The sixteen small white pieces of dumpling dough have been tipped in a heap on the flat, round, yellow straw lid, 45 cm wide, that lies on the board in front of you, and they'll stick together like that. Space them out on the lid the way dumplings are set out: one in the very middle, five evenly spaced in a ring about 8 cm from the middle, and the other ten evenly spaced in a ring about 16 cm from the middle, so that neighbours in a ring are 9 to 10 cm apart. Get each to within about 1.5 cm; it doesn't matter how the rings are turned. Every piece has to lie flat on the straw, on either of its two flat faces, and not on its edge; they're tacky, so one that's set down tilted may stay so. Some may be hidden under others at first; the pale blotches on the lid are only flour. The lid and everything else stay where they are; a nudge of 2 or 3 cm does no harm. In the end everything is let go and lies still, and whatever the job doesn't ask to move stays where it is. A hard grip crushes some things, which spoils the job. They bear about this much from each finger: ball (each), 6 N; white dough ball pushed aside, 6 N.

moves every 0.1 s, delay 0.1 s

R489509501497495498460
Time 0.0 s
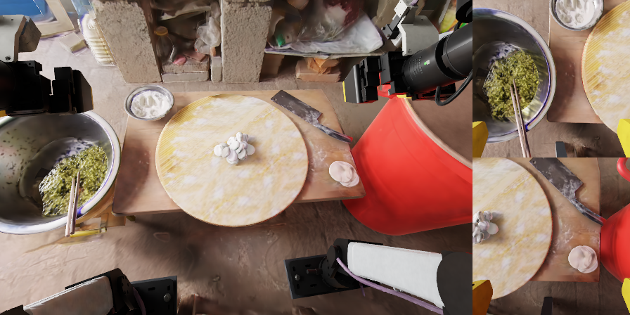C560 R571571331494589545599500513094 L433571318495589546599498514095

R478518501494490497460
R468526502491486495462
R465529503490485494482
R471526505492487494491
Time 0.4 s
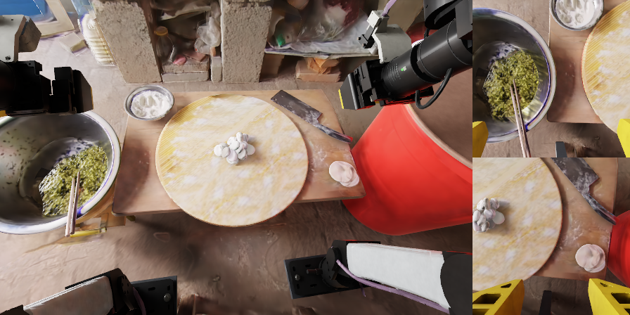C560 R564576331492592538597499524042 L433571318495589546599498514095

R472526504493488493500
R472526504494488493500
R473524504494488493500
R472525504494488493500
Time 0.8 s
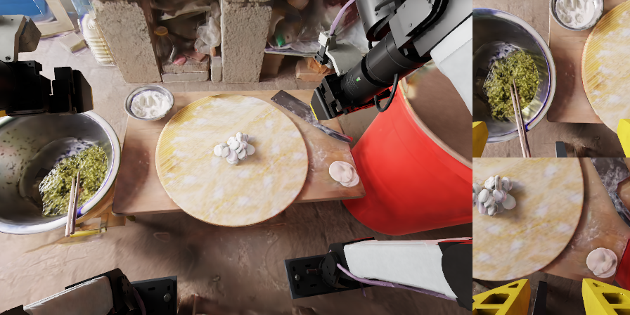C560 R553584332492595529592496540038 L433571318495589546599498514095

R472526505494487492500
R473524503494488492500
R473525503494487491500
R472526503495486490500
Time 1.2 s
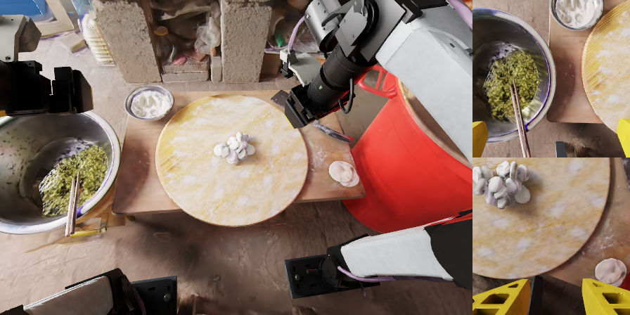C560 R543592333495598521585493553038 L433571318495589546599498514095

R474524502496486491500
R473525503496485490500
R473526503496484489500
R475524502496486490500
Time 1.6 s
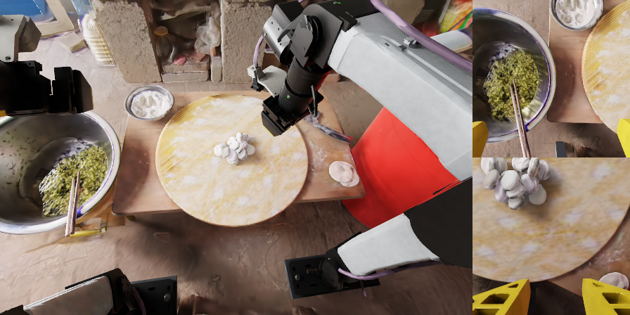C560 R534600334501599515575489565038 L433571318495589546599498514095

R473523503497485490500
R471520505498484490500
R473516506499485491500
R471519506499484490500
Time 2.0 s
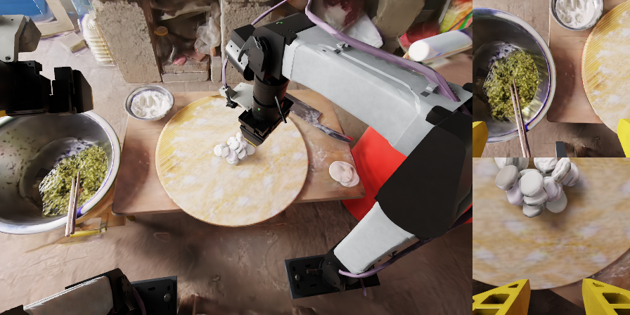C560 R524609334509599510562487577038 L433571318495589546599498514095

R472520505499483489500
R475518504499485489500
R475519503499484489500
R477517503500485489500
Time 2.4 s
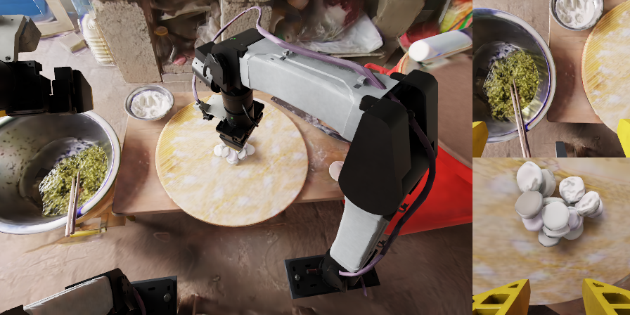C560 R514617336515598511548483586038 L433571318495589546599498514095

R479516503500485489500
R485512502500489491500
R489510502500490492500
R492507502500492493500
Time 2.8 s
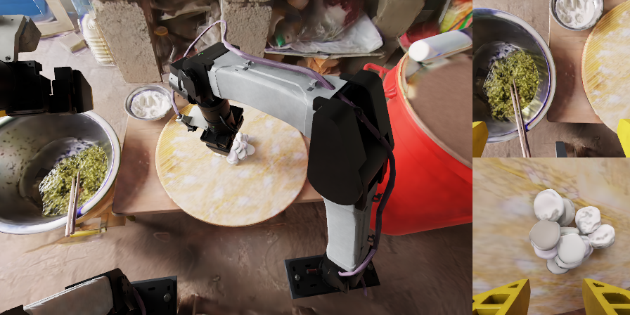C560 R507622336521597513535480592038 L433571318495589546599498514095

R491506502500492493500
R492507501499493493500
R494506499499493494500
R496506498499494493500
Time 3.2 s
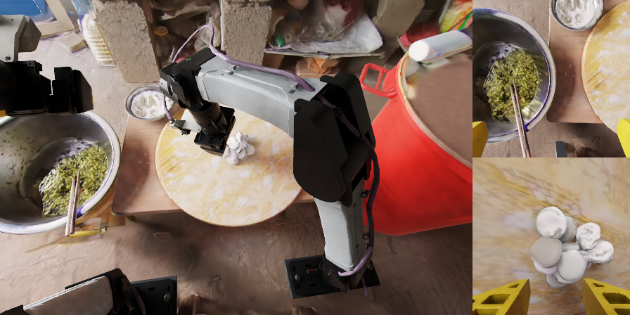C560 R503625338524596516528478593038 L433571318495589546599498514095

R499503498499495494500
R498503499499495494500
R498504498498495494500
R498504498498495494500
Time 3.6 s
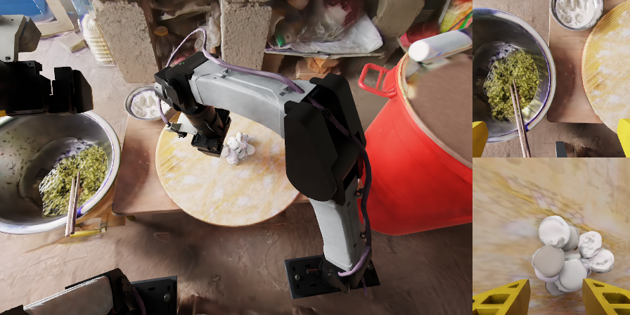C560 R501626338525595517525477594038 L433572318495589546599498514095

R501503496498496494500
R503501495498497495500
R505500496498498495500
R505500496498498495500
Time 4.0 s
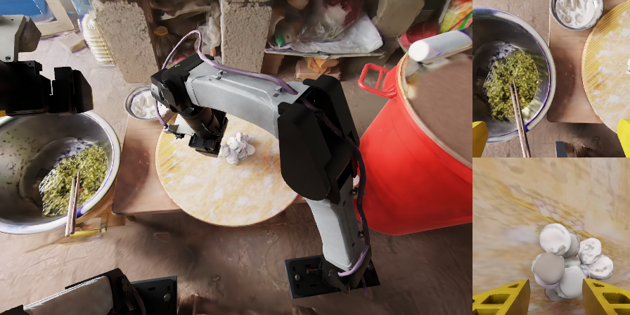C560 R500627338525595517523477595038 L433572318495589546599498514095

R505500496498498495500
R504500496498498496500
R503500497499499497500
R502500498
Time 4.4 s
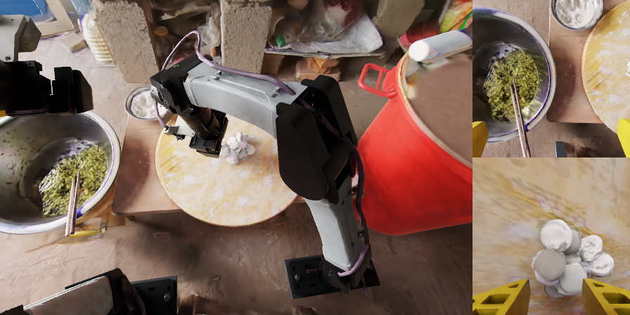C560 R501627338528595517521477595038 L433572318495589546599498514095

hold
hold
hold
hold
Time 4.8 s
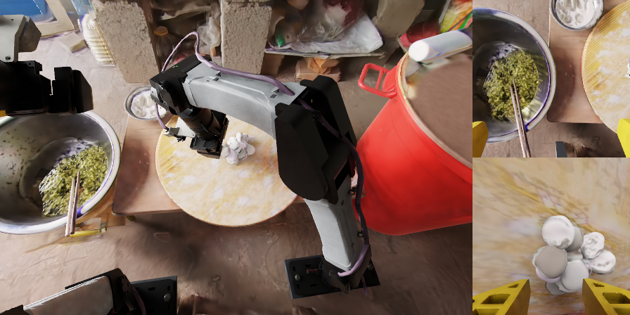C560 R501627337529594516520477595038 L433572318495589546599498514095

R503508502499500498500
R505515502498500497500
R507519503497499496500
R508517503497499497500
R507515503498500497500
R507514502498500498500
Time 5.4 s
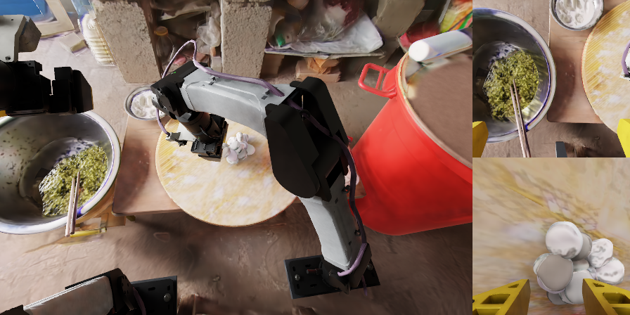C560 R502631337532594514517479596038 L433572318495589546599498514095

R508514503498501497500
R509513503498501498500
R510513502497501497500
R511512501496501497500
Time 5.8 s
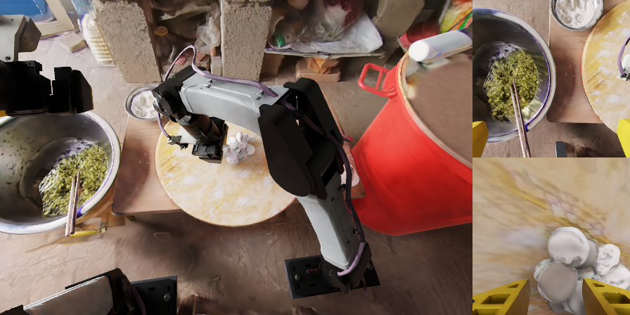C560 R503634337534593513516481597038 L433572318495589546599498514095

R510511500497501497500
R508508500497501498500
R507505500
R507504500
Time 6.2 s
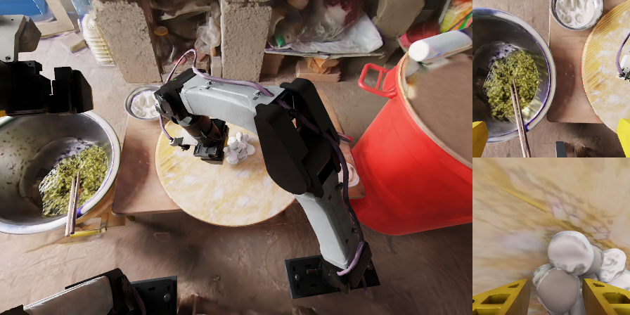C560 R503636337536593511516482597038 L433572318495589546599498514095

R507503500
R507503500
R506503500
R505503498
R503503498
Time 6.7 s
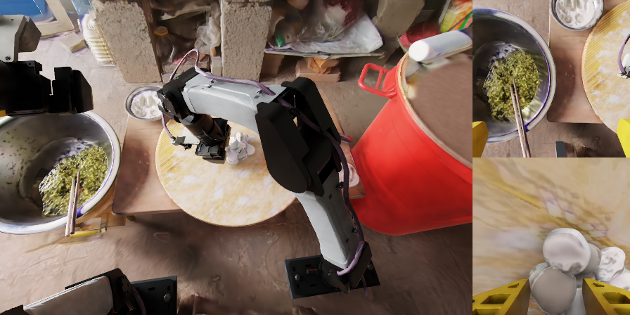C560 R505636338537592510517482597038 L433572318495589546599498514095

R501502498
hold
hold
hold
R499500499500500501487
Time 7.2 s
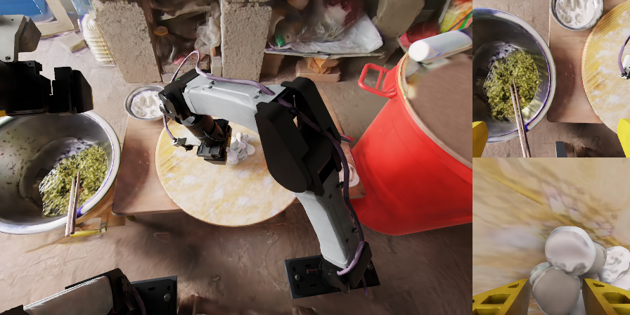C560 R505637337537592510517483597038 L433572318495589546599498514095

R499500500500500501487
R499500500500500501493
hold
hold
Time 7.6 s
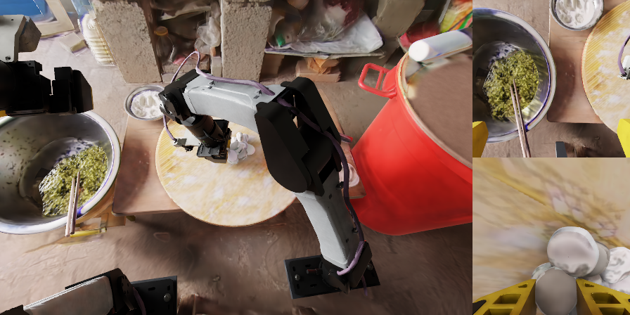C560 R505637337537592509517484597026 L433572318495589546599498514095

hold
R498493501502500502500
R497486501504500503500
R493473505507500507500
R489459509510501510500
R490461509509501510500
R491468507508500508500
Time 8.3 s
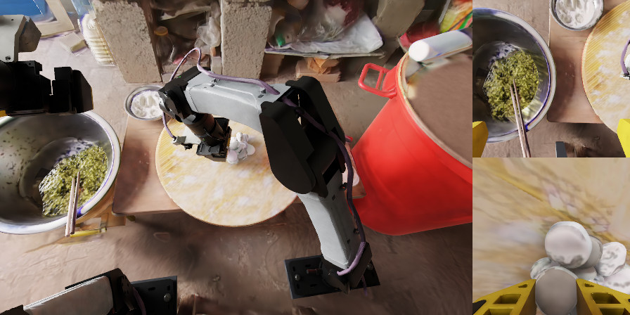C560 R505634337534593511517482597026 L433572318495589546599498514095

R494478505506500505500
R495484504504500504500
R495485504504501504500
R495485504504501504500
R495486504504500504500
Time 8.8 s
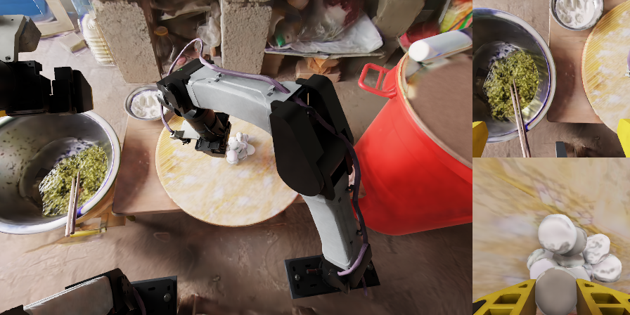C560 R504630338532594514518480596026 L433572318495589546599498514095

R496487503503500503500
R497492502
R499498501
R501502499
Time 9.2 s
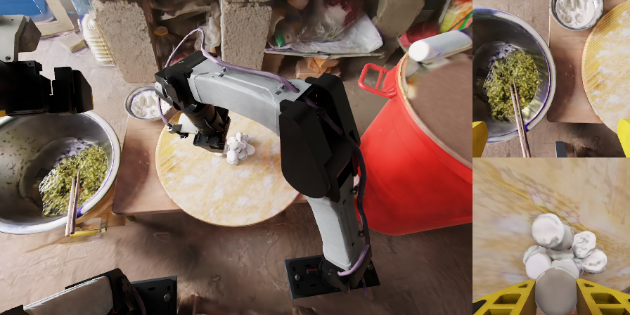C560 R503626339528595517519477596026 L433572318495589546599498514095

R502503498
R502503498
R502503498
R502503499
R502503499
R502503499
R502503499
R502503499
R502503499
R501503499
R501502499
R501502499
R501502499
R501502500
hold
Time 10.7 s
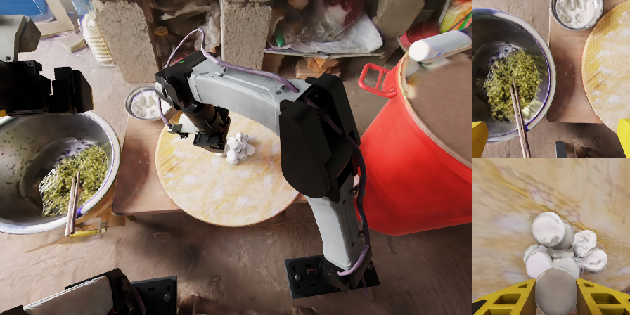C560 R503626339528594516519478596026 L433572318495589546599498514095

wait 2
R492502508499501505500
R485503516498502511500
R476504526497503518500
R469504534497503523500
R463504536497502526500
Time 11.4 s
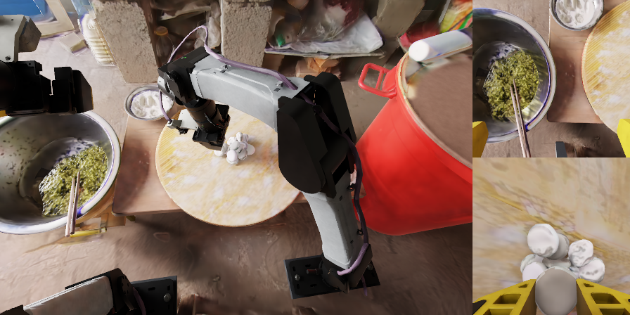C560 R501628343522597514524481595026 L433572318495589546599498514095

R459505535497500527500
R458507534496499528500
R457507534496498529500
R458507535497497530500
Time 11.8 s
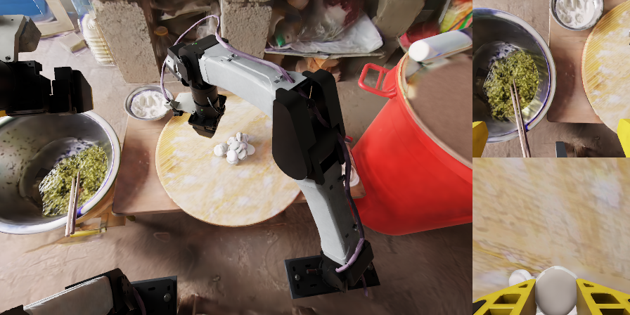C560 R492631354500600509531492595026 L433572318495589546599498514095

R458506534498497529500
R465502526500496524500
R467503523501496522500
R470503519501496520500
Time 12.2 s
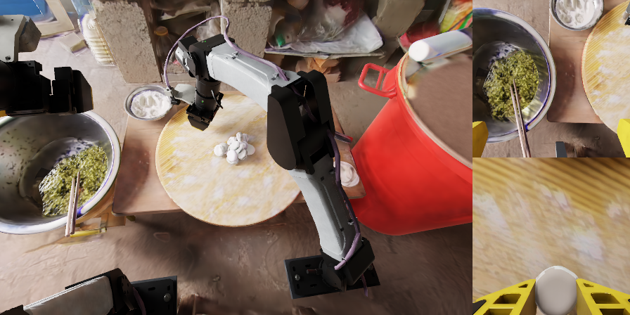C560 R486635361482598506533501594026 L433572318495589546599498514095

R472505520501496520500
R476506519501496518500
R480504516502497514500
R483502513502497511500
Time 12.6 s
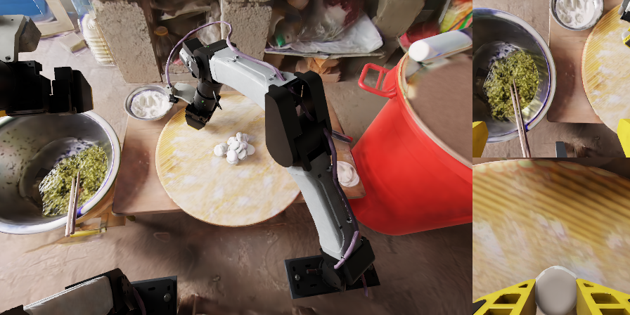C560 R482638364471596503532506595026 L433572318495589546599498514095

R485503509502497508500
R487504508501497507500
R488504508501497507500
R488504509502497507500
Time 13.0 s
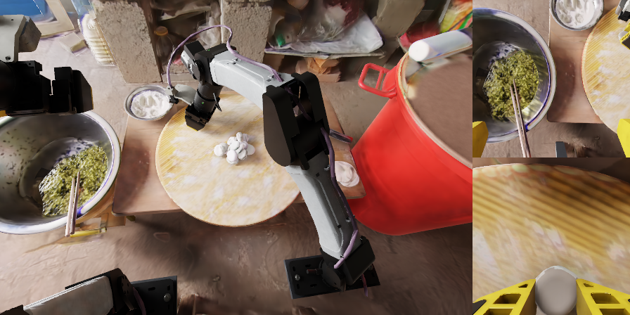C560 R481641364469595502532508594026 L433572318495589546599498514095

R488500509503497507500
R488499509503497507500
R488499509503497506500
R489499508502497506500
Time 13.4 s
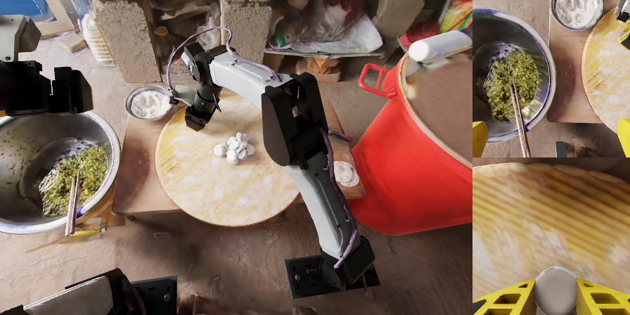C560 R481642365469595502531508595026 L433572318495589546599498514095

R489499508502497506500
R489499508502498506500
R491499507502498505500
R493499506502499504500
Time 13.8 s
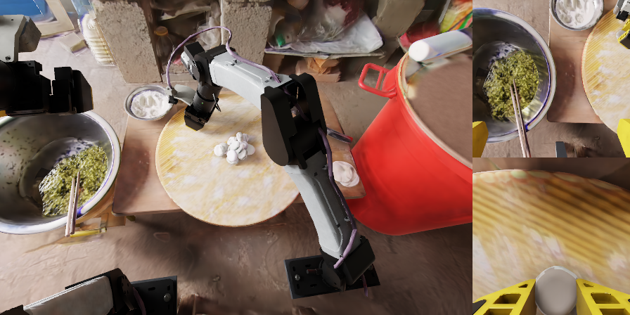C560 R480642365467594502530509595026 L433572318495589546599498514095

R495499504502499503500
R497499503
hold
hold
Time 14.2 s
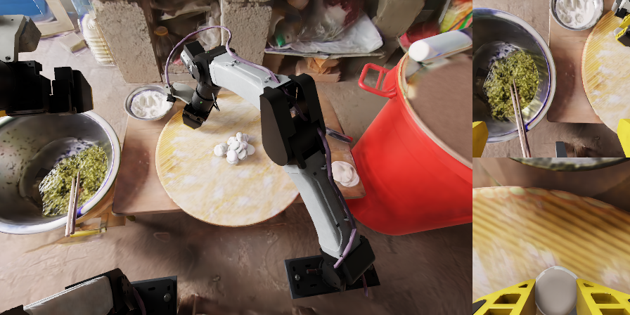C560 R478642367463593504529508596026 L433572318495589546599498514095

R502500498
R502500498
R502500498
R502500498
R502500498
R502500498
R502500498
R502500498
R502499499
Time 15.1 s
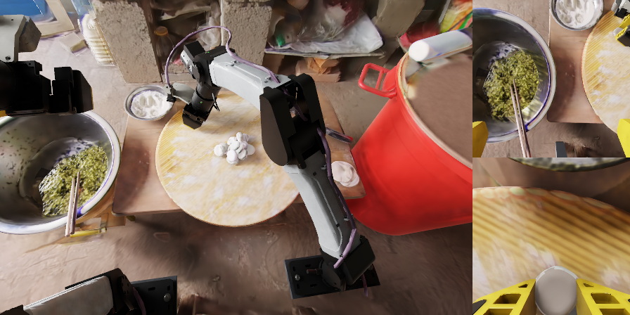C560 R478642367464593503529508596026 L433572318495589546599498514095

hold
hold
hold
hold
R501499500500500500520
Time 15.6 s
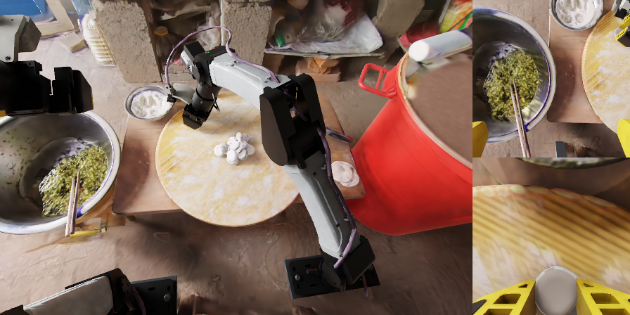C560 R478642367464593503529508595026 L433572318495589546599498514095

R501499500500500500520
R501499500500500500511
hold
hold
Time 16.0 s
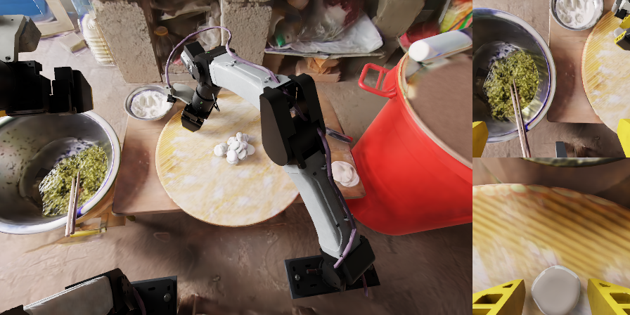C560 R478642367464593503529508595045 L433572318495589546599498514095

hold
R502486500502500501500
R504473499504500503500
R509470492504495497495
R510467488506490491495
R510471484508486487500
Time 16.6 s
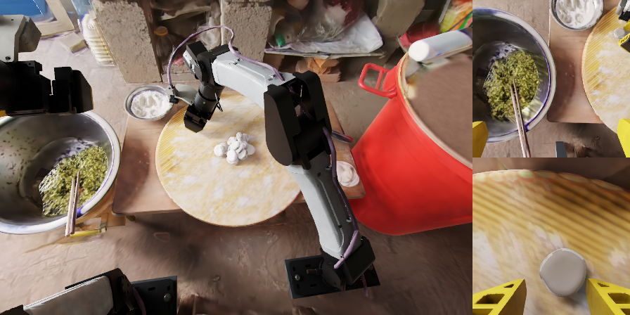C560 R481640364466594502528508596042 L433572318495589546599498514095

R512475479509483484500
R512478474510481483500
R512481472510480482500
R514485474510480482500
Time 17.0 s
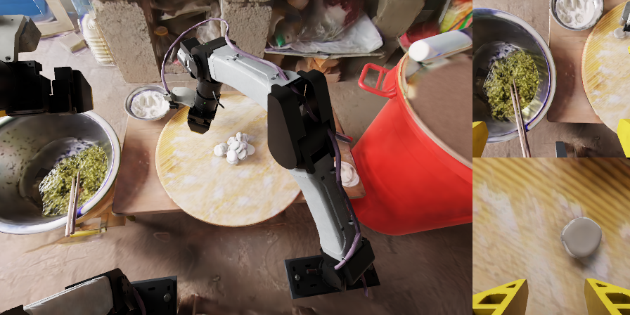C560 R485635359480598503515500599041 L433572318495589546599498514095

R515488477511480482500
R516489478512480482500
R515488479514479483500
R513486482515479485500
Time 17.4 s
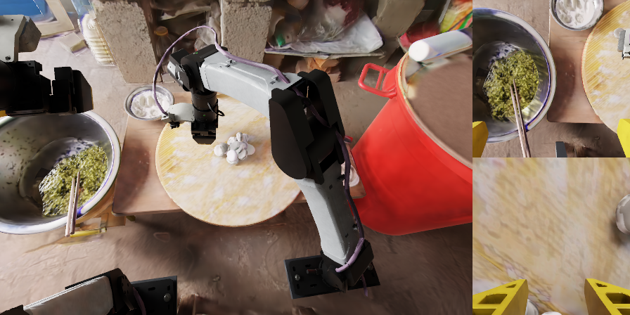C560 R491635350498600507495493600041 L433572318495589546599498514095

R510486485516479487500
R504486495514485492500
R502487498514486493500
R501488499513487494500
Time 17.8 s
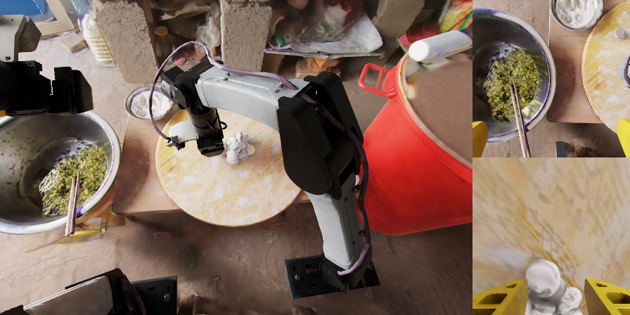C560 R496634343510598516476487596041 L433572318495589546599498514095

R501489496512487494500
R499488497510489496500
R497487499510491497500
R498488499510491498500
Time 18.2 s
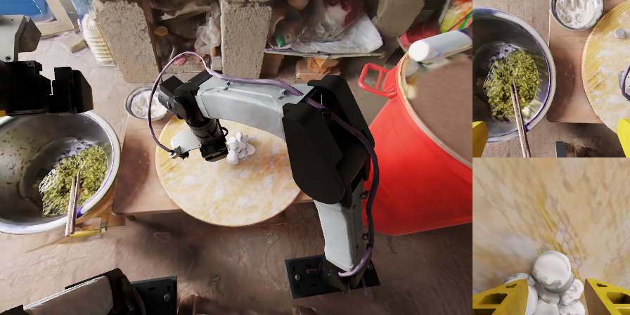C560 R498634340515596524465483592041 L433572318495589546599498514095

R497488499509492498500
R497489497509492498500
R496488498509492498500
R497489498508493498500
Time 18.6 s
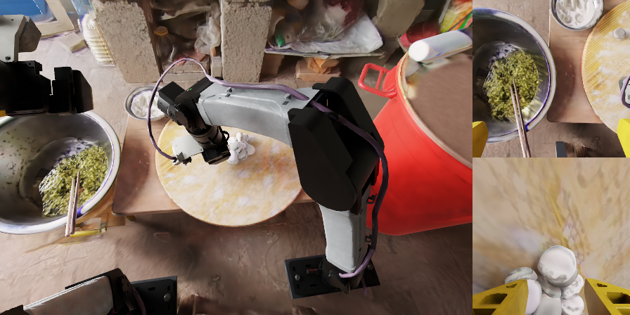C560 R499633339516594529458480589041 L433572318495589546599498514095

R496489501507494499500
R495489503506496500500
R494490503505497501500
R494490503505498501500
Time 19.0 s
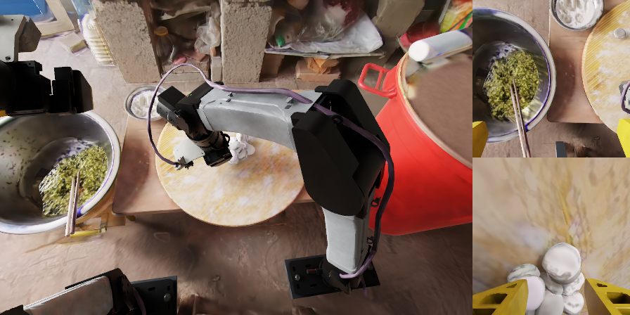C560 R500633338517593532455479587041 L433572318495589546599498514095

R494490502505498501500
R495491501504498501500
R497494501
R499497501
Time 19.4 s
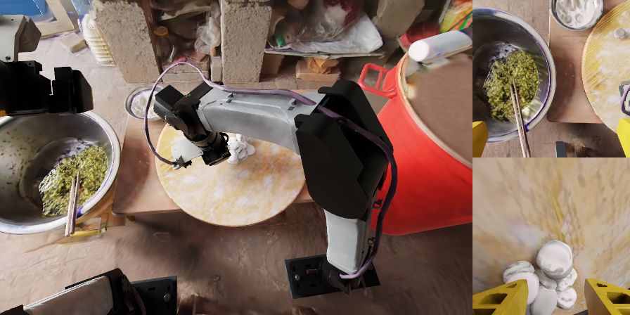C560 R498631338516592536453475585041 L433572318495589546599498514095

hold
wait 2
R501510503499503500500
R502517506499506499500
R503522508498508499500
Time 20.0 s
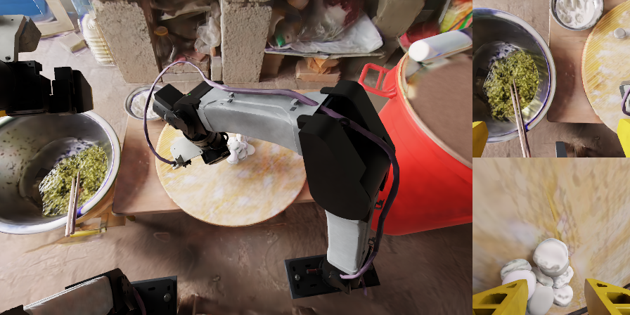C560 R498630339515592537453474584041 L433572318495589546599498514095

R503526508498508499500
R503521508498507499500
R503517508498506499500
R503516508498505499500
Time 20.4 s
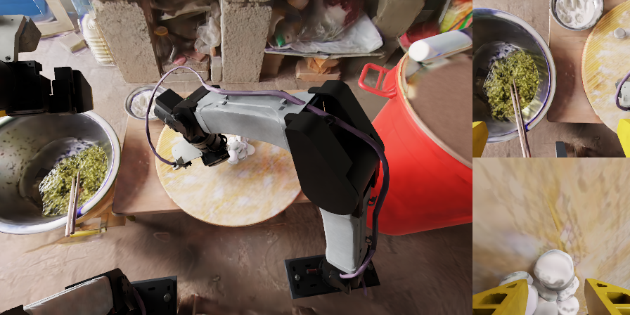C560 R498635339518592535456476586041 L433572318495589546599498515095

R502517507498504498500
R502517507498503498500
R503515507497503498500
R504515506497503497500
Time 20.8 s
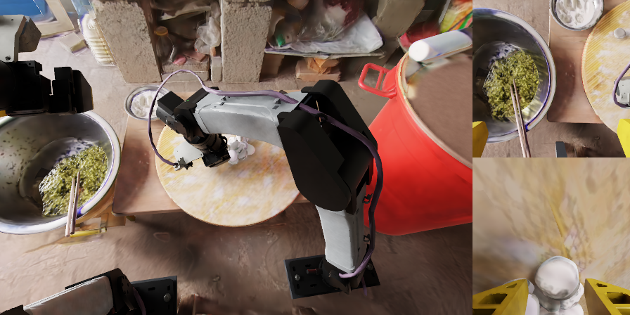C560 R499637340520592534456478587041 L433572318495589546599498515095

R504513506497503498500
R503512505498502498500
R502510504498502498500
R502509503498502499500
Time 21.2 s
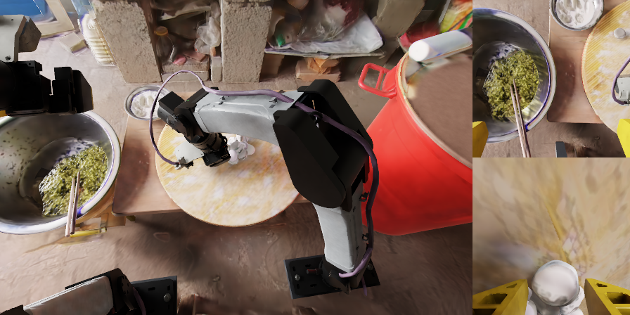C560 R500639341520592533457478588041 L433572318495589546599498515095

R502509503498502499500
R502509503498502499500
R501508503
R501505502
R500501500
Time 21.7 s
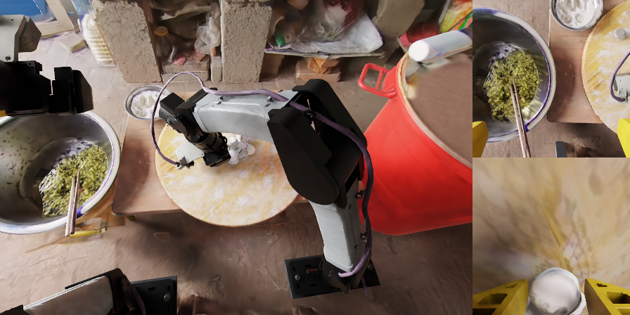C560 R500641342522592532458480588041 L433572318495589546599498515095

hold
hold
hold
hold
hold
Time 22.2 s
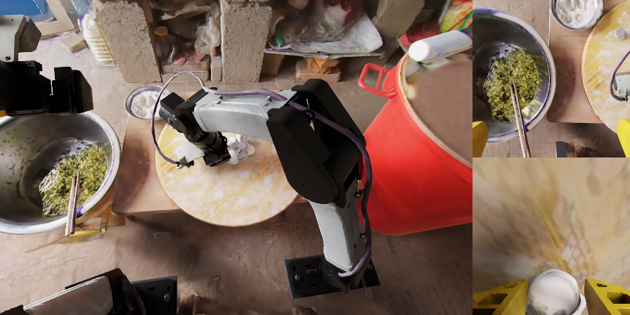C560 R500641342522592531458480588041 L433572318495589546599498515095

R500500499500500500486
R500500499500500499486
R500500499500500499493
hold
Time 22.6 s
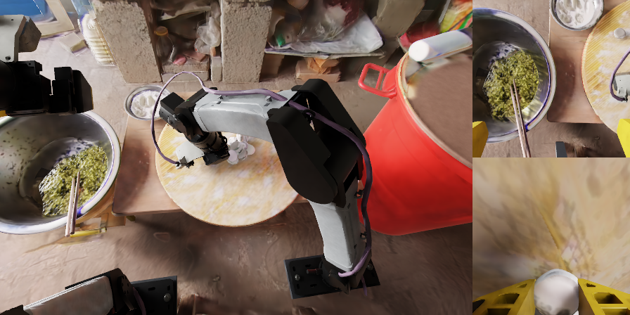C560 R500641342522593531458480589028 L433572318495589546599498515095

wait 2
R500494499501500501500
R499488499502500502500
R494474500505500506500
R489461500508500509500
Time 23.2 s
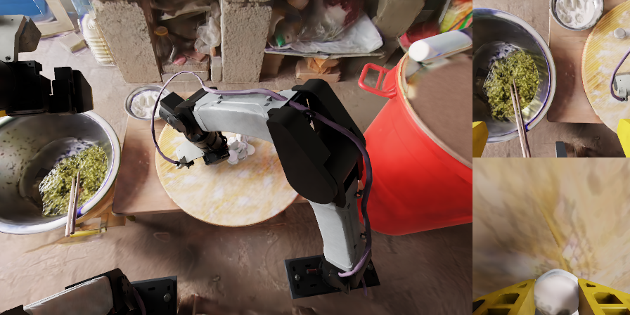C560 R500641342522593531459480589028 L433572318495589546599498515095

R490462501508500509500
R491469500506500507500
R495482500504500504500
R497489500502499503500
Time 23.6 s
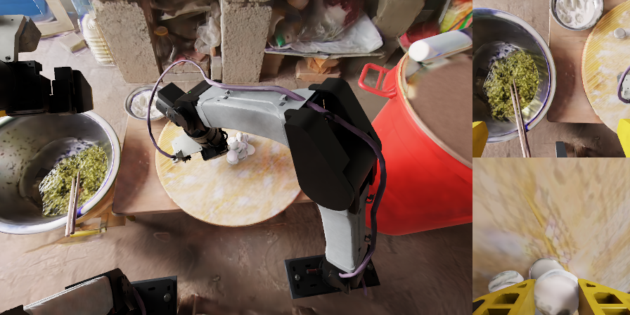C560 R498634342517592535461474588028 L433572318495589546599498515095

R497490500502499502500
R497490500502499502500
R497490500502499502500
R497491500502499502500
R498493500
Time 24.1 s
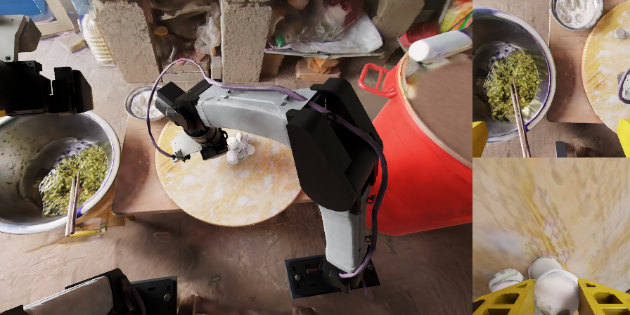C560 R498632342516592536461473588028 L433572318495589546599498515095

R499497500
hold
hold
hold
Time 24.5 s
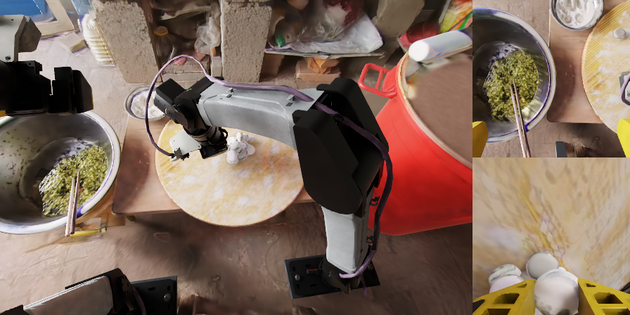C560 R498631342515592537461471587028 L433572318495589546599498515095

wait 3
R501502500
R501502500
R501502499
R501502500
R501502499
R501502500
R501502500
R501502500
R501502499
R507502509496505503500
R514502519493510506500
R518501530490515510500
R521501538488519513500
R520503538486519515500
R518506532485518516500
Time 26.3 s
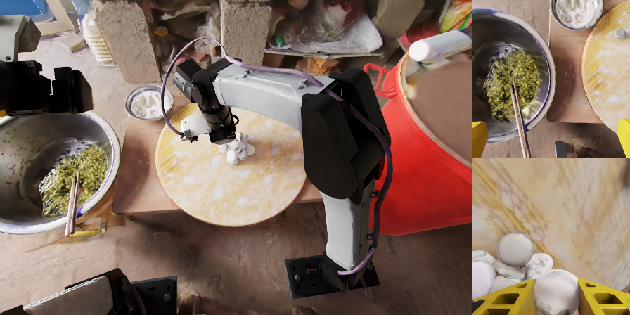C560 R504630352512595529476474593028 L433572318495589546599498515095

R516507530485518517500
R515507529485518518500
R515507531486518519500
R516507532486518520500
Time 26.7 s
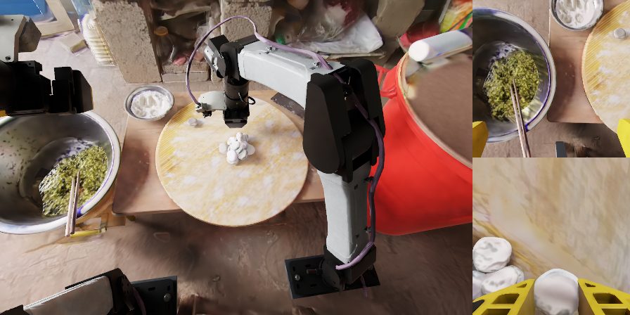C560 R512631364502598518497482598028 L433572318495589546599498515095

R516508532487518521500
R514508530488517521500
R508507519490512517500
R503509514492510516500
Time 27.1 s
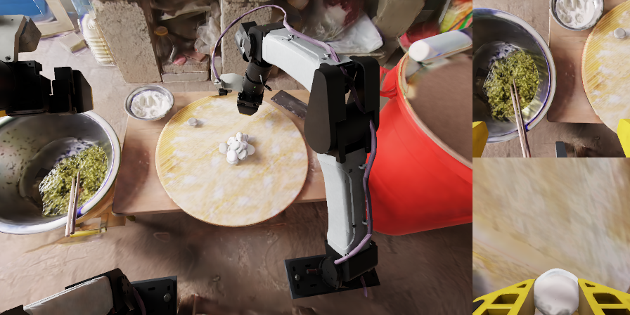C560 R520632376488599511516491598028 L433572318495589546599498515095

R501511511493509515500
R500511513494509515500
R499511515495508514500
R501507513496507512500
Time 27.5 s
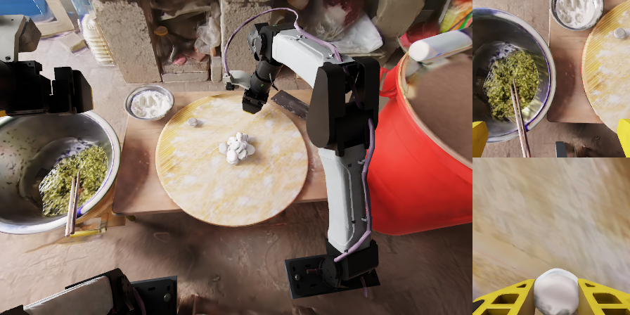C560 R522636379479598506524499597028 L433572318495589546599498515095

R498507510497505509500
R495508506497504507500
R493510506497503506500
R494511505497503505500
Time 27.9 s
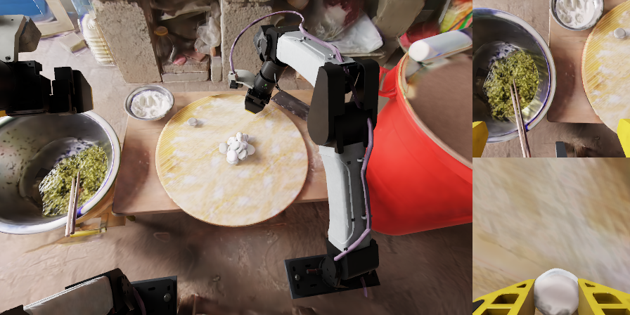C560 R523638381475597505527503596028 L433572318495589546599498515095

R495511505498503505500
R496511504498502504500
R496508505498502505500
R496508504498502504500
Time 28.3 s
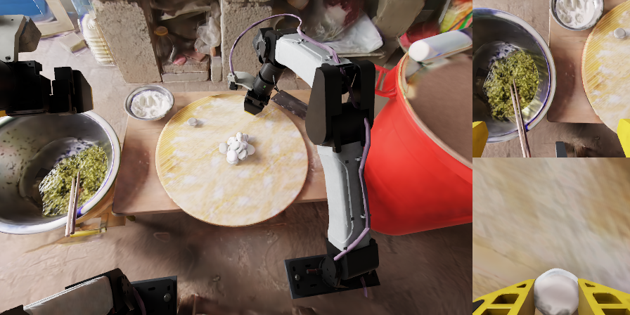C560 R523640381475597504528504596028 L433572318495589546599498514095

R496507504498502504500
R496504504499502505500
R496502505499502505500
R496502504499502505500
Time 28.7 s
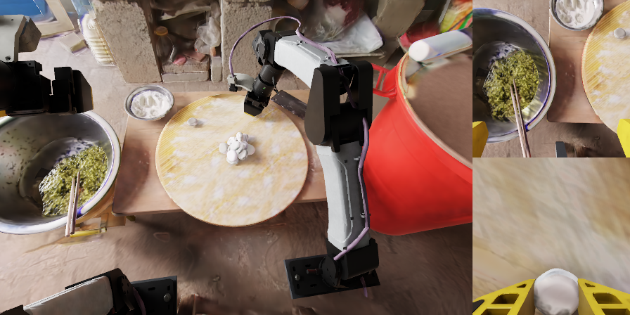C560 R523641381475597503528505596028 L433572318495589546599498514095

R497502504499502504500
R499502503499502503500
R500501503
R500499502
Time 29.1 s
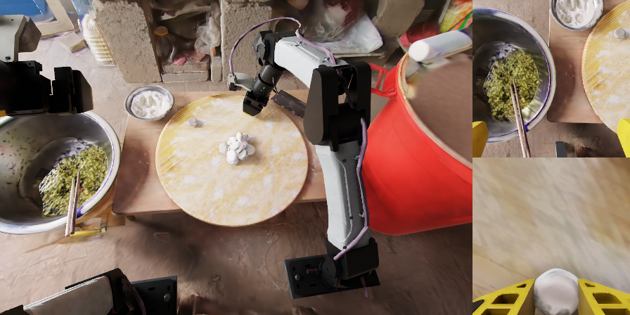C560 R522642382471596502529507595028 L433572318495589546599498514095

hold
hold
hold
hold
R500500500500500499518
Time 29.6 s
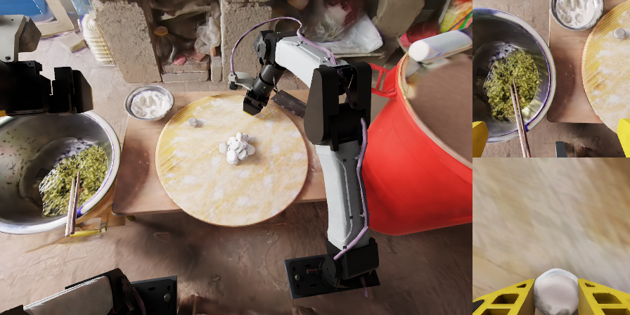C560 R522642382471596502530507595028 L433572318495589546599498514095

R500500500500500499518
R500500499500500499510
R500502498
R500502498
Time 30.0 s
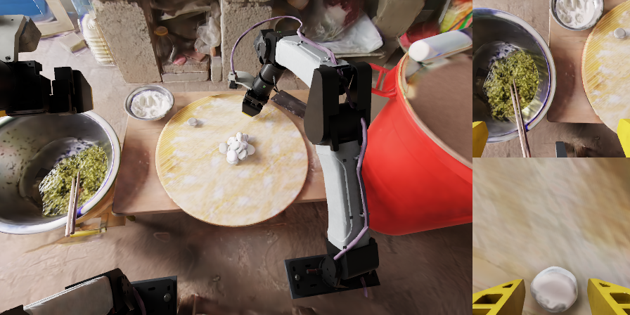C560 R522641382470595503530506595045 L433572318495589546599498514095

R501502498
R503489498502500500500
R504476497504500500500
R497471485506502496491
R490463476510503491491
R485459473512505489495
R476463473514504487500
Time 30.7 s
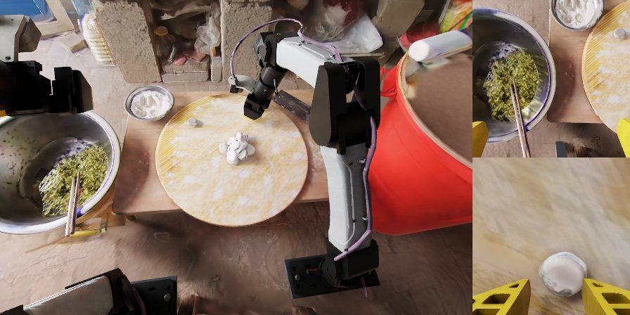C560 R523639376476597503532505594037 L433572318495589546599498514095

R476473473514506486500
R483482471512507485500
R486486470512508485500
R487485471513508485500
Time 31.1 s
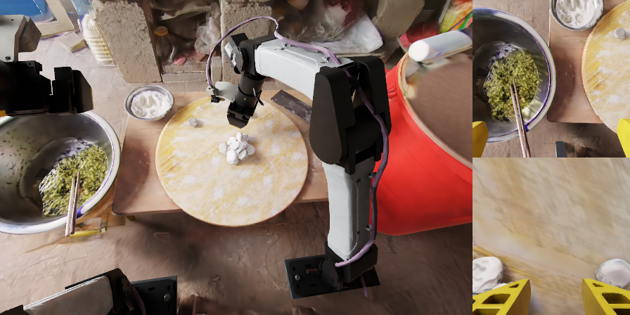C560 R513634364491599511533493594037 L433572318495589546599498514095

R486483471514508485500
R485483473514508486500
R488484476513507487500
R494486479511507488500
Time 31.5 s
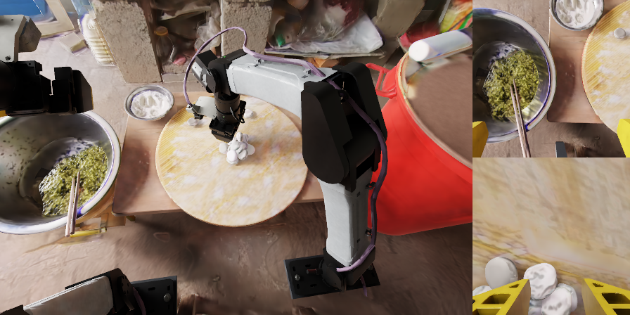C560 R505634353506598519533480592037 L433572318495589546599498514095

R500486483509506490500
R503488485508505491500
R504489487506504492500
R504490488506503493500
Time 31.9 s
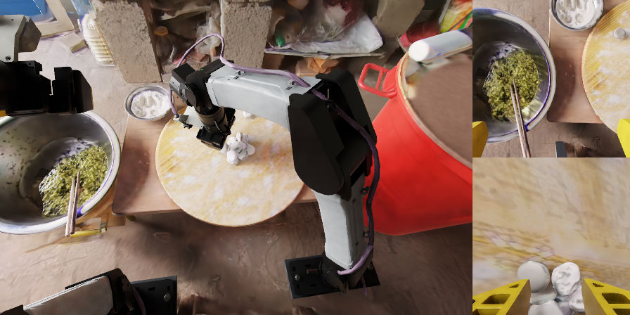C560 R502633347515596525534471589037 L433572318495589546599498514095

R503491490505503494500
R503492491505502494500
R504492493504502495500
R503493493503501494500
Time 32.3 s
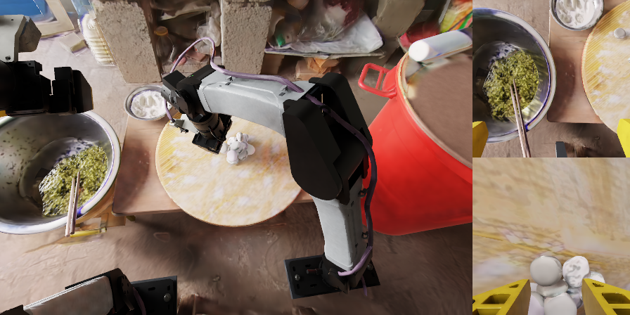C560 R500632344519594527535467588037 L433572318495589546599498514095

R503494493503501494500
R502494494503501495500
R501495497503500496500
R502495499503500497500
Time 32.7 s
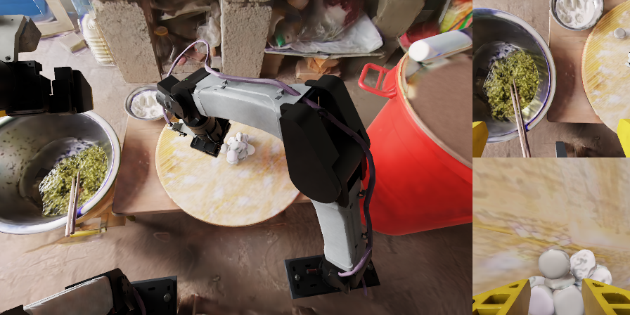C560 R500632342522593528535466587037 L433572318495589546599498514095

R503495501503500497500
R503495501503500497500
R503495501503500497500
R502495501502500497500
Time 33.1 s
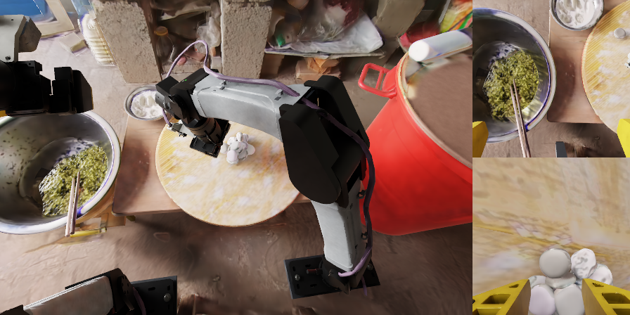C560 R500632342523593528535465587037 L433572318495589546599498514095

R502496500
R501497501
hold
hold
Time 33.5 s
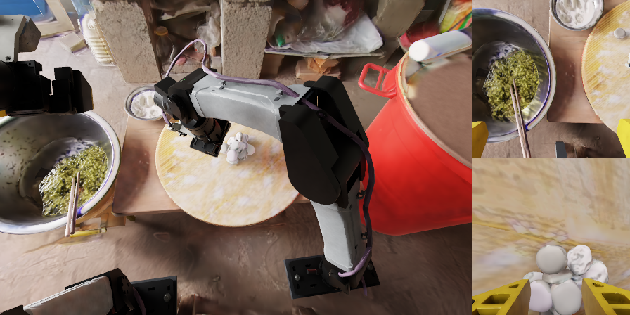C560 R501631342525592530534463586037 L433572318495589546599498514095

hold
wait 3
R501500497498492500500
R503499495495484499500
R504499493493477498500
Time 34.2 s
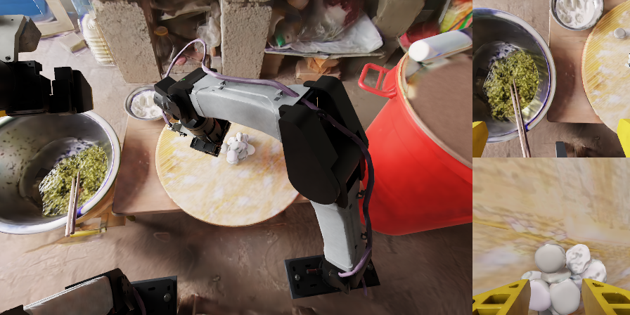C560 R501631342526592530532463587037 L433572318495589546599498514095

R504495491492473498500
R503490492493472499500
R502487493493471500500
R503489493493471499500
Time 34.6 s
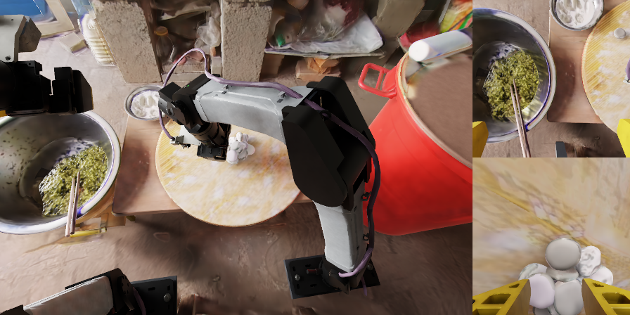C560 R503632339524593528505470595037 L433572318495589546599498514095

R503491493492470498500
R503492492493470497500
R504492491493470497500
R504491491494470497500
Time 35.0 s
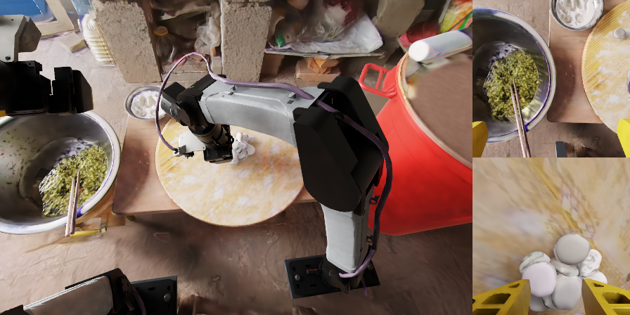C560 R504632337523594527481477596037 L433572318495589546599498514095

R505490491494470496500
R502491494496478498500
R503492493496478498500
R503493492496476497500
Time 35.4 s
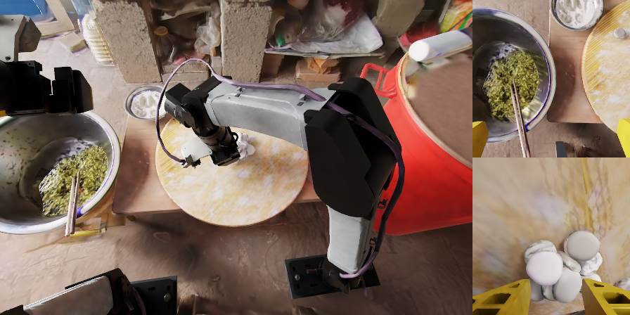C560 R506631336522594527458484589037 L433572318495589546599498514095

R503493492497480498500
R501492495498486500500
R499493497499492501500
R500493497500495502500
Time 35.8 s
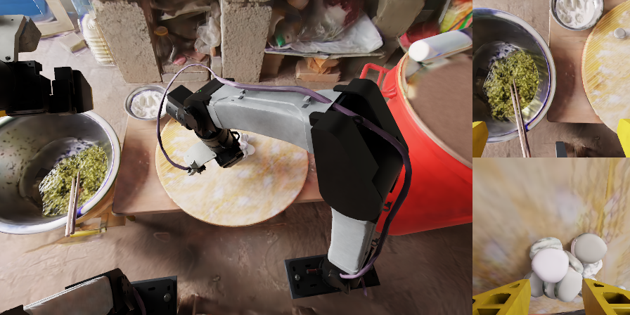C560 R507630335522594527444489582037 L433572318495589546599498514095

R500493497500496502500
R500494497500497502500
R500494498500498502500
R499497498
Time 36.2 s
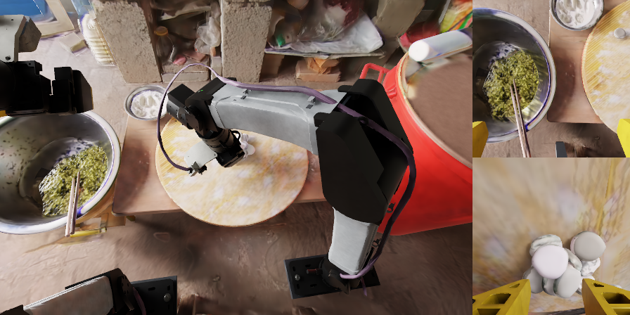C560 R507629334521594528442488581037 L433572318495589546599498514095

R499500498
R500502498
R500501498
hold
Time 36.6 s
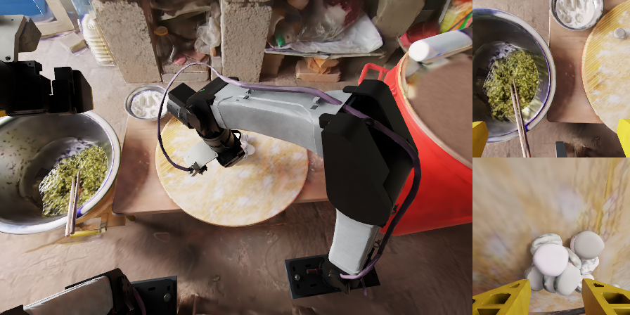C560 R507629334520594528441488580037 L433572318495589546599498514095

hold
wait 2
R502507502498497498500
R503514503496494495500
R505519504495493493500
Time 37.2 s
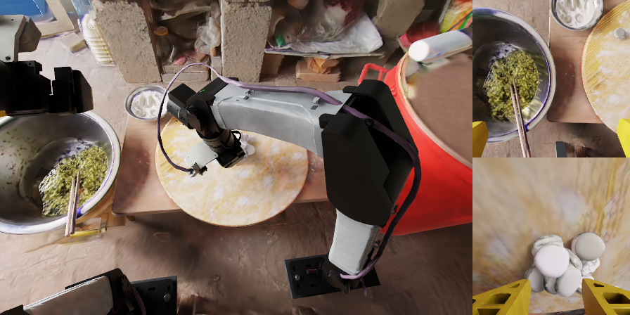C560 R506629334519594528440489579037 L433572318495589546599498514095

R506522504494493493500
R506523504494495493500
R506522505495497494500
R507520505495499494500
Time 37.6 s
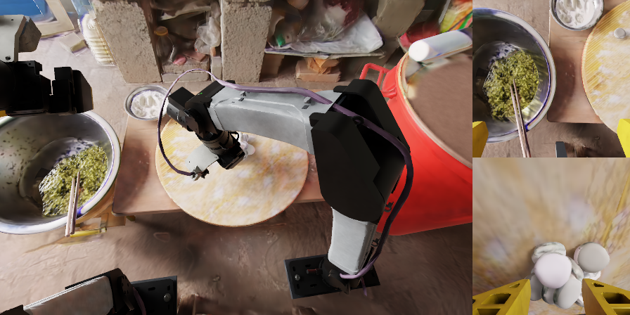C560 R507632334521594526434494575037 L433572318495589546599498514095

R507519506496500495500
R506519506496501495500
R506518506496501495500
R505515505497501496500
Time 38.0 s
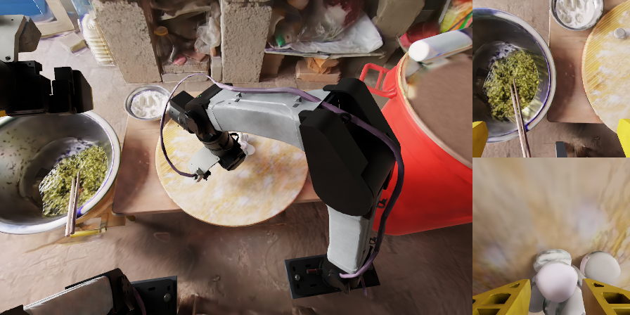C560 R508635334524594524434498575037 L433572318495589546599498514095

R504511505498500497500
R503508505
R503508505
R503508505498501498500
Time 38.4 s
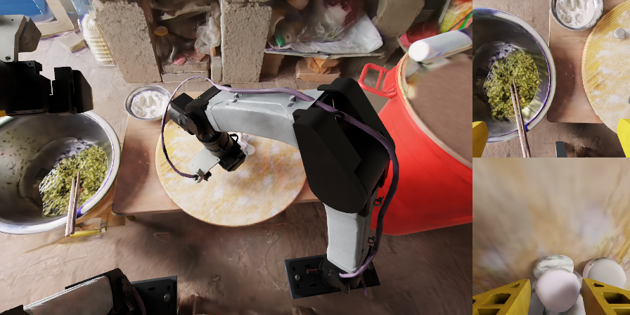C560 R508637334525594523433499575037 L433572318495589546599498514095

R504508505498501498500
R503507504
R502504502
hold
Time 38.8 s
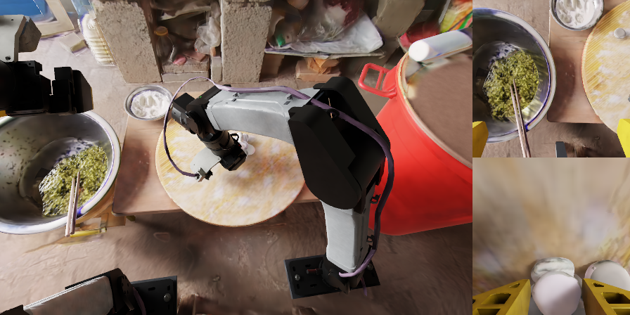C560 R509639335526594521434501575037 L433572318495589546599498515095

hold
hold
hold
R501501499
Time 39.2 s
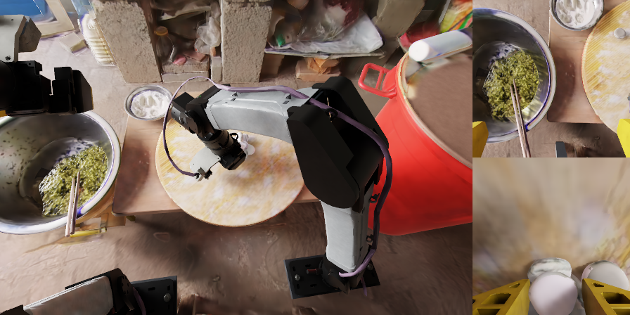C560 R509638336526594522434501575037 L433572318495589546599498515095

hold
hold
hold
hold
hold
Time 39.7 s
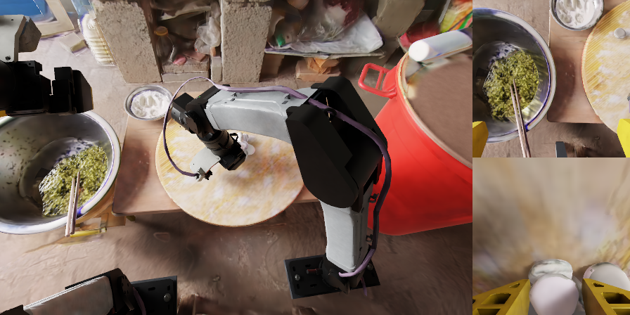C560 R509639336526594521434502575037 L433572318495589546599498515095

R500500499500500500489
R500500500500500500489
R500500500500500500494
hold
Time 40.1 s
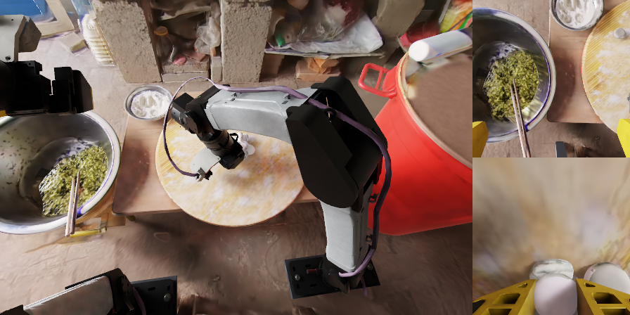C560 R509639336526594521434502575027 L433572318495589546599498515095

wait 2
R499493499501500501500
R499487499503500503500
R494474500506500506500
R488461501509500510500
R489463501509500509500
R492472501507501507500
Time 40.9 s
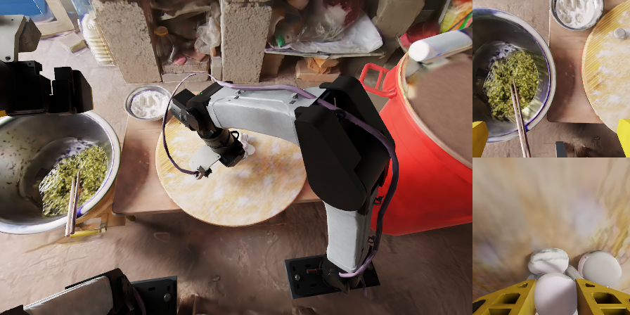C560 R508634336523594524434497575027 L433572318495589546599498514095

R494484499504501504500
R496490499503501503500
R496490499503501503500
R496490499503501503500
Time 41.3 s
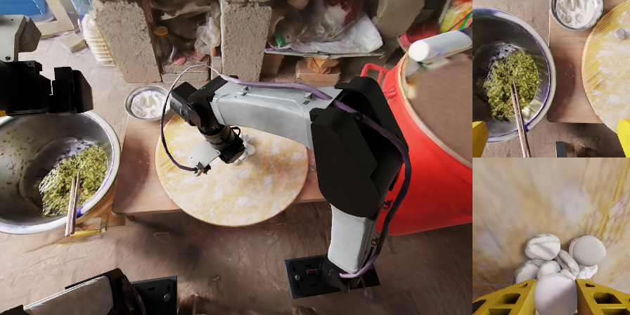C560 R507631336521594526434494575027 L433572318495589546599498514095

R496491500503500503500
R497492500502500502500
R499495501
hold
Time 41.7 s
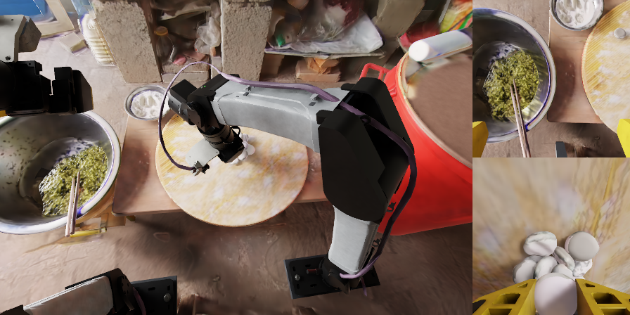C560 R506629336519594528435491575027 L433572318495589546599498514095

hold
hold
R494500507500507500513
R489500514500514499513
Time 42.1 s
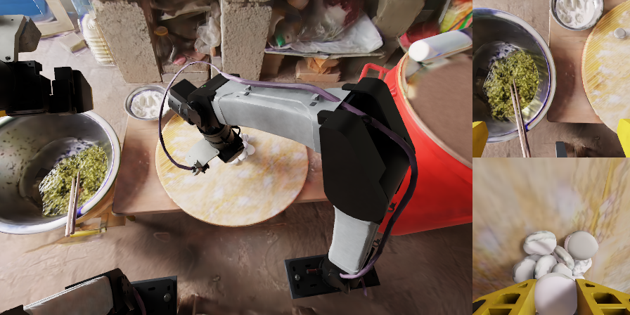C560 R506628336519594528435490575029 L433572318495589546599498514095

R489513517500519499508
R498530512498520498500
R509538504496518496500
R511533501496512495500
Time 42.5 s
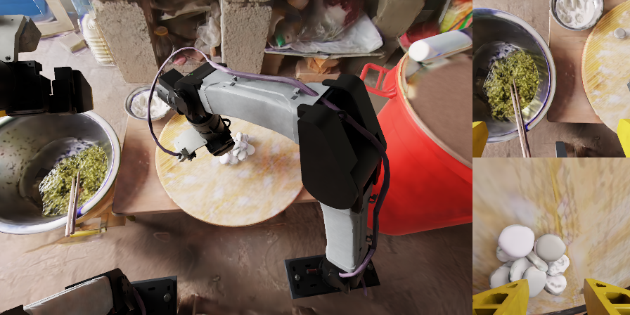C560 R501629341519594528447486584040 L433572318495589546599498514095

R510527503497508495500
R510524504497505495500
R510524504496503495500
R510523505496502495500
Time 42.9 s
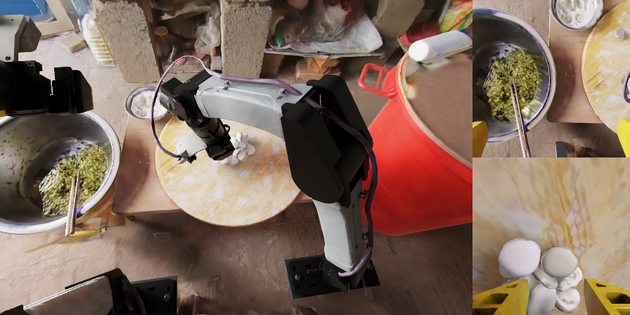C560 R502634341523594524453489588040 L433572318495589546599498514095

R509522505496502495500
R507520505497501495500
R505519506497501496500
R504518506498501497500
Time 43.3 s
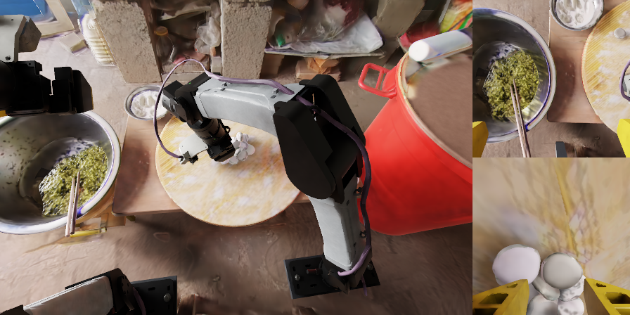C560 R503636342525594522454491588040 L433572318495589546599498514095

R503519508499501498500
R504518507
R503517506
R504516505
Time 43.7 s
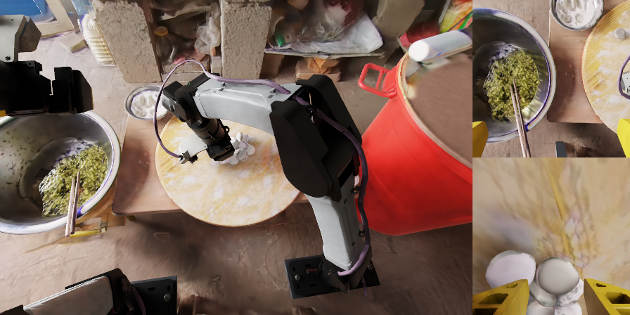C560 R503637343525594523454491588040 L433572318495589546599498514095

R504515504
R504515504
R504515504
R504514503
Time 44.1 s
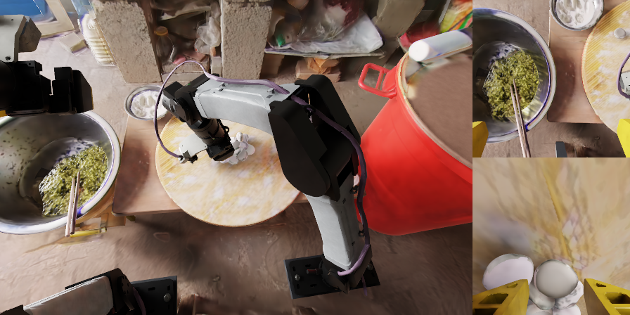C560 R503638343525594523454491589040 L433572318495589546599498514095

R504510500
R504508498
R505506497498500498500
R505505497
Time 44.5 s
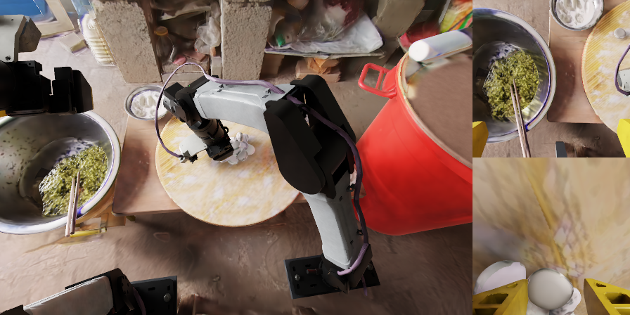C560 R502640344525594523455490589040 L433572318495589546599498514095

R504504497
R504504497
R504504497498500498486
R504504497498500498486
R504503497498499499492
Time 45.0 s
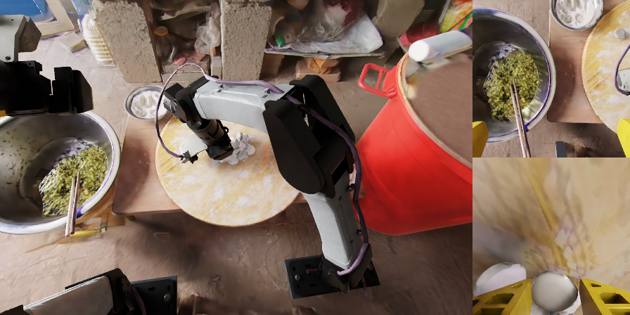C560 R503641344526594523455491589030 L433572318495589546599498514095

R503500497
R503500497
R502499498
R502493497500500501500
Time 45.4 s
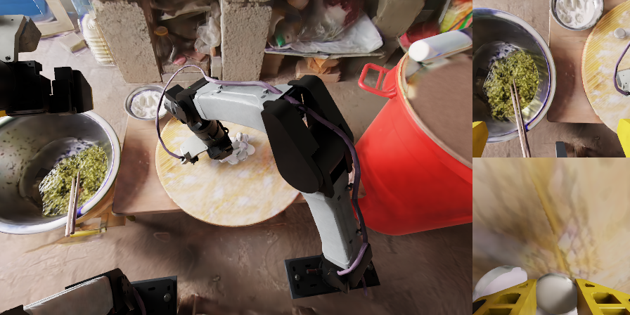C560 R503641344526594522454492589026 L433572318495589546599498514095

R501486497501500502500
R496473497504500505500
R490460497507500508500
R490461497507500508500
R489464499507500508500
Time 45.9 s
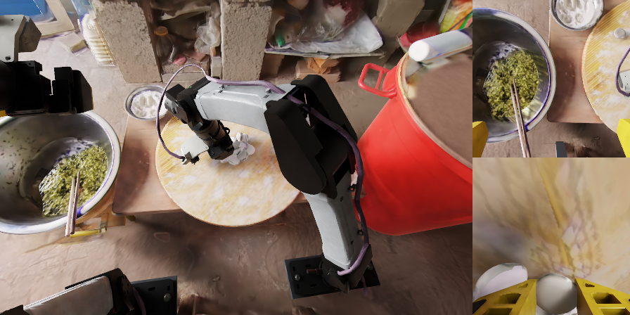C560 R503640344526594523454491588026 L433572318495589546599498514095

R491471500506501507500
R492477499505501506500
R492478499504501506500
R491478500504501506500
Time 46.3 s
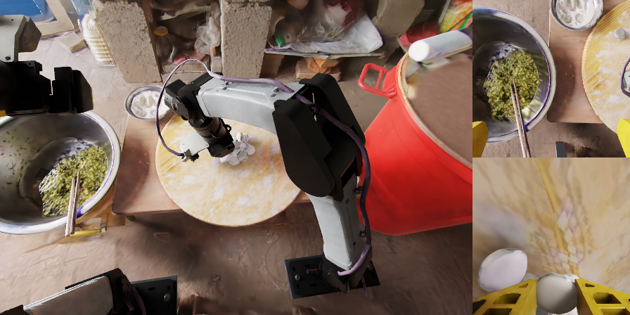C560 R503637344524594524455489588026 L433572318495589546599498514095

R491478501504500506500
R491484500503500504500
R493492500502500503500
R495498501
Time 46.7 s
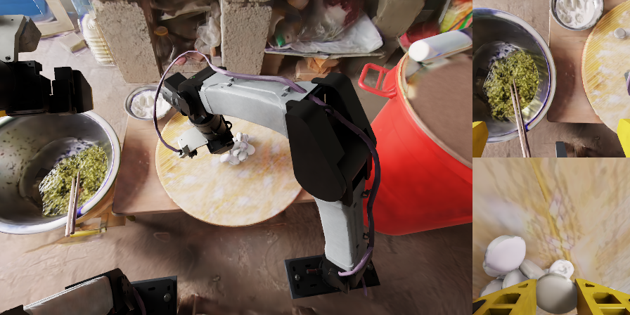C560 R502632344521594527456484588026 L433572318495589546599498514095

R497499502
R498499503
R499500503
R500501502
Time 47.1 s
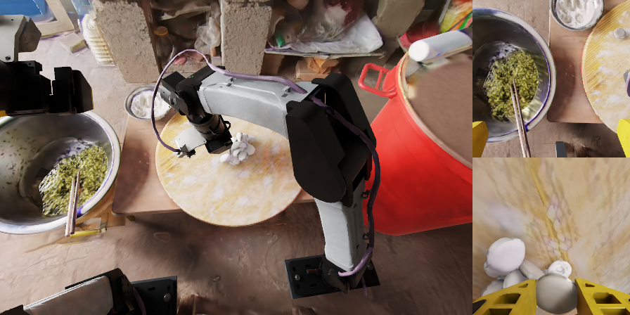C560 R501631344520594527456483588026 L433572318495589546599498514095

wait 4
R491501501497503503500
R482501500493506506500
R473502500489510510500
R471509496485512511500
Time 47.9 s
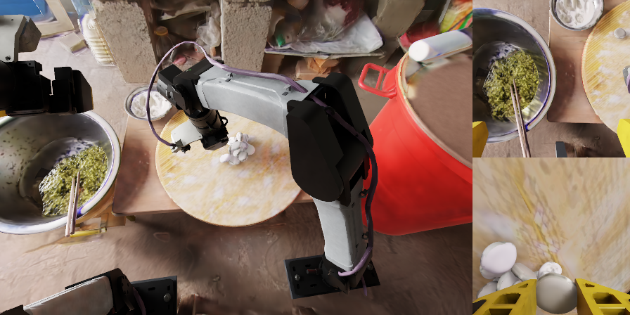C560 R496628345514595527459481589026 L433572318495589546599498514095

R473515491481513510500
R474516489480514511500
R473515490480514512500
R473514490480514513500
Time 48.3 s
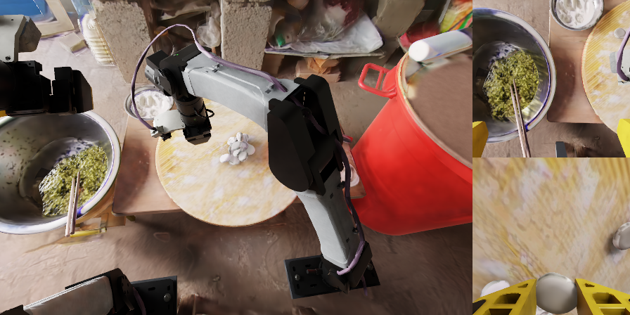C560 R485628346501599515471486595026 L433572318495589546599498514095

R470515491480514514500
R470517491481513514500
R480517491484510510500
R484520491486508509500
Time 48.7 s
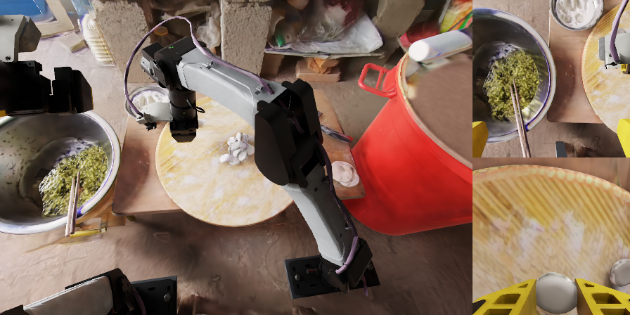C560 R475629346486599502484495599026 L433572318495589546599498514095

R485521494488508509500
R485523496489508510500
R487525498490506508500
R493527498491504504500
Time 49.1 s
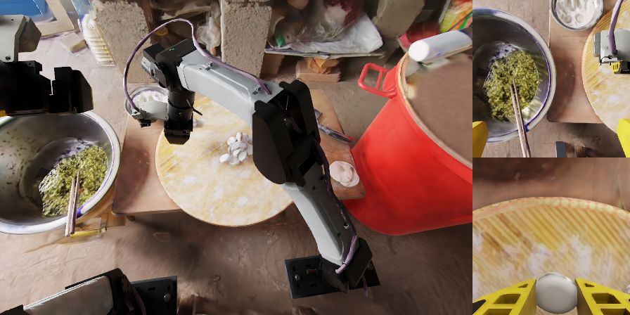C560 R470631344477597495491503600026 L433572318495589546599498514095

R495525499493503502500
R498525499494502500500
R499525499495501499500
R500526499495501498500
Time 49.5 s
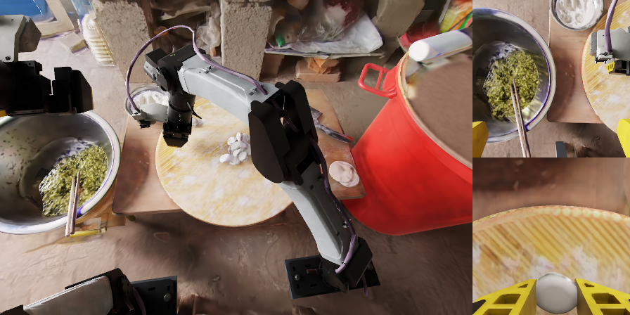C560 R469634344474596492493506600026 L433572318495589546599498514095

R500526499495501498500
R500522499496501499500
R500517500496501500500
R499513500497501500500
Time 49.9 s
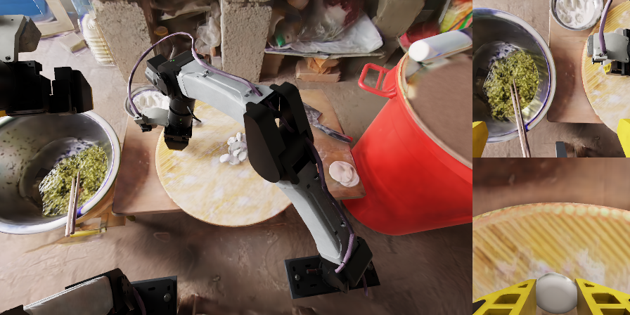C560 R469637344476597491493508599026 L433572318495589546599498514095

R500513499497501500500
R500513499497501500500
R501513499497501500500
R502513499497501499500
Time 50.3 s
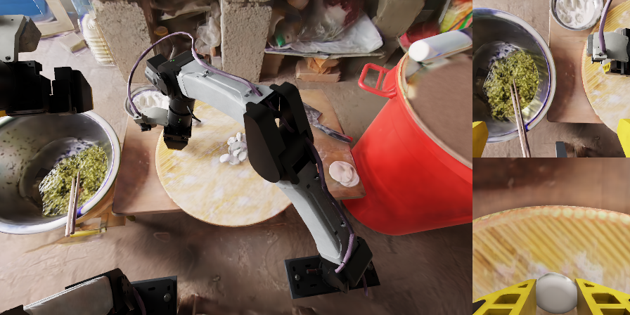C560 R468637344474596491493508599026 L433572318495589546599498514095

R503513499497500499500
R502509498
R501504498
hold
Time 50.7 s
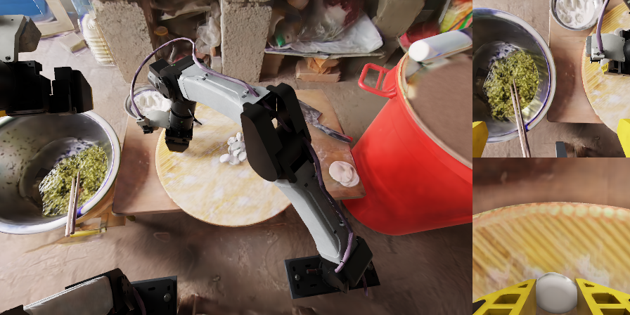C560 R469641344475596488494511599026 L433572318495589546599498514095

R499498500
hold
R500498500
R500498500
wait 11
R500498500500500500520
R500498500500500500520
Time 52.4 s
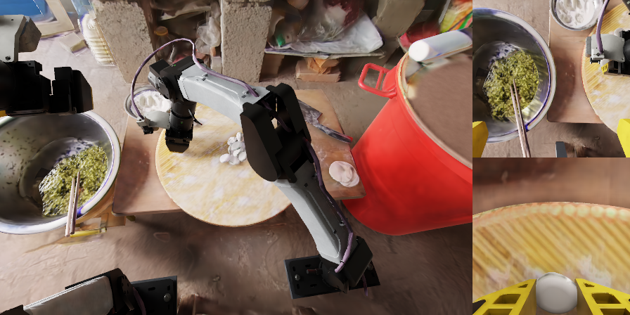C560 R469641344475596488494511599035 L433572318495589546599498514095

R499498501500500500511
R499498501
R499498501
hold
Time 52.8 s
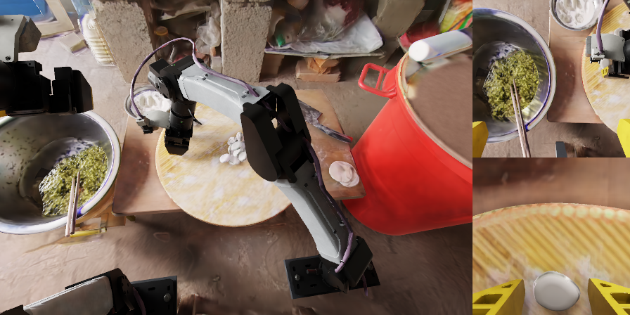C560 R469641344475596488494511599046 L433572318495589546599498514095

R501487500502501501500
R503474501504501503500
R517471497504500499491
R531469494504499495491
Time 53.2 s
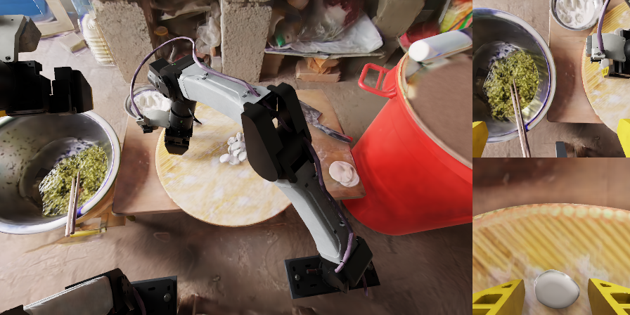C560 R469639344475596488494510599044 L433572318495589546599498514095

R532474496504498494495
R539484495503498490500
R545493494503498488500
R545497491502498487500
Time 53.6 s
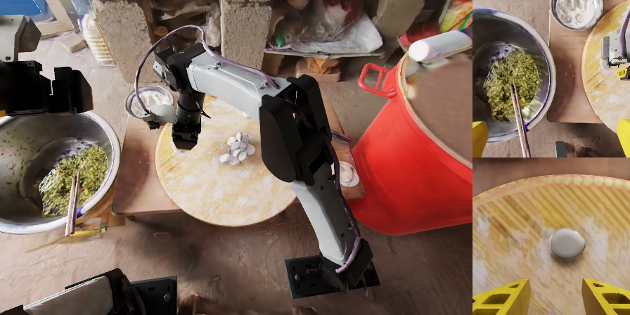C560 R477633342479597490492508599037 L433572318495589546599498514095

R545495492503498488500
R540492495504497489500
R538493495504497490500
R533494497504498491500
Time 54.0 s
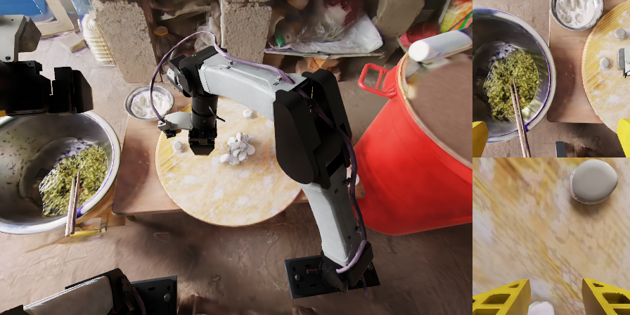C560 R489633339490599490491509599037 L433572318495589546599498514095

R530495497503498492500
R525495497503499493500
R522494497502499494500
R520494497502499495500
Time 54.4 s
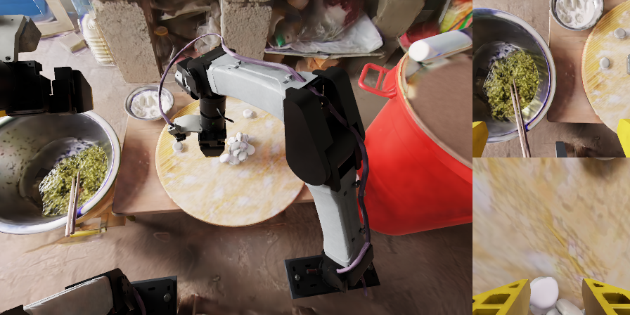C560 R496633338497600491490509599037 L433572318495589546599498514095

R519494497502499495500
R517495497502499496500
R516495498502500496500
R516495497502500496500
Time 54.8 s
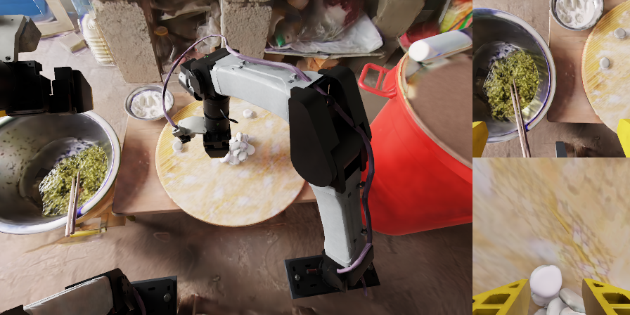C560 R499633337499600491489508599037 L433572318495589546599498514095

R515495498502500496500
R513494498502500496500
R510494499502500497500
R510495499
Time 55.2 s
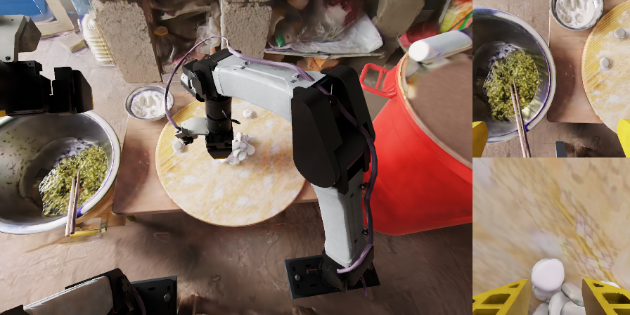C560 R500633337501600492489508599037 L433572318495589546599498514095

R509494499
R509494498
R508495499
R506497499
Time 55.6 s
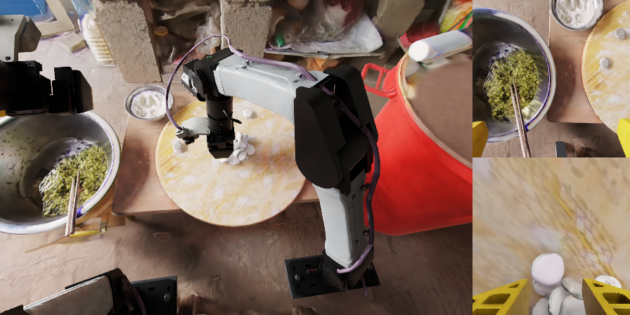C560 R502632337502600493489507599037 L433572318495589546599498514095

R503500499
R501502499
hold
hold
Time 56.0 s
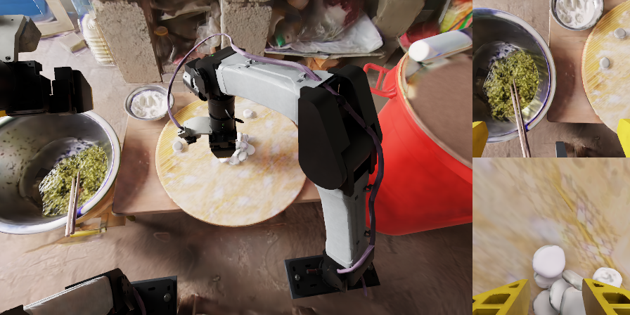C560 R503631337503600494489507599037 L433572318495589546599498514095

hold
R500509498498500499500
R501516497496500497500
R501521496495500497500
R501523496495500496500
R501526496494500496500
R501525496495500496500
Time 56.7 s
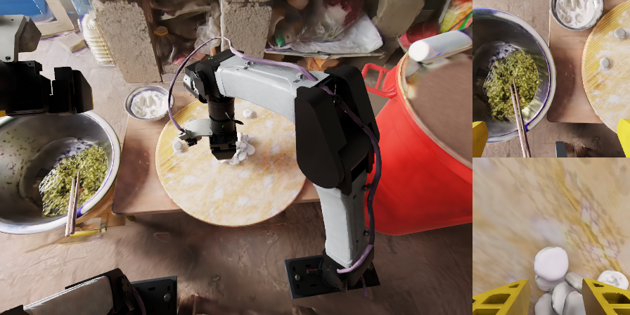C560 R503633336505600492490509599037 L433572318495589546599498514095

R500523496495500496500
R500521497495500497500
R500521497496500497500
R500520497496500497500
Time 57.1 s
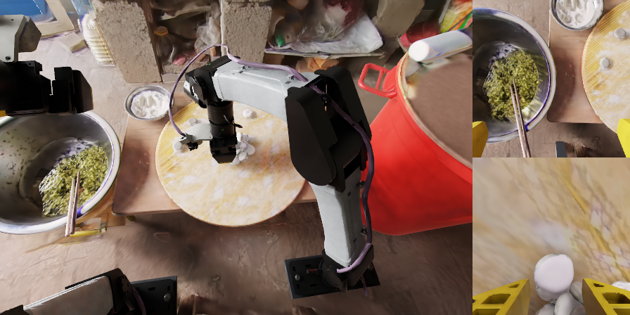C560 R504637335508599489490512599037 L433572318495589546599498514095

R499517497496500497500
R499516498496500498500
R499514498497500498500
R498512498
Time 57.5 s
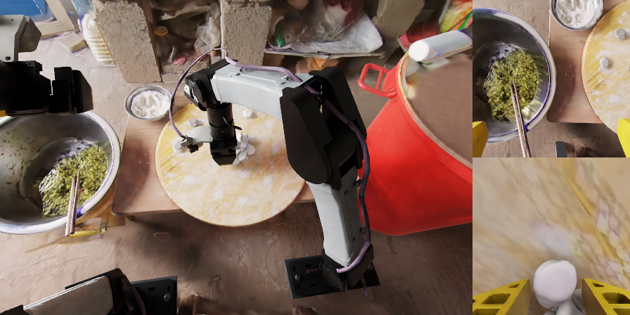C560 R505639335509599487490514599037 L433572318495589546599498514095

R498511499
R498511499
R498509499
R498505500
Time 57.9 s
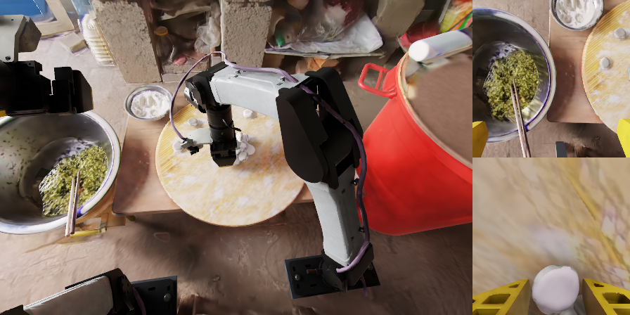C560 R505641334510598485490516598037 L433572318495589546599498514095

R498501501
R498500501
R498500501
R498500501
R498499501
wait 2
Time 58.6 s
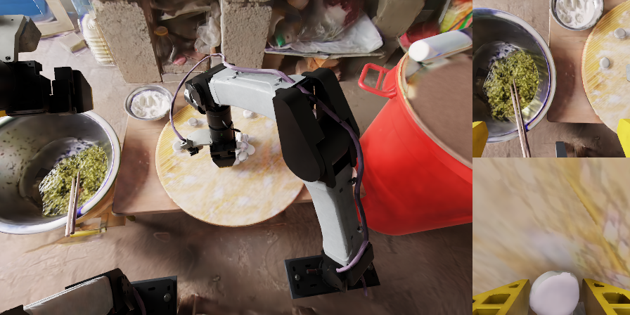C560 R505642335511598485490516598037 L433572318495589546599498514095

hold
hold
R499500500500500501487
R499500500500500501487
R500500501500500500493
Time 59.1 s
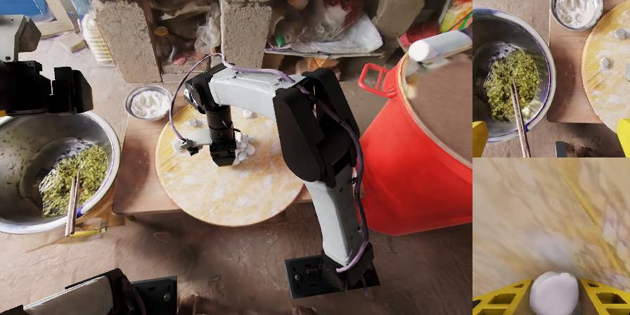C560 R504642335510598485490516598026 L433572318495589546599498514095

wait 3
R500494500501500501500
R500487500503500502500
R499474505506500505500
R498461511509500508500
R499462510509500508500
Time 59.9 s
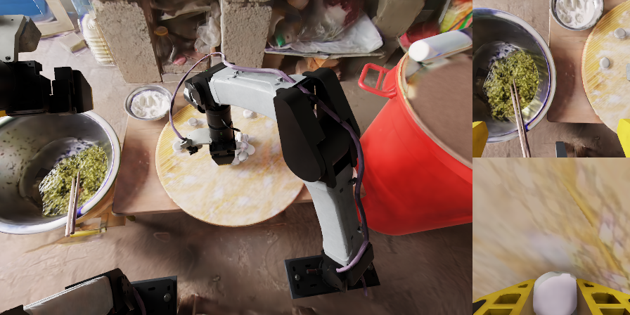C560 R504640335509599486490515598026 L433572318495589546599498514095

R499470508507500506500
R500481505504499504500
R501489503503499502500
R501490503502499502500
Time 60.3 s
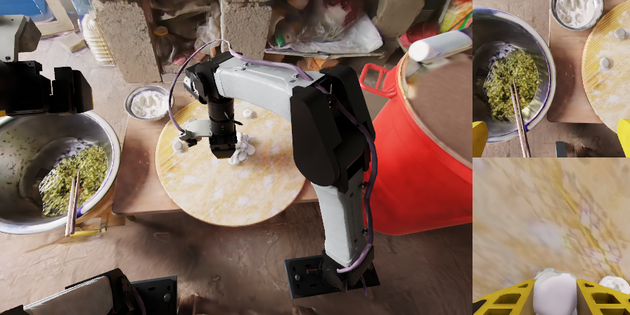C560 R503634337505599491490510599026 L433572318495589546599498514095

R501490503502499502500
R501490503502500502500
R501490502
R500493501
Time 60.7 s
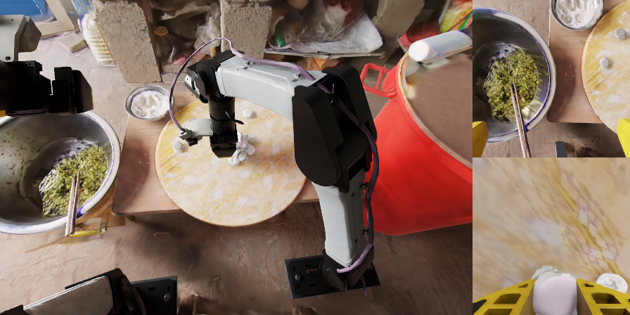C560 R504633337504600492490509599026 L433572318495589546599498514095

R500497500
hold
R500502499
R500502499
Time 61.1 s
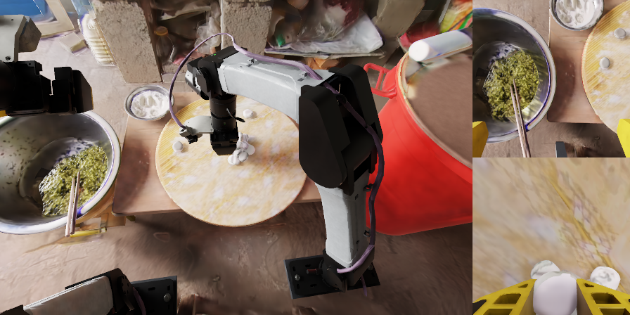C560 R503631338503600493489507599026 L433572318495589546599498514095

R500502499
R500502499
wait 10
R503499499502507500510
R506496499504514501510
R509494498506520501506
R511489499509523502500
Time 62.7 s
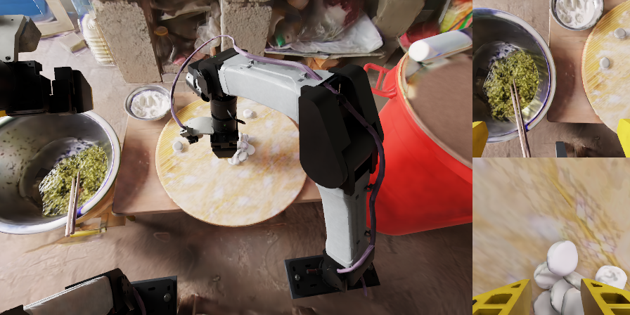C560 R505632336503600492496508600035 L433572318495589546599498514095

R510487503512525503500
R511488506513526502500
R512491507513527501500
R513493508513528500500
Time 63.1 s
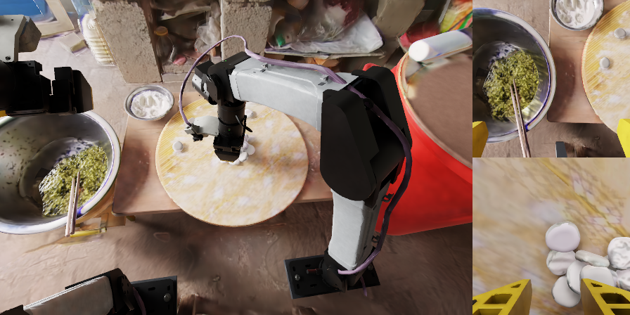C560 R508630334501600498517502598035 L433572318495589546599498514095

R514494507513528500500
R514494507513528500500
R513494507513526500500
R511495508512524499500
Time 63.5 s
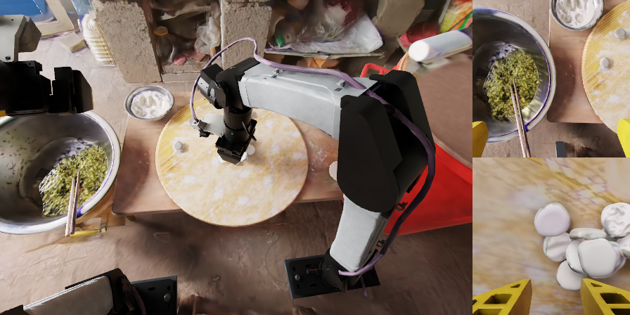C560 R512629333503600504541495591035 L433572318495589546599498514095

R509495508511521499500
R509496507511519499500
R510497505511519498500
R510497505511518498500
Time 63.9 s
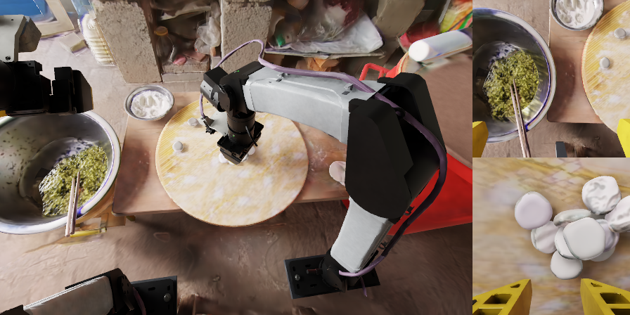C560 R515629333507599508558489581035 L433572318495589546599498514095

R507496506510514499500
R503495506508509500500
R501495506507505500500
R500495506507502501500
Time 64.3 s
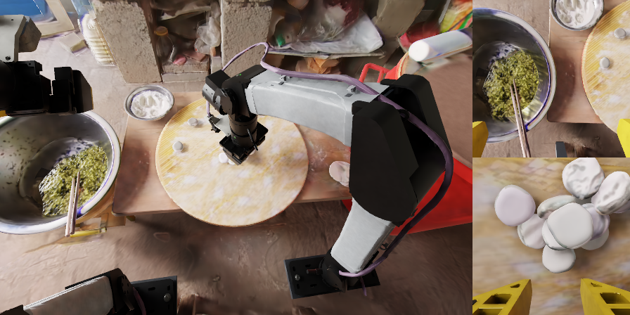C560 R517630333511599510567485573035 L433572318495589546599498514095

R500494506506501501500
R500494506506501501500
R500495505505501500500
R499498503504500500500
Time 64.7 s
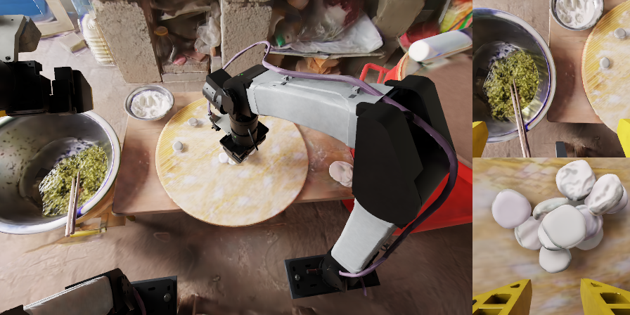C560 R518629334510599514568483571035 L433572318495589546599498514095

hold
hold
hold
hold
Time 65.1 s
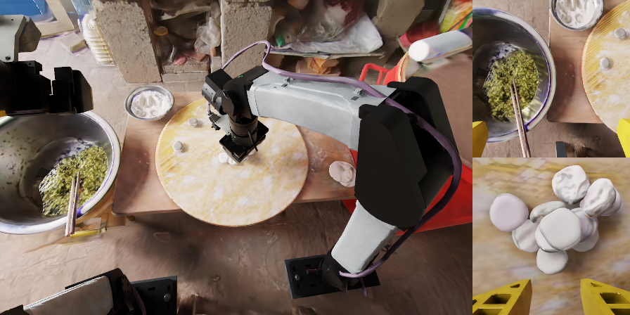C560 R517629334511598516568481571035 L433572318495589546599498514095

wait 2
R501508500497497498500
R501514499494494496500
R502519499493492494500
R502522499492492493500
R502521501493494494500
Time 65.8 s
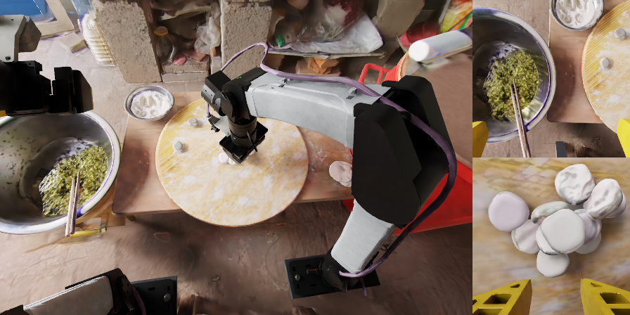C560 R518631334512598514565481573035 L433572318495589546599498514095

R501516502494495496500
R501513503495497497500
R500512504496498497500
R500514504496498497500
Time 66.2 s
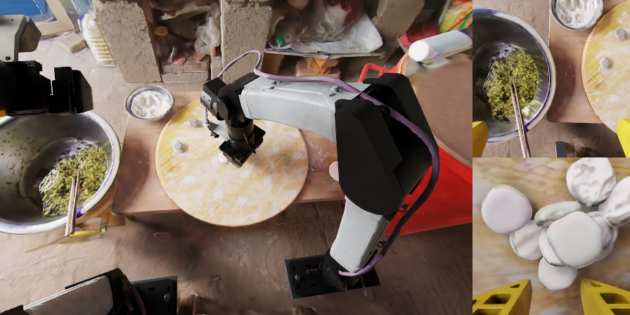C560 R518635334515598511562482576035 L433572318495589546599498514095

R500515504496498497500
R501512504496498498500
R500509504497498498500
R500506504
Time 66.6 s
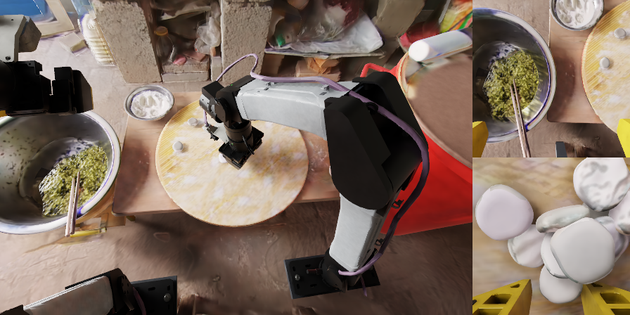C560 R518637333517598509561482577035 L433572318495589546599498514095

R500506504
R500506503
R500506503
R501506502
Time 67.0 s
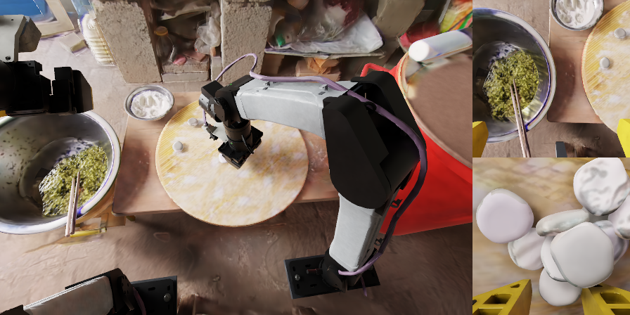C560 R517637334517598509560482578035 L433572318495589546599498514095

R502504501
R502501500
hold
hold
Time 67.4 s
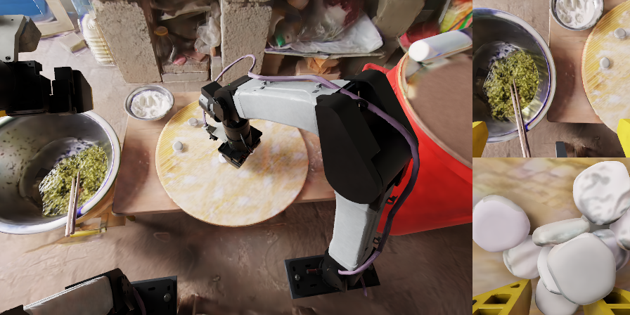C560 R518639335518598508560483578035 L433572318495589546599498514095

R501500498
R501500498
hold
hold
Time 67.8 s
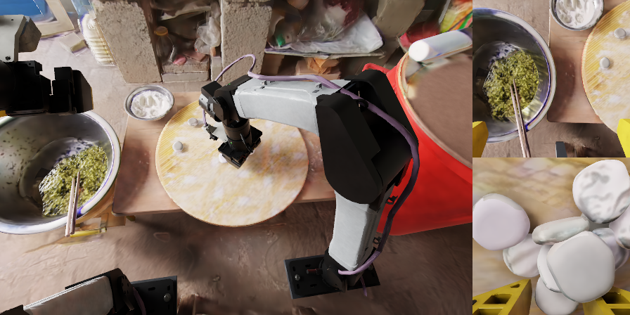C560 R518638335518598508560483578035 L433572318495589546599498514095

hold
hold
R500500500500501501487
R500501500500501501487
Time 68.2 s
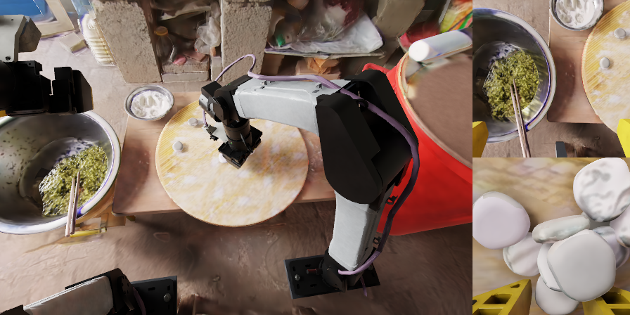C560 R518638335518598508560483578033 L433572318495589546599498514095

R500501500500501501493
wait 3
R499494500502500502500
R499487500503500503500
R498474500507500505500
R498461500510500508500
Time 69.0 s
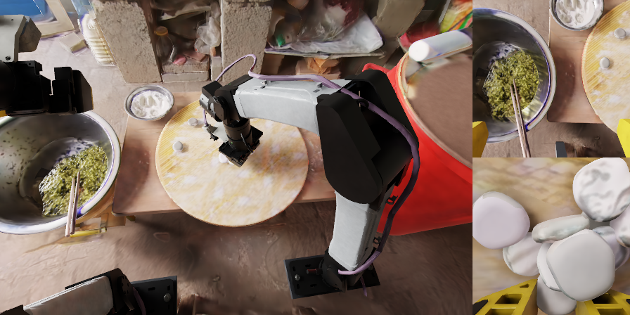C560 R518638335517598508560483578024 L433572318495589546599498514095

R498465500509500507500
R499476499506500505500
R500491498
R501498497
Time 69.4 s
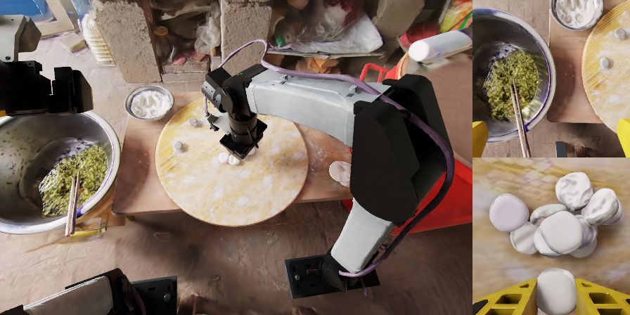C560 R517629335511598515561481577024 L433572318495589546599498514095

R501498497
R501498497
R501498497
R500497498
R499496499
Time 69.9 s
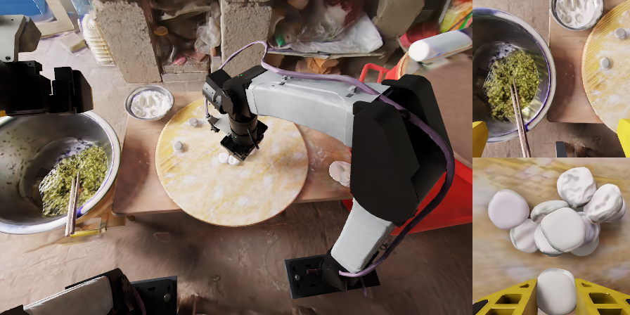C560 R518630335511598514561482577024 L433572318495589546599498514095

R499496501
R500497501
hold
hold
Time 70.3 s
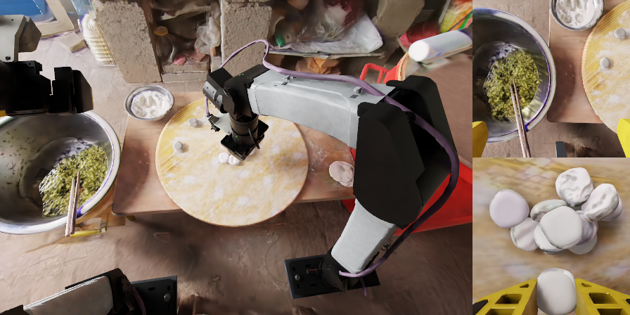C560 R518629335511598515562481577024 L433572318495589546599498514095

hold
R506500497501498504500
R513500494502495509500
R518501490503492514500
R519500494505490518500
R516502496506487521500
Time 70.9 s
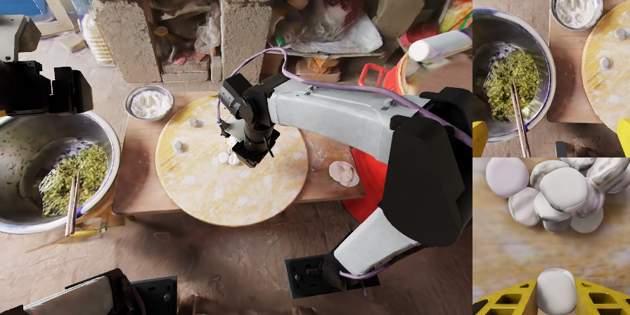C560 R525629330504599515561485578024 L433572318495589546599498514095

R515503495506484524500
R515504494506481525500
R514504494506479526500
R512505494506477526500
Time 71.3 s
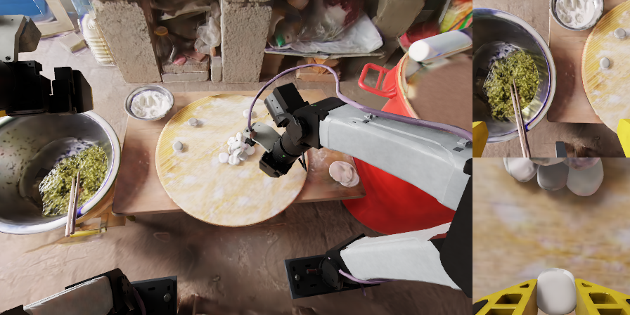C560 R535631325483597518557495582024 L433572318495589546599498514095

R510505493506477526500
R501503496506480520500
R497504497506480519500
R496505498506481518500
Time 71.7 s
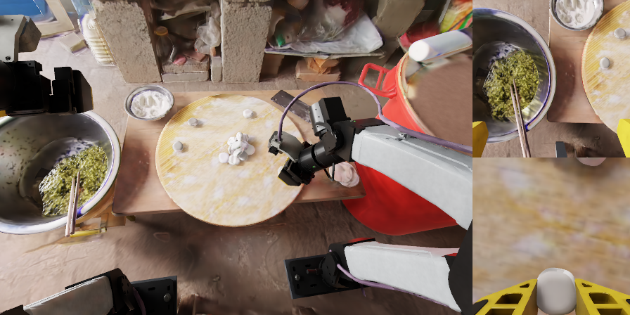C560 R543634322462591516547504588024 L433572318495589546599498514095

R499508497504483517500
R499509497503486514500
R494509498501488511500
R493509499499492508500
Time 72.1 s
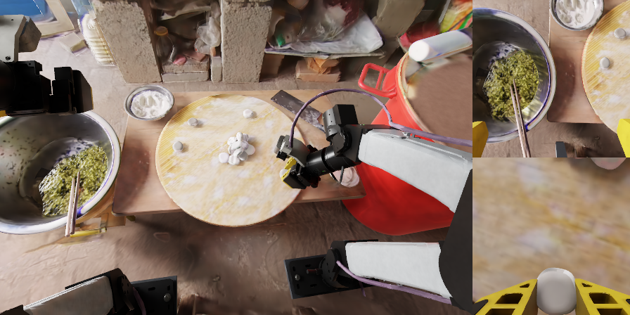C560 R544636321450586513536507593024 L433572318495589546599498514095

R493510500497494506500
R495509501497496504500
R495509502496497504500
R496508504497498504500
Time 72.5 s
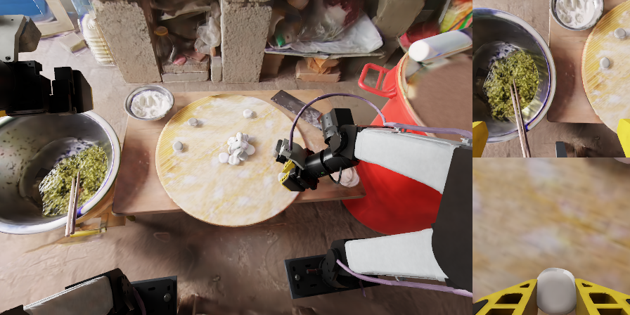C560 R544639319447585507532512594024 L433572318495589546599498514095

R496505505498498504500
R496501506500498504500
R496498507501498504500
R496498507502498504500
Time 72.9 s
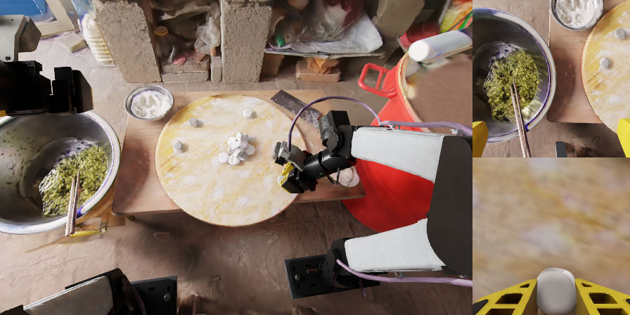C560 R544641319447585504532515594024 L433572318495589546599498514095

R496498507501499504500
R496498506501499504500
R496499505501499503500
R497499503
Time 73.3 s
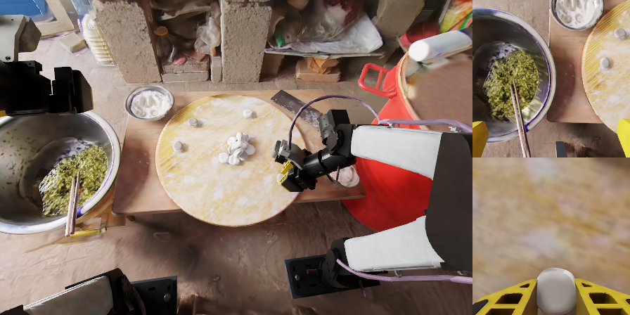C560 R543641320446584504531515594024 L433572318495589546599498514095

R498499502
hold
hold
hold
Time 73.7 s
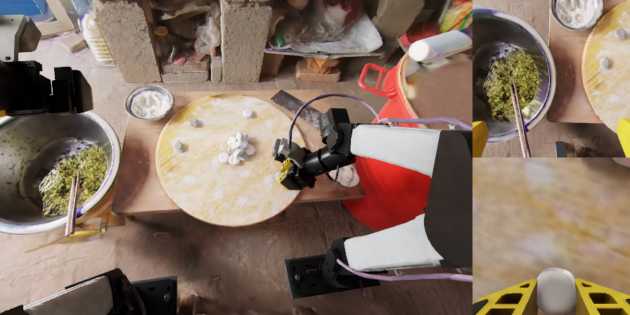C560 R542641321444583505530514594024 L433572318495589546599498514095

hold
hold
R501501499500500500522
R501501499500500500522
R501501499500500500512
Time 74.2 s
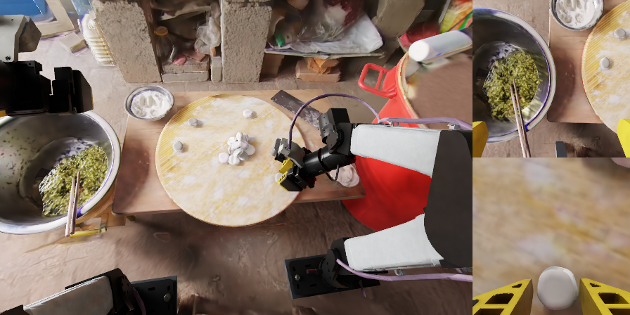C560 R542641321444583505530514594039 L433572318495589546599498514095

hold
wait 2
R504487499508500500500
R507474499516500500500
R496464502514494495500
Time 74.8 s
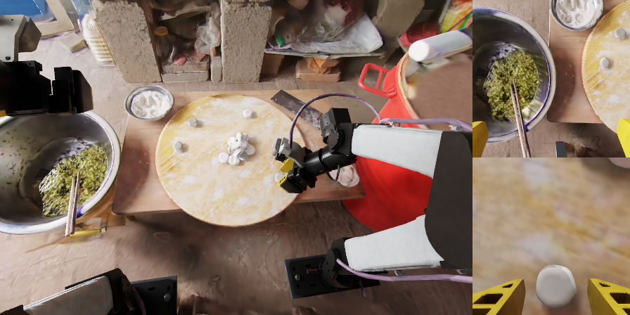C560 R543639321444583508530511595045 L433572318495589546599498514095

R482461505508488489500
R470472508501485484500
R467481509499486482500
R480494503496493484500
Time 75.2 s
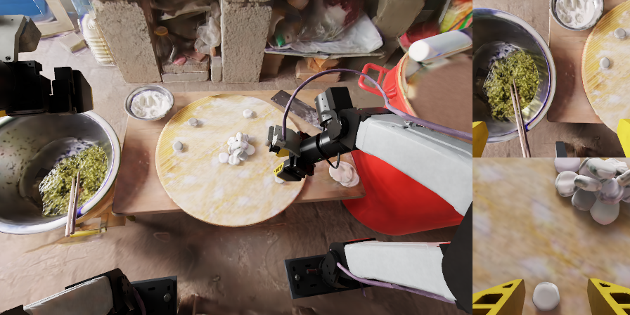C560 R535626325448584512516495599045 L433572318495589546599498514095

R481501503496494483500
R478502506498493482500
R479501507500493484500
R476502510502492484500
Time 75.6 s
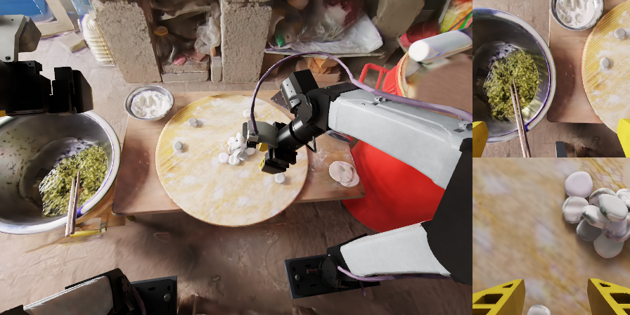C560 R524625328460592504500496600045 L433572318495589546599498514095

R476504511503492483500
R480505510503494485500
R479506510504493485500
R483507510505494486500
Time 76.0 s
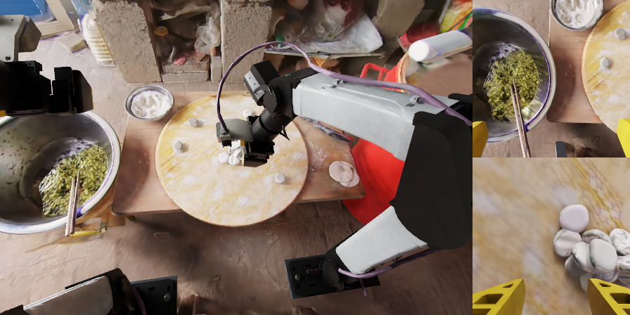C560 R516626331469595502490494599045 L433572318495589546599498514095

R482507512505493486500
R487506507504495489500
R491505506504495490500
R495505505504496491500
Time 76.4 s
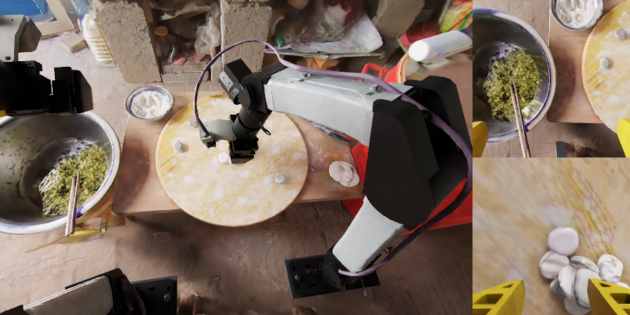C560 R509629334478597503482493598045 L433572318495589546599498514095

R493506505504496491500
R494506503504496492500
R495505503504496493500
R496503503504496493500
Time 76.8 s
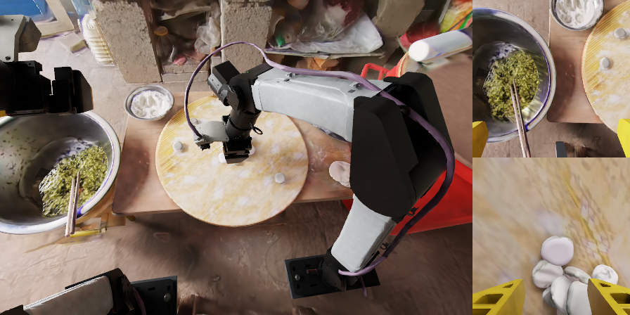C560 R506631335483598504478492597045 L433572318495589546599498514095

R495502505504496494500
R494503505504496494500
R496503503503497494500
R499502502502498495500
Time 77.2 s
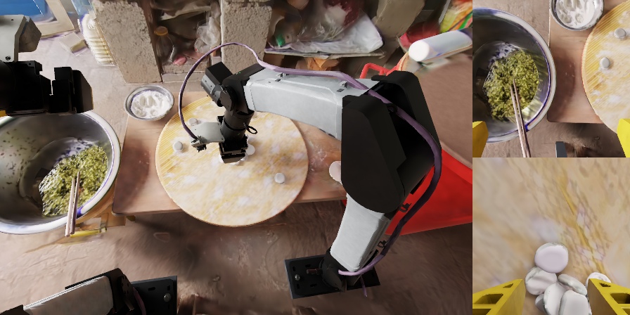C560 R504632336485599506475490596045 L433572318495589546599498514095

R501500501502498495500
R502499500502499496500
R502499500502499496500
R501500500502499496500
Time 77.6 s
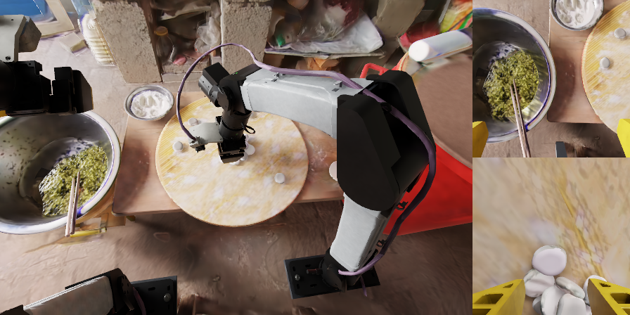C560 R504632337486599506474490596045 L433572318495589546599498514095

R501500500502499497500
hold
hold
hold
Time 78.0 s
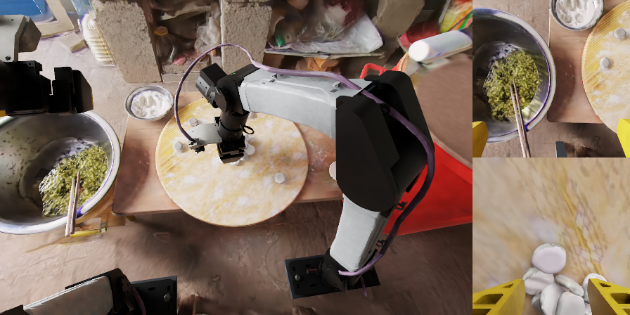C560 R504632337489599508472489596045 L433572318495589546599498514095

hold
hold
hold
R499509499498500498500
R499516498497500497500
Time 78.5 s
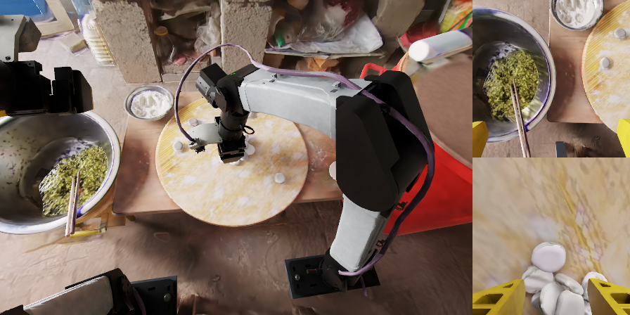C560 R504632337489599508472489596045 L433572318495589546599498514095

R498520498496500496500
R498517499497500497500
R498511501498501498500
R498507503
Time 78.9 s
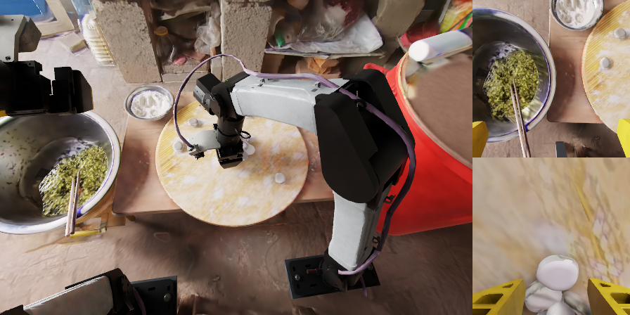C560 R504638336494600503471495596045 L433572318495589546599498514095

R497507503499501499500
R498507502
R498508502498501499500
R498508500
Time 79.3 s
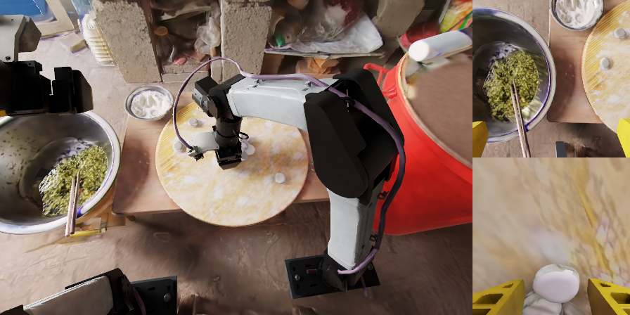C560 R504641336496600502471497596045 L433572318495589546599498514095

R498505501
R498502500
R498500500
R498500501
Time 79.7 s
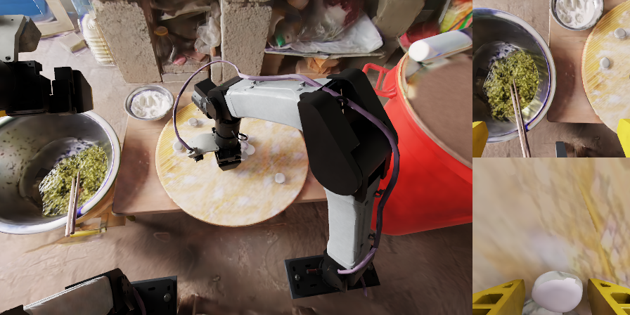C560 R504643336497600500471499596045 L433572318495589546599498514095

R498500501
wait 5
R499500500499501500481
R499500500500500500481
R499500499499500500489
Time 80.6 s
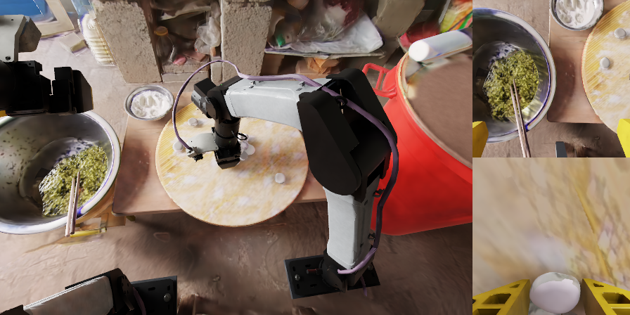C560 R503643336496600501472498596032 L433572318495589546599498514095

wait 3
R501494499501500501500
R501487499502500502500
R501474499505500504500
R501461499508500507500
R501463499507500506500
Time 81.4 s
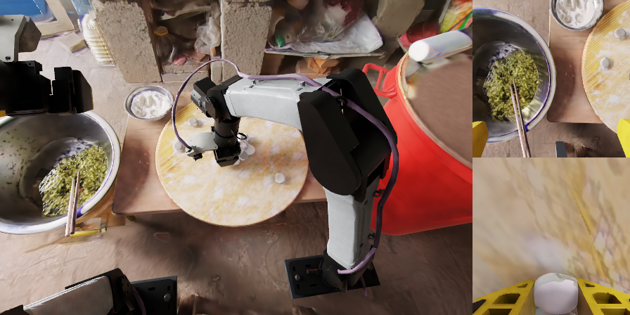C560 R503641337495600502472497596027 L433572318495589546599498514095

R502473498505500504500
R503489497
R504496496
R504496496
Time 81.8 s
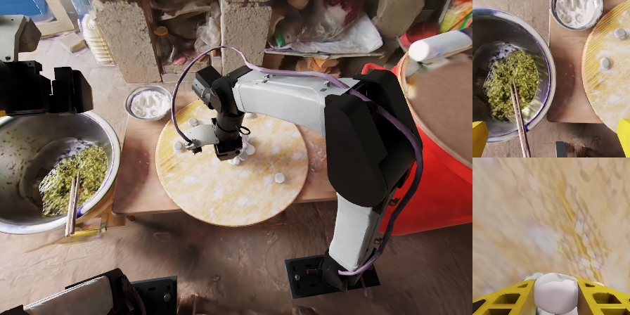C560 R502634337490599507472491596027 L433572318495589546599498514095

R503496497
R503496497
R502496498
R501496499
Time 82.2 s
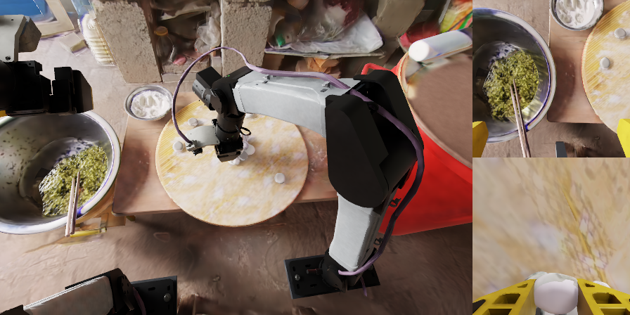C560 R503634336491599506472491596027 L433572318495589546599498514095

R501497500
hold
hold
hold
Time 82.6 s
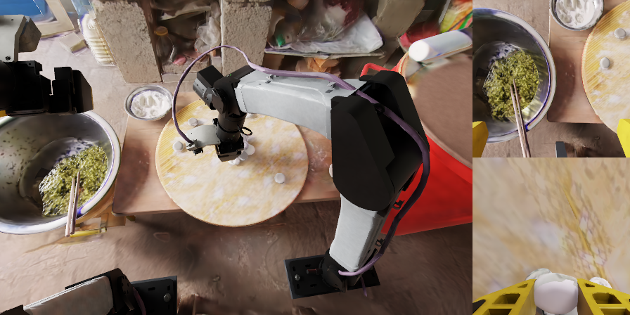C560 R503633336490599507472491596027 L433572318495589546599498514095

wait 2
R508490507
R516480514500502499500
R524473521500503498500
R529468530501503499500
R533469531501503498500
R526478520
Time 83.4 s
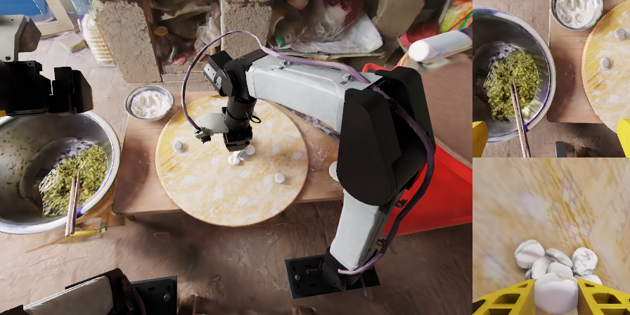C560 R510626342492599507477491597027 L433572318495589546599498514094

R527484519499500497500
R530489521498500497500
R535489527498500497500
R530495525498501497500
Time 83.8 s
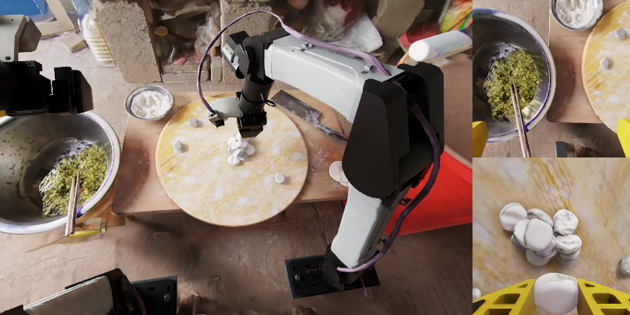C560 R518620348493599508480491598027 L433572318495589546599498514094

R529505523497500496500
R530513522495500496500
R534515527495500496500
R528512524497500497500
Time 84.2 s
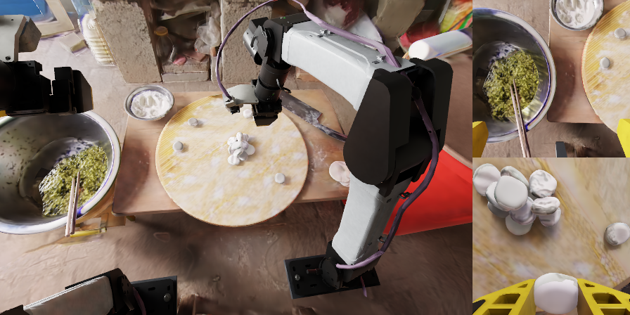C560 R529619357495600507484492598027 L433572318495589546599498514094

R527518523498500497500
R525525521497500497500
R527532525497500496500
R522527523498500497500
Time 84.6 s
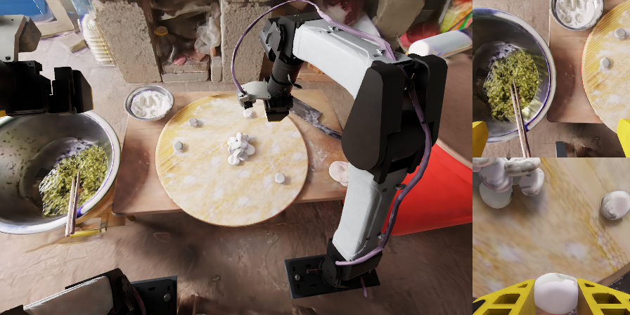C560 R536622361497600505486495599027 L433572318495589546599498514094

R517528520500501498500
R510527516501500498500
R507530515
R508535510498500498500
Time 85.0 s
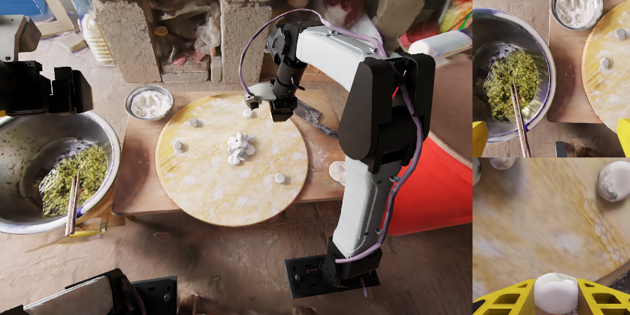C560 R540628365499600505488495599027 L433572318495589546599498514094

R509534508497501498500
R509526507
R507523506
R506522504497500498500
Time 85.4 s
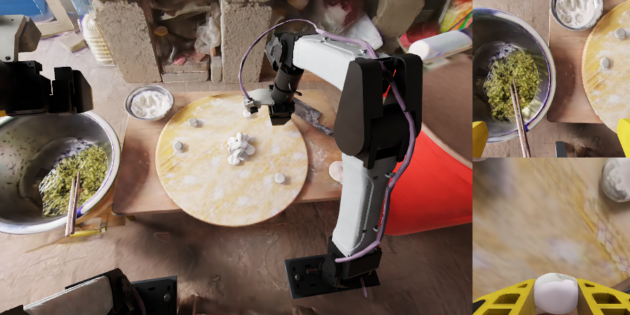C560 R541634367499600504489495599027 L433572318495589546599498514094

R506524503496499498500
R506524502495500498500
R506523503496500498500
R506521503496500498500
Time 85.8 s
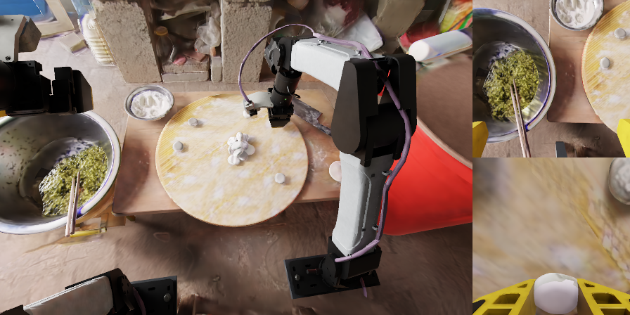C560 R541637367500600502489498599027 L433572318495589546599498514094

R506518504497500498500
R505515504
R505512505
R505510505
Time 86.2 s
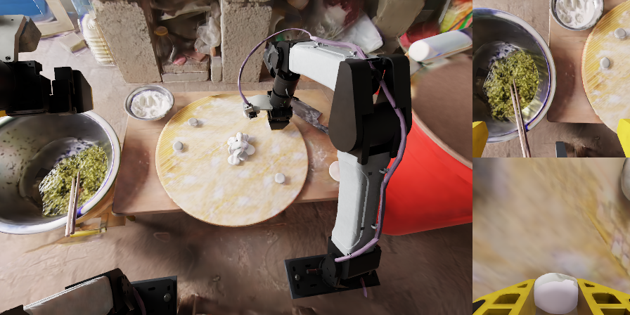C560 R541639366501600500489500599027 L433572318495589546599498514094

R505510505
R505510505
R504509504
R503505503
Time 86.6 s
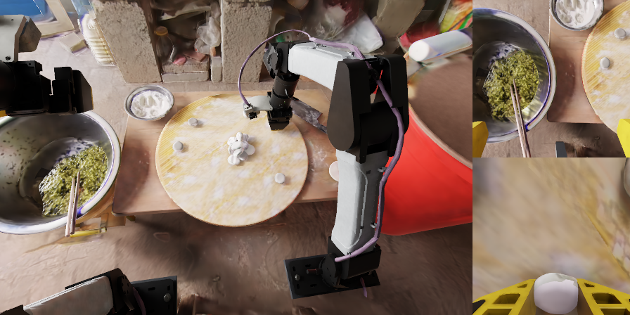C560 R542641367501600499489501599027 L433572318495589546599498514094

R501501503
R500499503
hold
hold
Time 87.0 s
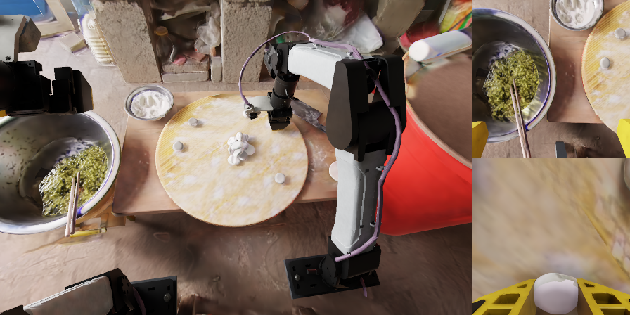C560 R542642368502600499489501599027 L433572318495589546599498514094

hold
hold
R500501499500500500519
R500501499500500500519
R500500499500500500511
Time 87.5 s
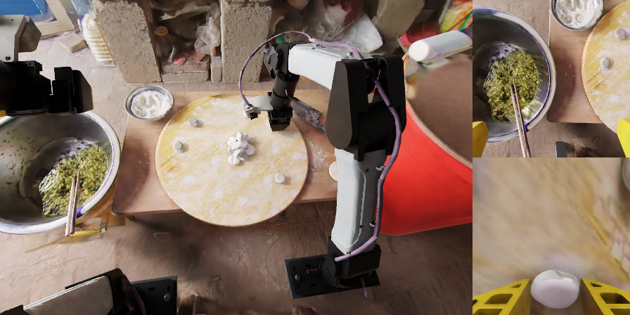C560 R542642368502600500489501599040 L433572318495589546599498514094

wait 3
R500487498503500501500
R500473498506500502500
R489467490506507501492
R478460485507515499492
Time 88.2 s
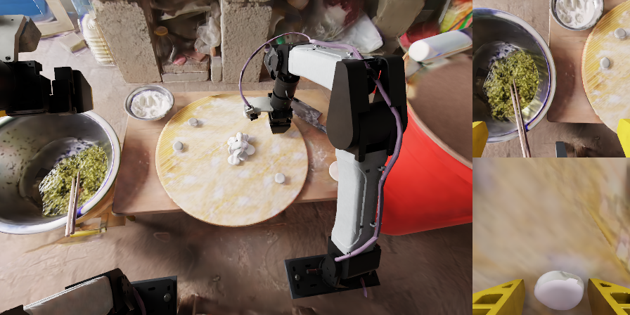C560 R543641367502600500489500599044 L433572318495589546599498514094

R478467486505515499495
R471475477502518498500
R470481471499522498500
R477483474499521498500
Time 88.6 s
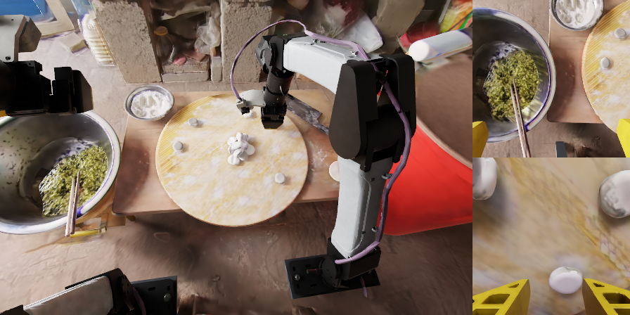C560 R535634364503600505502495600038 L433572318495589546599498514094

R474481472500523498500
R472479472501525497500
R477480476501522498500
R475480475501522498500
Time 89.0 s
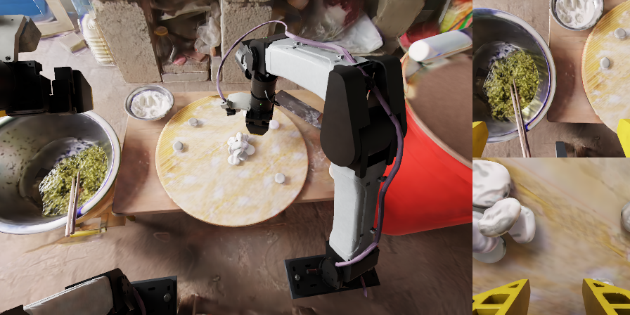C560 R527632357507600502520497598038 L433572318495589546599498514094

R477479479502522499500
R477478481502521499500
R481479486503516499500
R484482487502514499500
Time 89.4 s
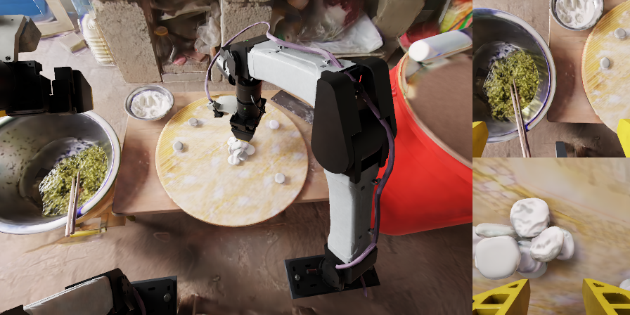C560 R519631350509600499537497593038 L433572318495589546599498514094

R488485488501513499500
R488487489501512499500
R488489490501510499500
R489491490501509499500
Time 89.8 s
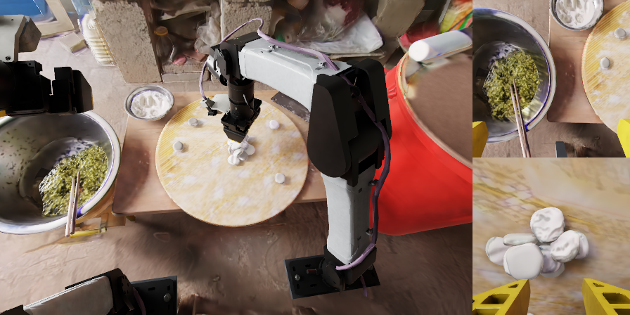C560 R516628348510599499546496589038 L433572318495589546599498514094

R490492491500508499500
R491493491500507499500
R490493492500507499500
R491496492500506499500
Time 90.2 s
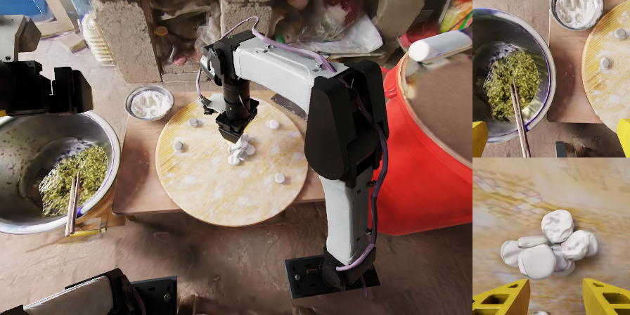C560 R513627346511599499552496585038 L433572318495589546599498514094

R493497493499504499500
R496498495499503499500
R497498496
R496497497
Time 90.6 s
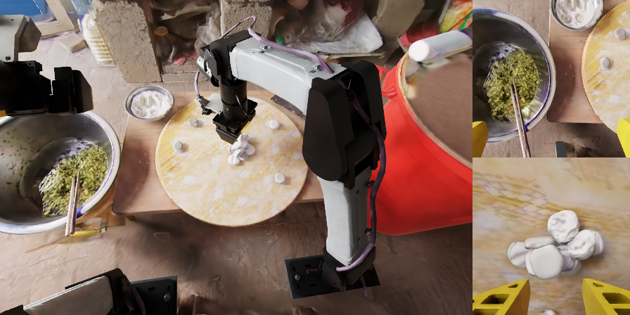C560 R512626345511599498555495584038 L433572318495589546599498514094

R496497497
R497498497
R498499497
R499500498
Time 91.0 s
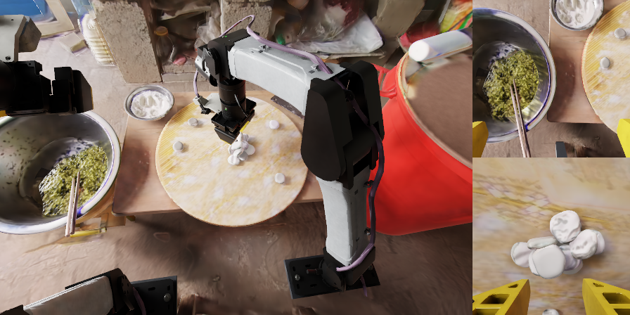C560 R512626344511599498556495583038 L433572318495589546599498514094

hold
hold
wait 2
R500506500501507500500
R501512499501514499500
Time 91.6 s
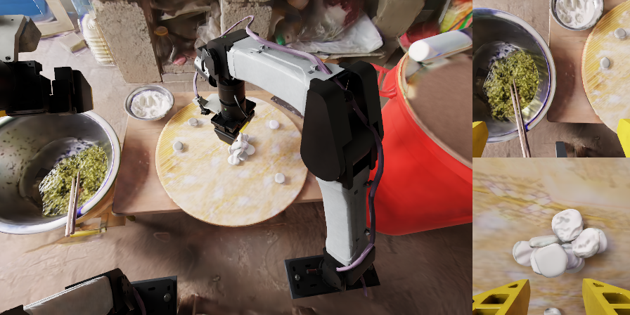C560 R512626344512599498556495583038 L433572318495589546599498514094

R502518497500521498500
R503522496499523497500
R503519497499518497500
R503517498499512497500
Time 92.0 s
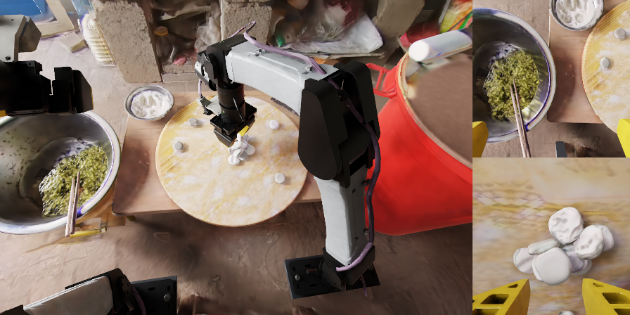C560 R512629343514599495569494572038 L433572318495589546599498514094

R502513498499507498500
R503514498498504498500
R503514498498502498500
R504513497497501498500
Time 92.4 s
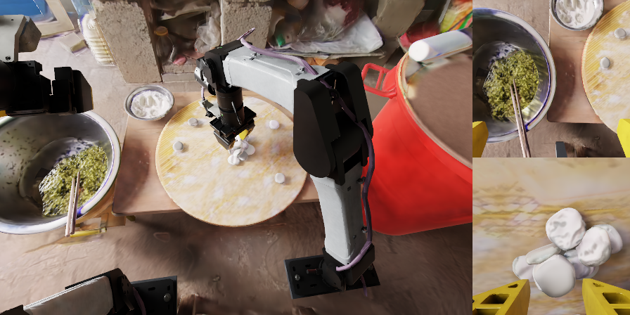C560 R512632343515599493574493567038 L433572318495589546599498514094

R505512496497500498500
R505510496497500498500
R505508496
R504507497
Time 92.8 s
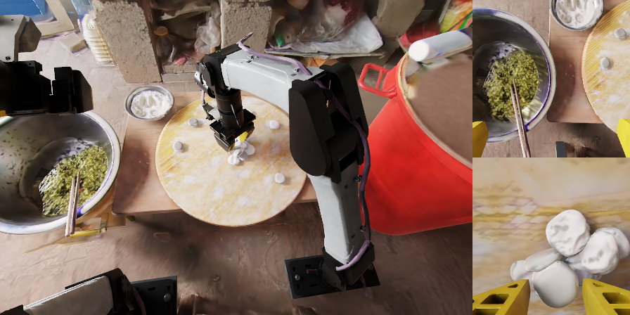C560 R513634342517598491574493566038 L433572318495589546599498514094

R504506497
R504505497
R504505497
R504504497
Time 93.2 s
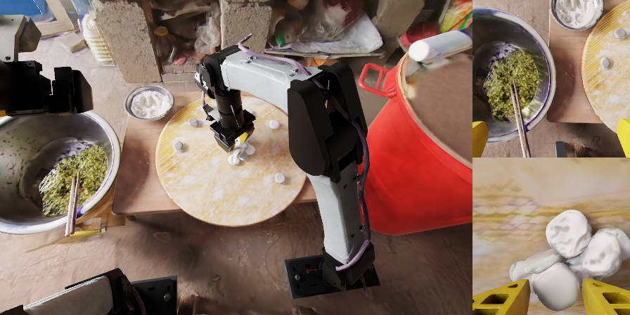C560 R513635342517598490574494567038 L433572318495589546599498514094

R503503499
hold
hold
hold
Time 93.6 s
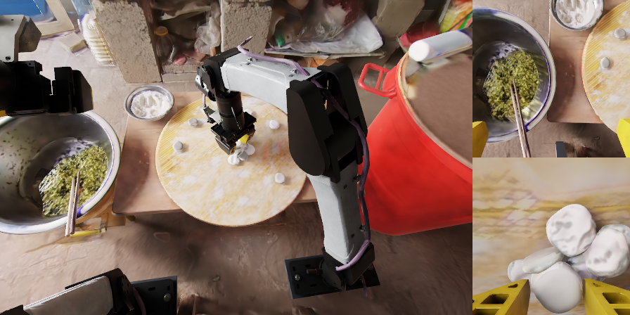C560 R513636341518598489574494567038 L433572318495589546599498514094

R499500501500500500488
R499500500500500500488
R500500500500500500493
hold
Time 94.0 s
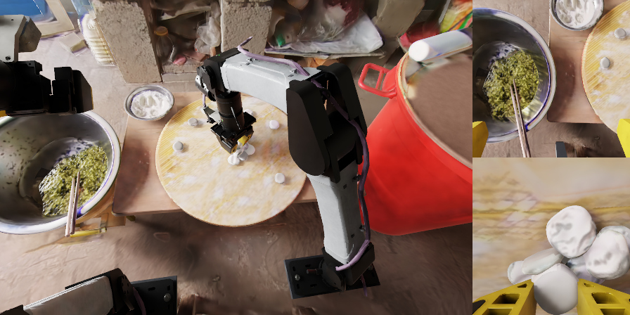C560 R513636341518598489574494567026 L433572318495589546599498514094

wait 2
R499493501502500502500
R499487501503500503500
R497473506507500506500
R494460511511500508500
R495461511510500508500
R496467509509500507500
R497477508506500505500
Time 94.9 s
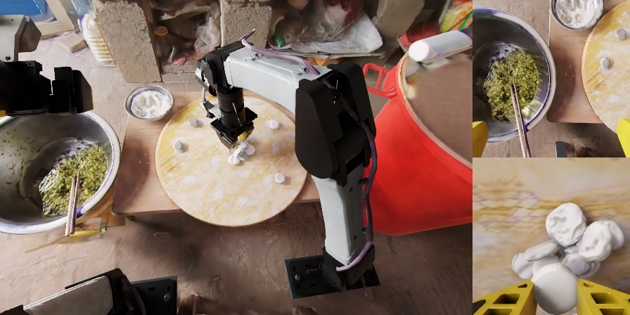C560 R513631342515599494575493566026 L433572318495589546599498514094

R498483506505500503500
R498484506504500503500
R498484506504500503500
R498485505504500503500
R500488503503500502500
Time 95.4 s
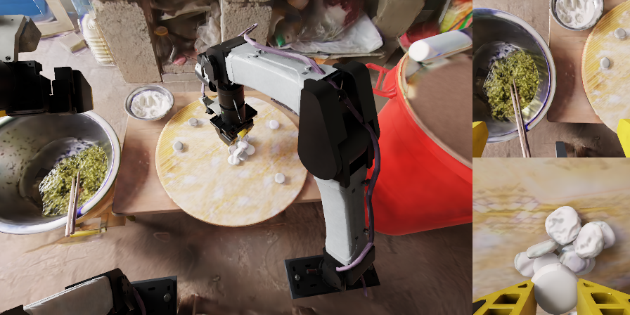C560 R512629343513599496575493566026 L433572318495589546599498514094

R500492501
R500497501
R500501500
R501502498
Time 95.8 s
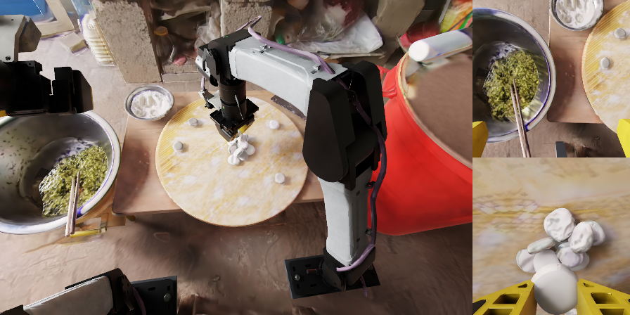C560 R511625344511599499575493566026 L433572318495589546599498514094

R501503498
R501503498
R501503499
R501503499
R501503499
R501503499
R501503499
R500503499
R500503499
R501503499
R501503499
R500503499
R500503499
R500502500
R500502500
R496502511502496503500
R492503522505493506500
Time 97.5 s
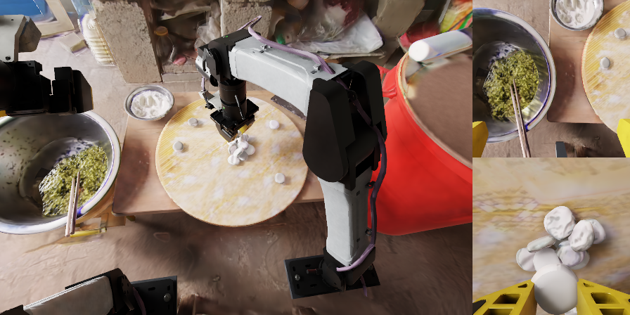C560 R512626344511599498575493566026 L433572318495589546599498514094

R487505536508489511500
R482505546511486514500
R477503552513484516500
R473502555514483518500
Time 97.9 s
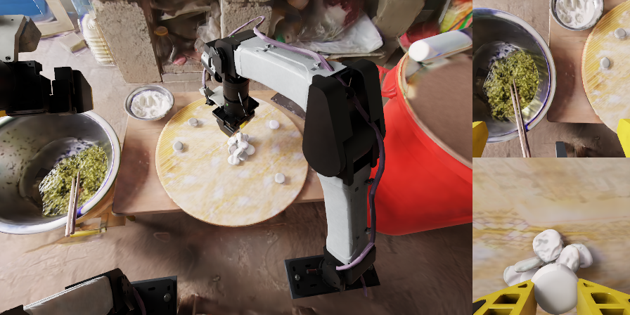C560 R511628351504600503569495572026 L433572318495589546599498514094

R471502555514482519500
R471502556514482520500
R476500544512486516500
R475500543512486516500
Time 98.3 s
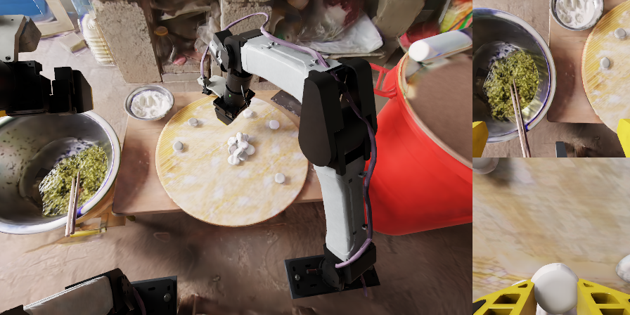C560 R507632365489599511559498581026 L433572318495589546599498514094

R473499544513485517500
R475498539511487515500
R478501538511488515500
R480502534510488514500
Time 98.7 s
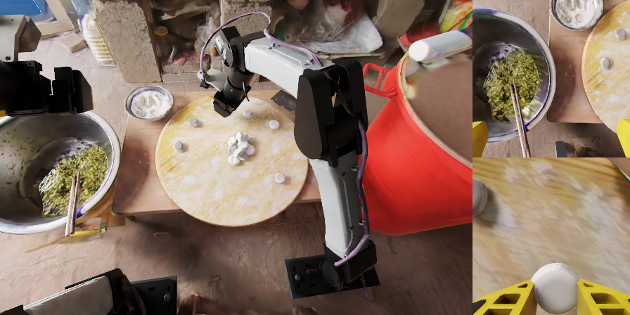C560 R503635375476596515549499587026 L433572318495589546599498514094

R479503532511488515500
R481500527510490513500
R484501520507493509500
R487502515505496506500
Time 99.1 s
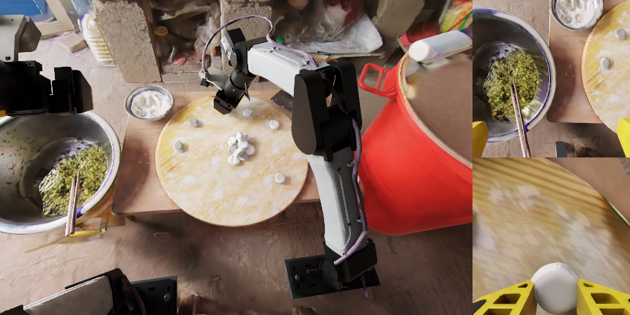C560 R500638381466592517542499591026 L433572318495589546599498514094

R488503512504497505500
R491502508502498504500
R492499506501499503500
R494498504500499503500
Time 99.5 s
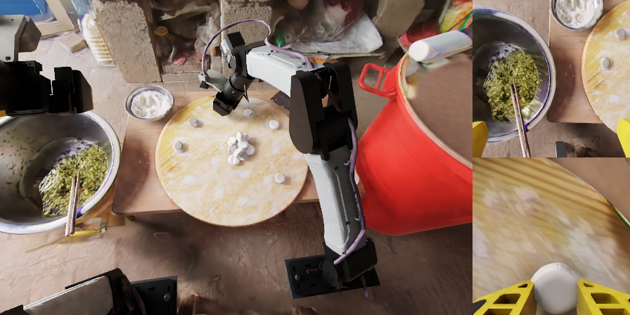C560 R499641381464592516540499592026 L433572318495589546599498514094

R495499502499499502500
R496499500
R496498502
R495497503
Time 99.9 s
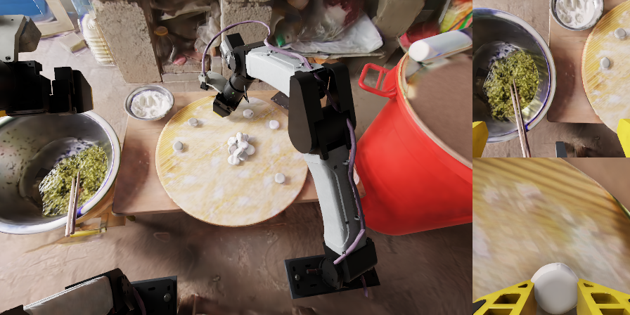C560 R500642381465592514540501592026 L433572318495589546599498514094

R495497503
R495497503
R495497503
R495497504
R496498504
R497498504
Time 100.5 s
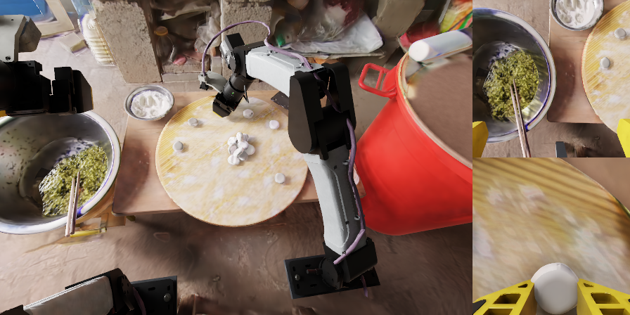C560 R499642381464592514539502592026 L433572318495589546599498514094

R498498503
R499499503
R499499503
R499500502
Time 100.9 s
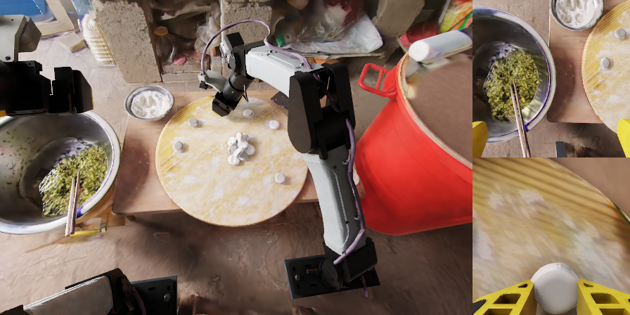C560 R498641381463592514539502592026 L433572318495589546599498514094

hold
hold
hold
hold
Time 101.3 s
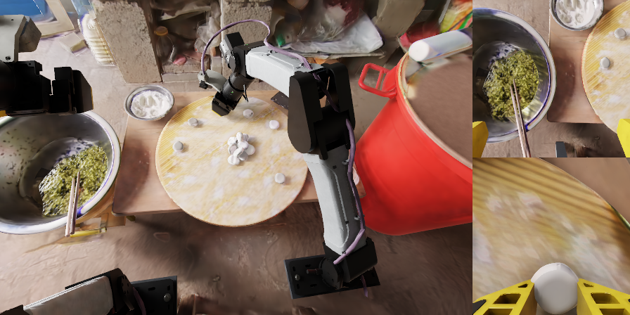C560 R498641381462592515539501592026 L433572318495589546599498514094

hold
R500500500500500499520
R500500500500500499520
R501500500499500499511
R501501498
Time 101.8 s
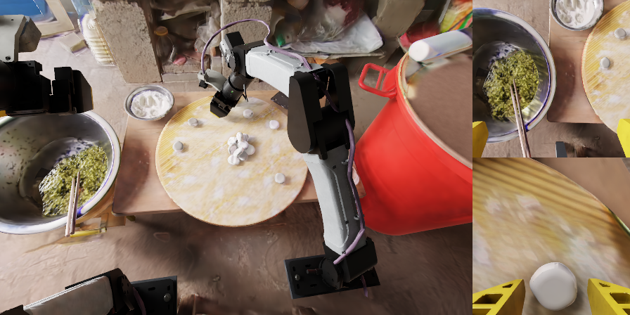C560 R498641382462591515539501592045 L433572318495589546599498514094

R502501497
R502502496
R504488495501500500500
R505475495503500501500
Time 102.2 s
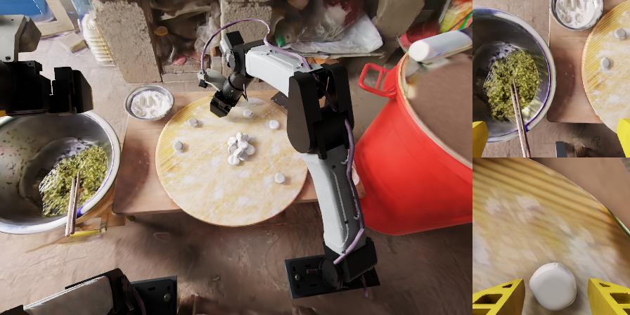C560 R498641382462591515539501592045 L433572318495589546599498514094

R520471493503501497500
R532464494503501494500
R532465497504501494500
R536472497503501492500
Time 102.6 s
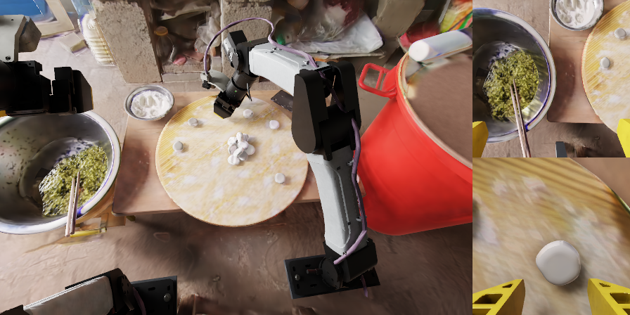C560 R503638380465593514539501592045 L433572318495589546599498514094

R536483493501501491500
R535489490499500490500
R532489490499500491500
R522485494501500494500
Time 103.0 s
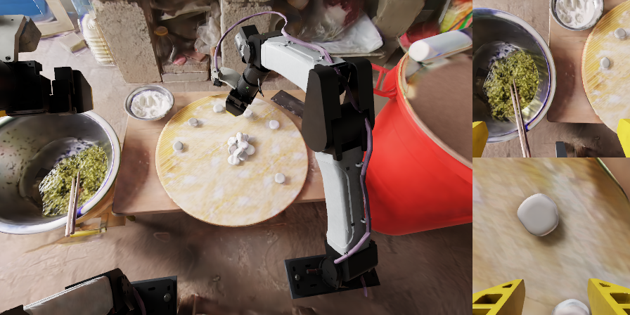C560 R512636379473595513540498592045 L433572318495589546599498514094

R519484494502500495500
R516483495502500496500
R517483495502500496500
R517484497502500496500
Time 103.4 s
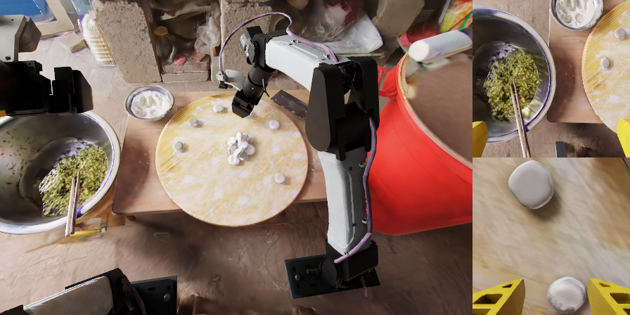C560 R517636378478597512540498592045 L433572318495589546599498514094

R517484496502501497500
R513484496502500498500
R512484496502500498500
R512484497503500497500
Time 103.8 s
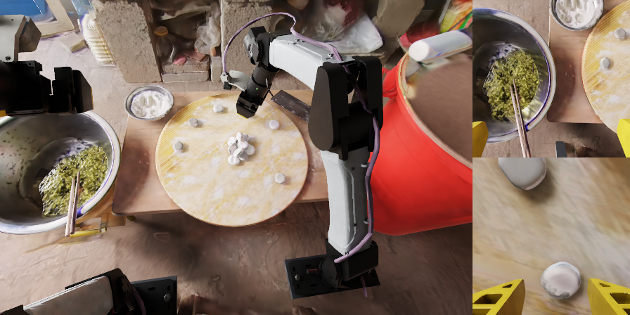C560 R520636378480597511540497592045 L433572318495589546599498514094

R511484497503501497500
R509484497502501498500
R507483497
R506483498
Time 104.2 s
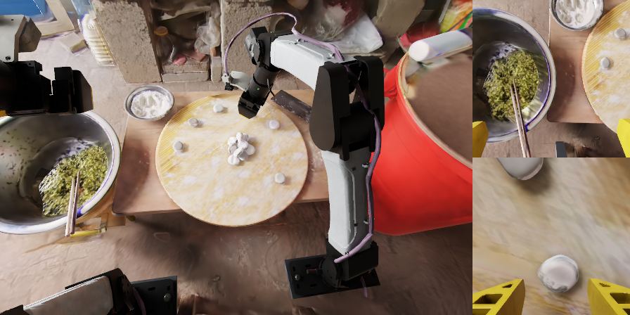C560 R522636377482598511540497592045 L433572318495589546599498514094

R506483498
R505483499503500500500
R504485499503500500500
R503491499
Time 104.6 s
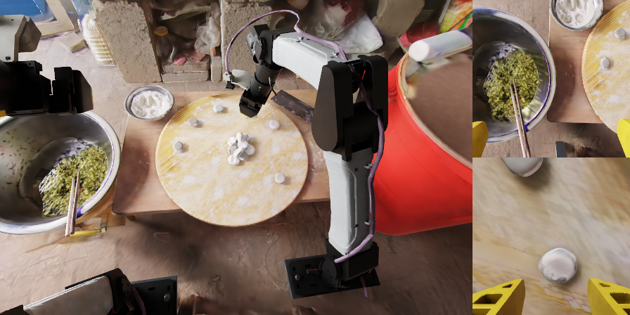C560 R523634377482598513540495592045 L433572318495589546599498514094

R502499498
R501505498
R500505498
R500504500
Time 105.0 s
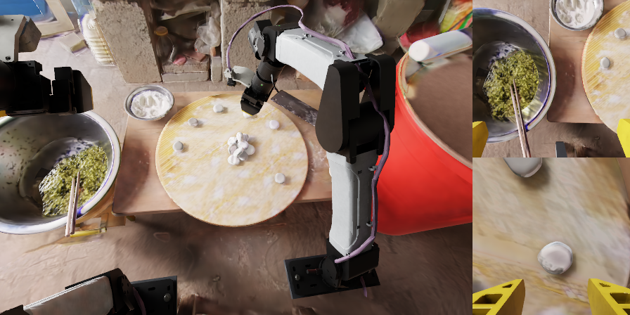C560 R523631377483597514540494592045 L433572318495589546599498514094

R500503500
R500503500
R500503500
R500503500
R500503500
R500503500
R500503500
R500503500
R500503500
R500502500
R500502500
R499502500
R499502500
R499502500
R499511501498500499500
R498517502496500499500
R497520502495500499500
R496514503497500499500
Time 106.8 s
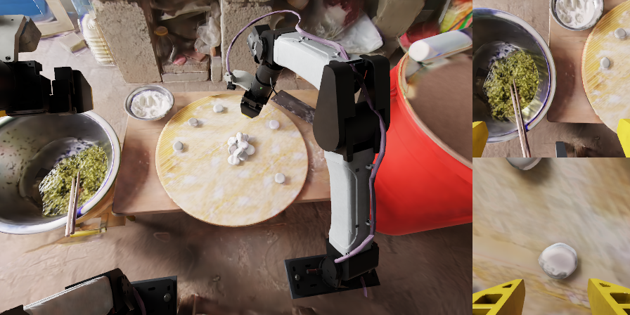C560 R523637377484598509540498592045 L433572318495589546599498514094

R496506504
R495501505500500500500
R494501506
R495502505
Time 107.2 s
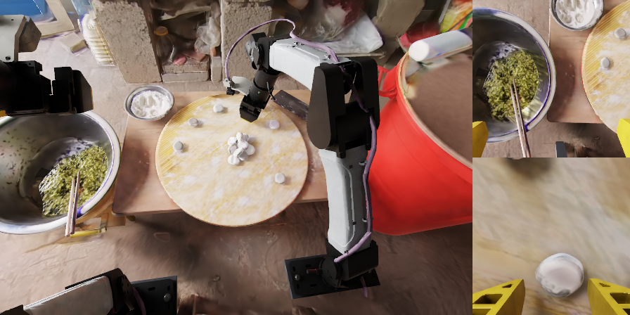C560 R523641378485599508540499592045 L433572318495589546599498514094

R495503503
R494502505
R494501505
R494499505
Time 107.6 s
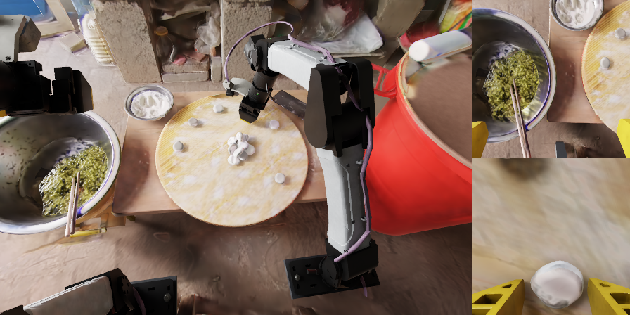C560 R523643377485599507540500592045 L433572318495589546599498514094

R495498504
R495498504
R495498504
R495498504
R496498503
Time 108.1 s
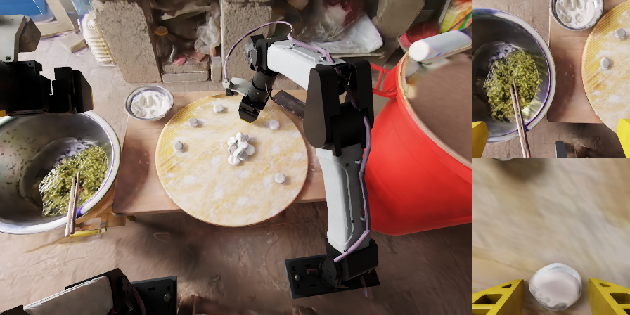C560 R523643378485599507540500592045 L433572318495589546599498514094

R498498502
R498498502
R498499502
R498499501
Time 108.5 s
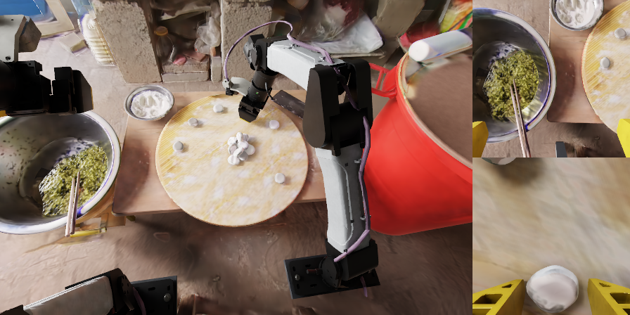C560 R523643379485599507540499592045 L433572318495589546599498514094

hold
hold
hold
hold
hold
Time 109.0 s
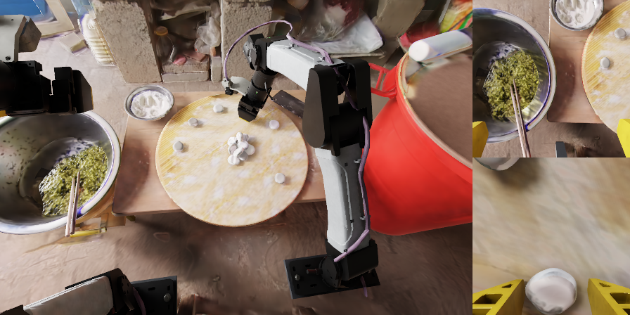C560 R522643379485599508540499592045 L433572318495589546599498514094

hold
hold
R501500499500500500481
R501500499500500500481
R501499499500500500490
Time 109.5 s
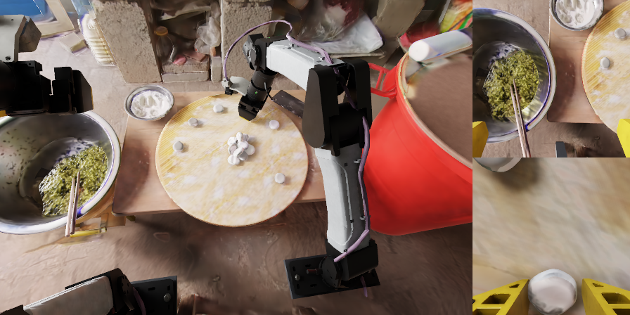C560 R522643379485599508540499592032 L433572318495589546599498514094

hold
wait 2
R501493499501500500500
R502486499502500501500
R502473504505500502500
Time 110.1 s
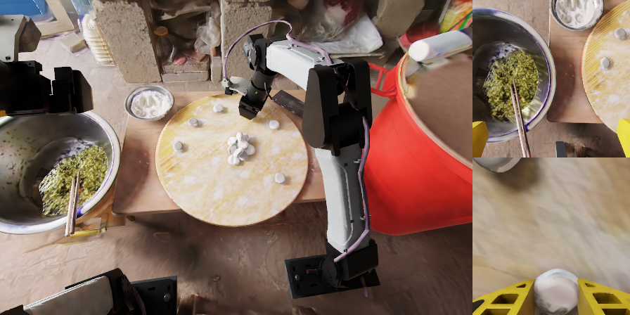C560 R522643379485598508540499592028 L433572318495589546599498514094

R502460509509500503500
R501461510508500503500
R501467508507500503500
R501477505505500502500
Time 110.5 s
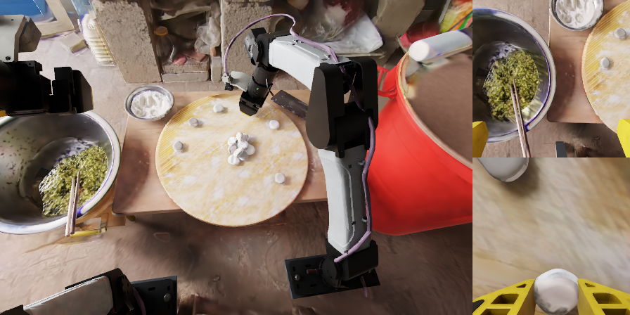C560 R522638380483598512540496591028 L433572318495589546599498514094

R501483504503500501500
R501484504503499501500
R501484504503500501500
R500484504503500501500
R500485504503500501500
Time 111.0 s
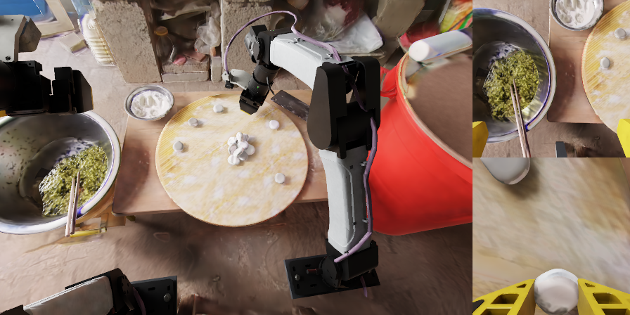C560 R522636380483598513540495591028 L433572318495589546599498514094

R500489504
R501496502
R501502500
R502504499
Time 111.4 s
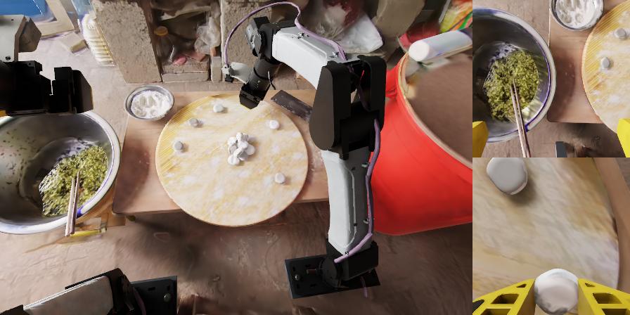C560 R521632381482597516540492591028 L433572318495589546599498514094

R502504499
R501504500
R501504500
R500504499
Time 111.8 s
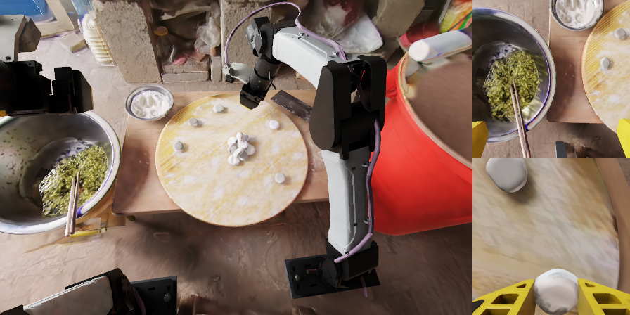C560 R522632381482597516540493591028 L433572318495589546599498514094

R500504499
R500504499
R500504499
R500504499
R500503499
R500504499
R500503499
R500503499
R500503500
R500502500
R501505502499506499500
R501508504497513499500
R502511504495519498500
R501514505494523498500
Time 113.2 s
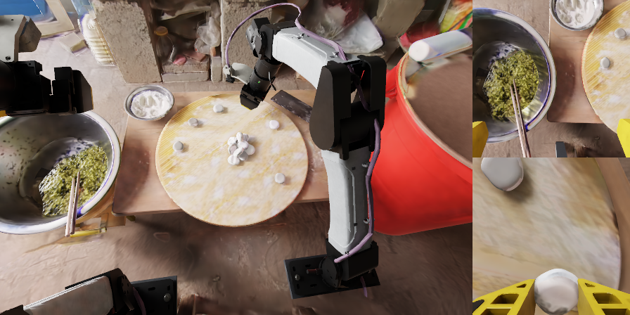C560 R522632381483597516545493589028 L433572318495589546599498514094

R501514503493525498500
R501513501493525498500
R501512499494519498500
R500512499495512498500
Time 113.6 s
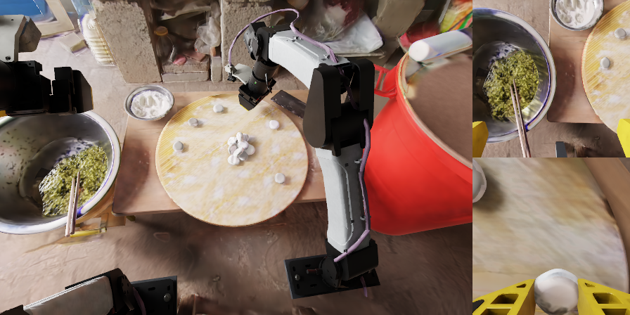C560 R523637383488598514563497578028 L433572318495589546599498514094

R499511498496507498500
R498511499497504499500
R498510499498503499500
R498511500498502499500
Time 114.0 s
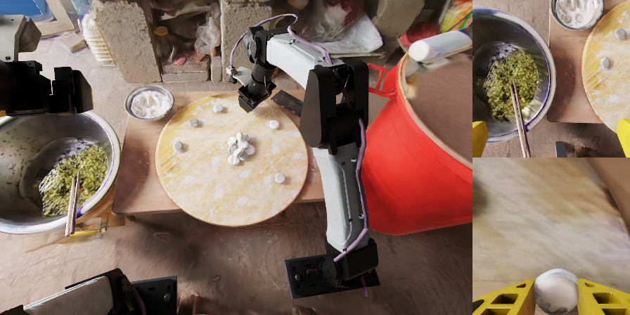C560 R524639382490599511568499574028 L433572318495589546599498514094

R497510500498502499500
R497509500
R497506500
R497503501
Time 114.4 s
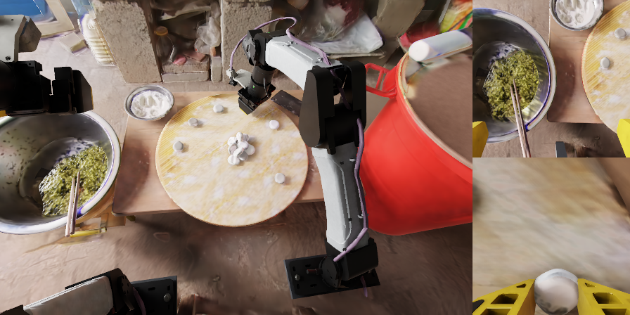C560 R524641382490599510568499573028 L433572318495589546599498514094

R497502501
R497502501
R497502501
R497502500
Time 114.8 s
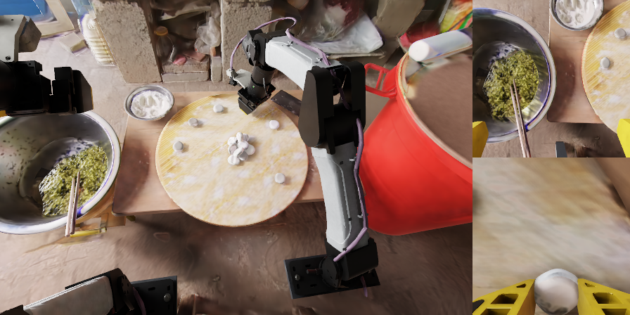C560 R524642382491599510569499572028 L433572318495589546599498514094

R498501499
hold
hold
hold
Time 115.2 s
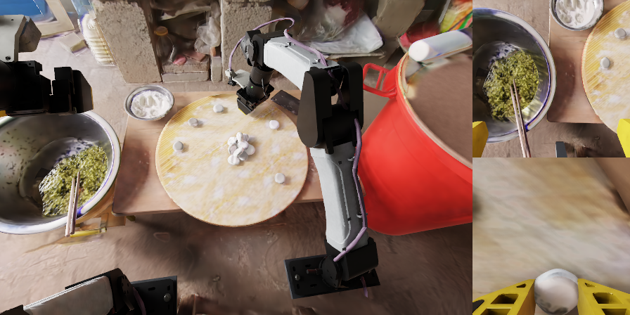C560 R523642382491599510569499572028 L433572318495589546599498514094

hold
hold
R500500500500500500518
R500500500500500500518
R500500500500500500510
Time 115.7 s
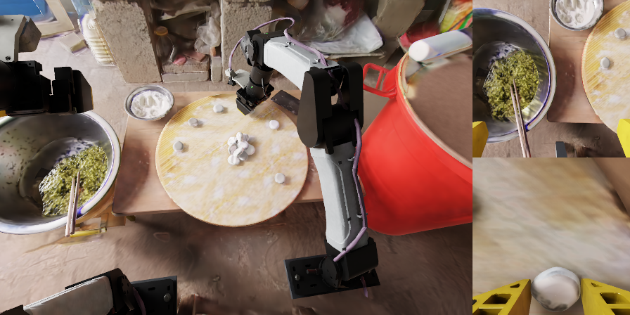C560 R523642383491599510569499572040 L433572318495589546599498514094

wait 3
R501487500502500501500
R502473499504500502500
R500469485504506502493
R498465471503512502493
R496464468503514502500
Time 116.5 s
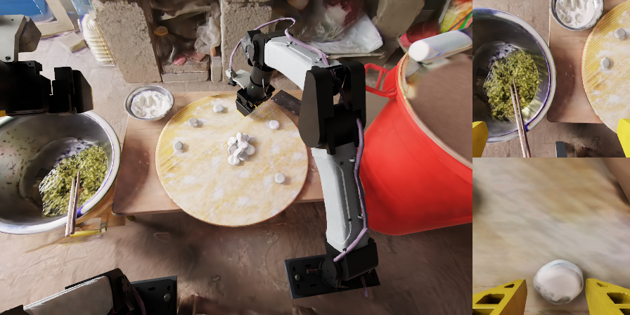C560 R524641379492599509571500570041 L433572318495589546599498514094

R491468469505516503500
R491475468505519503500
R495483467503519503500
R494483467504520503500
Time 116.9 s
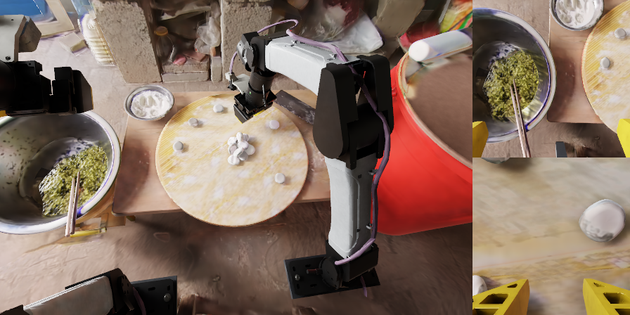C560 R522635366493599508580501560039 L433572318495589546599498514094

R494483471505520503500
R494484473505518503500
R495484482505515503500
R497487486505513503500
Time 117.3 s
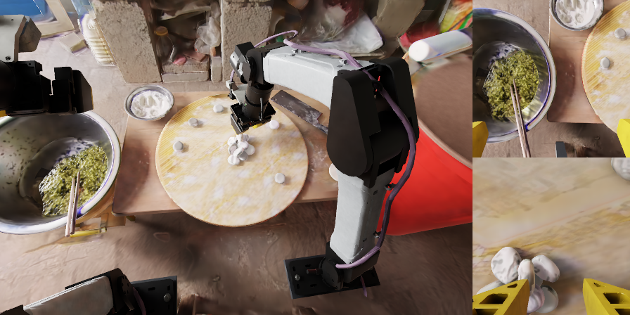C560 R520633354494599508589501546039 L433572318495589546599498514094

R499488488505512503500
R499489487504510502500
R498488490504508502500
R498488492504507502500
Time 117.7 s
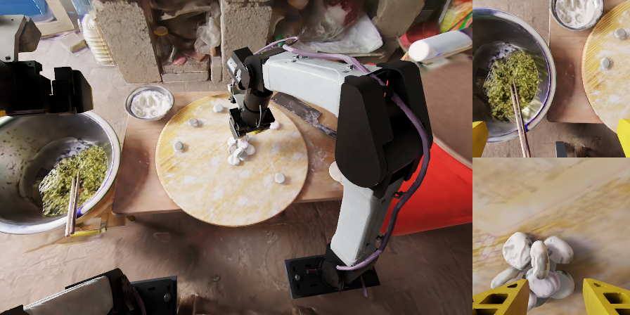C560 R519632350495599509593502536039 L433572318495589546599498514094

R500490492504506502500
R501490494504505502500
R501490494504504502500
R500489494505504502500
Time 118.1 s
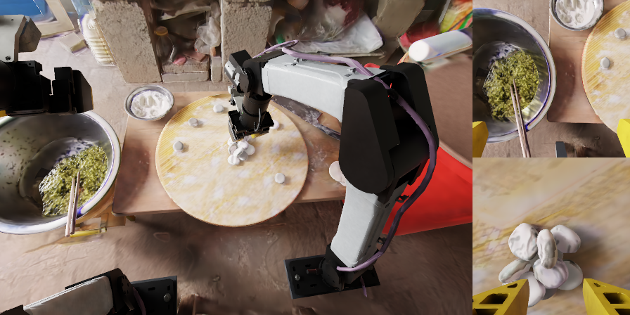C560 R518632347495599509595502532039 L433572318495589546599498514094

R500490495505504502500
R500490497505503502500
R500490500504502502500
R501491501504501502500
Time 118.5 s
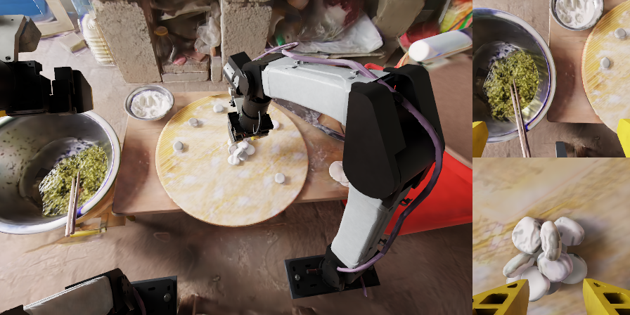C560 R518632345495599510596502529039 L433572318495589546599498514094

R501491501504501501500
R501491501504500501500
R501492501504500501500
R501494501
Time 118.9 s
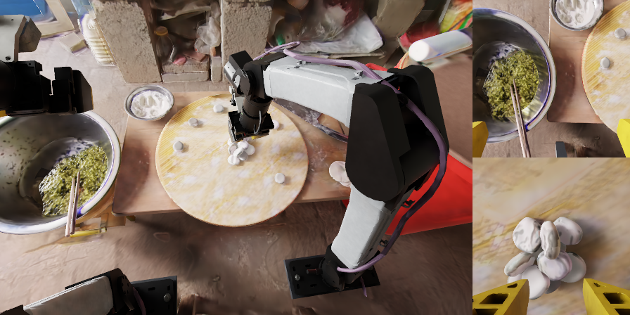C560 R518630345494599512596503528039 L433572318495589546599498514094

R501498500
hold
hold
hold
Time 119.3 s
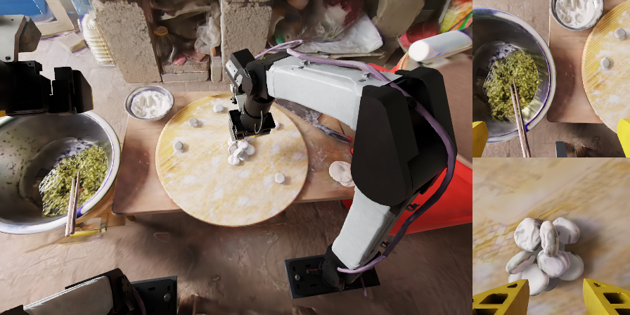C560 R518629345494599513596502528039 L433572318495589546599498514094

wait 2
R499509500498500499500
R498516500496500498500
R497521500495500497500
R498524500494500497500
R498523501494500497500
R498518503496500498500
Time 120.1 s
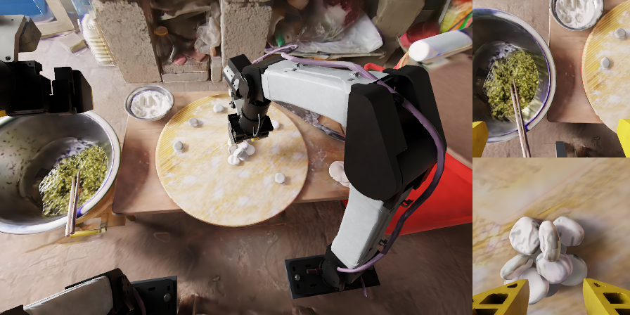C560 R518634345496599509596501529039 L433572318495589546599498514094

R497515504496500498500
R497513504497500499500
R497513504497500498500
R498514503496500498500
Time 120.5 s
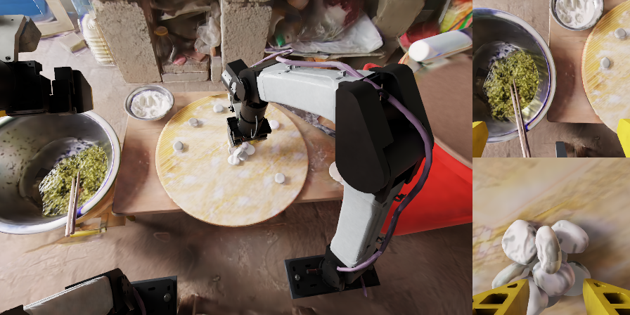C560 R518636345497600508596501529039 L433572318495589546599498514094

R498512503497500498500
R498510502497500499500
R499507502
R499506502
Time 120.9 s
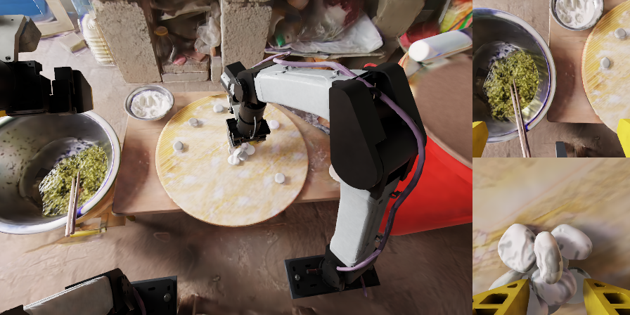C560 R518638345498600506596500529039 L433572318495589546599498514094

R499506502
R499506502
R499506501
R500504499
R501502499
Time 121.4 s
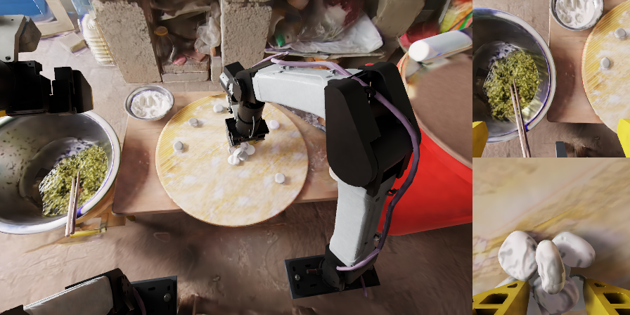C560 R517639346498600506596500529039 L433572318495589546599498514094

hold
hold
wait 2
R500501499500500500486
R500501499500500500486
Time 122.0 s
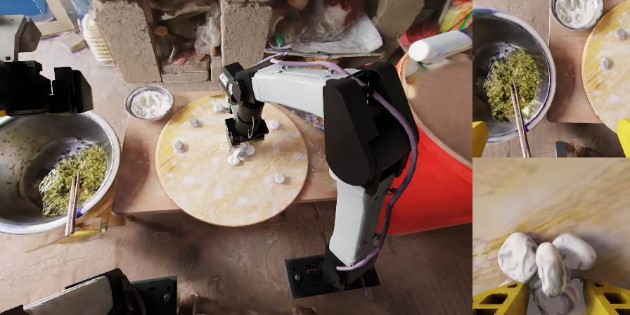C560 R517640346498600505596500529036 L433572318495589546599498514094

R500501499500500499493
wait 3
R501494500501500500500
R501487500503500501500
R506474499506501503500
R511461499509500505500
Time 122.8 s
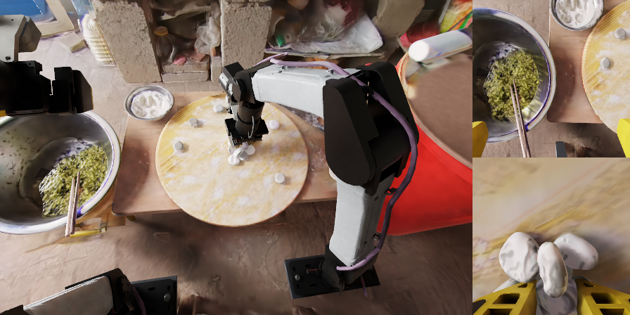C560 R517639346498600505596501529026 L433572318495589546599498514094

R510463499509500505500
R507471501507500504500
R505486501504500502500
R504495499
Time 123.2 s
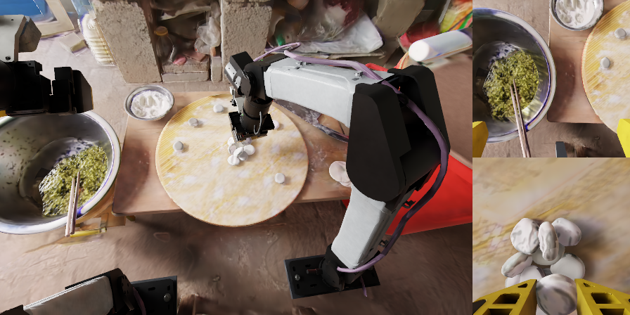C560 R518631345494599511596502528026 L433572318495589546599498514094

R504495499
R504495500
R503494500
R502493501
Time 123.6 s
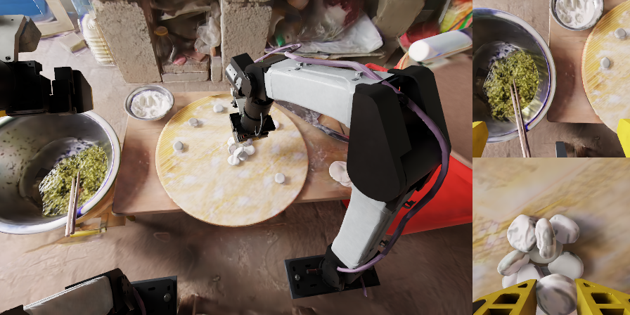C560 R519632345495599511596502529026 L433572318495589546599498514094

R500493502
R499496502
hold
hold
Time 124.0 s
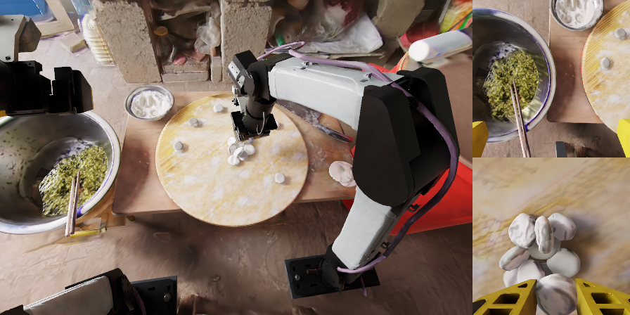C560 R520630345494599512596502529026 L433572318495589546599498514094

hold
hold
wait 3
R511502500500497499500
R521502500500494499500
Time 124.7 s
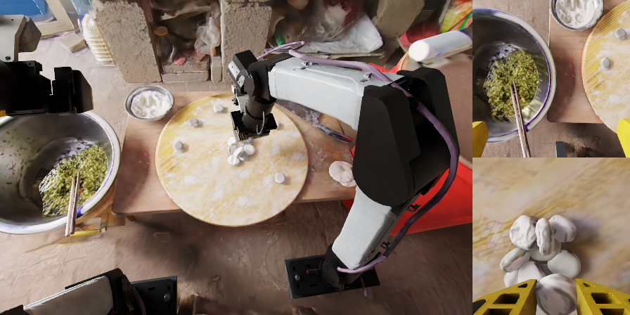C560 R519630345493599513596503529026 L433572318495589546599498514094

R535503500500489500500
R540500500500486501500
R534499501501485502500
R531501500501482503500
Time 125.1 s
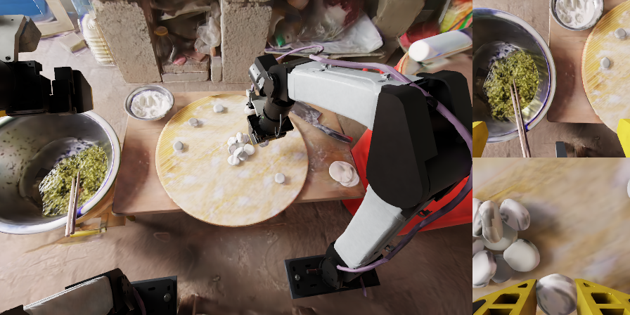C560 R532632345495599511594501535026 L433572318495589546599498514094

R530504499501481503500
R529505498500481504500
R524508500501483503500
R516509501501484504500
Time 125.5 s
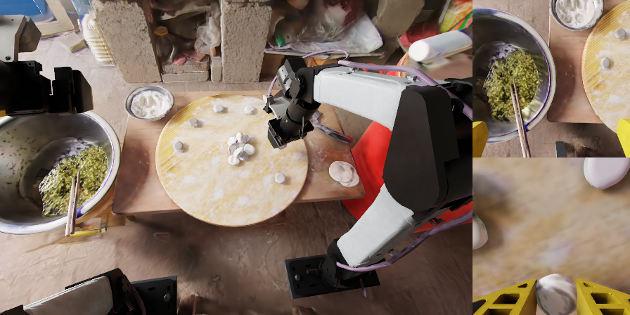C560 R545634345493599510589501546026 L433572318495589546599498514094

R510510500501485504500
R507508500501487504500
R503506501501490504500
R498507500499493503500
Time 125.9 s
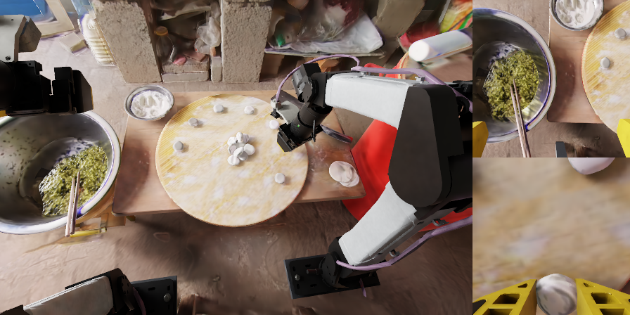C560 R551637345492599510583501556026 L433572318495589546599498514094

R495508500498496503500
R494511498496497502500
R494513498495498502500
R494515497494499502500
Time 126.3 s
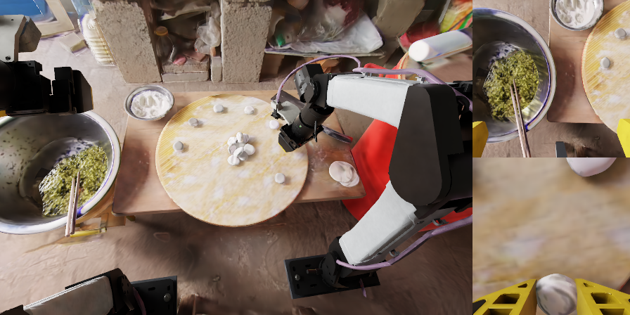C560 R551638346491599510581501559026 L433572318495589546599498514094

R494514498494499502500
R494511499495499502500
R494507500497499503500
R494504501498499503500
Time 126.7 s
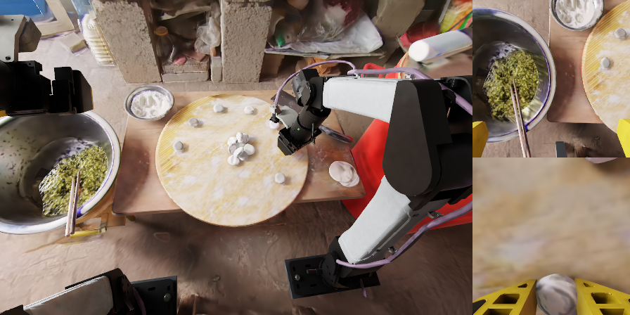C560 R551641345492599506580503559026 L433572318495589546599498514094

R494502501498499503500
R494502501498499503500
R494502500498499503500
R495502500498499502500
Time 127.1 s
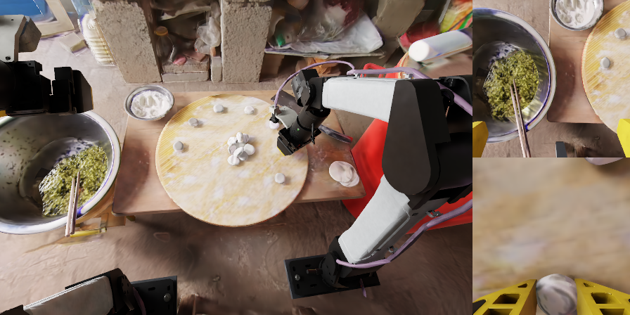C560 R551642345491599506580504560026 L433572318495589546599498514094

R496501500
R497500500
hold
hold
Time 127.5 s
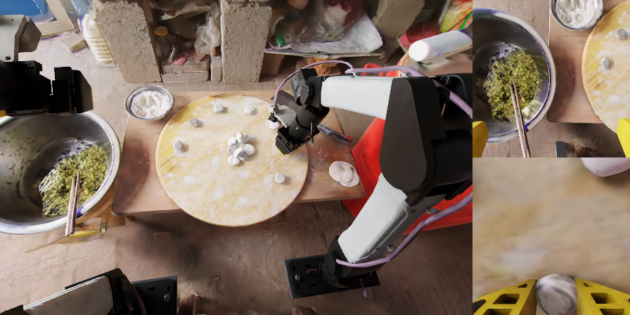C560 R550642346489599506580505560026 L433572318495589546599498514094

R501501498
R501501498
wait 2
R501501499500500500520
R501501499500500500520
R500501499500500500511
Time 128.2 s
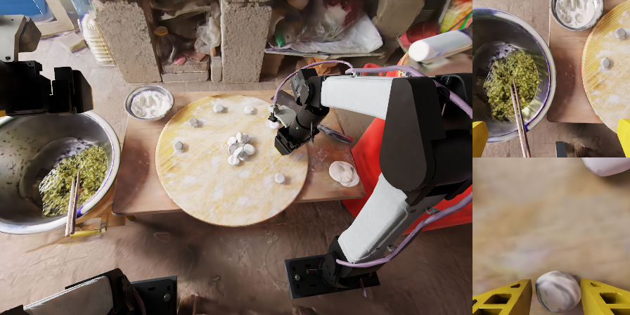C560 R550642346489599505580506560040 L433572318495589546599498514094

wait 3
R501487499504500501500
R502474500509500502500
R488469498508499498494
R473467498506497494494
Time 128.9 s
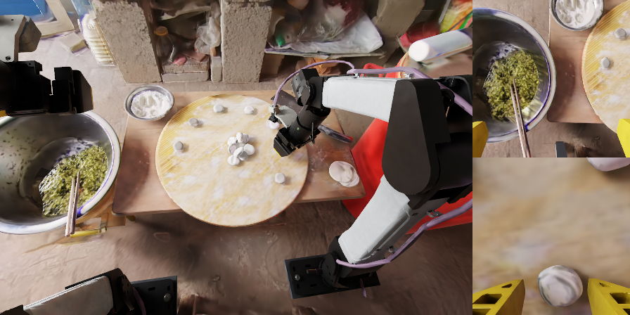C560 R550640345489599507580505560045 L433572318495589546599498514094

R463474496502496490500
R459480495500497488500
R463486494499500487500
R466492493498501485500
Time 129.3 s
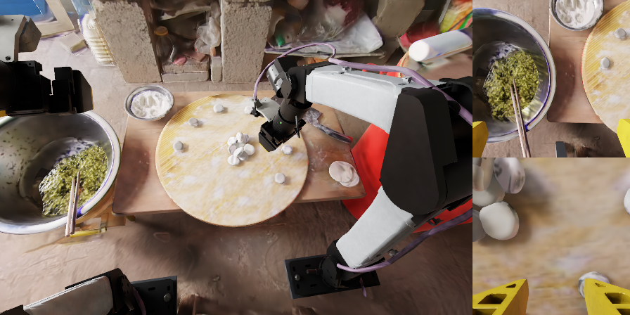C560 R536632344494599510574498568040 L433572318495589546599498514094

R479495494498503488500
R480494494499502488500
R482493495500502488500
R479493497500501488500
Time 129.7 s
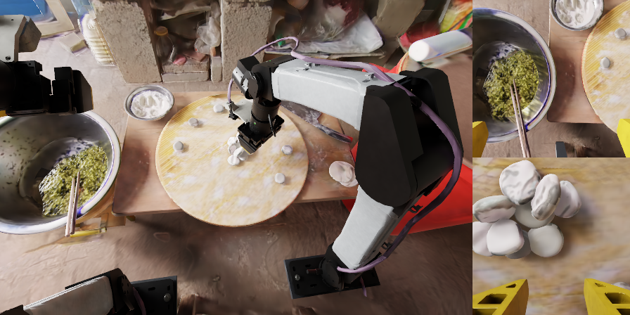C560 R525631342504600507571492570040 L433572318495589546599498514094

R483494496501501491500
R488495496501502492500
R493495497501502492500
R492495500501502492500
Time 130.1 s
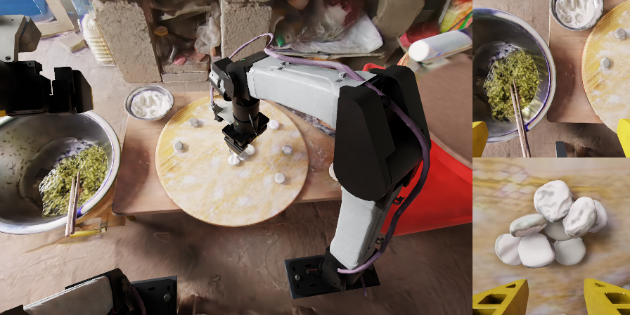C560 R518630340510599507569488572040 L433572318495589546599498514094

R491496500501501493500
R493496499501501494500
R496496499501501494500
R498496500502501495500
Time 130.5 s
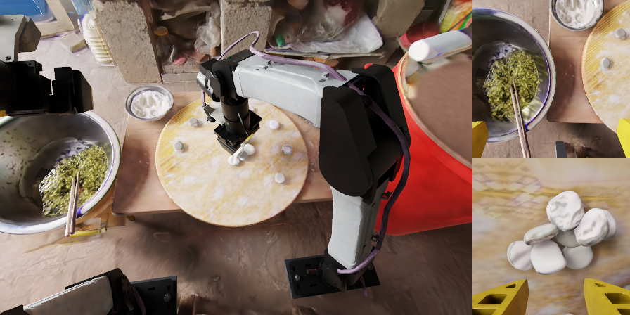C560 R514630340515599506567486573040 L433572318495589546599498514094

R497496500502501495500
R496496500502501495500
R496496501502501496500
R498496501502501496500
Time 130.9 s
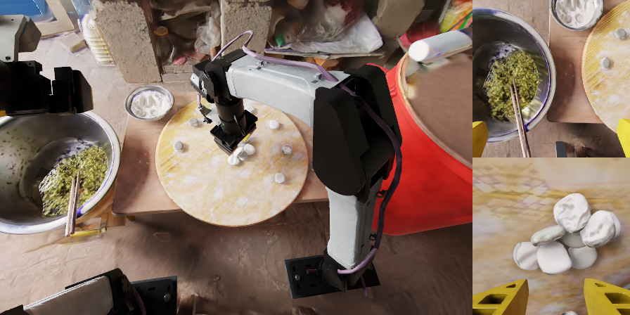C560 R512629339517598506566484573040 L433572318495589546599498514094

R501496501502501497500
R502496502502502497500
R502497502502501497500
R502497502502501497500
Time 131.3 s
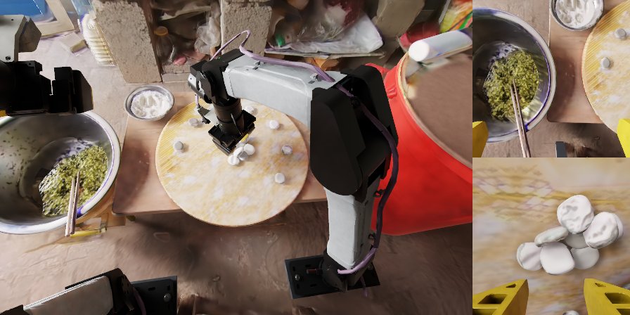C560 R512629339517598506566484573040 L433572318495589546599498514094

R501498502502501498500
R501498501
R501499501
hold
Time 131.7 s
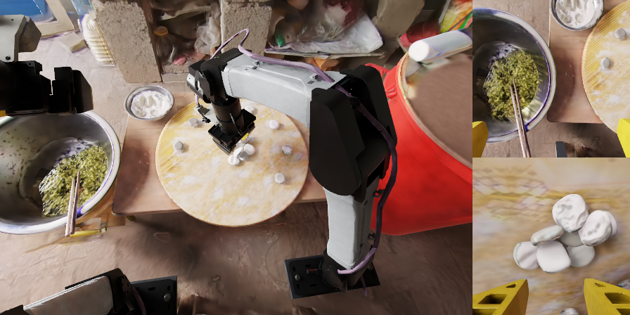C560 R513629339519598507567482572040 L433572318495589546599498514094

hold
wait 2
R501509500498500498500
R503516499496500497500
R504520499495500496500
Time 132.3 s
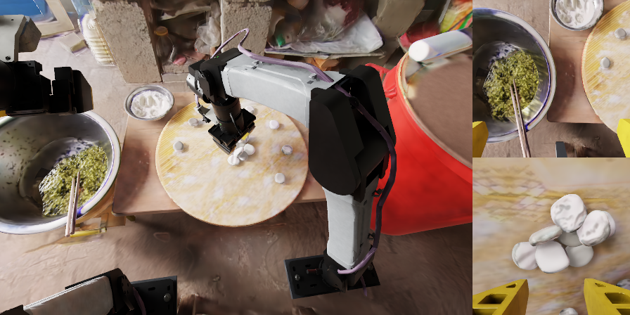C560 R513629340520598507567481572040 L433572318495589546599498514094

R504518499496500497500
R504513500497500498500
R504510500498500498500
R504510500498500498500
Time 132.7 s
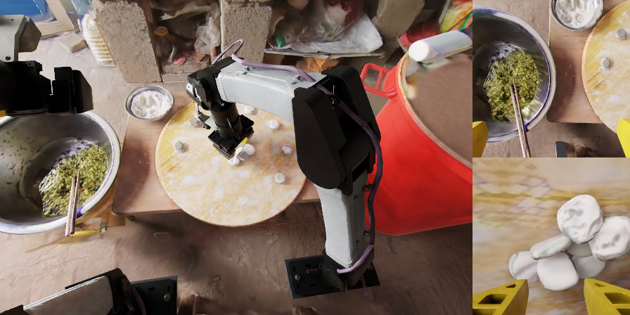C560 R513635339524597502566482573040 L433572318495589546599498514094

R504510500497500499500
R505510500497500498500
R505510500497500498500
R504507500
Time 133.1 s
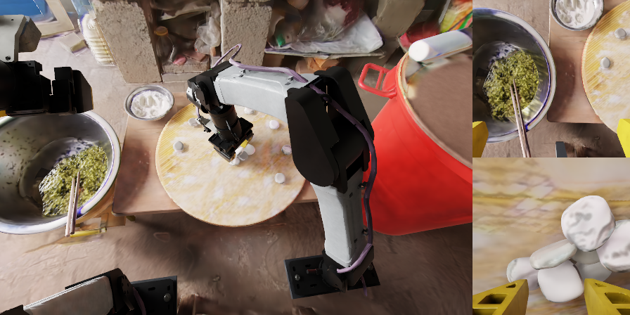C560 R514638338526596500565482573040 L433572318495589546599498514094

R504503501
R503501501
R503500502
R503500502
R503500501
R503500501
R503500501
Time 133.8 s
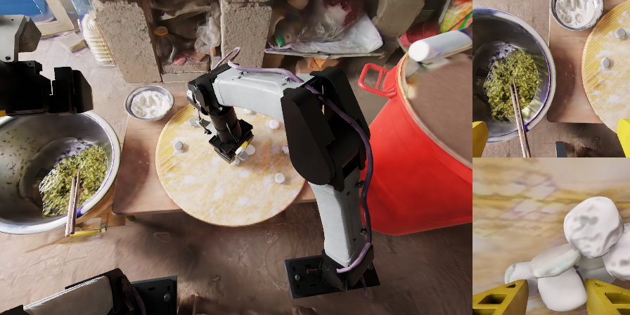C560 R514639338527596499565482574040 L433572318495589546599498514094

R502500500
hold
hold
hold
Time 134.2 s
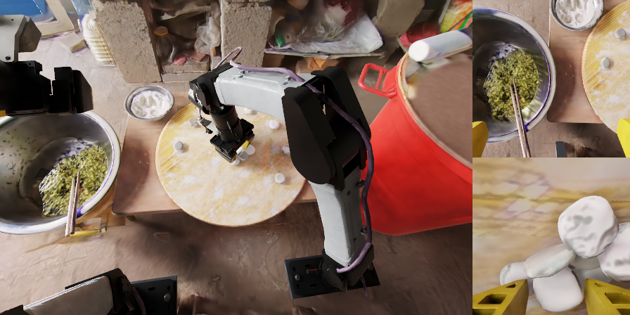C560 R515639339527596499565482574040 L433572318495589546599498514094

R500500499500500500485
R500500499500500500485
R500500499500500500492
hold
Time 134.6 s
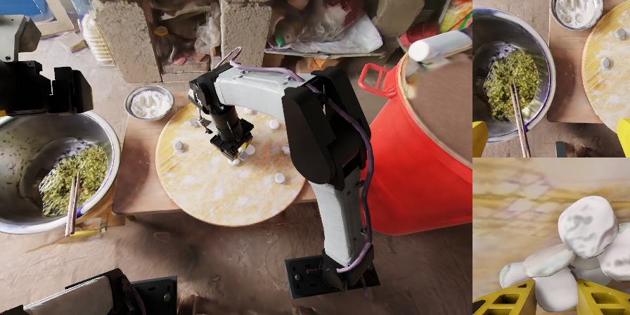C560 R515639339527596499565482574026 L433572318495589546599498514094

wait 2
R499494499501500502500
R499487500503500503500
R500474495505500505500
R500461491508500507500
R498464493508500507500
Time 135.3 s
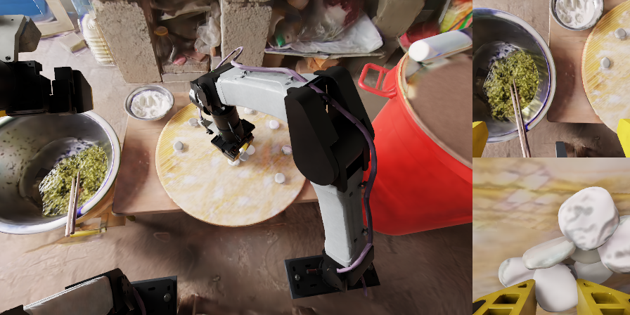C560 R516637338527596499565482574026 L433572318495589546599498514094

R497474498506500506500
R496489499503500503500
R497497498
R497498498
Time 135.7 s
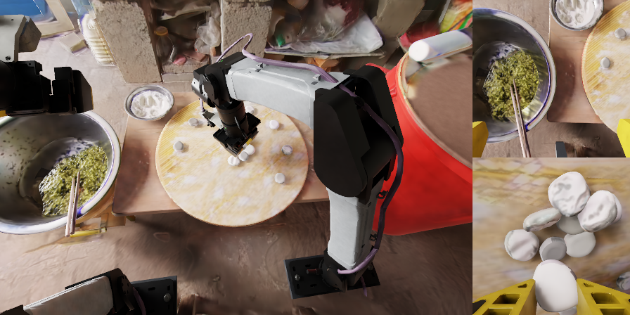C560 R516630337522597505566481573026 L433572318495589546599498514094

R497498498
R497498498
R497497499
R497496500
R498496501
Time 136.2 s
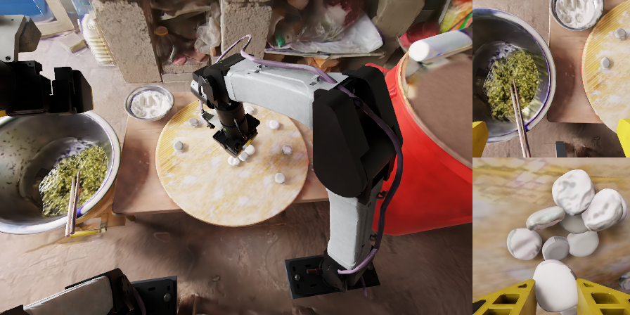C560 R516630336523597504566481573026 L433572318495589546599498514094

R499497501
R499497501
R499498501
hold
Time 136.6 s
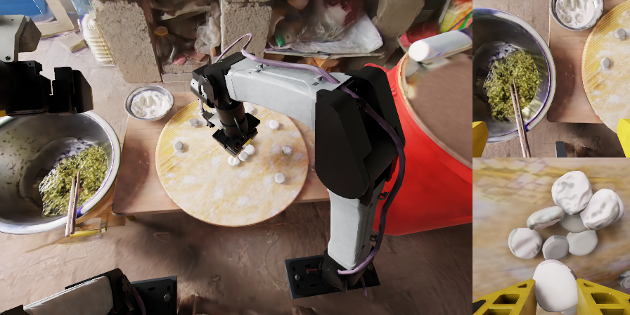C560 R516629337522597505566481573026 L433572318495589546599498514094

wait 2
R491501496502505505500
R482501492505510509500
R474502488507514513500
R468501488509516515500
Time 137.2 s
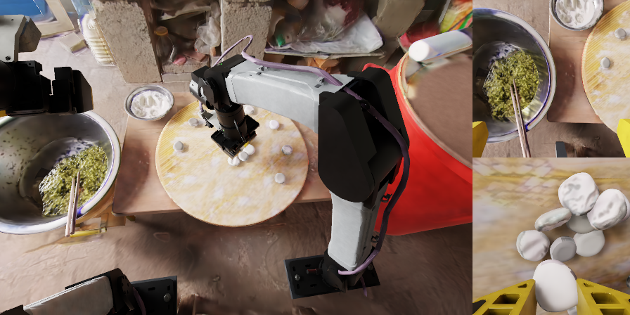C560 R513629335518598507570483569026 L433572318495589546599498514094

R466502491511518517500
R466503493512519517500
R465503493513519517500
R464503494513519517500
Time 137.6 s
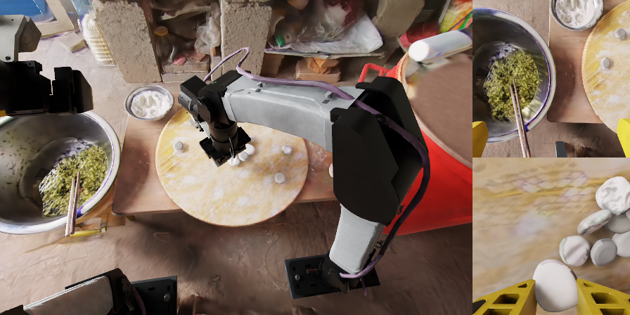C560 R505630329506599514582487556026 L433572318495589546599498514094

R463503495515520517500
R464502497516520516500
R463501499518521516500
R462500501520521516500
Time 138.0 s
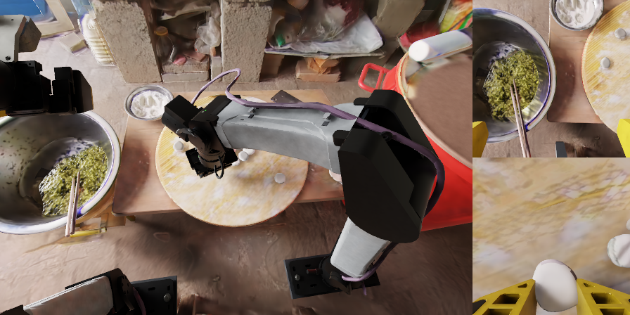C560 R495633323495597524591494542026 L433572318495589546599498514094

R462501503521521516500
R462501504522522516500
R473499509518517512500
R477505510517517511500
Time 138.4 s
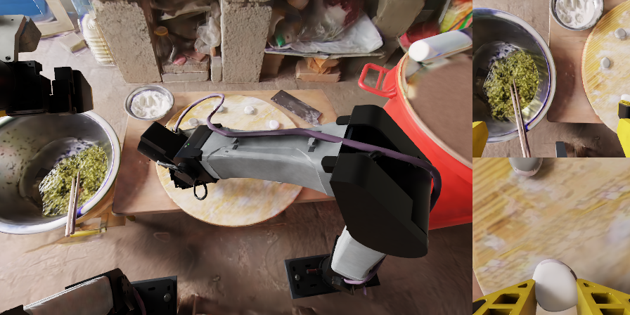C560 R483633319487590541596501527026 L433572318495589546599498514094

R482513510516516508500
R485518509515515506500
R489520507511511502500
R495518510508508500500
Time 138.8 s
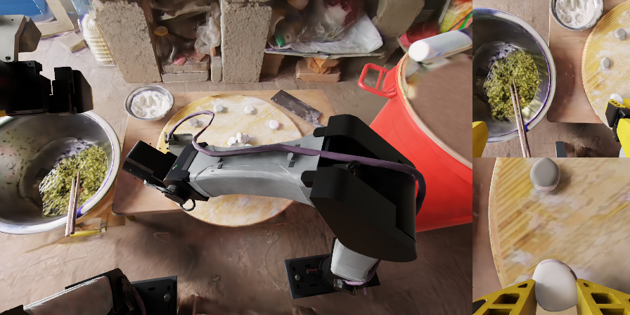C560 R477635318485584553598507516026 L433572318495589546599498514094

R499516512506506499500
R502514510504504497500
R505513508503503495500
R508513506502503493500
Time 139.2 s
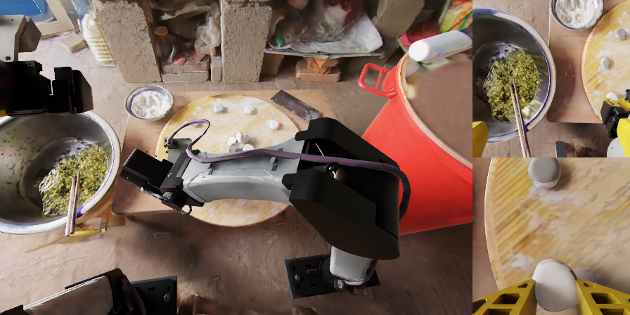C560 R476638319487583555599507513026 L433572318495589546599498514094

R510514506502502492500
R509512506502502492500
R507510506503502494500
R505508507503502495500
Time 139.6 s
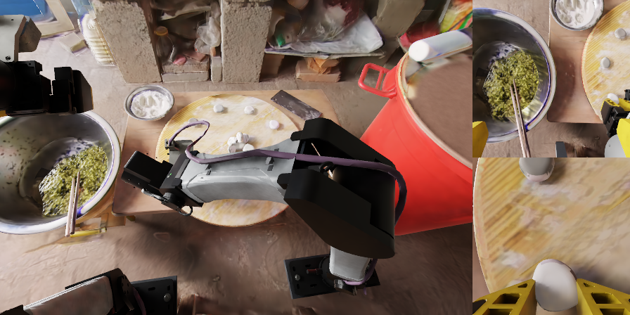C560 R478639318489584554599505513026 L433572318495589546599498514094

R504508507503502495500
R504508507503502495500
R504508507503502496500
R502505507503502497500
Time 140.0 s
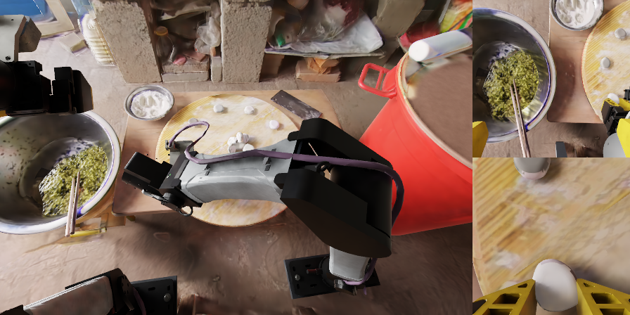C560 R478641318492584554599502512026 L433572318495589546599498514094

R500500506
R498498504
R499498502
hold
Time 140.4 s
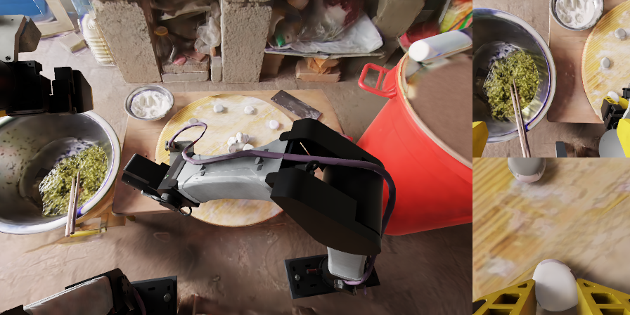C560 R479641320494582556599500511026 L433572318495589546599498514094

hold
hold
R500501499499499500520
R500501499499499500520
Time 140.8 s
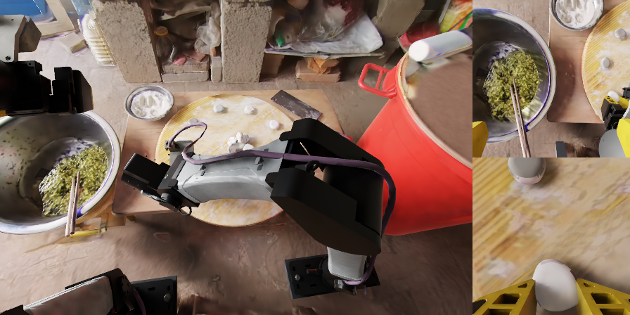C560 R479641320494582557599500511031 L433572318495589546599498514094

R500501499499499500511
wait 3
R500488496500499504500
R500474492501499507500
R513471499495505507505
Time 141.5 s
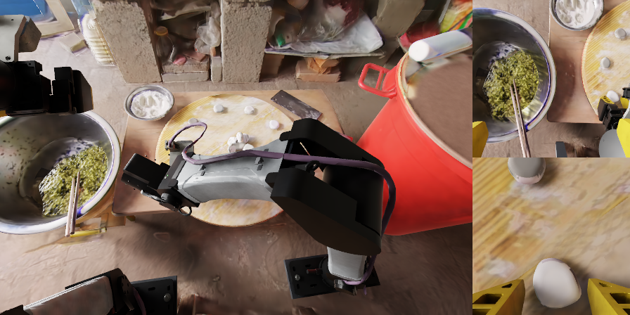C560 R479641320494582557599500511045 L433572318495589546599498514094

R524469507490511507505
R535479512484516505500
R543488516480519503500
R542491514478518504500
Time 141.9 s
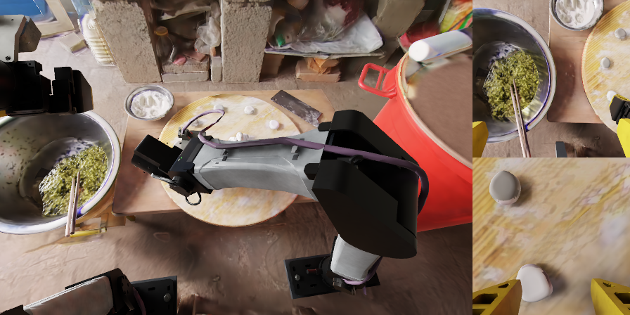C560 R486635323495586550600505500050 L433572318495589546599498514094

R539491511478517506500
R524490503484512506500
R521490502486510507500
R518490502487510507500
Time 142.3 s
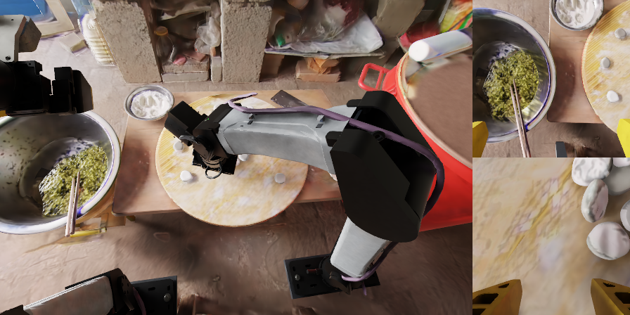C560 R499635329501594534598505481050 L433572318495589546599498514094

R518490504487510508500
R514488505491508507500
R510488503492507506500
R507488500494505506500
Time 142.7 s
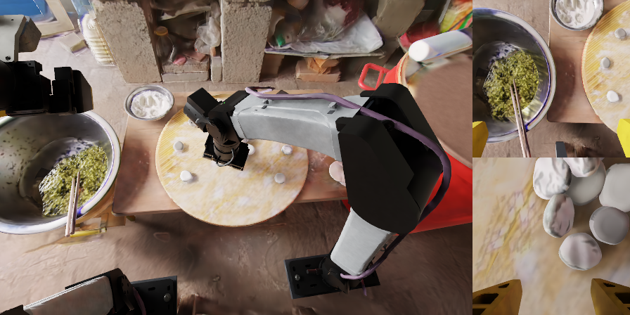C560 R505636331500597523595507471050 L433572318495589546599498514094

R507488501494505506500
R508489502495505506500
R508488502495505505500
R505488501496504505500
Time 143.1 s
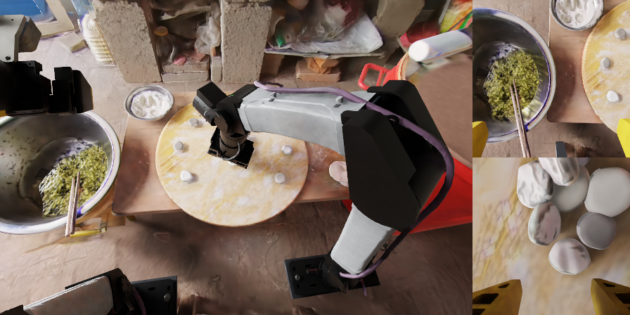C560 R508636332498598517594508466050 L433572318495589546599498514094

R504487501497503505500
R505488502497504505500
R504488502497503504500
R502488501498502504500
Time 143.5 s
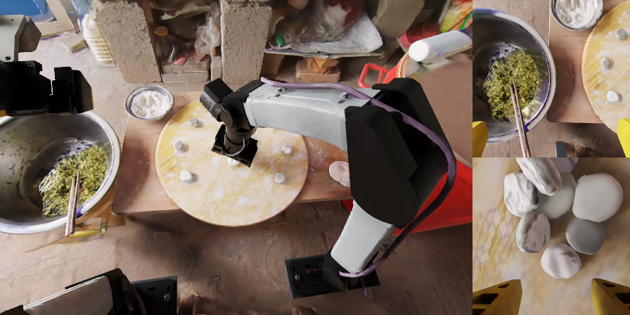C560 R510635333497599514592508462050 L433572318495589546599498514094

R499488500499501503500
R498489499
R499489499
R498490499
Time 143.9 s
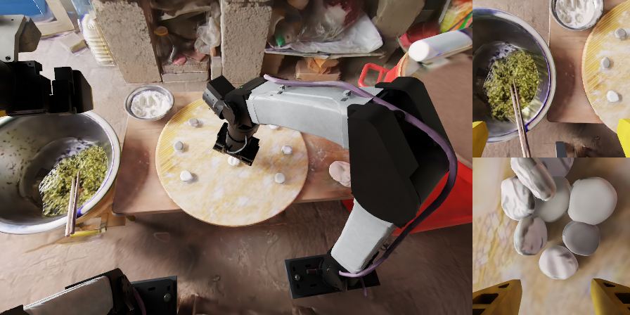C560 R510635333496599513592508461050 L433572318495589546599498514094

R499491499
R500493500
R500495501
R500498501
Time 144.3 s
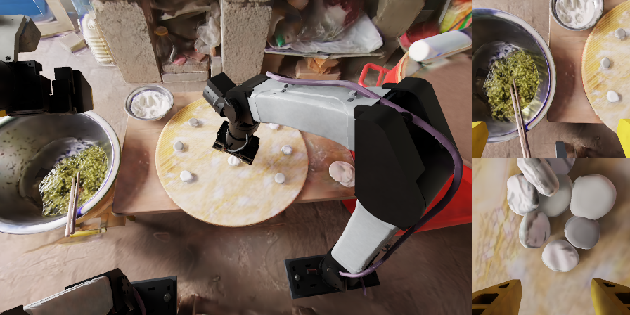C560 R510633333495599512592510461050 L433572318495589546599498514094

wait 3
R500509500499500498500
R500516500497500497500
R501521500496500496500
R501524500495500495500
R501524500495500495500
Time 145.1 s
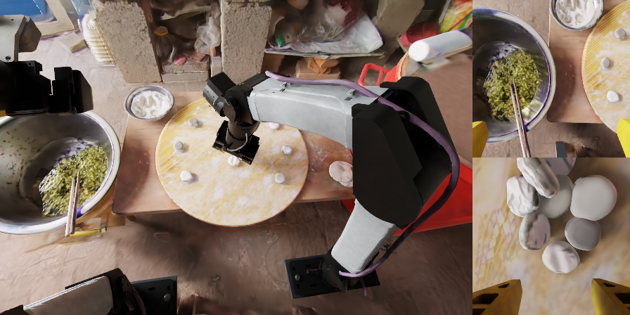C560 R510634333496599511592508461050 L433572318495589546599498514094

R501521500496500496500
R501519501497500497500
R501518500497500497500
R501519500496500497500
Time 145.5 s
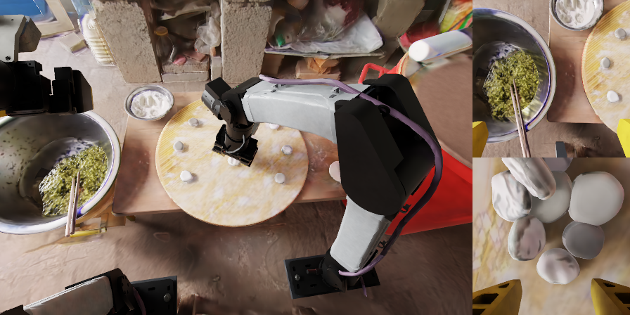C560 R510638333498600508592505460050 L433572318495589546599498514094

R501520500496500496500
R501517501497500497500
R501514500498500498500
R501511500
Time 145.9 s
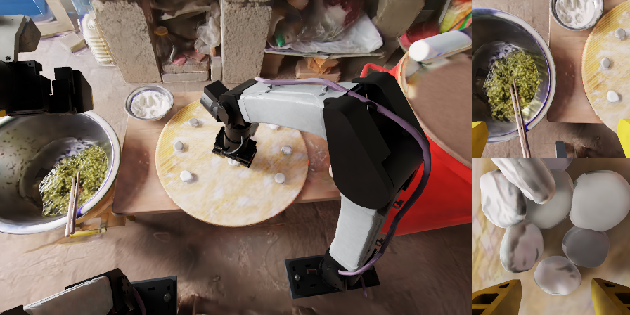C560 R510640333500600506592503460050 L433572318495589546599498514094

R501510500
R501511500
R501511500
R501510500
R501507499
R501503500
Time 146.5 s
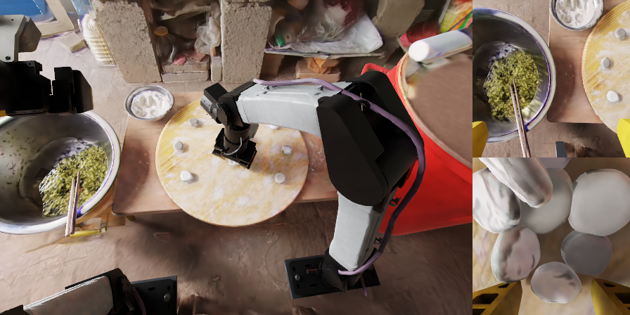C560 R510642333501600505592501460050 L433572318495589546599498514094

hold
hold
hold
R501501499499500499477
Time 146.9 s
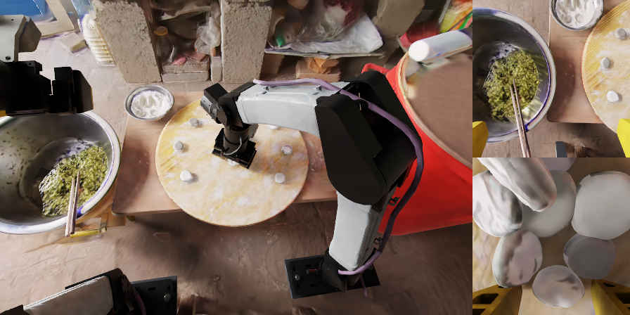C560 R510642333500600505592502460050 L433572318495589546599498514094

R501501499500500499477
R500501499500500499487
hold
hold
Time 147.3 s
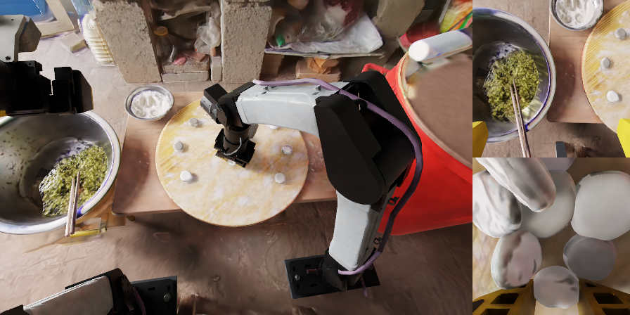C560 R510643333501600505592501460028 L433572318495589546599498514094

hold
R500493499501500501500
R500487499503500502500
R502474495505500504500
R504461490508500507500
R504463491508500506500
R503474495506500505500
R501489497
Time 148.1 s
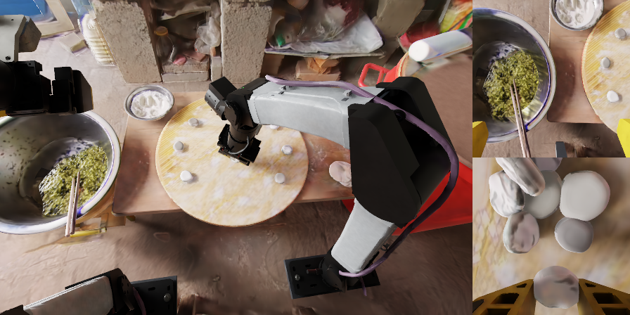C560 R511634332496599511591508460028 L433572318495589546599498514094

R502498496
R501497497
R501496497
R500496498
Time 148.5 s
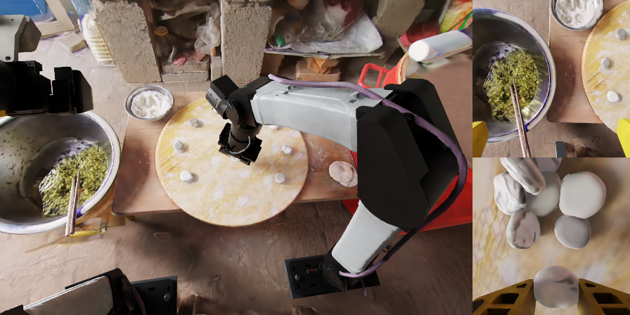C560 R512634331495599511591509460028 L433572318495589546599498514094

R500495498
R499495500
R499496500
hold
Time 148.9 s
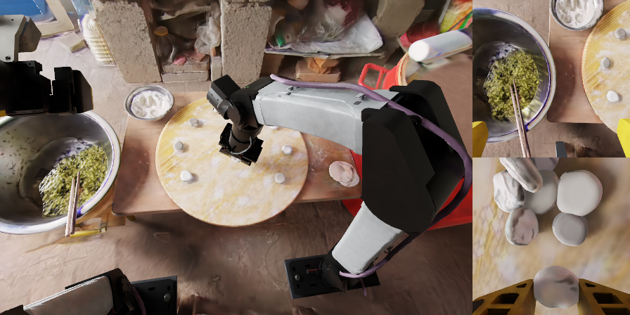C560 R512633331495599512591510460028 L433572318495589546599498514094

hold
hold
R506501487
R512501473500500501500
R516501463500500503500
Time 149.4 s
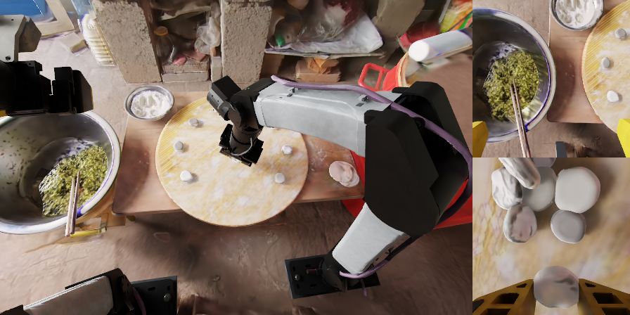C560 R513633328495599512591509460028 L433572318495589546599498514094

R515499463501500505500
R512500465501501506500
R506501475501501505500
R503506479500500505500
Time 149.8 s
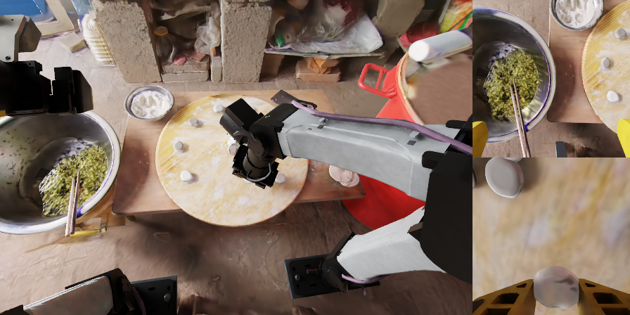C560 R521633313494599512592510461028 L433572318495589546599498514094

R501510483500500505500
R502512482500500505500
R500510484500500505500
R498506489500501506500
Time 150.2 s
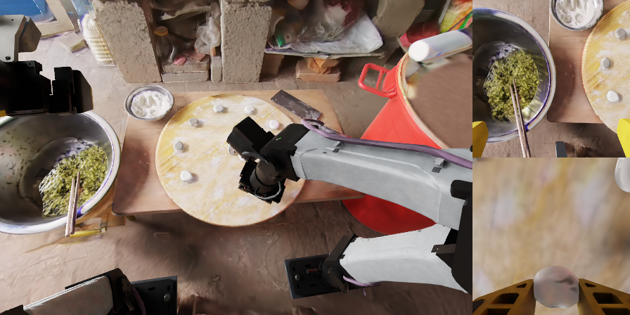C560 R524636307493599512592511461028 L433572318495589546599498514094

R495503495500501505500
R494505499499501503500
R493508501498500501500
R494511500496500499500
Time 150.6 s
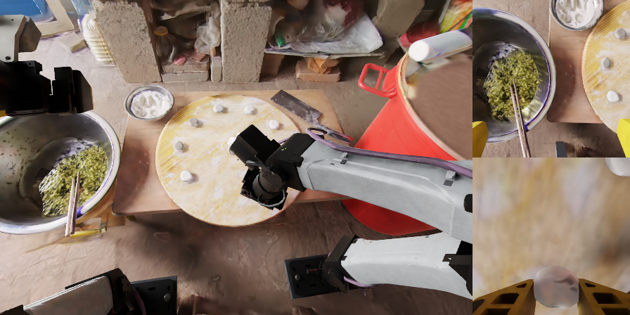C560 R524637305491599513591514461028 L433572318495589546599498514094

R495513499495500498500
R495512500495500498500
R494510501496500499500
R493506503
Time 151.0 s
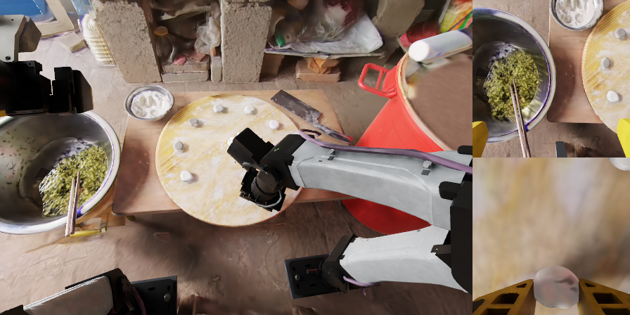C560 R525641304495600508591508460028 L433572318495589546599498514094

R492503503
R491500504
R491500504
R492500504
R492500504
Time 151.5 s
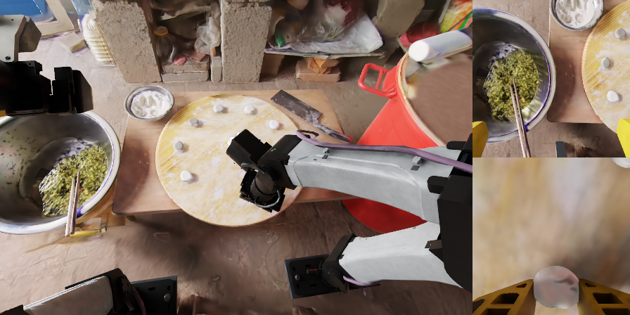C560 R525642304496600508591507460028 L433572318495589546599498514094

R493500503
R495500502
R498500501
hold
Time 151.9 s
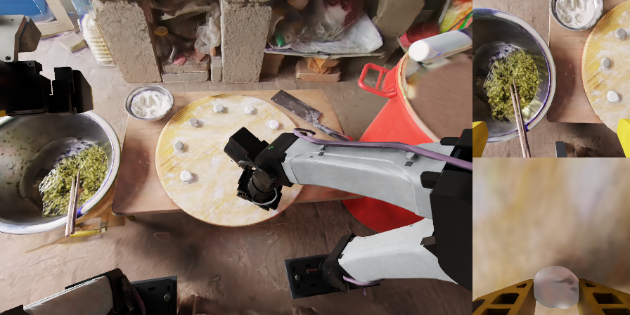C560 R523642305494600507591508460028 L433572318495589546599498514094

hold
hold
R501500500500500500518
R501500500500500500518
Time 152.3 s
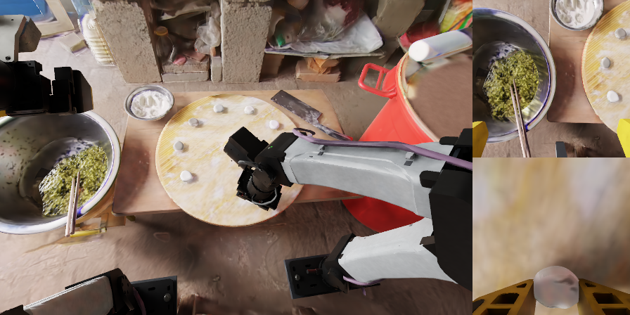C560 R523642305494600507591509460032 L433572318495589546599498514094

R501500500500500500510
hold
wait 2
R501486500505499505500
R501473500510499510500
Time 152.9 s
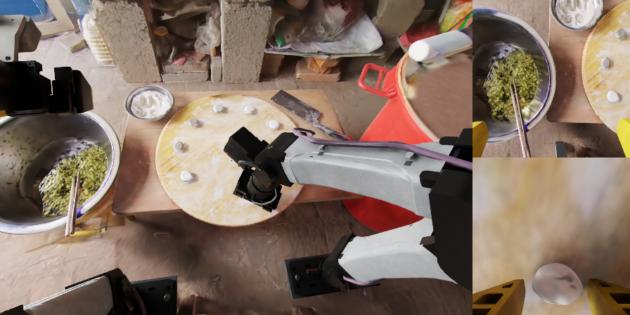C560 R523642305493600507591509460045 L433572318495589546599498514094

R499471513509499509490
R498478526505499504490
R498490536501500499494
R496494540500499497500
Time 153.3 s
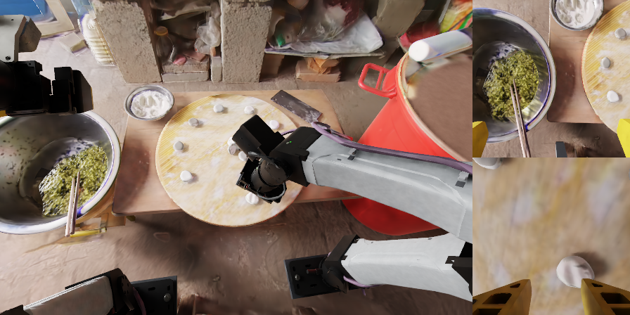C560 R521633311485597516589521460036 L433572318495589546599498514094

R496496539500497498500
R497498536499497498500
R498499529499497498500
R499500522499497498500
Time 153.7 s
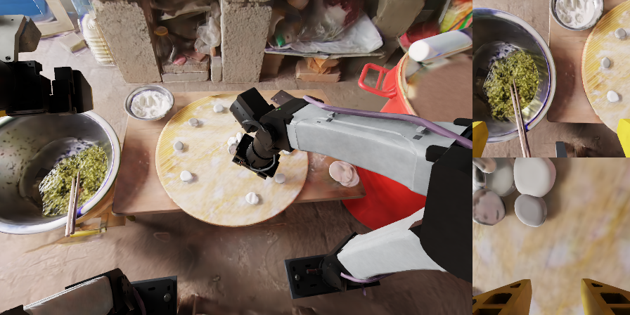C560 R519632325486598517589520459036 L433572318495589546599498514094

R499500517499497498500
R500501515499498498500
R501501512
R501501510
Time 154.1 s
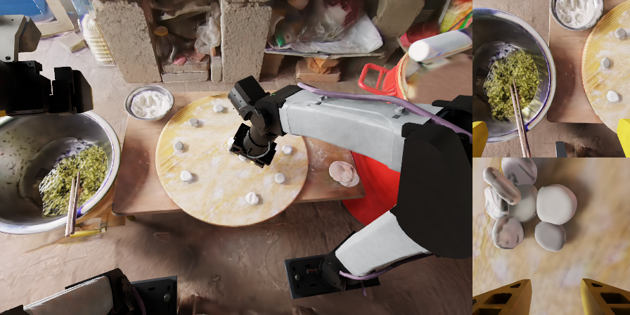C560 R518632331486598517590519461036 L433572318495589546599498514094

R502501509
R502501507
R502501507
R501501507
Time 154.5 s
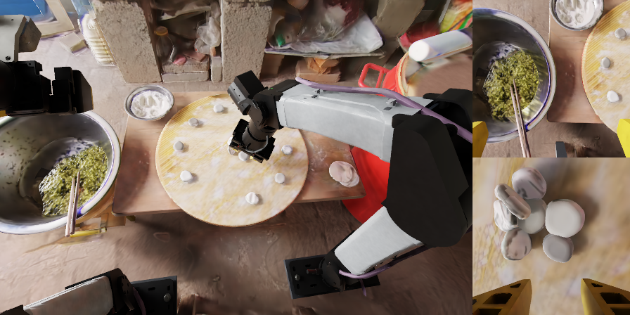C560 R517632334487598517590519461036 L433572318495589546599498514094

R501501507
R502501504
R503502501
R503502499
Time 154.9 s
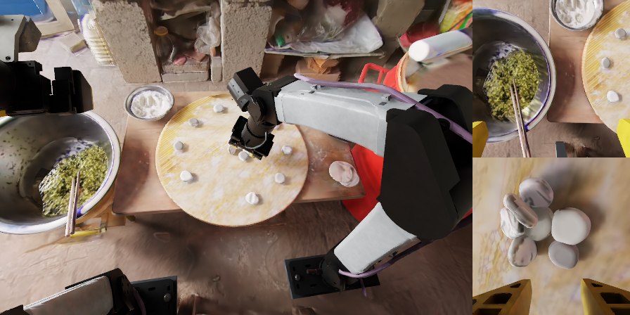C560 R517631336487598517590519461036 L433572318495589546599498514094

R503502500
R503502500
R502502500
hold
hold
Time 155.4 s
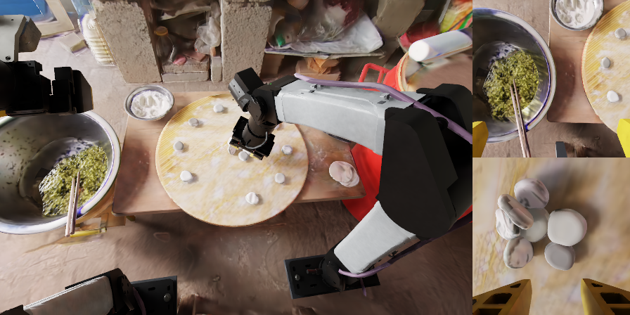C560 R518632336487598516590518461036 L433572318495589546599498514094

hold
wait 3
R499508500498496498500
R499515500496493497500
R499519500495492496500
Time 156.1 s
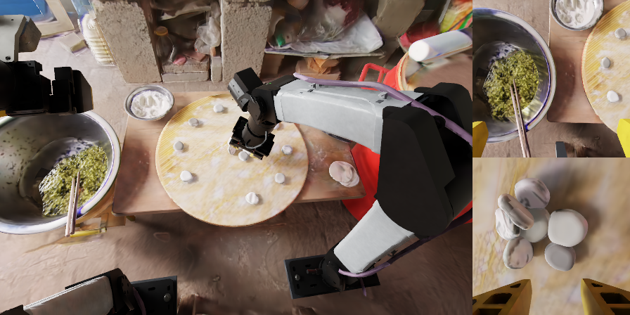C560 R517633336488598515591517463035 L433572318495589546599498514094

R499517499496492497500
R500512500497495498500
R499509501498497499500
R499508501498499499500
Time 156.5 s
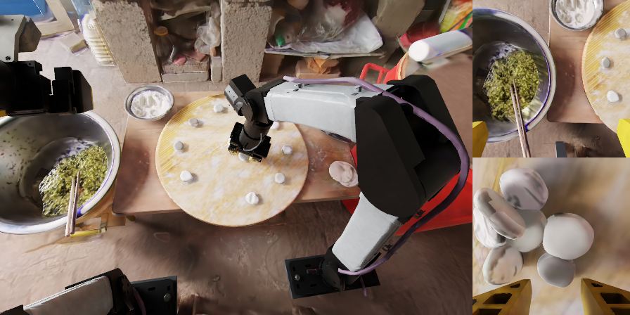C560 R517639336491599509594512468035 L433572318495589546599498514094

R499508501
R500508501498500498500
R500508502
R500506502
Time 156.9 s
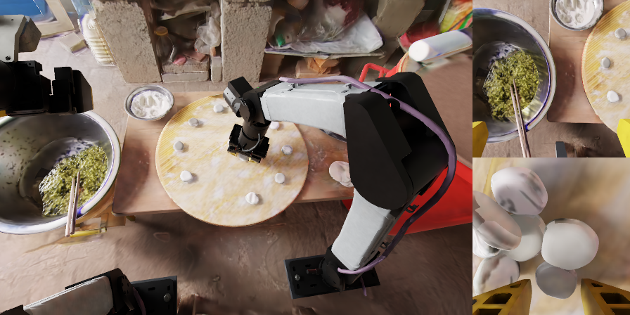C560 R517641336492599507594510468035 L433572318495589546599498514094

R501504501
hold
hold
hold
R501501500500500499487
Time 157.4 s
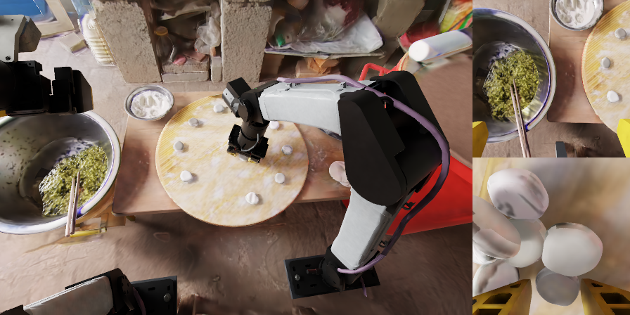C560 R517642337493600506594509468035 L433572318495589546599498514094

R501501500500500499487
R501501500500500499493
hold
hold
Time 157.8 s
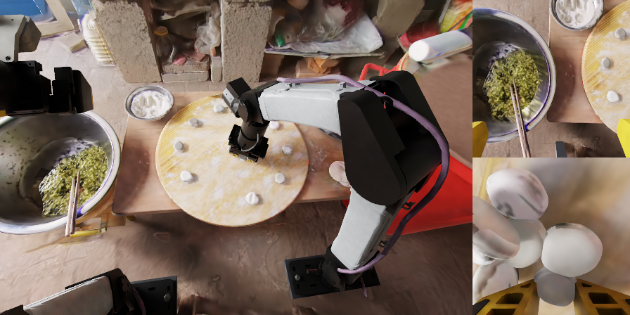C560 R517642337493600506594509468023 L433572318495589546599498514094

hold
R501494500502500500500
R501487500504500502500
R498474496507500504500
R495461492510500506500
R495465492509500506500
R496476494506500504500
R499492493
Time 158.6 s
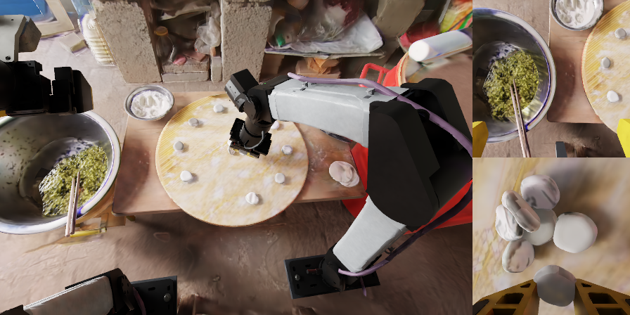C560 R516634337488598514594516470023 L433572318495589546599498514094

R501499492
R501499492
R500499493
R500497495
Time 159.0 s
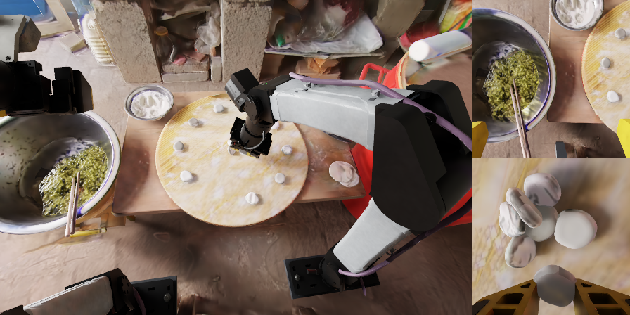C560 R516633336488598514594516470023 L433572318495589546599498514094

R499495497
R500495499
R500497500
hold
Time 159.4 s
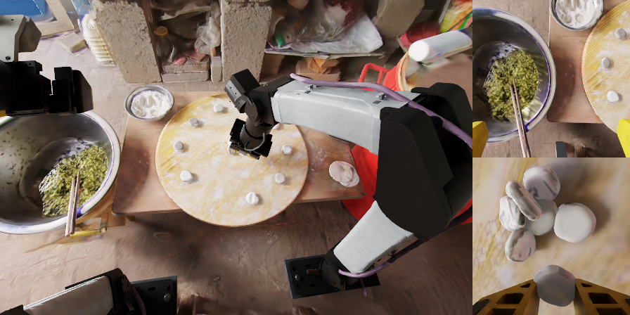C560 R516632335487598515594517470023 L433572318495589546599498514094

hold
hold
R494501489500496500500
R488501478500492500500
R481501467500487501500
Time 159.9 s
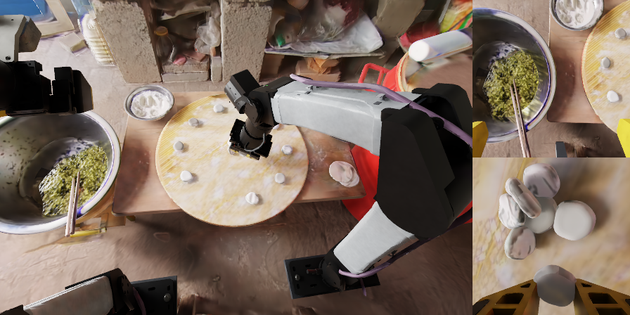C560 R516633333488598514594516471023 L433572318495589546599498514094

R476498465501485502500
R476498467501485502500
R474499468502484503500
R474501468502484503500
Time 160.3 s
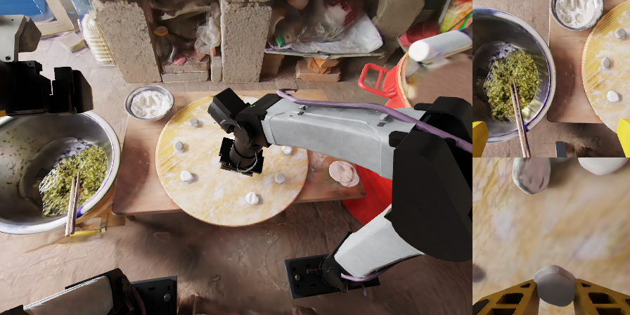C560 R508633319486598511598515488023 L433572318495589546599498514094

R475502468501484503500
R481500481501489503500
R483504485501490503500
R484507487501491503500
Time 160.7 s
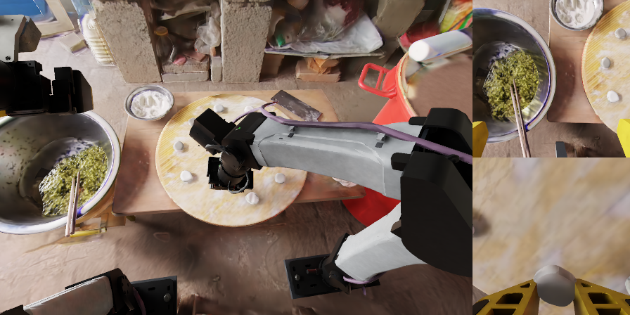C560 R503634310485598509599515500023 L433572318495589546599498514094

R484509485501490503500
R484508486501490503500
R487507491501492503500
R490508497500494502500
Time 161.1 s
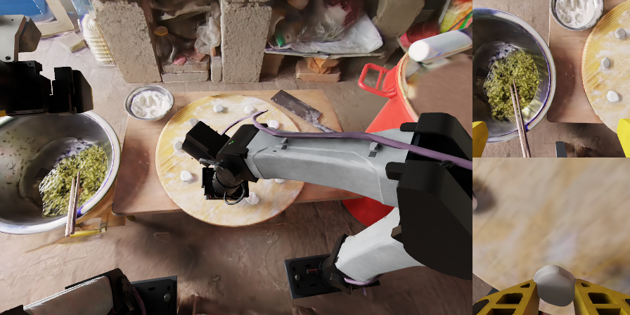C560 R501636305484598509598516508023 L433572318495589546599498514094

R492510500499496501500
R493512501498497500500
R494514500498497499500
R495515500497498498500
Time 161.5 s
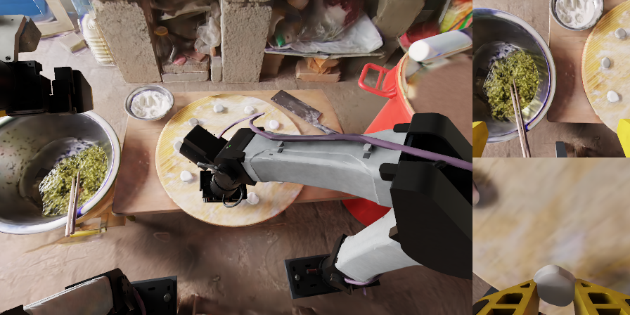C560 R500638305484598508598515510023 L433572318495589546599498514094

R494514500497498498500
R494511501498498499500
R493506501
R492502502500498502500
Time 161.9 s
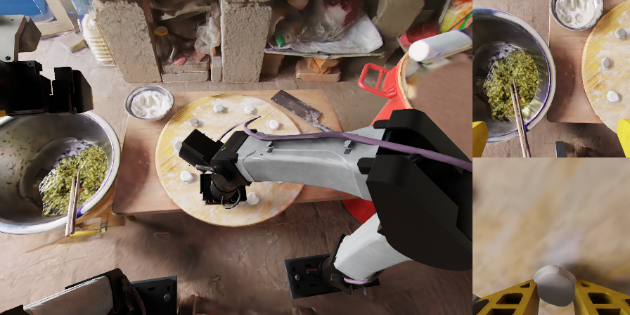C560 R500641304487599506599512509023 L433572318495589546599498514094

R492502502500498502500
R492502502500498502500
R492502502500498502500
R493502502
R494501501
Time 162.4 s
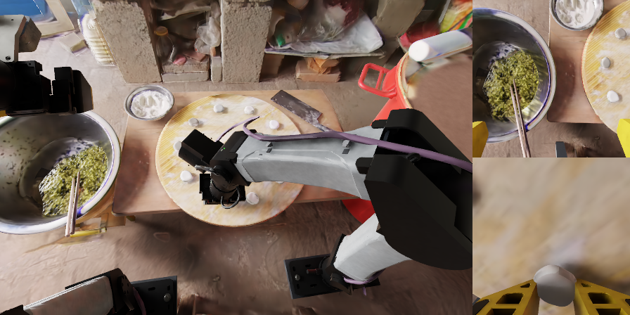C560 R500642305487599507599513510023 L433572318495589546599498514094

R495500501
R496499501
R498499500
hold
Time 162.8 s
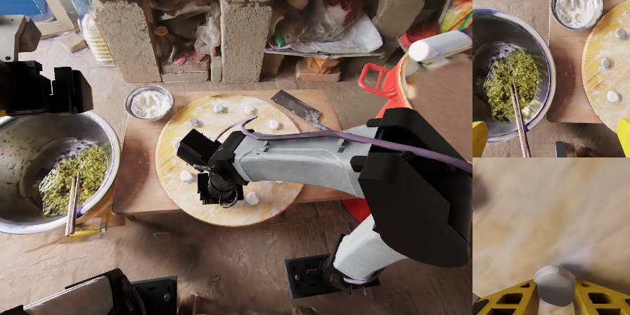C560 R498642305485599506598514511023 L433572318495589546599498514094

hold
hold
R501500500499500499523
R501500500499500499523
R501500500499500499512
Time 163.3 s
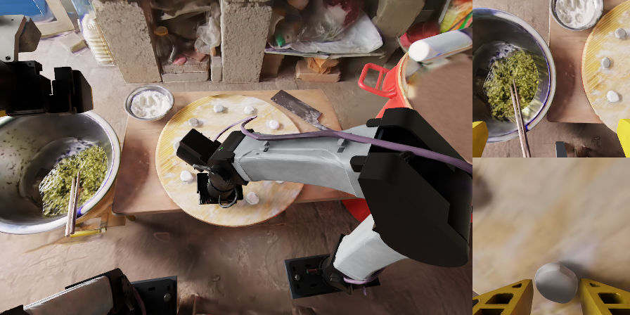C560 R498642305485599506598514511039 L433572318495589546599498514094

R503501499
R504501499
R503501499
R503487500502500503500
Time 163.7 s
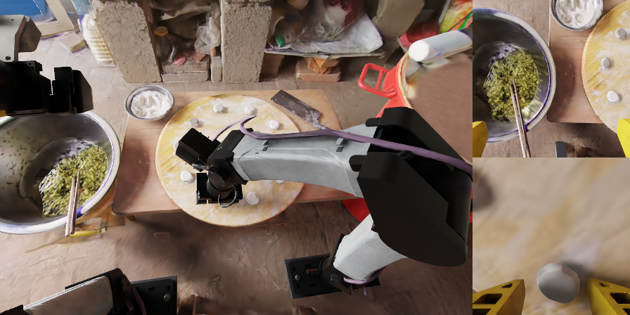C560 R498641305485599506598514512045 L433572318495589546599498514094

R503474500505500508500
R510471513506495506505
R518474525505490502505
R526484535504487497500
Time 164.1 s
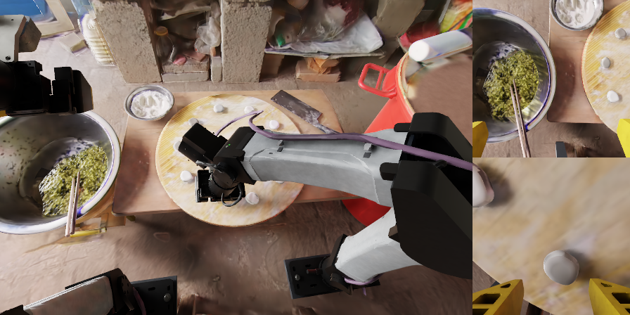C560 R499636306480598509597518515049 L433572318495589546599498514094

R520491525502489496500
R518495523502486495500
R520499525502484494500
R523499533502482494500
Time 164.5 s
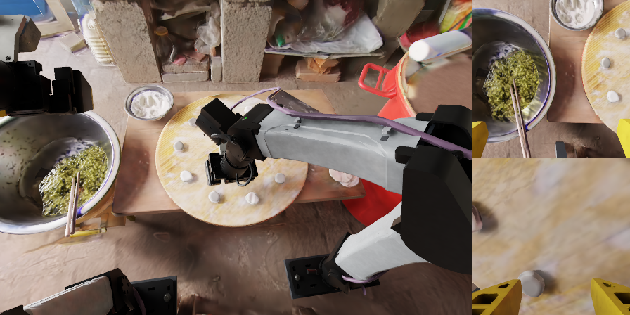C560 R505632316483598509596514525050 L433572318495589546599498514094

R521499530503486495500
R519498529503485495500
R520499529504483495500
R521499532504483494500
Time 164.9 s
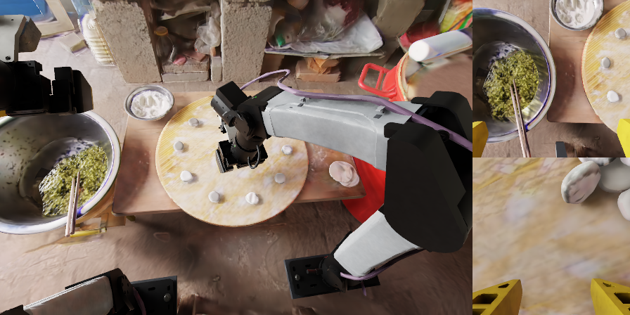C560 R512632325486599509592509537050 L433572318495589546599498514094

R521500530504486495500
R518499525504487495500
R515499520503489496500
R513499518503491496500
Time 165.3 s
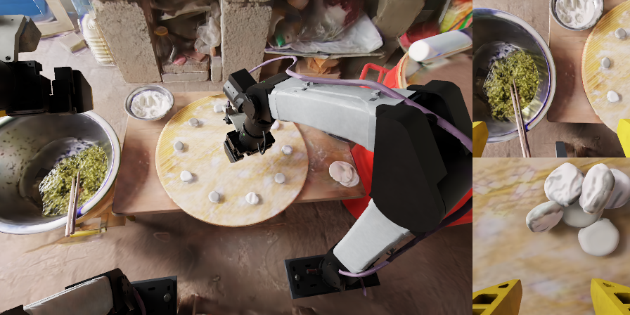C560 R517632334489599510587505549050 L433572318495589546599498514094

R511499516503493497500
R510500513503494497500
R509500511502495498500
R508500511502496498500
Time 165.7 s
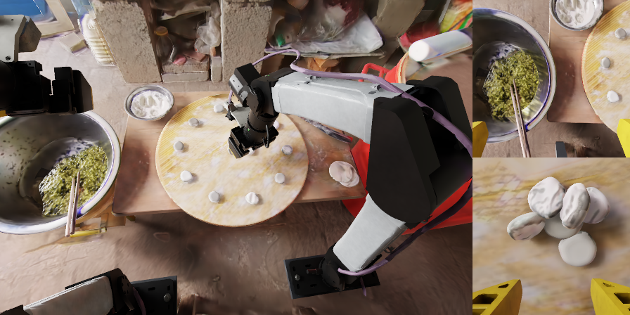C560 R520632338490599511583502556050 L433572318495589546599498514094

R508499511502497498500
R508499511502497498500
R507499509502498498500
R506499507
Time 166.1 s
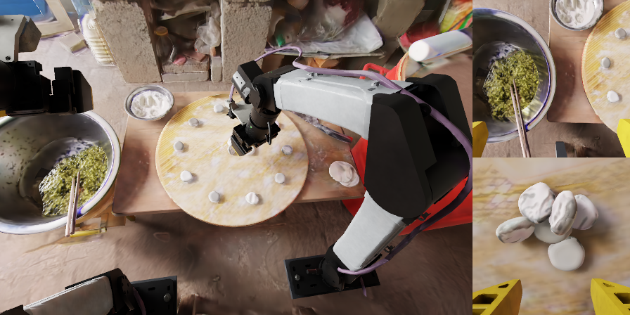C560 R521632341491599512581500559050 L433572318495589546599498514094

R504500505
R504500504
R503500504
R503499504
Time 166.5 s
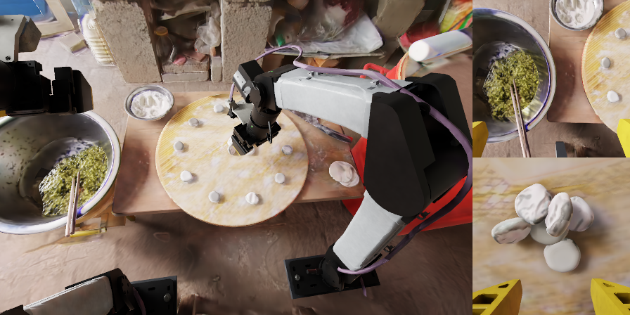C560 R522632341492599512580499560050 L433572318495589546599498514094

R503499504
R502499503
hold
hold
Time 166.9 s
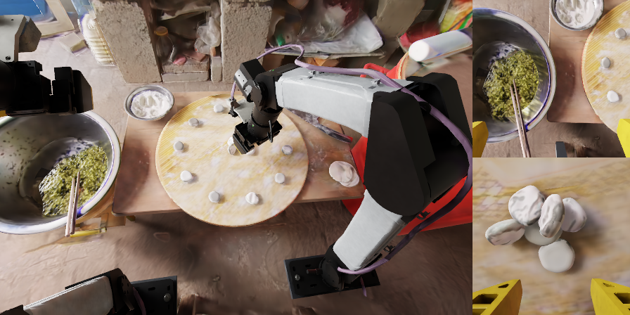C560 R523632342492599513581499559050 L433572318495589546599498514094

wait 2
R499506501498495499500
R499512502497490497500
R499517502496486496500
R500518500495485496500
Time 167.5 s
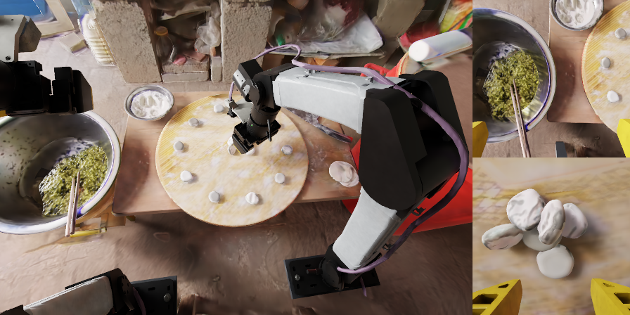C560 R522634343493599511577498563050 L433572318495589546599498514094

R501512499497488497500
R501509499497492498500
R500507499498495499500
R500509499497498499500
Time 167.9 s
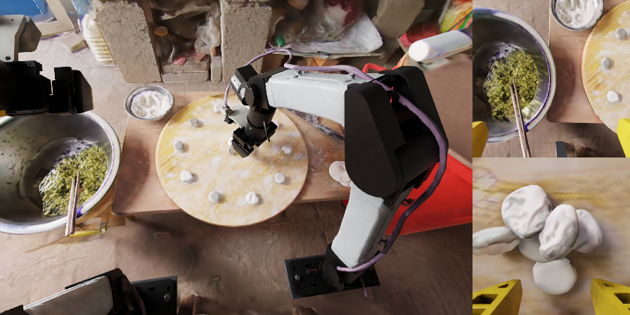C560 R522639344496600507570498572050 L433572318495589546599498514094

R500509499497499499500
R500509500
R499508501
R499506500499500500500
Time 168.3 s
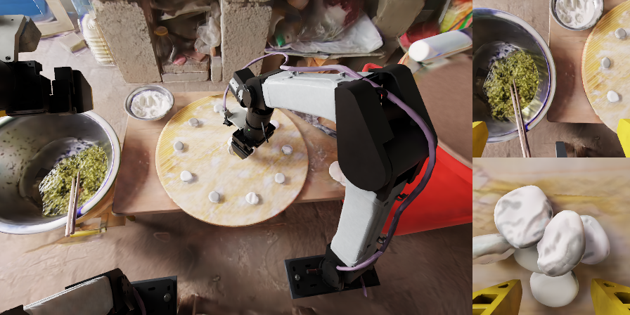C560 R522642344497600505569499572050 L433572318495589546599498514094

R499503500
hold
hold
hold
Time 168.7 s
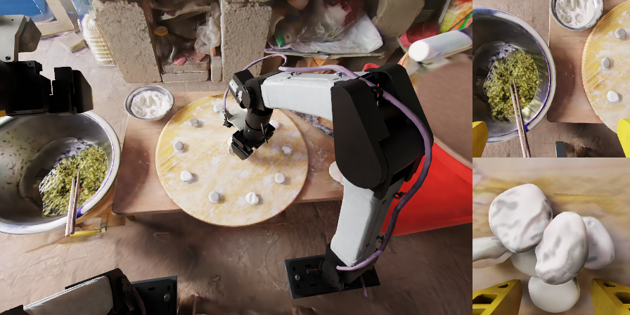C560 R522643344498600504569499572050 L433572318495589546599498514094

hold
hold
R499501499499500500477
R499501499499500500477
R500501499499500500488
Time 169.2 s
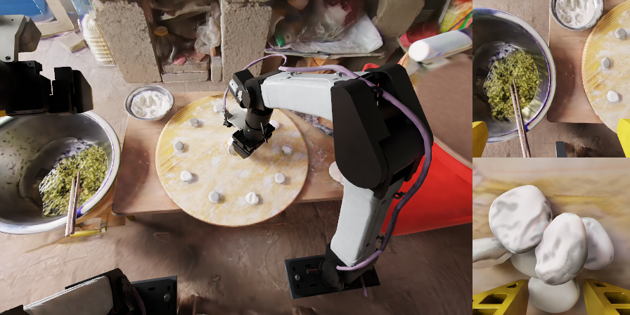C560 R522643344498600504569499572034 L433572318495589546599498514094

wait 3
R500494500502500501500
R500487500503500502500
R503474504507500504500
R507461507510500506500
R507463507510500505500
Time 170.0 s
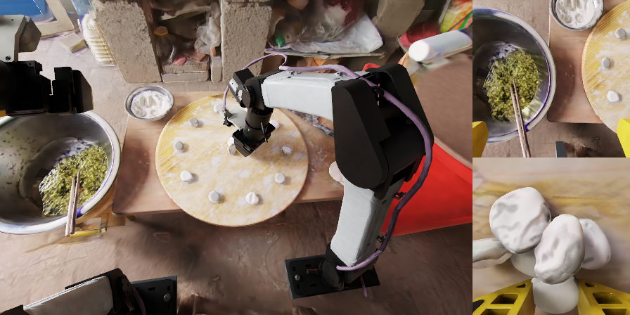C560 R522641345497600506569498572028 L433572318495589546599498514094

R505474503507499503500
R503490496
R502498494
R502498494
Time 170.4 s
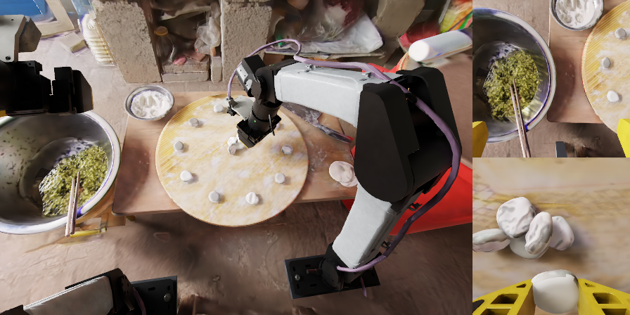C560 R523633347493599513570496572028 L433572318495589546599498514094

R502497495
R501496496
R500494498
R500495499
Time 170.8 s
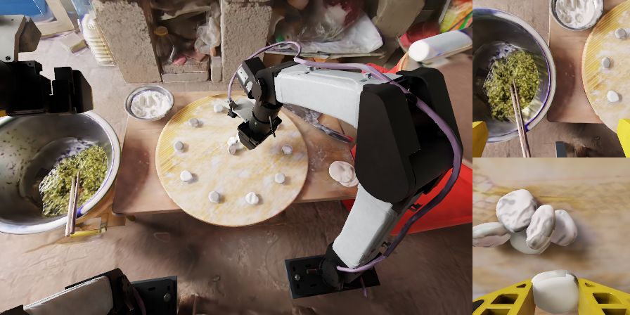C560 R524634346493599513569496572028 L433572318495589546599498514094

R500497500
hold
hold
hold
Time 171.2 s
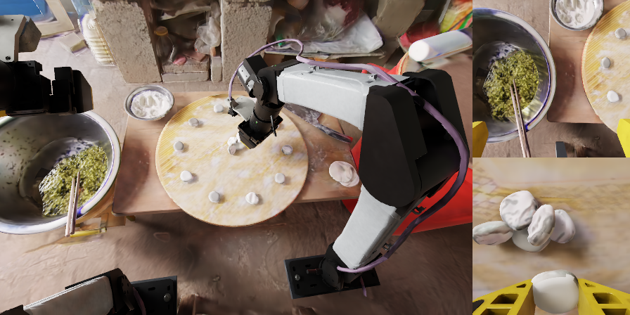C560 R524633346493599513569495572028 L433572318495589546599498514094

R489497502498496500500
R477492505498492499500
R464490510497487498500
R455494511497484497500
R457501507495484496500
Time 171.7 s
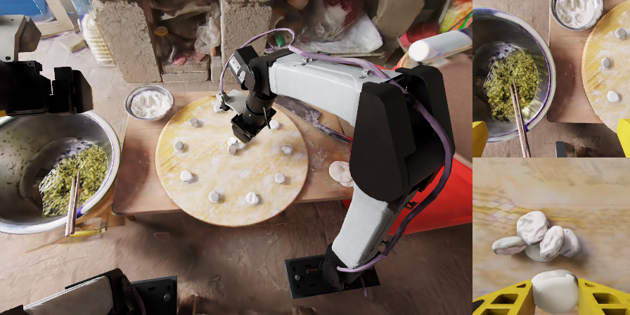C560 R517628349492599514563495577028 L433572318495589546599498514094

R461509504494484495500
R462512504494484494500
R462515504494484494500
R469521503495485495500
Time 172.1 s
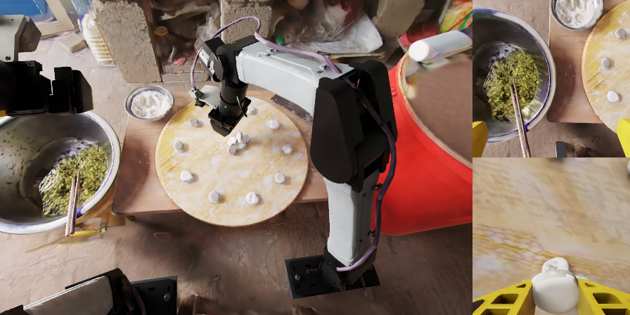C560 R503628353493599510549495587028 L433572318495589546599498514094

R478525500495487495500
R487527499495489495500
R489525500496491495500
R490520501497493497500
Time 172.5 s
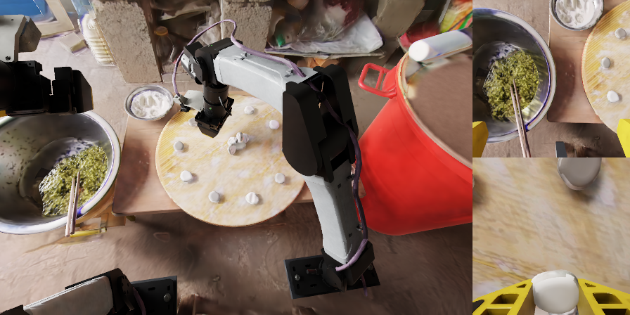C560 R496633354495600506538496592028 L433572318495589546599498514094

R492518500497495497500
R495517499497497497500
R497518499497498497500
R498518498497498497500
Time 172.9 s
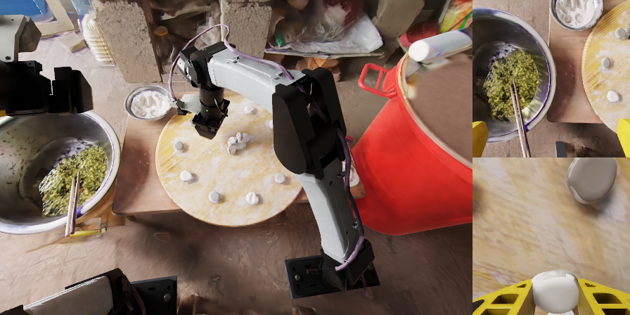C560 R494636355496600505534497594028 L433572318495589546599498514094

R497519498497499497500
R497519499497499497500
R497517499497499498500
R497514499
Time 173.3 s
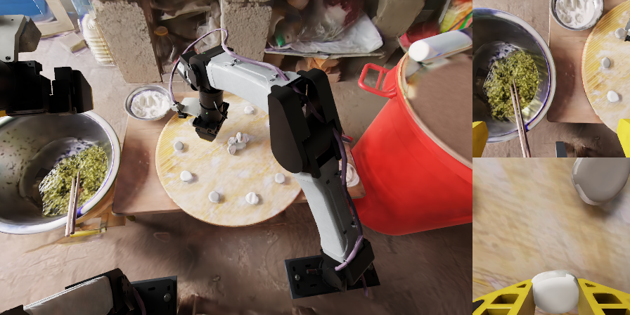C560 R494639354497600503533498594028 L433572318495589546599498514094

R497510499
R497510499
R497510499
R498509499
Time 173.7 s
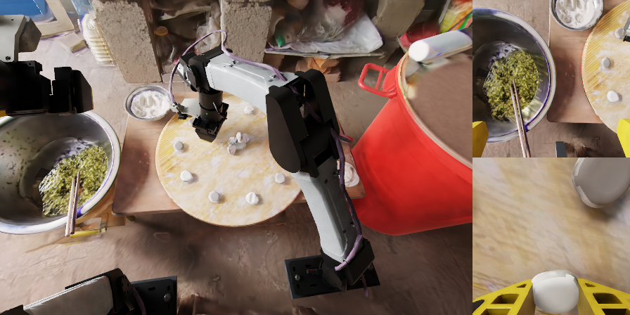C560 R494640355498600503533498594028 L433572318495589546599498514094

R499506498
R499502499
hold
hold
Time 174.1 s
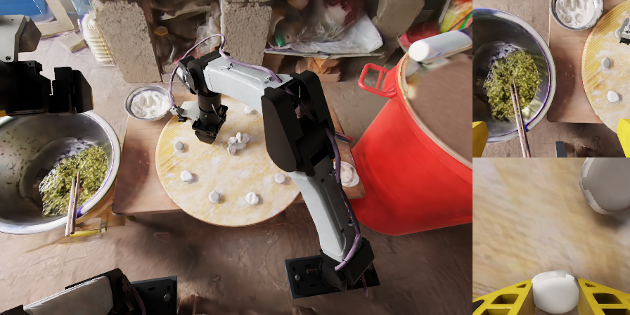C560 R494642354499600501532499595028 L433572318495589546599498514094

hold
hold
hold
R500500500500500500518
R500500500500500500518
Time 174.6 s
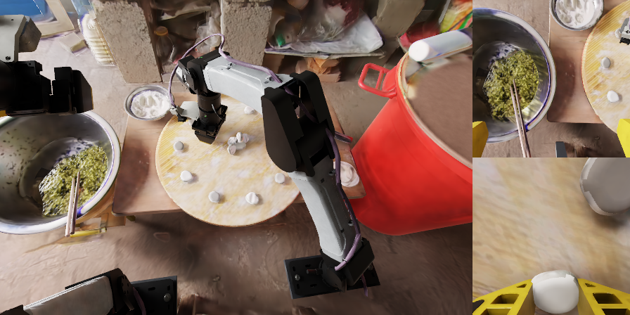C560 R493642354499600501532499595036 L433572318495589546599498514094

R500500500500500500510
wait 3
R500486500502500502500
R500473500505500503500
R507468499504493499493
R514464498504487495493
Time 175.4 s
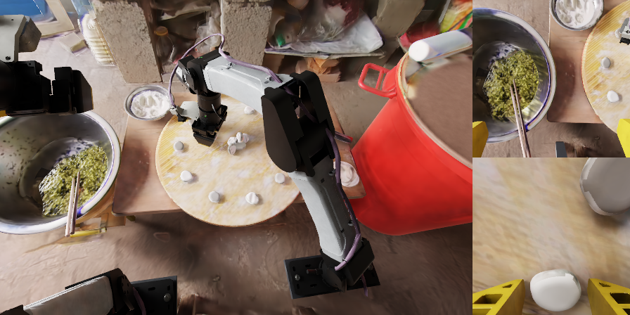C560 R493642354499600501532499595044 L433572318495589546599498514094

R521465497503481491500
R526468498504479488500
R529471498505477487500
R531472498505476486500
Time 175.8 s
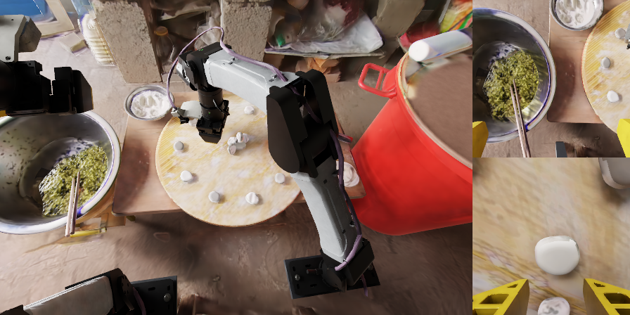C560 R498637353507600502515497599039 L433572318495589546599498514094

R524476498505483490500
R524480497504484490500
R523484496504485491500
R523484496505485491500
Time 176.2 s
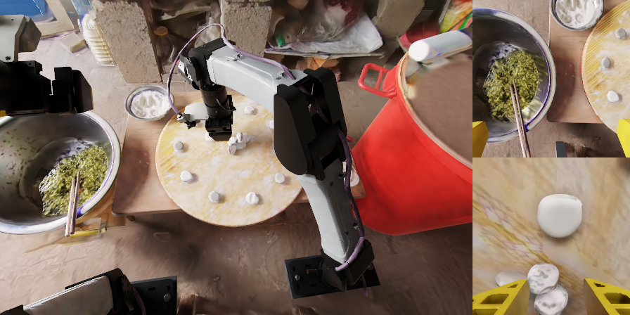C560 R504633353516599506497494600039 L433572318495589546599498514094

R516484499505489494500
R512483502506490496500
R510485503507491496500
R512486502506491496500
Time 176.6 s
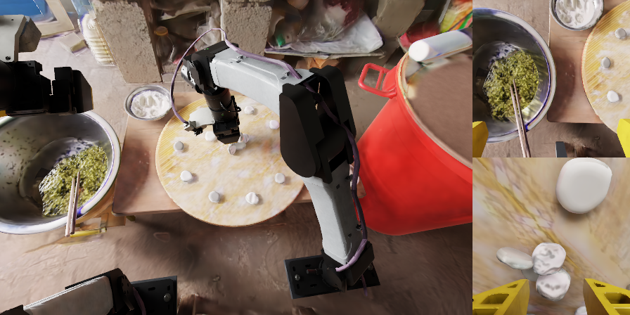C560 R509632351523597509484495599039 L433572318495589546599498514094

R509486502506493497500
R509486503506493498500
R510486502506493497500
R510486502506493497500
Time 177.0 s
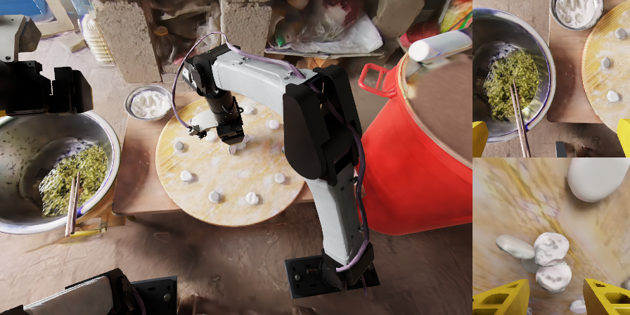C560 R511632351525596511478494597039 L433572318495589546599498514094

R507486503506495499500
R505486503506497500500
R503487503505499500500
R503487502505500500500
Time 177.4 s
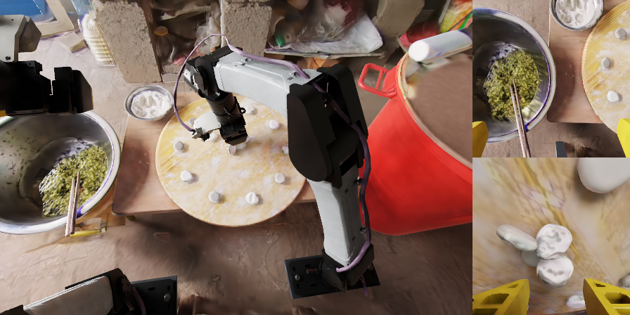C560 R512632351527595514473494596039 L433572318495589546599498514094

R503488502504500500500
R503488502504500501500
R503489501504500501500
R502492501
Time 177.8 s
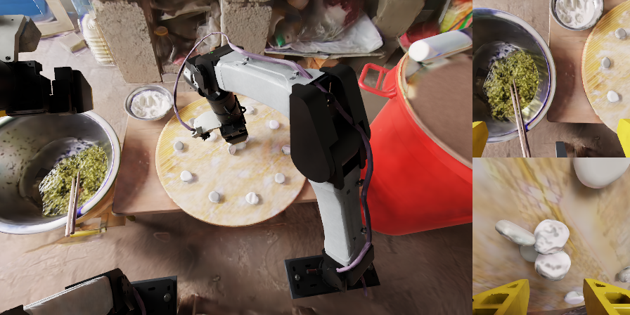C560 R513630351527595516473491596039 L433572318495589546599498514094

R501497501
R500502501
R500503500
R500503500
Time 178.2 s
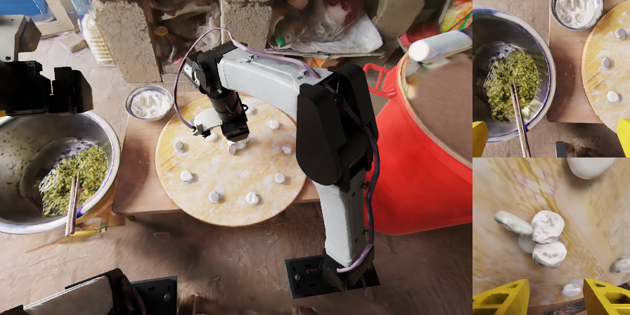C560 R513628351526595519473489596039 L433572318495589546599498514094

R501503499
R501503499
R501503499
R500502500
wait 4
R502510500496497498500
R503516500494494496500
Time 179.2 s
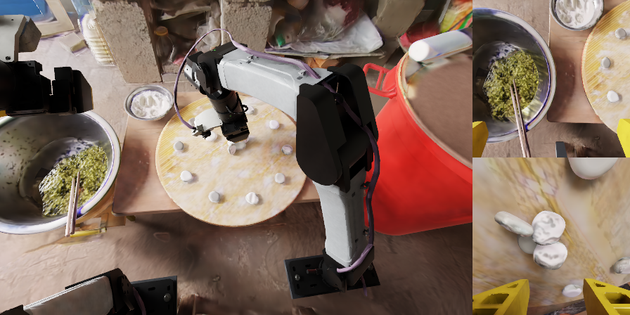C560 R513628351526595518472489596039 L433572318495589546599498514094

R504521499492492495500
R503521499492493495500
R503517500493495496500
R503513501495497497500
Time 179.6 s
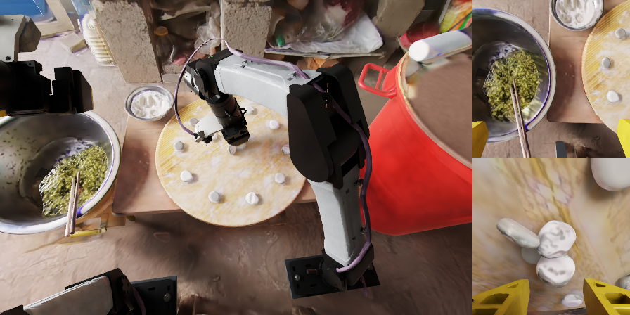C560 R514633351529595515466496594039 L433572318495589546599498514094

R504511502496499498500
R504509502497499498500
R504509503497500498500
R505511504497500498500
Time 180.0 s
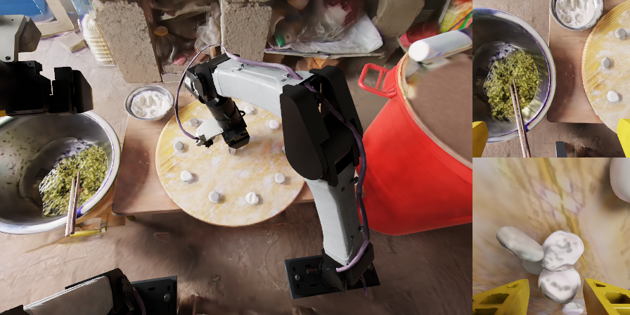C560 R514636350531594512463500593039 L433572318495589546599498514094

R504509504497501499500
R504506504
R502503504
R501502503
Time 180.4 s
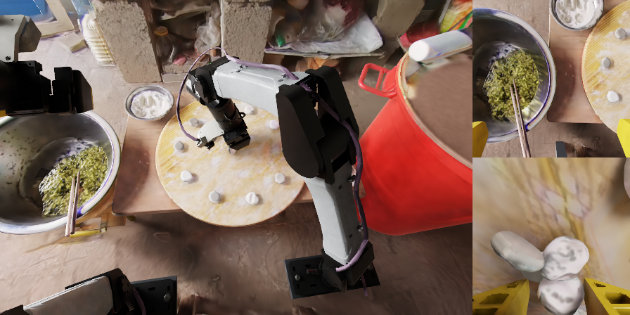C560 R515638351532594511464502593039 L433572318495589546599498514094

R501502503
R501502503
R501502502
R501502500
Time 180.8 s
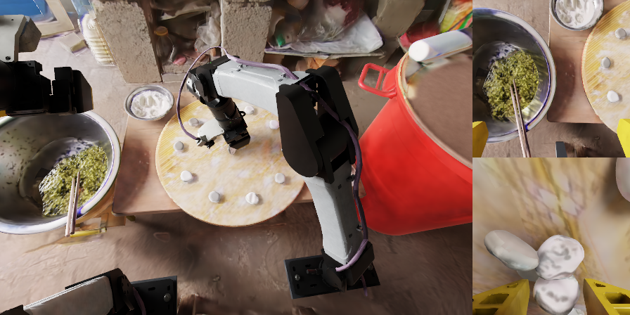C560 R515638352532594511464501593039 L433572318495589546599498514094

R501501498
R501500498
R501500498
hold
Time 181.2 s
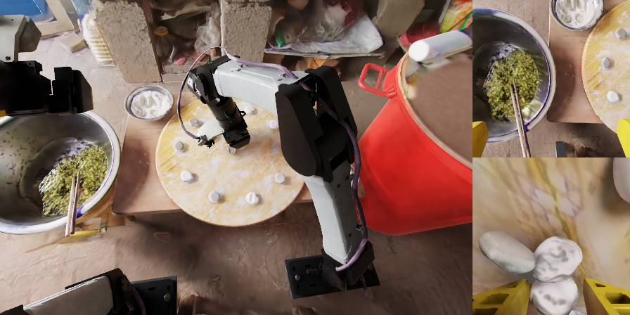C560 R515638352532594510464502593039 L433572318495589546599498514094

hold
hold
hold
hold
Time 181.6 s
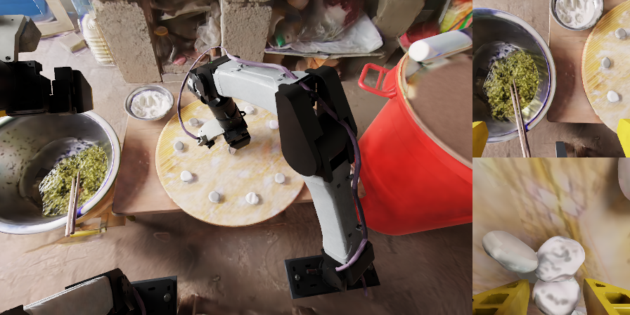C560 R515638351532594510464502593039 L433572318495589546599498514094

R500500500500500499486
R500500500500500499486
R500500500500500500492
hold
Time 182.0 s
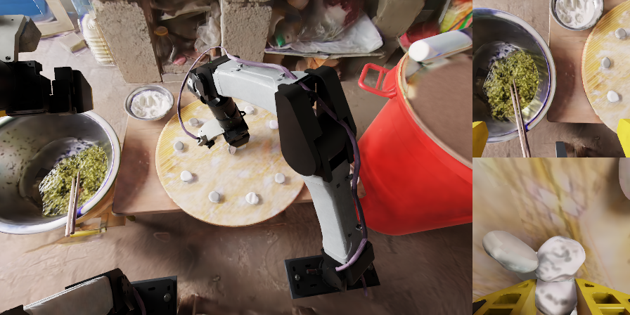C560 R515638351532594509464503593026 L433572318495589546599498514094

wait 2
R499493500502500501500
R498487500503500502500
R498474505506500504500
R498461510509500507500
R498461509509500507500
R499466508508500506500
R499477506506500504500
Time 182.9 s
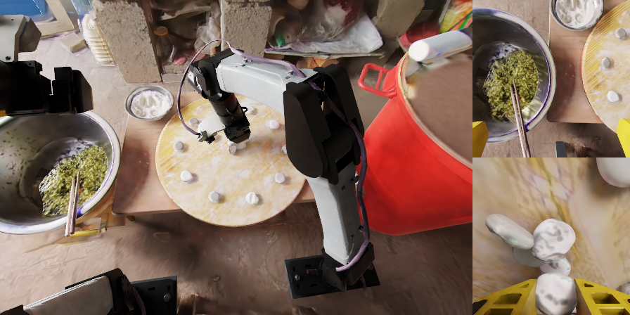C560 R515633353529595513464498593025 L433572318495589546599498514094

R498485504504499503500
R499487504504499502500
R498487504504500502500
R499487503504500502500
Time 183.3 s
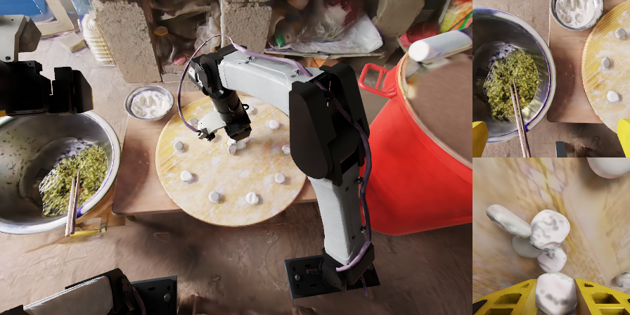C560 R515632353528595514464497593025 L433572318495589546599498514094

R499489503503500502500
R499493503
R499498502
R500501502
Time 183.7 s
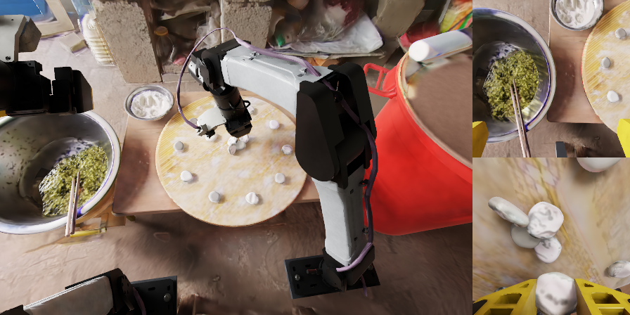C560 R515628353526595517464493593025 L433572318495589546599498514094

R500502502
R500502501
R500502501
R500502501
R499502501
R499502501
R499502500
R500503500
R500503499
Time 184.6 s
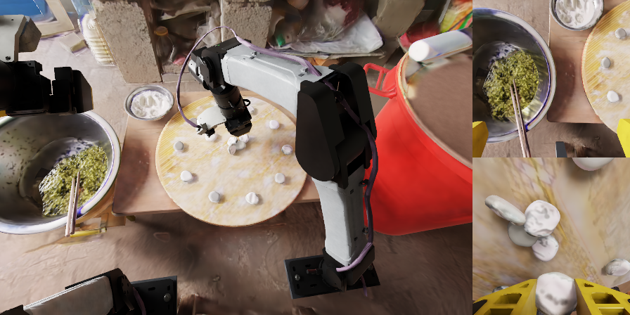C560 R514628354526595518464492593025 L433572318495589546599498514094

R500503499
R500503499
R500503499
R500503499
R500503499
R500504502497503507500
R499505505495506514500
R499506506493509521500
R497505506492510524500
R493504503492510526500
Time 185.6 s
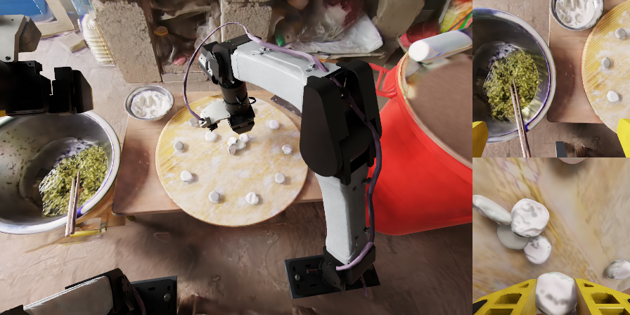C560 R516629357517598513472492596025 L433572318495589546599498514094

R488501502493509528500
R486499501495509529500
R486495502497509529500
R486490504499509528500
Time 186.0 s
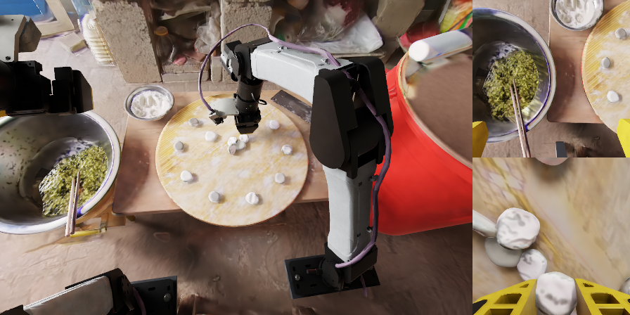C560 R517635358497600504483495598025 L433572318495589546599498514094

R485487506500509528500
R485488506501509527500
R485489505501508526500
R485488505501508524500
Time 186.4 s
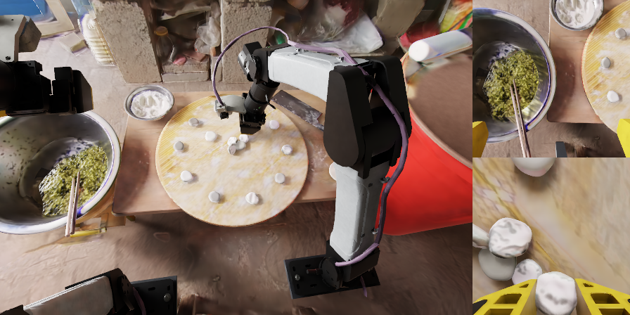C560 R517636359477597503493496600025 L433572318495589546599498514094

R485486506502507524500
R486485506502507523500
R487484506503506522500
R487484507503506521500
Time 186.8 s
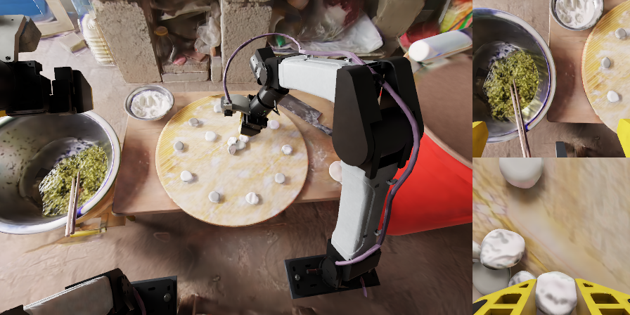C560 R516638360461592504502496600025 L433572318495589546599498514094

R487484506503506520500
R488484505503505519500
R489484505503505519500
R489484504504504518500
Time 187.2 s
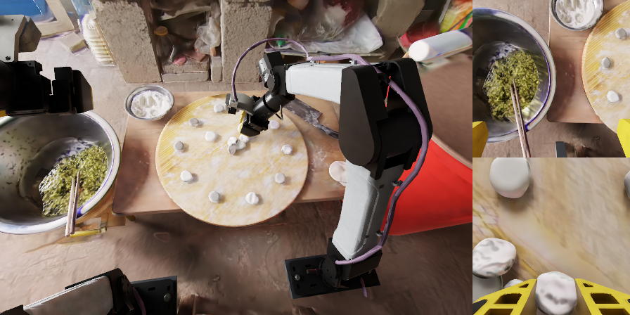C560 R516639362449586508509496600025 L433572318495589546599498514094

R489484504504504517500
R489485504503504516500
R490485504503504516500
R491486503503504516500
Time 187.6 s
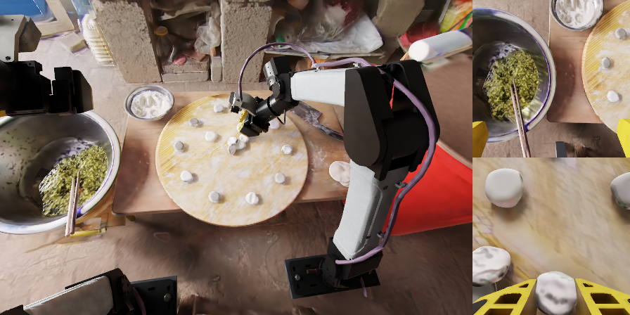C560 R515639363442580511513496599025 L433572318495589546599498514094

R492486502503504515500
R492486502503503514500
R492487502503503514500
R492487503504502514500
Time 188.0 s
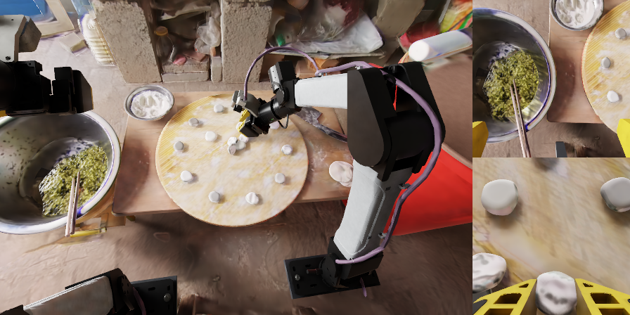C560 R515640363435574515518496598025 L433572318495589546599498514094

R492487504505502513500
R492487504506502513500
R492487505506502512500
R493487505506502512500
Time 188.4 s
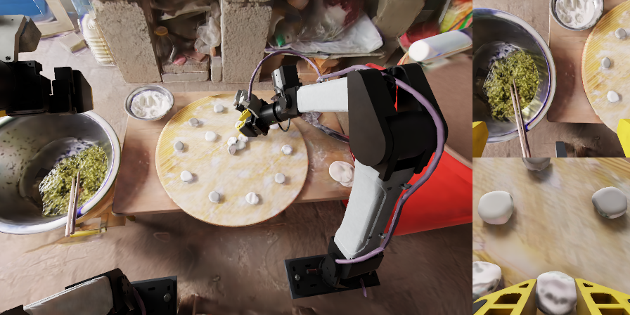C560 R514639364429568519521495598025 L433572318495589546599498514094

R494487506507502511500
R495492505505502509500
R496496504502501507500
R496499503501500505500
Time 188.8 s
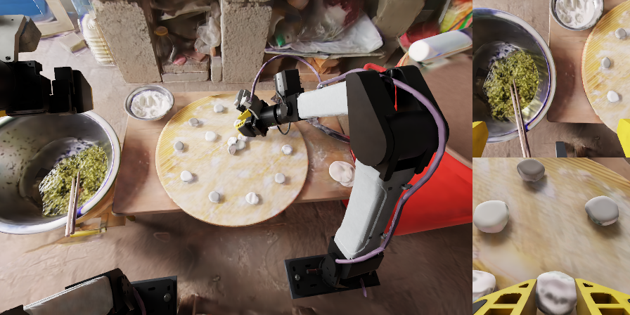C560 R513639366425562523524493597025 L433572318495589546599498514094

R497500501500500504500
R498503498498500504500
R498503495496499503500
R499505493494499503500
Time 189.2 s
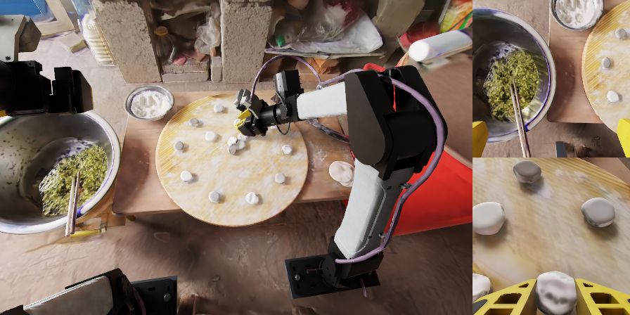C560 R513639366425562524525492597025 L433572318495589546599498514094

R499506491493499502500
R499506491493499502500
R499506491493499502500
R499506492494499502500
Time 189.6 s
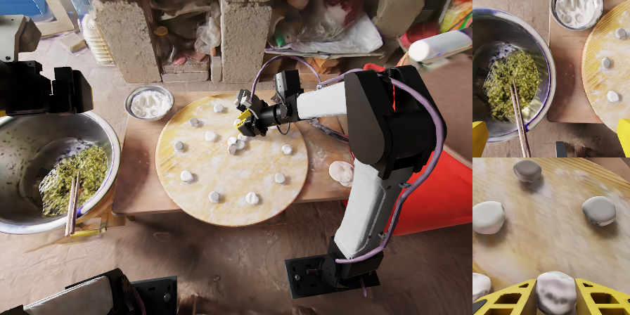C560 R513640366425562523525494597025 L433572318495589546599498514094

R499505492494499502500
R499505492494499502500
R499505492495499502500
R499505492495500502500
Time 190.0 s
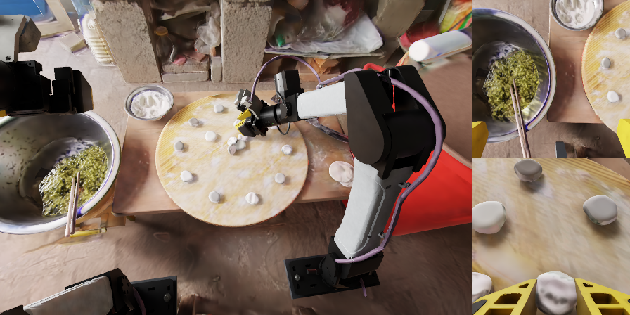C560 R513640366425562522525495597025 L433572318495589546599498514094

R499504493496500501500
R499504494497500501500
R500504495
R500503496
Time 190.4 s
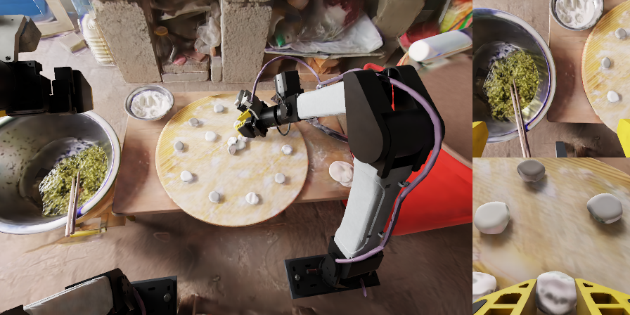C560 R512640365424561521525498597025 L433572318495589546599498514094

R500503497
R500502498
R500502499
hold
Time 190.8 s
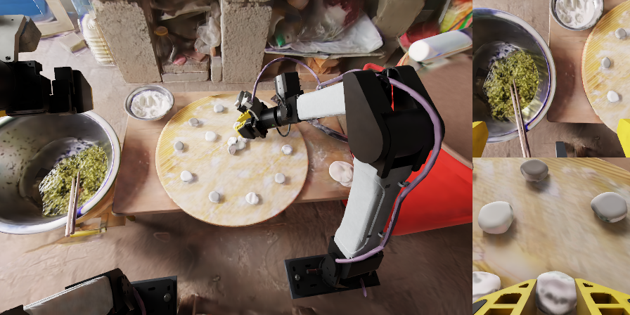C560 R512641364423561520525499597025 L433572318495589546599498514094

R501502500
R501502500
R501502500
hold
R502502500
R501502500
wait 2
R502501500
R502501500
R502499499500500499521
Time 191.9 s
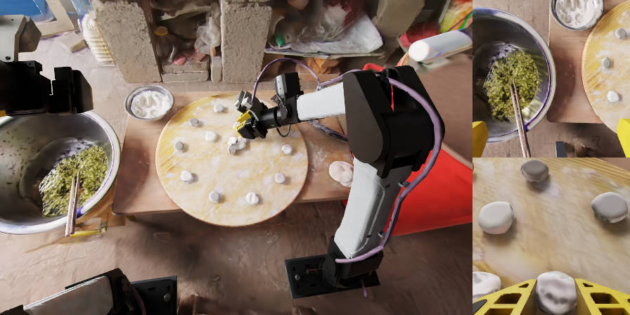C560 R512641364423560520525499597025 L433572318495589546599498514094

R502497499501500499521
R503492497502500499512
R504487496503500500500
R506479496505500500500
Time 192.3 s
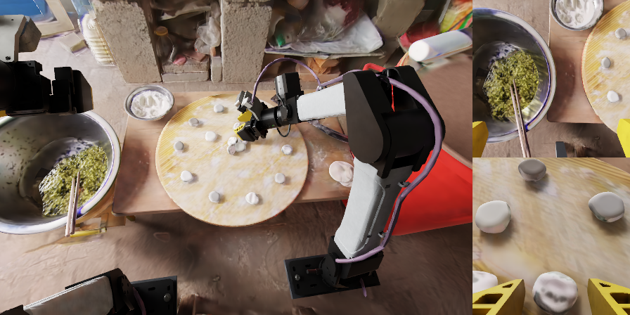C560 R513640364423561521525498597046 L433572318495589546599498514094

R507472498508500501500
R506470501507503496492
R502467506507507492492
R497464509507511487495
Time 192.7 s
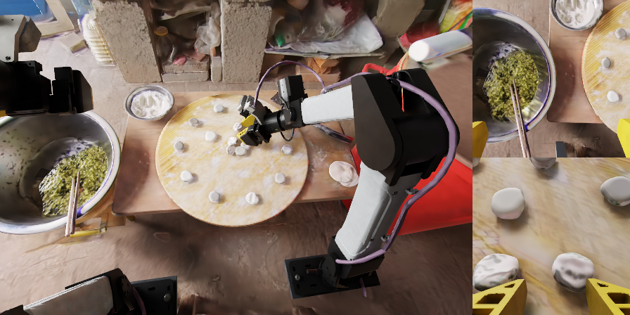C560 R516640360427565522528499596041 L433572318495589546599498514094

R494462510506513485500
R491462508504515484500
R492462510503517484500
R492461512502519484500
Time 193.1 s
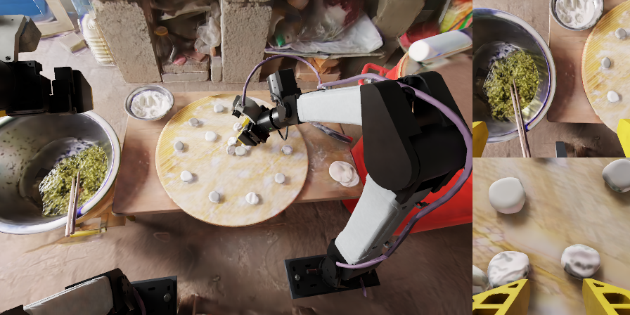C560 R516638357445579526536495593038 L433572318495589546599498514094

R491461511502520485500
R491462509501520485500
R491465507500520486500
R491469506499520486500
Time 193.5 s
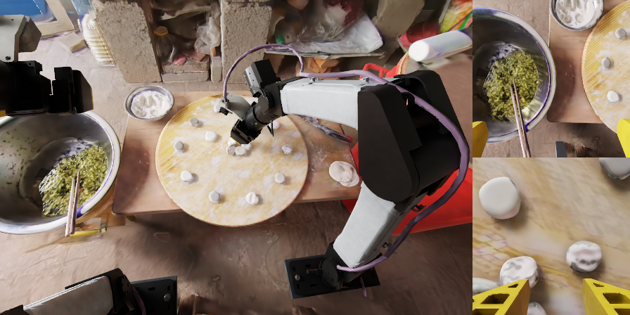C560 R514635356468591528548490587038 L433572318495589546599498514094

R490476504497521486500
R491485500494521486500
R492488497492521486500
R492488497493520487500
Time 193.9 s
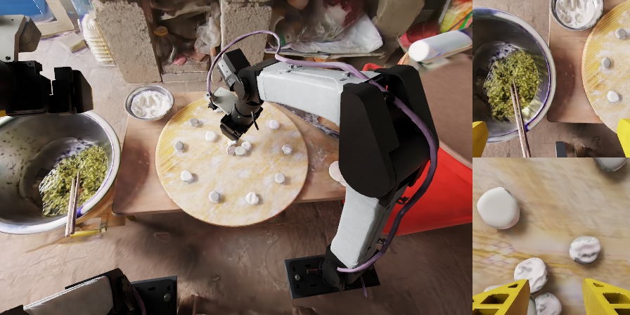C560 R511632354490597524559486580038 L433572318495589546599498514094

R492487498493519489500
R492487497493518491500
R493488497493517492500
R493488497495514494500
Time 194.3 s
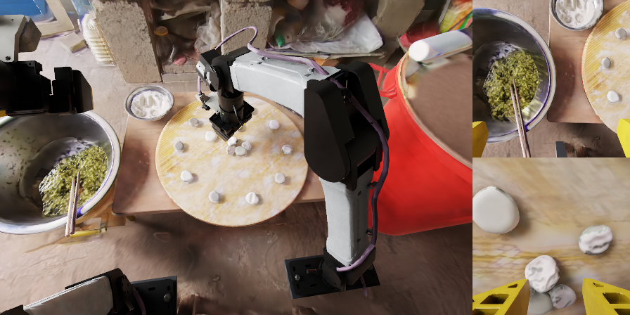C560 R509633353508599514569484571038 L433572318495589546599498514094

R493489496495513494500
R492490496494513494500
R491490498496511496500
R492489499498508499500
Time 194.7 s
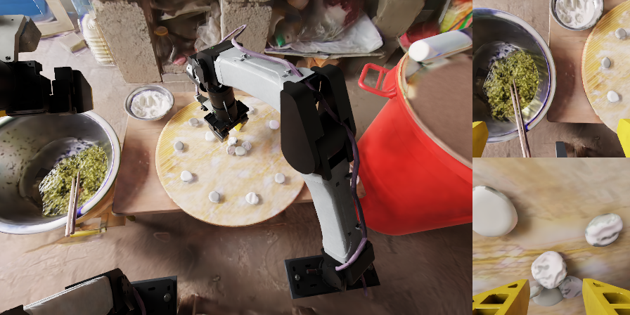C560 R509634352519598503575483564038 L433572318495589546599498514094

R495487498500506501500
R493486502502504503500
R490486505504503504500
R489487507505502505500
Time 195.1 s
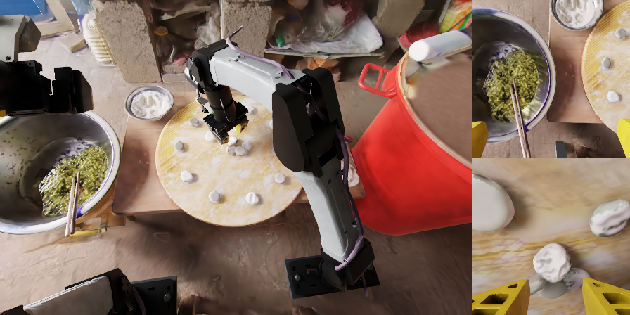C560 R510634350524597498577483562038 L433572318495589546599498514094

R490490506504501504500
R493493503503501503500
R495495502502500503500
R497497501
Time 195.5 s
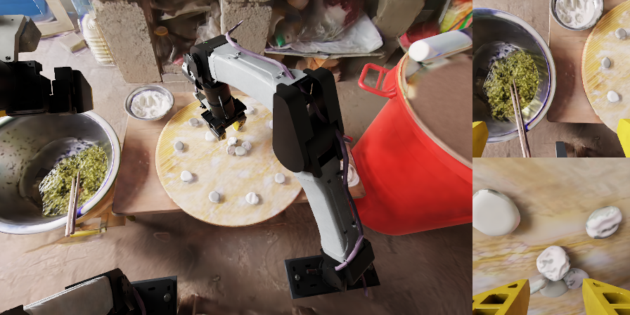C560 R508632351522598501578482560038 L433572318495589546599498514094

R497497502
R498497502
R498497502
R499497502
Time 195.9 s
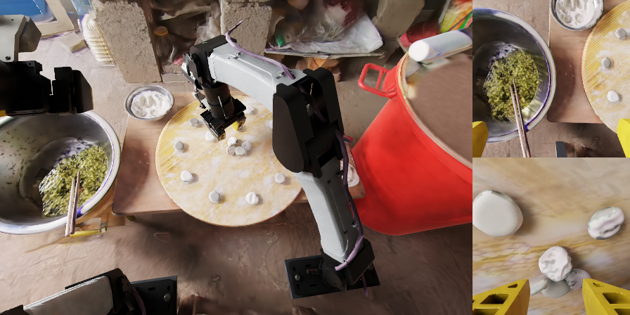C560 R507632351521598500578483560038 L433572318495589546599498514094

R499497501
R500497501
R501497500
R501497500
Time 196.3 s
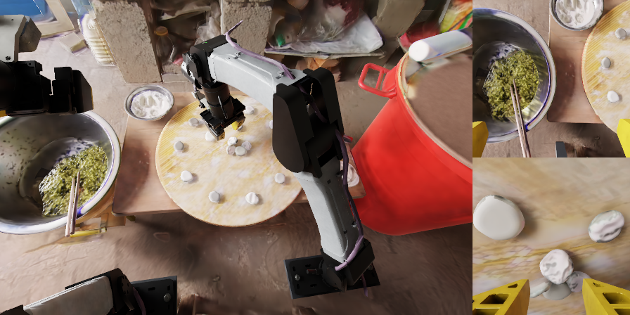C560 R507632351520598501579483560038 L433572318495589546599498514094

R501497500
hold
hold
R501501499
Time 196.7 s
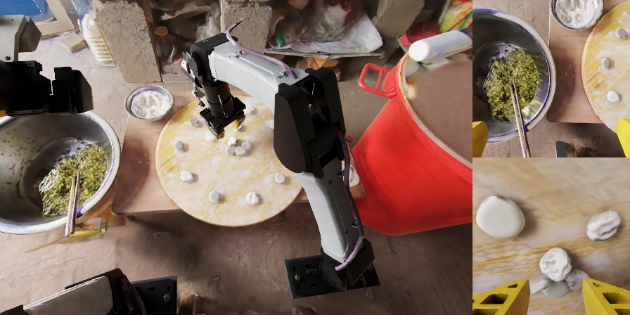C560 R507631351519598502578483560038 L433572318495589546599498514094

R501501499
R501501499
R501501499
R501501499
R504509498497500498500
R505515497496500496500
R506520496495500496500
R506522495494500495500
R507525496494500495500
R506526497494500495500
R506527496494500495500
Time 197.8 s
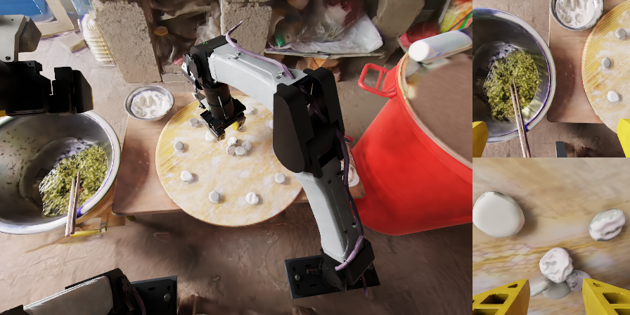C560 R507633351521598500578483560038 L433572318495589546599498514094

R506526497494500495500
R507526497494501495500
R507526498494501495500
R506522498495501496500
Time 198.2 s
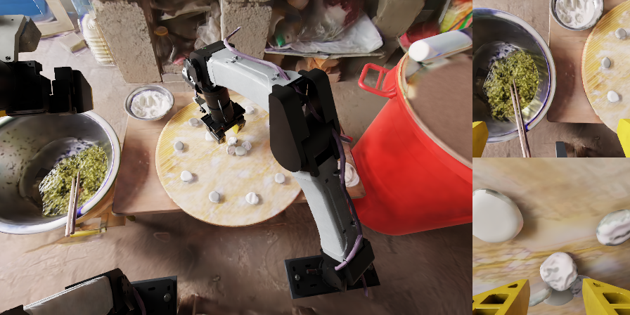C560 R508636350523597498577483561038 L433572318495589546599498514094

R506519499496501496500
R505516499496501497500
R505516499496501497500
R505516499496501497500
R505516499496501497500
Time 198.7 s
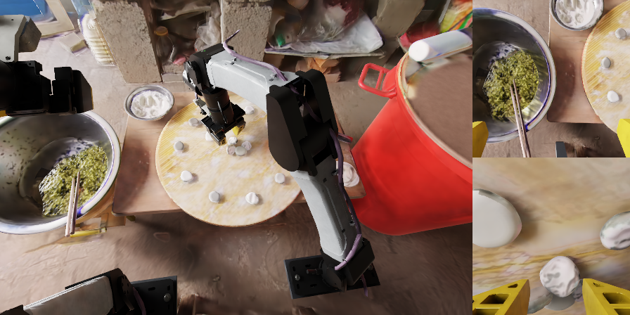C560 R508638350524597497577483561038 L433572318495589546599498514094

R504513499497501497500
R502506500
hold
hold
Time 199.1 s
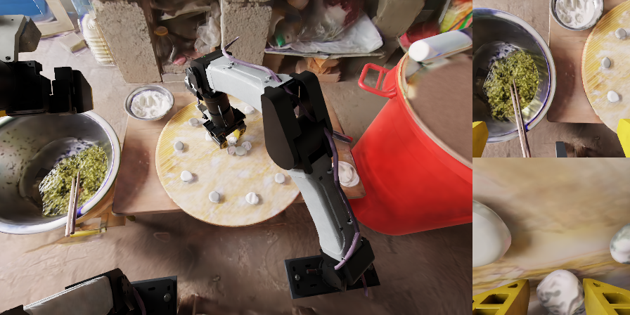C560 R509642350526596493577483561038 L433572318495589546599498514094

hold
R500499500500500500486
R500500500500500500486
R500500500500500500493
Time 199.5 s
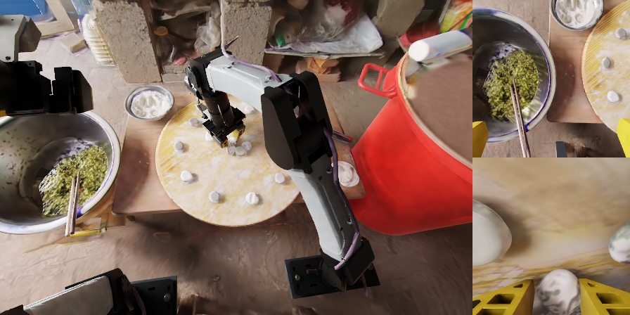C560 R509641350526596493577483561028 L433572318495589546599498514094

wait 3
R499493500501500501500
R499487501503500502500
R503474500504500503500
R508461499506500505500
R508462499506500505500
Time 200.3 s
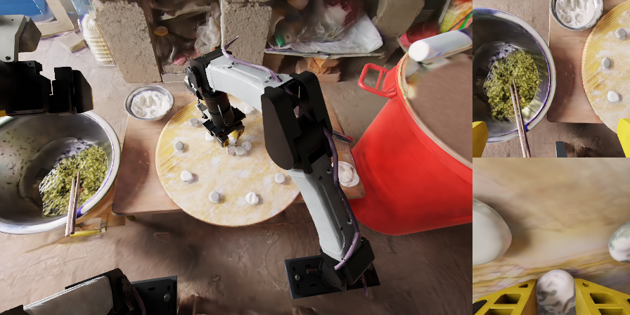C560 R510640349526596494577483561025 L433572318495589546599498514094

R506468500505500504500
R502480501504499503500
R501490499
R501491499
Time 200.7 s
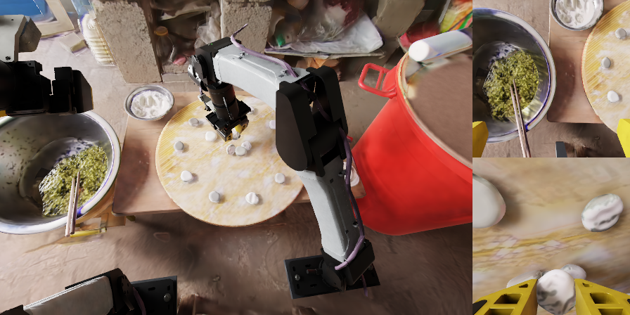C560 R511634350523597497578483560025 L433572318495589546599498514094

R501491498
R501491499
R500491500
R499493502
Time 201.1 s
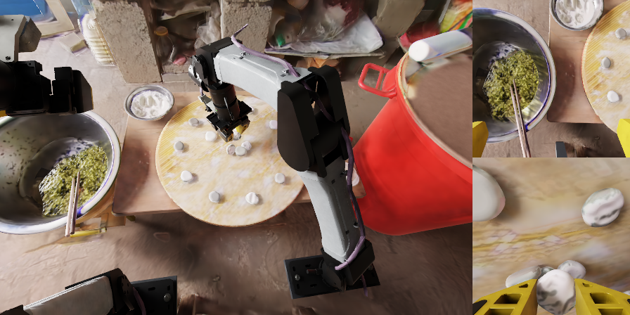C560 R512633349523597497578484561025 L433572318495589546599498514094

R499497501
hold
R499502501
R499502501
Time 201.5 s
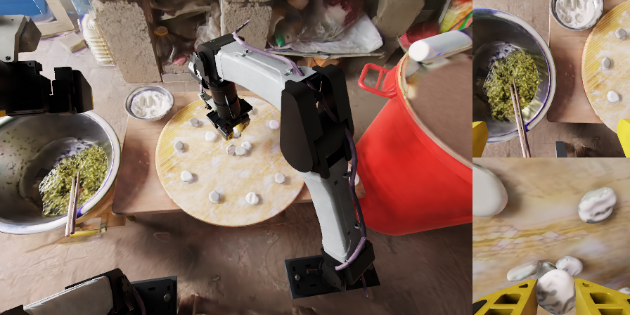C560 R512631349522598498578484561025 L433572318495589546599498514094

R499501501
R499501501
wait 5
R509499499502497505500
R518497498505494509500
R527495497507490515500
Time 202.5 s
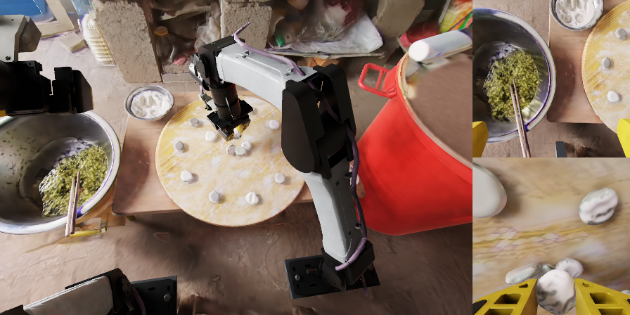C560 R513632348522598499577484562025 L433572318495589546599498514094

R527491504511489521500
R522496509513487524500
R517504510512485524500
R503506512509487519500
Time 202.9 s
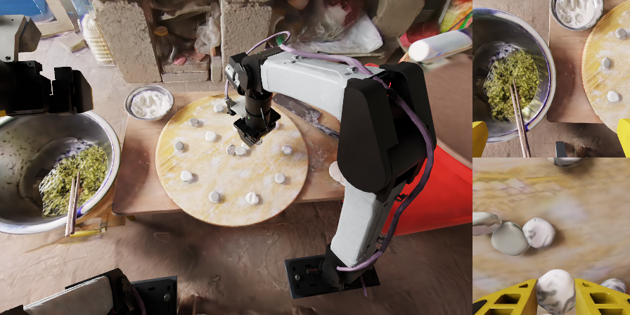C560 R527631344508599506574490567025 L433572318495589546599498514094

R497508512508487516500
R494508512508488516500
R496511507506488516500
R496510507506490515500
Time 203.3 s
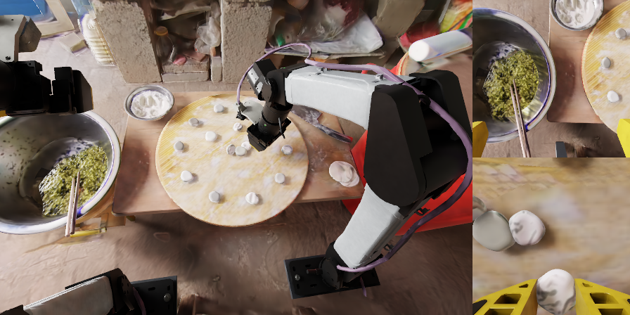C560 R531635344495599511568496573025 L433572318495589546599498514094

R493506509506492513500
R489505508504494510500
R489503508502496508500
R491505507501497506500
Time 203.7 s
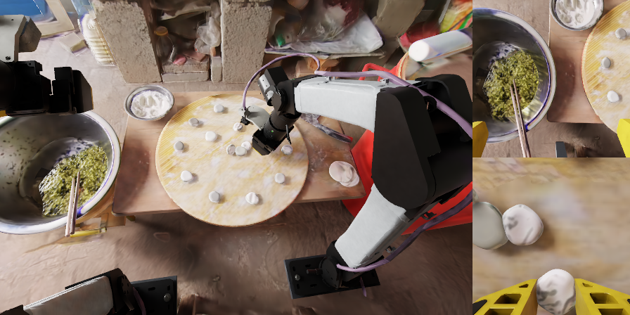C560 R532639345487598513563499577025 L433572318495589546599498514094

R493508505499498504500
R494511504497499503500
R495514502496499502500
R495512503497499503500
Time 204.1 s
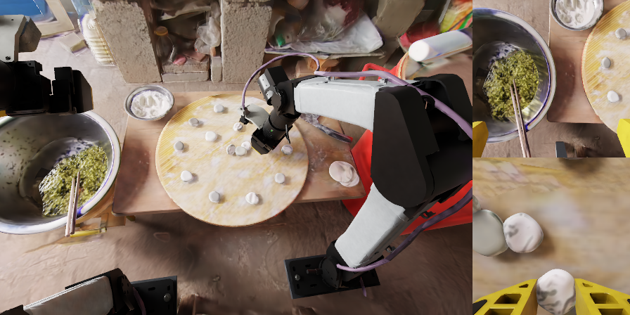C560 R531639346485598513562499578025 L433572318495589546599498514094

R494507504498499503500
R494504505499500504500
R494504505499500504500
R494504504499500504500
R494504504499500504500
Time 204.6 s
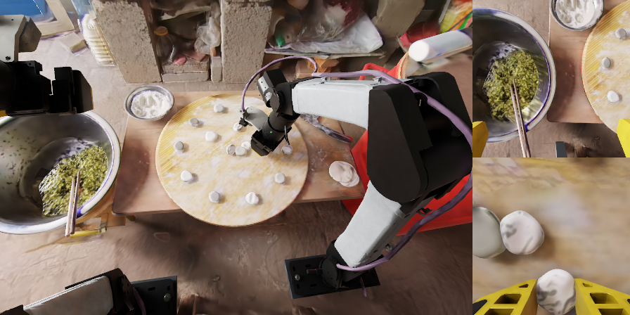C560 R531641345486598512562500578025 L433572318495589546599498514094

R495503504
R496501504
R497499504
R499499502
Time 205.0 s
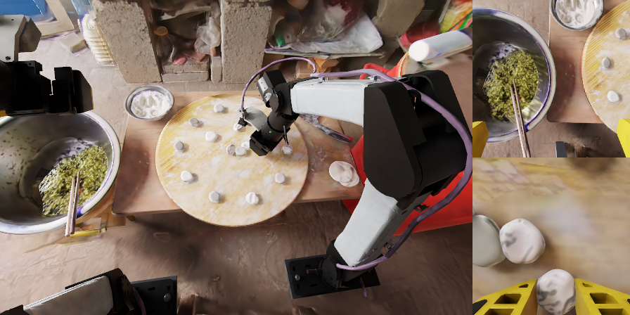C560 R530642346483598511562503578025 L433572318495589546599498514094

hold
hold
hold
hold
R501501499500500499521
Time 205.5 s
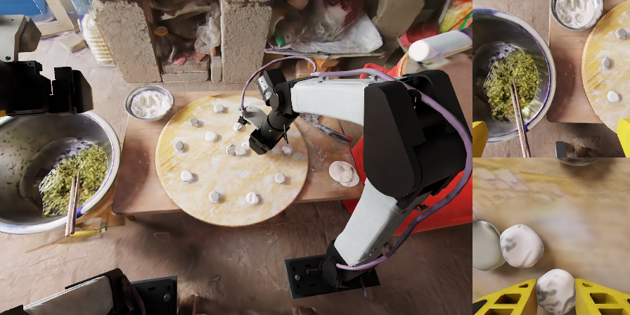C560 R529642347482598511562503578025 L433572318495589546599498514094

R501501499500500499521
R501501499500500499512
hold
hold
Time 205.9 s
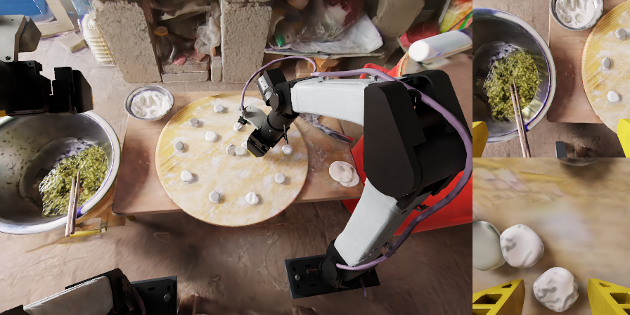C560 R530642347482598511562503578046 L433572318495589546599498514094

hold
R502487498503500501500
R502473498507500502500
R489469493511498506500
R477467491513496509500
R474476492511496509500
R469486492509496510500
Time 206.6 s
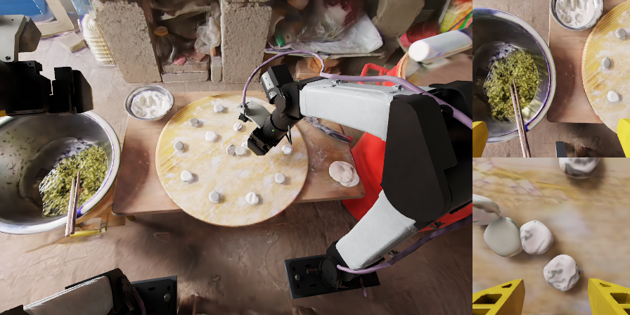C560 R528635345478596519560498580046 L433572318495589546599498514094

R471491493508498510500
R473491493508499510500
R476488497507499509500
R478487500507500509500
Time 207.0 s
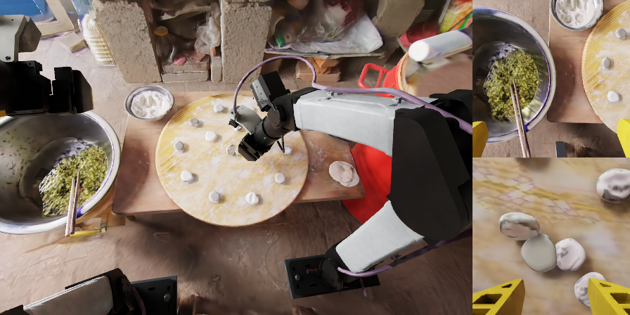C560 R521635342472593523557496582046 L433572318495589546599498514094

R481488500506500508500
R483489498506500508500
R483489497505500507500
R486489499504500507500
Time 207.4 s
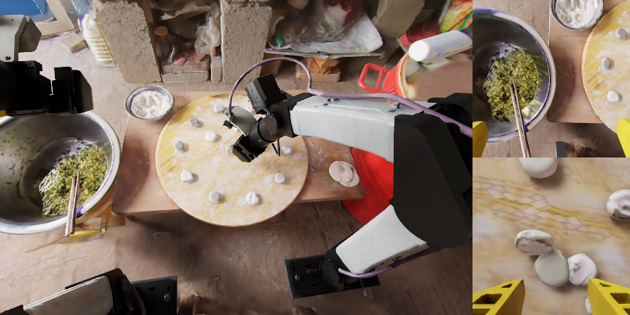C560 R517634341468591527556495582046 L433572318495589546599498514094

R486489499504500507500
R486489498504500507500
R487490497504499506500
R488489498504499506500
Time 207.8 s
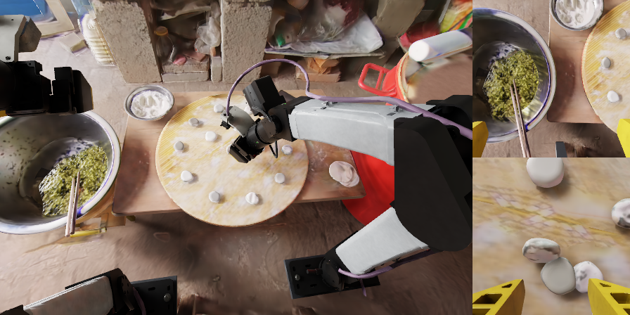C560 R515634341466590528556495583046 L433572318495589546599498514094

R491489499503500505500
R493489499503500505500
R493489499502500505500
R493490499502500504500
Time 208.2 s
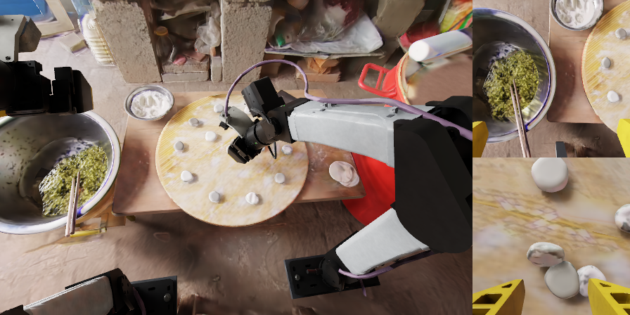C560 R514634341465589529556495583046 L433572318495589546599498514094

R493491499502500504500
R495495499
R498499500
hold
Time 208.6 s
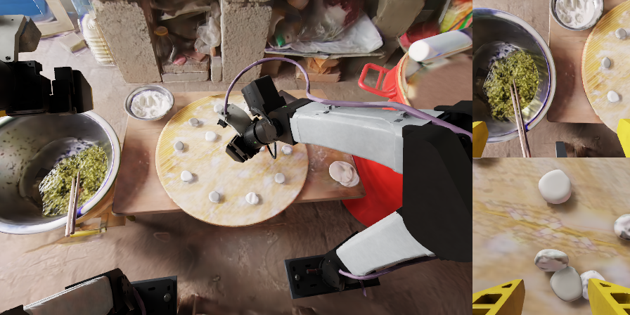C560 R512631341461587531556495583046 L433572318495589546599498514094

hold
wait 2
R498509501499497497500
R496515502498495495500
R494519503498493494500
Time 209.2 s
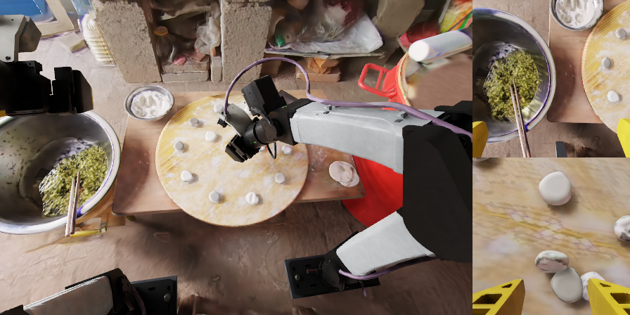C560 R512632341461587531556495583046 L433572318495589546599498514094

R492517504499492494500
R492511507500494495500
R493507508500496496500
R494508508499497497500
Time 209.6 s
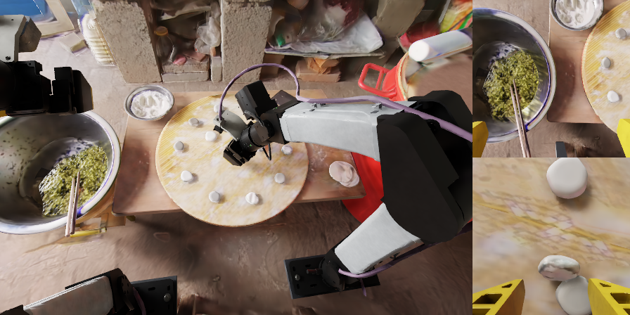C560 R510637341463589526551496586046 L433572318495589546599498514094

R496510506499498496500
R496510505499498497500
R495510505499498497500
R496506506499498498500
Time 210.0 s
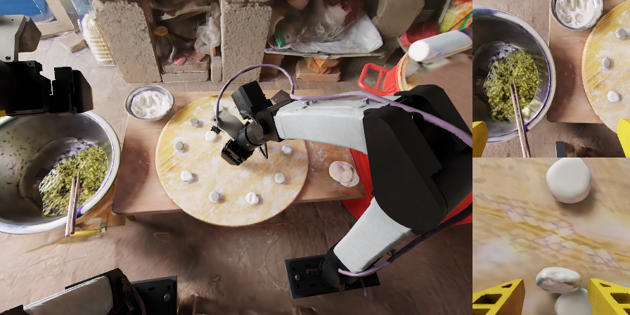C560 R509640341464590524551497586046 L433572318495589546599498514094

R496504506
R497502505
R498502504
R498502503
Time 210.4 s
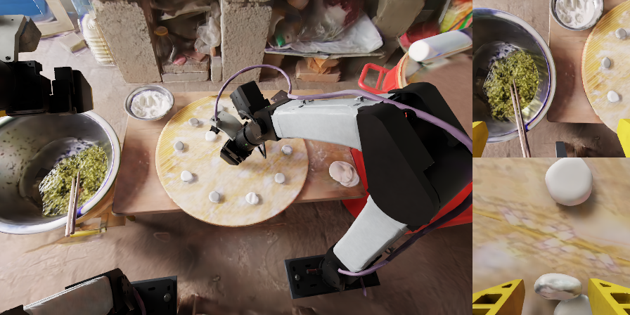C560 R508640342465590524551497586046 L433572318495589546599498514094

R498502503
R499502502
R500502500
R501502499
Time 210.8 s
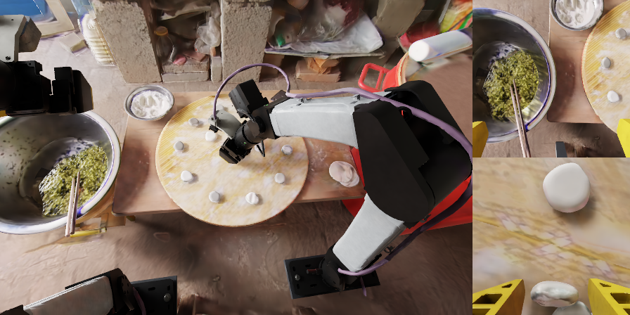C560 R508640343464590524550496587046 L433572318495589546599498514094

R501502498
R501501499
hold
hold
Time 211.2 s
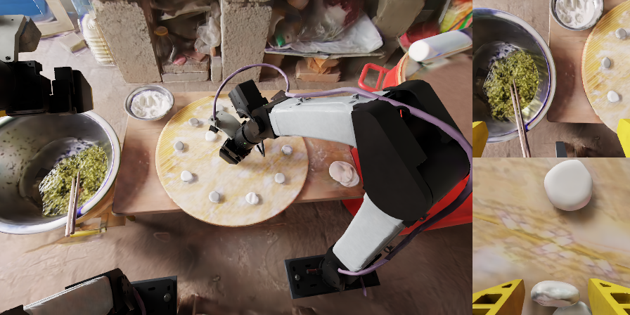C560 R508641343465591523549497587046 L433572318495589546599498514094

hold
hold
R500500500501500500478
R500500500501500500478
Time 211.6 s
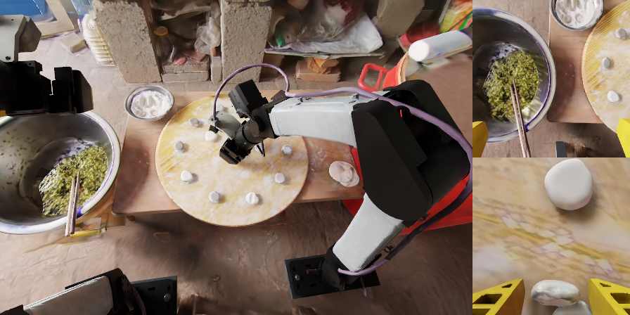C560 R508641343465591523549497587036 L433572318495589546599498514094

R500500500501500500489
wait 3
R501494500502500501500
R502487499503500502500
R505474495506500504500
R508461491509500506500
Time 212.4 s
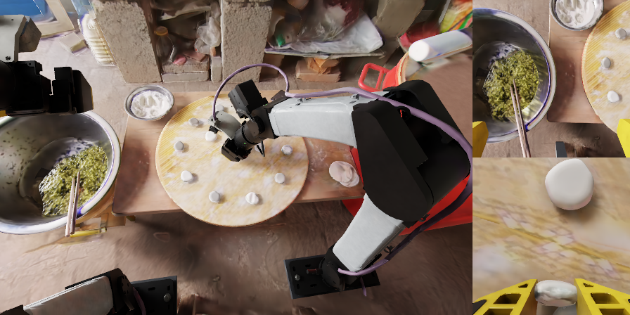C560 R508640342465591524549496587026 L433572318495589546599498514094

R506465493509500505500
R503478497506500504500
R502494499
R503502497
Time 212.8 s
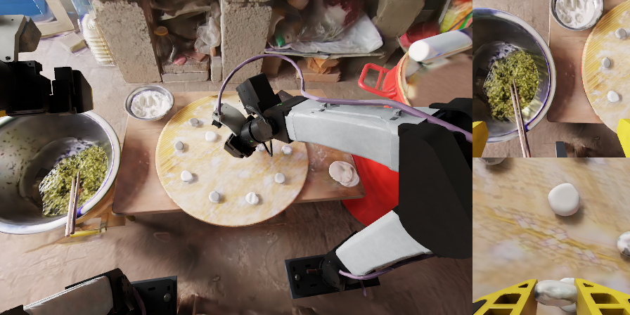C560 R509631341461587531549491587026 L433572318495589546599498514094

R502500498
R502500498
R501499499
R501498500
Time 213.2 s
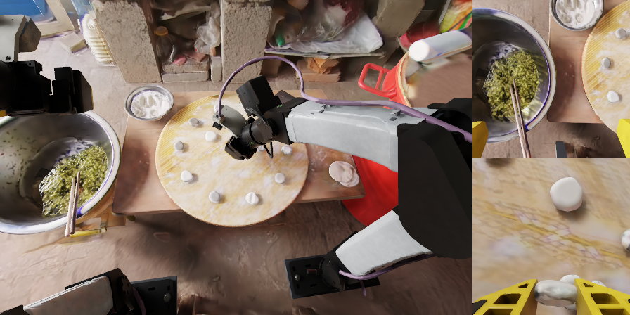C560 R509632340461587530549492587026 L433572318495589546599498514094

R500496502
R500495502
R499496501
R499497501
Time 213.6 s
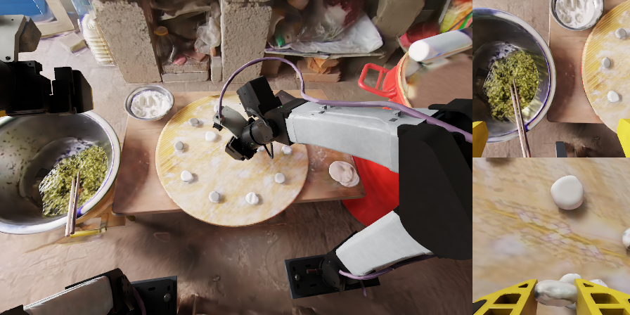C560 R510631340461587530549492587026 L433572318495589546599498514094

hold
hold
hold
R496501497496495494500
R492501494493491488500
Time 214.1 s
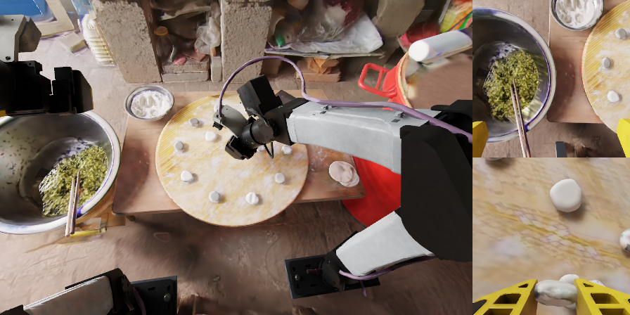C560 R509631340461587531549491587026 L433572318495589546599498514094

R489502492490487483500
R490507487489485479500
R496514481487484475500
R501516479486484473500
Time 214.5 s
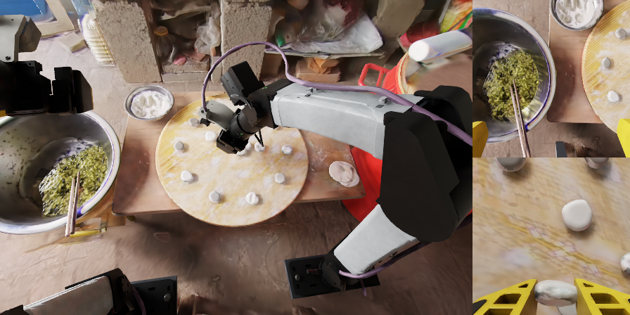C560 R503628341467591523537490593026 L433572318495589546599498514094

R502515480487484472500
R503514480488485472500
R504513479489485471500
R505513479490485470500
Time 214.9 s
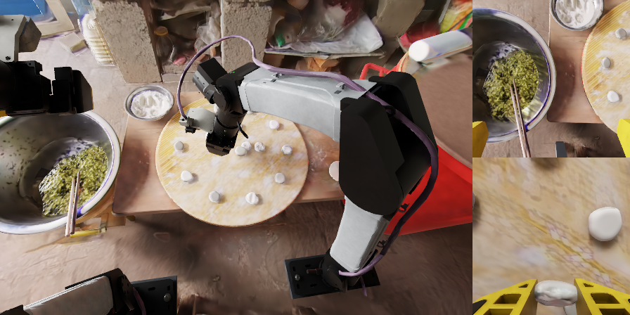C560 R499629338484598512519492598026 L433572318495589546599498514094

R508512481491487472500
R512511482492489475500
R516510484492491477500
R515509485493492478500
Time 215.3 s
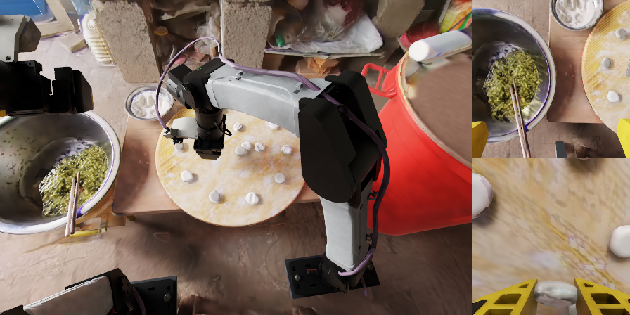C560 R495631335501600506505494600026 L433572318495589546599498514094

R513509486493492478500
R512509486494492478500
R512509486494491478500
R513509486494492478500
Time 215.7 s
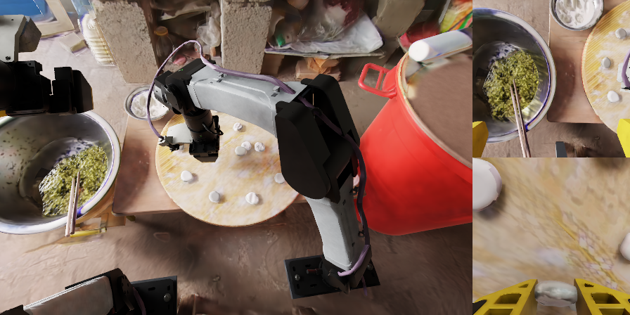C560 R495632334514599505497496600026 L433572318495589546599498514094

R515509487494492478500
R516510488495492478500
R518510488495491477500
R517509489495491477500
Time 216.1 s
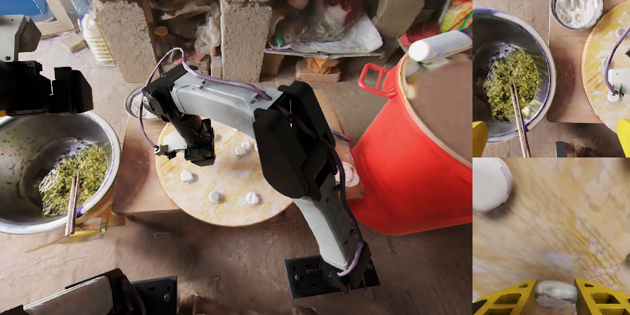C560 R494634332526597505490498599026 L433572318495589546599498514094

R517512490495493480500
R517513491494495483500
R518513492494497485500
R514511495495498488500
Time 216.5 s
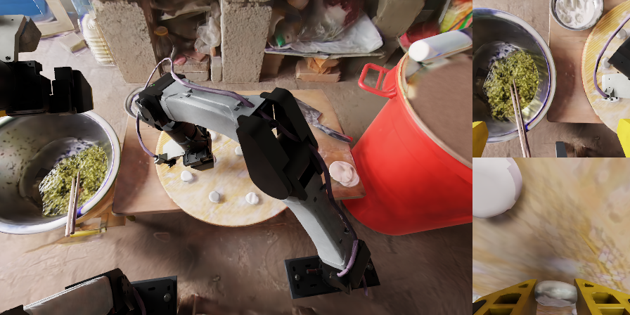C560 R495637331535594505484501599026 L433572318495589546599498514094

R510510497497498490500
R507509498498498492500
R506509499498499493500
R505509499498499494500
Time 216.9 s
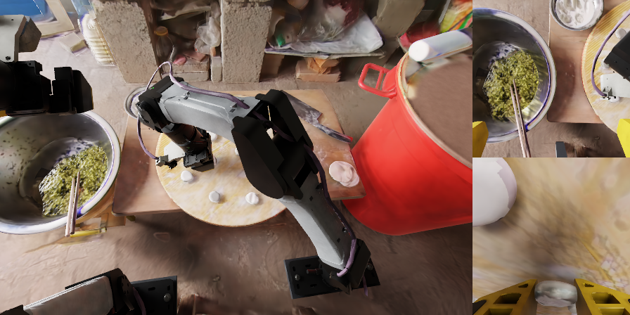C560 R495639331537593505484501599026 L433572318495589546599498514094

R506509499498499494500
R507508497498499493500
R508508497498499493500
R509507496497499492500
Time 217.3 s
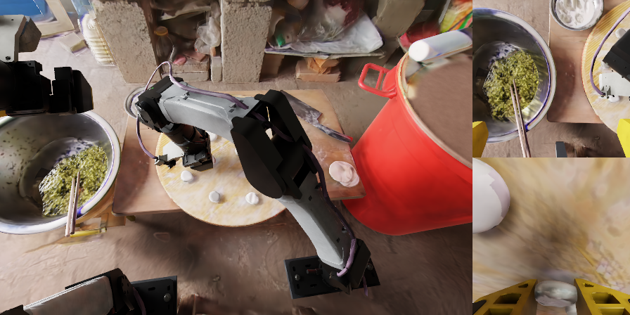C560 R494639332536593505484501599026 L433572318495589546599498514094

R509507496497499492500
R509506496497499493500
R509502495498499494500
R506498496499499496500
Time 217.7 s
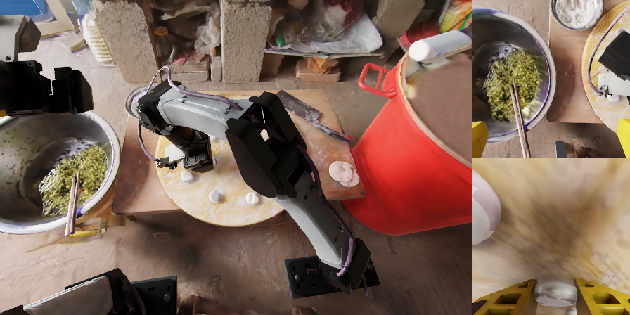C560 R495641332539592504484502599026 L433572318495589546599498514094

R504498497
R502499498
hold
hold
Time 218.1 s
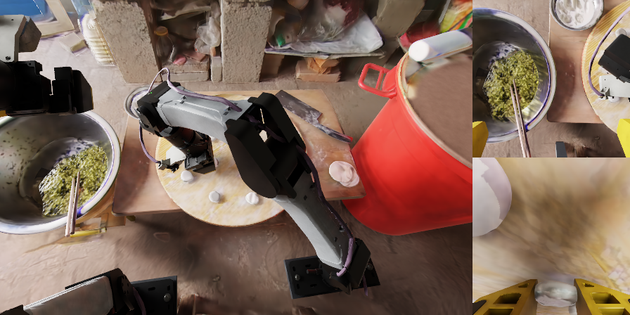C560 R496641331542591504483504598026 L433572318495589546599498514094

hold
hold
R500500500500500501521
R500500500500500500521
R500500500500500500511
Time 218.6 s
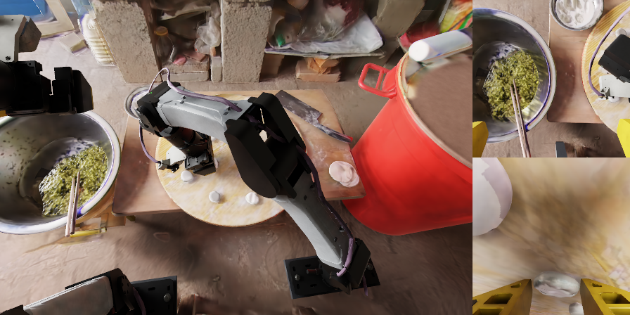C560 R496641331542591504483504598040 L433572318495589546599498514094

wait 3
R497487500502500503500
R495474500504500506500
R504470506504496511500
R514467511504491516500
R521473518504488519500
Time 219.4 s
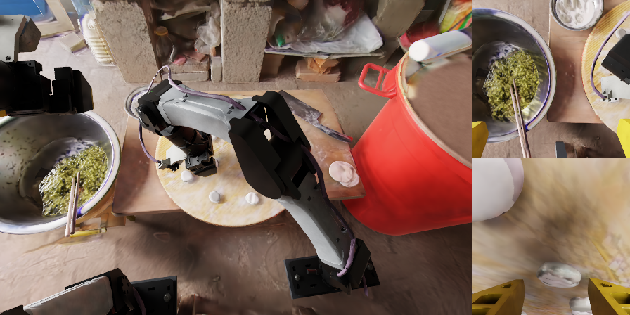C560 R498638330540592505480503598046 L433572318495589546599498514094

R521482527504487522500
R508492526504490518500
R504496523503489518500
R501497521503489517500
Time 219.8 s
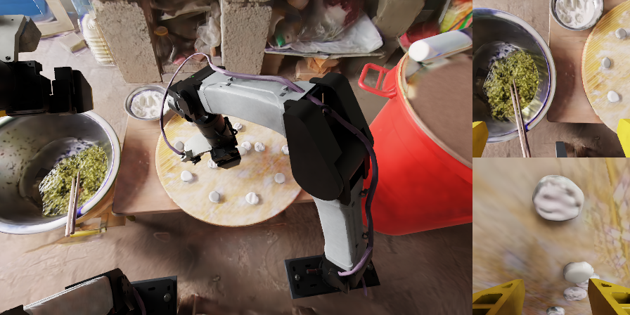C560 R508633335528596509472499596046 L433572318495589546599498514094

R504495516502489517500
R500491517504492515500
R498490517504493514500
R496492514503493513500
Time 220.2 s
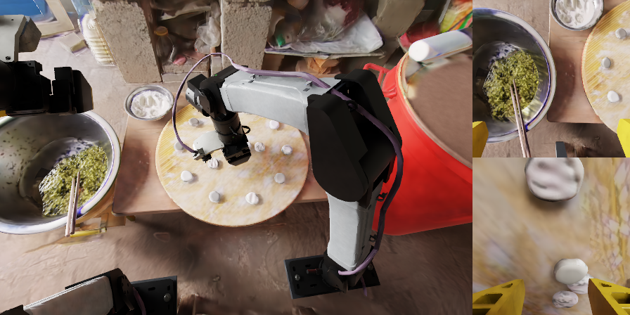C560 R512634337518598510463497593046 L433572318495589546599498514094

R498493511502494512500
R501492512503495512500
R499491511503496511500
R498490511503496511500
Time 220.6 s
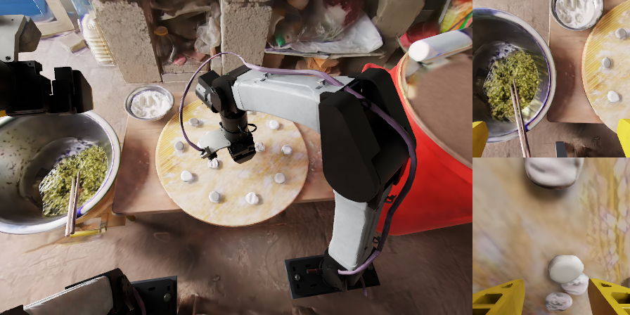C560 R515635339512599510458496591046 L433572318495589546599498514094

R498490511503497511500
R498491510503497510500
R497491509503498508500
R494490508504499507500
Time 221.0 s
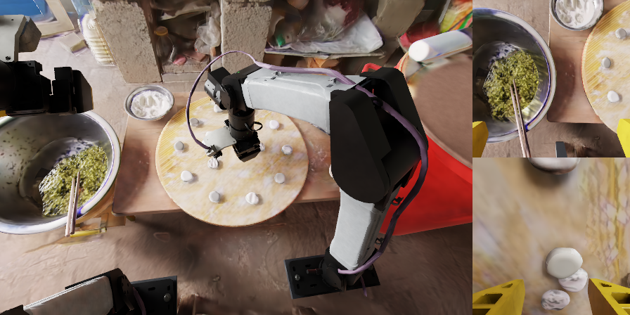C560 R516635340508599510456495590046 L433572318495589546599498514094

R493490507504500507500
R493490506504500507500
R494491506503500507500
R495491505503500505500
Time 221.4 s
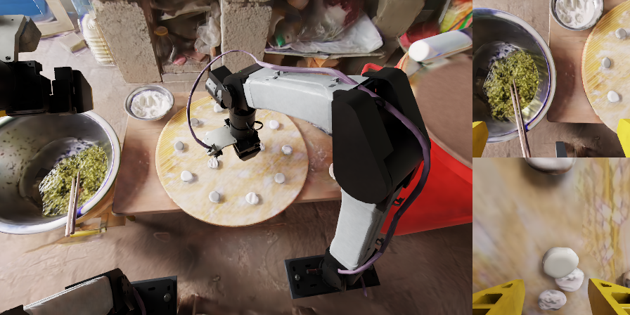C560 R515634341505599511455493589046 L433572318495589546599498514094

R497495504502501503500
R498499502
hold
hold
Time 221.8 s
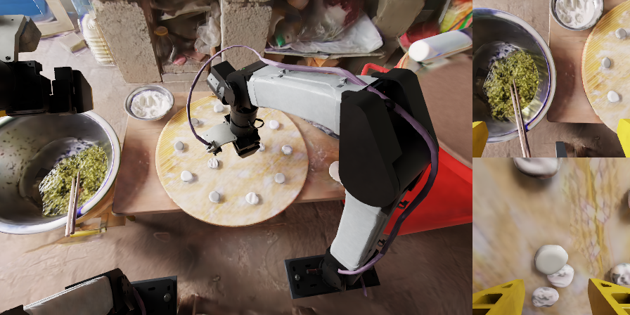C560 R514632342502599513455489589046 L433572318495589546599498514094

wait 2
R502506501498495499500
R504512502497490497500
R504518502496486496500
R504522502495484494500
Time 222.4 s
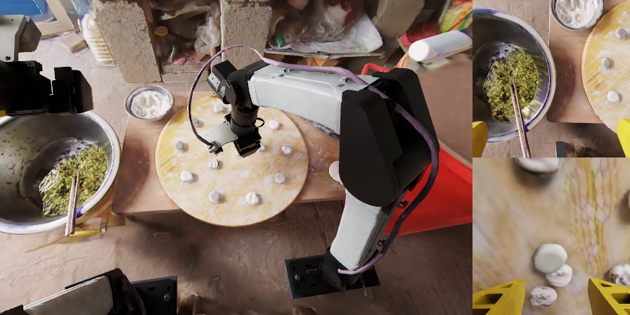C560 R515632343502599513451490586046 L433572318495589546599498514094

R503523500495487494500
R502521499495491495500
R502517500496495496500
R502517501496497497500
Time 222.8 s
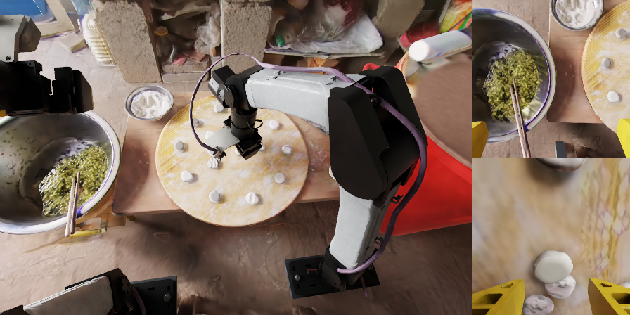C560 R515637342504599509443495582046 L433572318495589546599498514094

R502517501496498497500
R502517501496498497500
R501516501496498497500
R500513501496498497500
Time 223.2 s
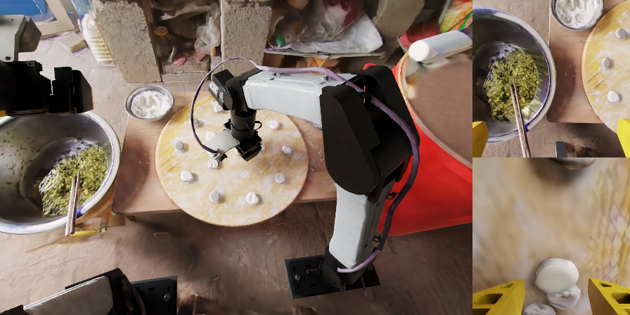C560 R516640342506600507442498581046 L433572318495589546599498514094

R500510501497498498500
R500507501498499498500
R500506500
R500506500
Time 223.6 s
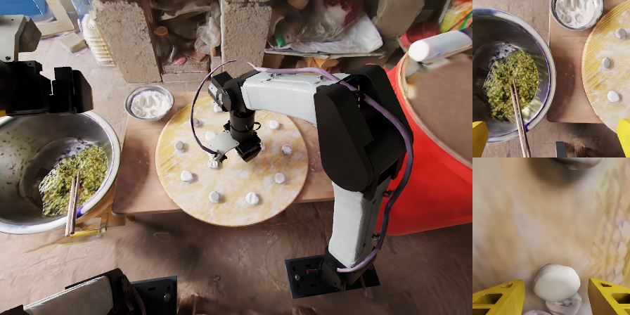C560 R516641342506600506441499581046 L433572318495589546599498514094

R500506500
R501506499
R502504499
R502502499
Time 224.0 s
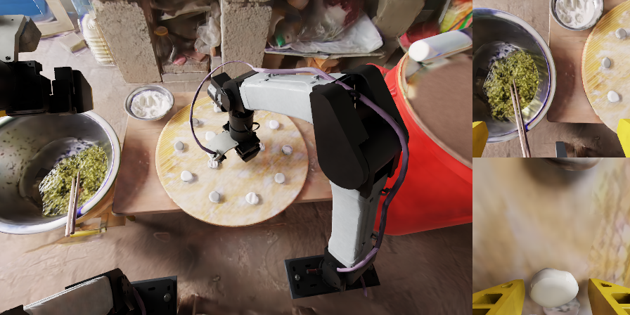C560 R516642343507600505441500581046 L433572318495589546599498514094

hold
hold
hold
hold
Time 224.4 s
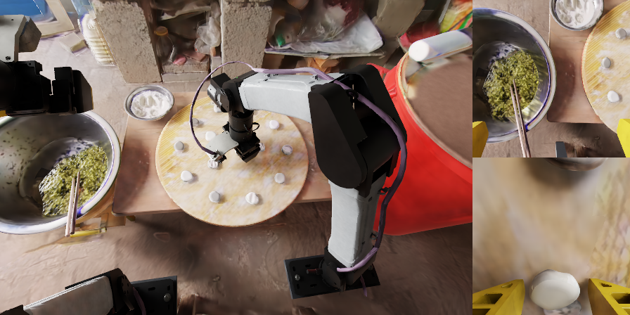C560 R516642343507600505441501581046 L433572318495589546599498514094

hold
hold
hold
R500500500500500500480
R500500500500500500480
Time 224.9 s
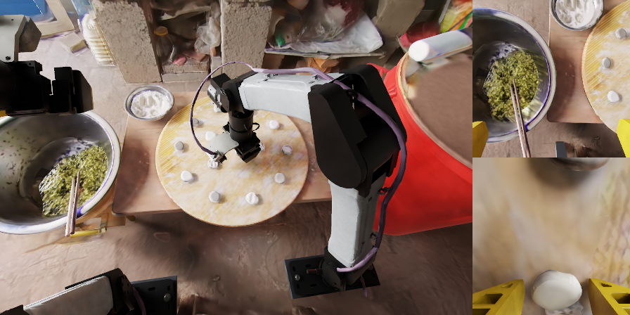C560 R516642342508600504441501581041 L433572318495589546599498514094

R500500500500500500489
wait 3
R500494500502500501500
R500487500503500502500
R500474495506500504500
R501461490508500506500
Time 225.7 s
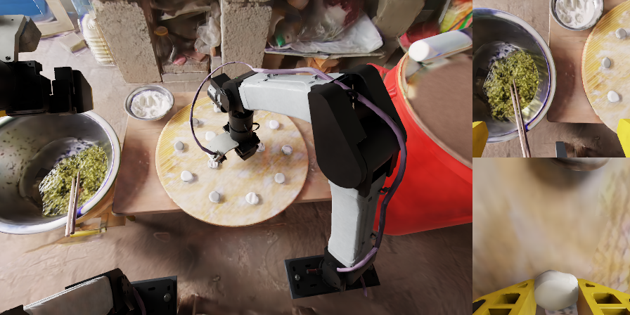C560 R516642342507600505441501581027 L433572318495589546599498514094

R501464490508500506500
R500474494506500505500
R500490496502500502500
R501499495
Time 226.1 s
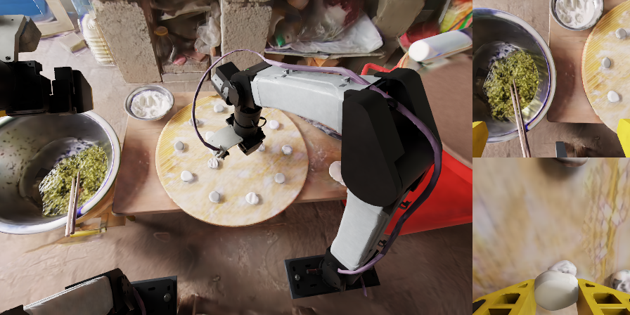C560 R516633342502599512441492580027 L433572318495589546599498514094

R500499495
R500499495
R500499496
R499498497
R498496499
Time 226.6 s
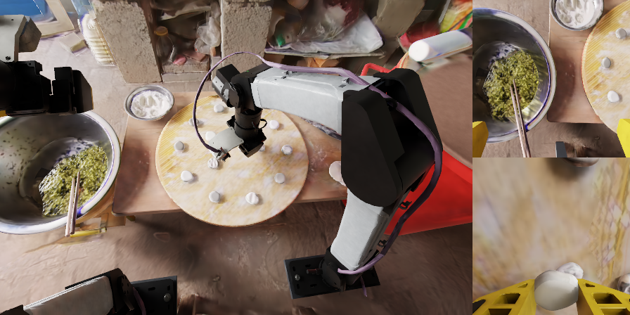C560 R517634340504599510441494580027 L433572318495589546599498514094

R498495500
R498495501
R498498501
hold
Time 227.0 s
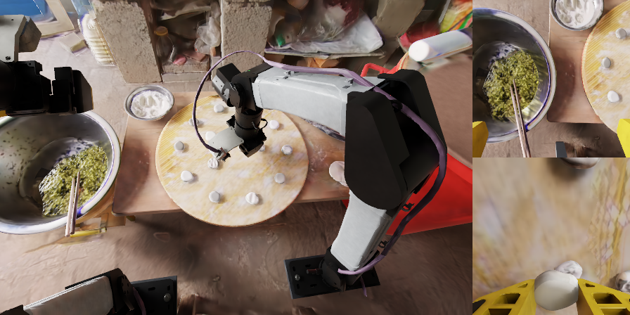C560 R517633340503599511441493580027 L433572318495589546599498514094

hold
hold
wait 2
R502502488500504500500
R504503475500509500500
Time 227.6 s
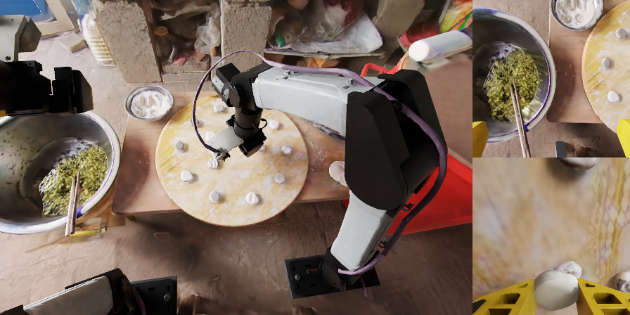C560 R517633340503599511441492581027 L433572318495589546599498514094

R504502476500508500500
R503503480500509501500
R502507486501510502500
R504512483500510501500
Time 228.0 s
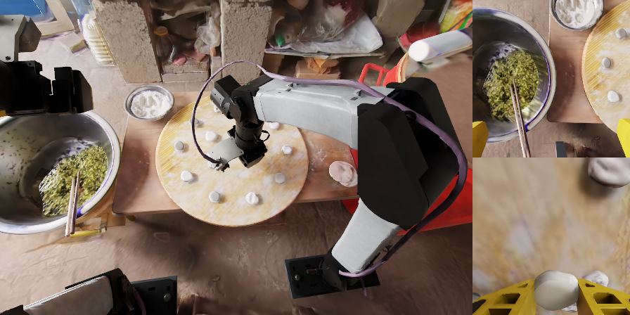C560 R518634332504599510447493585027 L433572318495589546599498514094

R502511484500509501500
R499507490501508502500
R498506497501506501500
R498506501500504500500
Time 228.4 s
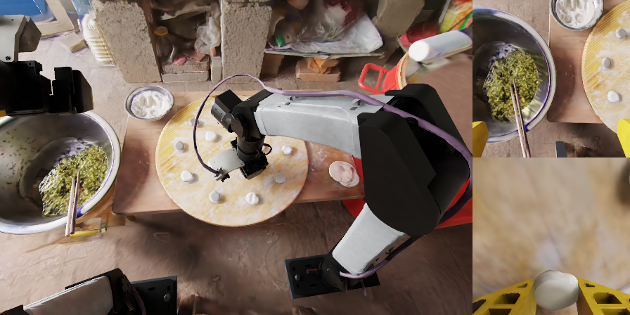C560 R519638326505600508454495589027 L433572318495589546599498514094

R499508502499502499500
R500510501
R500513501497500498500
R500515500496500497500
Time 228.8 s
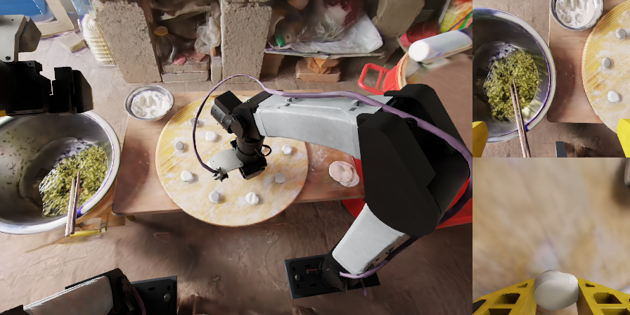C560 R519639327504599509456494590027 L433572318495589546599498514094

R501513500496500497500
R500509501497500498500
R499505502
R499504502
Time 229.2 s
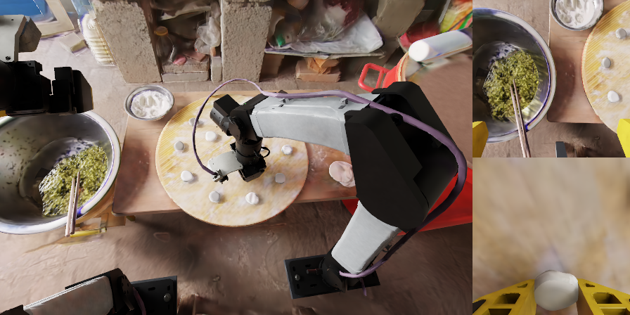C560 R519641326507600507456497590027 L433572318495589546599498514094

R499504502
R499504502
R499503502
hold
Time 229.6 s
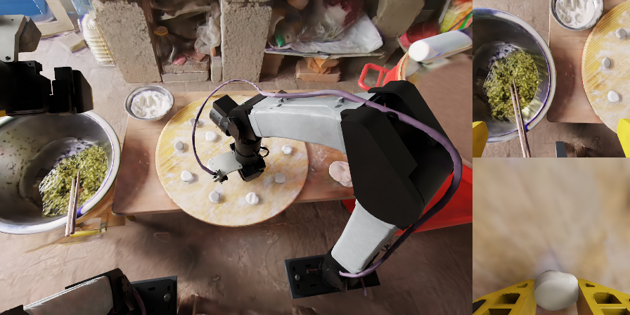C560 R519642326507600506456498590027 L433572318495589546599498514094

hold
hold
hold
hold
R501500499500500500519
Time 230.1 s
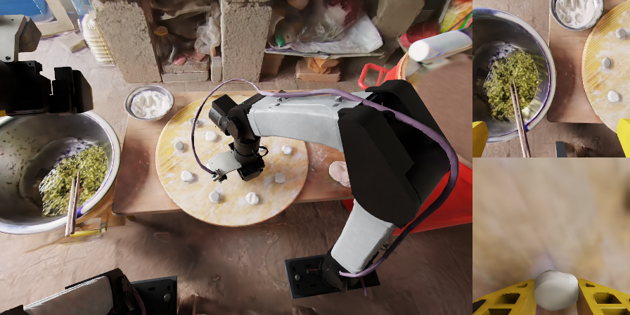C560 R519642327507600506456498590027 L433572318495589546599498514094

R501500499500500500519
R501500499500500500511
hold
hold
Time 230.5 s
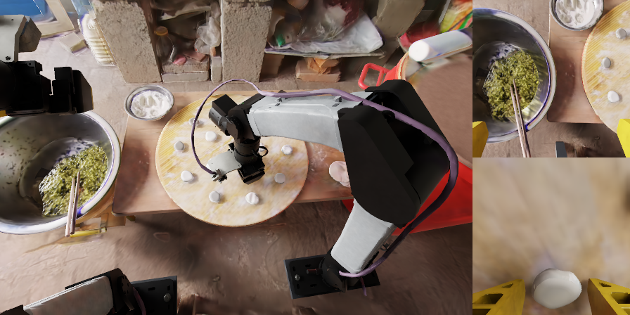C560 R519642327507600506456498590046 L433572318495589546599498514094

hold
R500487499503500503500
R500473499507500506500
R501468512506507508500
R502469526503513510500
R502482524500512507500
R502490527499514506500
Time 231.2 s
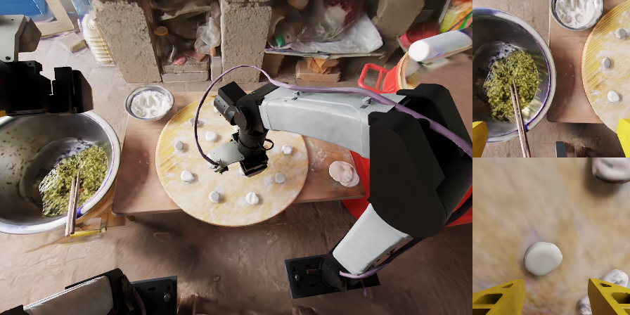C560 R519634331500599511461490592046 L433572318495589546599498514094

R502499521497513505500
R501501522496513505500
R501499519498511505500
R500498517499509505500
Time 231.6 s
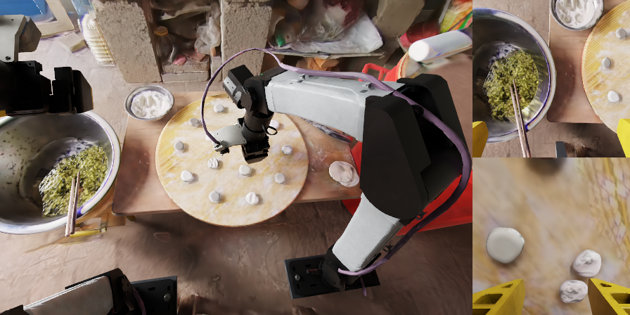C560 R520633339497599510473490596046 L433572318495589546599498514094

R499498514499508504500
R499499514499508504500
R499500514499508503500
R500500512499507503500
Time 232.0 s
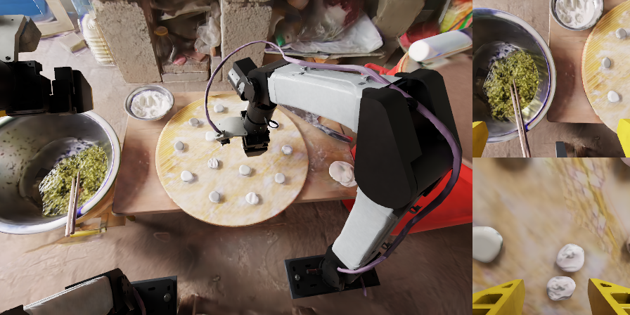C560 R520632343494599509480490598046 L433572318495589546599498514094

R499500510500505503500
R499500510500505503500
R499499511500506503500
R499499511500505503500
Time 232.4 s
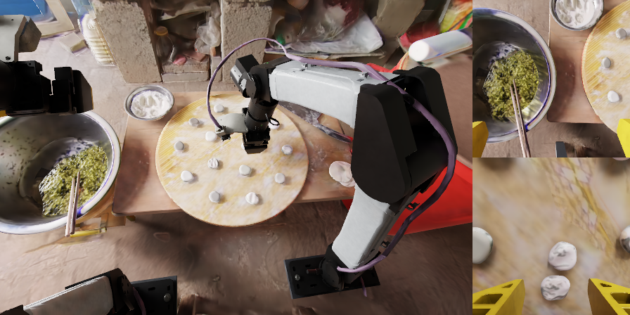C560 R521632345493599509484490598046 L433572318495589546599498514094

R499499508500504502500
R499500505500503502500
R499500504
R499500504
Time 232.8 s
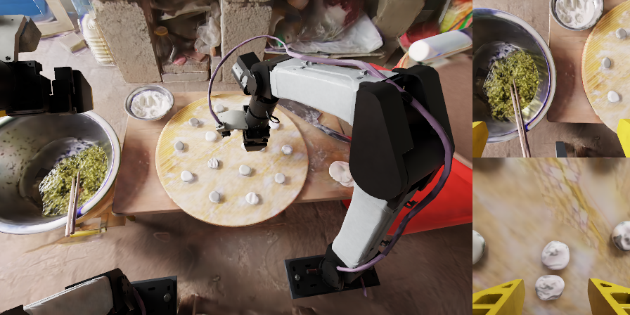C560 R521632346492599509487490599046 L433572318495589546599498514094

R499500504
R499500504
R499500503
R499500502
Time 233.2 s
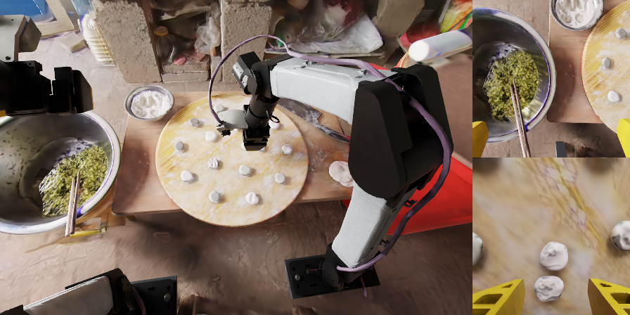C560 R521632347491599509489490599046 L433572318495589546599498514094

R499500502
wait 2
R499506501499505499500
R499512502497510499500
R500517501495514498500
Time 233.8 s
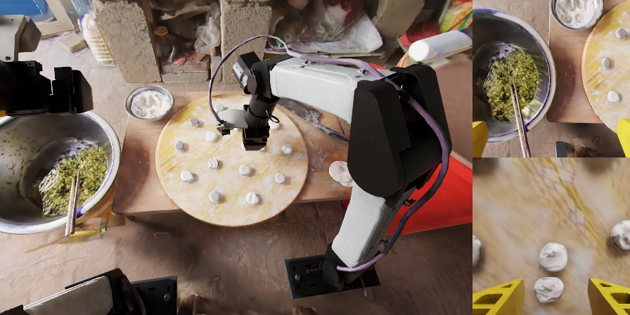C560 R521633347491599508491491599046 L433572318495589546599498514094

R500518501495515498500
R500512500497512499500
R500509501498508499500
R499507501499504499500
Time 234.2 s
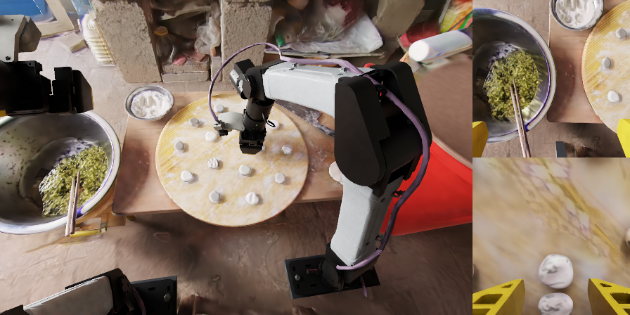C560 R521639347494600503505497600046 L433572318495589546599498514094

R499509501498502499500
R499509500
R499508500498500499500
R499508500
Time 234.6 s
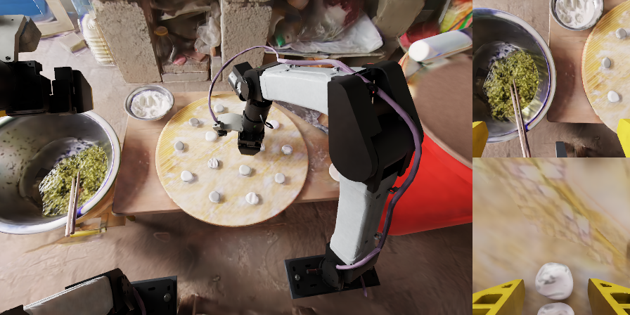C560 R520641347495600502506499600046 L433572318495589546599498514094

R500506500
R500504499
hold
hold
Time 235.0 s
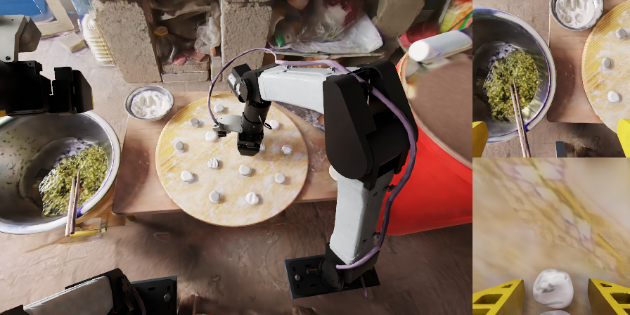C560 R520642348495600501506499600046 L433572318495589546599498514094

hold
hold
R500501499
R501501498
R501501498
R501501498
R501501498
R501501498
R501501498
R501501498
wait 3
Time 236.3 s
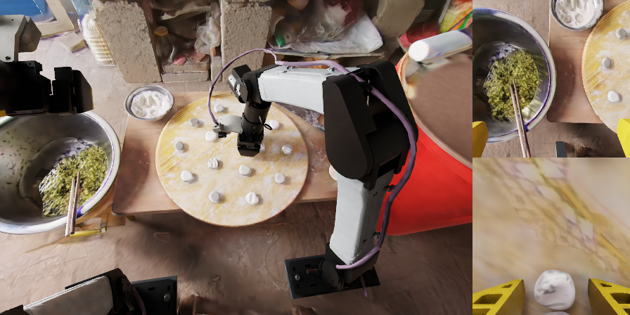C560 R520643347495600501506500600046 L433572318495589546599498514094

hold
R500500500500500499475
R500500500500500499475
R500500501500500499486
hold
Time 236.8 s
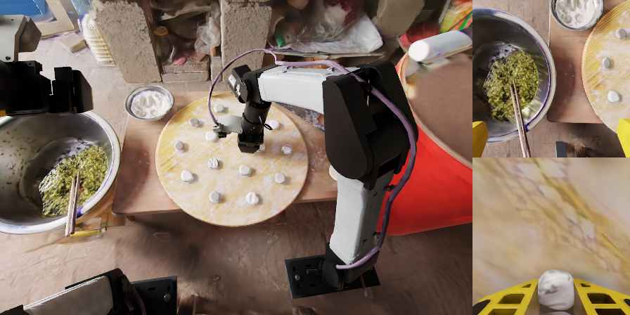C560 R520643347495600500506500600022 L433572318495589546599498514094

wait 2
R500493501502500500500
R500487501503500501500
R496473500506500503500
R491460498509500505500
R492462499509500505500
R494471497507500504500
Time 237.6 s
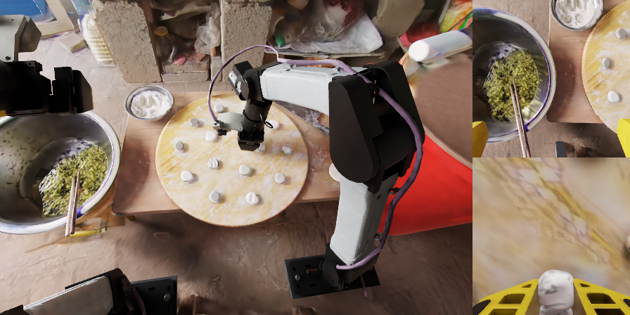C560 R519638348493600505506496600021 L433572318495589546599498514094

R498486496503501502500
R500495495
R500494496
R499494497
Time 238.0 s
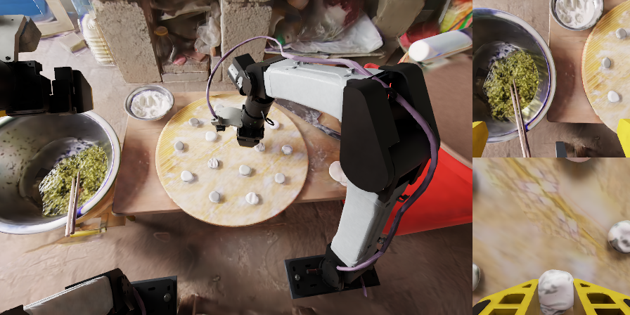C560 R519635348491599508507493600021 L433572318495589546599498514094

R499493498
R498493500
R499494501
R500498500
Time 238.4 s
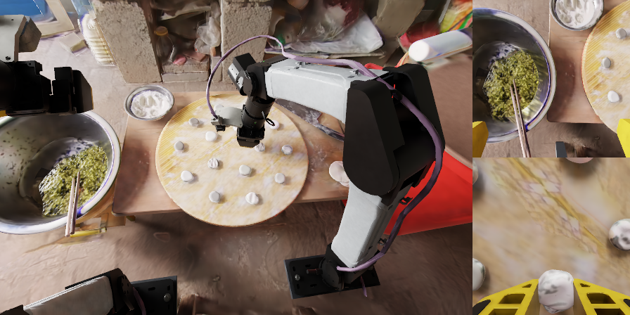C560 R518633347491599509507492599021 L433572318495589546599498514094

hold
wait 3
R492502497499504501500
R483504494497508503500
R479510493496511505500
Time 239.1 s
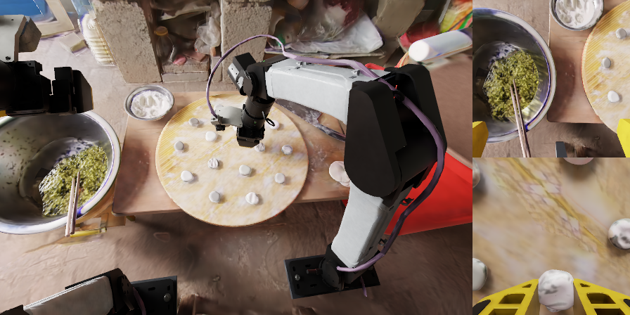C560 R518633346490599509509492599021 L433572318495589546599498514094

R480514494496512506500
R484518497496512506500
R488518498496510505500
R491519500496507503500
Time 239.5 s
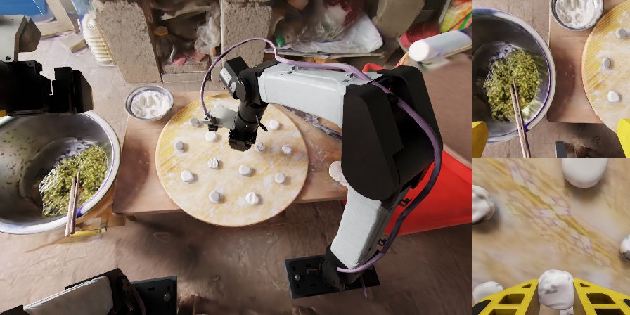C560 R513634344487599508519494598021 L433572318495589546599498514094

R493520501496504502500
R495522501495502500500
R496522500495501500500
R496521500495500500500
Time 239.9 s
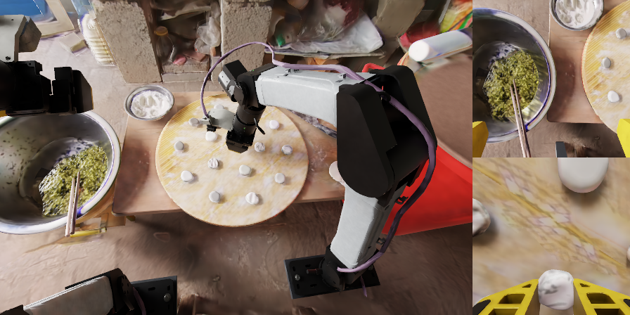C560 R512637344487599507524496597021 L433572318495589546599498514094

R496519501496500500500
R495516501496500500500
R495513501
R495510502
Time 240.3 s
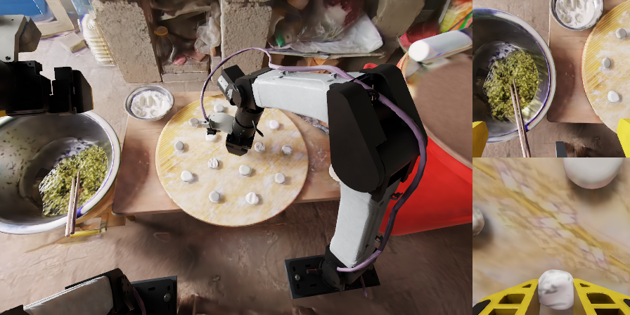C560 R512640343488599505524498597021 L433572318495589546599498514094

R495508503
R495508503
R496507502
R497503502
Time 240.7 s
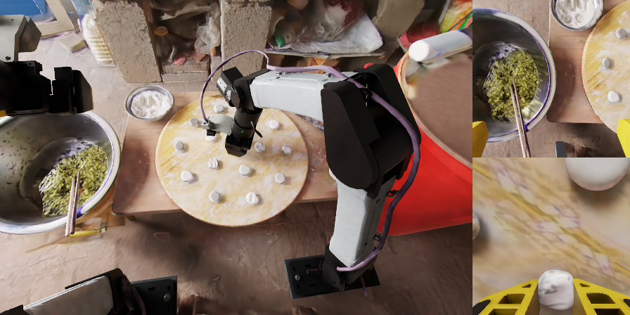C560 R512642343488599503524500597021 L433572318495589546599498514094

R497500502
R498499502
hold
hold
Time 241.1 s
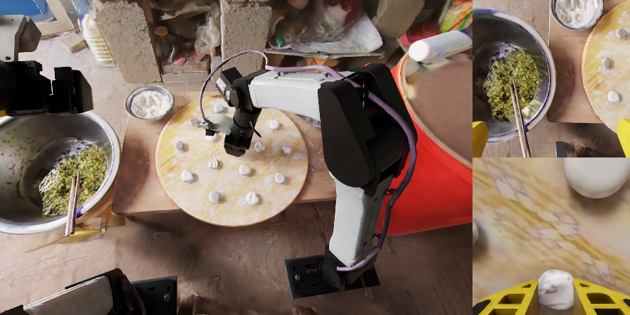C560 R511642344487599503524501597021 L433572318495589546599498514094

hold
R501500500500500500525
R501500500500500500525
R501500500500500500513
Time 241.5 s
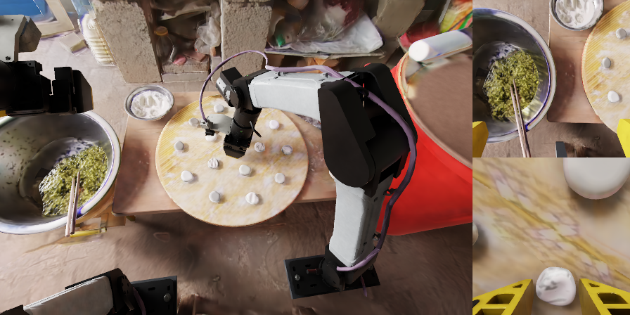C560 R511642344487599503524501597039 L433572318495589546599498514094

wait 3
R501487500503500502500
R502473500506500504500
R510455498507508505540
R517440496506515507540
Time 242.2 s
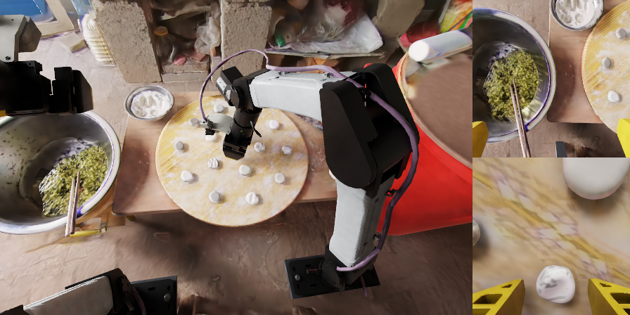C560 R511640344486599504524499597055 L433572318495589546599498514094

R528435493504522507530
R540441490501526506509
R548450485499528505505
R550455482498528505500
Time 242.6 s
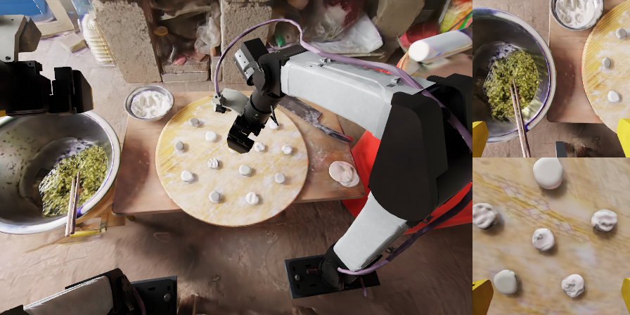C560 R520618345479596517546494589094 L433572318495589546599498514094

R550457480498528505500
R549457480499527505500
R550458480500527505500
R550459479500527504500
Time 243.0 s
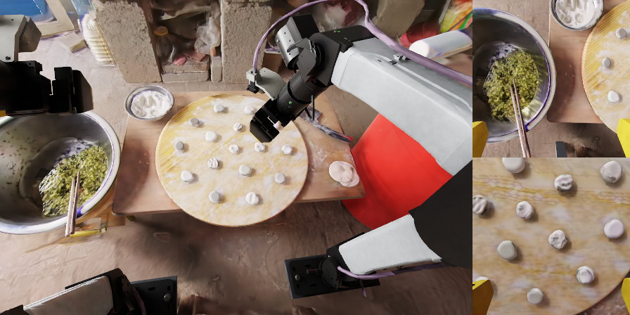C560 R533605342479595524567496575094 L433572318495589546599498514094

R550459480501527504500
R549457482502527504500
R549453484504527504500
R549452484505527504500
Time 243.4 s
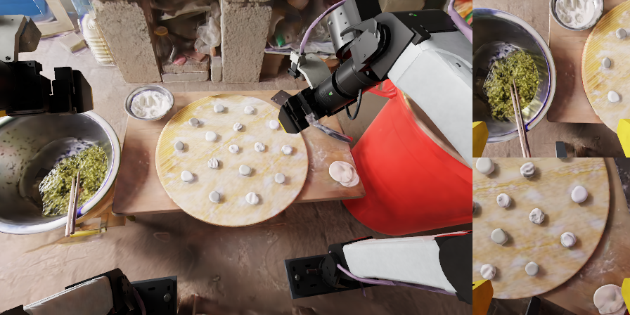C560 R548593338482593532585498553094 L433572318495589546599498514094

R548453483505526503500
R548454482505526503500
R539461483504522502500
R531468484503518502500
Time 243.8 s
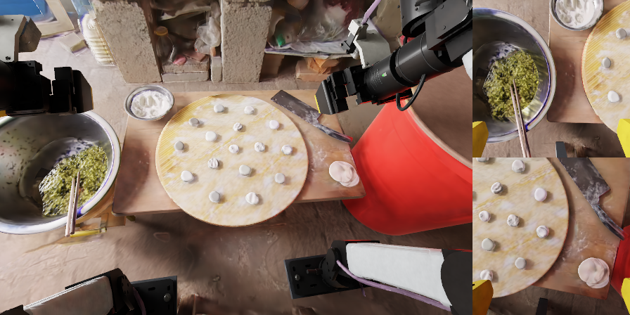C560 R564579335489590542596499527094 L433572318495589546599498514094

R520479486501512501500
R514485489501509500500
R508491491501505500500
R505494493501504500500
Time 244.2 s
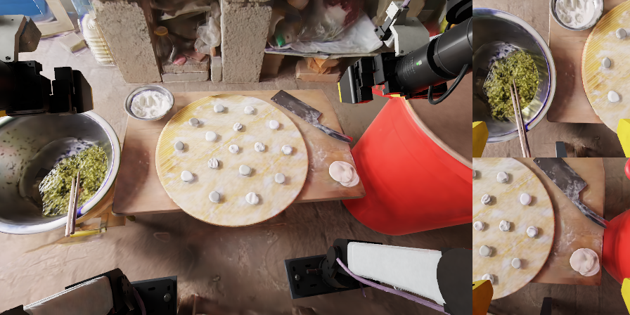C560 R570572333493589544599500515094 L433572318495589546599498514094

R504495495501503499500
R503494496
R503494497
R503494497
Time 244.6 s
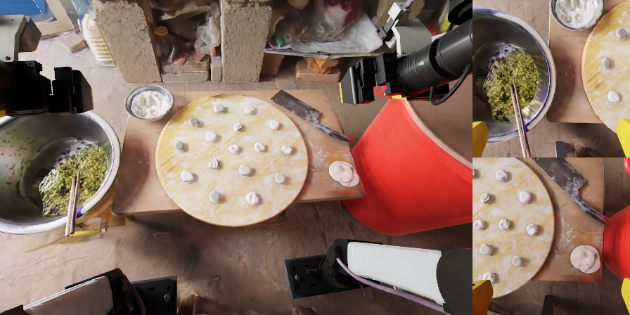C560 R571572332493590543599501514094 L433572318495589546599498514094

R503495497
R503495497
R502496498
R502498499
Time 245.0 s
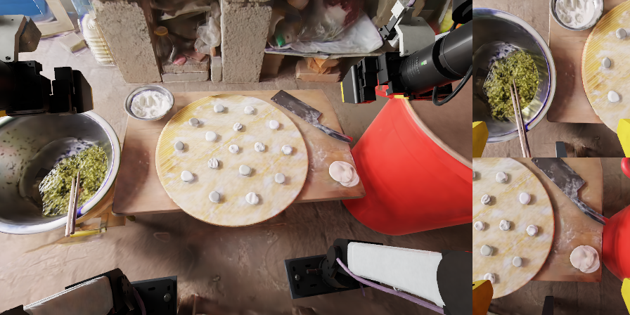C560 R571571331494589545599500513094 L433572318495589546599498514094

hold
hold
hold
hold
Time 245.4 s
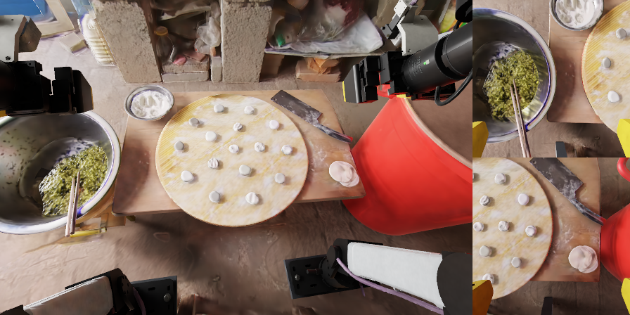C560 R571571331494589545599500513094 L433572318495589546599498514094

hold
hold
hold
hold
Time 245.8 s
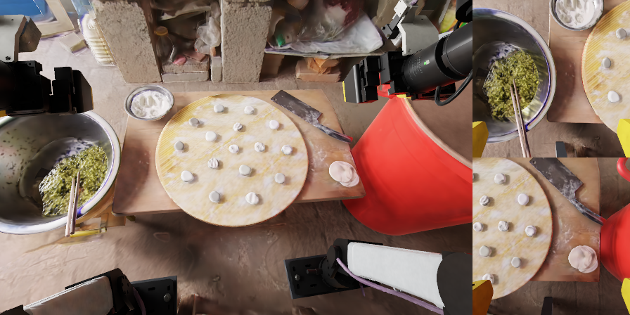C560 R571571331494589545599500513094 L433572318495589546599498514094

hold
hold
hold
hold
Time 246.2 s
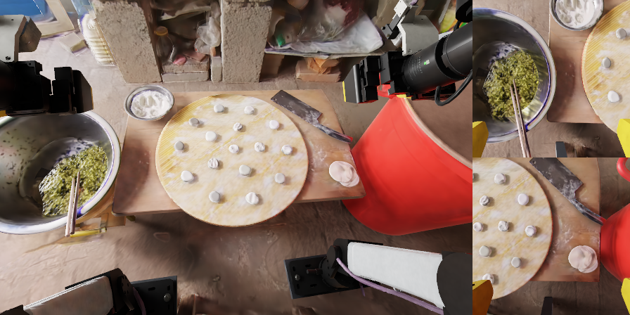C560 R571571331494589545599500513094 L433572318495589546599498514094

hold
hold
hold
hold
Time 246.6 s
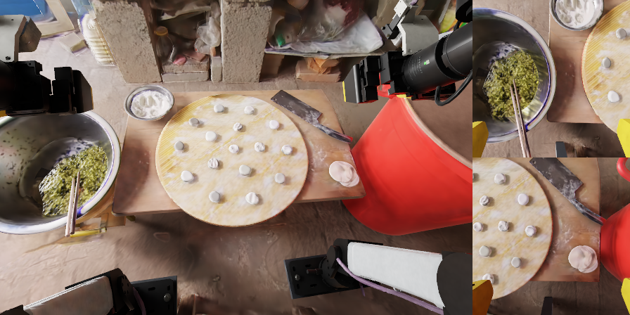C560 R571571331494589545599500513094 L433572318495589546599498514094

done
